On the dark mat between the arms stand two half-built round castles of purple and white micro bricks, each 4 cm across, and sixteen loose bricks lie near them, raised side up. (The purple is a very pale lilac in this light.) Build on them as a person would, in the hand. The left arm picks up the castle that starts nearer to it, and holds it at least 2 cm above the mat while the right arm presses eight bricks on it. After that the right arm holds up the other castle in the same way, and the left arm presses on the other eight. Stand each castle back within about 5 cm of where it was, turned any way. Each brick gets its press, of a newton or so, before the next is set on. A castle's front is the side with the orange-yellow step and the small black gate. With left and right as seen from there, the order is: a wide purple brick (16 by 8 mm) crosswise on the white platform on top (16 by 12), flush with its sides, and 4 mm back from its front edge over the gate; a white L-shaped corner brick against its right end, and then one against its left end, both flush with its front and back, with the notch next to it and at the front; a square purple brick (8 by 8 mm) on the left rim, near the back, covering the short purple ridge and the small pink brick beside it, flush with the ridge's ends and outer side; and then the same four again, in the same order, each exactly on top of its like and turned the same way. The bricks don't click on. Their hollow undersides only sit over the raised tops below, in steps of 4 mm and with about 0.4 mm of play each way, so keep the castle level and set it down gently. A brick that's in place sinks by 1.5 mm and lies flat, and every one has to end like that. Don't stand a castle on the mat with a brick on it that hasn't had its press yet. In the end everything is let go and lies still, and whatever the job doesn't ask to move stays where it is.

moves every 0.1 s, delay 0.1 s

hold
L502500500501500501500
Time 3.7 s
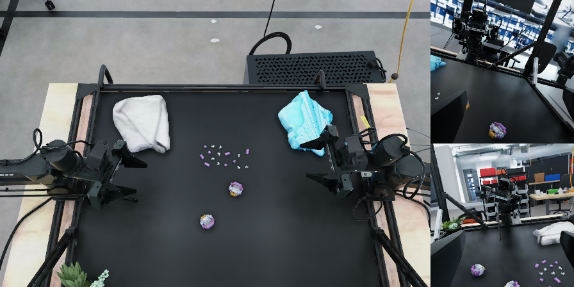C566 R555705325401490497496512599080 L454709313598497483483465408080

L504500499
L506499499502500503500
L508500499502500504500
L510501498503499504500
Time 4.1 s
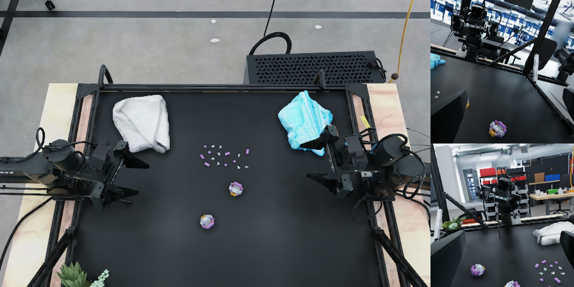C566 R555705325401490497496512599080 L456710312598502482484466407080

L513502497503499505500
L516503497504500505500
L518505496505500506500
L520508494506500506500
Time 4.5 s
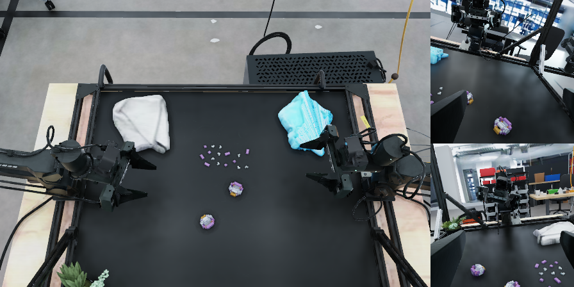C566 R555705325401490497496512599080 L462711311598510482486470406080

L522510493506500506500
L524514493506500507500
L524517491507500507500
L524520489508501507500
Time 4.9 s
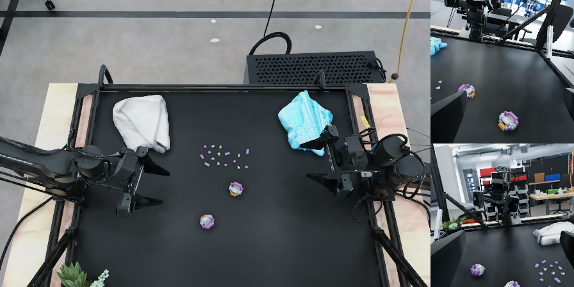C566 R555705325401490497496512599080 L471718307596522484489478403080

L524523488508501507500
L523526488507501507500
L521528488507501506500
L519528488508501505500
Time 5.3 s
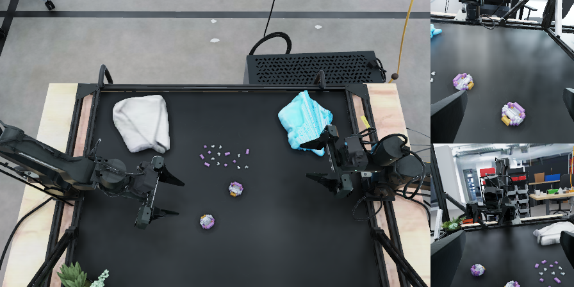C566 R555705325401490497496512599080 L479728303593533485488487402080

L516528487508501505500
L513528489507501505500
L511527490506501504500
L509523492505501503500
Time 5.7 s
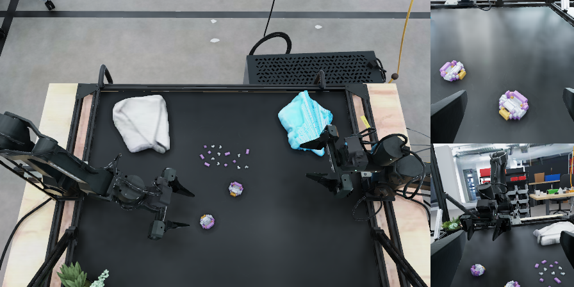C566 R555705325401490497496512599080 L484740298590541486487496401080

L506519493504501503500
L504514495503500502500
L502509498
L501503499
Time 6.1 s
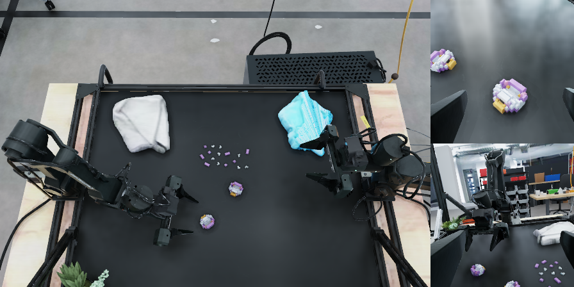C566 R555705325401490497496512599080 L486746296589544488486500401080

hold
hold
hold
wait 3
L503505501500500501480
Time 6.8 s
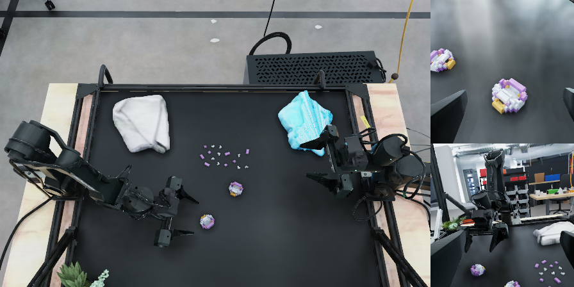C566 R555705325401490497496512599080 L486746296589544488486500401080

L506509500500500500480
L508510500500500500487
L507508499
L506508500
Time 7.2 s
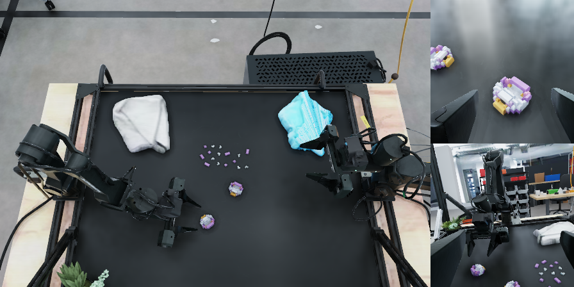C566 R555705325401490497496512599080 L489749296589545488487500401060

L505508500
L505506500
L505506499
L504505499
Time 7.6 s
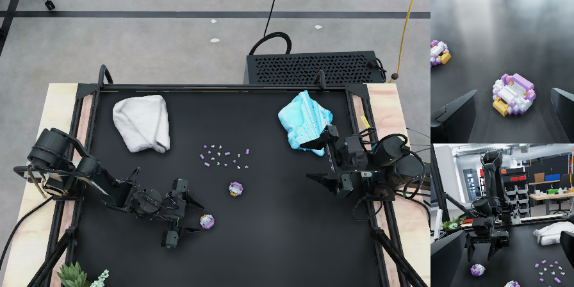C566 R555705325401490497496512599080 L490752296589545488487500401060

L504505499
L503505500
L504504500
L503503500
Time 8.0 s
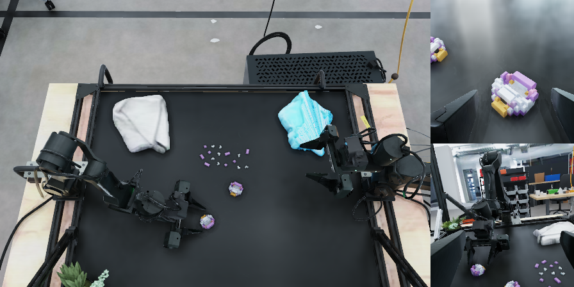C566 R555705325401490497496512599080 L492755296589545488487500401060

L503503500
L502503500500500499494
L503504499500500499494
L503504499
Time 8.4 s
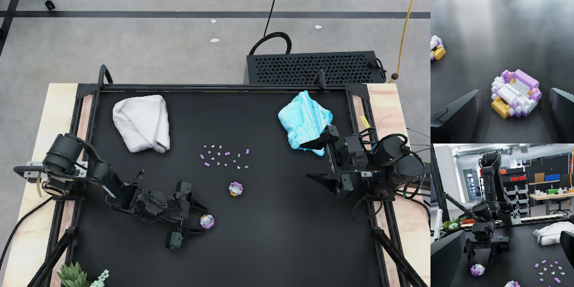C566 R555705325401490497496512599080 L493756296589544488487500401056

L502504499
L502504500
L503504500
L503504500
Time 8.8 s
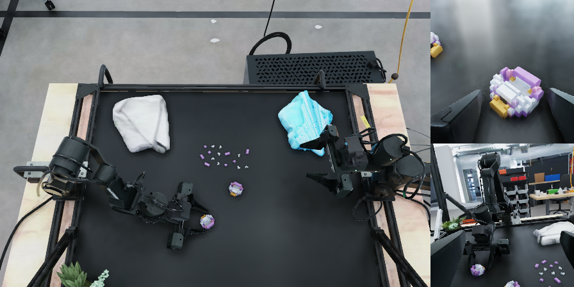C566 R555705325401490497496512599080 L494758296589544488487500401055

L502501499500500500460
L500501499500500501460
L499502500500500501460
L499501501500500500460
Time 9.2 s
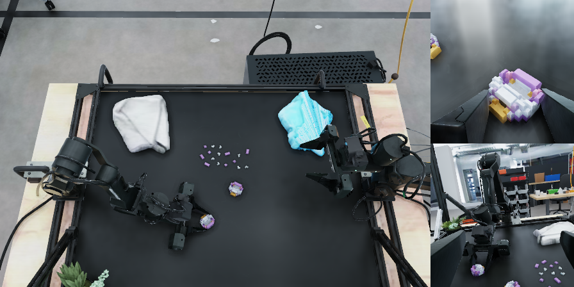C566 R555705325401490497496512599080 L494758296589544488487500401042

L499501500500500500460
L499501500500500500460
hold
hold
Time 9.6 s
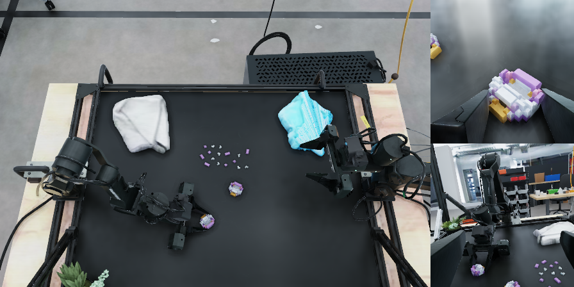C566 R555705325401490497496512599080 L494758296589543488487500401042

hold
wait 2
R499500501
R498501502500501497500
R495503504500502494500
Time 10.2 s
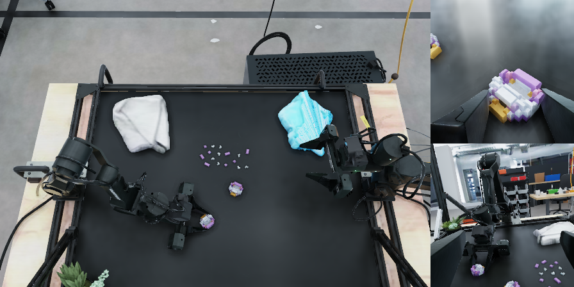C566 R554705325401490497496513599080 L494758296589543488487500401042

R492505507500503490500
R490507510500504488500
R488509512500504486500
R486512514500504484500
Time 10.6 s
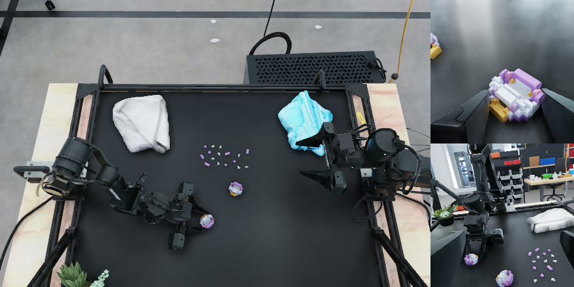C566 R551708328400506501502513599080 L494758296589543488487500401042

R484514516500504482500
R482518517501505480500
R481522519501505479500
R481525520500504478500
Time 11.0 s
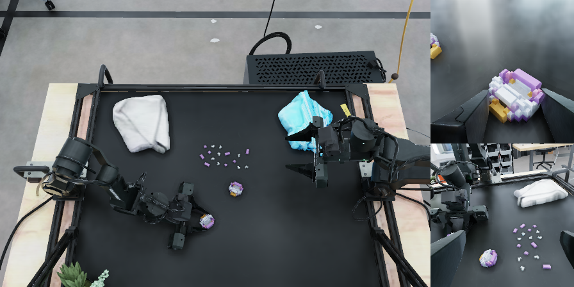C566 R544715335406533508512510599080 L494758296589543488487500401042

R481528520500503477500
R482529520500503478500
R483533520500503479500
R485534519499502479500
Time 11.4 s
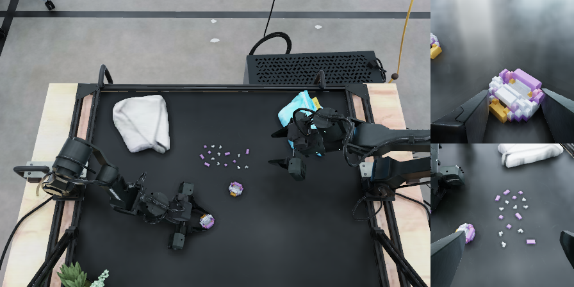C566 R537728342422561511518506598080 L494758296589543488487500401042

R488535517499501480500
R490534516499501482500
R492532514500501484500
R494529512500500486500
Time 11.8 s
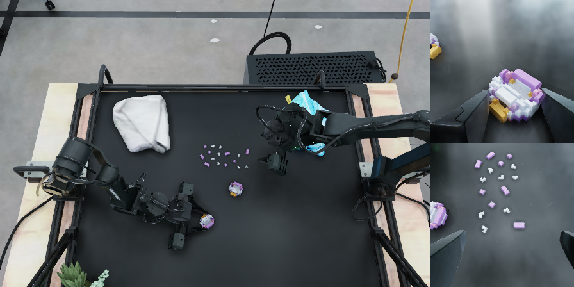C566 R532741348440579511520502598080 L494758296589543488487500401042

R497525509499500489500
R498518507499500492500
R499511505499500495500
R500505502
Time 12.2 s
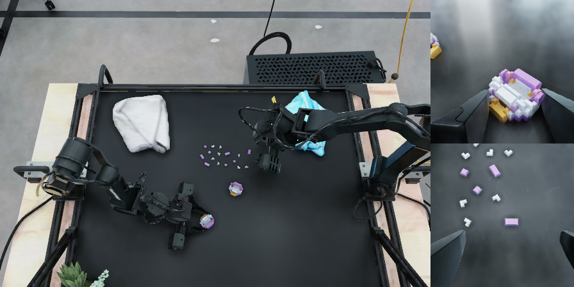C566 R532748351450586510520500598080 L494758296589543488487500401042

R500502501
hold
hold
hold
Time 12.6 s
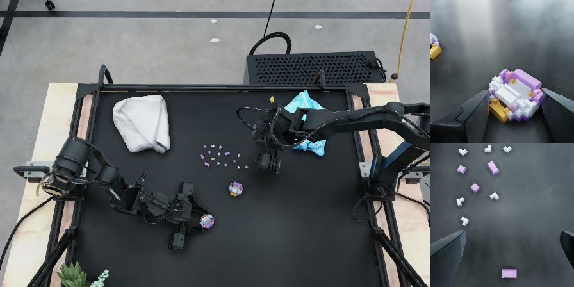C566 R532749351450586510520500598080 L494758296589543488487500401042

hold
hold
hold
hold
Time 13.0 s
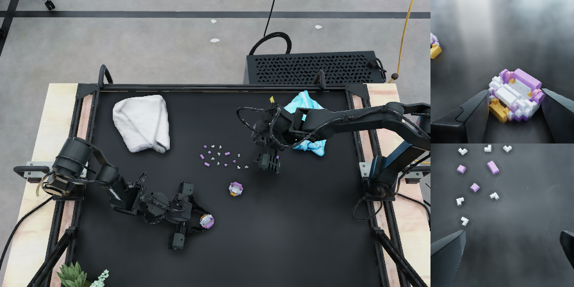C566 R532749351451586510520500598080 L494758296589543488487500401042

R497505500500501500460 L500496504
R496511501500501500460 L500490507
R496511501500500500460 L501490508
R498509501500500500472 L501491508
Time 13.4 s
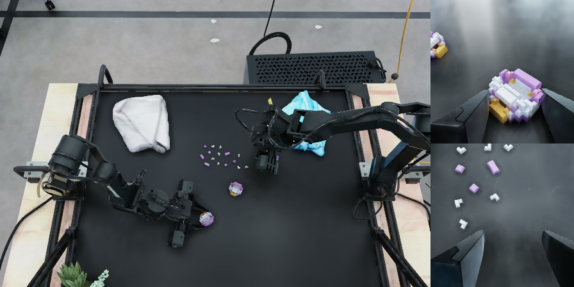C566 R530752352451586511521500598037 L494756298589545489487500401042

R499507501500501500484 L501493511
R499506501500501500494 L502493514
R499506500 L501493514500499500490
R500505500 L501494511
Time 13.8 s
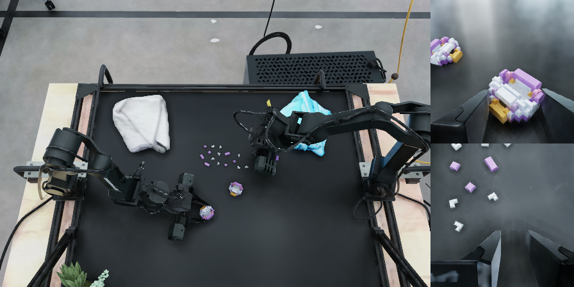C566 R530754352451586511521500598021 L494754303589545489487500401042

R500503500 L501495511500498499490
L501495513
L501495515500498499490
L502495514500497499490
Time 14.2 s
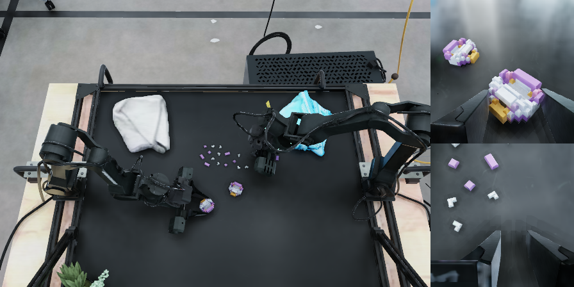C566 R530755352451586511521500598021 L494753308589545491490499401042

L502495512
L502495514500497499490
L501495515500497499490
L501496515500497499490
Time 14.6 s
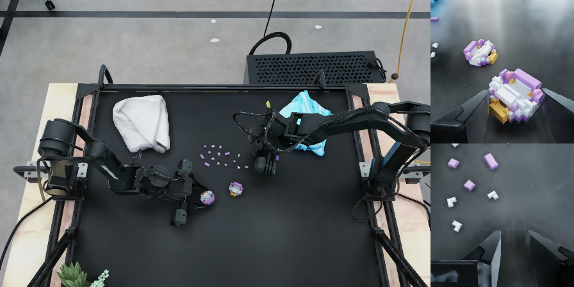C566 R530755352451586511521500598021 L494752313589544494494499400042

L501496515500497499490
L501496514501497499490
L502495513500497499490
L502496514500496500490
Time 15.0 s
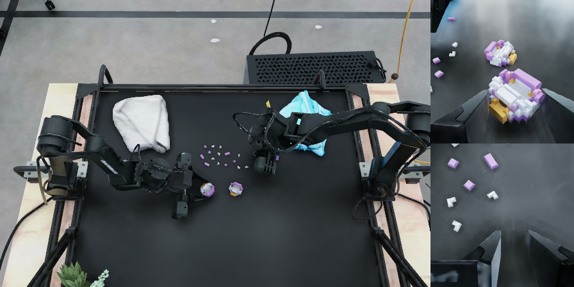C566 R530755352451586511521500598021 L494751319590544498498500400042

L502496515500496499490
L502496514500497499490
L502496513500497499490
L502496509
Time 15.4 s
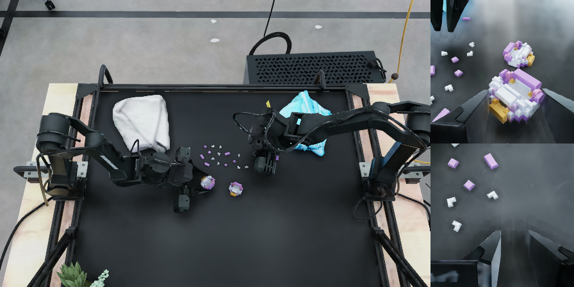C566 R530755352451586511521500598021 L494751325589545503503499400042

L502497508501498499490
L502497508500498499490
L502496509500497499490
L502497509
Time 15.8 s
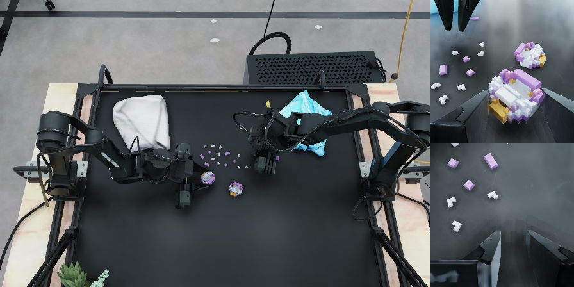C566 R530755352451586511521500598021 L494751328589545505506500400042

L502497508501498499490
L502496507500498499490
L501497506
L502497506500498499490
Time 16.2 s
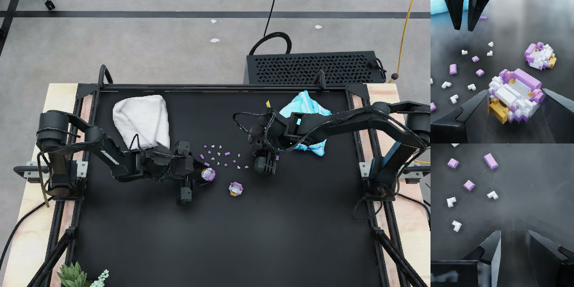C566 R530755352451586511521500598021 L494751331589545508509500400042

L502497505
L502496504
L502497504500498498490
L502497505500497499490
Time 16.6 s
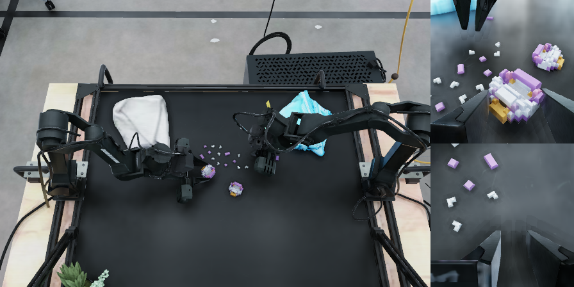C566 R530755352451586511521500598021 L494750332589544509510500401042

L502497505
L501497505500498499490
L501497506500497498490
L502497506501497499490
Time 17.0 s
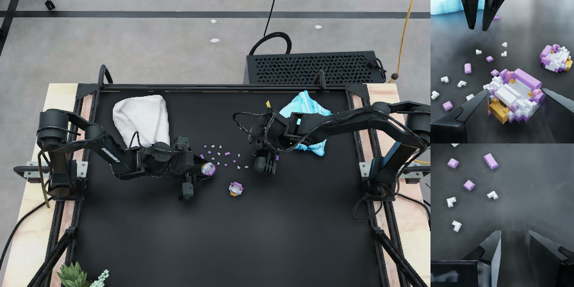C566 R530755352451586511521500598021 L494750334589544512514500401042

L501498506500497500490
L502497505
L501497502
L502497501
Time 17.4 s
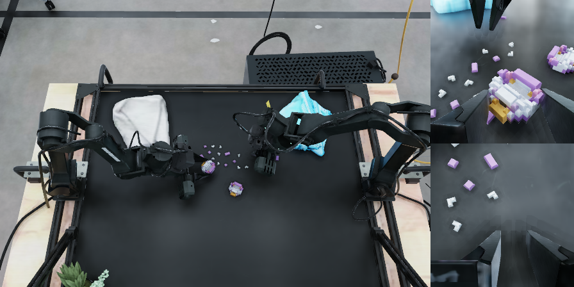C566 R530755352451586511521500598021 L494750336588545514516500401042

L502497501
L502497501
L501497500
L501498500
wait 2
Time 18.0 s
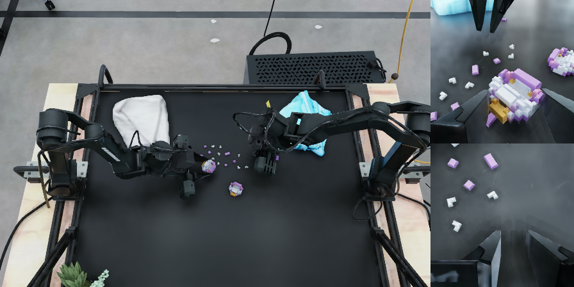C566 R530755352451586511521500598021 L495750336589544515516500401042

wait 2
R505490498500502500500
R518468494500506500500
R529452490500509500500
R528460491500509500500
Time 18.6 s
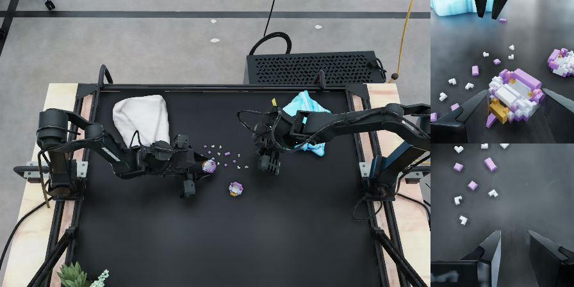C566 R536745350452586514528500596021 L495750336589544515516500401042

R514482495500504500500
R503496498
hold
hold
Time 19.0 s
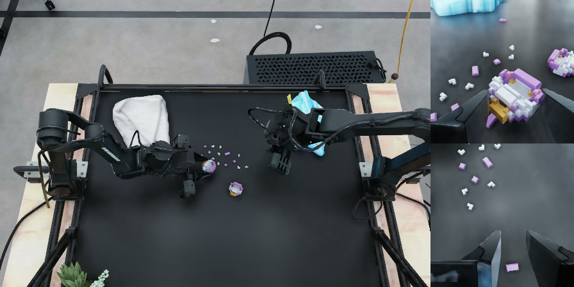C566 R539740349452586516532499595021 L495750336589544515516500401042

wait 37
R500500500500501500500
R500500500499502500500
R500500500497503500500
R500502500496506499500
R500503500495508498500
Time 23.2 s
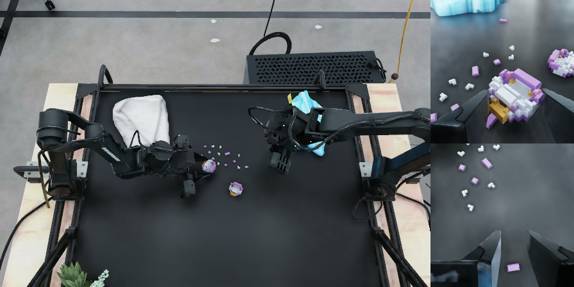C566 R539740349453587516535502594021 L495749336589544515516500401042

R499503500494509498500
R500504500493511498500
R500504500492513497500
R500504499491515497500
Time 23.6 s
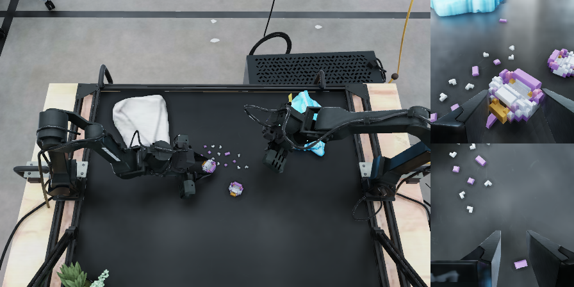C566 R539741348458590514548509587021 L495749336589544515516500401042

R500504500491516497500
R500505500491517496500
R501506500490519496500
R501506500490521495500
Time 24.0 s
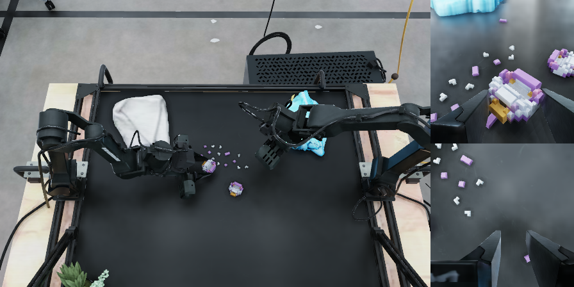C566 R539743348466593512568516572021 L495749336589544515516500401042

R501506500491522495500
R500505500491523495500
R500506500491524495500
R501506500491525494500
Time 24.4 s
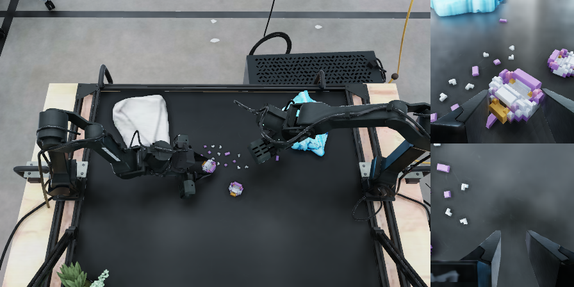C566 R539745348476597509588517545021 L495749336589544515516500401042

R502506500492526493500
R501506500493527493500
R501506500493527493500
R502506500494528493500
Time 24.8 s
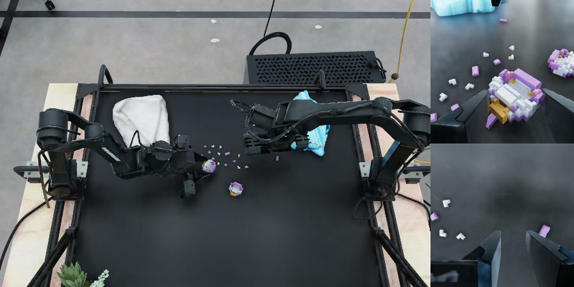C566 R540747348489599506599511509021 L495749336589544515516500401042

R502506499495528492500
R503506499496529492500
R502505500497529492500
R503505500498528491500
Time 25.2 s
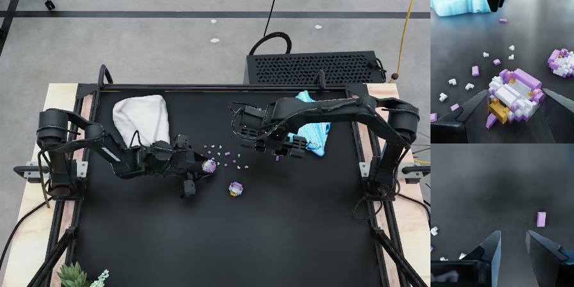C566 R541749348501600502595499470021 L495750336589544515516500401042

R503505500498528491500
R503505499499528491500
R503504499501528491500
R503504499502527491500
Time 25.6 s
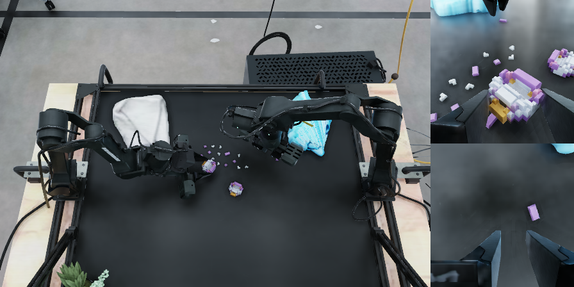C566 R541751348514599499577488437021 L495750336589544515516500401042

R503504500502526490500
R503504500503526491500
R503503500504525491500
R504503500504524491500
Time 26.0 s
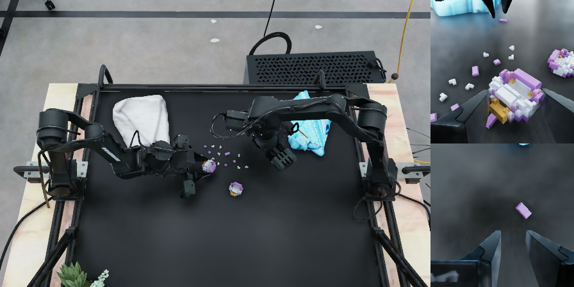C566 R542753348526597496548484414021 L495750336589544515516500401042

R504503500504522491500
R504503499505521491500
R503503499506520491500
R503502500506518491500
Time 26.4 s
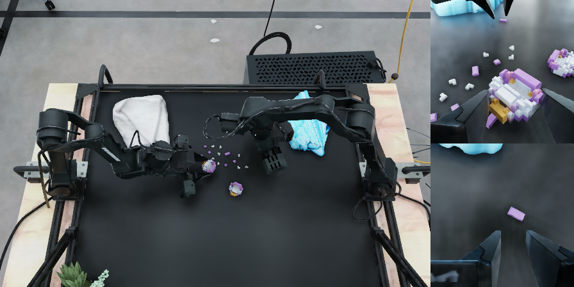C566 R544754348536593493519486403021 L495750336589544515516500401042

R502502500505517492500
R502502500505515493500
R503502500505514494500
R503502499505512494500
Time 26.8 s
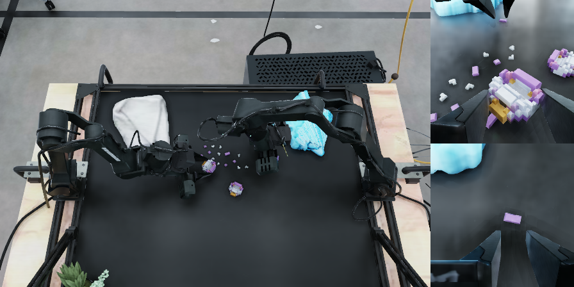C566 R545755348543590492497492400021 L495750336589544515516500401042

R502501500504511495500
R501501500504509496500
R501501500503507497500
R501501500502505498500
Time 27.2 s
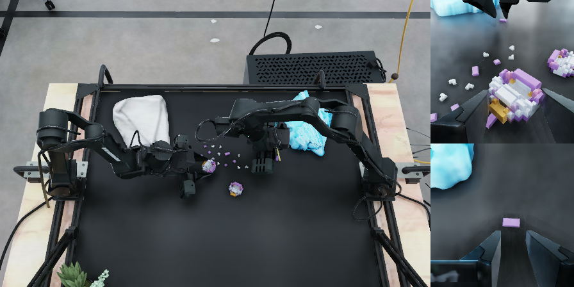C566 R545755348547588491484498401021 L495750336589544515516500401042

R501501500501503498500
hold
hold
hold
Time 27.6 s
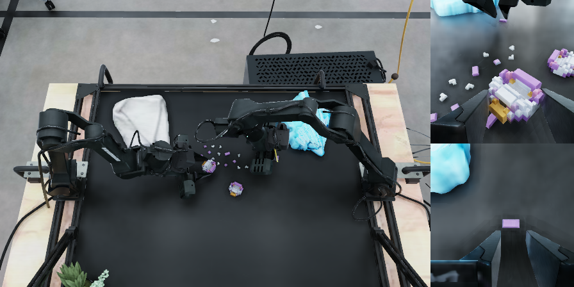C566 R545755348548587490482499402021 L495750336589544515516500401042

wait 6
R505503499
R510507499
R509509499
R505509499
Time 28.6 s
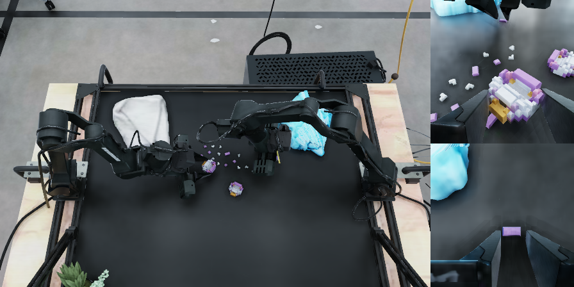C566 R548758347549587490482499402021 L495750336589544515516500401042

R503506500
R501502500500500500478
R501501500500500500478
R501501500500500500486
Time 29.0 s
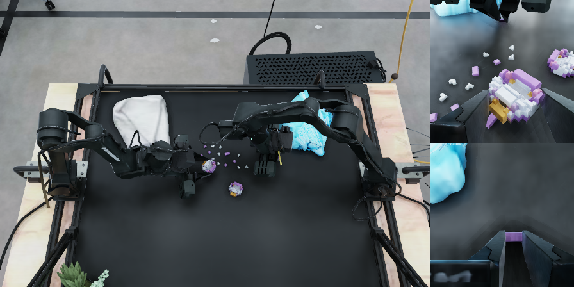C566 R548758347548587490482499402014 L495750336589544515516500401042

R501501500500500500486
R501501500500500499486
R501493500
R501485500
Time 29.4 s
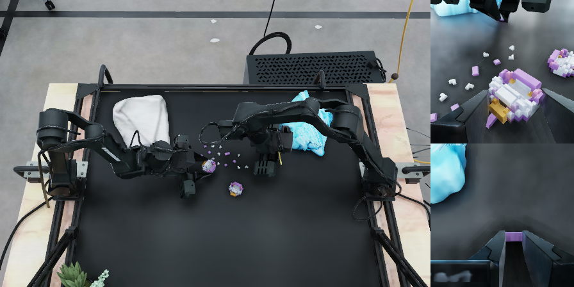C566 R549758347549587490482499402014 L495750336589544515516500401042

R500489500
R499495501
hold
hold
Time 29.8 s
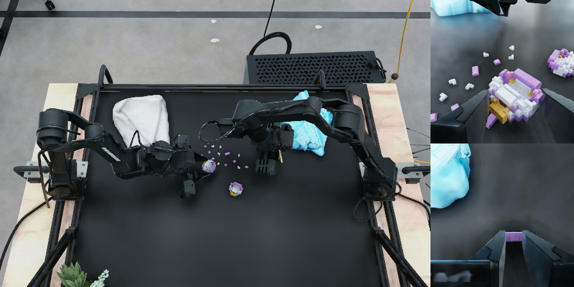C566 R549755347549587490481499402014 L495750336589544515516500401042

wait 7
R496496499501493501490
R492492499501486501490
R490492498500481500490
R489493499500480500490
R489495499500480499490
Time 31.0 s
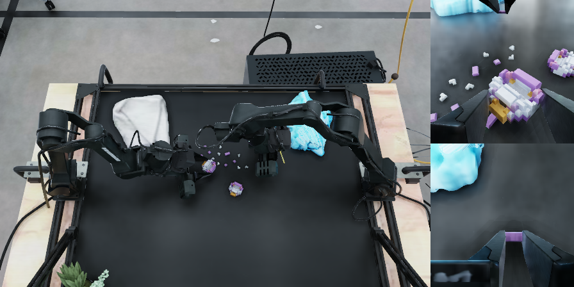C566 R545752347549587501504499400014 L495750336589544515516500401042

R488495499501480500490
R488495499501480500490
R488496499500480500490
R486496498500480500490
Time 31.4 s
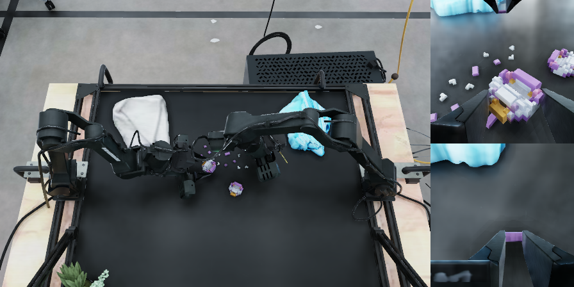C566 R540750346547587515531500405014 L495750336589544515516500401042

R487496498500480500490
R486496498501480500490
R486496499501480500490
R486496499500480500490
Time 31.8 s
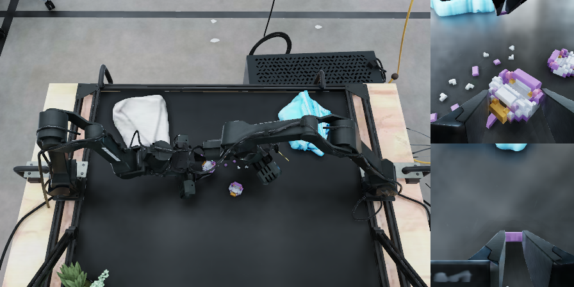C566 R535749345541587528556500417014 L495750336589544515516500401042

R486496498500480500490
R485496498501480500490
R485496498501480500490
R485497498500480500490
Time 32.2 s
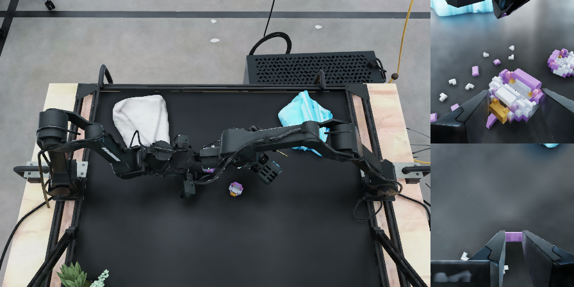C566 R530748344532587538577500436014 L495750336589544515516500401042

R485496498500480500490
R486496498501480500490
R486496498501480500490
R485497498501480500490
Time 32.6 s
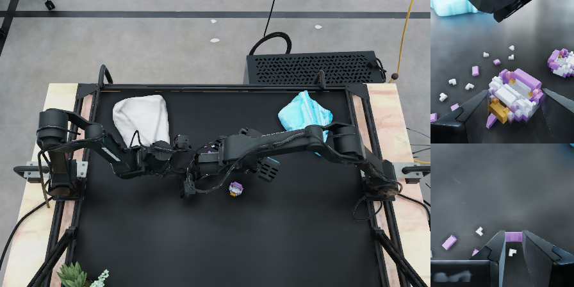C566 R524746343520587546591500459014 L495750336589544515516500401042

R485497497500480500490
R485497497501481500490
R485497497501481500490
R485497498501480500490
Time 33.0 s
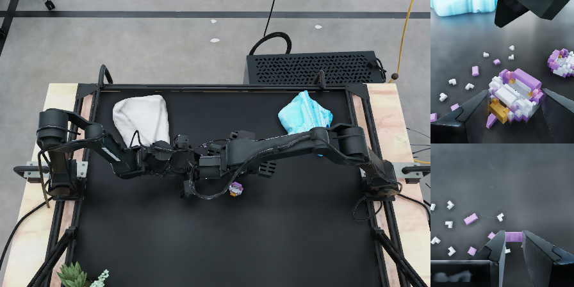C566 R518745342507586550599500485014 L495750336589544515516500401042

R485497498500480500490
R485497498500480500490
R485497498501480500490
R485497497501480500490
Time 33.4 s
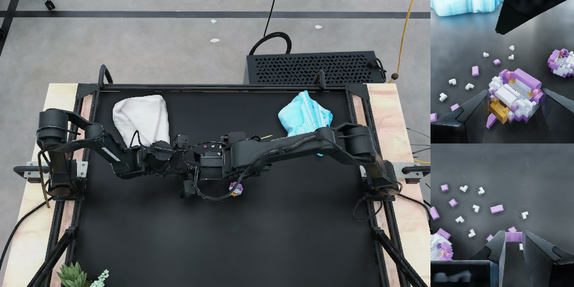C566 R512744341493586550599501513014 L495750336589544515516500401042

R485498496500480500490
R485498496500480500490
R485498496501480500490
R486498498501480500490
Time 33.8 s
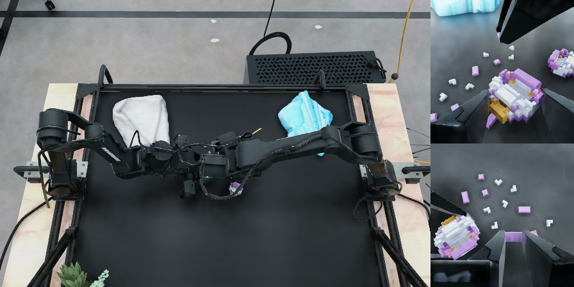C566 R506743340479586546592501540014 L495750336589544515516500401042

R485498497500480500490
R485498497500480500490
R485498496501480500490
R486499497501481500490
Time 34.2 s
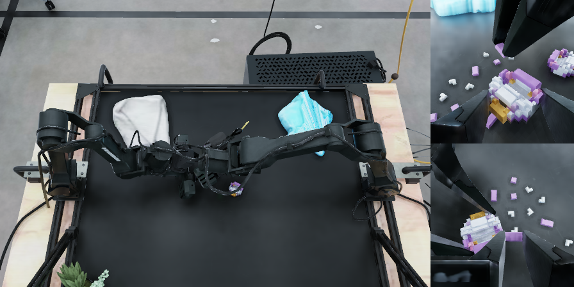C566 R500743338467586539577501564014 L495750336589544515516500401042

R488499498500484500490
R492499498500488500490
R493500498500492500490
R494502499500494500490
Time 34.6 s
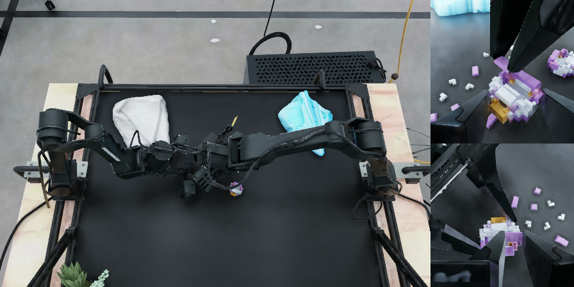C566 R496742338461586532564501577014 L495750336589544515516500401042

R494501499500495500490
R495501499500496500490
R495501499500496500490
R495501499500496500490
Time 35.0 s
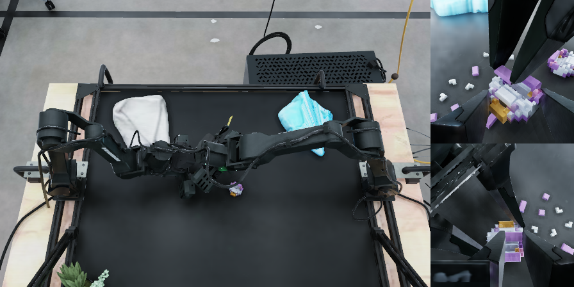C566 R494743337459586529559501580014 L495750336589544515516500401042

R496501499500497500490
R498500499
R499501500
hold
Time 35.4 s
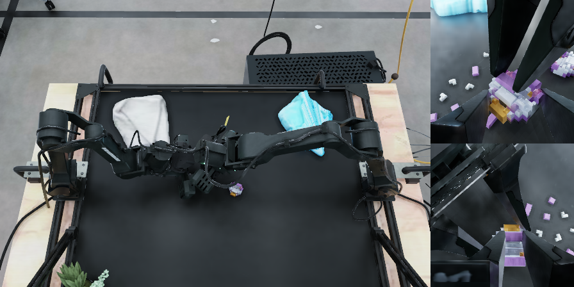C566 R493743337458586528557501582014 L495750336589544515516500401042

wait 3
R501502500
R502504500
R503506499500501499490
R502504499
R501503500
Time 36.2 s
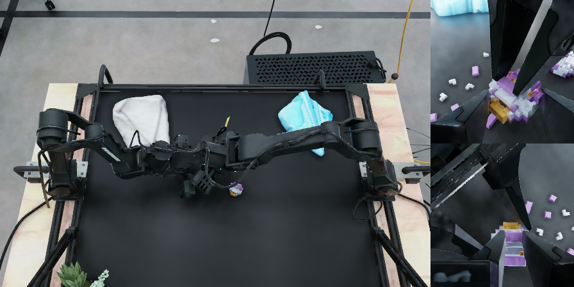C566 R494745337459586529558501582014 L495750336589544515516500401042

R500505501
R500505500
R501503500
hold
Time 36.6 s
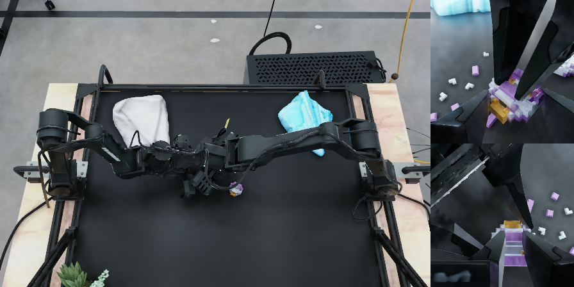C566 R494746337458586528558501582014 L495750336589544515516500401042

hold
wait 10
R499500500500500501514
R500500501
hold
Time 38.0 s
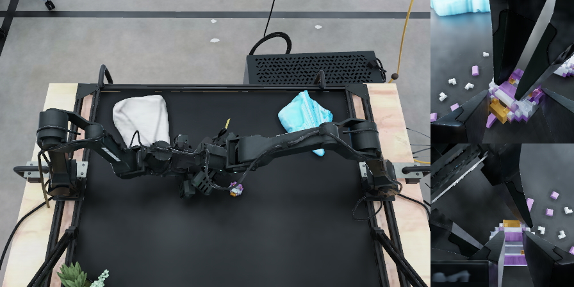C566 R494746336458586529558501582023 L495750336588544515517500401042

R500499500499500500495
R500495500499500500491
R500492500500500500493
R498493501
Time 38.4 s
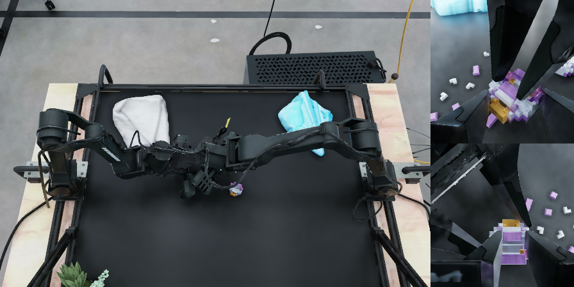C566 R494745337459587528558501582018 L495750336589544515517500401042

R496496501
R497499502500500500482
R499500501500500500482
R499502501500500500491
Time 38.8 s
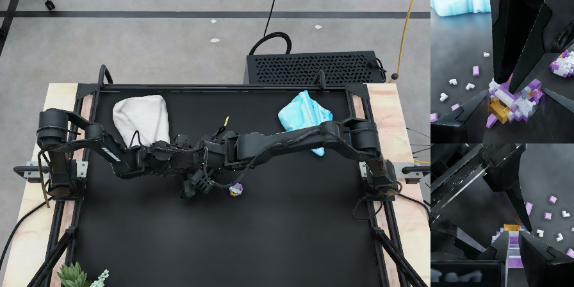C566 R493744337459587528558501581000 L495750336589544515517500401042

R499504501
R500504500
R500504500
R500503500
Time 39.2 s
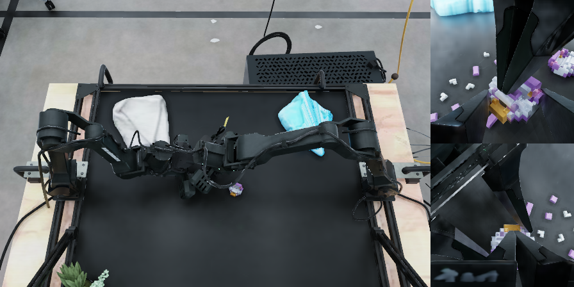C566 R493745337458586528558501581000 L495750336589544515517500401042

R501502500
hold
hold
R501491500
R501480500
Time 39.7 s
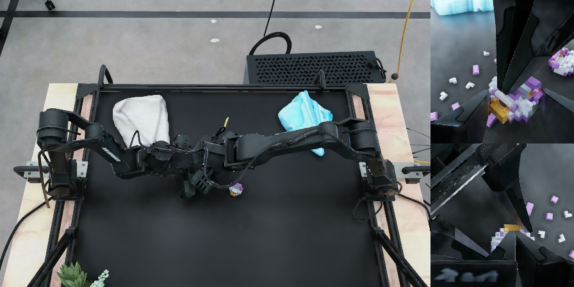C566 R493745337459587528558501581000 L495750336589544515517500401042

R499466500500500501514
R499460500500500501513
R500475500500500501511
R500491500
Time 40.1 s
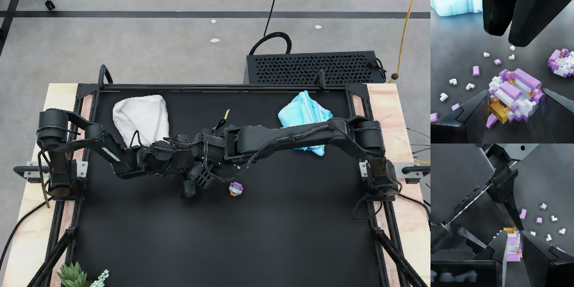C566 R493732337459586528558501581012 L495750336589544515517500401042

hold
hold
hold
R503503501500502500500
R511513505499509499500
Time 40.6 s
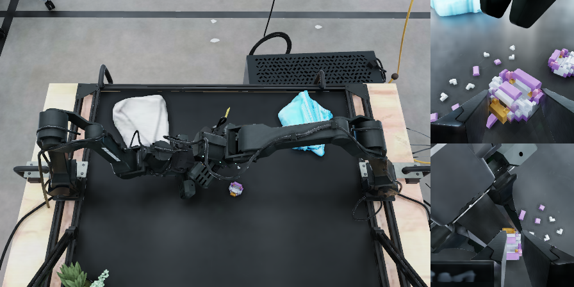C566 R493733337459586528558501581012 L495750336589544515517500401042

R522525510498517498500
R532534514498524498500
R540538516499527499500
R544537517500527500500
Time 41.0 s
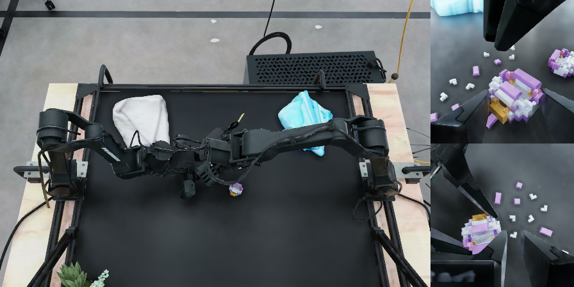C566 R505745342471588538579500561012 L495750336589544515517500401042

R543532515501525500500
R536524511502521501500
R524514507502513501500
R510506503501505500500
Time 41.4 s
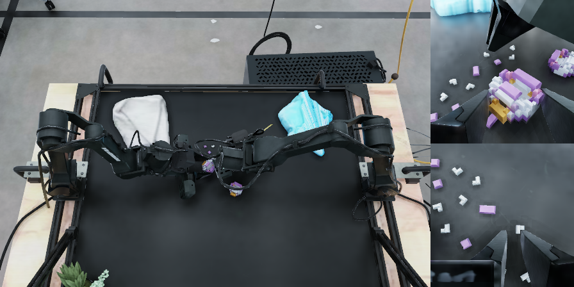C566 R519755347482587547594500535012 L495750336589544515517500401042

R502501501
hold
hold
hold
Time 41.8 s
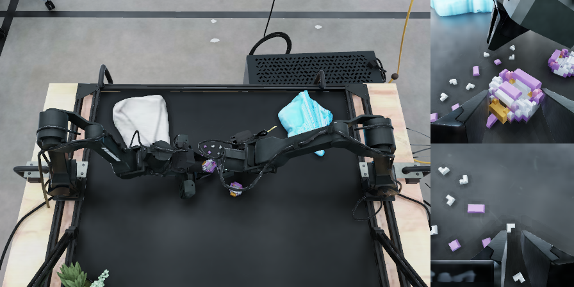C566 R520755347483587547594500535012 L495750336589544515517500401042

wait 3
R498502505
R496506509500499500500
R495508509
R497510505
R499507502
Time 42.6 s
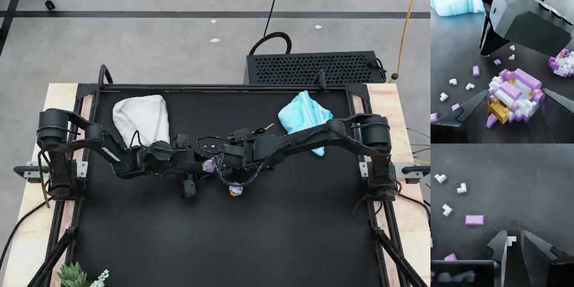C566 R518758350482586547593500536012 L495750336589544515517500401042

R500503501499500500487
R500501500499499500487
R500501499500499500494
R501501499500500500494
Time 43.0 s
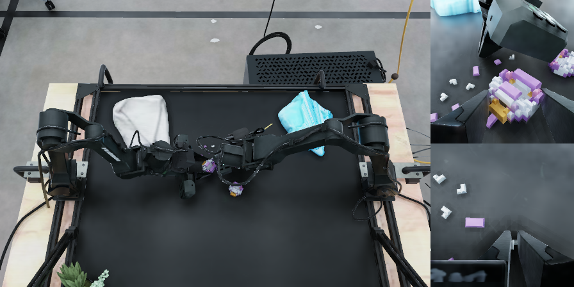C566 R518758351481586547593500537006 L495750336589544515517500401042

R501501500500501500494
R501493500
R501486500
R500488500
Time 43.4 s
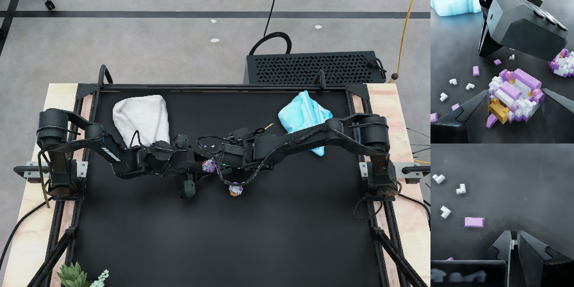C566 R519757350483587547593499536006 L495750336589544515517500401042

R498494500
hold
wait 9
R497493498500493500494
R493485496500487500494
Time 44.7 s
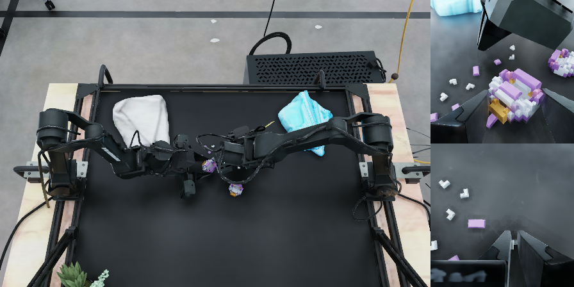C566 R518754350481586546593501538006 L495750336589544515517500401042

R491484494500481499494
R491487494500480500494
R491490494501480500494
R491490494501480500494
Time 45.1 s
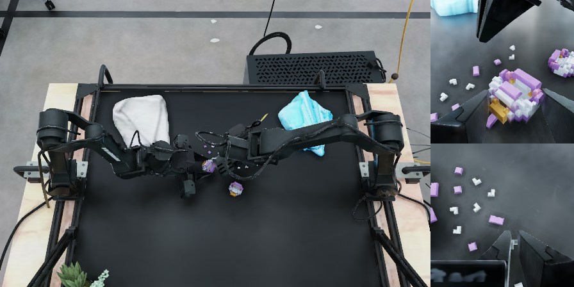C566 R514749348469586540579500561006 L495750336589544515517500401042

R491492494501480500494
R492493494501480500494
R491493494501480500494
R492493495500480500494
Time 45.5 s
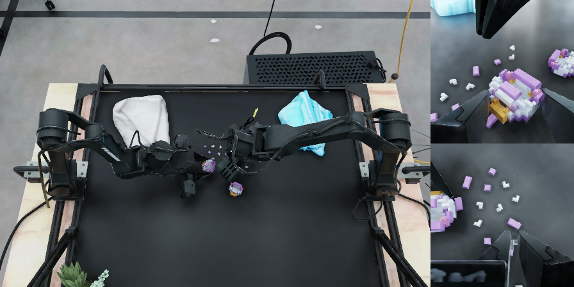C566 R511745346459586530559500580006 L495750336589544515517500401042

R492493494500479500494
R491493494501479500494
R491494494501480500494
R491495494501480500494
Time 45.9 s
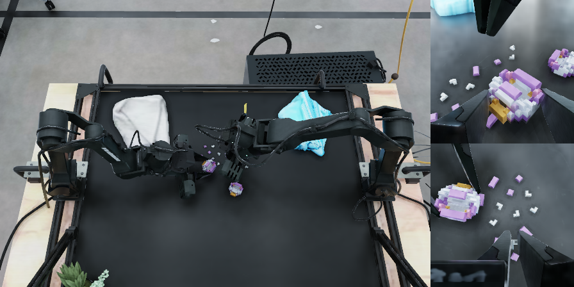C566 R508743344453586518535499594006 L495750336589544515517500401042

R492495495501480500494
R493496494500479500494
R492496494500479500494
R492498494501480500494
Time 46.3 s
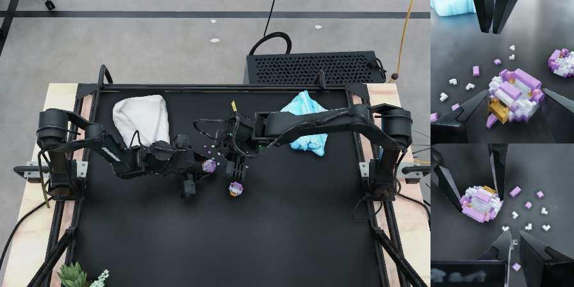C566 R505741342449586504507500600006 L495750336589544515517500401042

R493498495501480500494
R493499495501480500494
R492498495500480500494
R492499494501479500494
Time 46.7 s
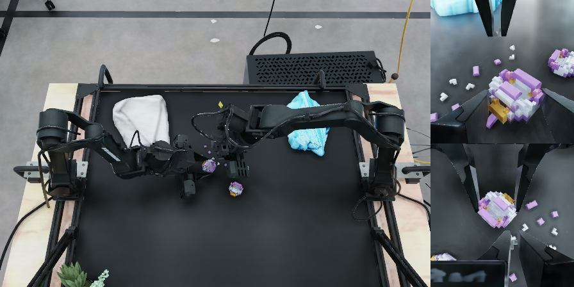C566 R502740340450586491480499598006 L495750336589544515517500401042

R493500494501480499494
R492500494501480500494
R492500494500480500494
R492500494500480500494
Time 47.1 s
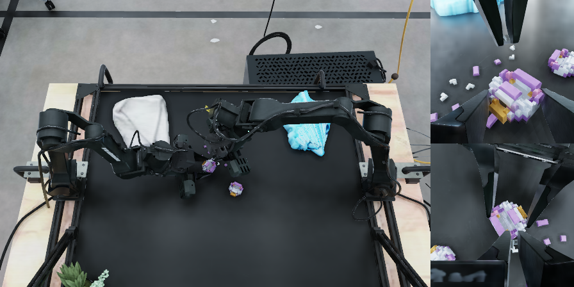C566 R498740338454586477454499589006 L495750336589544515517500401042

R492501494501479500494
R491501494501480500494
R490502493500480500494
R491503494500481500494
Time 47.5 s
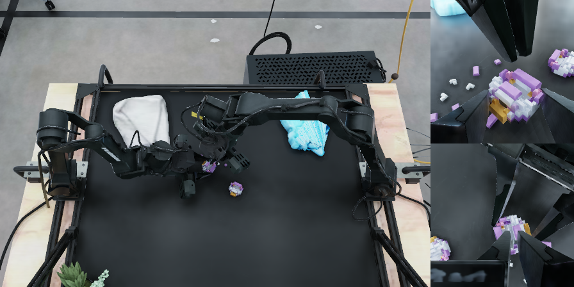C566 R495740336462586466431499573006 L495750336589544515517500401042

R494502496500488500494
R496503497500493500494
R496505497500496500494
R496504497500496500494
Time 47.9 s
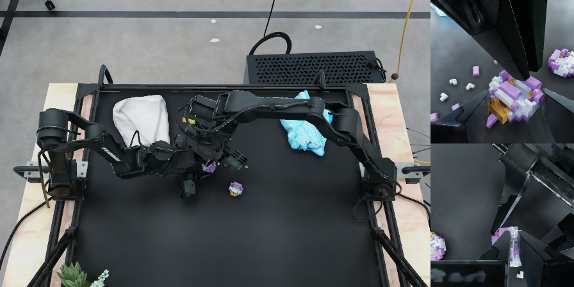C566 R493742335467586461422499563006 L495750336589544515517500401042

R497504497500496500494
R497503498500496500494
R496504497500496500494
R497503498500497500494
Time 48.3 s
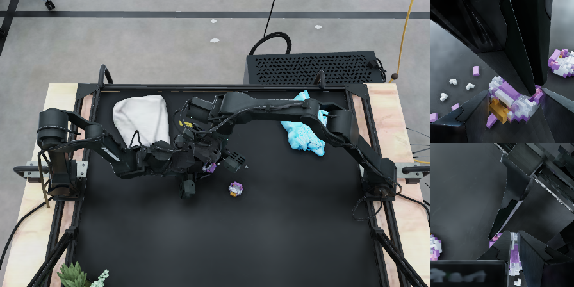C566 R492743334469586459419499559006 L495750336589544515517500401042

R499502499
hold
hold
hold
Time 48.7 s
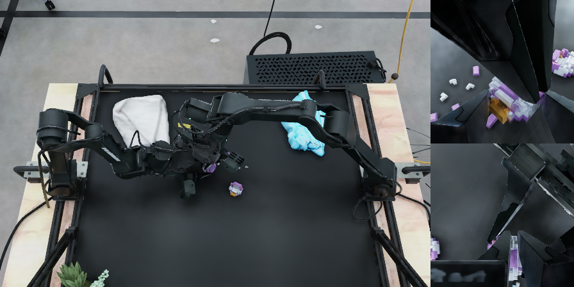C566 R491743333470586459418499558006 L495750336589544515517500401042

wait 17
R499502500
R498505500
R499506501500501499494
R499503500
R499503500
R500504501
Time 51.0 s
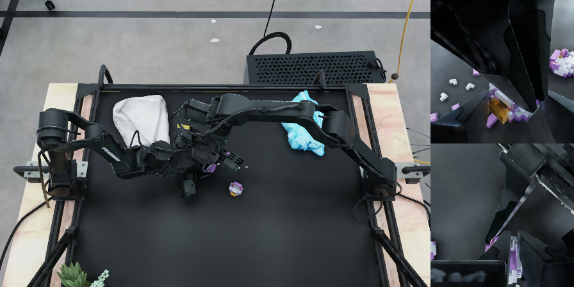C566 R491745333470586459418499558006 L495750336589544515517500401042

R501506500
R501504499
R500502500
hold
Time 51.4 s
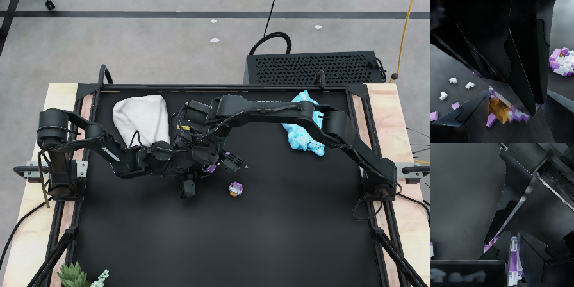C566 R491746333470586459418499558006 L495750336588544515517500401042

hold
R502500501
R503500502
R502501501
R501502501
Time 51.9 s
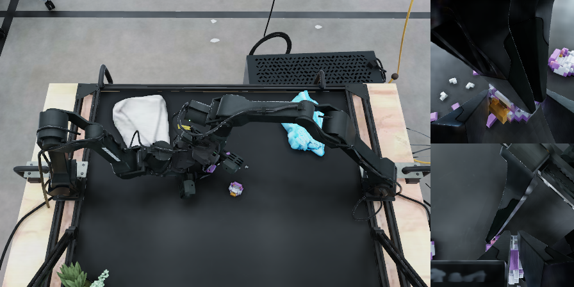C566 R491746334470586459419499558006 L495750336589544515517500401042

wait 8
R499499500
hold
hold
R499501500
hold
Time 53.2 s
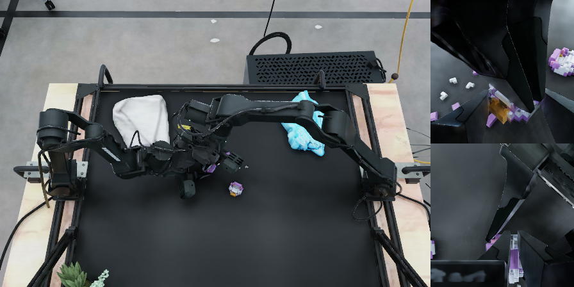C566 R491746334470586459419499558006 L495750336588544515517500401042

hold
hold
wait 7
R501500499500500500514
R501499499
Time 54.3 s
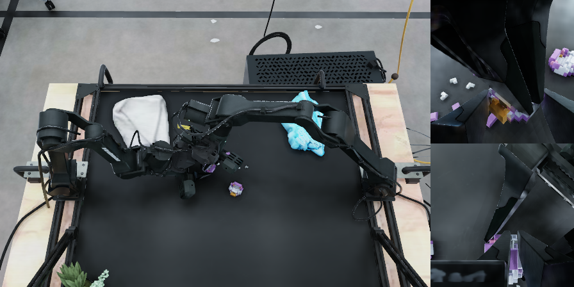C566 R491746334470586459419499558007 L495750336589544515517500401042

hold
R500499499500500500492
R500495499500500500491
R500491500500500500494
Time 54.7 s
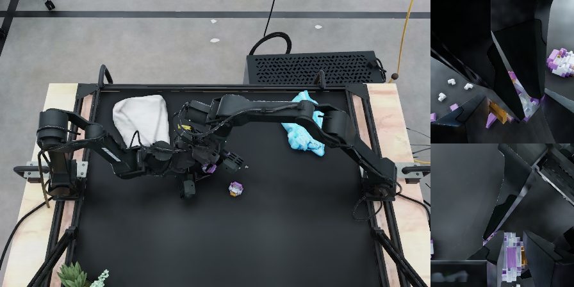C566 R491746334470586459419499558011 L495750336589544514516500401042

R500493500
R500496500
R500499500500500500489
R500500500500500500489
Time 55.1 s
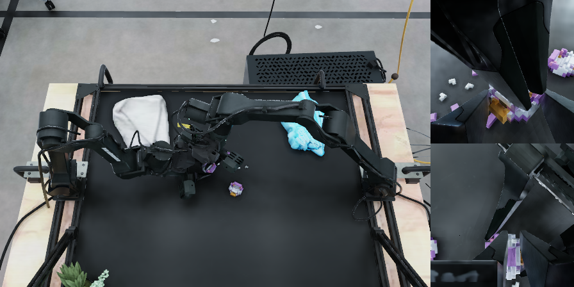C566 R491744334470586459419499558003 L495750336589544514516500401042

R500502500
R500504500
R500505500
R501504500
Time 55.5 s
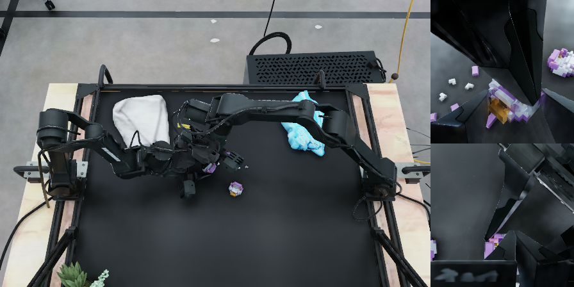C566 R491745334470586459419499558000 L495750336589544514516500401042

R500503500
R500502500
hold
hold
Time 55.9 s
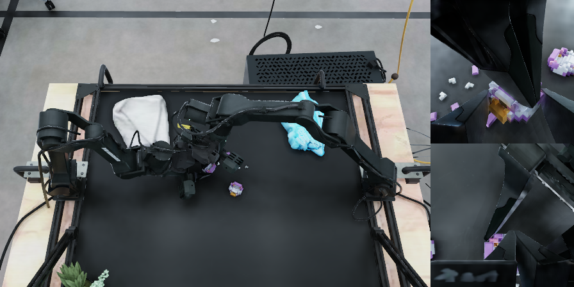C566 R491745334470586459419499558000 L495750336589544514516500401042

R501495500
R501490500
R500482499500500500514
R500479499500500501513
R500485500500500501511
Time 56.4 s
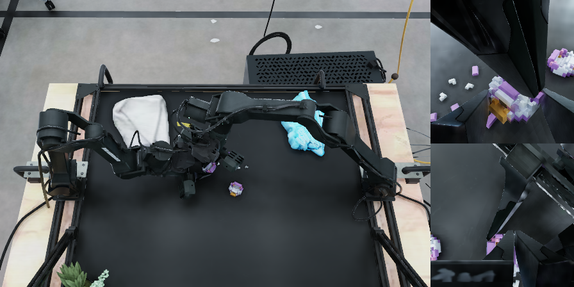C566 R491740334470586459419499558011 L495750336589544515516500401042

R500494500
hold
hold
hold
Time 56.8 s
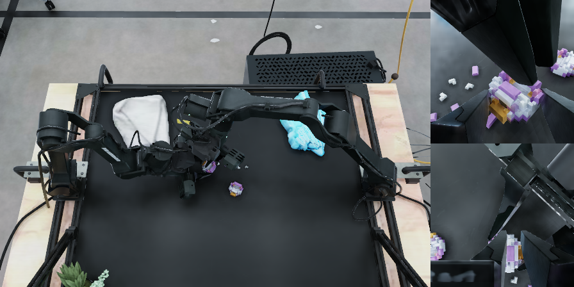C566 R491739334470586459419499558012 L495750336589544515516500401042

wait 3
R501502504500502500500
R504507515500506500500
R510515528500510499500
R517521538500514499500
R523525542500517499500
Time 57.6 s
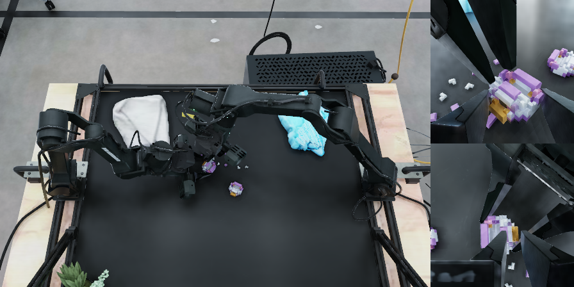C566 R495743343466586463426500567012 L495750336589544515516500401042

R527525541500518500500
R527523536500517500500
R524518528500513500500
R516511516500508500500
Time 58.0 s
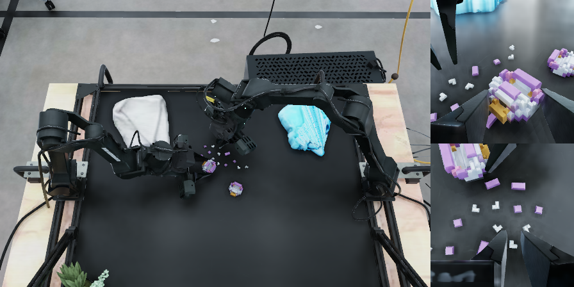C566 R505752358458586472444500583012 L495750336589544515516500401042

R507504506500504500500
R502501501
hold
hold
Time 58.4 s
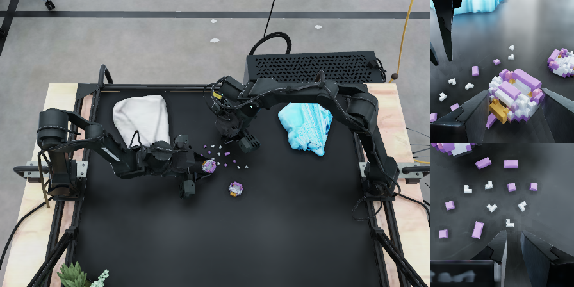C566 R506753359457586473446499584012 L495750336589544515516500401042

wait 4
R496506497500499500500
R491511494500497500500
R491514493
R493513496
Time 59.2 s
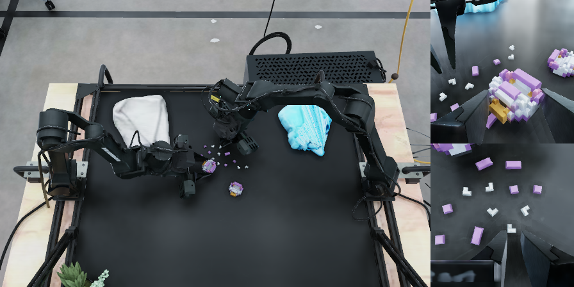C566 R504756357458586472444499583012 L495750336589544515516500401042

R496508498500500500487
R499503499500500499487
R499500499500500500494
R499500500500500500494
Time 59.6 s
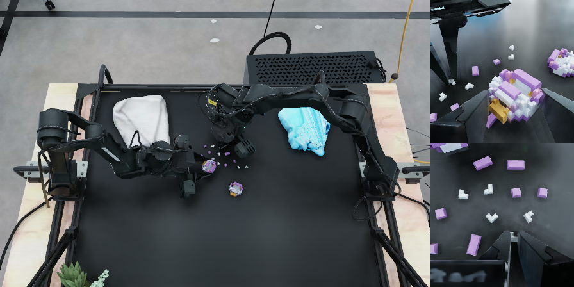C566 R503758357458586472444499583006 L495750336589544515516500401042

R500500500500500500494
R500492499
R500484499
R500477500
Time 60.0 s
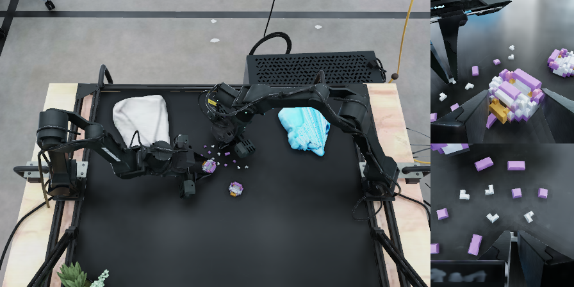C566 R504756357458586472444500583006 L495750336589544515516500401042

R500473500
R500484500
R500494500
hold
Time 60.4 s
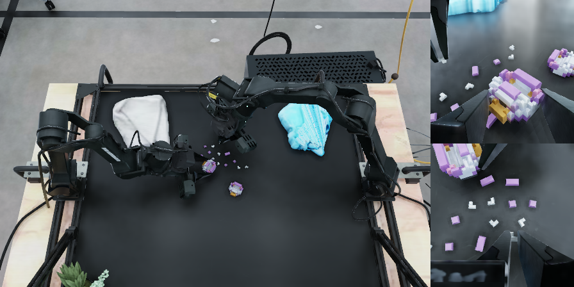C566 R503749357458586472444499583006 L495750336589544515516500401042

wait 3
R497499496500497500494
R489494484501489500494
R481488469501480500494
R480485459500475501494
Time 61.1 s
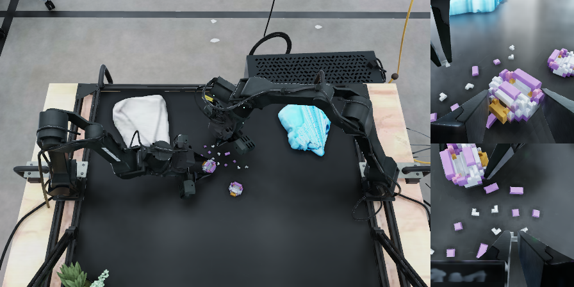C566 R500747351462587468434499575006 L495750336589544515516500401042

R484486461499477501494
R490490472500484501494
R496495488500493501494
R499500498
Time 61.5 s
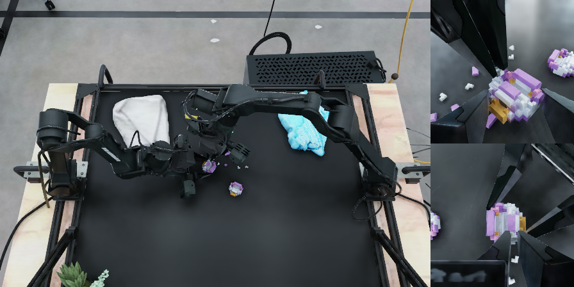C566 R495743339470586459418499557006 L495750336589544515516500401042

hold
hold
hold
hold
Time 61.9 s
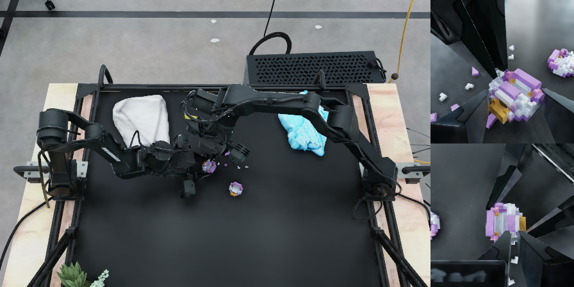C566 R495744340470586459418499557006 L495750336589544515516500401042

R500501500
R500503499500501499494
R501505500
R501505500
R501506500
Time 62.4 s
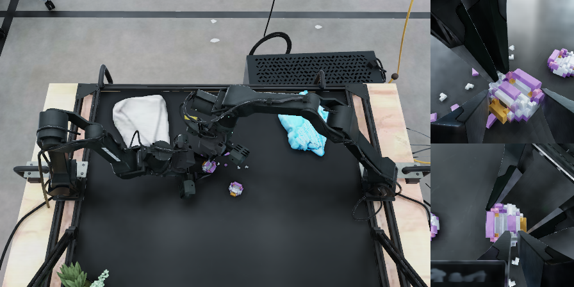C566 R495745340470586459419499558006 L495750336589544515516500401042

R500505500
R500504500
R500502500
hold
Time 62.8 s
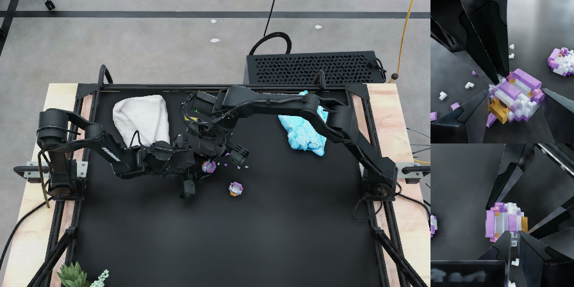C566 R495746340470586459419499558006 L495750336588544515516500401042

R501502500
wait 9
R500497500
R500494501
R500495501
R500497501
R499499501
R499502500
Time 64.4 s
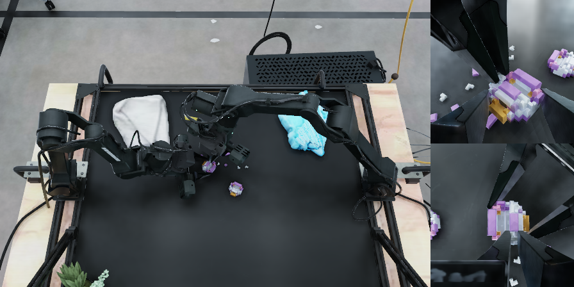C566 R496745340471586459419500558006 L495749336589544515516500401042

R499502500
R499502500
hold
hold
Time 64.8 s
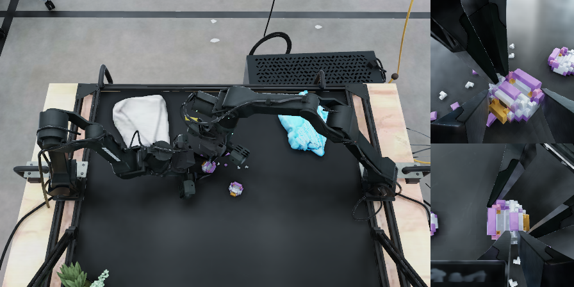C566 R496746340470586459419500558006 L495750336588544515516500401042

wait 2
R498499499
R497499499
R497499500
R499499500
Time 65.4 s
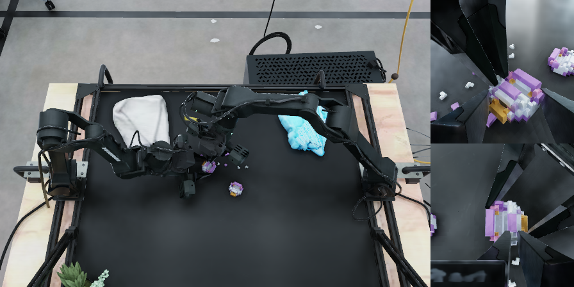C566 R495746340470586459419500558006 L495750336588544515516500401042

hold
hold
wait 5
R501499499
R501500499
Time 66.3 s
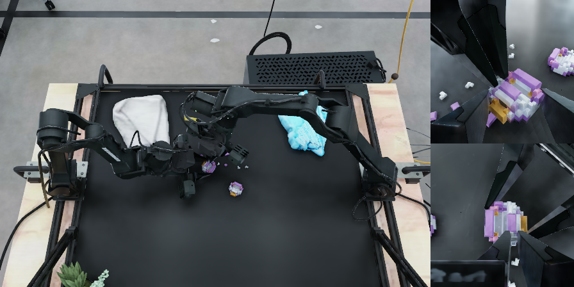C566 R495746340470586459419499558006 L495750336589544515516500401042

hold
hold
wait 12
R500500500500500500514
R500500499
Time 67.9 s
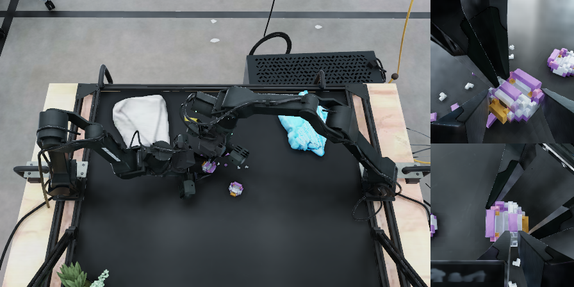C566 R495746340470586459419500558008 L495750336589544514516500401042

R500499500
R500499500500500500492
R500496500500500500491
R500492500500500500494
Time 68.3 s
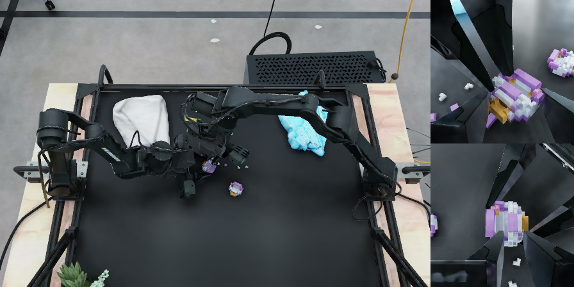C566 R495746340470586459419500558011 L495750336589544514516500401042

R499493499
R499496499
R499499499500500501489
R500499500500500501489
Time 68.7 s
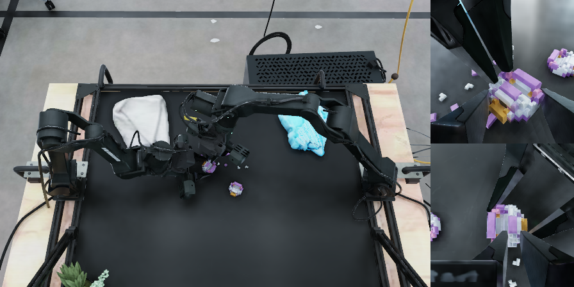C566 R495744339470586459418500558003 L495750336589544514516500401042

R500502500
R499504500
R499504500
R500504500
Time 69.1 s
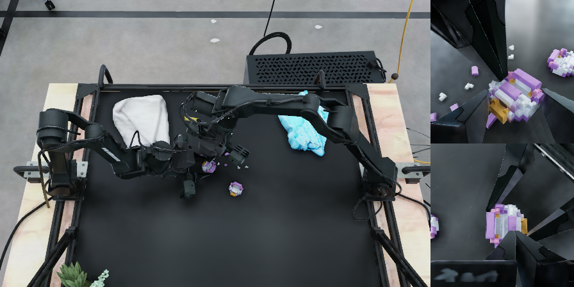C566 R495745339470586459419499558000 L495750336589544514516500401042

R500502500
hold
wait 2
R500497500
R501493500
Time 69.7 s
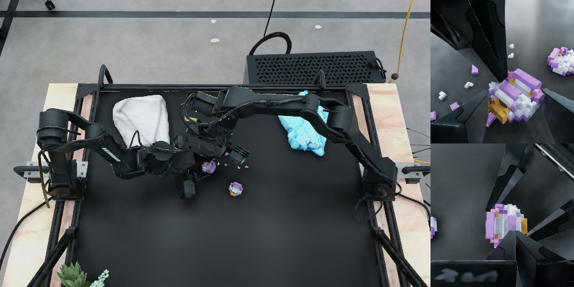C566 R495745339469586459419499558000 L495750336589544514516500401042

R500487500500500500514
R500484500500500500513
R499487501501500500511
R500495500
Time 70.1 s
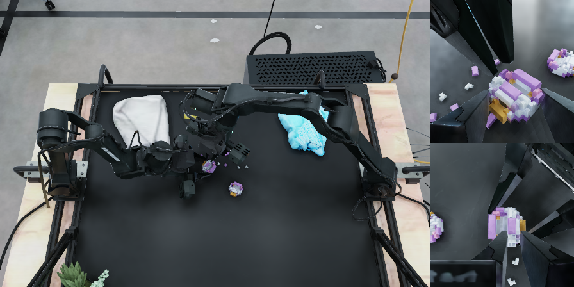C566 R495741339470586459419500558012 L495750336589544514516500401042

R499498500
hold
R499498500
hold
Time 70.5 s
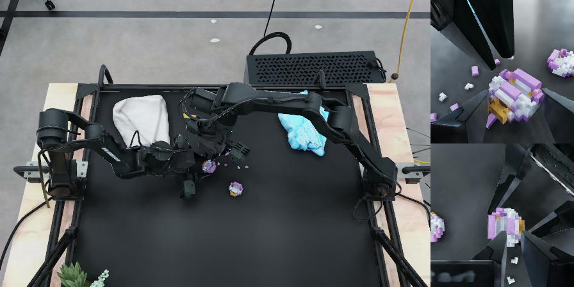C566 R495741339470586459418499558012 L495750336589544514516500401042

hold
R501500501
R505504504500502500500
R509508506500505500500
R514513509500507500500
R519516511500509500500
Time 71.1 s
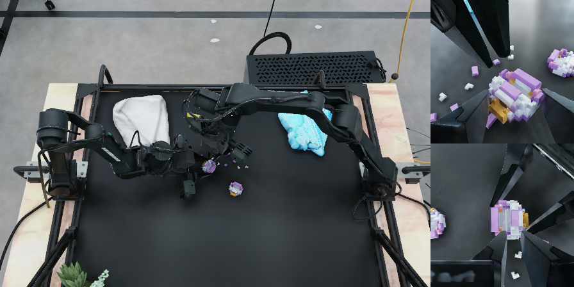C566 R499744341468586461422500562012 L495750336589544514516500401042

R524518511500509500500
R527519510500510500500
R529518508500509500500
R529518506500509500500
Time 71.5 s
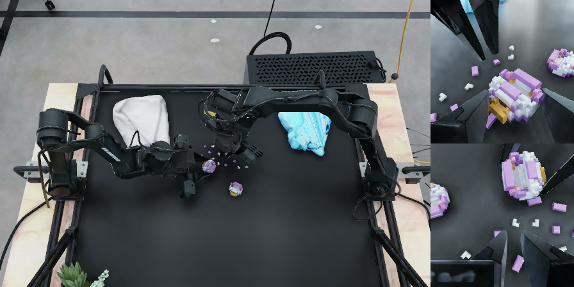C566 R509751345464586465431500572012 L495749336589544514516500401042

R526515504500508500500
R520511503500506500500
R513507501500504500500
R505503501
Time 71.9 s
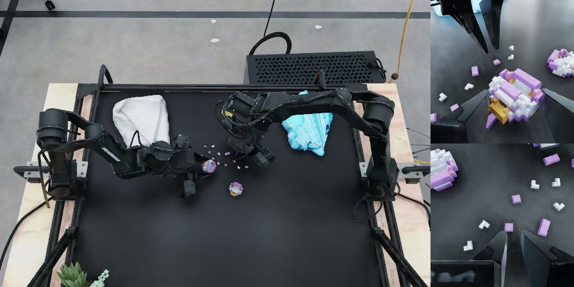C566 R517755346461586469437500578012 L495749336589544514516500401042

hold
hold
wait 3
R495502496
R491505493
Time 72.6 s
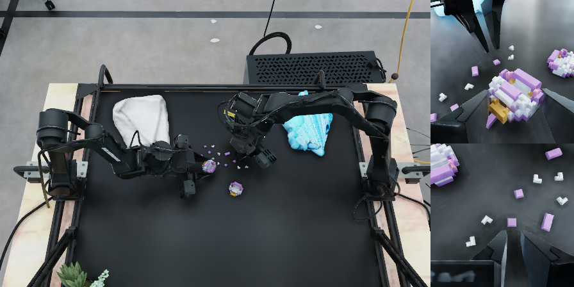C566 R517755346460586469438499578012 L495749336589544514516500401042

R493504495
R496506498
R497508498
R497507498
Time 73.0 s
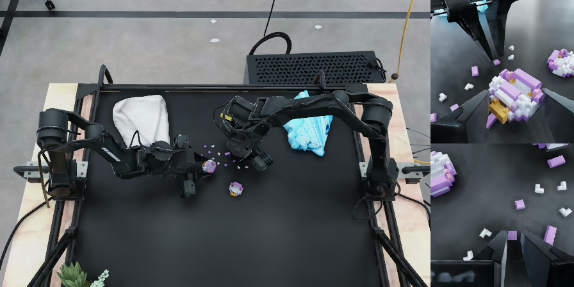C566 R515758344460586469438499578012 L495749336589544514516500401042

R499503499500499500487
R500501499500499500487
R500500500500499500494
R500500500500500500494
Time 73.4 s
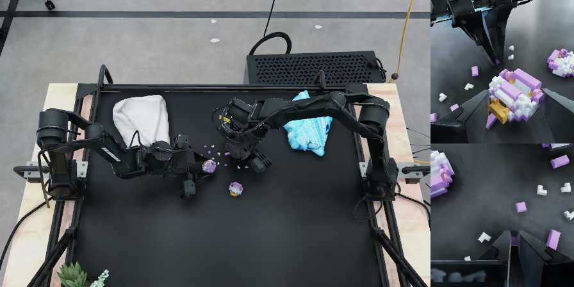C566 R514758344460586469437499578006 L495749336589544514516500401042

R500501500500500500494
R501494500
R501485500
R500488500
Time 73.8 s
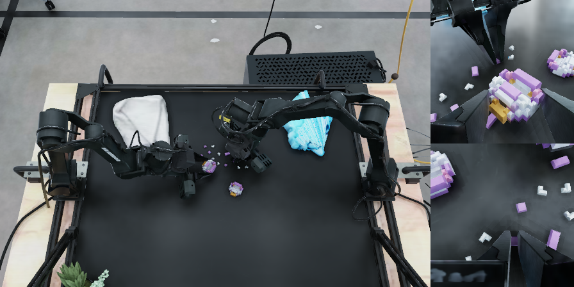C566 R515756344461587469437500578006 L495749336589544514516500401042

R499495500
hold
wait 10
R499500500500503499494
R498499500500506497494
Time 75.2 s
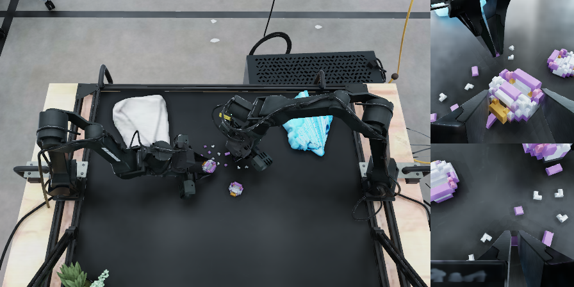C566 R514755344460587469437499578006 L495749336589544514516500401042

R497500500500509496494
R496499500501511496494
R496499499501514495494
R494497499501516495494
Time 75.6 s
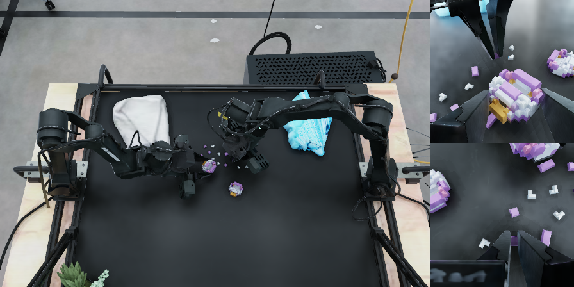C566 R513755344462589476450501586006 L495749336589544514516500401042

R493496500501518495494
R493495499502520496494
R493493499502521497494
R492493498502522498494
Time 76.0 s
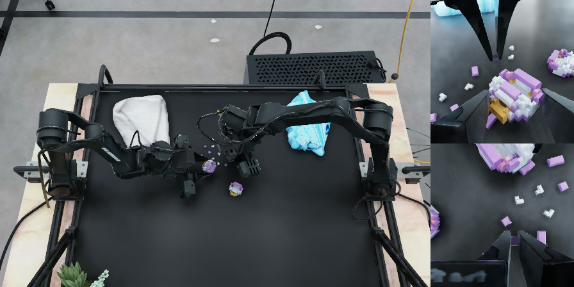C566 R510753343463592489474501597006 L495749336589544514516500401042

R492492499501523499494
R492491499501524500494
R491490499501524501494
R492490497501523502494
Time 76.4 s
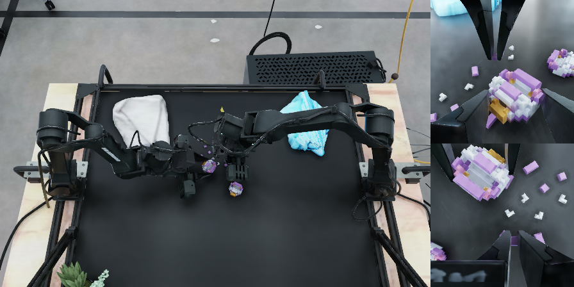C566 R507749343462592504507499600006 L495749336589544514516500401042

R492488497501523504494
R493488497501522505494
R493488498501520505494
R494490498500518505494
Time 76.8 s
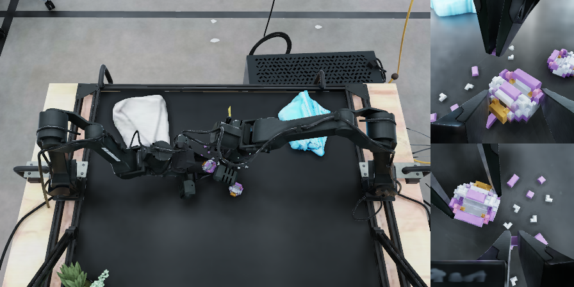C566 R504745341460590517536498593006 L495749336589544514516500401042

R495490498500516505494
R496491498500514505494
R496492498500512505494
R497494498500508504494
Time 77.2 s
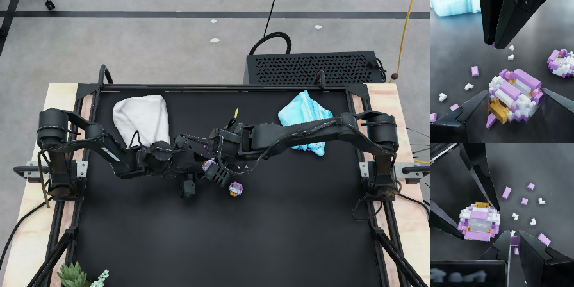C566 R502742340459587526554501584006 L495749336589544514516500401042

R498496499500505502494
hold
hold
hold
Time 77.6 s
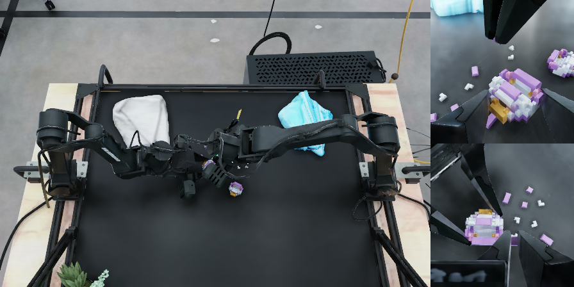C566 R501740340458586528557502582006 L495749336589544514516500401042

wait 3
R497504498
R493507498500501499494
R493506497
R494504498
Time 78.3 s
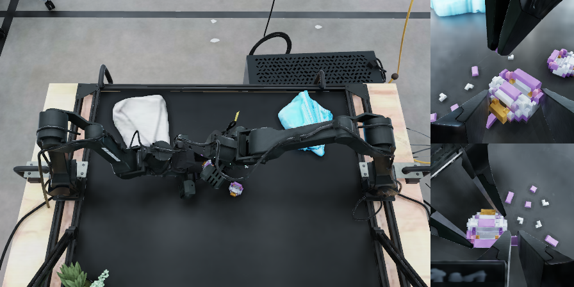C566 R500743339459587528558501581006 L495749336589544514516500401042

R496505498
R496505499
R497504499
R498503499
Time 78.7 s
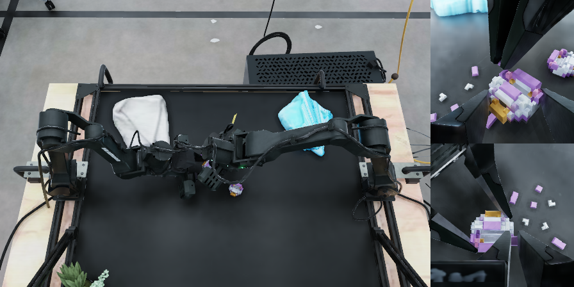C566 R498745339460587528558501582006 L495749336589544514516500401042

R499503500
R499504500
R500504500
R500502500
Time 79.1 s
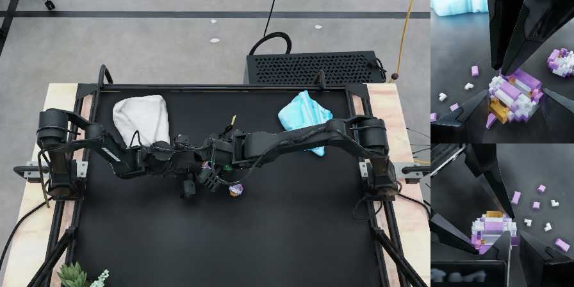C566 R498746339459587528558501582006 L495750336589544514516500401042

hold
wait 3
R499500500
R499500499
hold
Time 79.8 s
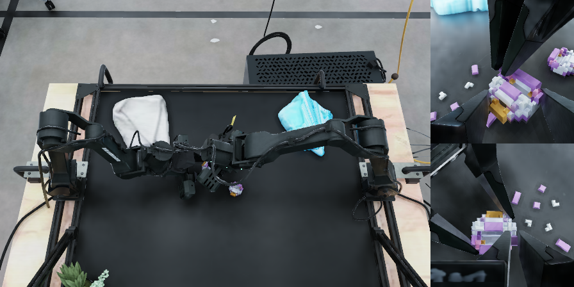C566 R498746339459587528558501581006 L495750336588544514516500401042

hold
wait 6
R500500500500501500514
hold
R500499501
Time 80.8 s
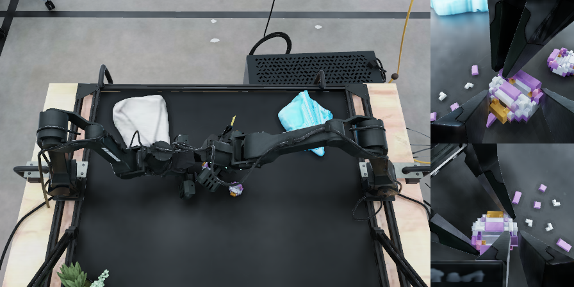C566 R498747338460587528559501581017 L495750336589544514516500401042

R500498501500500500492
R500495501500500500491
R501493500500500500494
R500493500
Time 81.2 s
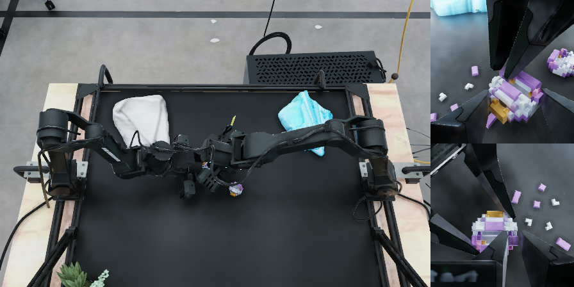C566 R498745338460587528559501581011 L495750336589544514516500401042

R500496501
R500499500500500500489
R501499501500500500489
R500502500
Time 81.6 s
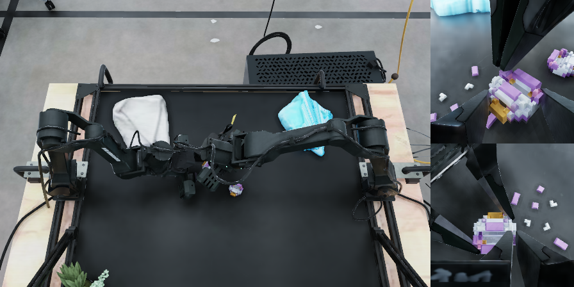C566 R498744338460587528559501581000 L495750336589544514516500401042

R500504500
R500505500
R500504500
R501503500
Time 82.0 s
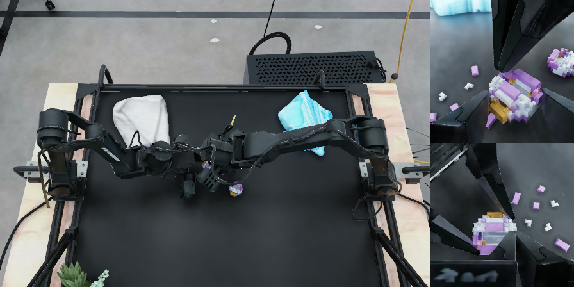C566 R498745339459587528558501581000 L495750336589544514516500401042

R501503500
R501502500
hold
R501493500
R501484500
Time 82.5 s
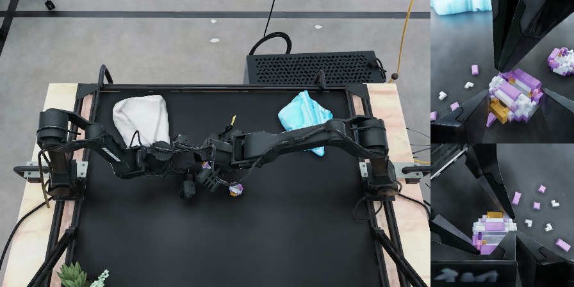C566 R498745339460587528558501581000 L495750336589544514516500401042

R501475500500500500514
R500469500500500501513
R500480500500500501511
R499492500
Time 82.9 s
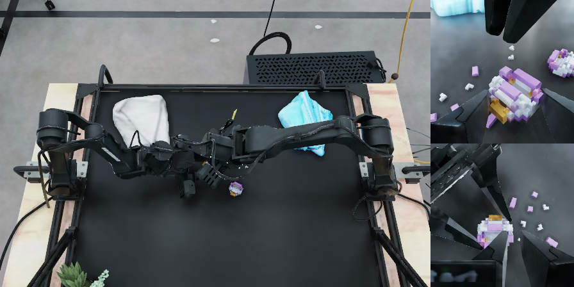C566 R498736338459587528558501581012 L495749336589544515516500401042

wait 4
R500500500
R501503502500497499500
R503507504500493497500
R505510508500489496500
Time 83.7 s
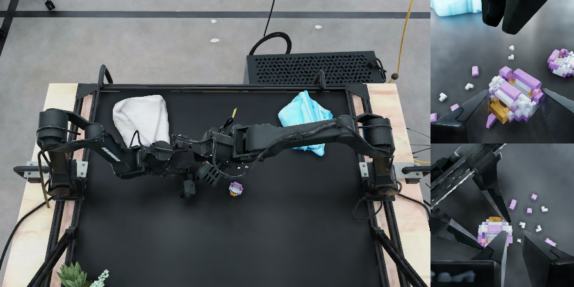C566 R499737339460587527555500583012 L495749336589544515516500401042

R506514508499486496500
R507516510499483496500
R508516510499481496500
R510516511499480497500
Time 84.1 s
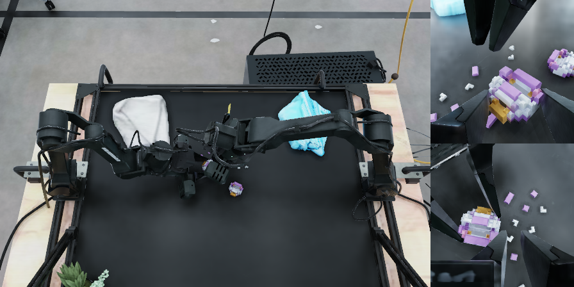C566 R501743343460590516536499593012 L495749336589544515516500401042

R511518511499478498500
R512517510499478499500
R513515510500478500500
R512513509500478502500
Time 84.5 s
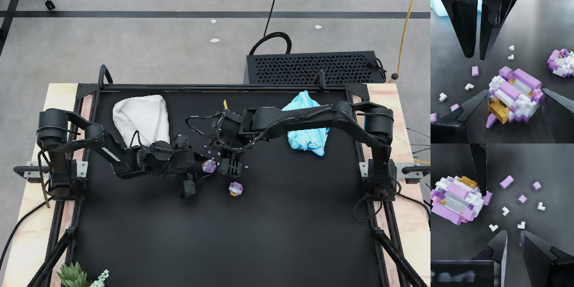C566 R506750348459591502507501600012 L495749336589544515516500401042

R511512508500479503500
R511511507500480504500
R511509507501482504500
R510507506501485504500
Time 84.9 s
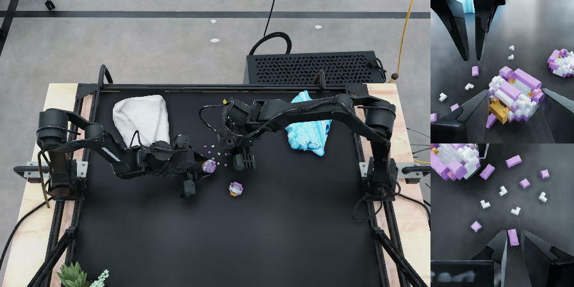C566 R510754351455589489479501598012 L495749336589544515516500401042

R508505504501488504500
R506503503500491503500
R504502501500495502500
hold
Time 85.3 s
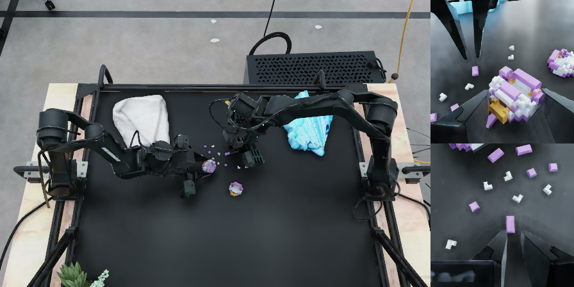C566 R512755352453587484466499594012 L495749336589544515516500401042

hold
hold
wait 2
R495503498
R490505496500499500500
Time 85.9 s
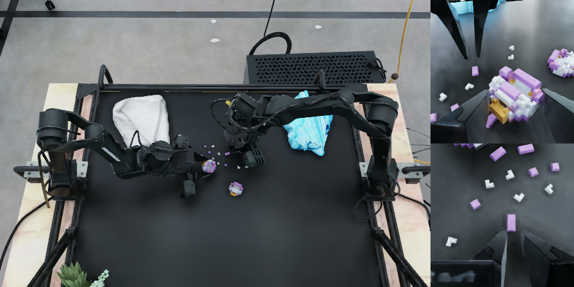C566 R512755352452586484466499594012 L495749336589544515516500401042

R489508496
R492509498
R497506499500500500487
R499502500500500500487
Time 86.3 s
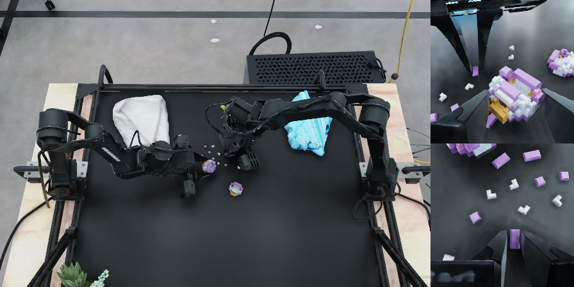C566 R509758350453586483465499594007 L495749336589544515516500401042

R500500501500500500494
R500500501500500500494
R500500500500500500494
R499492500
R500485500
R500477501
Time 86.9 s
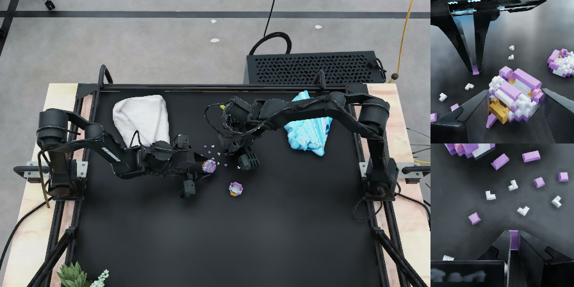C566 R509756351453586483465499594006 L495749336589544515516500401042

R501474500
R500483501
R500494501
hold
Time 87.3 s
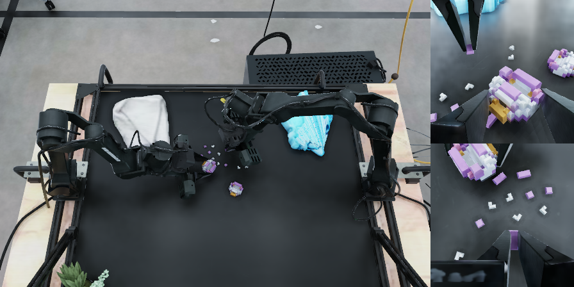C566 R509749351453586483465499594006 L495749336589544515516500401042

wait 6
R499500499500499500494
R494498496500495500494
R487494493501489499494
R482491489501484499494
R480490486501481499494
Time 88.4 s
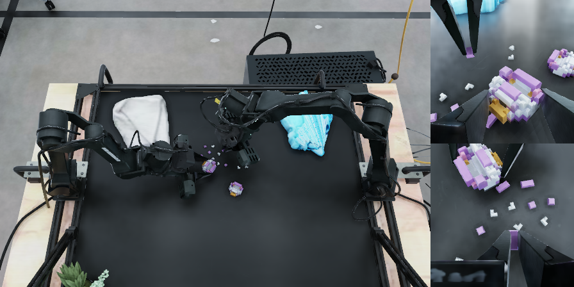C566 R505747349456587478454499589006 L495749336589544515516500401042

R480489483500480500494
R481488481500479500494
R483489481500479501494
R486490482500480501494
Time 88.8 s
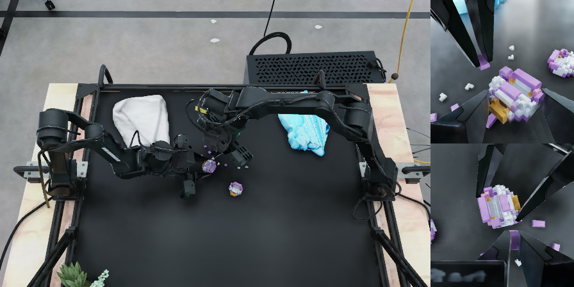C566 R497743342464587466431499572006 L495749336589544515516500401042

R489491484499483501494
R493492487499487501494
R496496491500492501494
R499499497
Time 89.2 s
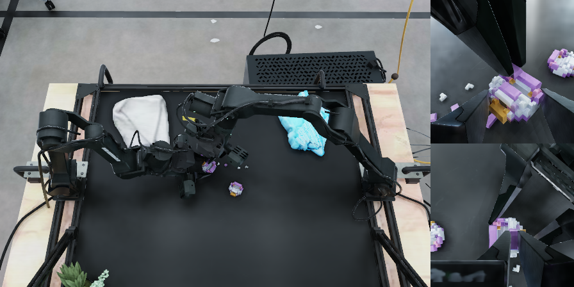C566 R494741336470586459418499557006 L495749336589544515516500401042

hold
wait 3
R499503501
R499506502500501500494
R499507501
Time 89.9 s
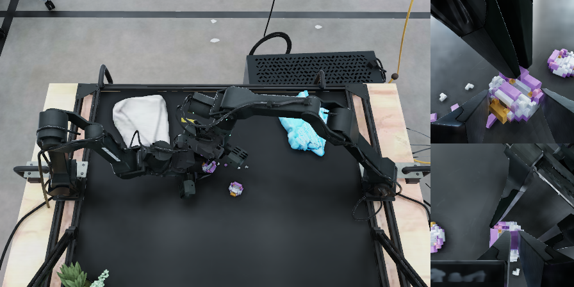C566 R493742336470586459418499557006 L495749336589544515516500401042

R499507501
R499506501
R500504501
R500503500
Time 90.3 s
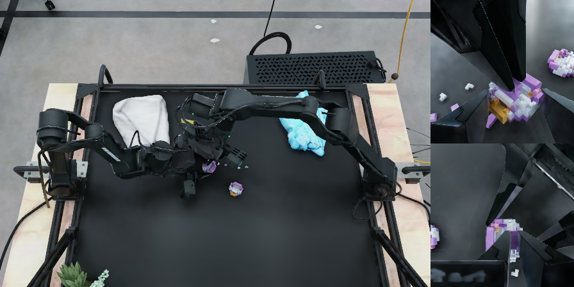C566 R493744337470586459418499558006 L495749336589544515516500401042

R501504500
R500505499
R500503499
hold
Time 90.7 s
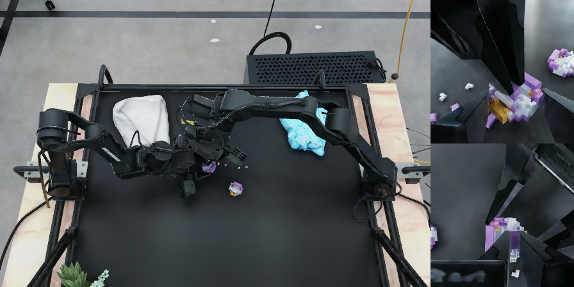C566 R493745337469586459418499558006 L495750336589544515516500401042

hold
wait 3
R501500498
R501500498
R500501499
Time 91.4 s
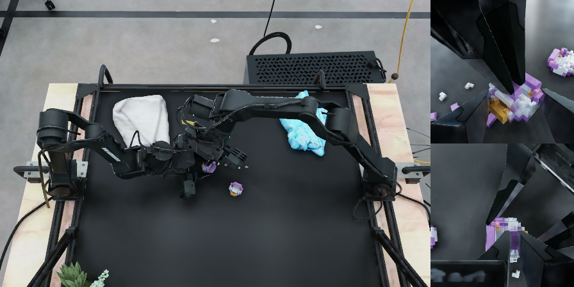C566 R493745336470586459418499558006 L495750336589544514516500401042

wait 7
R500500500
R499499501
hold
R500501501
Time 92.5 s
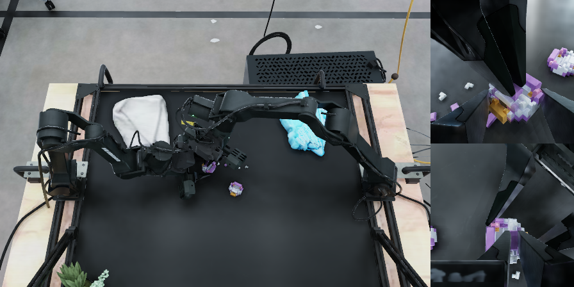C566 R493745336470586459418499558006 L495750336589544514516500401042

hold
hold
hold
hold
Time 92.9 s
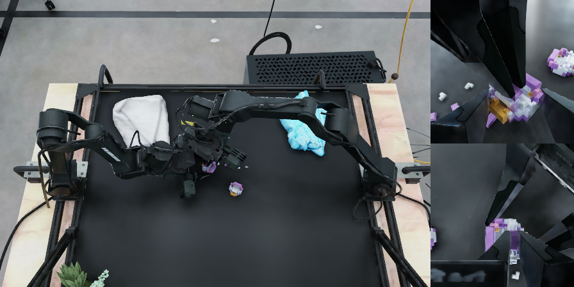C566 R493745337470586459418499558006 L495750336589544515516500401042

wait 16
R500499500500501500514
hold
hold
R500498500500500501492
R500495500500500501491
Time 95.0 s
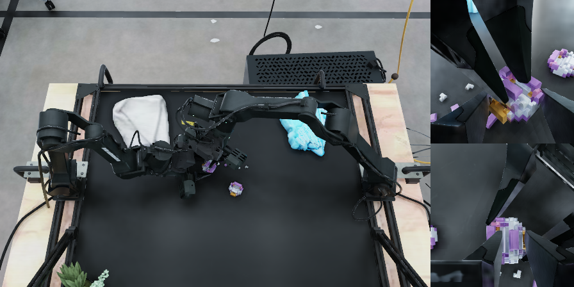C566 R493746337470586459419499558016 L495749336589544515516500401042

R500492499500500500494
R499493499
R499496499
R499499500500500500489
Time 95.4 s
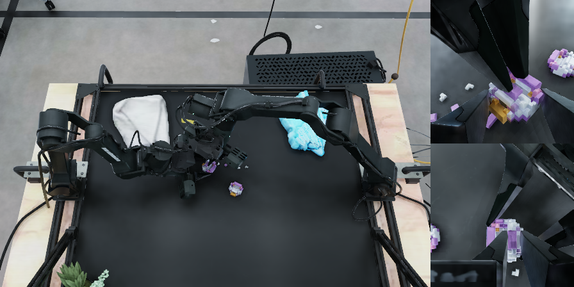C566 R493743337469586459419499558011 L495749336589544515516500401042

R500500500500500500489
R500502499
R500505500
R500504500
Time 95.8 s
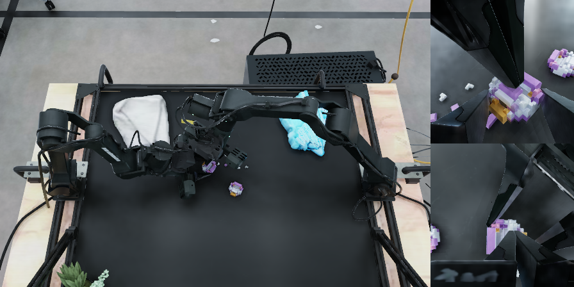C566 R493744336470586459419499558000 L495750336589544515516500401042

R500503500
R500502500
hold
hold
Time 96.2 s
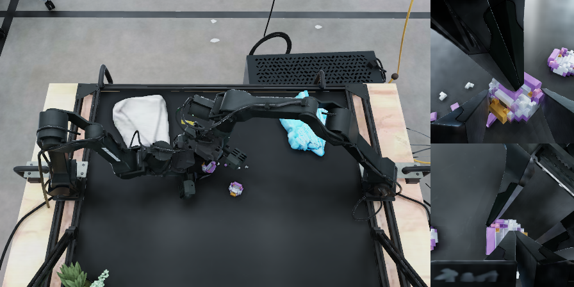C566 R493744336470586459419499558000 L495750336589544515516500401042

hold
R501496500
R500492500
R500487500500500500514
R500484500500500501513
R500489500500500501511
R500496501
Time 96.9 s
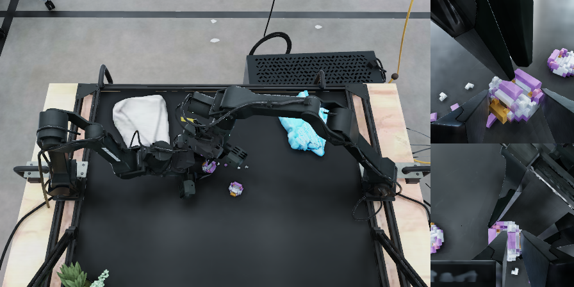C566 R493740336469586459419498558012 L495750336589544515516500401042

hold
hold
hold
R500493500
R500487500
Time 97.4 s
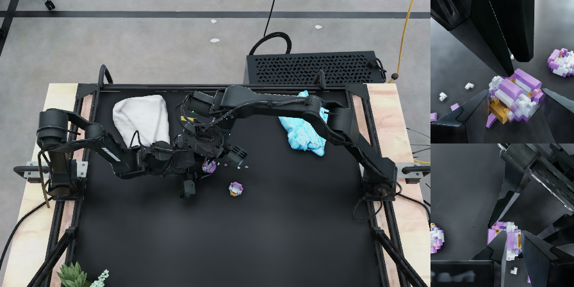C566 R493739336469586459419498558012 L495750336589544515516500401042

R500485500
R500486500
R501492500
R500497500
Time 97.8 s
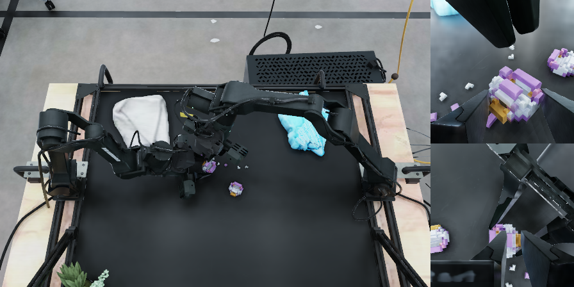C566 R493734336469586459419499558012 L495750336589544515516500401042

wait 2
R500501500
R501503501500503499500
R503505501500506499500
R505509503501509498500
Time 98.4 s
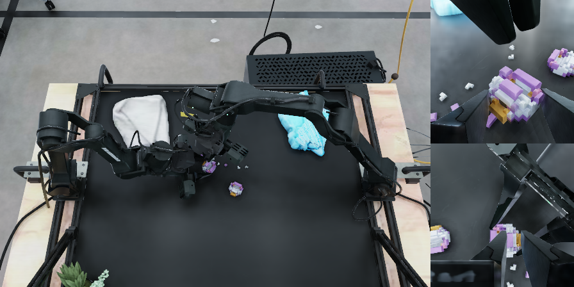C566 R494735337469586460421499561012 L495750336589544515516500401042

R507511503502512498500
R509514504502514498500
R512516503501516498500
R514516503501518498500
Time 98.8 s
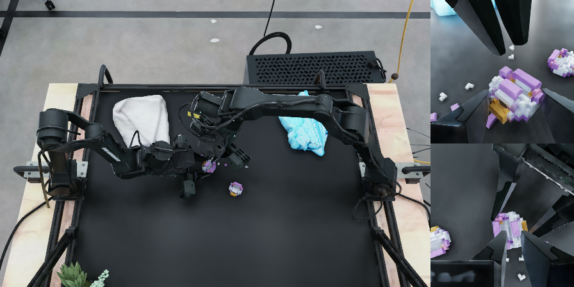C566 R497740338464588469433500575012 L495750336589544515516500401042

R517518503501519499500
R520518503501519500500
R523518502500519500500
R524517502499519501500
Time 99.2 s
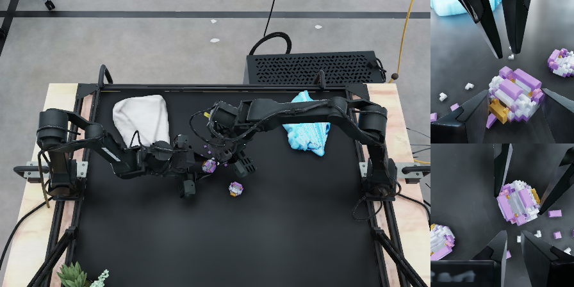C566 R505747339458589480456499590012 L495750336589544515516500401042

R525516502499519501500
R525516501499518501500
R524514500499516502500
R522512500499514502500
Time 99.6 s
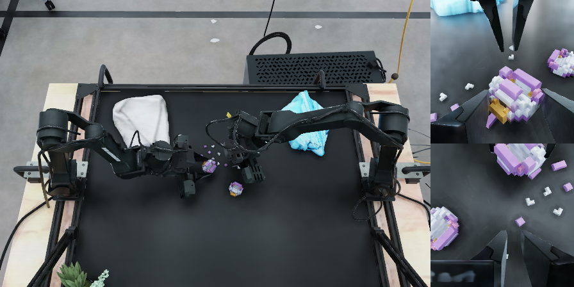C566 R515753339453588490479499598012 L495750336589544515516500401042

R519510500499511502500
R514506501500509502500
R509504500500505501500
R504501500
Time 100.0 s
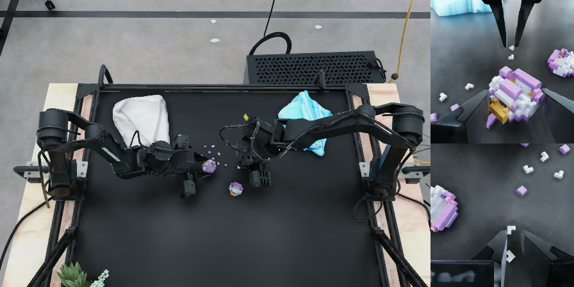C566 R521755340450586496492499600012 L495750336589544515516500401042

hold
hold
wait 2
R494503499
R489507499
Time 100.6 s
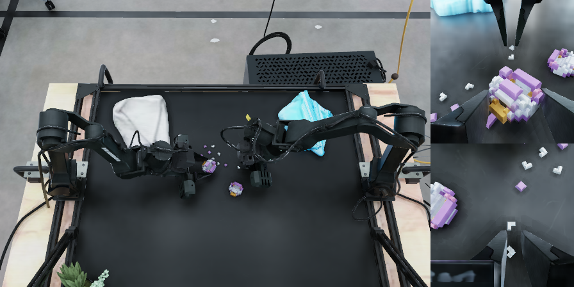C566 R521756340450586496492499600012 L495750336589544515516500401042

R488509499
R492510500
R496507499500500500487
R499502500500500500487
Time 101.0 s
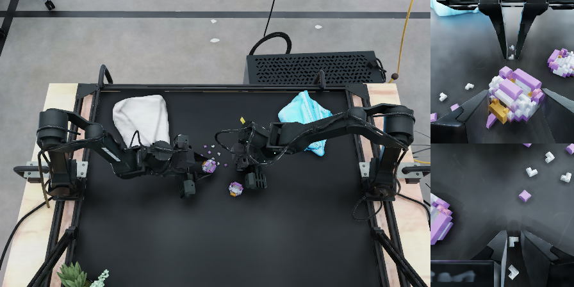C566 R517758339449586496492499600006 L495750336589544515516500401042

R500501500500500499494
R500501499500500499494
R500501500500500500494
R501491500
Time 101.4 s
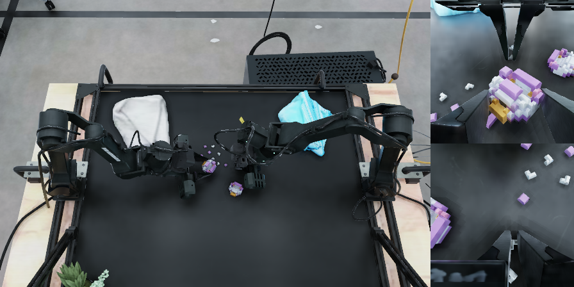C566 R517758339449586496492499600006 L495750336589544515516500401042

R501479500
R500468500
R499464500
R500477500
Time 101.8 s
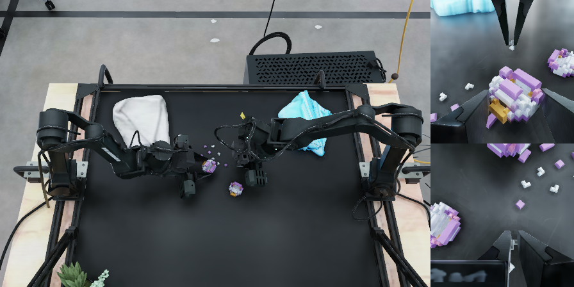C566 R517749339450586496491500600006 L495750336589544515516500401042

R500492500
hold
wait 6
R498499500
R494498499500496499494
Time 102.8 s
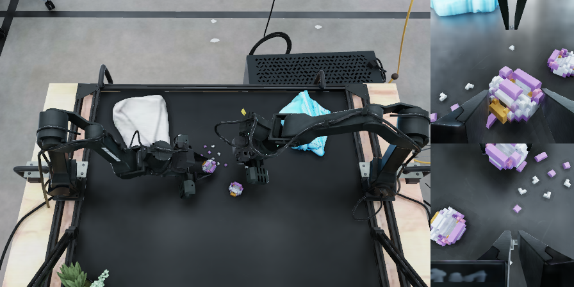C566 R517746339449586496491499600006 L495750336589544515516500401042

R488496499501491498494
R482496498502486497494
R478495498502483497494
R476494496501480498494
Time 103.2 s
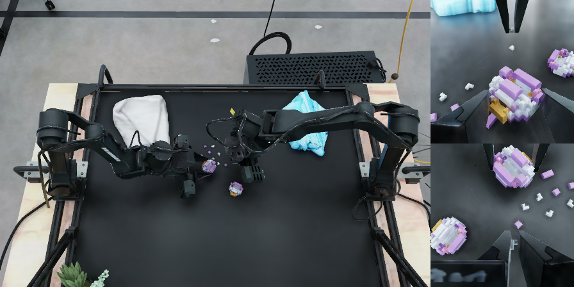C566 R510745338453588489475498597006 L495750336589544515516500401042

R475493496500478498494
R475494495500476499494
R476494495500476499494
R478495494500477500494
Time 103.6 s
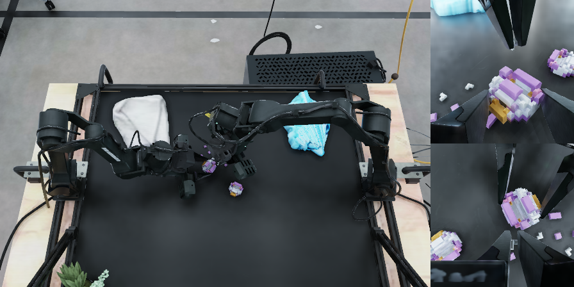C566 R500742336461588475446499584006 L495750336589544515516500401042

R480495495499478502494
R484497495498479502494
R486497495498482502494
R490498496499486502494
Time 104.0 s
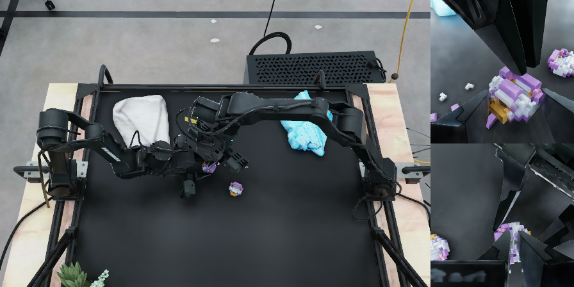C566 R493741335467587463424500565006 L495750336589544515516500401042

R493498497499489502494
R497499498499493501494
hold
hold
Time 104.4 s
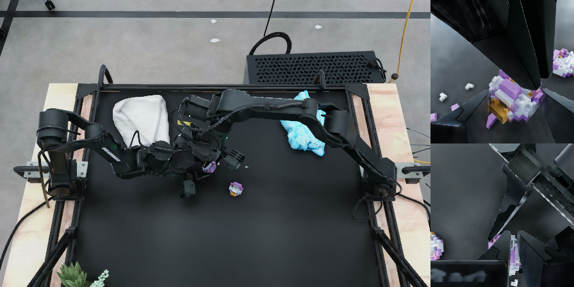C566 R491740333470586458418499557006 L495750336589544515516500401042

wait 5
R499503500
R499505500500501500494
R499505499
R499505499
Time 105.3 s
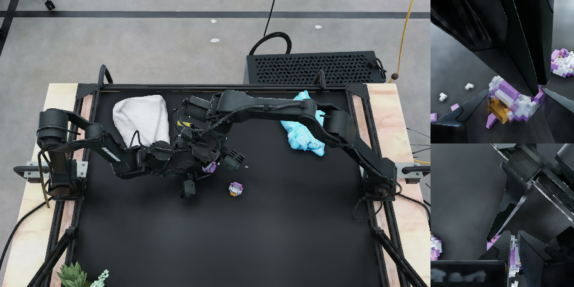C566 R491742334470586458418499558006 L495750336589544515516500401042

R499504500500501500494
R499504500
R500504500
hold
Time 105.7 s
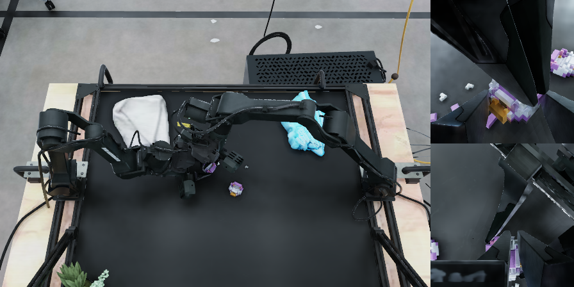C566 R491743333469586458419499558006 L495750336589544515516500401042

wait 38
R500501500
R499501500
R499503500
R499504499
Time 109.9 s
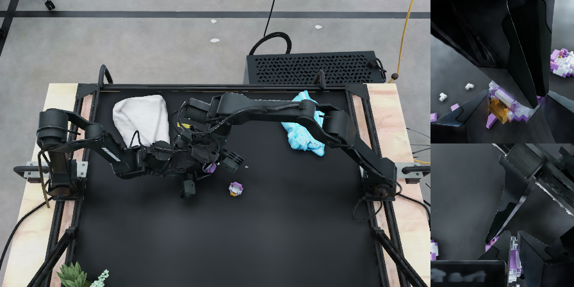C566 R491744333469586458419499558006 L495750336589544515516500401042

R500505500
R500504501
hold
hold
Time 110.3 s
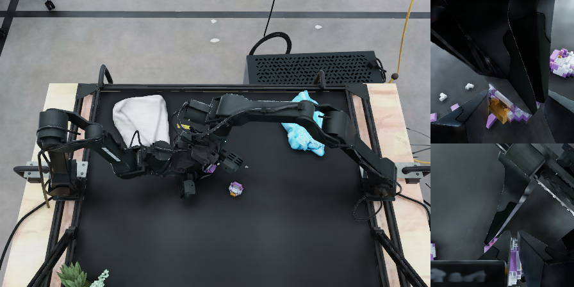C566 R490745333469586458419499558006 L495750336589544515516500401042

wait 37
R500498499
R501496500
R500496500
R500498500
R500500500
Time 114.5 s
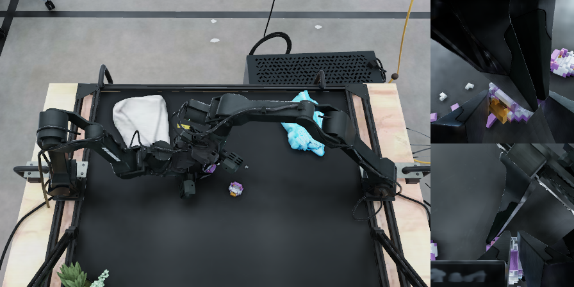C566 R491745333470586458419500558006 L495750336589544515516500401042

R500503500
hold
hold
hold
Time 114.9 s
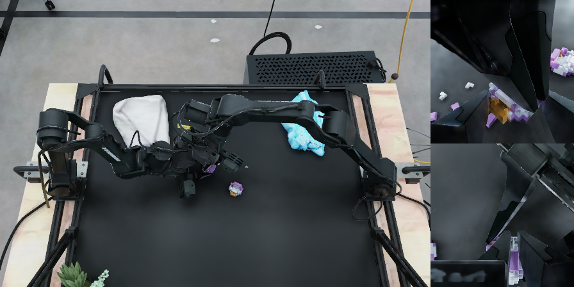C566 R491745333469586458419499558006 L495750336589544515516500401042

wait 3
R500499501
R500498503
R500499502
R500501501
hold
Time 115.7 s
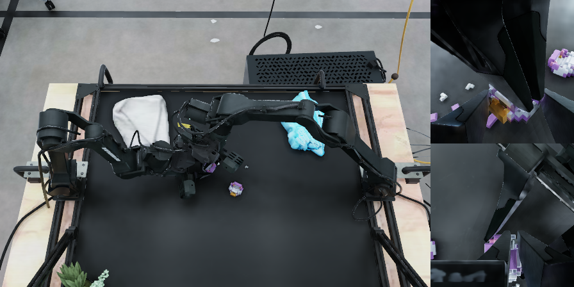C566 R491745334469586458419499559006 L495750336589544515516500401042

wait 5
R501500500
R502499499
R501500499
hold
hold
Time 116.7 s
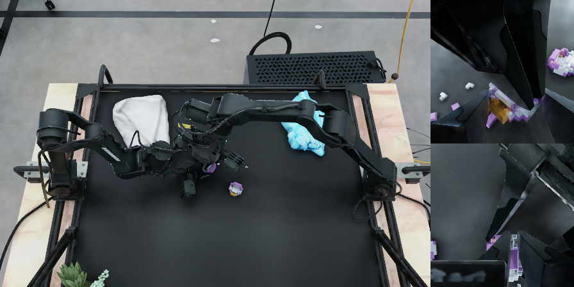C566 R491745334469586458419500559006 L495750336589544515516500401042

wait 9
R500500501
R499499500
hold
hold
hold
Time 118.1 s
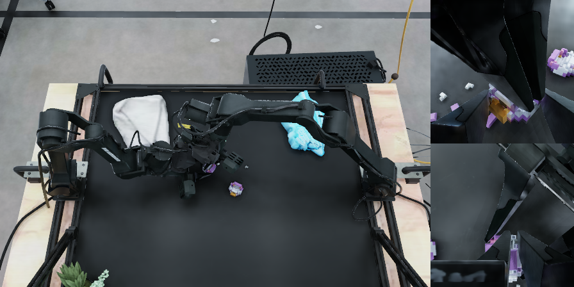C566 R491745334469586458419499558006 L495750336589544515516500401042

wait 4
R501500500
hold
R501501500
hold
hold
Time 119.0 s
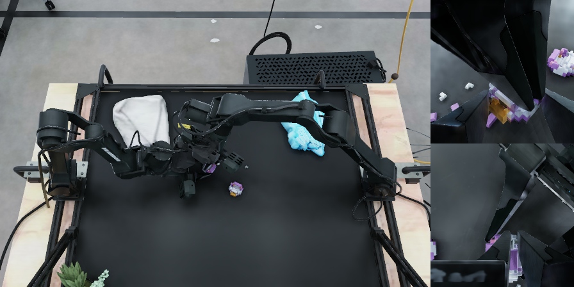C566 R491745334469586458419499558006 L495750336589544515516500401042

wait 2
R500500500500498500494
R499499500500494500494
R499499499500495500494
R499501499
hold
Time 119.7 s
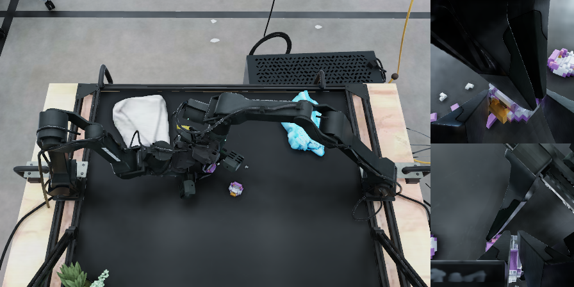C566 R491745333472586457416499554006 L495750336589544515516500401042

hold
hold
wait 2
R500500501500500500514
R501500500
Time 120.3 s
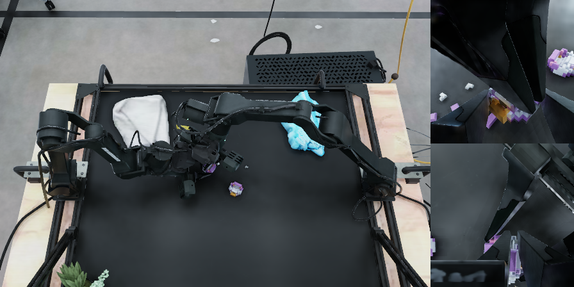C566 R491745333472586457416500554007 L495750336589544515516500401042

hold
R501499500500500500492
R501495500500500501491
R500491500500500501494
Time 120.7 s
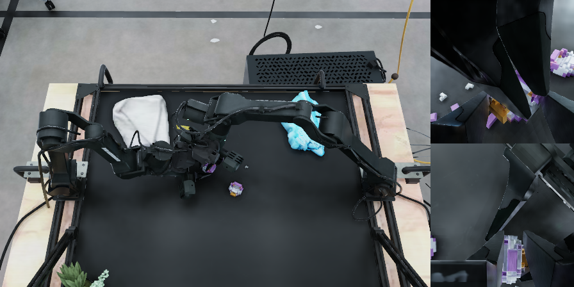C566 R491745333472586457416500554011 L495750336589544515516500401042

R500493500
R500496500
R501500500500500500489
R501500500500500499489
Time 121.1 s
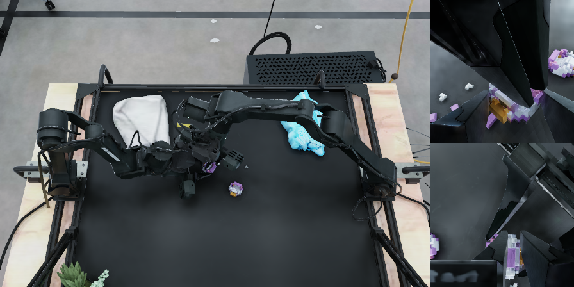C566 R491743334471585457416499554003 L495749336589544515516500401042

R500501501
R500504500
R500506500
R500505500
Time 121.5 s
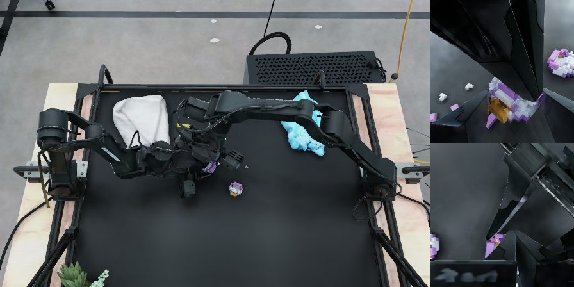C566 R491744334471586457416500554000 L495750336589544515516500401042

hold
hold
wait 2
R501494500
R501486500
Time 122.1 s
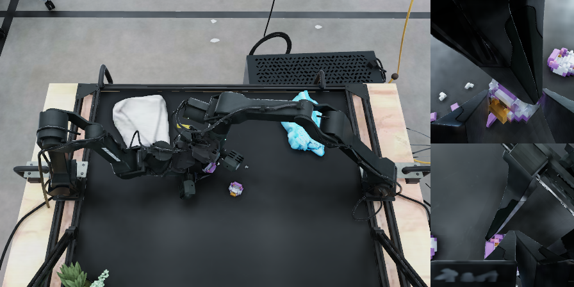C566 R491744334471585457416499554000 L495750336589544515516500401042

R499487500500500501514
R499494500500500501513
R499499501500500501511
hold
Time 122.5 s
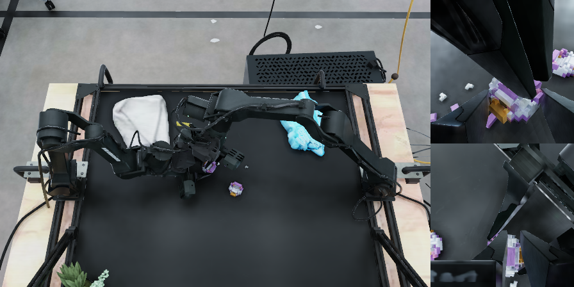C566 R491741334472586457416500554012 L495750336589544515516500401042

hold
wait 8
R514502504
R529504507
R527505508
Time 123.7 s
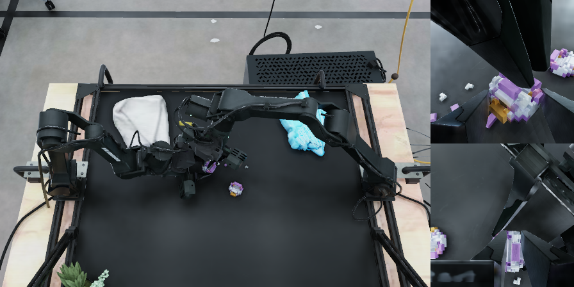C566 R496742335471585456416499554012 L495750336589544515516500401042

R525510507
R528514507501499499500
R529516507
R521511506501491499500
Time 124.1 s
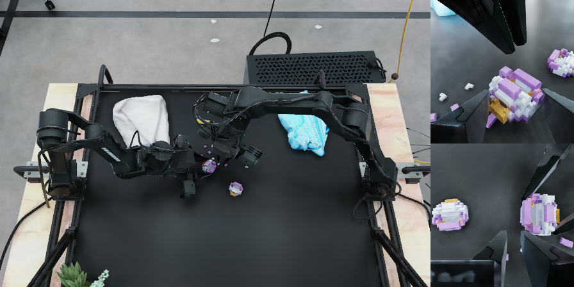C566 R507746338472586457416499554012 L495750336589544515516500401042

R515508504502484499500
R512507502503481499500
R511507501503482498500
R509506502503482499500
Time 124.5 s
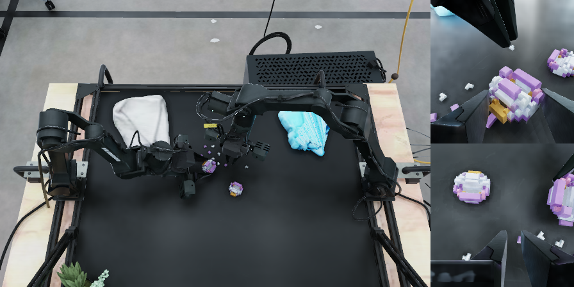C566 R511748340483587454406498533012 L495750336589544515516500401042

R508505502503481499500
R508505502503481499500
R508505501503481499500
R507504501503481499500
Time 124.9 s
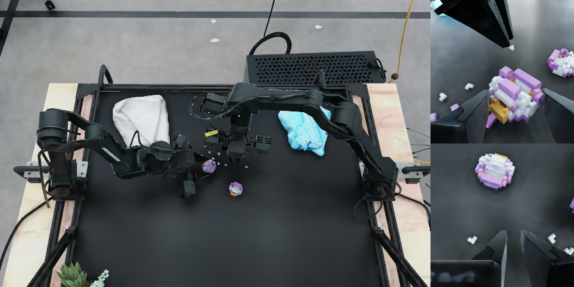C566 R514750340495589455400498507012 L495750336589544515516500401042

R507504501503481499500
R506504502503481500500
R506505502503481500500
R506505502503481500500
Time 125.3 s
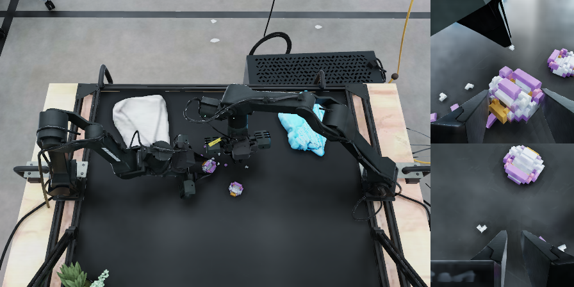C566 R517751341507591458402498481012 L495750336589544515516500401042

R506504501503481500500
R506504501503481500500
R505504501503481500500
R505505502502481501500
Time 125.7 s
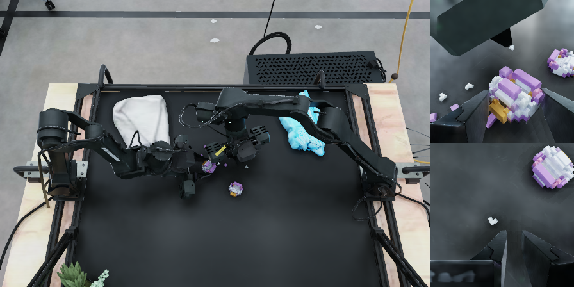C566 R519753341516592465410499455012 L495750336589544515516500401042

R505504502502481501500
R503503501502489500500
R503503501502489500500
R503504501502485501500
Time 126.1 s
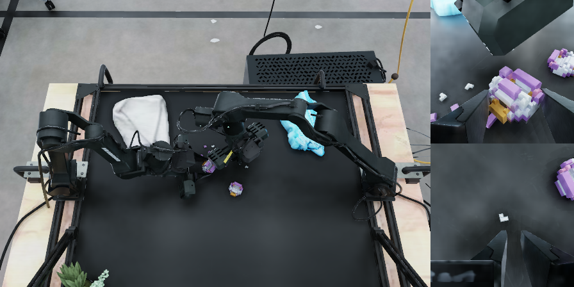C566 R520754342521593470420499440012 L495750336589544515516500401042

R503504501502481501500
R503505501502481501500
R502503500501489501500
R502501501500497500500
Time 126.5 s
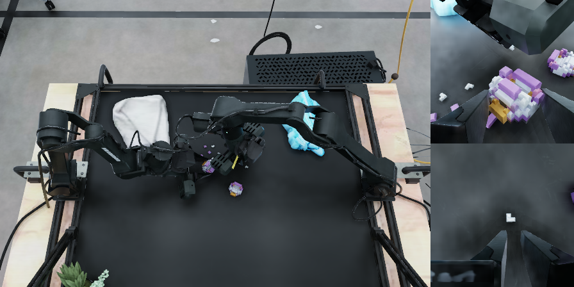C566 R521755342525594478438499421012 L495750336589544515516500401042

hold
hold
hold
hold
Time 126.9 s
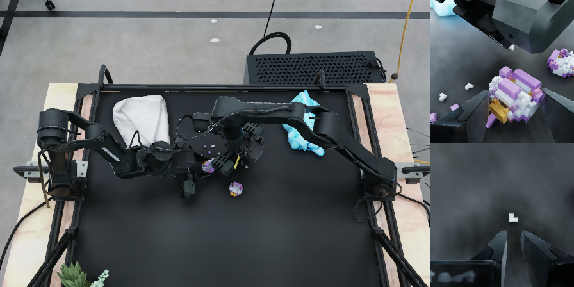C566 R521755342525594478437499422012 L495750336589544515516500401042

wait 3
R504504496
R508507492
R507509493
R505510495
R503506497500500500487
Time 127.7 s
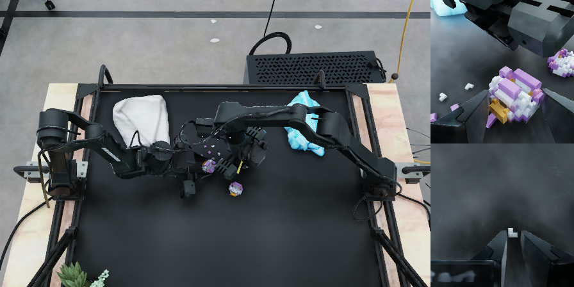C566 R524758340526594478437499422012 L495750336589544515516500401042

R501502499500500500487
R501501500500500499494
R500501500500500500494
R500501500500500500494
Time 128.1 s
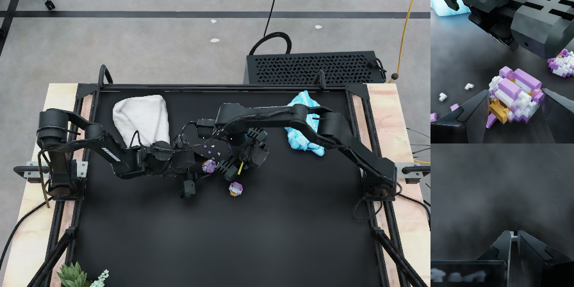C566 R524758339525594478437498422006 L495750336589544515516500401042

R501496500
R500490500
R500484500
R500481500
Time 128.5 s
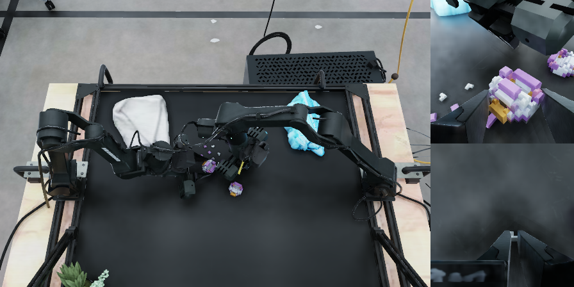C566 R524756339526594478437499422006 L495750336589544515516500401042

R500488500
R499495500
hold
hold
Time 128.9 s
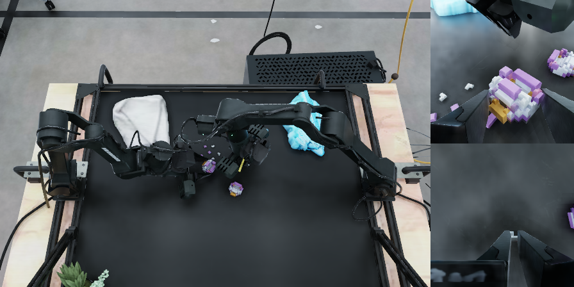C566 R524753339525594478437499422006 L495750336589544515516500401042

hold
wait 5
R498500501501503500494
R496499501502507501494
R493498500502511501494
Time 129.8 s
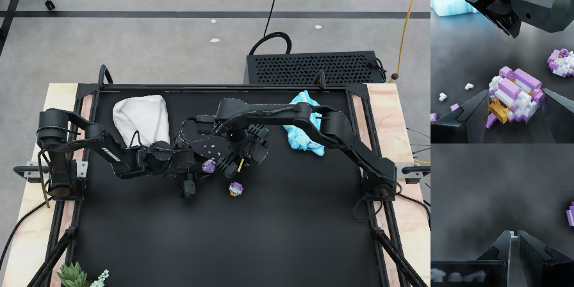C566 R523753340524594478434500425006 L495750336589544515516500401042

R492498500502515501494
R489497500502517502494
R488496500503520502494
R486494500502522502494
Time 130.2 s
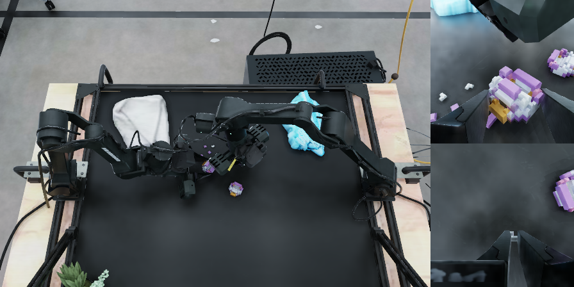C566 R519752340517596477419501442006 L495750336589544515516500401042

R486494499501524502494
R485493500501525502494
R485493500501526502494
R484492500500527502494
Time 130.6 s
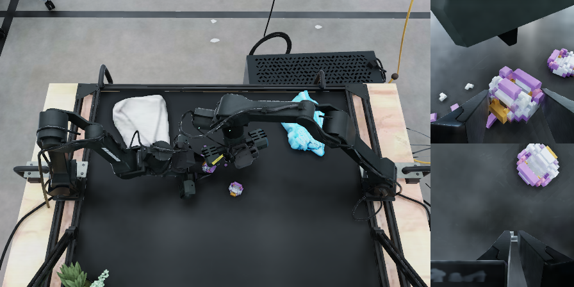C566 R514749340507597475404500473006 L495750336589544515516500401042

R483491500499527503494
R483490500498527502494
R484490501497526502494
R485490501496525502494
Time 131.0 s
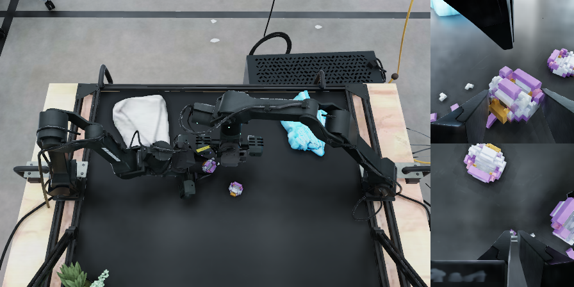C566 R508746339495596473401498510006 L495750336589544515516500401042

R486491500496524501494
R486490500496522501494
R488490500496520501494
R489491500496517502494
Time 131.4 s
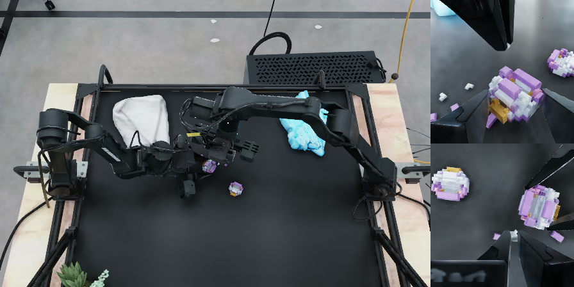C566 R502743340486595472409498541006 L495750336589544515516500401042

R491492500496515501494
R493493500496512501494
R495495500497509500494
R497498500498505500494
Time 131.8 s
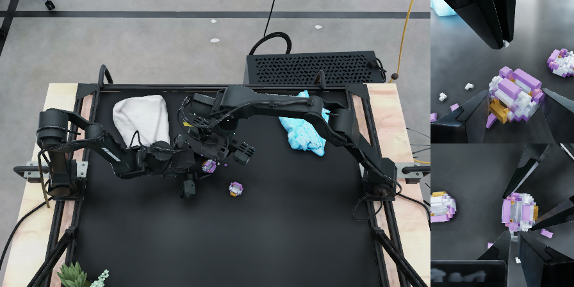C566 R499740340480593470417499556006 L495750336589544515516500401042

hold
hold
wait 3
R496504500
R493507501
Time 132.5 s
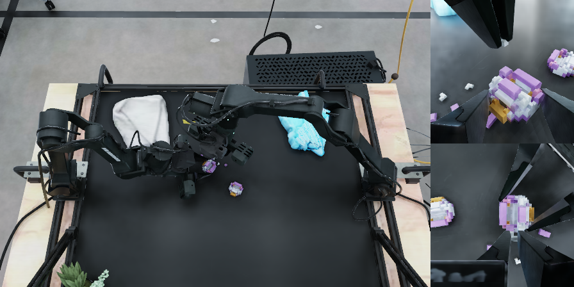C566 R499740340479593470418500557006 L495750336589544515516500401042

R493506501501501500494
R495505501
R496506500
R496505500
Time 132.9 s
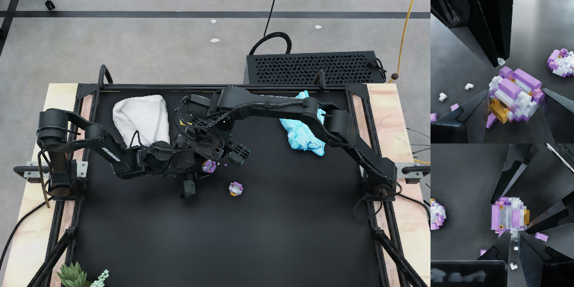C566 R497743340479593471418500558006 L495750336589544515516500401042

R497504501
R498503500
R499503500
R499504500
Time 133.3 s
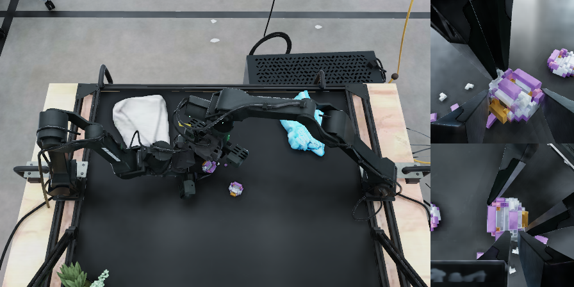C566 R496744340479593471418500558006 L495750336589544515516500401042

R499504500
R500502500
hold
hold
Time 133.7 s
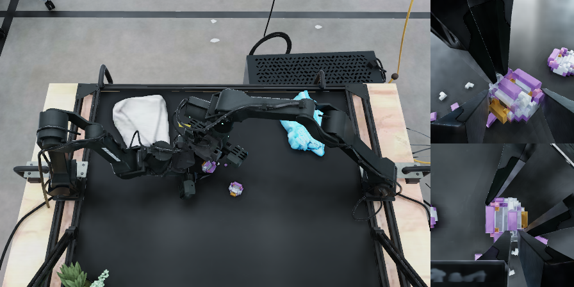C566 R496745340478593471418499558006 L495750336588544515516500401042

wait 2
R500500498
R499499498
R499500498
hold
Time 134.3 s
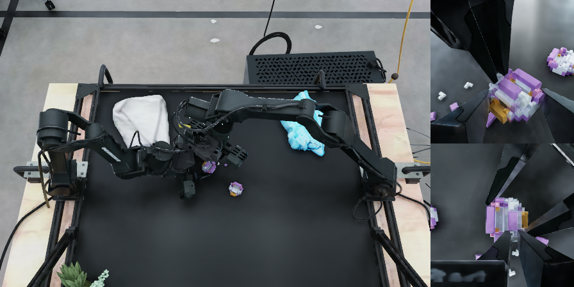C566 R496745340479593471418499558006 L495750336589544514516500401042

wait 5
R499499501
R500498501
R500498501500500500514
hold
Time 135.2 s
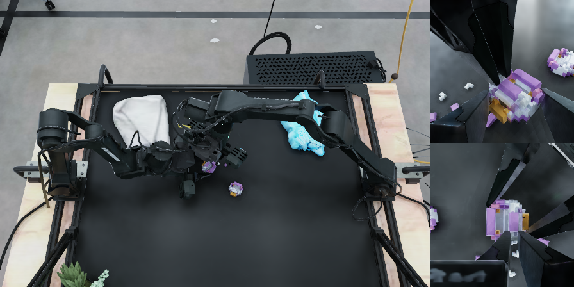C566 R496745340479593471418500558007 L495750336589544514516500401042

hold
R500500501500500500492
R500500501500500500490
R500499500500500500493
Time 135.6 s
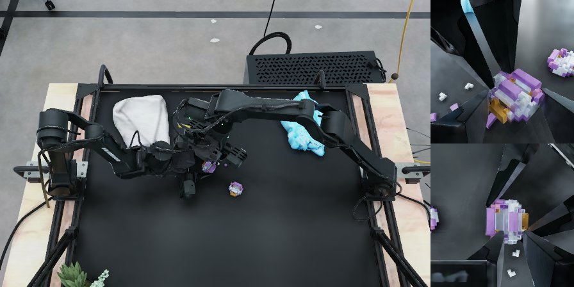C566 R496745340479593471418500558010 L495750336589544514516500401042

hold
hold
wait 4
R500496500
R500494500
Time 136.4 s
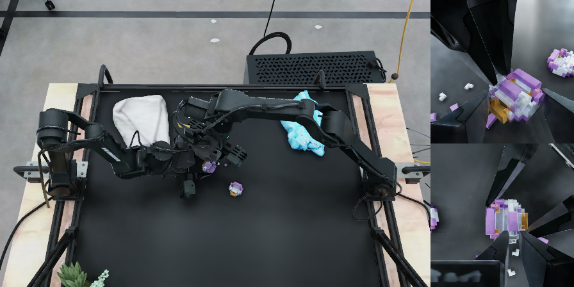C566 R495745340479593471418500558009 L495750336589544514516500401042

R499495499
R498497498
R499499498500500500491
R500501499500500500491
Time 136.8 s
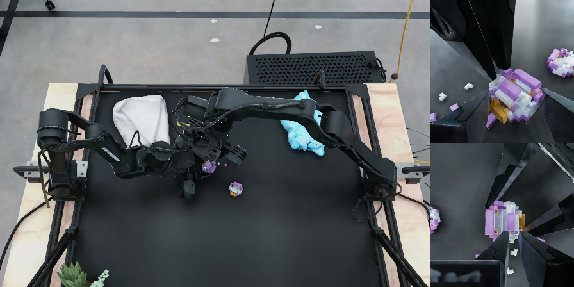C566 R495743339479593471418500558002 L495750336589544514516500401042

R500503500
R501505500
R500504500
R500503500
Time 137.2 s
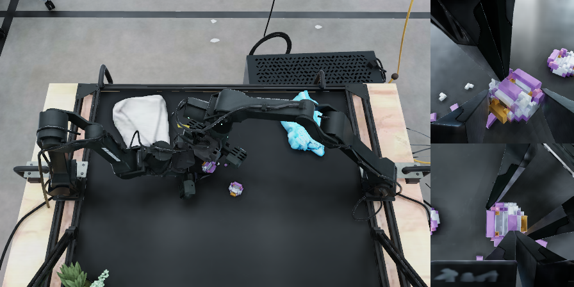C566 R495745339479593471418499558000 L495750336589544514516500401042

R501502500
hold
hold
R501502500
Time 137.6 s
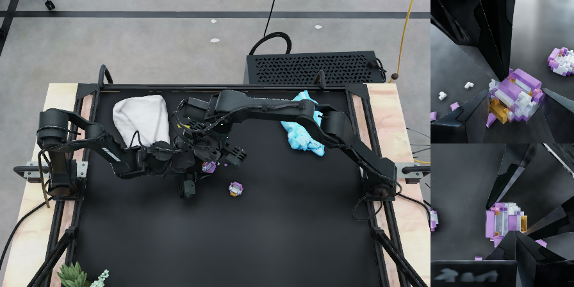C566 R495745339478593471418499558000 L495750336588544514516500401042

R501496500
R501489500
R500482500500500500514
R499478500500500501513
R499485500500500501511
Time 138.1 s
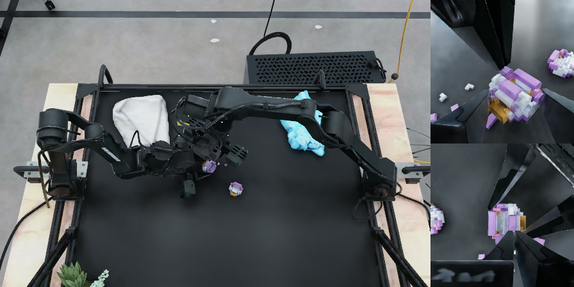C566 R495739339479593471418500558011 L495749336589544515516500401042

R500495500
hold
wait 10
R501502501
R503506503498501501500
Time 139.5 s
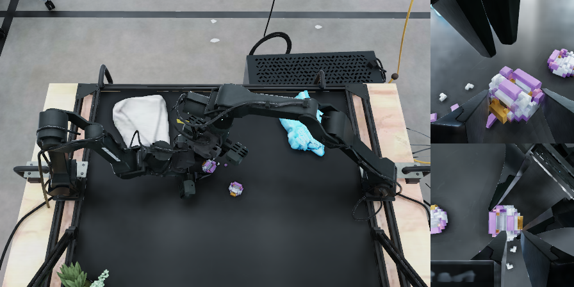C566 R495738339479593471418499558012 L495749336589544514516500401042

R508511507497502502500
R513515509496502503500
R518519509495502503500
R521520508495502504500
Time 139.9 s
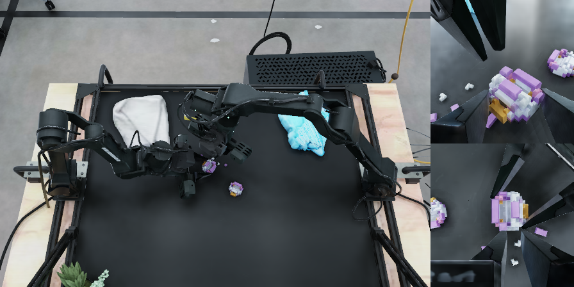C566 R500743342475591467420500560012 L495749336589544514516500401042

R523519506495502504500
R523517504496502504500
R519513501496501503500
R512509500498501502500
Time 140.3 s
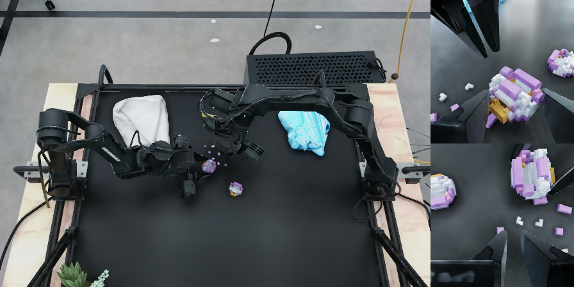C566 R509750345469587462422500563012 L495749336589544514516500401042

R506504500
hold
hold
hold
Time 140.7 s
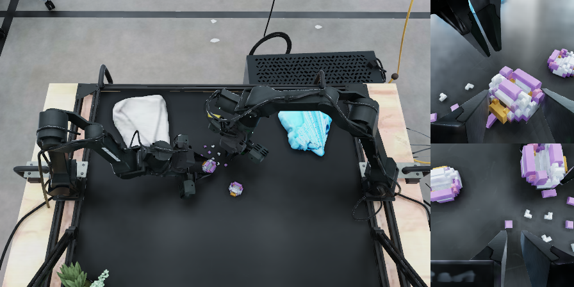C566 R510751344468587462422499563012 L495749336589544514516500401042

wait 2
R497508496500499500500
R494515493500498500500
R495513493
R497511496
R498511497
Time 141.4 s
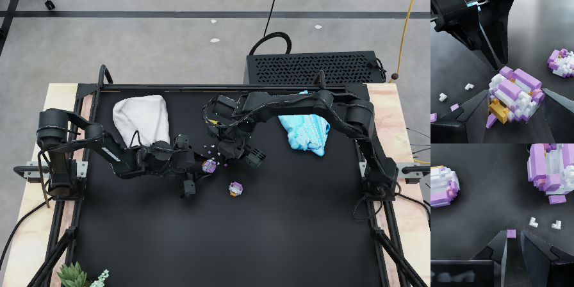C566 R508755342468586461421499562012 L495749336589544515516500401042

R498512497
R499508498
R500503499500500500487
R500500500500500500487
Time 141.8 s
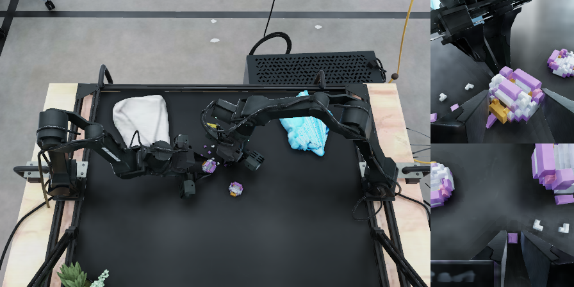C566 R508758341468586461421499562006 L495749336589544515516500401042

R500500500500500500494
R500500500500500500494
R500500500500500500494
R500493500
R500486500
R500488500
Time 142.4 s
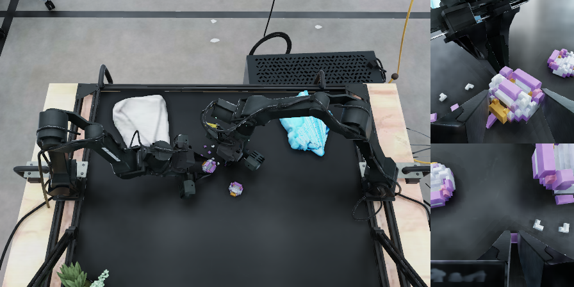C566 R508756341469587461421499562006 L495749336589544515516500401042

R500495500
hold
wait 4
R499500500500502499494
R499499500501505497494
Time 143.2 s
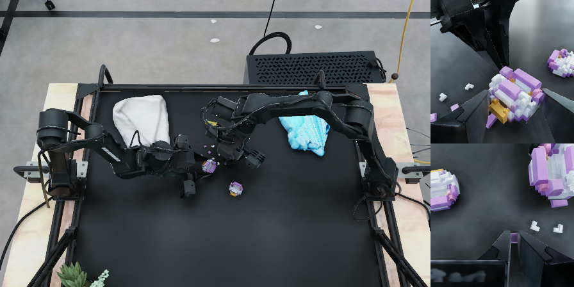C566 R508755341468587461422499562006 L495749336589544515516500401042

R499499500501508496494
R498499500502511496494
R498499500502513495494
R498498500502515495494
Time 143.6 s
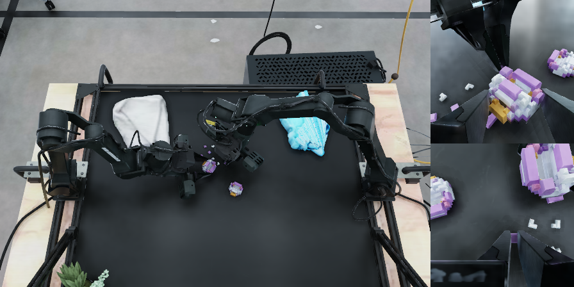C566 R507755341469589468431502572006 L495749336589544515516500401042

R498497500502517495494
R498497500503519495494
R497496499503521495494
R497495499503522496494
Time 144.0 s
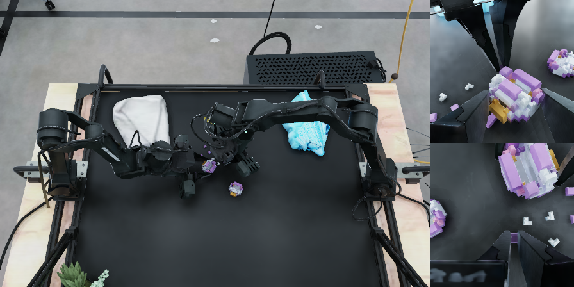C566 R507753341469593480452503587006 L495749336589544515516500401042

R496494500502523498494
R496494501502524499494
R497493501502525499494
R497492500502525500494
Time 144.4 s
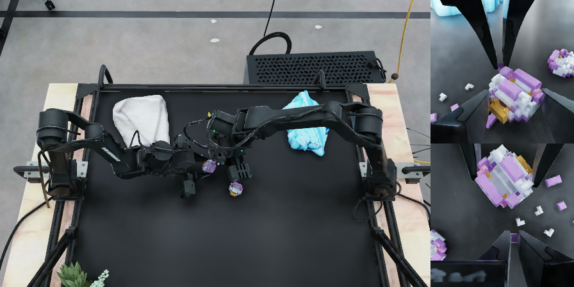C566 R505751341467594494482500598006 L495749336589544515516500401042

R496490499502525502494
R496490500502525504494
R497490501501524505494
R497490500501523505494
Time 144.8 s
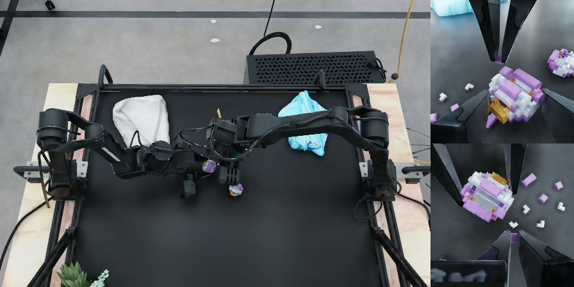C566 R504747341464593509516497599006 L495749336589544515516500401042

R497489500500521505494
R497489500500520506494
R497490500500518507494
R498492500500516506494
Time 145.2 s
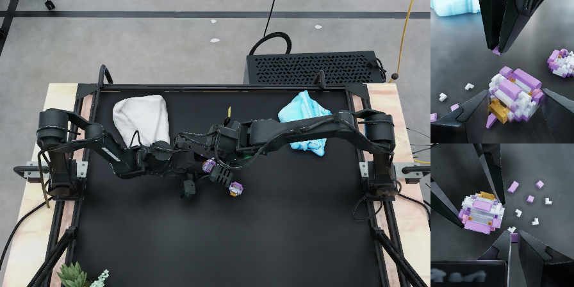C566 R502743341460590520543499590006 L495749336589544515516500401042

R499492499500513505494
R499493499500511505494
R499496499500508503494
R500498499499504502494
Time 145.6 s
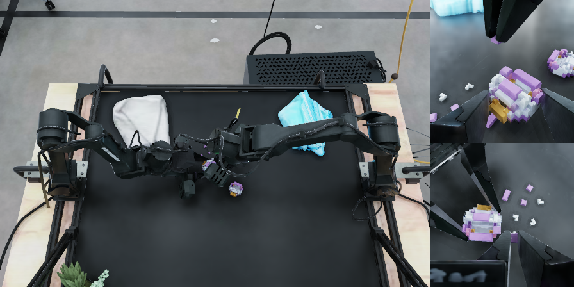C566 R502740340459587527556501583006 L495749336589544515516500401042

hold
hold
hold
hold
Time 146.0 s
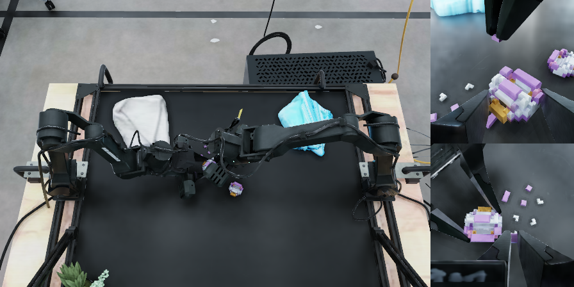C566 R502740340458587527557502582006 L495749336589544515516500401041

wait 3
R495504498500498499494
R492505497500496499494
R492506496500495499494
R495506497500497500494
R496505497
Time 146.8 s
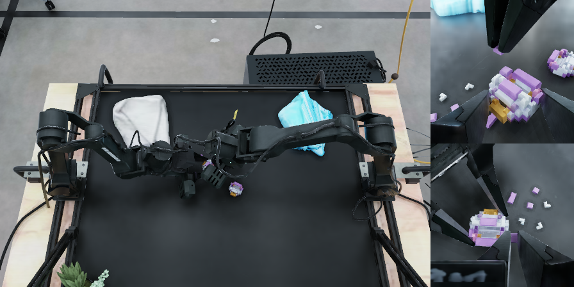C566 R499742339458587525553502585006 L495749336589544515516500401041

R497505498500499500494
R498506498
R498504499
R499504500
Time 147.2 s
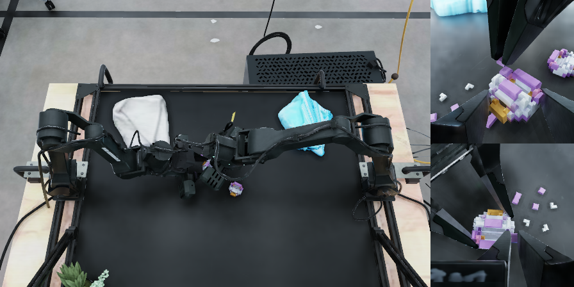C566 R499744339457587524553502585006 L495749336589544515516500401041

R499505499
R500506499
R500503499
hold
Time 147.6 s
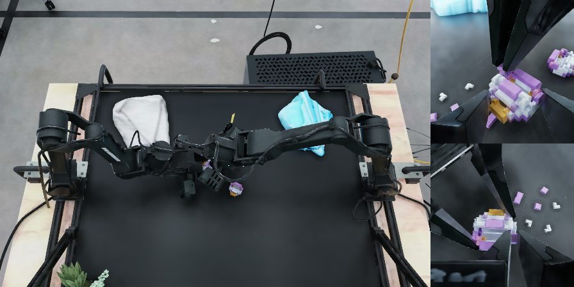C566 R498745338457587524552502585006 L495750336589544514516500401041

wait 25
R501500499
hold
R500500499
hold
hold
hold
hold
hold
hold
R501500500
R501500500
R500499500
R500499500
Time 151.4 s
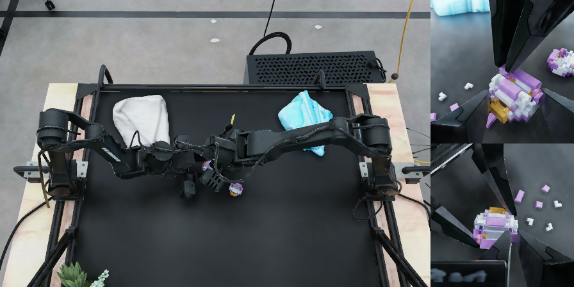C566 R499745338457587524552502585006 L495750336589544514516500401041

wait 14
R499500501500503500494
R499499502500506500494
R499499501499509500494
R499499501499511500494
R499499501500507500494
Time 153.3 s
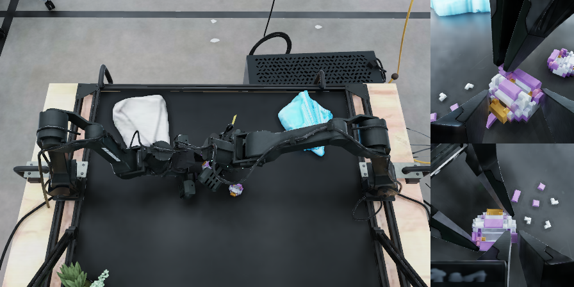C566 R499745338461587528561502579006 L495750336589544514516500401041

hold
R499500500501497500494
R499500500501493500494
R500500500500495500514
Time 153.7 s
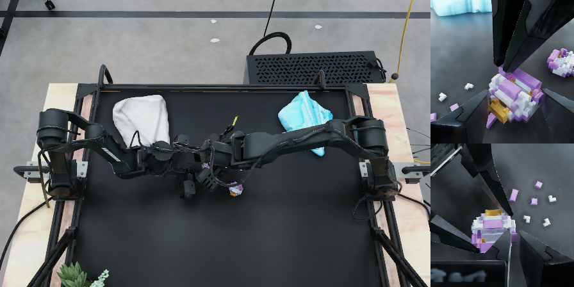C566 R499745338460587529560501580006 L495750336589544514516500401041

hold
hold
R499500501500500500492
R499500501500500500491
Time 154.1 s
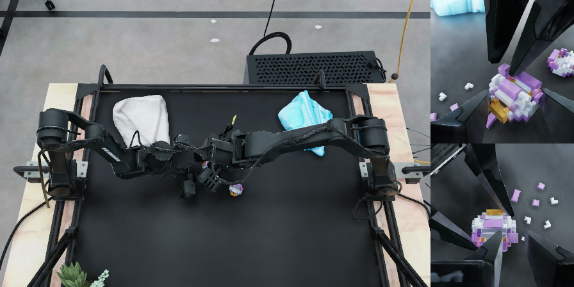C566 R499745338460587527558502581016 L495750336589544514516500401041

R499499500500500501494
hold
hold
hold
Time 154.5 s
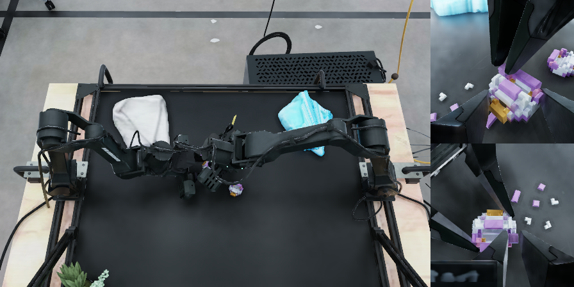C566 R498745338459587527558502581010 L495750336589544514516500401041

hold
R500499500
R500496500
R500493500
R499494501
R499497501
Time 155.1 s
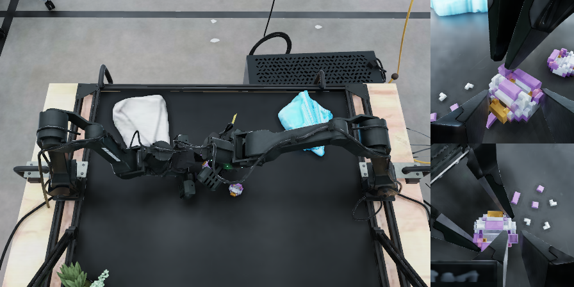C566 R498743338459587527558502581010 L495750336589544514516500401041

R499499501500500500489
R500500501500500499489
R500502500
R500506500
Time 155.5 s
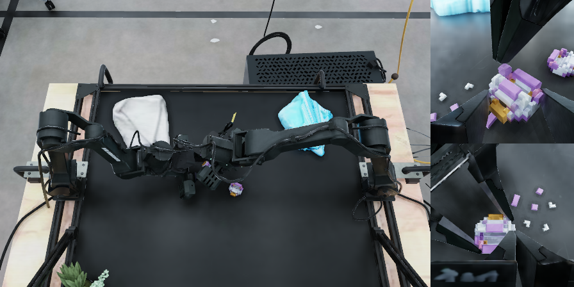C566 R498743339459587527558502581000 L495750336589544514516500401041

R500506500
R501505500
R501503500
R500502500
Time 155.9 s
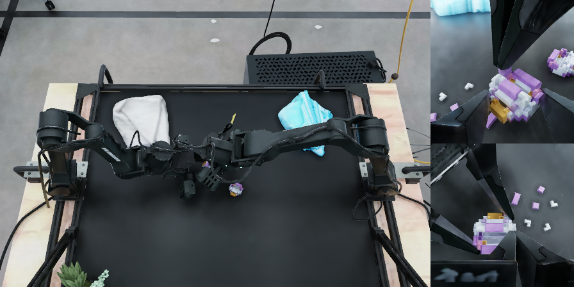C566 R498745339459587527558502581000 L495750336589544514516500401041

hold
hold
R502495500
R505489499
R509482499500500501536
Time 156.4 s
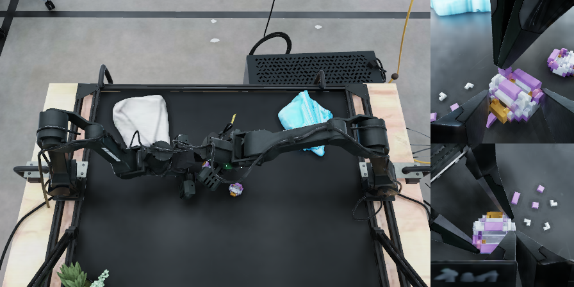C566 R499743339460588527558502581000 L495750336589544514516500401041

R512479498500500501536
R509487499500500500528
R503495499500500500508
hold
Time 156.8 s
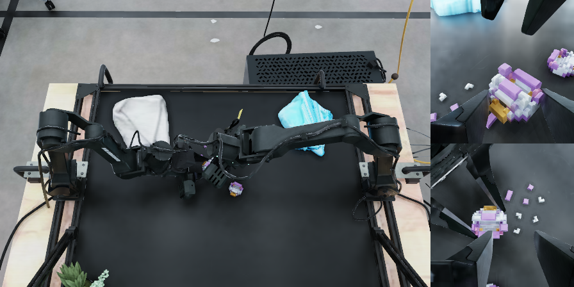C566 R502738338459587527558502581035 L495750336589544514516500401041

hold
R500501500
R499503499499497501500
R499506497498493503500
R499508495498490505500
R499510494497488507500
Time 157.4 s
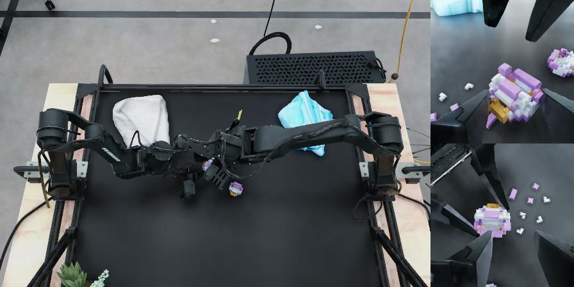C566 R502740337454586522552506585035 L495750336589544514516500401041

R500510493497485509500
R502509492498483510500
R505507490499481512500
R507505489500480514500
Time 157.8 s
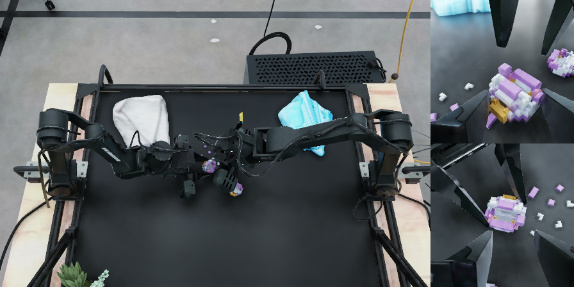C566 R503744334440580507531515594035 L495750336589544514516500401041

R510503488501479515500
R514501487503480515500
R517499487504480516500
R519496487505481516500
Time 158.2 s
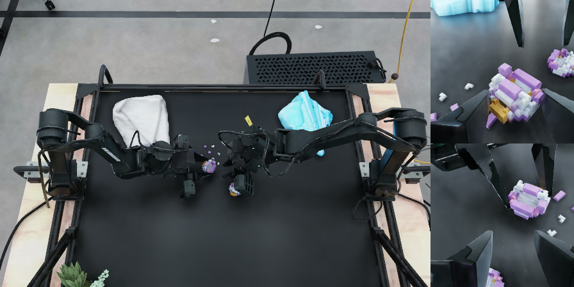C566 R508744329425565489500516599035 L495750336589544514516500401041

R521495486506482516500
R522494487507484515500
R521494489506487514500
R518494491506490511500
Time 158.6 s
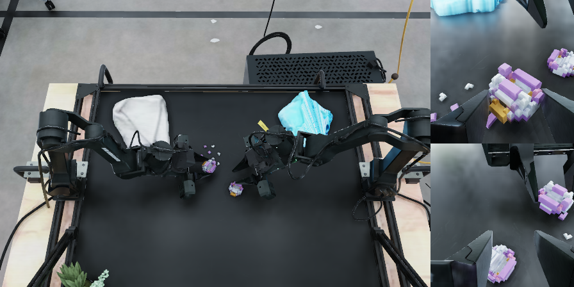C566 R516742324417550475475505597035 L495750336589544514516500401041

R513495492505492509500
R508497495503495505500
R503498498501498502500
hold
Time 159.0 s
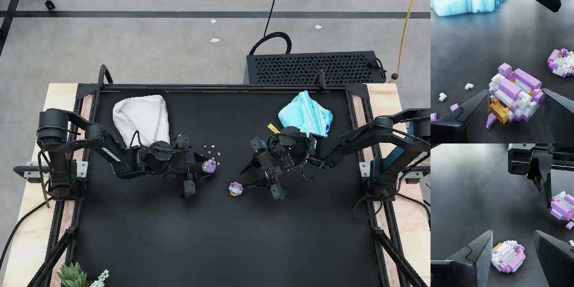C566 R519741322415544471467499594035 L495750336589544514516500401041

hold
hold
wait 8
R500500500500500500525 L500500493501503499490
R500500500500500500525 L499501488501505500490
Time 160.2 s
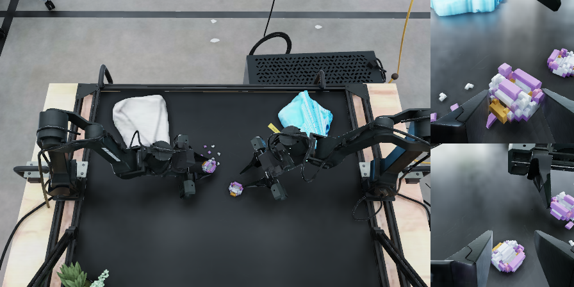C566 R519741322415544471467499595043 L495749335589543514516500401041

R500500500500500500516 L499501488500506500490
L499501488500505500490
L499501486500504500490
L499502483501504501490
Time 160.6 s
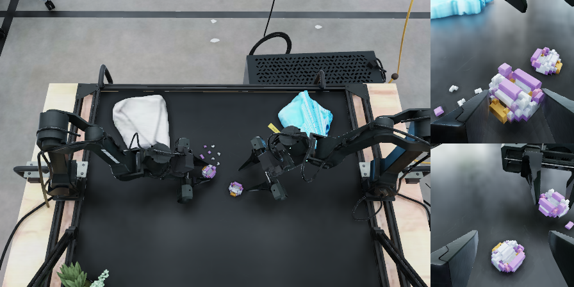C566 R519741322415544471467499595059 L495749330590543507508500400041

L499502485501504500490
L498502487500504500490
L499502487500504500490
L499502486500504501490
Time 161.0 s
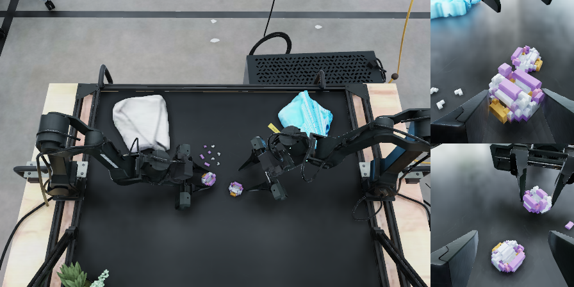C566 R519741322415544471467499595059 L495750325590543503503501400041

L499502484500504501490
L499502485500504500490
L499501486500503500490
L499501485500503500490
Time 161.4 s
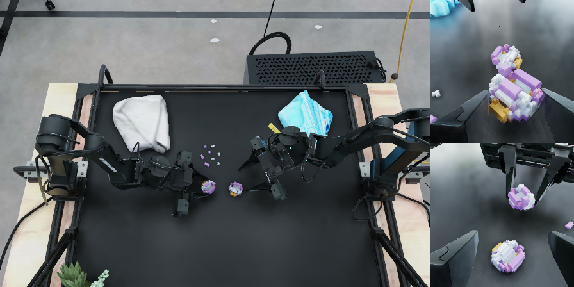C566 R519741322415544471467499595059 L495750319590543498498501400041

L499502485500503500490
L499503485501504500490
L499503485501503500490
L499503486500503501490
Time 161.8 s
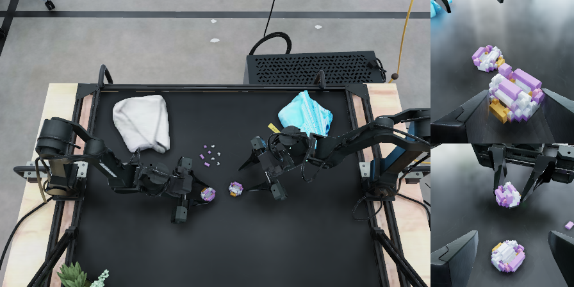C566 R519741322415544471467499595059 L494751313590543494493501400041

L499503485
L499503485500503500490
L499504484500503500490
L500503486500503500490
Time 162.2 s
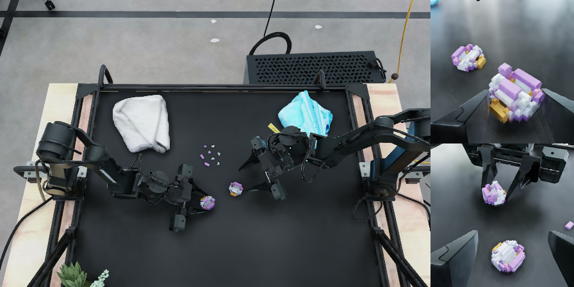C566 R519741322415544471467499595059 L494752307590543491490501401041

L499503486
L499504487
L499506487
L499506486
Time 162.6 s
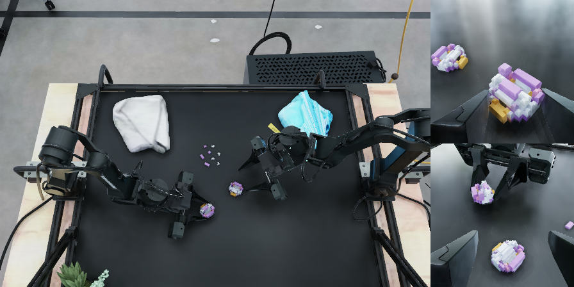C566 R519741322415544471467499595059 L494753301590543489487502401041

L500505486500501500490
L500504491
L500506492
L499510492
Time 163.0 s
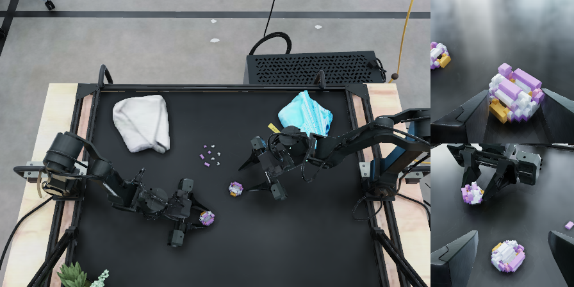C566 R519741322415544471467499595059 L494755297590543489487502401041

L499509494
L500506498
R499506500 L501504501
R498511499 L500503501
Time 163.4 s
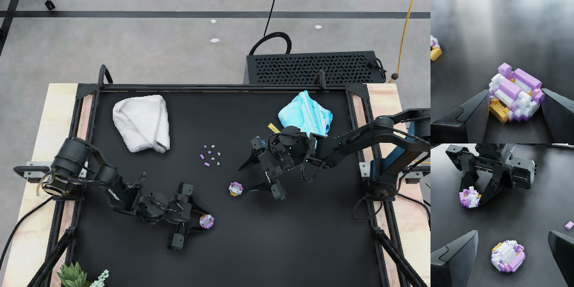C566 R519741322415544471467499595059 L494758296590543489487502401041

R497514499 L500502500
R497516499 L500503500
R499510500 L499502499
R498509499
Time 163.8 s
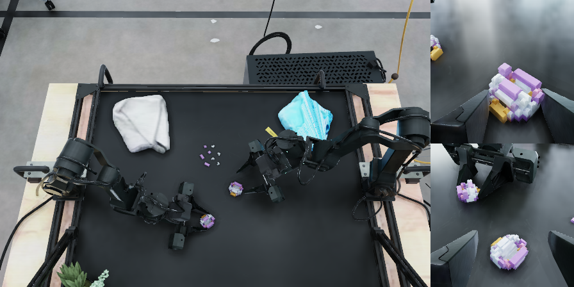C566 R518746322415543471467498595059 L494758296590542489487502401041

R498513498
R497515499 L499502500
R496514499
R496515499 L499502500
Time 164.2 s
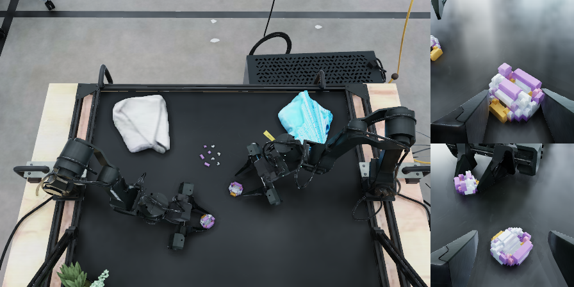C566 R517751322415544471467499595059 L494758296590542489487502401041

R496513499
R496512499499500500494 L499501500500500501514
R495513499499500500494 L499501500500500501506
R495513499 L500501500501500500505
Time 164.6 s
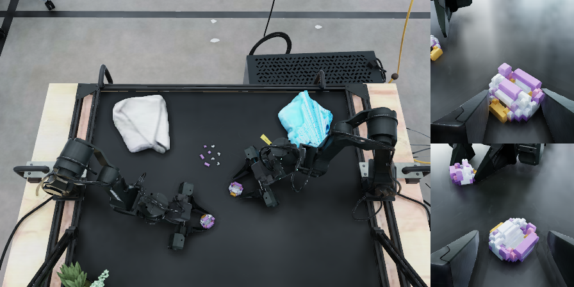C566 R516757321415544471468500595054 L494758296590542489487502401048

R497508499500500500460 L500499500500500500507
R499502500500500500460 L500499500500500500509
R500501500500500500460 L499494501500500500506
R501502500500500499460 L499489500
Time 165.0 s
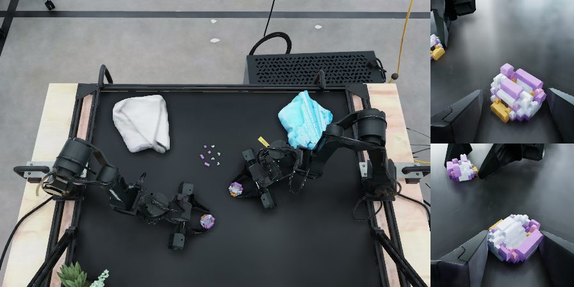C566 R515758321415543470467499594042 L494758296590543489487502401055

R501501500500500499460 L500490500
R500501500500500500460 L500489500
L499489500
L499488501
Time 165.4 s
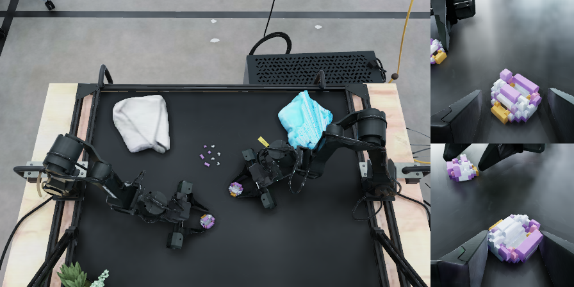C566 R515758321414543470467499594042 L493754296589544489487502401055

L499489500
L499490500
L499490500
L500491500
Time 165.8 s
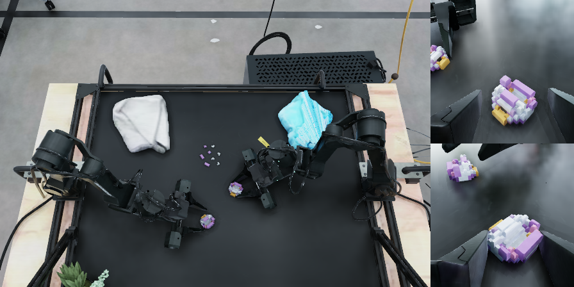C566 R515758321415543470467499594042 L492751296589544489486502401055

L500493500
L500494501
L500493501
L500492500
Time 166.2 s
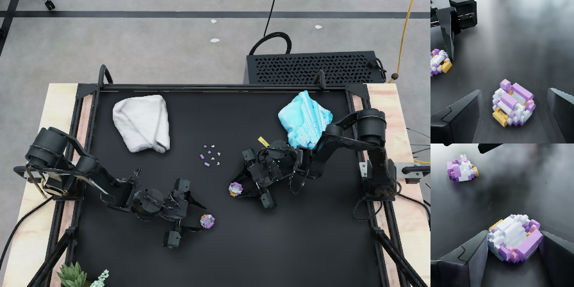C566 R515758321414543470467499594042 L492749296589544489486502401055

L500492500
L500493501
L500493500
L499493500
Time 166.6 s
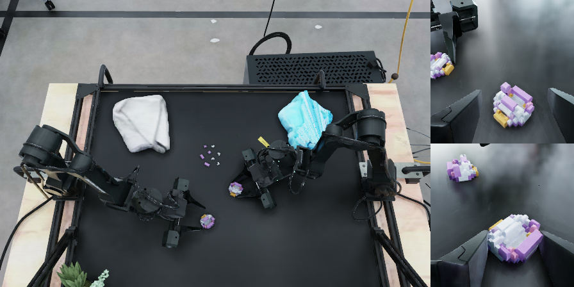C566 R515758321415543470467499594042 L491748296589544489486502401055

L499493500
L500492501
L500492501
L500494500
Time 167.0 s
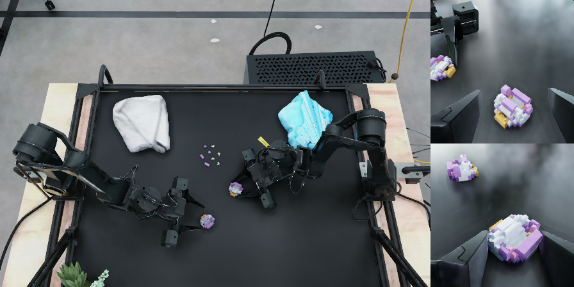C566 R515758321415543470467499594042 L491746296589544489486502401055

L500496500
L501497500
L501497500
L501497500
L501497500
L501498501
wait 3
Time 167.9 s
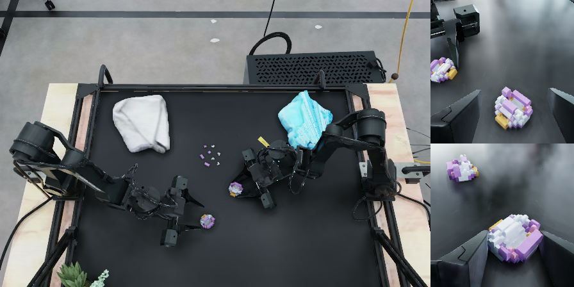C566 R515758321414543470467499594042 L491745296590543489487502401055

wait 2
L501501501500499501500
L503503506500497503500
L506505513499495505500
L508508521498492507500
L509510526498490510500
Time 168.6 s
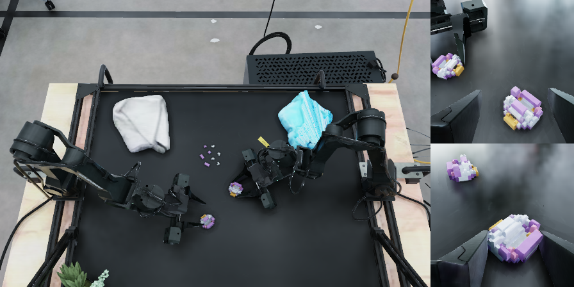C566 R515758321414543470467499594042 L493746301587548494493500400055

L509510532498488512500
L507510536498486513500
L504509540497484514500
L502508542496483514500
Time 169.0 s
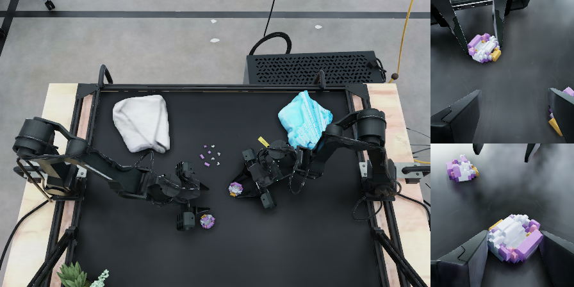C566 R515758321414543470467499594042 L495750314577563508512497401055

L498506542496483514500
L494504543496483514500
L490502542496483513500
L488499538496483512500
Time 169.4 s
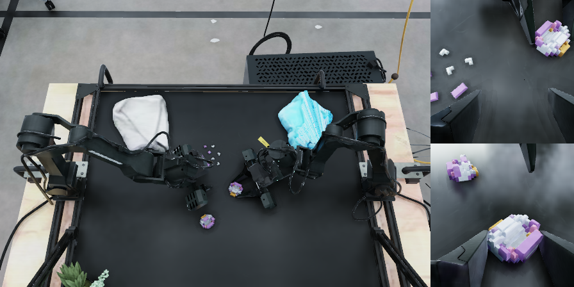C566 R515758321414543470467499594042 L493752331560577521536497407055

L487499533497485511500
L487497529497487510500
L487497524498489508500
L489497517498491506500
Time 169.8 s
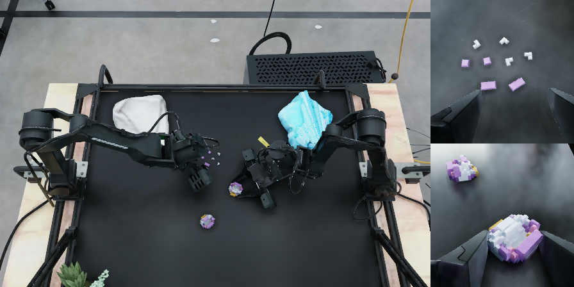C566 R515758321414543470467499594042 L488751343544585527553499415055

L493499510499495504500
L498499505
hold
hold
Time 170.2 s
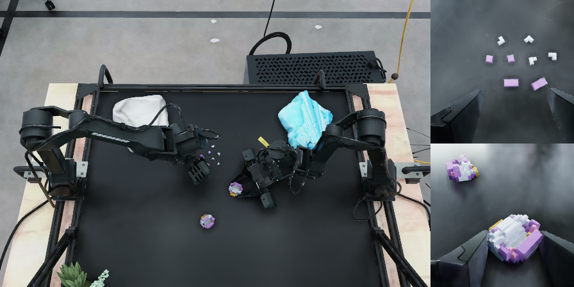C566 R515758321414543470467499594042 L486750346540587529558500418055

hold
hold
R501494503 L500505501500500500466
R501489506 L501508501500500500466
R501488506 L501509502500500500477
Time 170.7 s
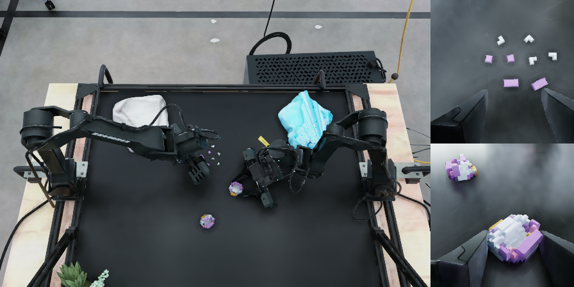C566 R515758322415544471468500595042 L486752346540587529557500418027

R501488508501501501490 L501507501500500500495
R501490511 L500505500
R501490513500502501490 L500505501
R501491513 L500505501
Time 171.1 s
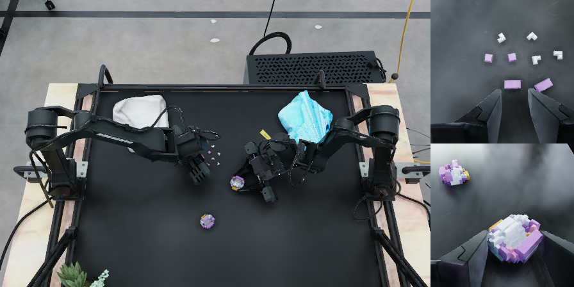C566 R516754326415544473469500595042 L486754346540587529557500418022

R500490512500502501490 L500504500
R500493508 L500502500
R500494507501502502490
R500495509501503501490
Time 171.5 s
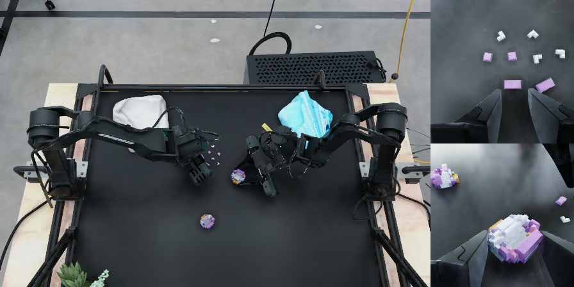C566 R517753329414544474472500596042 L487755346540587528557500418022

R500494510500503501490
R500495509500503501490
R500495508
R500495508500502501490
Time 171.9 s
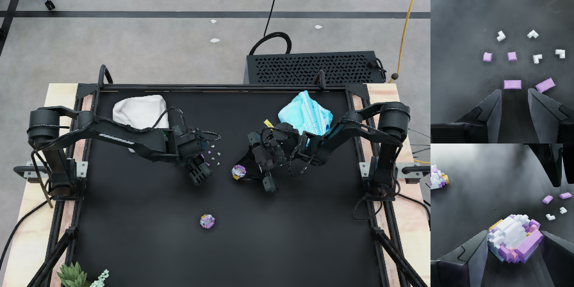C566 R517752333413544478476500597042 L487755346540587528557500418022

R500495507500502501490
R499495506
R499495505501502502490
R500496505
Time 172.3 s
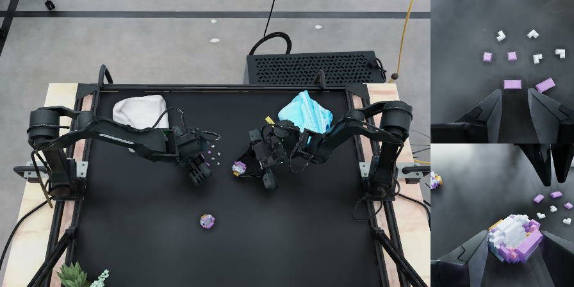C566 R517751336412544480478500598042 L486755346540587528557500418022

R500496504500502501490
R500497504
R500497505500502501490
R500496506501503501490
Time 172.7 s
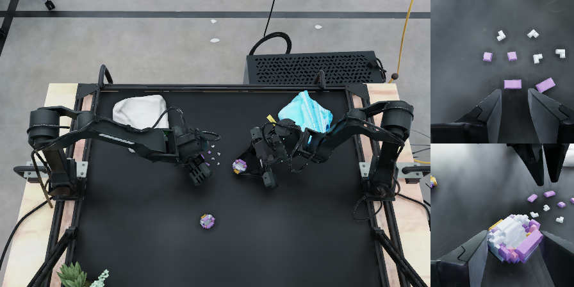C566 R518751337412544483481500598042 L486755346540587528557500418022

R500497505
R499496505500502501490
R500497505500502501490
R500496505500503501490
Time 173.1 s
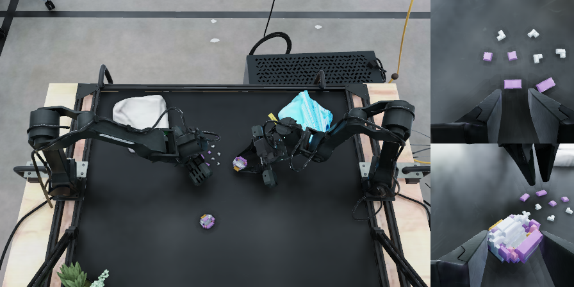C566 R518751339411544486484500599042 L486755346540587528557500418022

R499496504
R499497502
R499497501
R499497501
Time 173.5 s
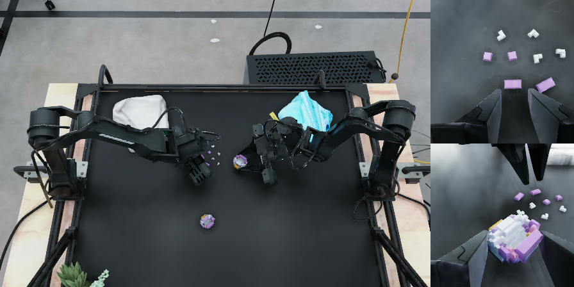C566 R518750340411544487486500599042 L486755346540587528557500418022

R499497501
R499497500
R499498500
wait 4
L502502502
L505503504
L506503505
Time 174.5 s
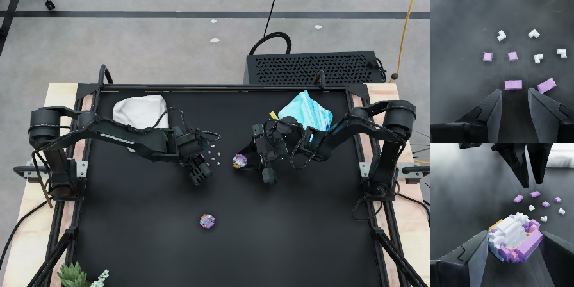C566 R518750340411543487486499599042 L487756347540587528557500418022

L506502504
L505503502
L504503502
L503504502
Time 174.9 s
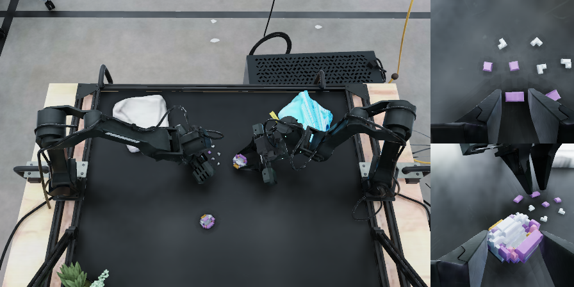C566 R518750340411543487486499599042 L489758348540587528557500418022

L503504502
L502503501
L501501500500500500478
L500500501500500500478
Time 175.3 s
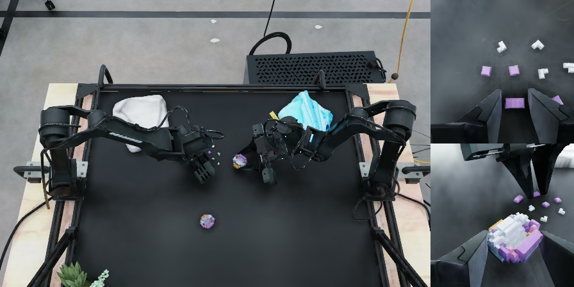C566 R518750340411543487486499599042 L490758349541587528557500418014

L499501500500500500487
L499501500500500500486
L499501500500500500486
L500494500
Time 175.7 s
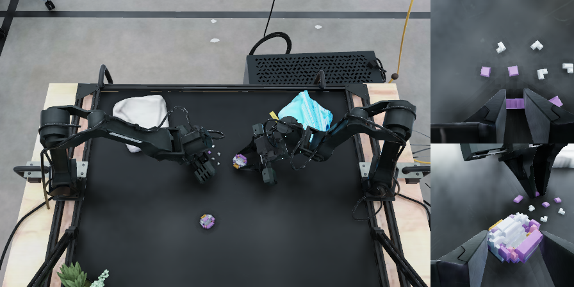C566 R518750340411543487486499599042 L490758349541587528557500418014

L499489500
L500487500
L502492500
L501497500
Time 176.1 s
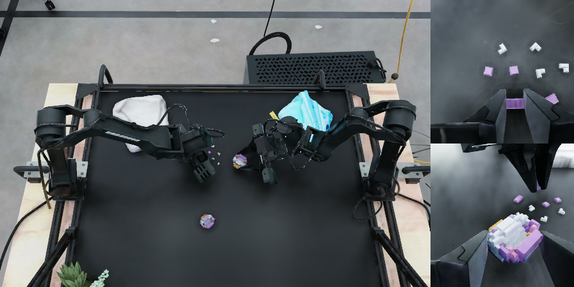C566 R518750340411543487486499599042 L489755348540587528557500418014

L501498500
hold
L503498500
L510495499499497500490
L518490499499494500490
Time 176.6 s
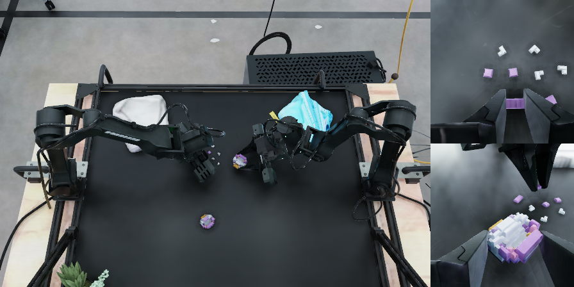C566 R518750340411543487486499599042 L491755348540587529558500418014

L525486497499492500490
L529483495499490499490
L532481492499489499490
L531480491500489499490
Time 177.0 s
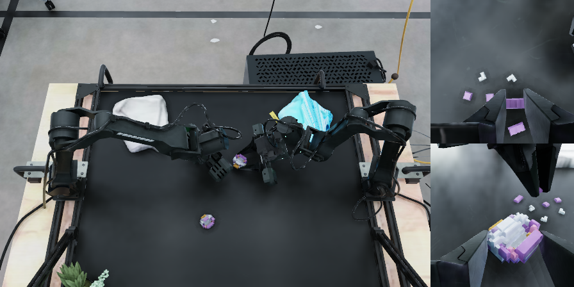C566 R518750340411543487486499599042 L502749347536588533568500427014

L528480489500489499490
L525482489500490499490
L520484490500491499490
L515488492501493499490
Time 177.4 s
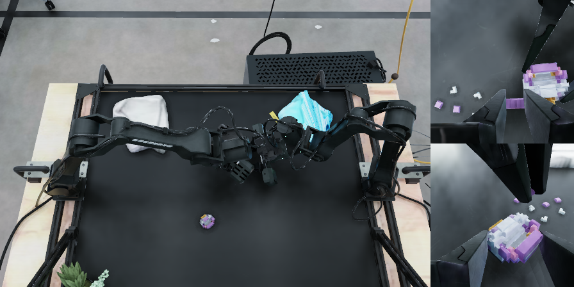C566 R518750340411543487486499599042 L512743342531587538578500437014

L509492495501496499490
L504496499
hold
hold
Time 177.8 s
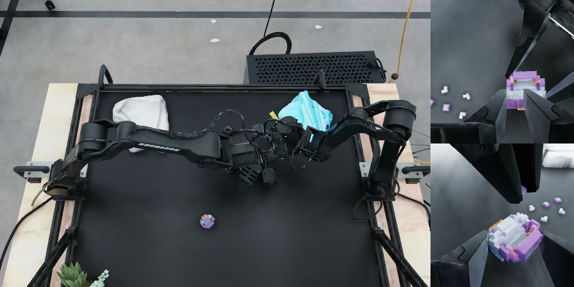C566 R518750340411543487486499599042 L514741341530587540580500440014

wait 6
L502502499
L504503499
L505503499
L505503500
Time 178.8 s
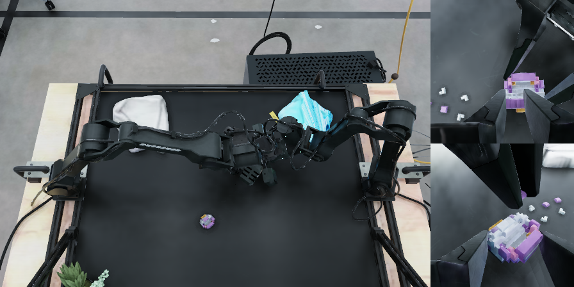C566 R518750340411543487486499599042 L516742341530587540580500440014

L505503499
L503502500
L502502500
L502504500
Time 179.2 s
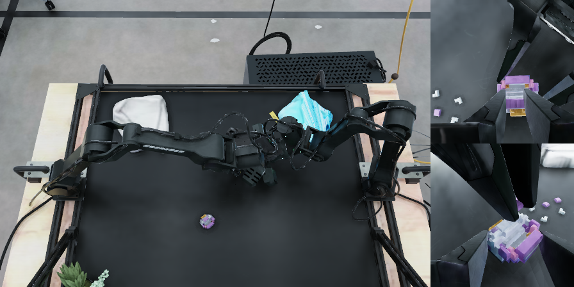C566 R518750340411543487486499599042 L517743341530587540580500439014

L502505500
L503504500
L503504500
L502503500
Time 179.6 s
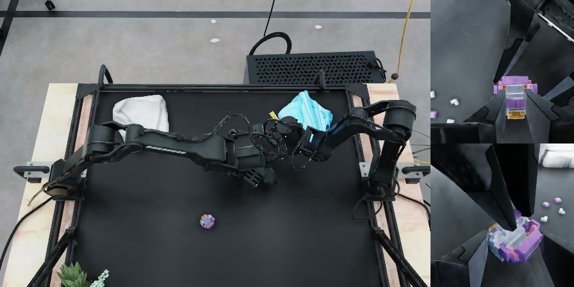C566 R518750340411543487486499599042 L518744341530587540580500439014

L501503500
L500504500
L500504500
L499504500
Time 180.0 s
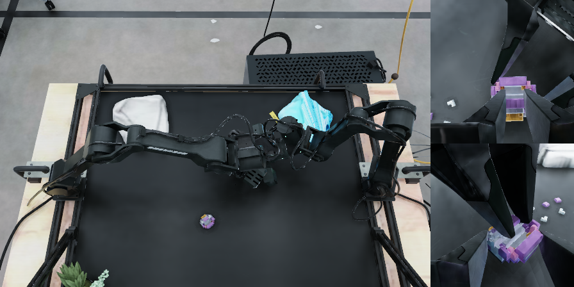C566 R518750340411543487486499599042 L518746340530587540580500439014

L500501500
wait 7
L499500500
L498500500
hold
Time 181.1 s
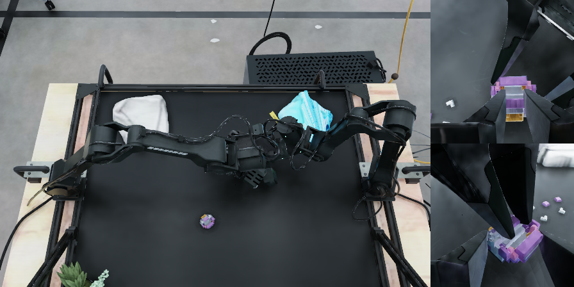C566 R518750340411543487486500599042 L518746340530587540580500439014

L499501500
hold
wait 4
L501500500500499500514
L501499501500499500505
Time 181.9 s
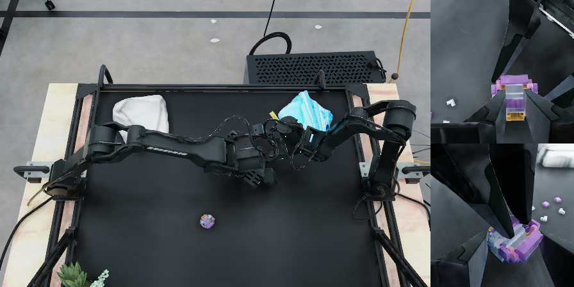C566 R518750340411543487486499599042 L518746340530587540580500440015

hold
L500499501
L501496500
L501493500
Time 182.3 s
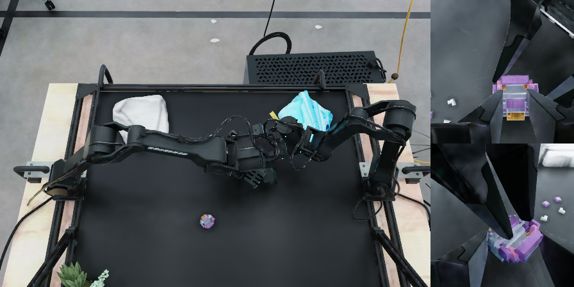C566 R518750340411543487486499599042 L518746341530587540580500440019

L500493498
L500495497
L500498498500500499481
L500499500500500499481
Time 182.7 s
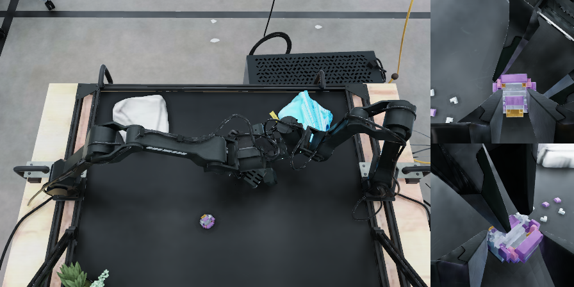C566 R518750340411543487486499599042 L517744340530587540580501440009

L500501501500500499491
L501503500
L501503500
L501503500
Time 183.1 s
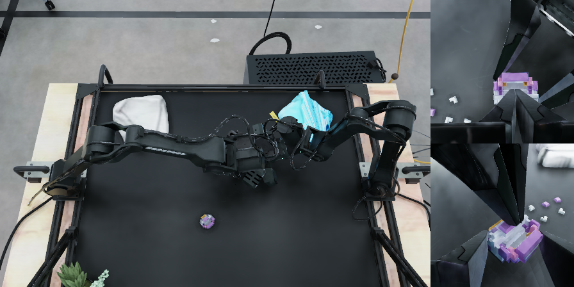C566 R518750340411543487486500599042 L517745340530586540580500440000

hold
hold
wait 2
L500495500
L500488500
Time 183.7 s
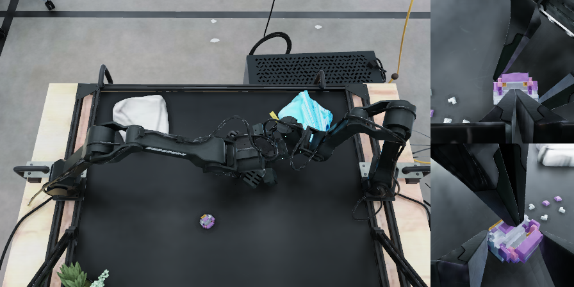C566 R518750340411544487486500599042 L517745340530586540580500440000

L501487500
L501485500500500500514
L500484500500500500513
L500482500500500499511
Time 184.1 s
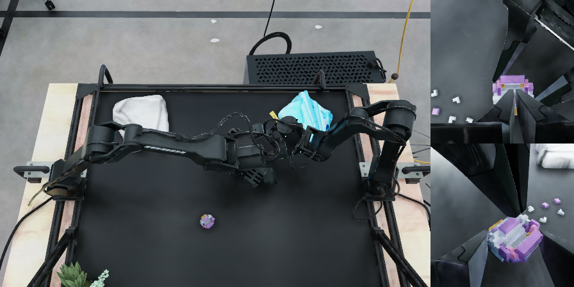C566 R518750341411543488486499599042 L517740340529587540580501440011

L500483500
L501483500
L501483500
L500483500
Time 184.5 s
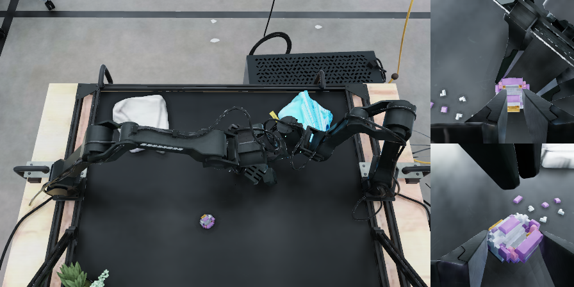C566 R518750341411543487486499599042 L518735340530587540580500440012

L500483500
L500484500
L501489500
L501494499
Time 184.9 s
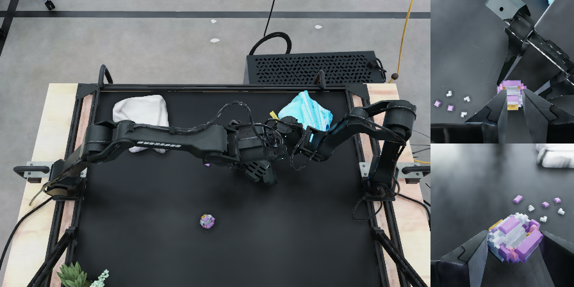C566 R518750341411543487486499599042 L517729340530587540580500440012

L501498499
L501498500
L500498500
L500498501
hold
L500500501
L500503502499503501500
L499508504498506502500
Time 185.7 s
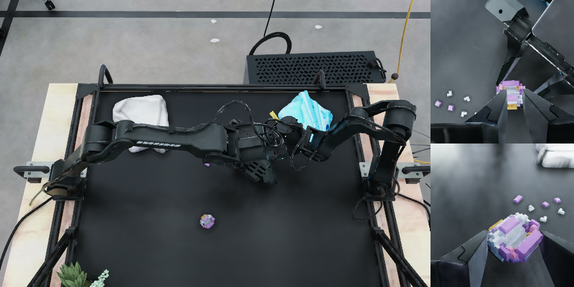C566 R518750341411543487486499599042 L518730340530587539579500439012

L498512506498510503500
L497515507498513504500
L496517509497516503500
L495519509497519503500
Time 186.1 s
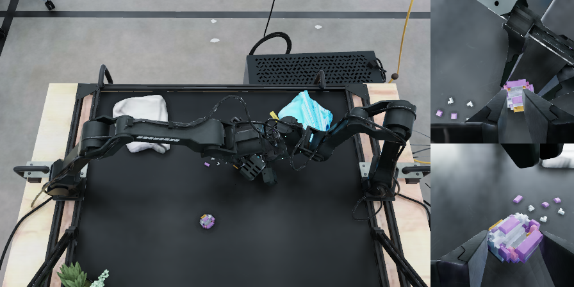C566 R518750341411543487486499599042 L516735343532590530568500427012

L493520510497521502500
L491521510497522501500
L490519509497523498500
L488519508499524497500
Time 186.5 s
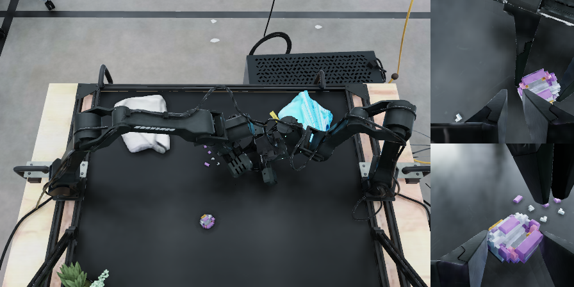C566 R518750341411543487486499599042 L513743347538591514543496410012

L487517507500525496500
L486516507500524495500
L485514506501523494500
L485512504502522493500
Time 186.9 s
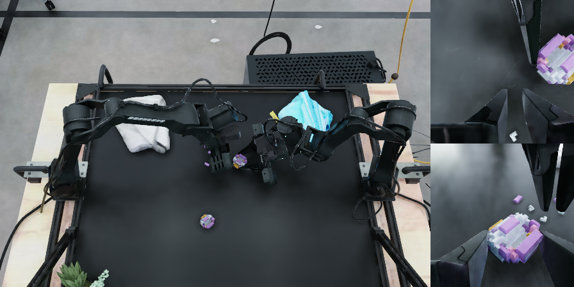C566 R518750341411543487486499599042 L507750350547588499512493401012

L485509502503520492500
L485508502503518492500
L487506502503515493500
L489504501503512494500
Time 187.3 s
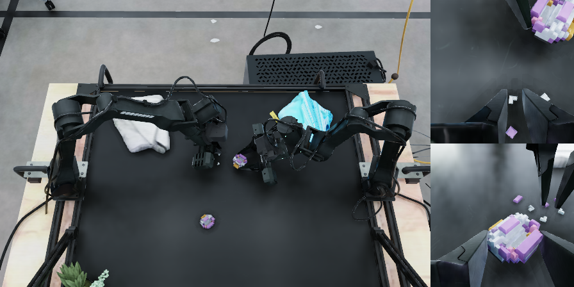C566 R518750341411543487486499599042 L501753351555583489485496401012

L492503500502509495500
L495501500501505497500
hold
hold
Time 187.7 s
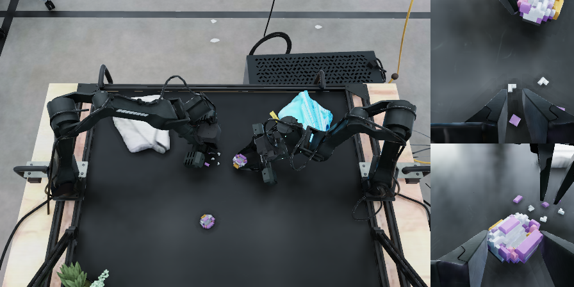C566 R518750341411543487486499599042 L499753351558580485477499403012

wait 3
L504505499500501500500
L508509498
L509509498
L507509499
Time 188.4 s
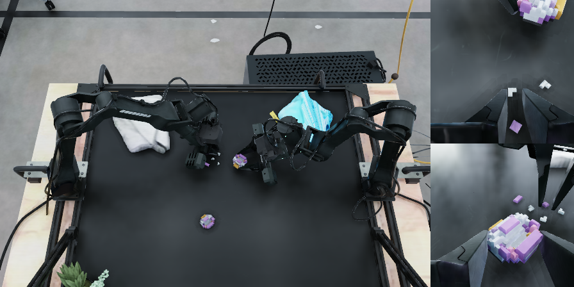C566 R518750341411543487486499599042 L501756350558580485476499403012

L506511500
L504508499
L502503500500501500487
L501500501500501500487
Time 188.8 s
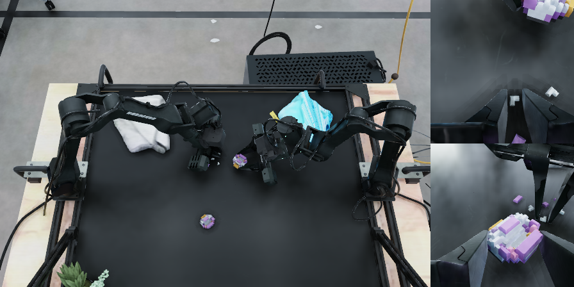C566 R518750341411543487486499599042 L503758350558580485476499403006

L500501500500500500494
L500501500500500500495
L500501499500500500495
L500494501
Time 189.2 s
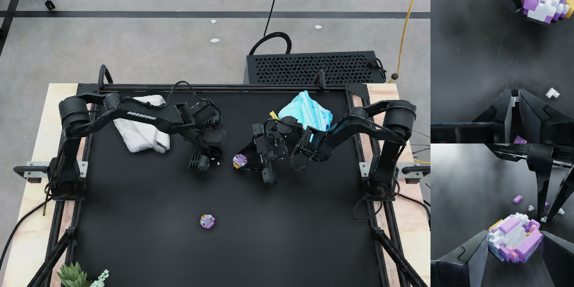C566 R518750341411543487486499599042 L503758350558580484475499403006

L499489500
L500484500
L501486500
L500487500
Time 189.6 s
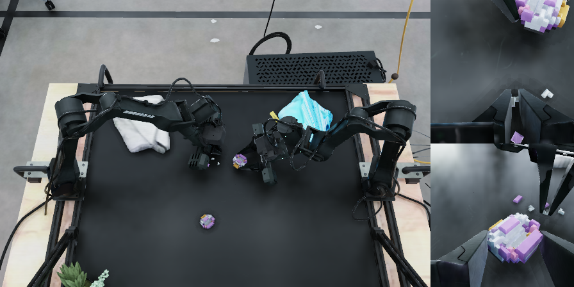C566 R518750341411543487486499599042 L503754350558580484476499403006

L500486500
L500484500
L501484500
L500485500
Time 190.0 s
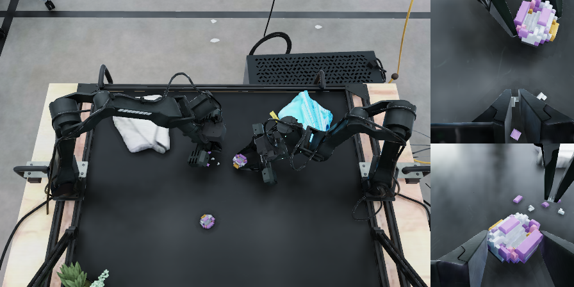C566 R518750341411543487486499599042 L503748350558580484476499403006

L500490500
L501496500
hold
hold
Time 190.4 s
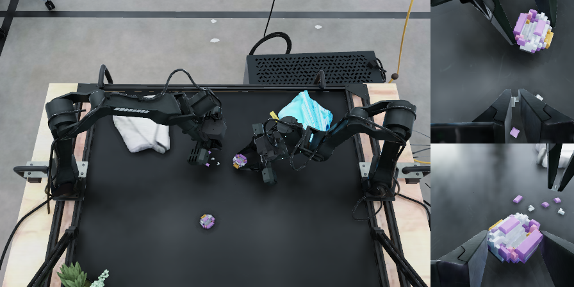C566 R518750341411543487486499599042 L503746350558580485476499403006

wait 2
L503498498500502500495
L510495495501506500495
L520492488501511500495
L526490483500516500495
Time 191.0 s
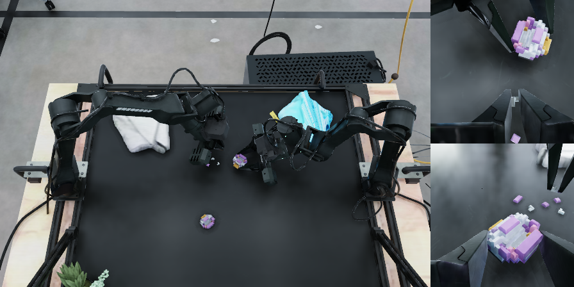C566 R518750341411543487486499599042 L507744348556580481469500405006

L528488479500518500495
L527488476500519500495
L523489476500517499495
L518491481500514499495
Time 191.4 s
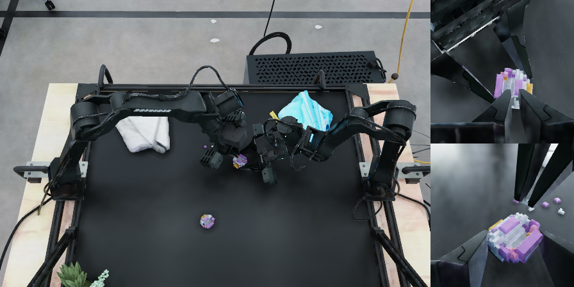C566 R518750341411543487486499599042 L518740339550580467446499416006

L511494487500509499495
L504498495500504499495
L500500499
hold
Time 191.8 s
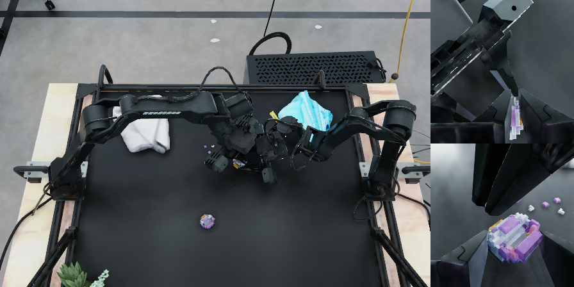C566 R518750341411543487486499599042 L520739336548579463440499420006

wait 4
L501502500
L501504500
L501506500
L500506500
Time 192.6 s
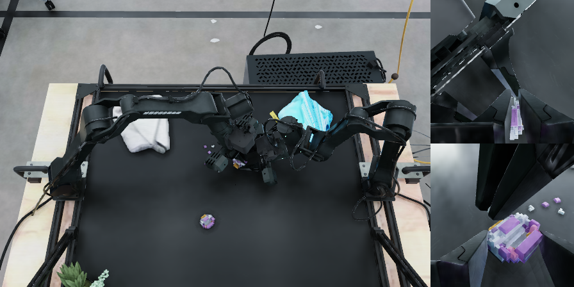C566 R518750341411543487486499599042 L521740336548579463440499420006

L500506500
L500505500
L500506500
L500506500
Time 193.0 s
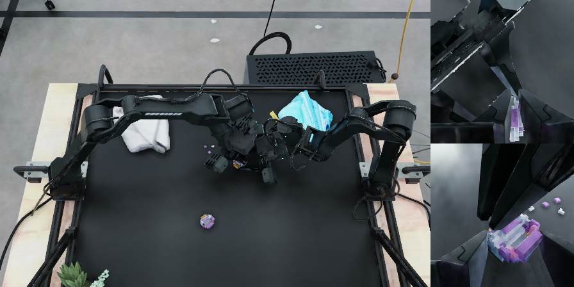C566 R518750341411543487486499599042 L521742336548579463440499420006

L501506500
L501505500
L500504500
L500505500
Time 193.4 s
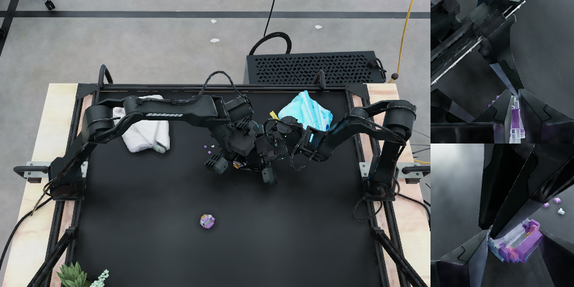C566 R518750341411543487486499599042 L521744336548579463440499420006

L500506500
L500503500
hold
hold
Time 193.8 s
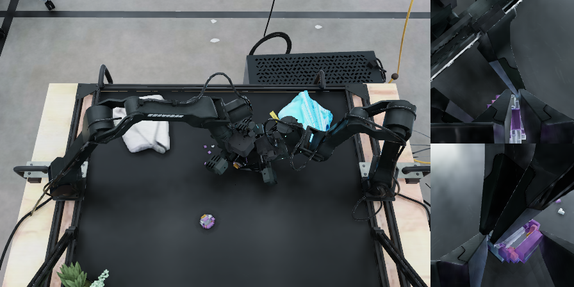C566 R518750341411543487486499599042 L521745336548579463440499420006

hold
hold
L499500501
L498500502
L498501501
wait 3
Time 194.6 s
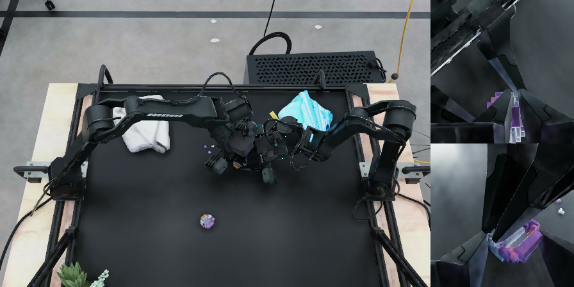C566 R518750341411543487486499599042 L520746337548579463440499420006

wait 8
L500500500500499500514
L501500499500500500505
L501499499
hold
L501495500
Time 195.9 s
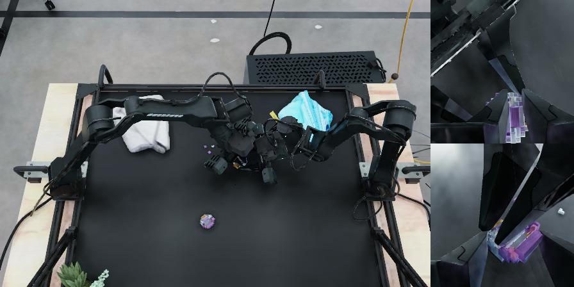C566 R518750341411543487486499599042 L520745337548579463440499420011

L500492500
L500494499
L501497500
L501499500500499500489
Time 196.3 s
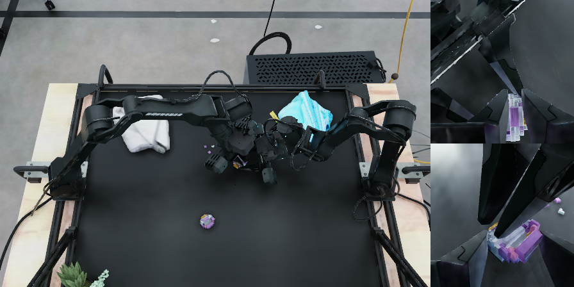C566 R518750341411543487486499599042 L521743337548579463440499420011

L500500500500500500489
L500503500
L501504500
L500505499
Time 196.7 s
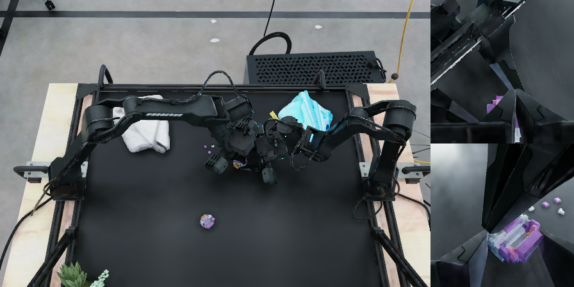C566 R518750341411543487486499599042 L521744336548579463440499420000

L500504500
L500502500
hold
hold
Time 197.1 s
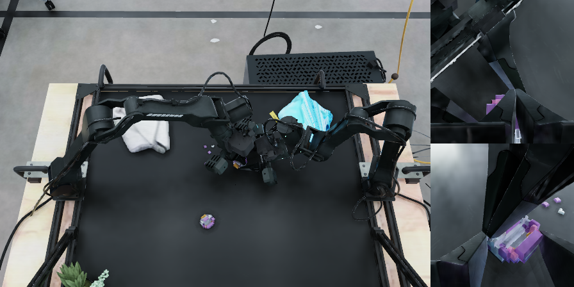C566 R518750341411543487486499599042 L521745336548579463440499420000

L500501500
L500495500
L500489500
L500486500
L500485500501500500514
L500484500501500500513
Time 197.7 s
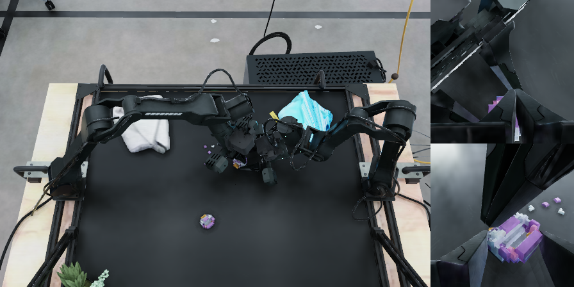C566 R518750341411543487486499599042 L521741337548580463440499420002

L500484500500499500511
L500484500
L500490500
L500496500
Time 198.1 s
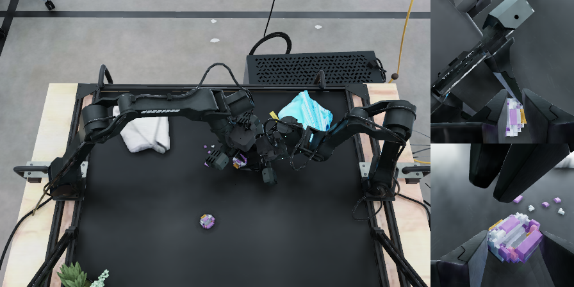C566 R518750341411543487486499599042 L521735337548580463440499420012

hold
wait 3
L495505504501502500500
L482518514503505502500
L466534523505508505500
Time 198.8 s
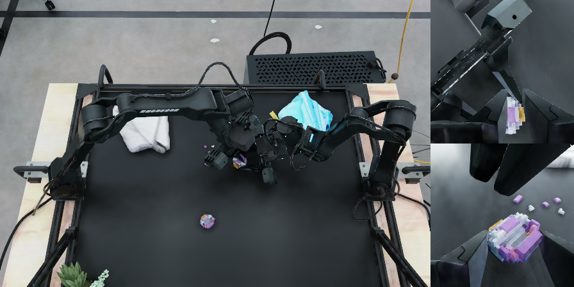C566 R518750341411543487486499599042 L518738338546580463438500421012

L453543527506510506500
L447543524505511506500
L452536518504510505500
L467522511502508503500
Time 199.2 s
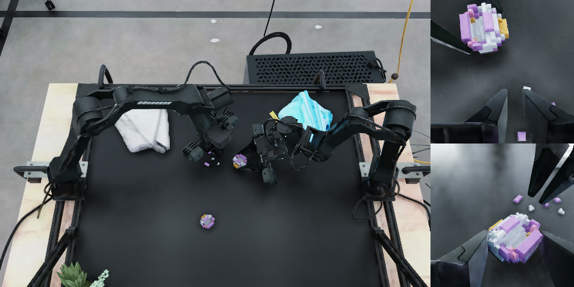C566 R518750341411543487486499599042 L498753348535586462427499431012

L486509504501504502500
L498501501
hold
hold
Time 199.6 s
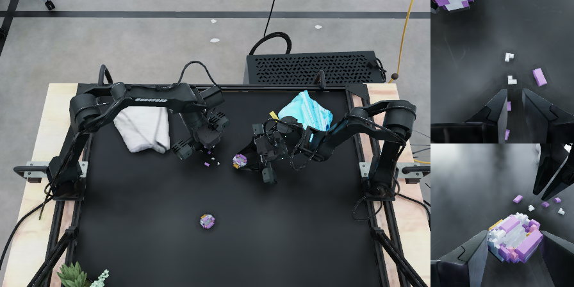C566 R518750341411543487486499599042 L495755349532587462425499434012

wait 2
L502503497500499500500
L506504495500498499500
L506506493
L505506495
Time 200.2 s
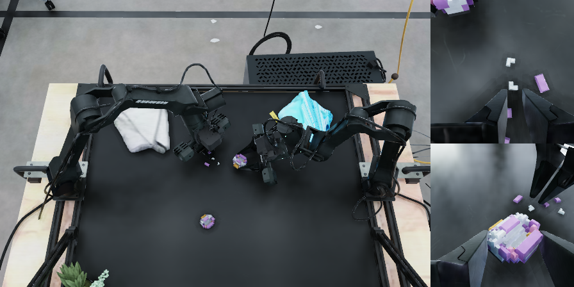C566 R518750341411543487486499599042 L496756347534586462426499432012

L503507497
L502507498
L502504498
L501502499500499500487
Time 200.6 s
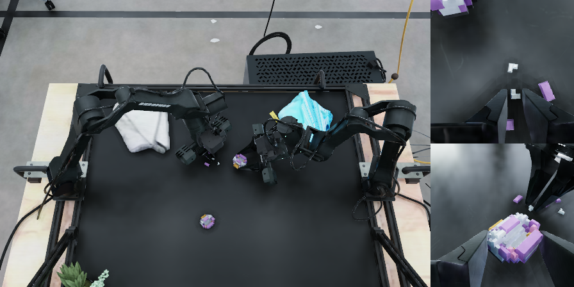C566 R518750341411543487486499599042 L497758346534586462426499432012

L500501499500499500487
L499502499500500501494
L499502500500500501495
L499502499500500501495
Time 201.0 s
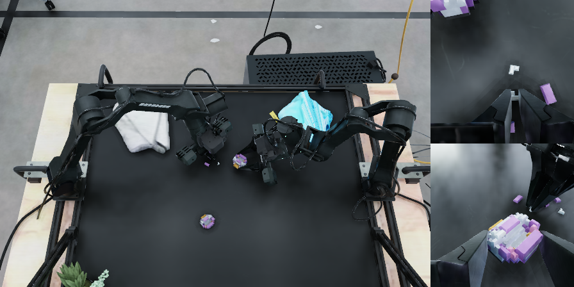C566 R518750341411543487486499599042 L498758346534586463427499432006

L499496500
L499491499
L500486500
L500483499
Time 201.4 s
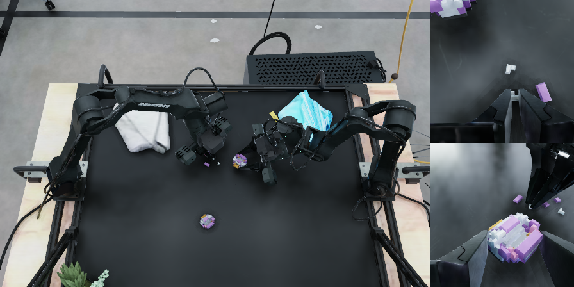C566 R518750341411543487486499599042 L497756346533587463427498432006

L502486501
L501493500
L500497500
hold
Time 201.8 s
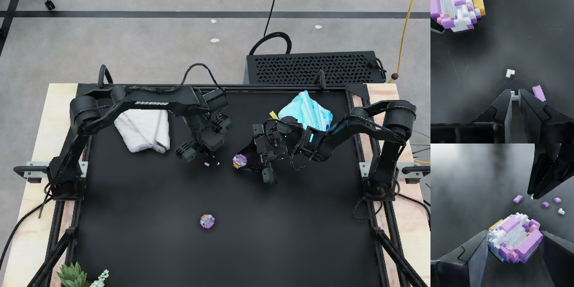C566 R518750341411543487486499599042 L497753346533587463427498432006

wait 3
L506496499500499499495
L520489497500495499495
L534481492500491500495
L541476487500489500495
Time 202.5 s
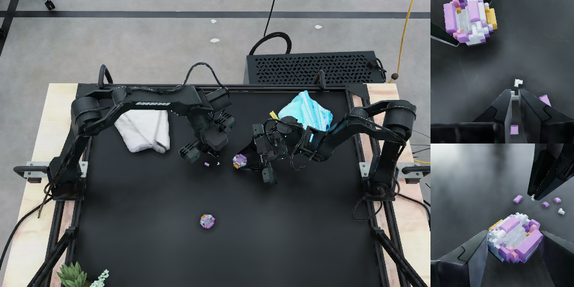C566 R518750341411543487486499599042 L504749345536587465431499428006

L537477486499489499495
L525483490499492499495
L511493496500496500495
L502499499
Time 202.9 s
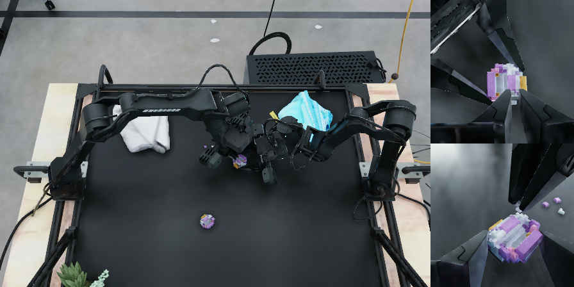C566 R518750341411543487486499599042 L515743341540586469440499420006

hold
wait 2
L500502500
L499504501500500499495
L499505501
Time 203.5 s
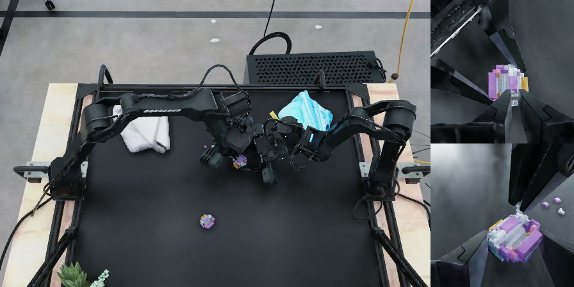C566 R518750341411543487486499599042 L515744341540587470440499420006

L499505501500499499495
L499504501
L499505501
L500504500
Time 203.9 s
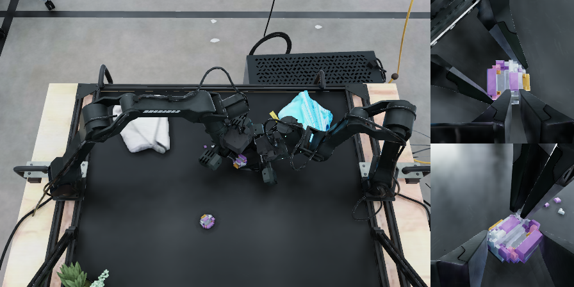C566 R518750341411543487486499599042 L515745341541586470440500420006

L500502500
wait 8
L500500499
hold
L501501500
hold
hold
hold
hold
hold
L500499499
L500499499
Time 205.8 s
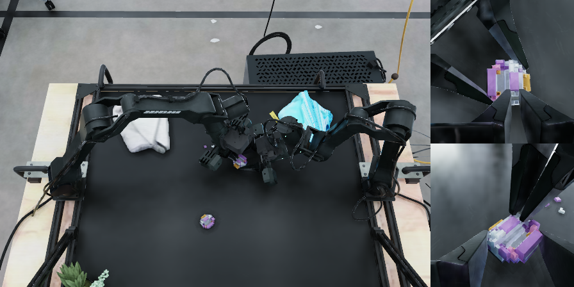C566 R518750340411543487486500599042 L515746341541586470440500420006

hold
L500500499
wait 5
L500500501500500500514
hold
hold
L500499501500500500493
L500495501500500500491
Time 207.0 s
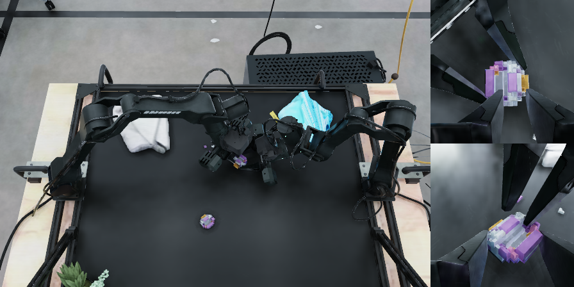C566 R518750341411543488486499599042 L515746341541586470440500420016

L500492500500500500494
L500494500
L502497499
L501498500500500499489
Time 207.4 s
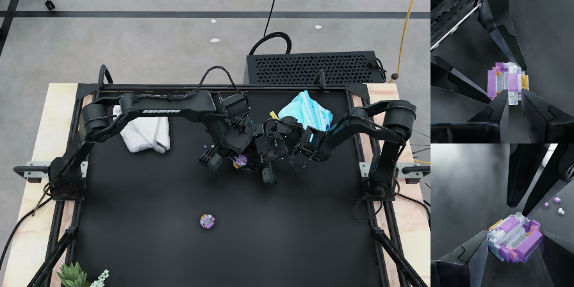C566 R518750341411543487486499599042 L515744341541586470441500420010

L501499500500500500489
L499503500
L500504500
L500505500
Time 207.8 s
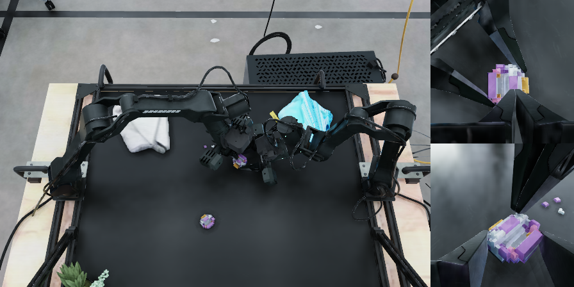C566 R518750341411543487486499599042 L515745341541586470441500420000

L500504500
L499503501
L499502501
hold
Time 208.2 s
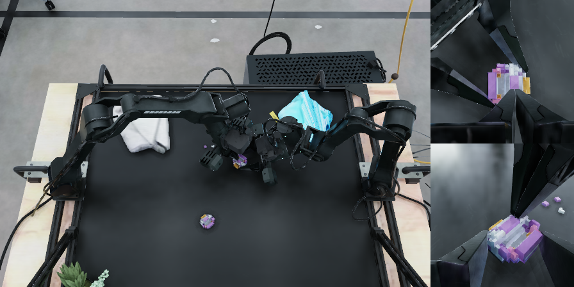C566 R518750341411543487486500599042 L515745341541586470440500420000

hold
L499497500
L499493500
L500488500500500500514
L500485500500500499513
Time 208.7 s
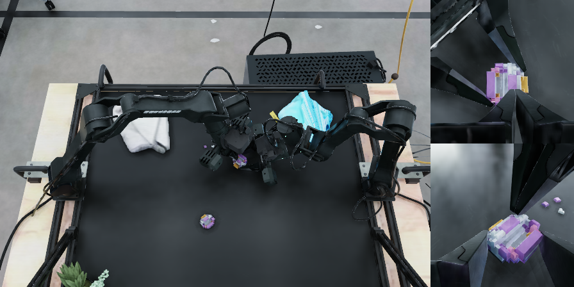C566 R518750341411543487486499599042 L515743341540586470440500420002

L500489500500500499511
L500494500
L501498501
hold
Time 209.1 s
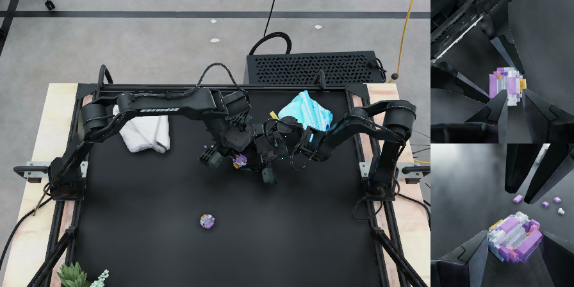C566 R518750341411543487486499599042 L515741341541586470440500420012

hold
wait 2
L499501501500499501500
L497504503500495502500
L493507507501489502500
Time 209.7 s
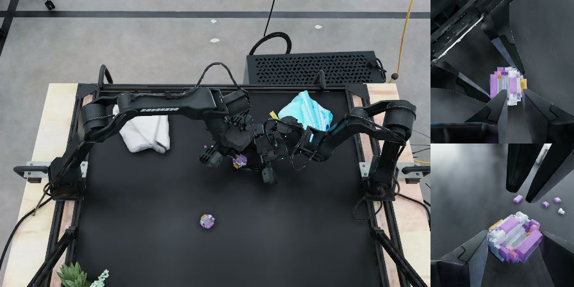C566 R518750341411543487486499599042 L515741341541587471442499418012

L489512511501483503500
L486514514501478503500
L482515515501474503500
L478515516500472502500
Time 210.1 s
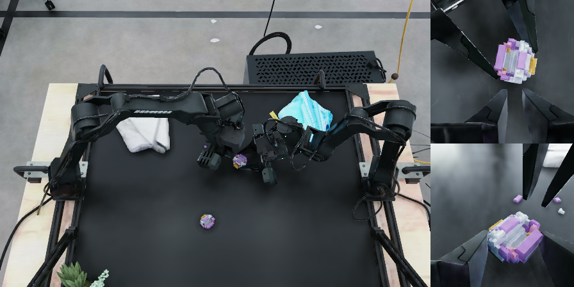C566 R518750341411543487486499599042 L509746346543589485467499405012

L475516516500470501500
L474515516500470500500
L472514514500470499500
L472512514500472497500
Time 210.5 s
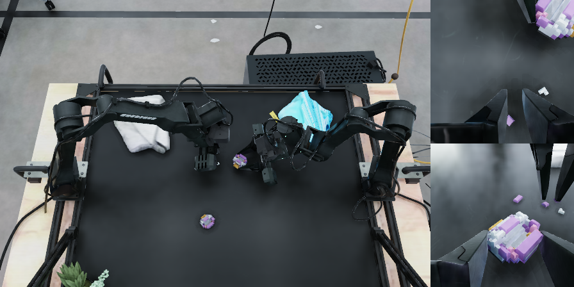C566 R518750341411543487486499599042 L498752352545589504508500400012

L474511511500475496500
L477509510500479497500
L482506507500484497500
L489503504500490498500
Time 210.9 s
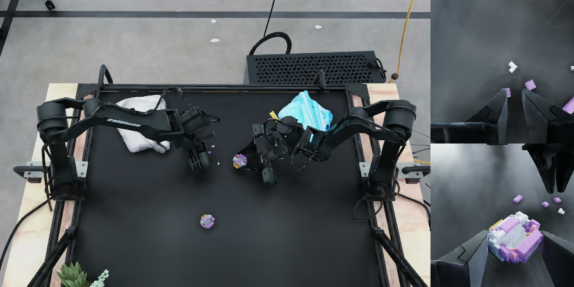C566 R518750341411543487486499599042 L489756355545587518537500407012

L496501502500496499500
hold
hold
hold
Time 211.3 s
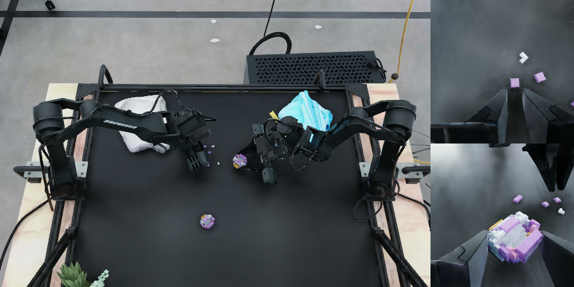C566 R518750341411543487486499599042 L488756356545587520541500409012

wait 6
L503501501
L505503501
L506503502
L505503502
L504504502
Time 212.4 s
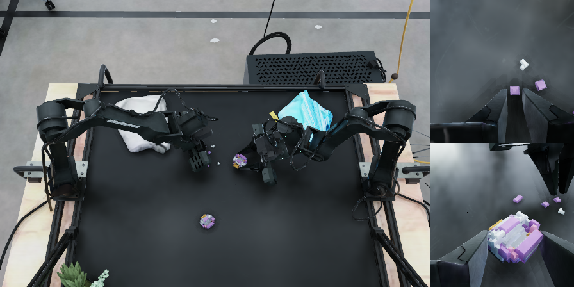C566 R518750341411543487486499599042 L490756357546587520541500409012

L503506500
L502505501
L502504501
L501503501
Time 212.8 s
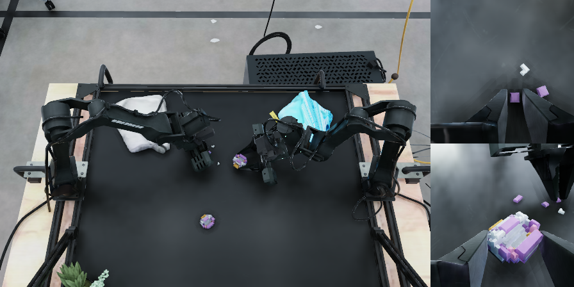C566 R518750341411543487486499599042 L491758357545587520541500409012

L501502501500499500487
L500501500500499500487
L499501500500499500494
L499501500500500501494
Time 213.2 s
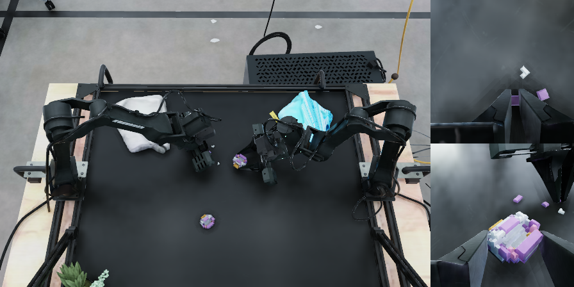C566 R518750341411543487486499599042 L492758357546587520541500409006

L499502500500500501494
L500495500
L499489500
L500488500
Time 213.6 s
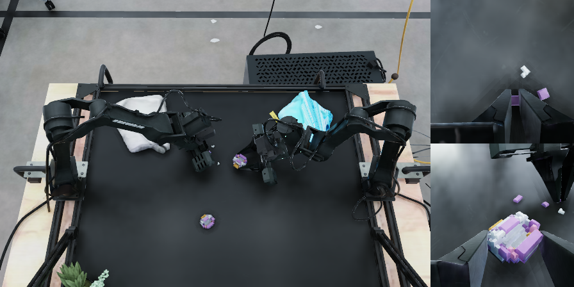C566 R518750341411543487486499599042 L491757357545587520541500409006

L501492500
L500497500
hold
hold
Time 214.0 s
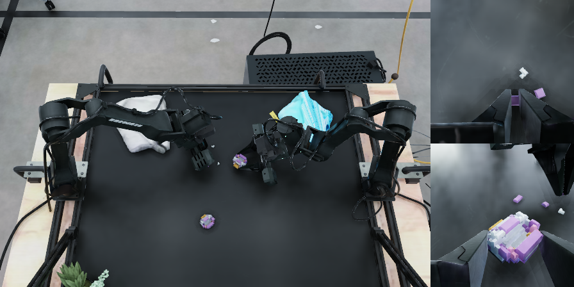C566 R518750341411543487486499599042 L491755357545587520541500409006

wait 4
L503499499499499500494
L509496498499496501494
L518492497498492501494
L525488495498487501494
L529484491498484501494
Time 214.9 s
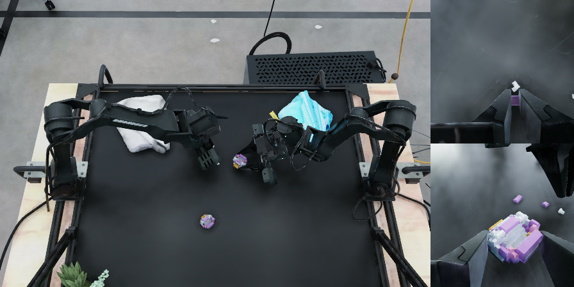C566 R518750341411543487486499599042 L498752356542588523550499413006

L531481487499483501494
L530480485500482500494
L528480484500482499494
L524480483501484499494
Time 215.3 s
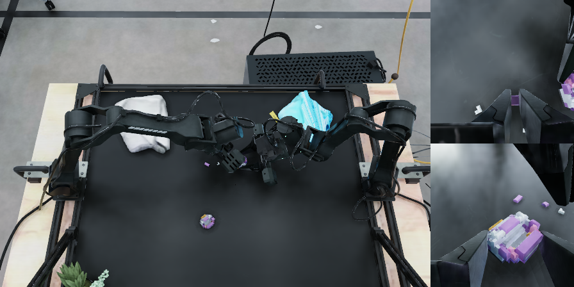C566 R518750341411543487486499599042 L510745350534588533570500428006

L519483484501487499494
L513486487501490498494
L508492491501494498494
L503498497
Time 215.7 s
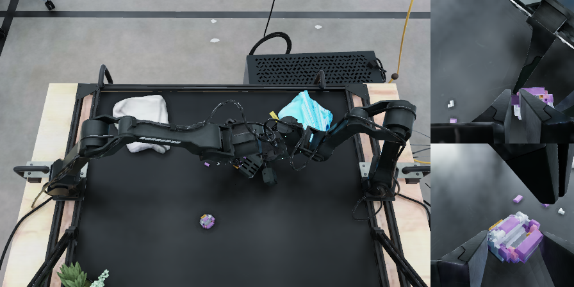C566 R518750341411543487486499599042 L516739345531587539579499439006

hold
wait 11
L500502499
L500504500
L500506500
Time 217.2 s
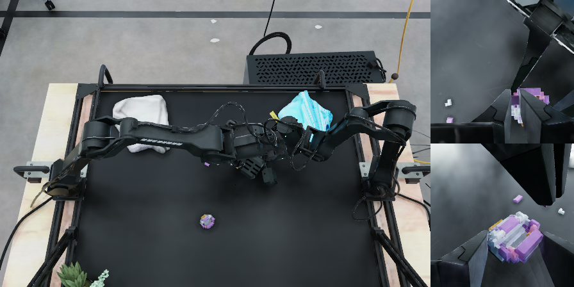C566 R518750341411543487486499599042 L516740345531586540580500440006

L500506500500499501494
L500505500
L501502499
L501503500
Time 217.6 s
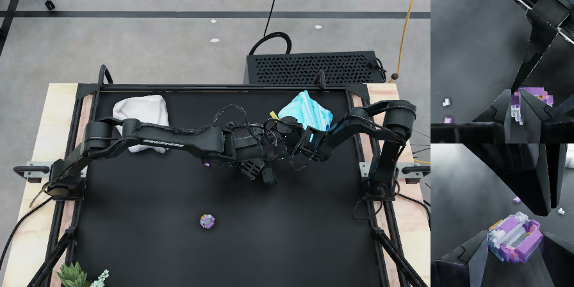C566 R518750341411543487486499599042 L516742345529587540580501440006

L501504500
L500505499
L500506499
L500505500
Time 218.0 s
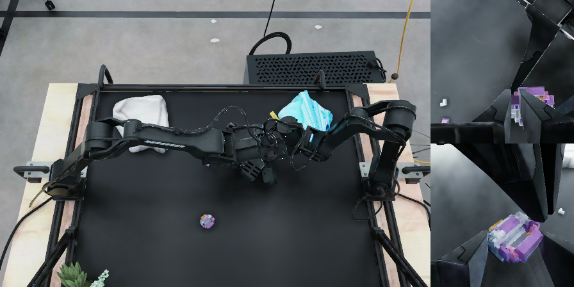C566 R518750341411543487486499599042 L516744345529587540580501440006

L500505500
L500504500
L501504500
L501502500
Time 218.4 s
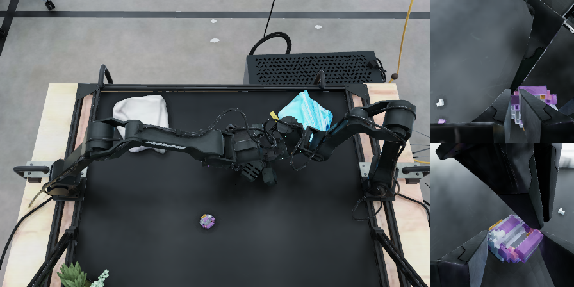C566 R518750341411543487486499599042 L516746345529587540580501440006

hold
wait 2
L500500500500499500514
hold
hold
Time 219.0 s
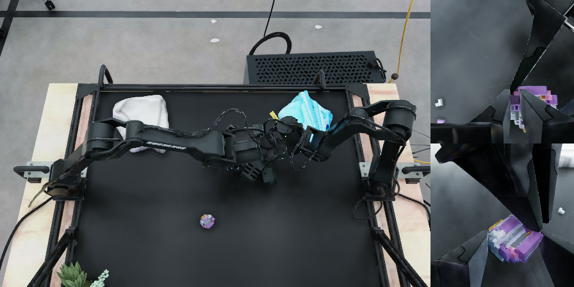C566 R518750341411543487486500599042 L516746345529587540581501441017

L500498501500500499493
L500496500500500500491
L499493500500500500494
L500493500
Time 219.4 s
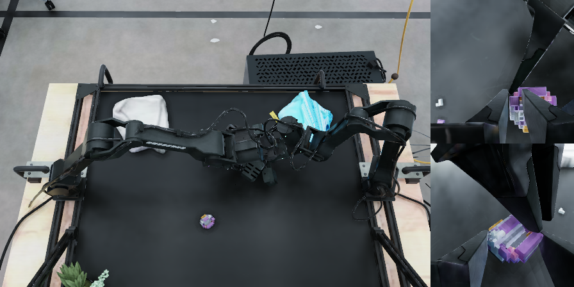C566 R518750341411543487486499599042 L516745345529587540581501441011

L499497500
L500499500500500500489
L500500500500500500489
L500502500
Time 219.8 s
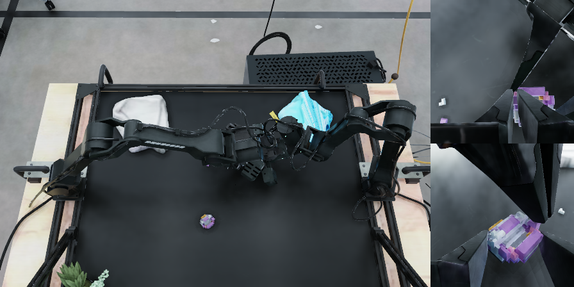C566 R518750341411543487486499599042 L516744345529587540581500441000

L500504500
L500505500
L500504500
L500502500
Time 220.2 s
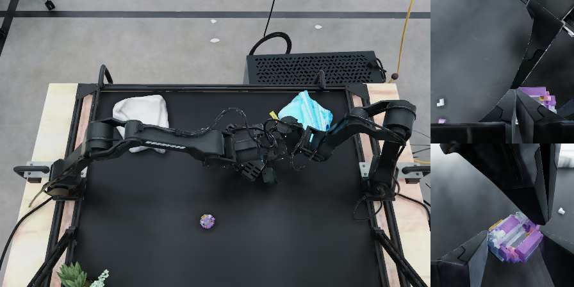C566 R518750341411543487486500599042 L516745345530586541581500441000

hold
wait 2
L499496500
L499489500
L500486500
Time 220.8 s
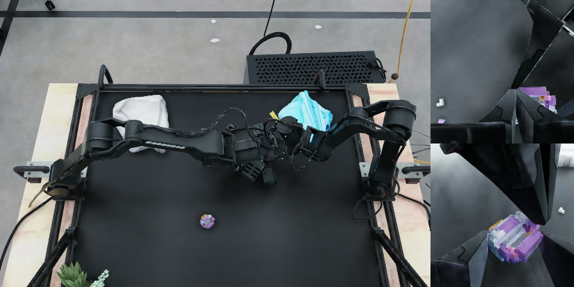C566 R518750341411543487486499599042 L516744345529587540581501441000

L500484500500500499514
L500483500500500499513
L501482500500500499511
L501483500
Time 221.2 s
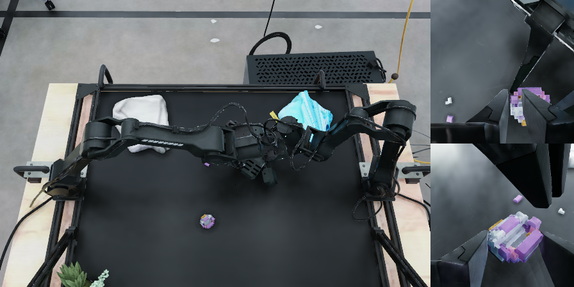C566 R518750341411543487486499599042 L516738345529587541581500441012

L501488500
L500494500
L500497500
hold
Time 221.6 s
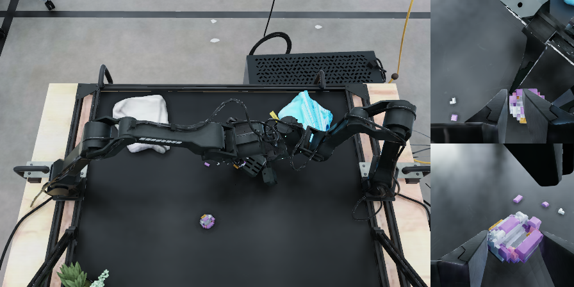C566 R518750341411543487486499599042 L516736345529587541581500441012

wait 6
L500501500500501501500
L499503501500503502500
L497504502499506503500
L495509502499509504500
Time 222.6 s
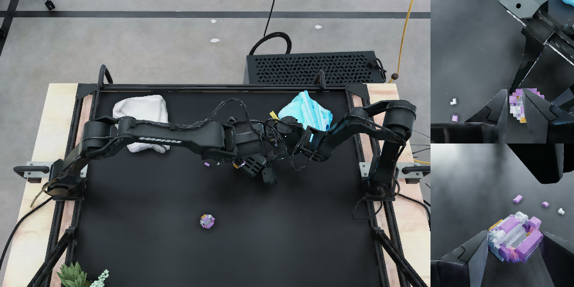C566 R518750341411543487486499599042 L516736345529587539578501438012

L494511502498512505500
L492512502498515505500
L490513502498517506500
L489515502498519506500
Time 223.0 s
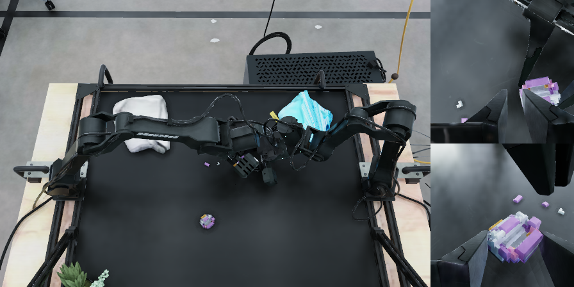C566 R518750341411543487486499599042 L513741346530590530565504424012

L488515502497521506500
L487515501497523505500
L486515500497524503500
L485515499497524502500
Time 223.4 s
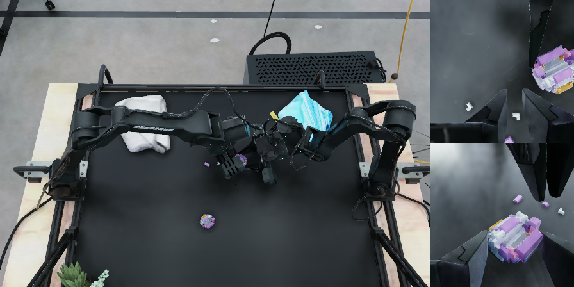C566 R518750341411543487486499599042 L507746347531594516538503408012

L484515499497525501500
L483513498497525500500
L483512497498525498500
L484511496499525497500
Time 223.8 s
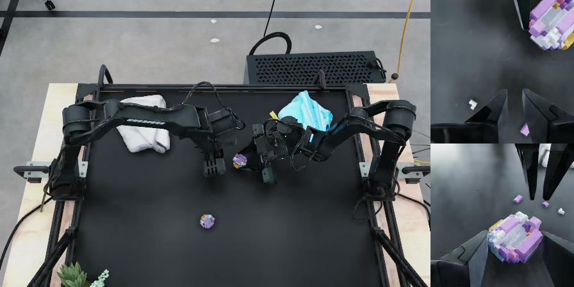C566 R518750341411543487486499599042 L501751346535594500505498400012

L484509496499524496500
L484508496499522495500
L485507496499520495500
L487505496500518494500
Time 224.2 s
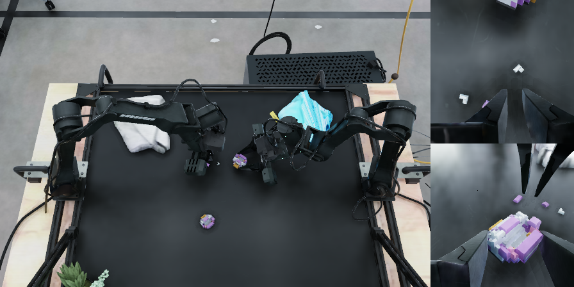C566 R518750341411543487486499599042 L495754345539591486475496403012

L488505496500516494500
L489504495500514495500
L491503496500511496500
L493502497500508497500
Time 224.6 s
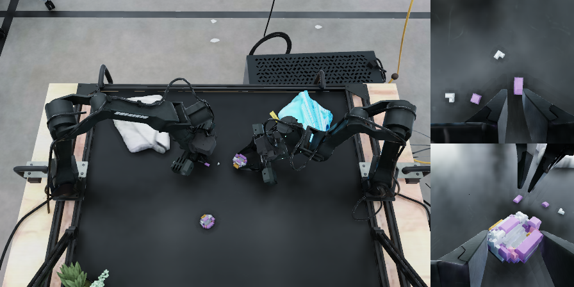C566 R518750341411543487486499599042 L490755343542588477456498410012

L496501499500505498500
L498501500
hold
hold
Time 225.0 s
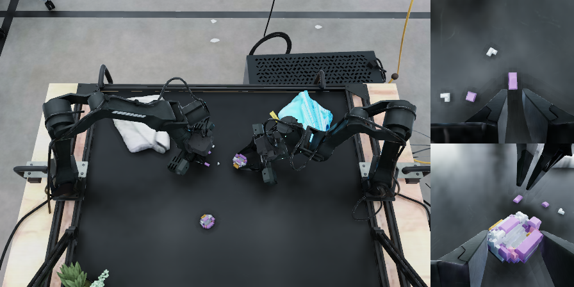C566 R518750341411543487486499599042 L490755343543587475452499412012

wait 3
L503502498
L505504497
L507504497
L506504498
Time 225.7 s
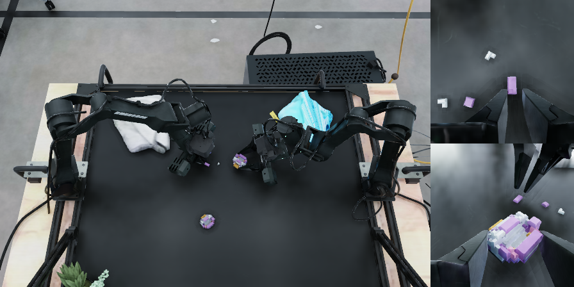C566 R518750341411543487486499599042 L491756342543587475452499413012

L505504498
L503505498
L503505499
L502505499
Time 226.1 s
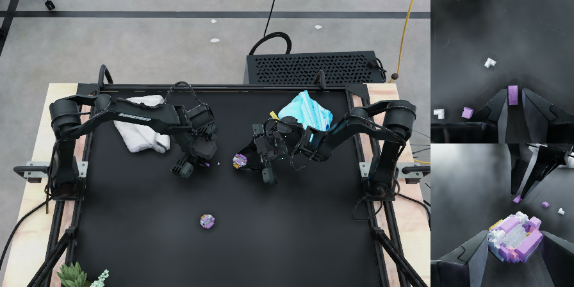C566 R518750341411543487486499599042 L493758341543587475452499412012

L502503500
L501501500500501500487
L500502500500501500487
L499502500500500500494
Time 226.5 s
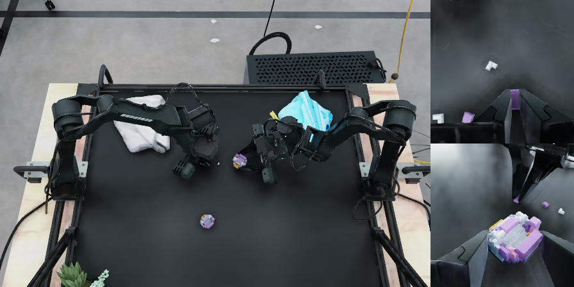C566 R518750341411543487486499599042 L493758341543587475451499413006

L499501500500500500495
L499501500500500501495
L499495499
L500488500
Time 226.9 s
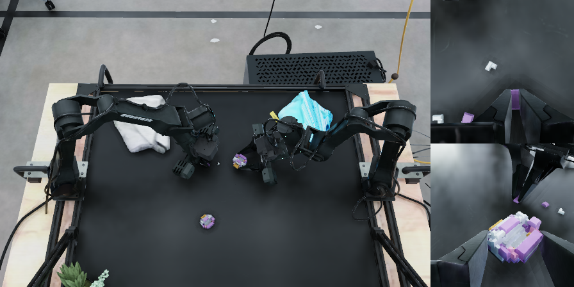C566 R518750341411543487486499599042 L493758341543587475451498413006

L500488501
L501492501
L500498500
hold
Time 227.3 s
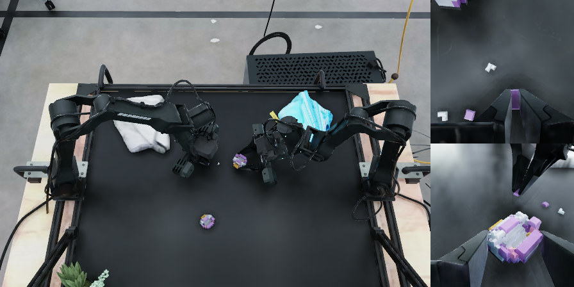C566 R518750341411543487486499599042 L493755341542587475451498413006

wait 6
L503498501
L511493501500501499495
L520487500500503499495
L527481499500505499495
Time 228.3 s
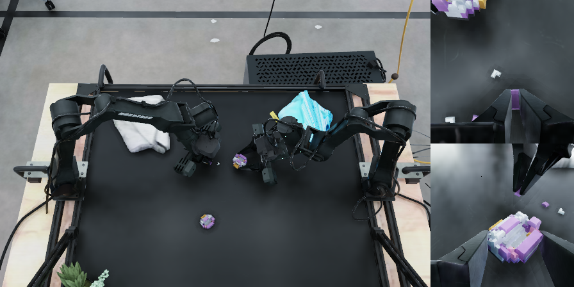C566 R518750341411543487486499599042 L497753341543587474450499413006

L530477498500506500495
L530476497500506500495
L528476496500506500495
L523478495500505499494
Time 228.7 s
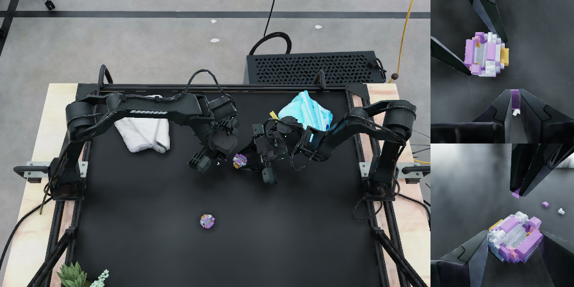C566 R518750341411543487486499599042 L509744340541587471443499418006

L517483495500504499495
L510490497
L505497499
hold
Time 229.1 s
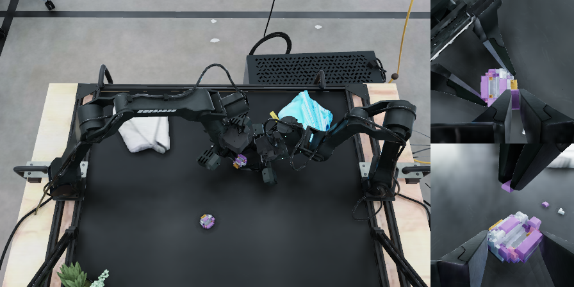C566 R518750341411543487486499599042 L514739339540586469440500420006

hold
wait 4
L502501500
L504503500
L505504500
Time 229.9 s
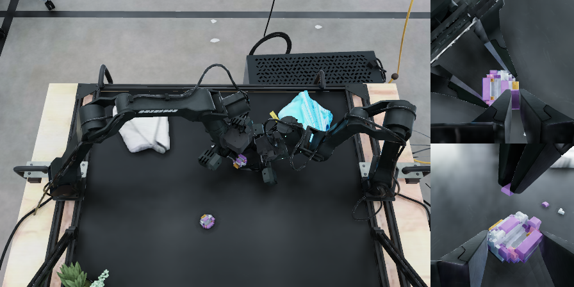C566 R518750341411543487486499599042 L515740339540586469440500420006

L505504500
L504503500
L503502500
L503503500
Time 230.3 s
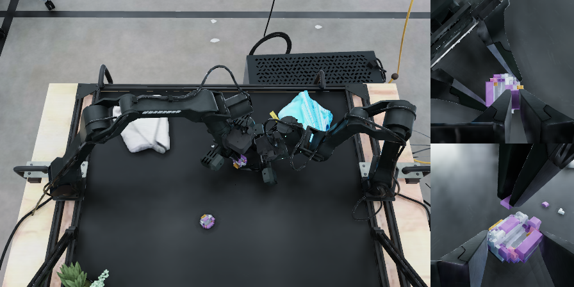C566 R518750341411543487486499599042 L516741339540586469440500420006

L503504500
L502505500
L502504500
L502505500501499500495
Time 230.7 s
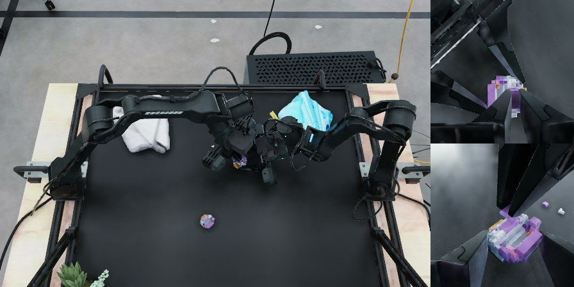C566 R518750341411543487486499599042 L517743339540586469440500420006

L502504500
L501504500
L500504500
L500505500
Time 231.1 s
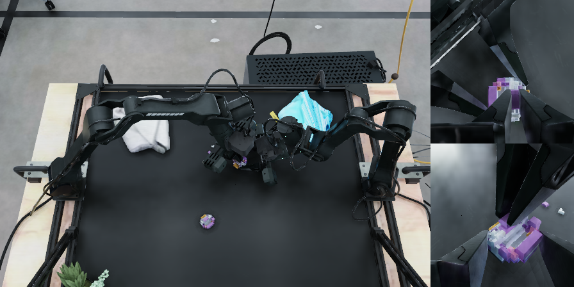C566 R518750341411543487486499599042 L518744339541586470440500420006

L500503500
hold
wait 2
L500500500500500500514
L500499500500500500505
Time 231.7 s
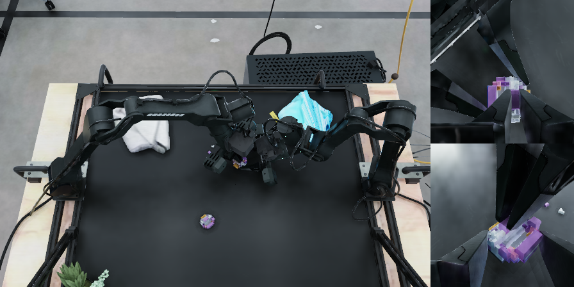C566 R518750341411543487486499599042 L518745339541586470440500420007

hold
hold
L500496500
L500491500
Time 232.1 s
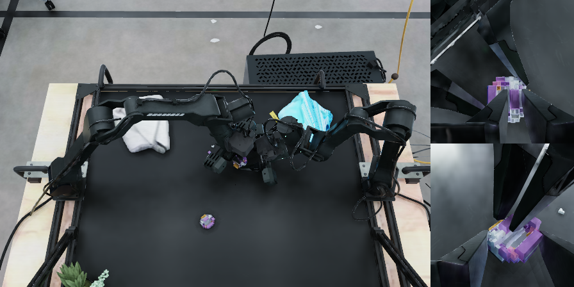C566 R518750341411543487486499599042 L518745339541586470440500420011

L500494500
L500497499
L500499499500500500489
L500500500500500500489
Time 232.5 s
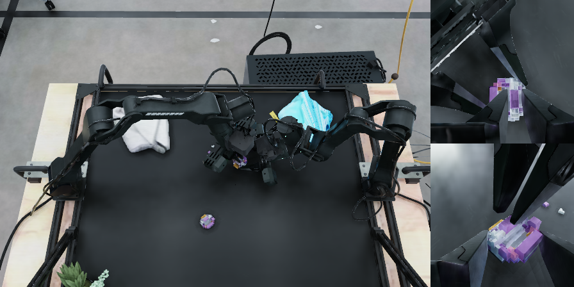C566 R518750341411543487486499599042 L518743339540586470441500420004

L500503500
L500504500
L500505500
L500504500
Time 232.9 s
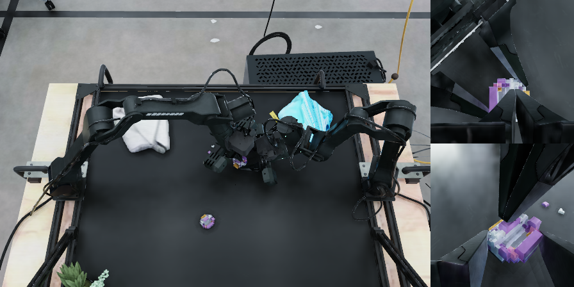C566 R518750341411543487486499599042 L518744339541586470441500420000

L499503500
hold
hold
hold
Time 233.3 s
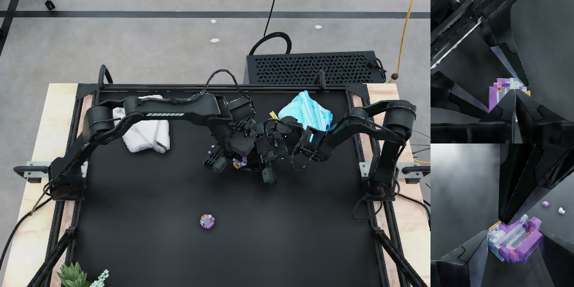C566 R518750341411543487486500599042 L518744339541586470441501420000

L499496500
L499490499
L500485500
L500485500
L500485500500500500514
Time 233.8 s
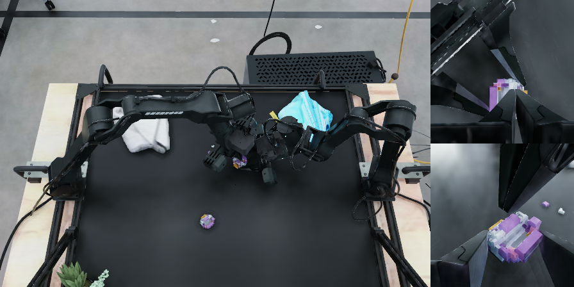C566 R518750341411543487486499599042 L518740339540587470441500420000

L500485500500500500513
L500484500500500500511
L500484500
L500484500
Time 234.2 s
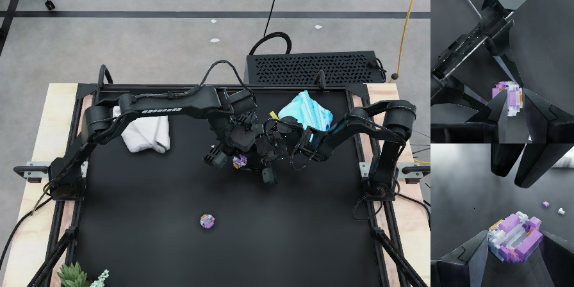C566 R518750341411543487486499599042 L518734339540587470441500420012

L500488500
L500494500
hold
hold
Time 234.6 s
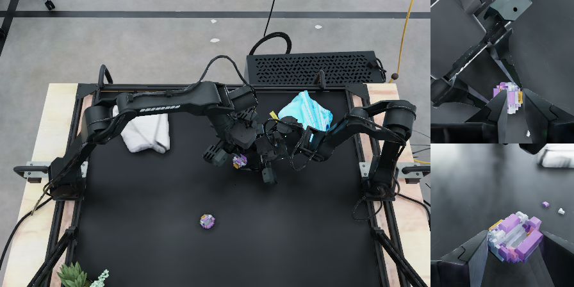C566 R518750341411543487486499599042 L518732339540587470441500420012

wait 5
L498504501500502500500
L493514504500506500500
L486527508499511501500
L479537511499515501500
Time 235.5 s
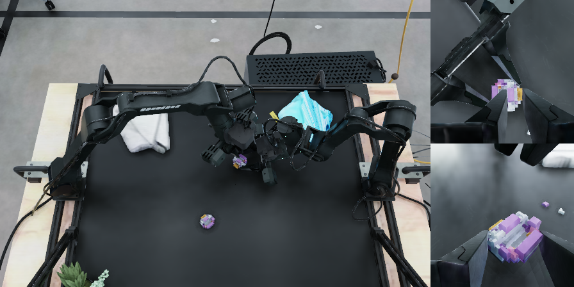C566 R518750341411543487486499599042 L515736340538586467435499424012

L473541511498517500500
L471540509498517498500
L472535506497515497500
L477527503497512497500
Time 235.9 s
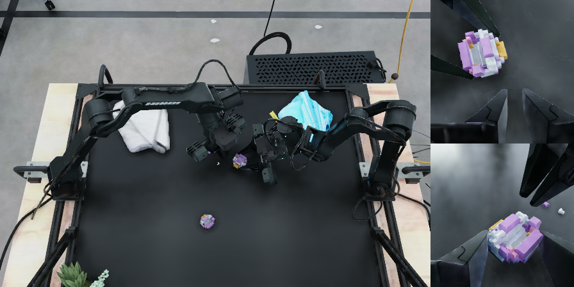C566 R518750341411543487486499599042 L504751344531584456420499441012

L485517501498508498500
L493507501499503499500
L498501500
hold
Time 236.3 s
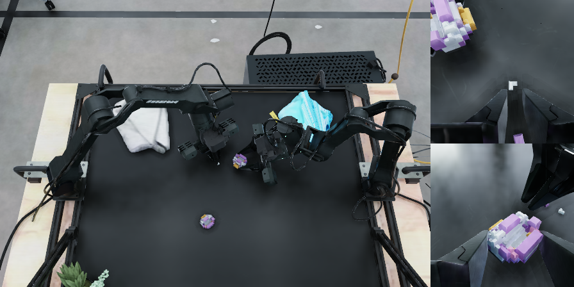C566 R518750341411543487486499599042 L500755344530583452416499446012

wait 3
L503504495500502501500
L506506491500503500500
L505504493
L503506496
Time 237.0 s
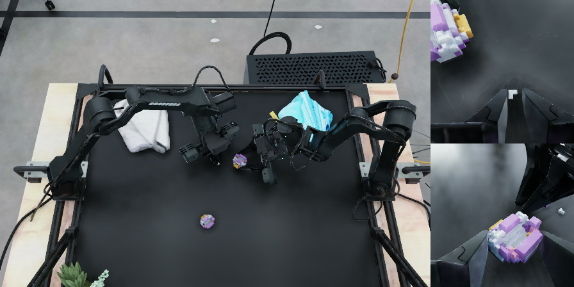C566 R518750341411543487486499599042 L501756342528582451414499448012

L503509497
L502507498500500501487
L500503498500500500487
L500501500500500500495
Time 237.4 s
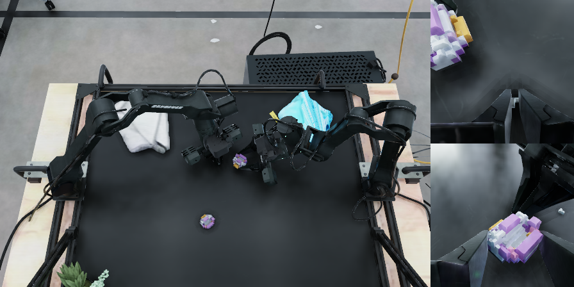C566 R518750341411543487486499599042 L502758341529582451414499448006

L499501500500500501495
L500501501500500501495
L499495500
L499489500
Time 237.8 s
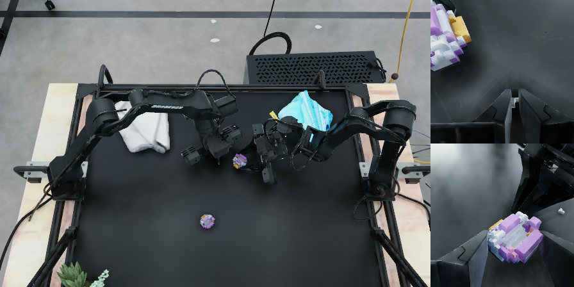C566 R518750341411543487486499599042 L502758341528583451414498448006

L500487500
L501486500
L500485500
L500484500
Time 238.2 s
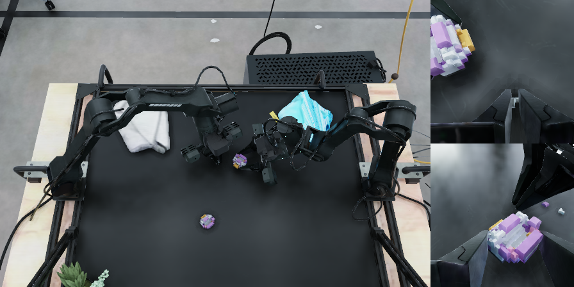C566 R518750341411543487486499599042 L502753341528583451414498448006

L500484500
L501486500
L500486500
L500484501
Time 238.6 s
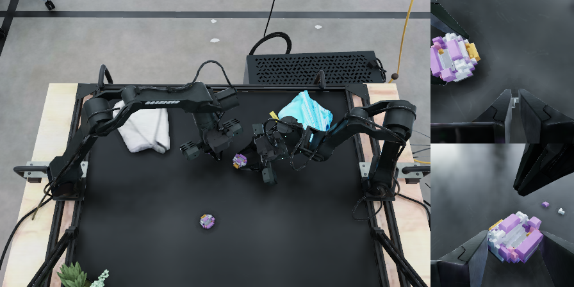C566 R518750341411543487486499599042 L502748341528583451414498448006

L500484500
L500486500
L500492500
L501496500
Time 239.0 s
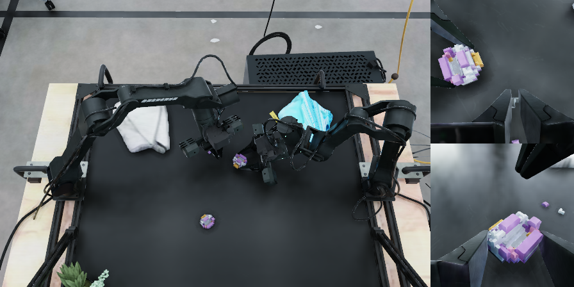C566 R518750341411543487486499599042 L502743341528583451414498448006

hold
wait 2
L503500500500498500495
L509499499501495500495
L518499497502490500495
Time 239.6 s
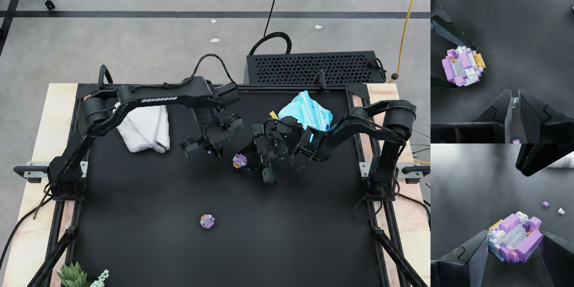C566 R518750341411543487486499599042 L503742341529583452416498446006

L525497495501486500495
L529496494500483500495
L530495493499482500495
L528494493499483499495
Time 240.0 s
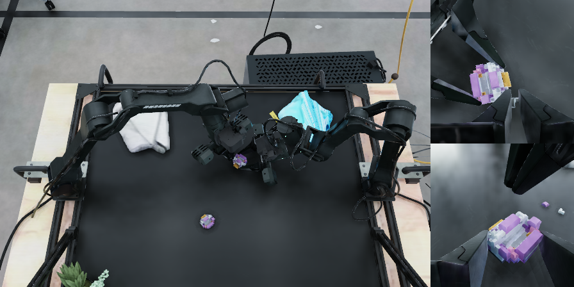C566 R518750341411543487486499599042 L514742339538584461429499429006

L523494493499487498495
L515496495499492498495
L507498498499497499495
hold
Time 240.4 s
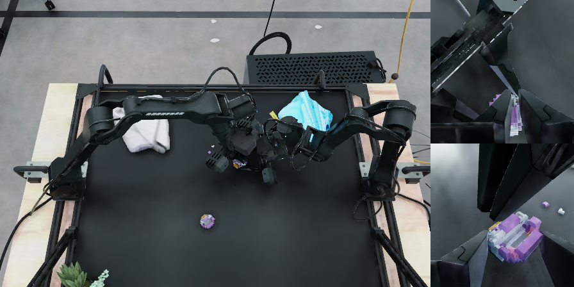C566 R518750341411543487486499599042 L521740337544583466439499420006

hold
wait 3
L500502500
L500504499
L500506500
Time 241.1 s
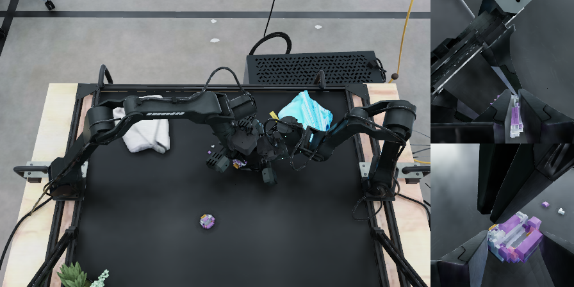C566 R518750341411543487486499599042 L521741337544583466439499420006

L501505500500499500495
L500505499
L500506499
L500505499
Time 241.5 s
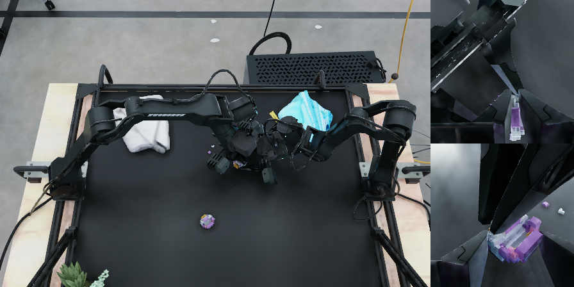C566 R518750341411543487486499599042 L521743337545583466440499420006

L500505500
L500505500
L500505500
L500503500
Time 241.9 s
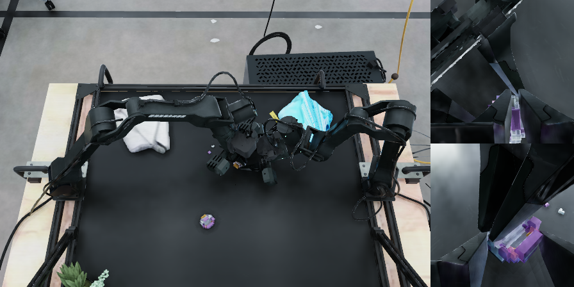C566 R518750341411543487486499599042 L521745336545583466440499420006

hold
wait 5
L498500500
L497499500
L497501500
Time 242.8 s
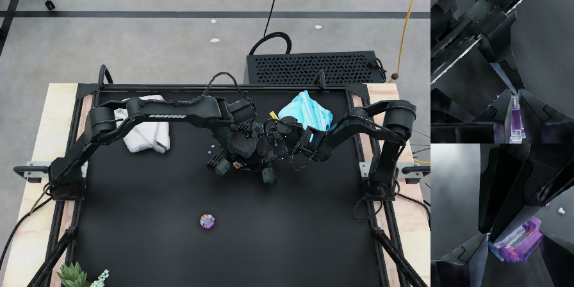C566 R518750341411543487486500599042 L521745336545583466440499420006

hold
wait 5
L501500501
L502499501
L501500502
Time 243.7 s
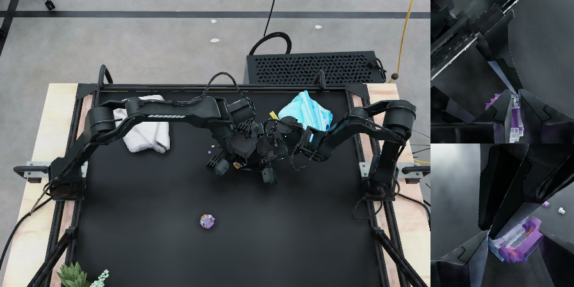C566 R518750341411543487486500599042 L521745336545583466440499420006

hold
hold
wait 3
L500500499500500499514
L500500498500500499505
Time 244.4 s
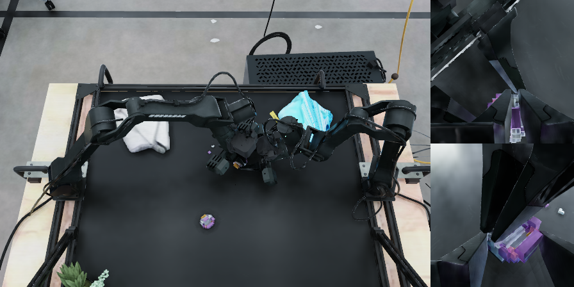C566 R518750341411543487486499599042 L521745337545583466440499420007

hold
hold
L500495500
L500492500
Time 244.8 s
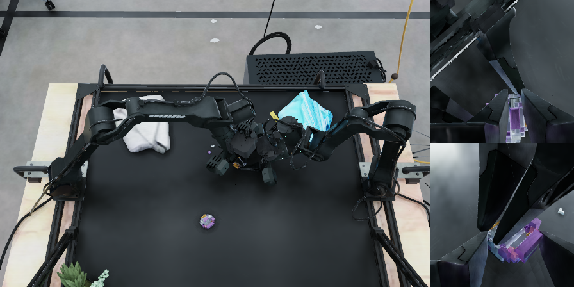C566 R518750341411543487486499599042 L521745337545583466440500420011

L500493500
L500496501
L500499501500500500489
L500499500500500500489
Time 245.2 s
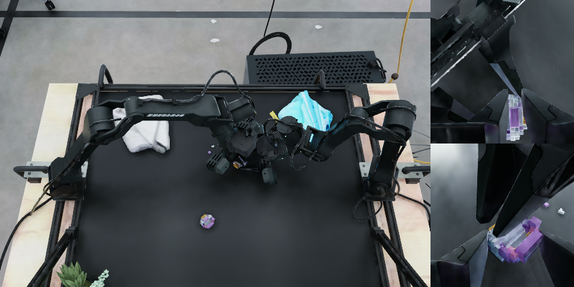C566 R518750341411543487486499599042 L521743337545583466440500420004

L500502500
L500505500
L500506500
L500505500
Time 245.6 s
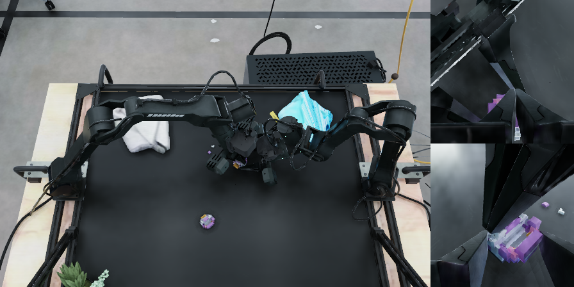C566 R518750341411543487486499599042 L521744337545582466440500420000

hold
hold
hold
hold
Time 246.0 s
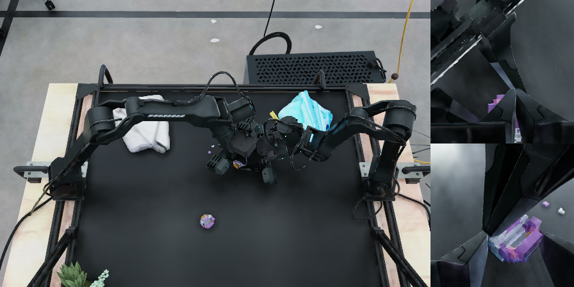C566 R518750341411543487486499599042 L521744337545582466440500420000

L499495500
L499489500
L500484500
L500488500
L500494500500500500514
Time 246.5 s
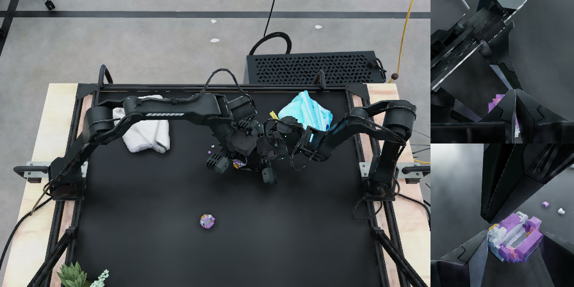C566 R518750341411543487486499599042 L520740337545583466440499420000

L501498500500500500513
L501498500500500500511
hold
hold
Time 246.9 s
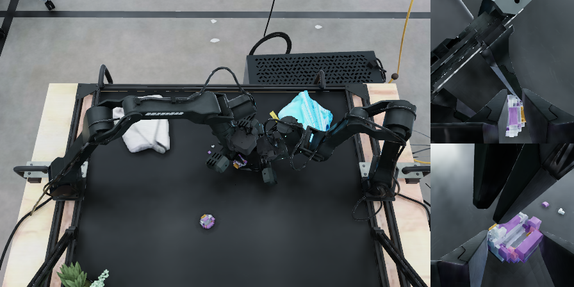C566 R518750341411543487486499599042 L520740337544583466440499420012

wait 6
L498494500
L496489499
L495486499
L495486499
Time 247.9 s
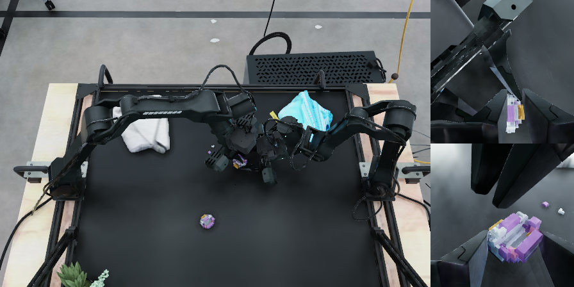C566 R518750341411543487486499599042 L519736336545583466440499420012

L495486500
L496490500
L499495500
hold
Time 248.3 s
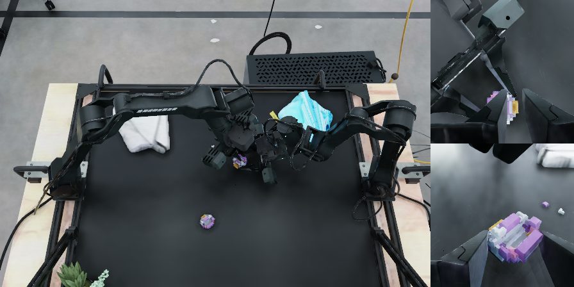C566 R518750341411543487486499599042 L518732336545583466440499420012

hold
hold
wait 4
L500501500500499500500
L499502500500497501500
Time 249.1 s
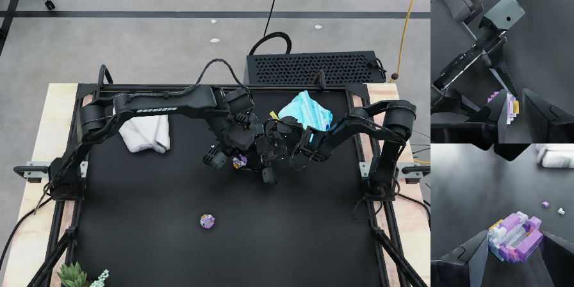C566 R518750341411543487486499599042 L518732336545583466440499420012

L497505502500494503500
L497506503500490505500
L496508504500487506500
L494510505500484507500
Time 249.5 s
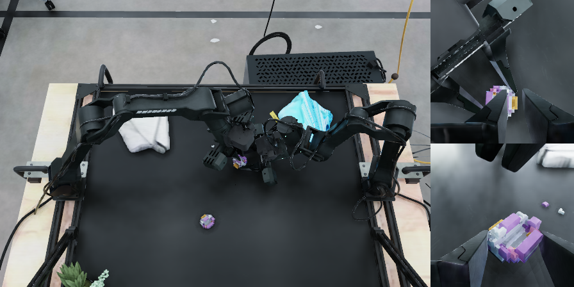C566 R518750341411543487486499599042 L517735337543585471450496413012

L493511507500481508500
L492512507500479508500
L492512508500477508500
L491512508500475508500
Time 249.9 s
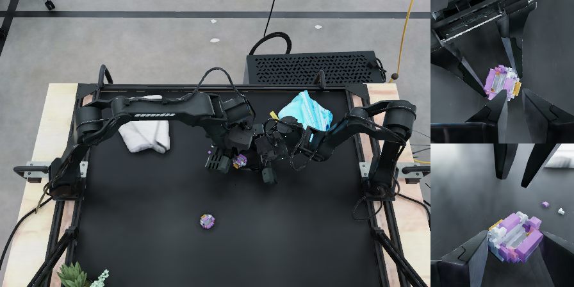C566 R518750341411543487486499599042 L514739340540590484477493403012

L490512510501473507500
L488512510501472506500
L488511511502472504500
L488510511502471503500
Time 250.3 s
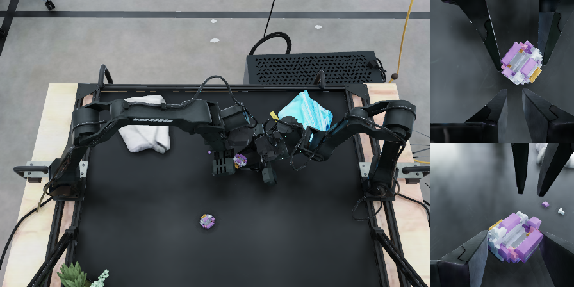C566 R518750341411543487486499599042 L509744344535594500515495401012

L487509511502470502500
L487507511503471501500
L487507511504471500500
L487506511504472498500
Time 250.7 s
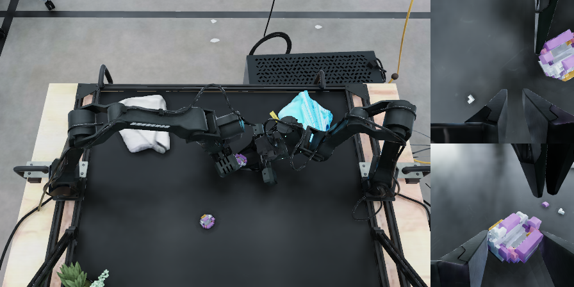C566 R518750341411543487486499599042 L504747348529594518552501414012

L487504510504474497500
L488503509504476496500
L489502509504478496500
L490501508504480495500
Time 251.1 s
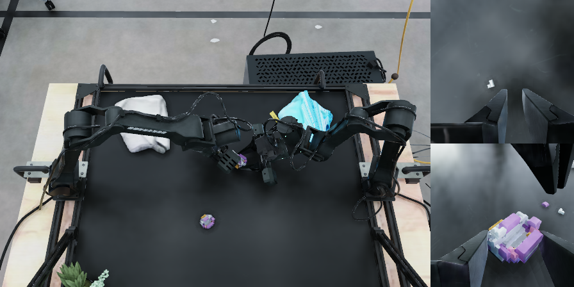C566 R518750341411543487486499599042 L500748352524591534577503436012

L490500507504482495500
L492501506503485496500
L494500504503488497500
L495500503502491497500
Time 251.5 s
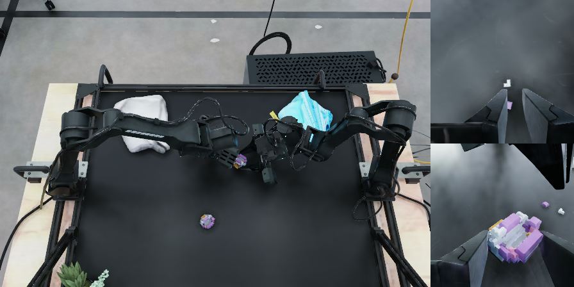C566 R518750341411543487486499599042 L497748354521588543589501454012

L497500502501495498500
hold
hold
hold
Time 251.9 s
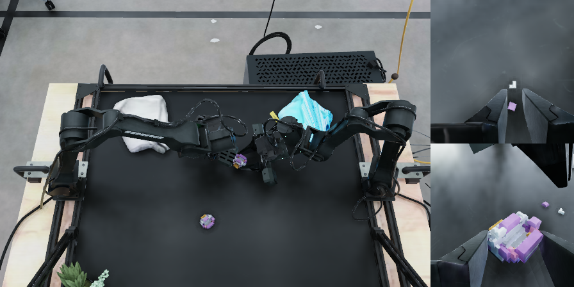C566 R518750341411543487486499599042 L496748354520587545591501458012

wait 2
L501505501
L502511504
L502511503
L501511503500501500500
L501513504
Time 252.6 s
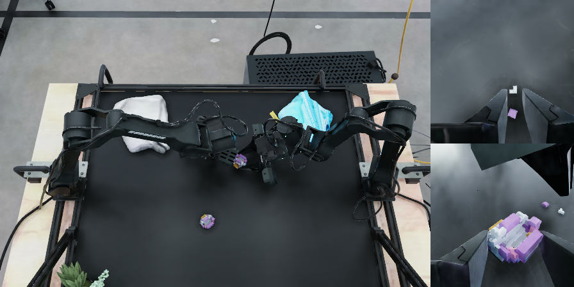C566 R518750341411543487486499599042 L496751356521587545591500458012

L502515504
L502513504
L501511503
L501511502
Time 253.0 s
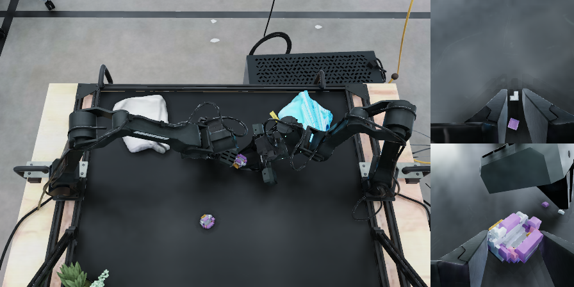C566 R518750341411543487486499599042 L497756357521587545591500458012

L500509501
L500505500500500500487
L500502500500500501487
L499501499500500501494
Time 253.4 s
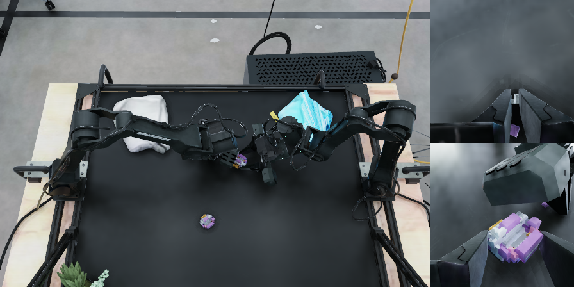C566 R518750341411543487486499599042 L498758358521587545591500458006

L499501500500500500494
L499502500500500500494
L499499500500505501494
L500494499500510501494
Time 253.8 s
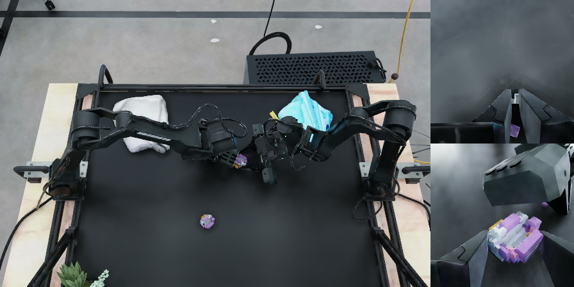C566 R518750341411543487486499599042 L497758358521587545590500456006

L500495500500515500494
L501496500501518500494
L501499500501520500494
L501498500501520500494
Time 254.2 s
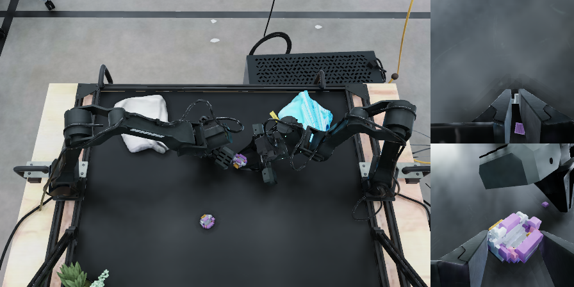C566 R518750341411543487486499599042 L497757358531587538577501436006

L501498499500520500494
L500498500500520500494
L501498499500520499494
L501499499501520500494
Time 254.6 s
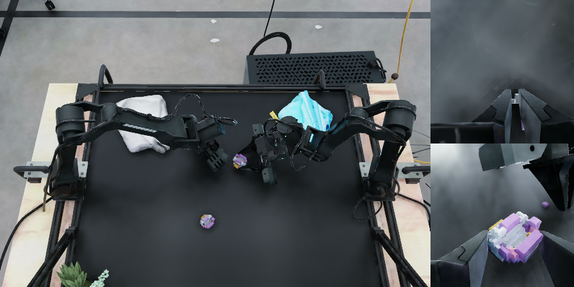C566 R518750341411543487486499599042 L498757357540587528557500418006

L501499499501520500494
L501499499501520500494
L500500499501520500494
L500499499500520499494
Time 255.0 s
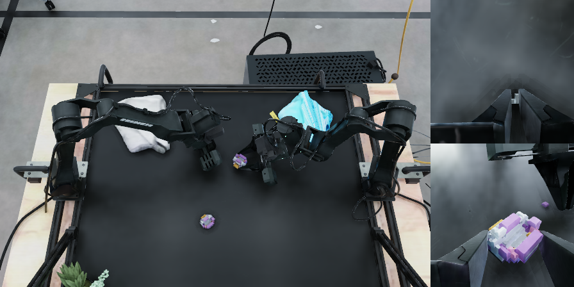C566 R518750341411543487486499599042 L498757357546587516532500405006

L500499500500520499494
L501499500501520500494
L501499500501520500494
L501499499501520500494
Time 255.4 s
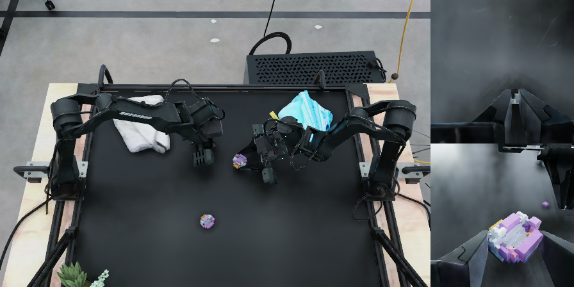C566 R518750341411543487486499599042 L498756357549587502505500400006

L500500499500520500494
L500500499500520500494
L500499499500520500494
L500499500501520500494
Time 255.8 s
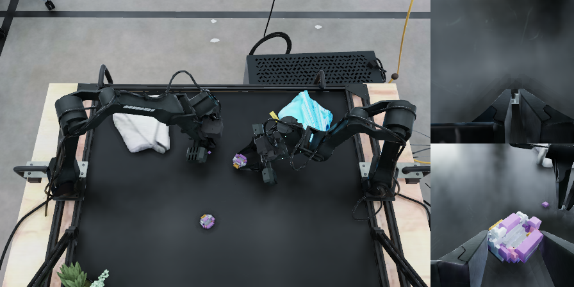C566 R518750341411543487486499599042 L498756357548587487477499403006

L500500500501520500494
L500500500501520500494
L500500499500520500494
L500500499500519499494
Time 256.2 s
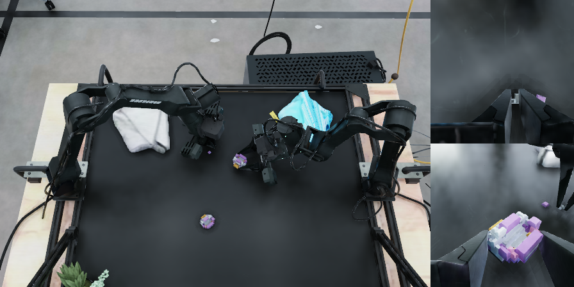C566 R518750341411543487486499599042 L498757356542587475451498413006

L500500499500519499494
L500500500501520500494
L500501500501520500494
L500501500501520500494
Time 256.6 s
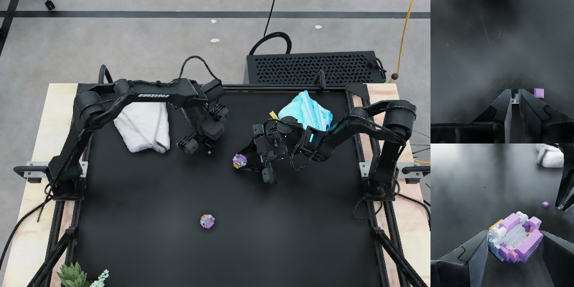C566 R518750341411543487486499599042 L498757356534587464429499429006

L500503500500515500494
L499504501500509500494
L500505500500506500494
L501502501500504500494
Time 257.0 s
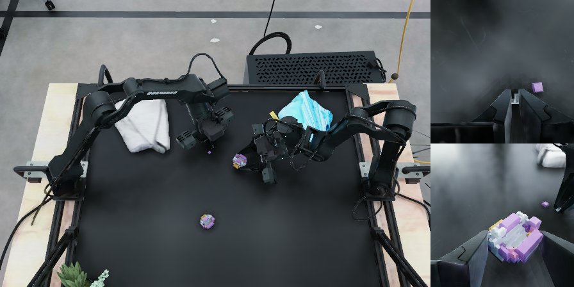C566 R518750341411543487486499599042 L498758356529586458419499441006

L501500500500502500514
L500500500500500500508
L500501500500500500505
hold
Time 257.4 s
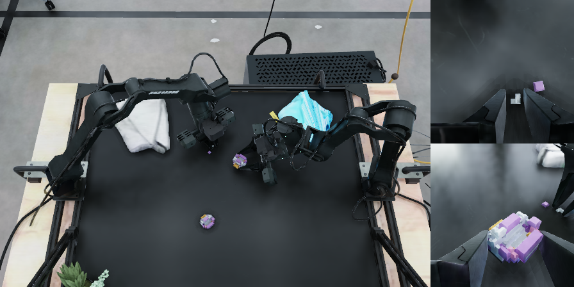C566 R518750341411543487486499599042 L498758356528586458418498443014

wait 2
L500494500
L500489499
L500489500
L500493501
L500497501
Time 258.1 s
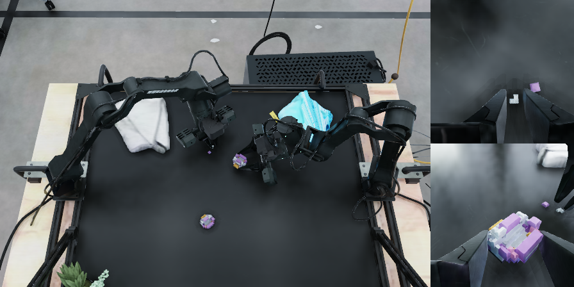C566 R518750341411543487486499599042 L498755356527586457418498443014

hold
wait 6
L500494500
L500488500
L500491500
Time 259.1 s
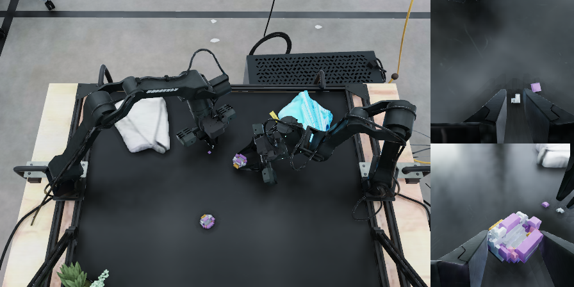C566 R518750341411543487486499599042 L498753356528586458418499443014

L499492499
L500490500
L500492500
L500497500
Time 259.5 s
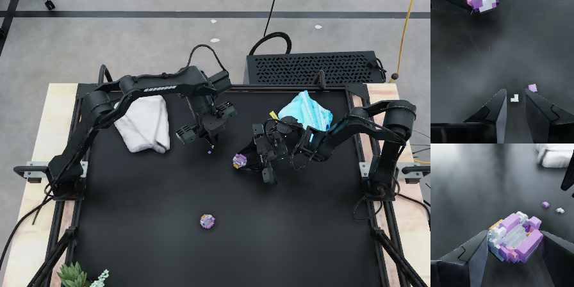C566 R518750341411543487486499599042 L498749356527586458418498443014

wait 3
L500501499
L500502499501497501500
L500503499501494502500
L499504499502492504500
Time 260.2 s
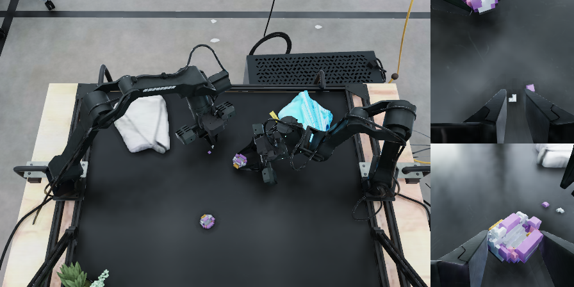C566 R518750341411543487486499599042 L498750356528587460420498440014

L499504499502490505500
L499505499503488505500
L500505499503485505500
L500505499503483505500
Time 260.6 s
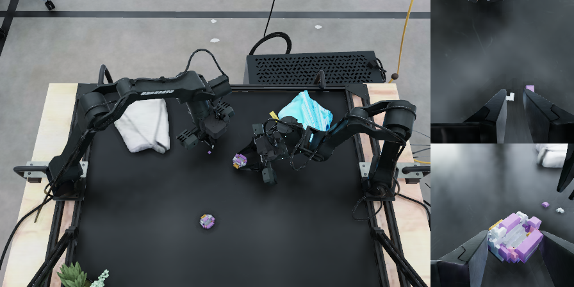C566 R518750341411543487486499599042 L497752356528591468431495428014

L500506499503481505500
L499506499504479505500
L499505500504477504500
L499504500504476502500
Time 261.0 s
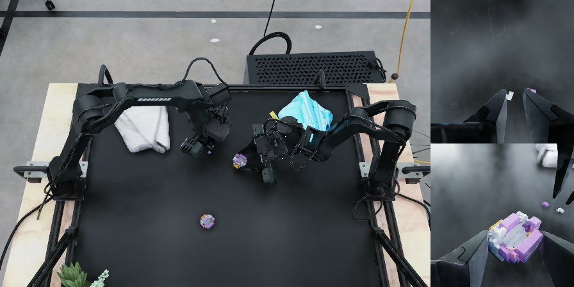C566 R518750341411543487486499599042 L497754355528594481454496411014

L499503499503475501500
L499503499503475500500
L499501499503475499500
L498501500503474497500
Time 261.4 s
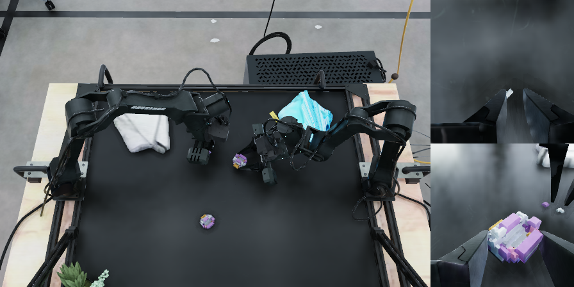C566 R518750341411543487486499599042 L496755355531595497487501401014

L498500501502474496500
L498500500501475495500
L498498500501476494500
L498498499501478493500
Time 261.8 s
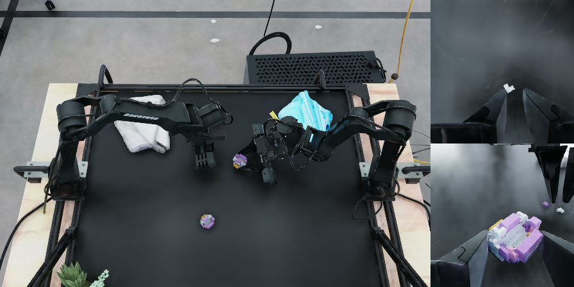C566 R518750341411543487486499599042 L495755355535593512522504402014

L498497499501480493500
L498497499500481493500
L498497499499483493500
L498497500499486494500
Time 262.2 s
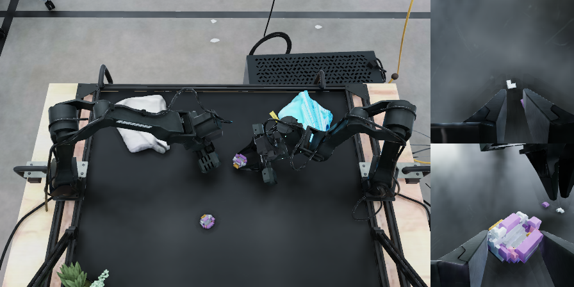C566 R518750341411543487486499599042 L495754355539589523547503412014

L498498500500489495500
L499498500500492496500
L499500499500496498500
hold
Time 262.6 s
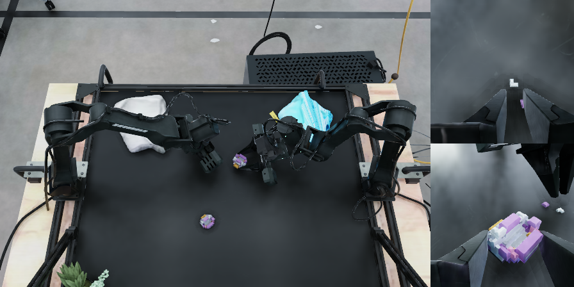C566 R518750341411543487486499599042 L494754355541587528557500418014

hold
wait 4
L502503501
L505505503
L506506503
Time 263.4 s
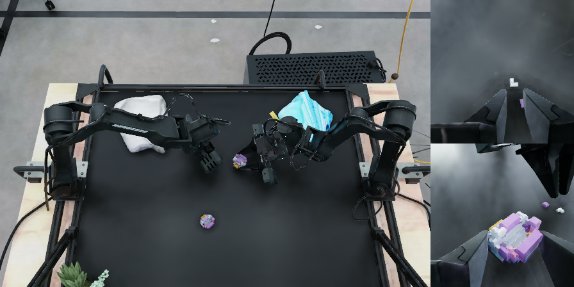C566 R518750341411543487486499599042 L495755355540587528557500418014

L506506503500501500500
L503504502
L502504501
L502504502
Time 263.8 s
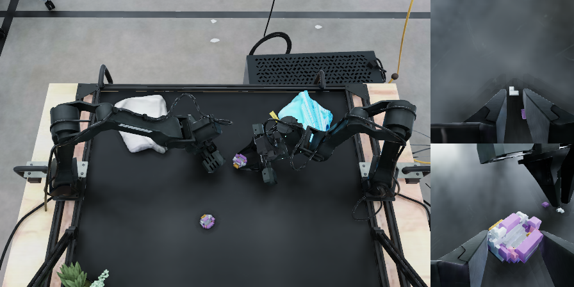C566 R518750341411543487486499599042 L496756356541587528556500417014

L503506501
L503505501
L502504501
L501503501
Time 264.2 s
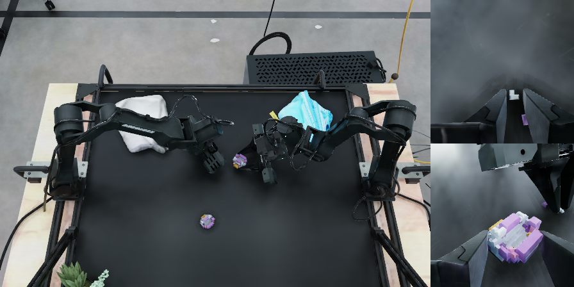C566 R518750341411543487486499599042 L497758356541587528556500417014

L501502500500500500486
L500502500500500500486
L499502500500500500494
L500501500500500500494
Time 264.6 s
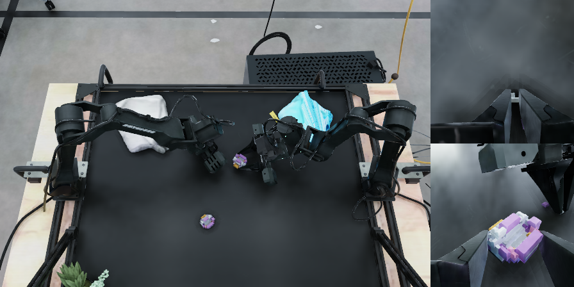C566 R518750341411543487486499599042 L498758357542587528556500417006

L500502500500500501494
L500495500
L499489499
L499488500
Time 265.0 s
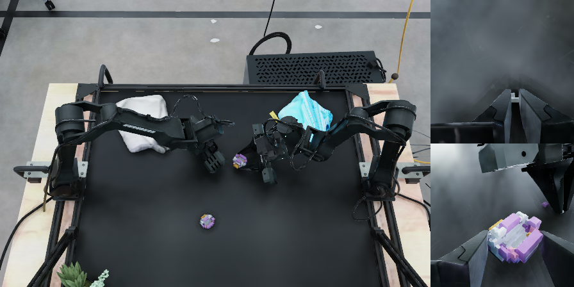C566 R518750341411543487486499599042 L497757357540587528556501417006

L501492500
L502496501
L501498500
hold
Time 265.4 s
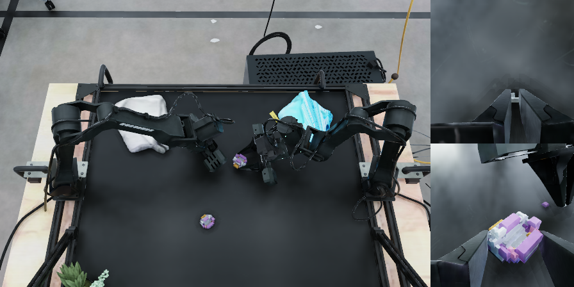C566 R518750341411543487486499599042 L497755357540587528556500417006

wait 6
L501499500500501500494
L504499499500505501494
L507498496499511503494
L510496493499516504494
L513494491499520504494
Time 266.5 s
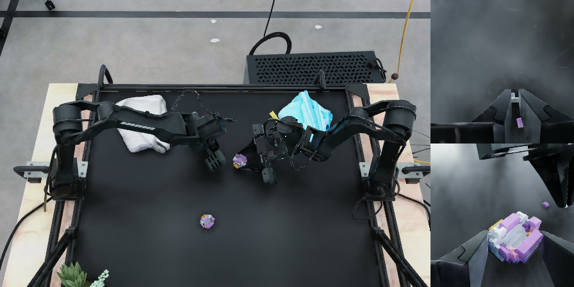C566 R518750341411543487486499599042 L500754356541588522545501411006

L514493489500523505494
L515492488500526504494
L516490487499528503494
L515488487499530502494
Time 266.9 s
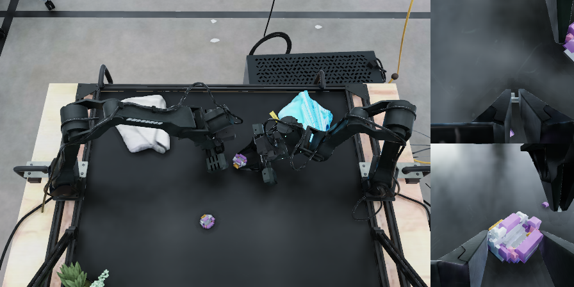C566 R518750341411543487486499599042 L506751351542591506512501401006

L514486487500530501494
L513485486499530499494
L512485487499528498494
L510485486499527497494
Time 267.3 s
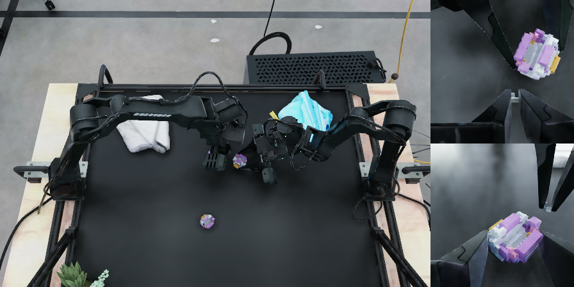C566 R518750341411543487486499599042 L511745346541590487472499404006

L508486488499524497494
L506487490499521496494
L505488492499517496494
L504491493499513497494
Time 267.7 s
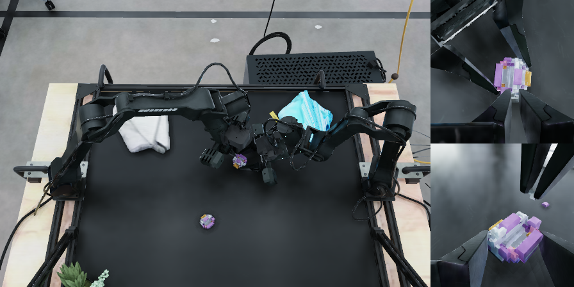C566 R518750341411543487486499599042 L514740342540588473445499416006

L502495495499508498494
L501499498499503499494
hold
hold
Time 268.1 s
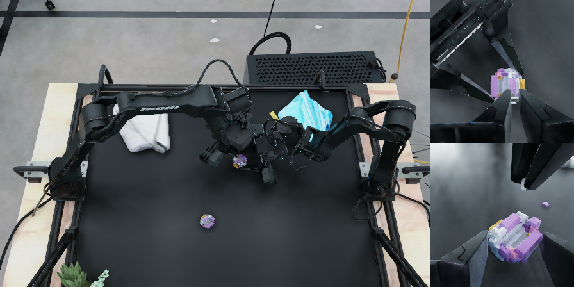C566 R518750341411543487486499599042 L515738341539587469440499420006

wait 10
L499503501
L499505500
L500506501501499500494
L500505500
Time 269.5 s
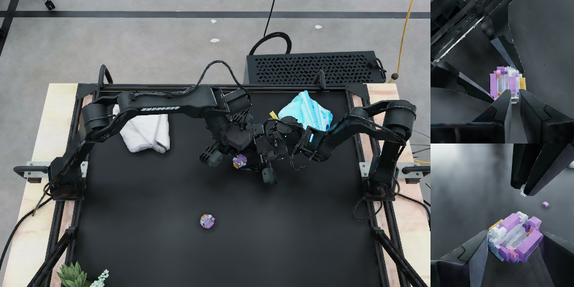C566 R518750341411543487486499599042 L515740341540587469440499420006

L500505500
L500503500
L500504500
L500505500
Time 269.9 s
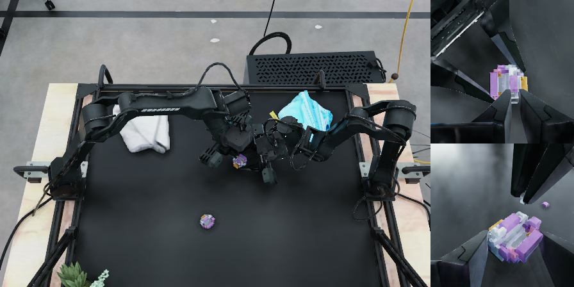C566 R518750341411543487486499599042 L515741341540587470440500420006

L500505500
L500506500
L500505500
L500506500
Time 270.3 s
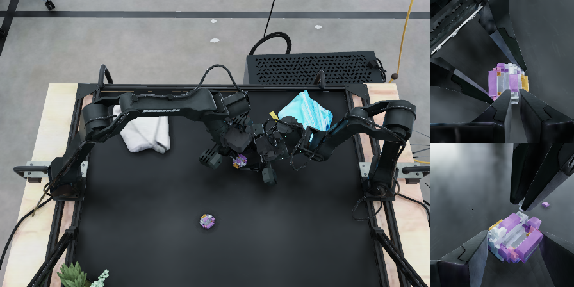C566 R518750341411543487486499599042 L515743341540587470440500420006

L500505500
L500505500
L500503500
hold
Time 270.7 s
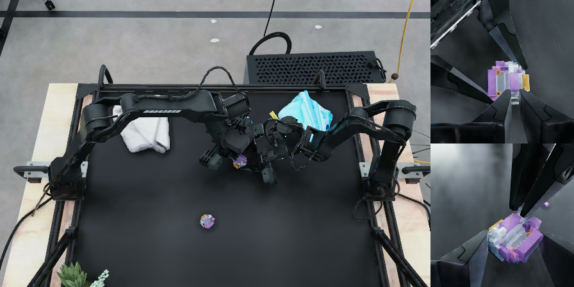C566 R518750341411543487486500599042 L515745341540587470440500420006

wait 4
L501500499
L502499498
hold
L500501500
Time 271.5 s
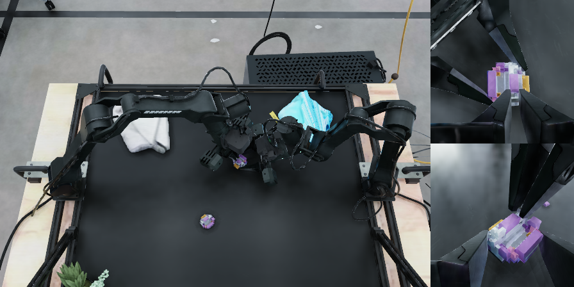C566 R518750340411543487486500599042 L515745341540587470440500420006

hold
hold
hold
hold
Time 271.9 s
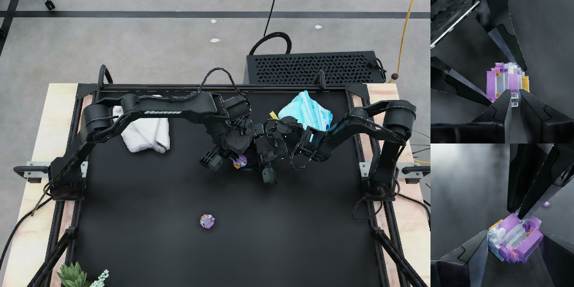C566 R518750340411543487486500599042 L515745341540587470440500420006

hold
L500498500
L500497501
L500498500500500499514
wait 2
L500500501500500500492
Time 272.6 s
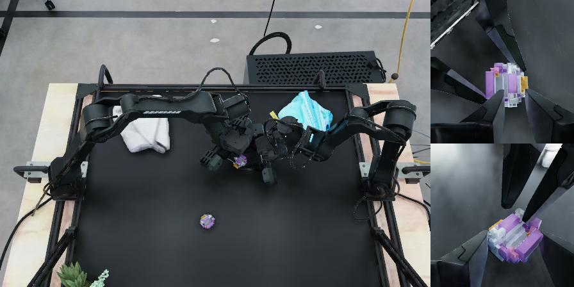C566 R518750341411543488486499599042 L515745340540587470440500420018

L500500501500500500491
L500500500500500500494
hold
hold
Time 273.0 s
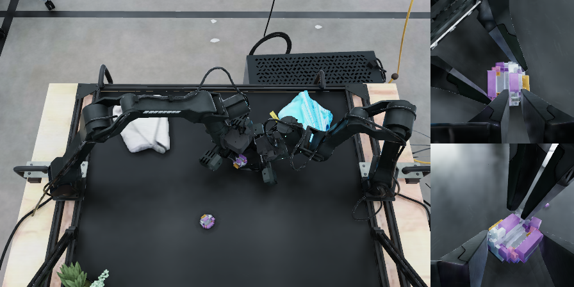C566 R518750341411543487486499599042 L515745341540587470440500420009

hold
L500499500
hold
L500496500
L500494500
L500494500
L500497500
L500499500500500500490
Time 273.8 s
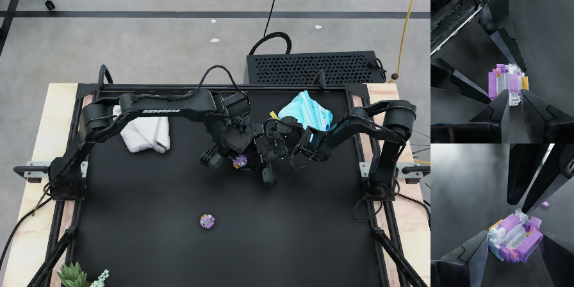C566 R518750341411543487486499599042 L515743341540587470440500420009

L500500500500500500490
L500502500
L500505500
L500504500
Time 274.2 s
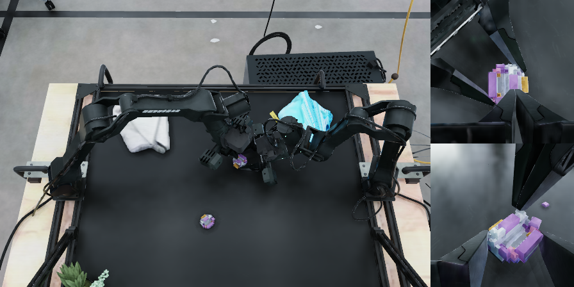C566 R518750341411543487486499599042 L515744341540587470440500420000

L500504500
L500503500
hold
hold
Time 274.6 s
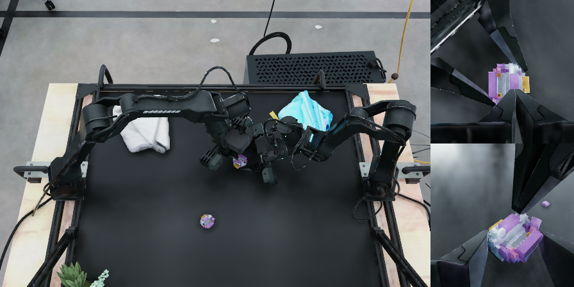C566 R518750341411543487486500599042 L515744341541586470440501420000

hold
L499495499
L499489499
L499486500500500500514
L500484500500500499513
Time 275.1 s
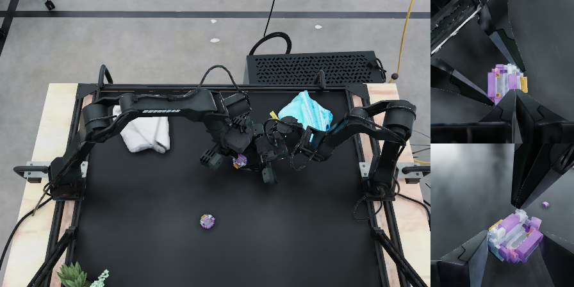C566 R518750341411543487486499599042 L515741341540587470440500420002

L500484500500500499511
L500490500
L501496500
hold
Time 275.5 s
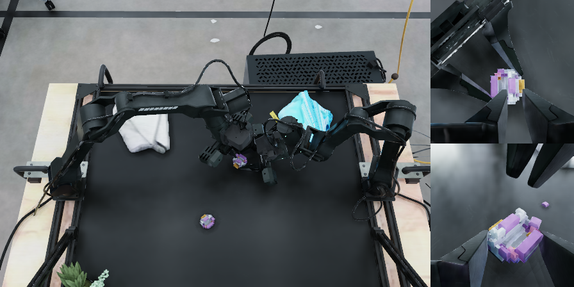C566 R518750341411543487486499599042 L515738341541586470440500420012

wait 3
L500500500500499501500
L499502501500496502500
L497504502501492502500
L495508502501489504500
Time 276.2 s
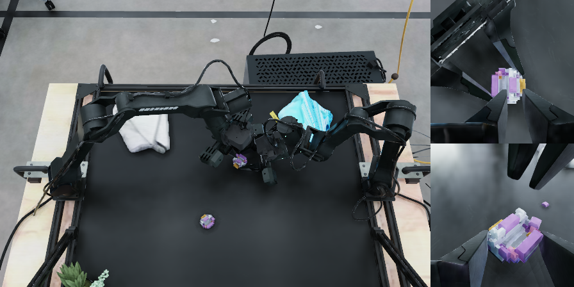C566 R518750341411543487486499599042 L514738341540587473445499417012

L494511502501486505500
L492512503500482505500
L491514504500479505500
L490515505501477505500
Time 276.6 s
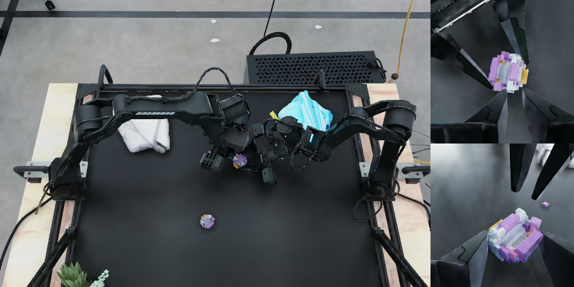C566 R518750341411543487486499599042 L512743342539590483465498406012

L488515505501475504500
L487514505501474503500
L486514506501473502500
L485513507502472501500
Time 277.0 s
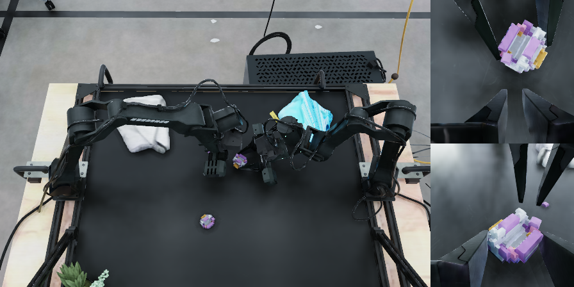C566 R518750341411543487486499599042 L506749344538593499500499400012

L484512506502472499500
L483511506501472498500
L483510506501473497500
L483508507501475496500
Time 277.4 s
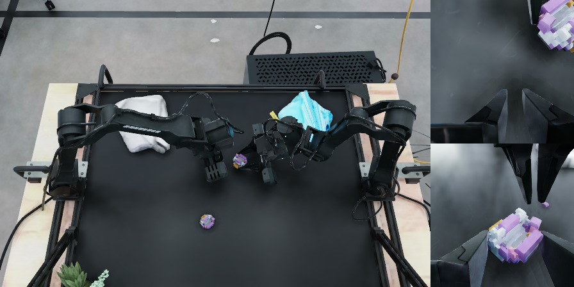C566 R518750341411543487486499599042 L500753346536592517537502407012

L484507505501477495500
L485505505501480495500
L487504504502483495500
L489504503501486496500
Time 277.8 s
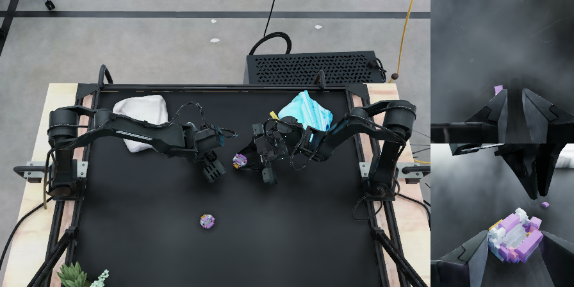C566 R518750341411543487486499599042 L494755348536589530562502422012

L492502503501490496500
L495501502500494498500
L498501501
hold
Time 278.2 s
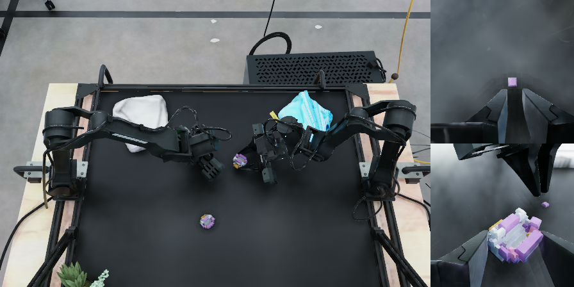C566 R518750341411543487486499599042 L492755349535587534569500428012

hold
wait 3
L503502503
L505504506
L507504507
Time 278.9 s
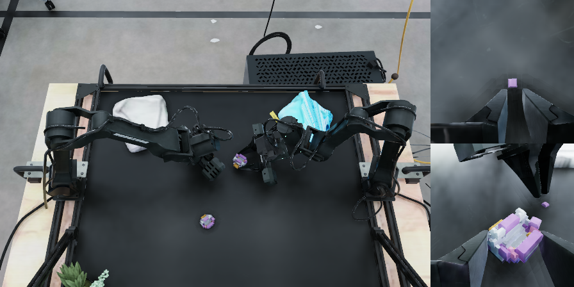C566 R518750341411543487486499599042 L493756350535587534570500428012

L505502503
L503503502
L503505503
L504506503
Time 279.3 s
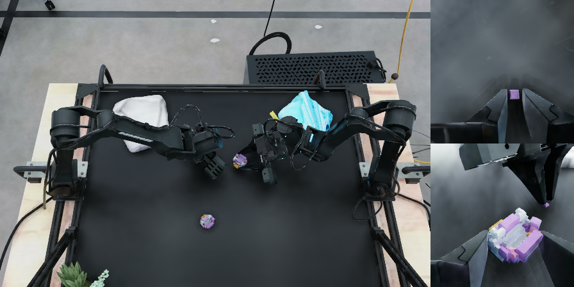C566 R518750341411543487486499599042 L494758352535587534570500428012

L503504502
L501501501500500499487
L500501500500500500487
L499501499500500500495
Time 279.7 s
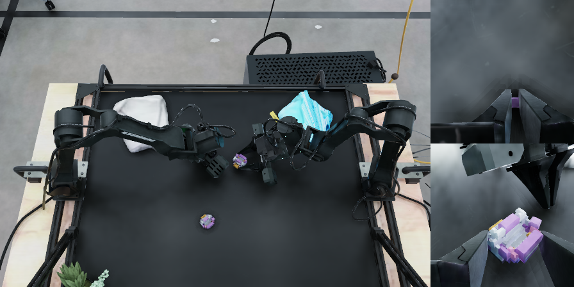C566 R518750341411543487486499599042 L495758352536587535570499428006

L499501500500500500495
L499502500500500501495
L499496500
L499489500
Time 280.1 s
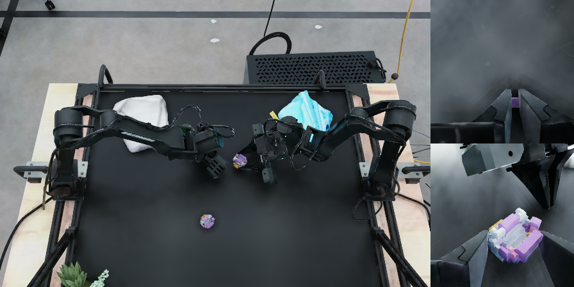C566 R518750341411543487486499599042 L495758352535587534570500428006

L500486500
L502483500
L501486500
L501492500
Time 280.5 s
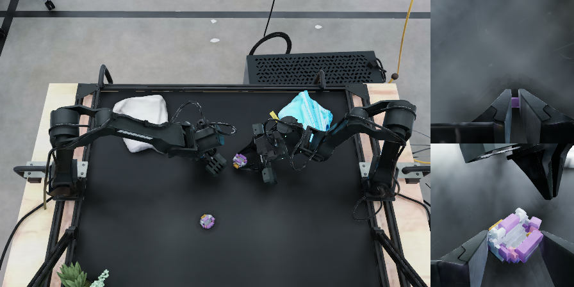C566 R518750341411543487486499599042 L495754352535587534570501428006

L501497500
L501498500
L501498500
L501498500
L501498500
hold
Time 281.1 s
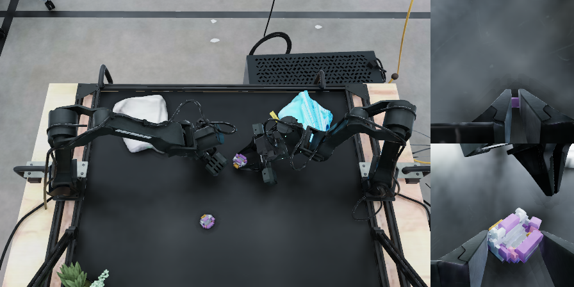C566 R518750341411543487486499599042 L495753352535587534570500428006

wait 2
L503498500
L511494499500498500495
L520490496500496500495
L527485494500494500495
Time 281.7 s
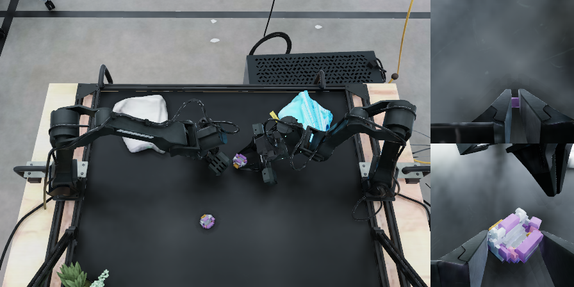C566 R518750341411543487486499599042 L499751352534587535571500430006

L531483491500494500495
L530482490500494500495
L528482489500494500495
L523484489500494500495
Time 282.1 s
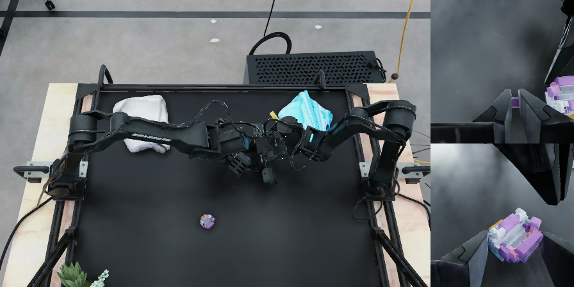C566 R518750341411543487486499599042 L511744348531587539577501436006

L517488491500495500495
L510493494
L504497498
hold
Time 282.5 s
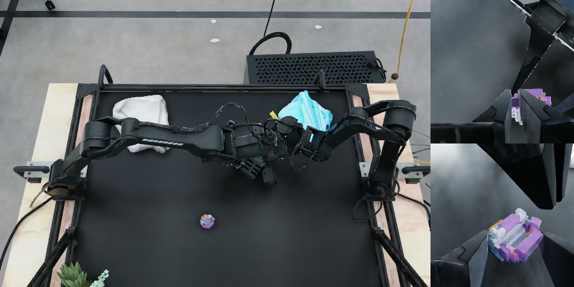C566 R518750341411543487486499599042 L516740345530587540580501440006

hold
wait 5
L500502500500495498495
L500504500500490495495
L500505500500492496495
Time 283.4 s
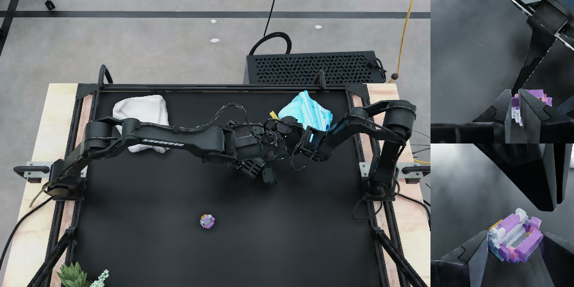C566 R518750341411543487486499599042 L516741346529586543583499445006

L501504499500496498495
L501505500501498499495
L500505500501497499495
L500504499500497499495
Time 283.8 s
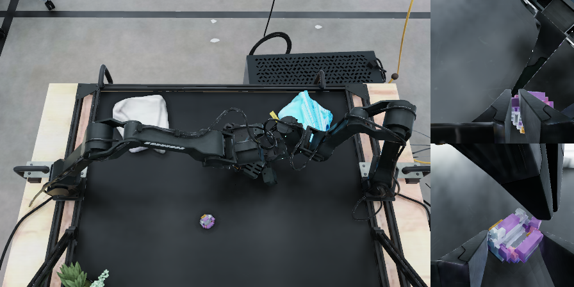C566 R518750341411543487486499599042 L516743346529584545586498449006

L501504499
L500505501
L500505501
hold
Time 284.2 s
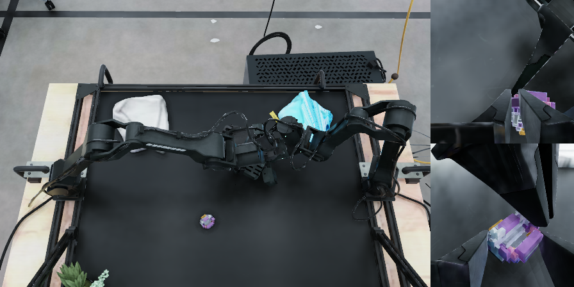C566 R518750341411544487486500599042 L516745345529584545587497450006

hold
hold
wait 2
L500500500500505500495
L500499498500509500495
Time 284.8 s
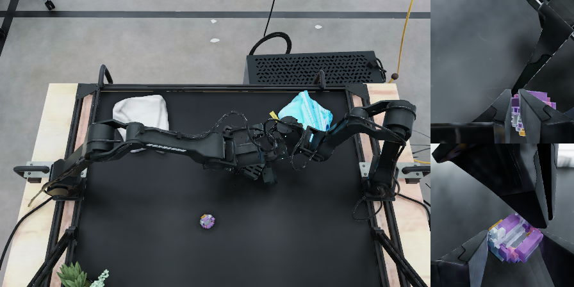C566 R518750341411543487486500599042 L516745345530584545586497449006

L500500499500512500495
L501500499500513500495
L500500500500508500495
L500500500501503500495
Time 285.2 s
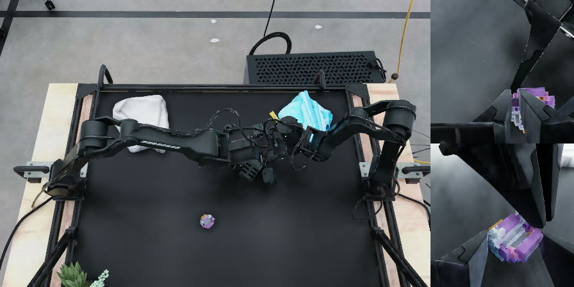C566 R518750341411543487486500599042 L517745345536585539576497435006

L499500501500497500495
L500500500500493500495
L501499500500495500514
L500499501500498500505
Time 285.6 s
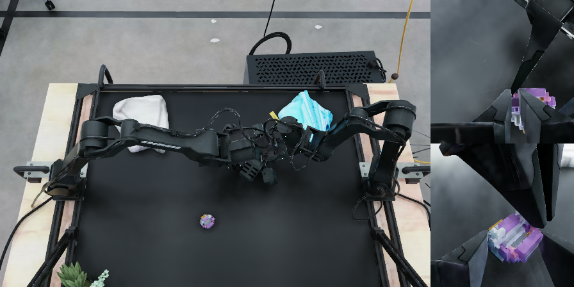C566 R518750341411543487486499599042 L516745345534584542581497441007

hold
hold
hold
hold
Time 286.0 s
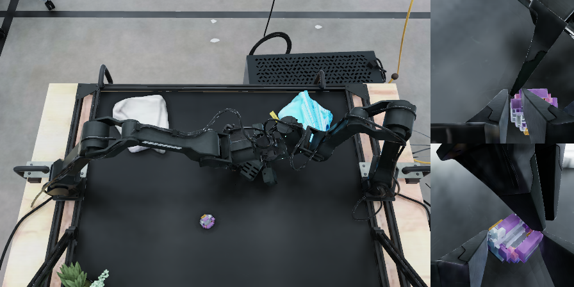C566 R518750341411543487486499599042 L516745345534585541580497440011

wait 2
L500499500
L500496499
L500492500
L499493499
L498497499
L499500500500500500489
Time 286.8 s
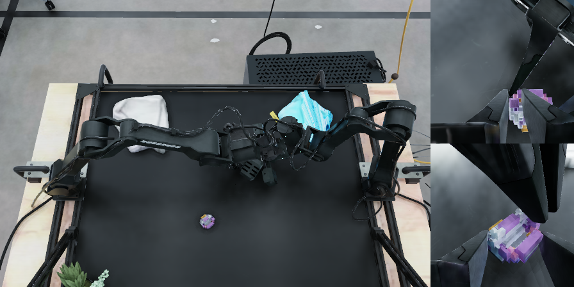C566 R518750341411543487486499599042 L516743345534585541580497440011

L499501500500500500489
L500502500
L500505500
L500504500
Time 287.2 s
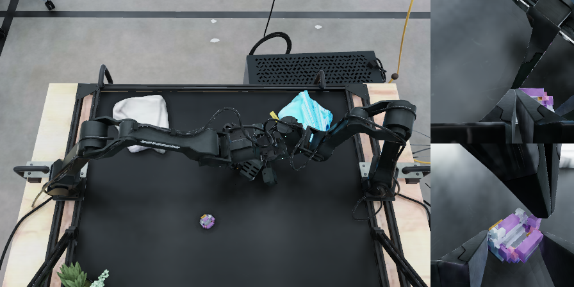C566 R518750341411543487486499599042 L516743345534584541580497440000

L500504500
L499503500
L499502500
L499502500
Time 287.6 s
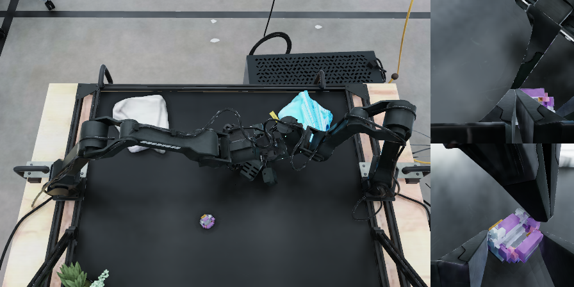C566 R518750341411543487486500599042 L516744345535584541580496440000

L499502500
L499496500
L499490500
L500485500
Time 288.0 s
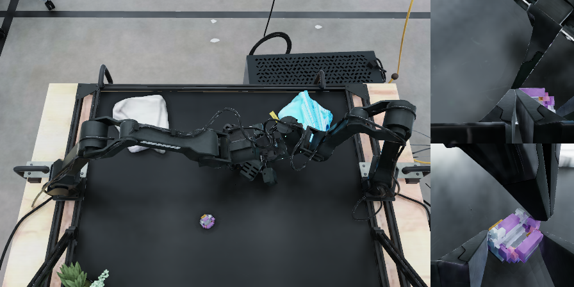C566 R518750341411543487486499599042 L516743345534585541580497440000

L501488500
L500494500500500500514
L500499500500500500513
L500499500500500500511
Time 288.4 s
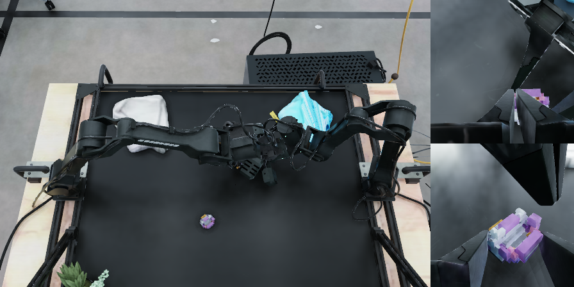C566 R518750341411543487486499599042 L516740345534585541580497440011

hold
hold
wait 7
R499500495500498500490 L495497499
R498500490500495500490 L491493498
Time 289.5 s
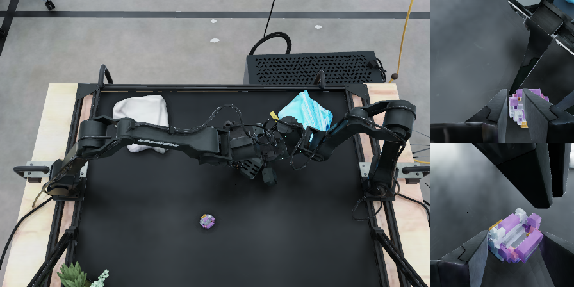C566 R518750340411543487485500599042 L516740345534585541580497440012

R498501488500494500490 L488491498
R498501490500495500490 L490493498
R499502489500496500490 L489494498500500500540
R498502489500496500490 L487495498500500500540
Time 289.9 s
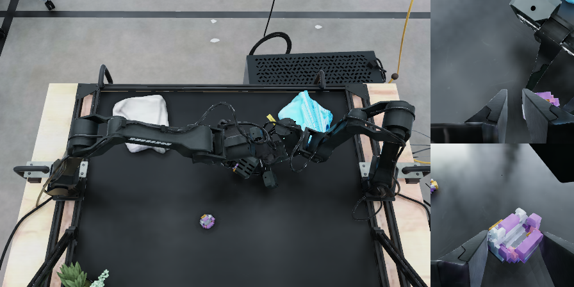C566 R517750336412543480478500598042 L511736344534585541580497440024

R499503488500497500490 L486495498500500500531
R498503488500497500490 L486495498500499500512
R499503488499496500490 L487494497
R499504488499496499490 L487494497
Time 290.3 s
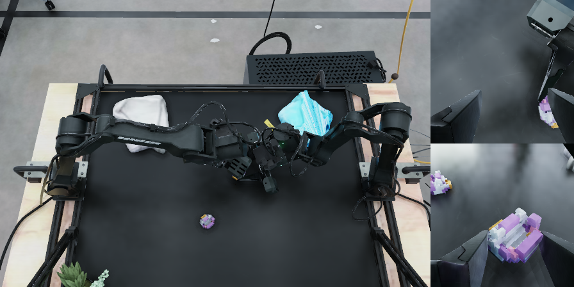C566 R516751331413543476473500596042 L506733343534584542580497441055

R498502492 L490497498
R498503492500498500490 L490497498
R499505491 L487496498
R498505489500498500490 L486495497
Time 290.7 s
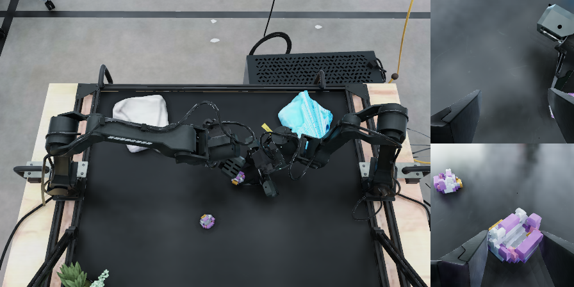C566 R516752327414542472470500595042 L502731342534584542580497441055

R499506489 L486496498
R498506489500498500490 L486496498
R498505490 L486497498
R499507493 L486496497
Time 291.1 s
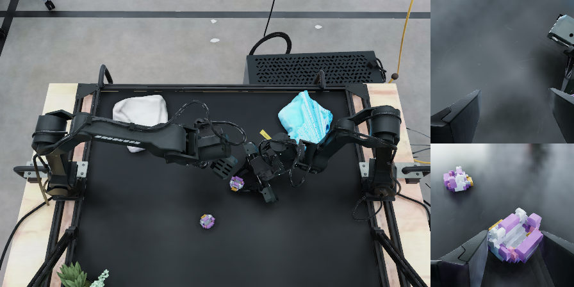C566 R515754322415543470467500594042 L496729341534584542580497441055

R499510495 L486496497
R500511496 L486496498
R501509497 L492498499
R500506499 L497500499
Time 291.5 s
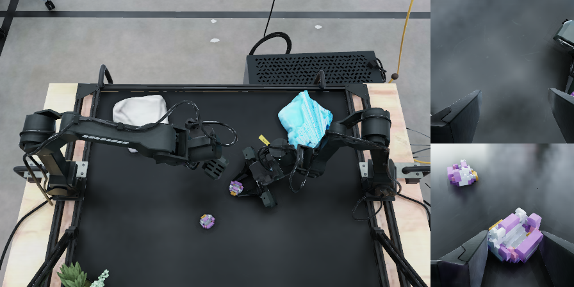C566 R515757321415542470467500594042 L492727340534584542580497441055

R500505501
R501505501
R500503500
R500502500
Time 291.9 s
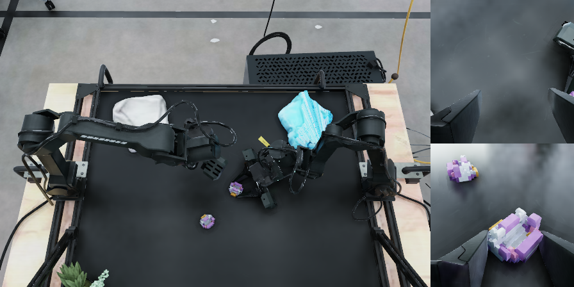C566 R515758321414542470467500594042 L492727340534584542580497441055

R501502500500500499514
R501502501500500499506
R501501500500500499514
R501500501500501499507
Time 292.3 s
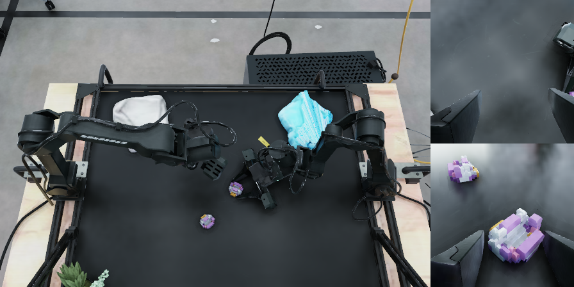C566 R515758321414542470467500594050 L492727340534584542580497441055

R501494501500500500505
R501489501
R501491500
R501491499
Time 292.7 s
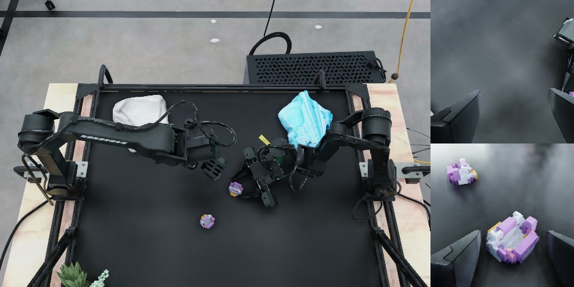C566 R515756321415543471468501595055 L492727340534584542580497441055

R502490500
R502489500
R503491500
R502492500
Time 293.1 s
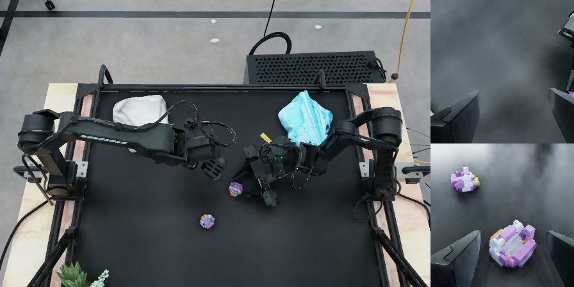C566 R516753321415543470468501595055 L492727340534584542580497441055

R502493500
R502493500
R501495500
R501495500
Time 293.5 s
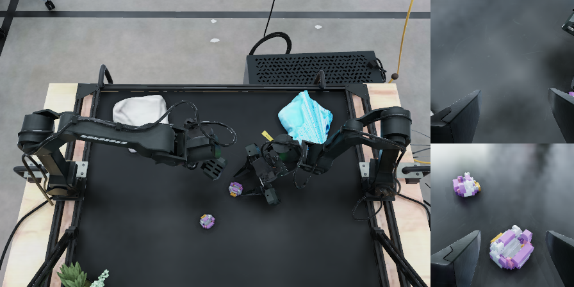C566 R517750321415543470468501595055 L492727340534584542580497441055

R501495500
R502494500
R502494501
R502495500
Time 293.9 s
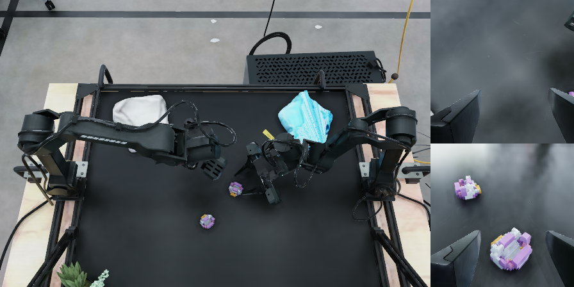C566 R517748322415543470468501595055 L492727340534584542580497441055

R502495500
R502494500
R502494500
R501494500
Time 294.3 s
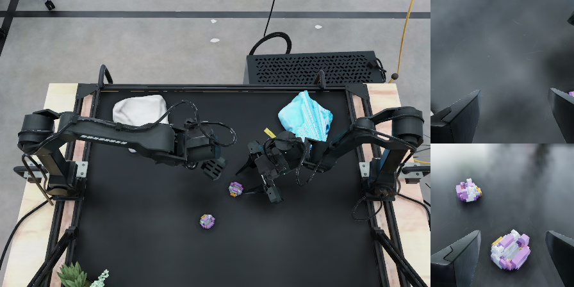C566 R518747322415543470468501595055 L492727340534584542580497441055

R501494501
R501496500
R501497500
hold
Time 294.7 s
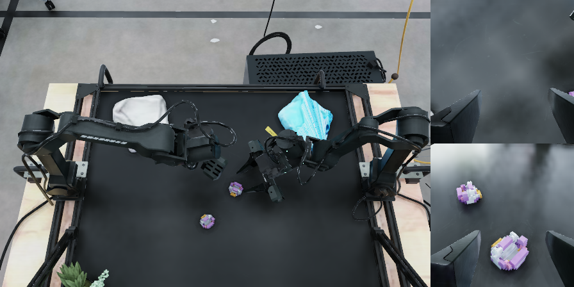C566 R518745322415543470468501595055 L492727340534584542580497441055

hold
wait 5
R503497502
R513488506
R526480511
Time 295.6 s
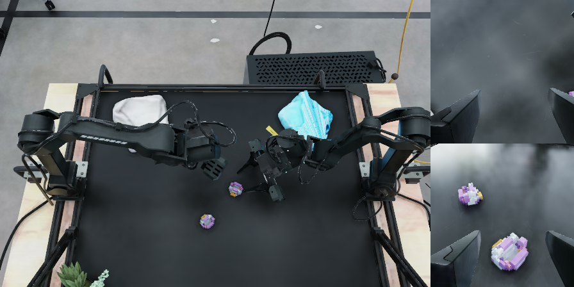C566 R520743323414542470467500595055 L492727340534584542580497441055

R533478511
R533482509
R523489505
R510495502
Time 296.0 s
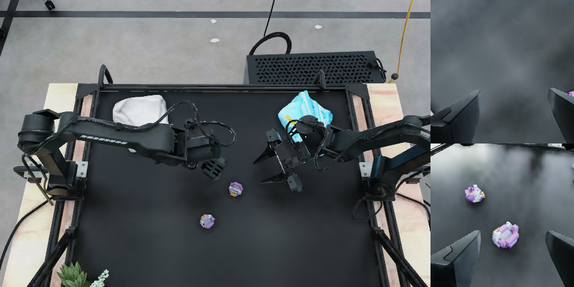C566 R532735327415543470467501595055 L492727340534584542580497441055

R502499500
hold
hold
hold
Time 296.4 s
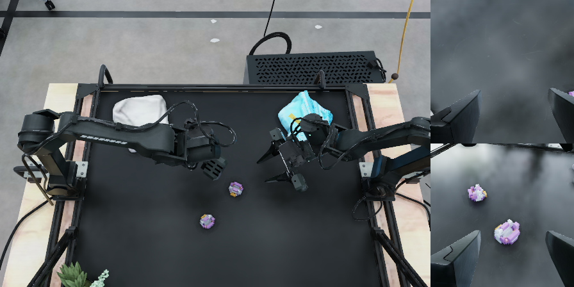C566 R532735327414542470467500594055 L492727340534584542580497441055

hold
hold
hold
hold
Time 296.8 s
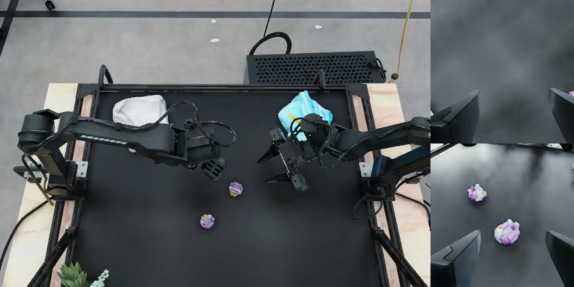C566 R532735327414542470467500594055 L492727340534584542580497441055

hold
hold
hold
hold
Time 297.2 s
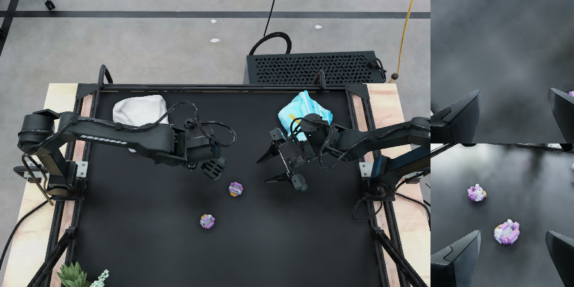C566 R532735327414542470467500594055 L492727340534584542580497441055

hold
hold
hold
hold
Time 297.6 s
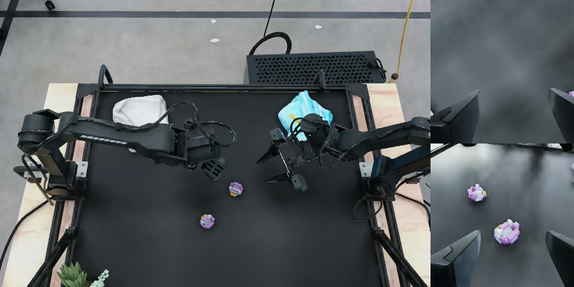C566 R532735327414542470467500594055 L492727340534584542580497441055

done
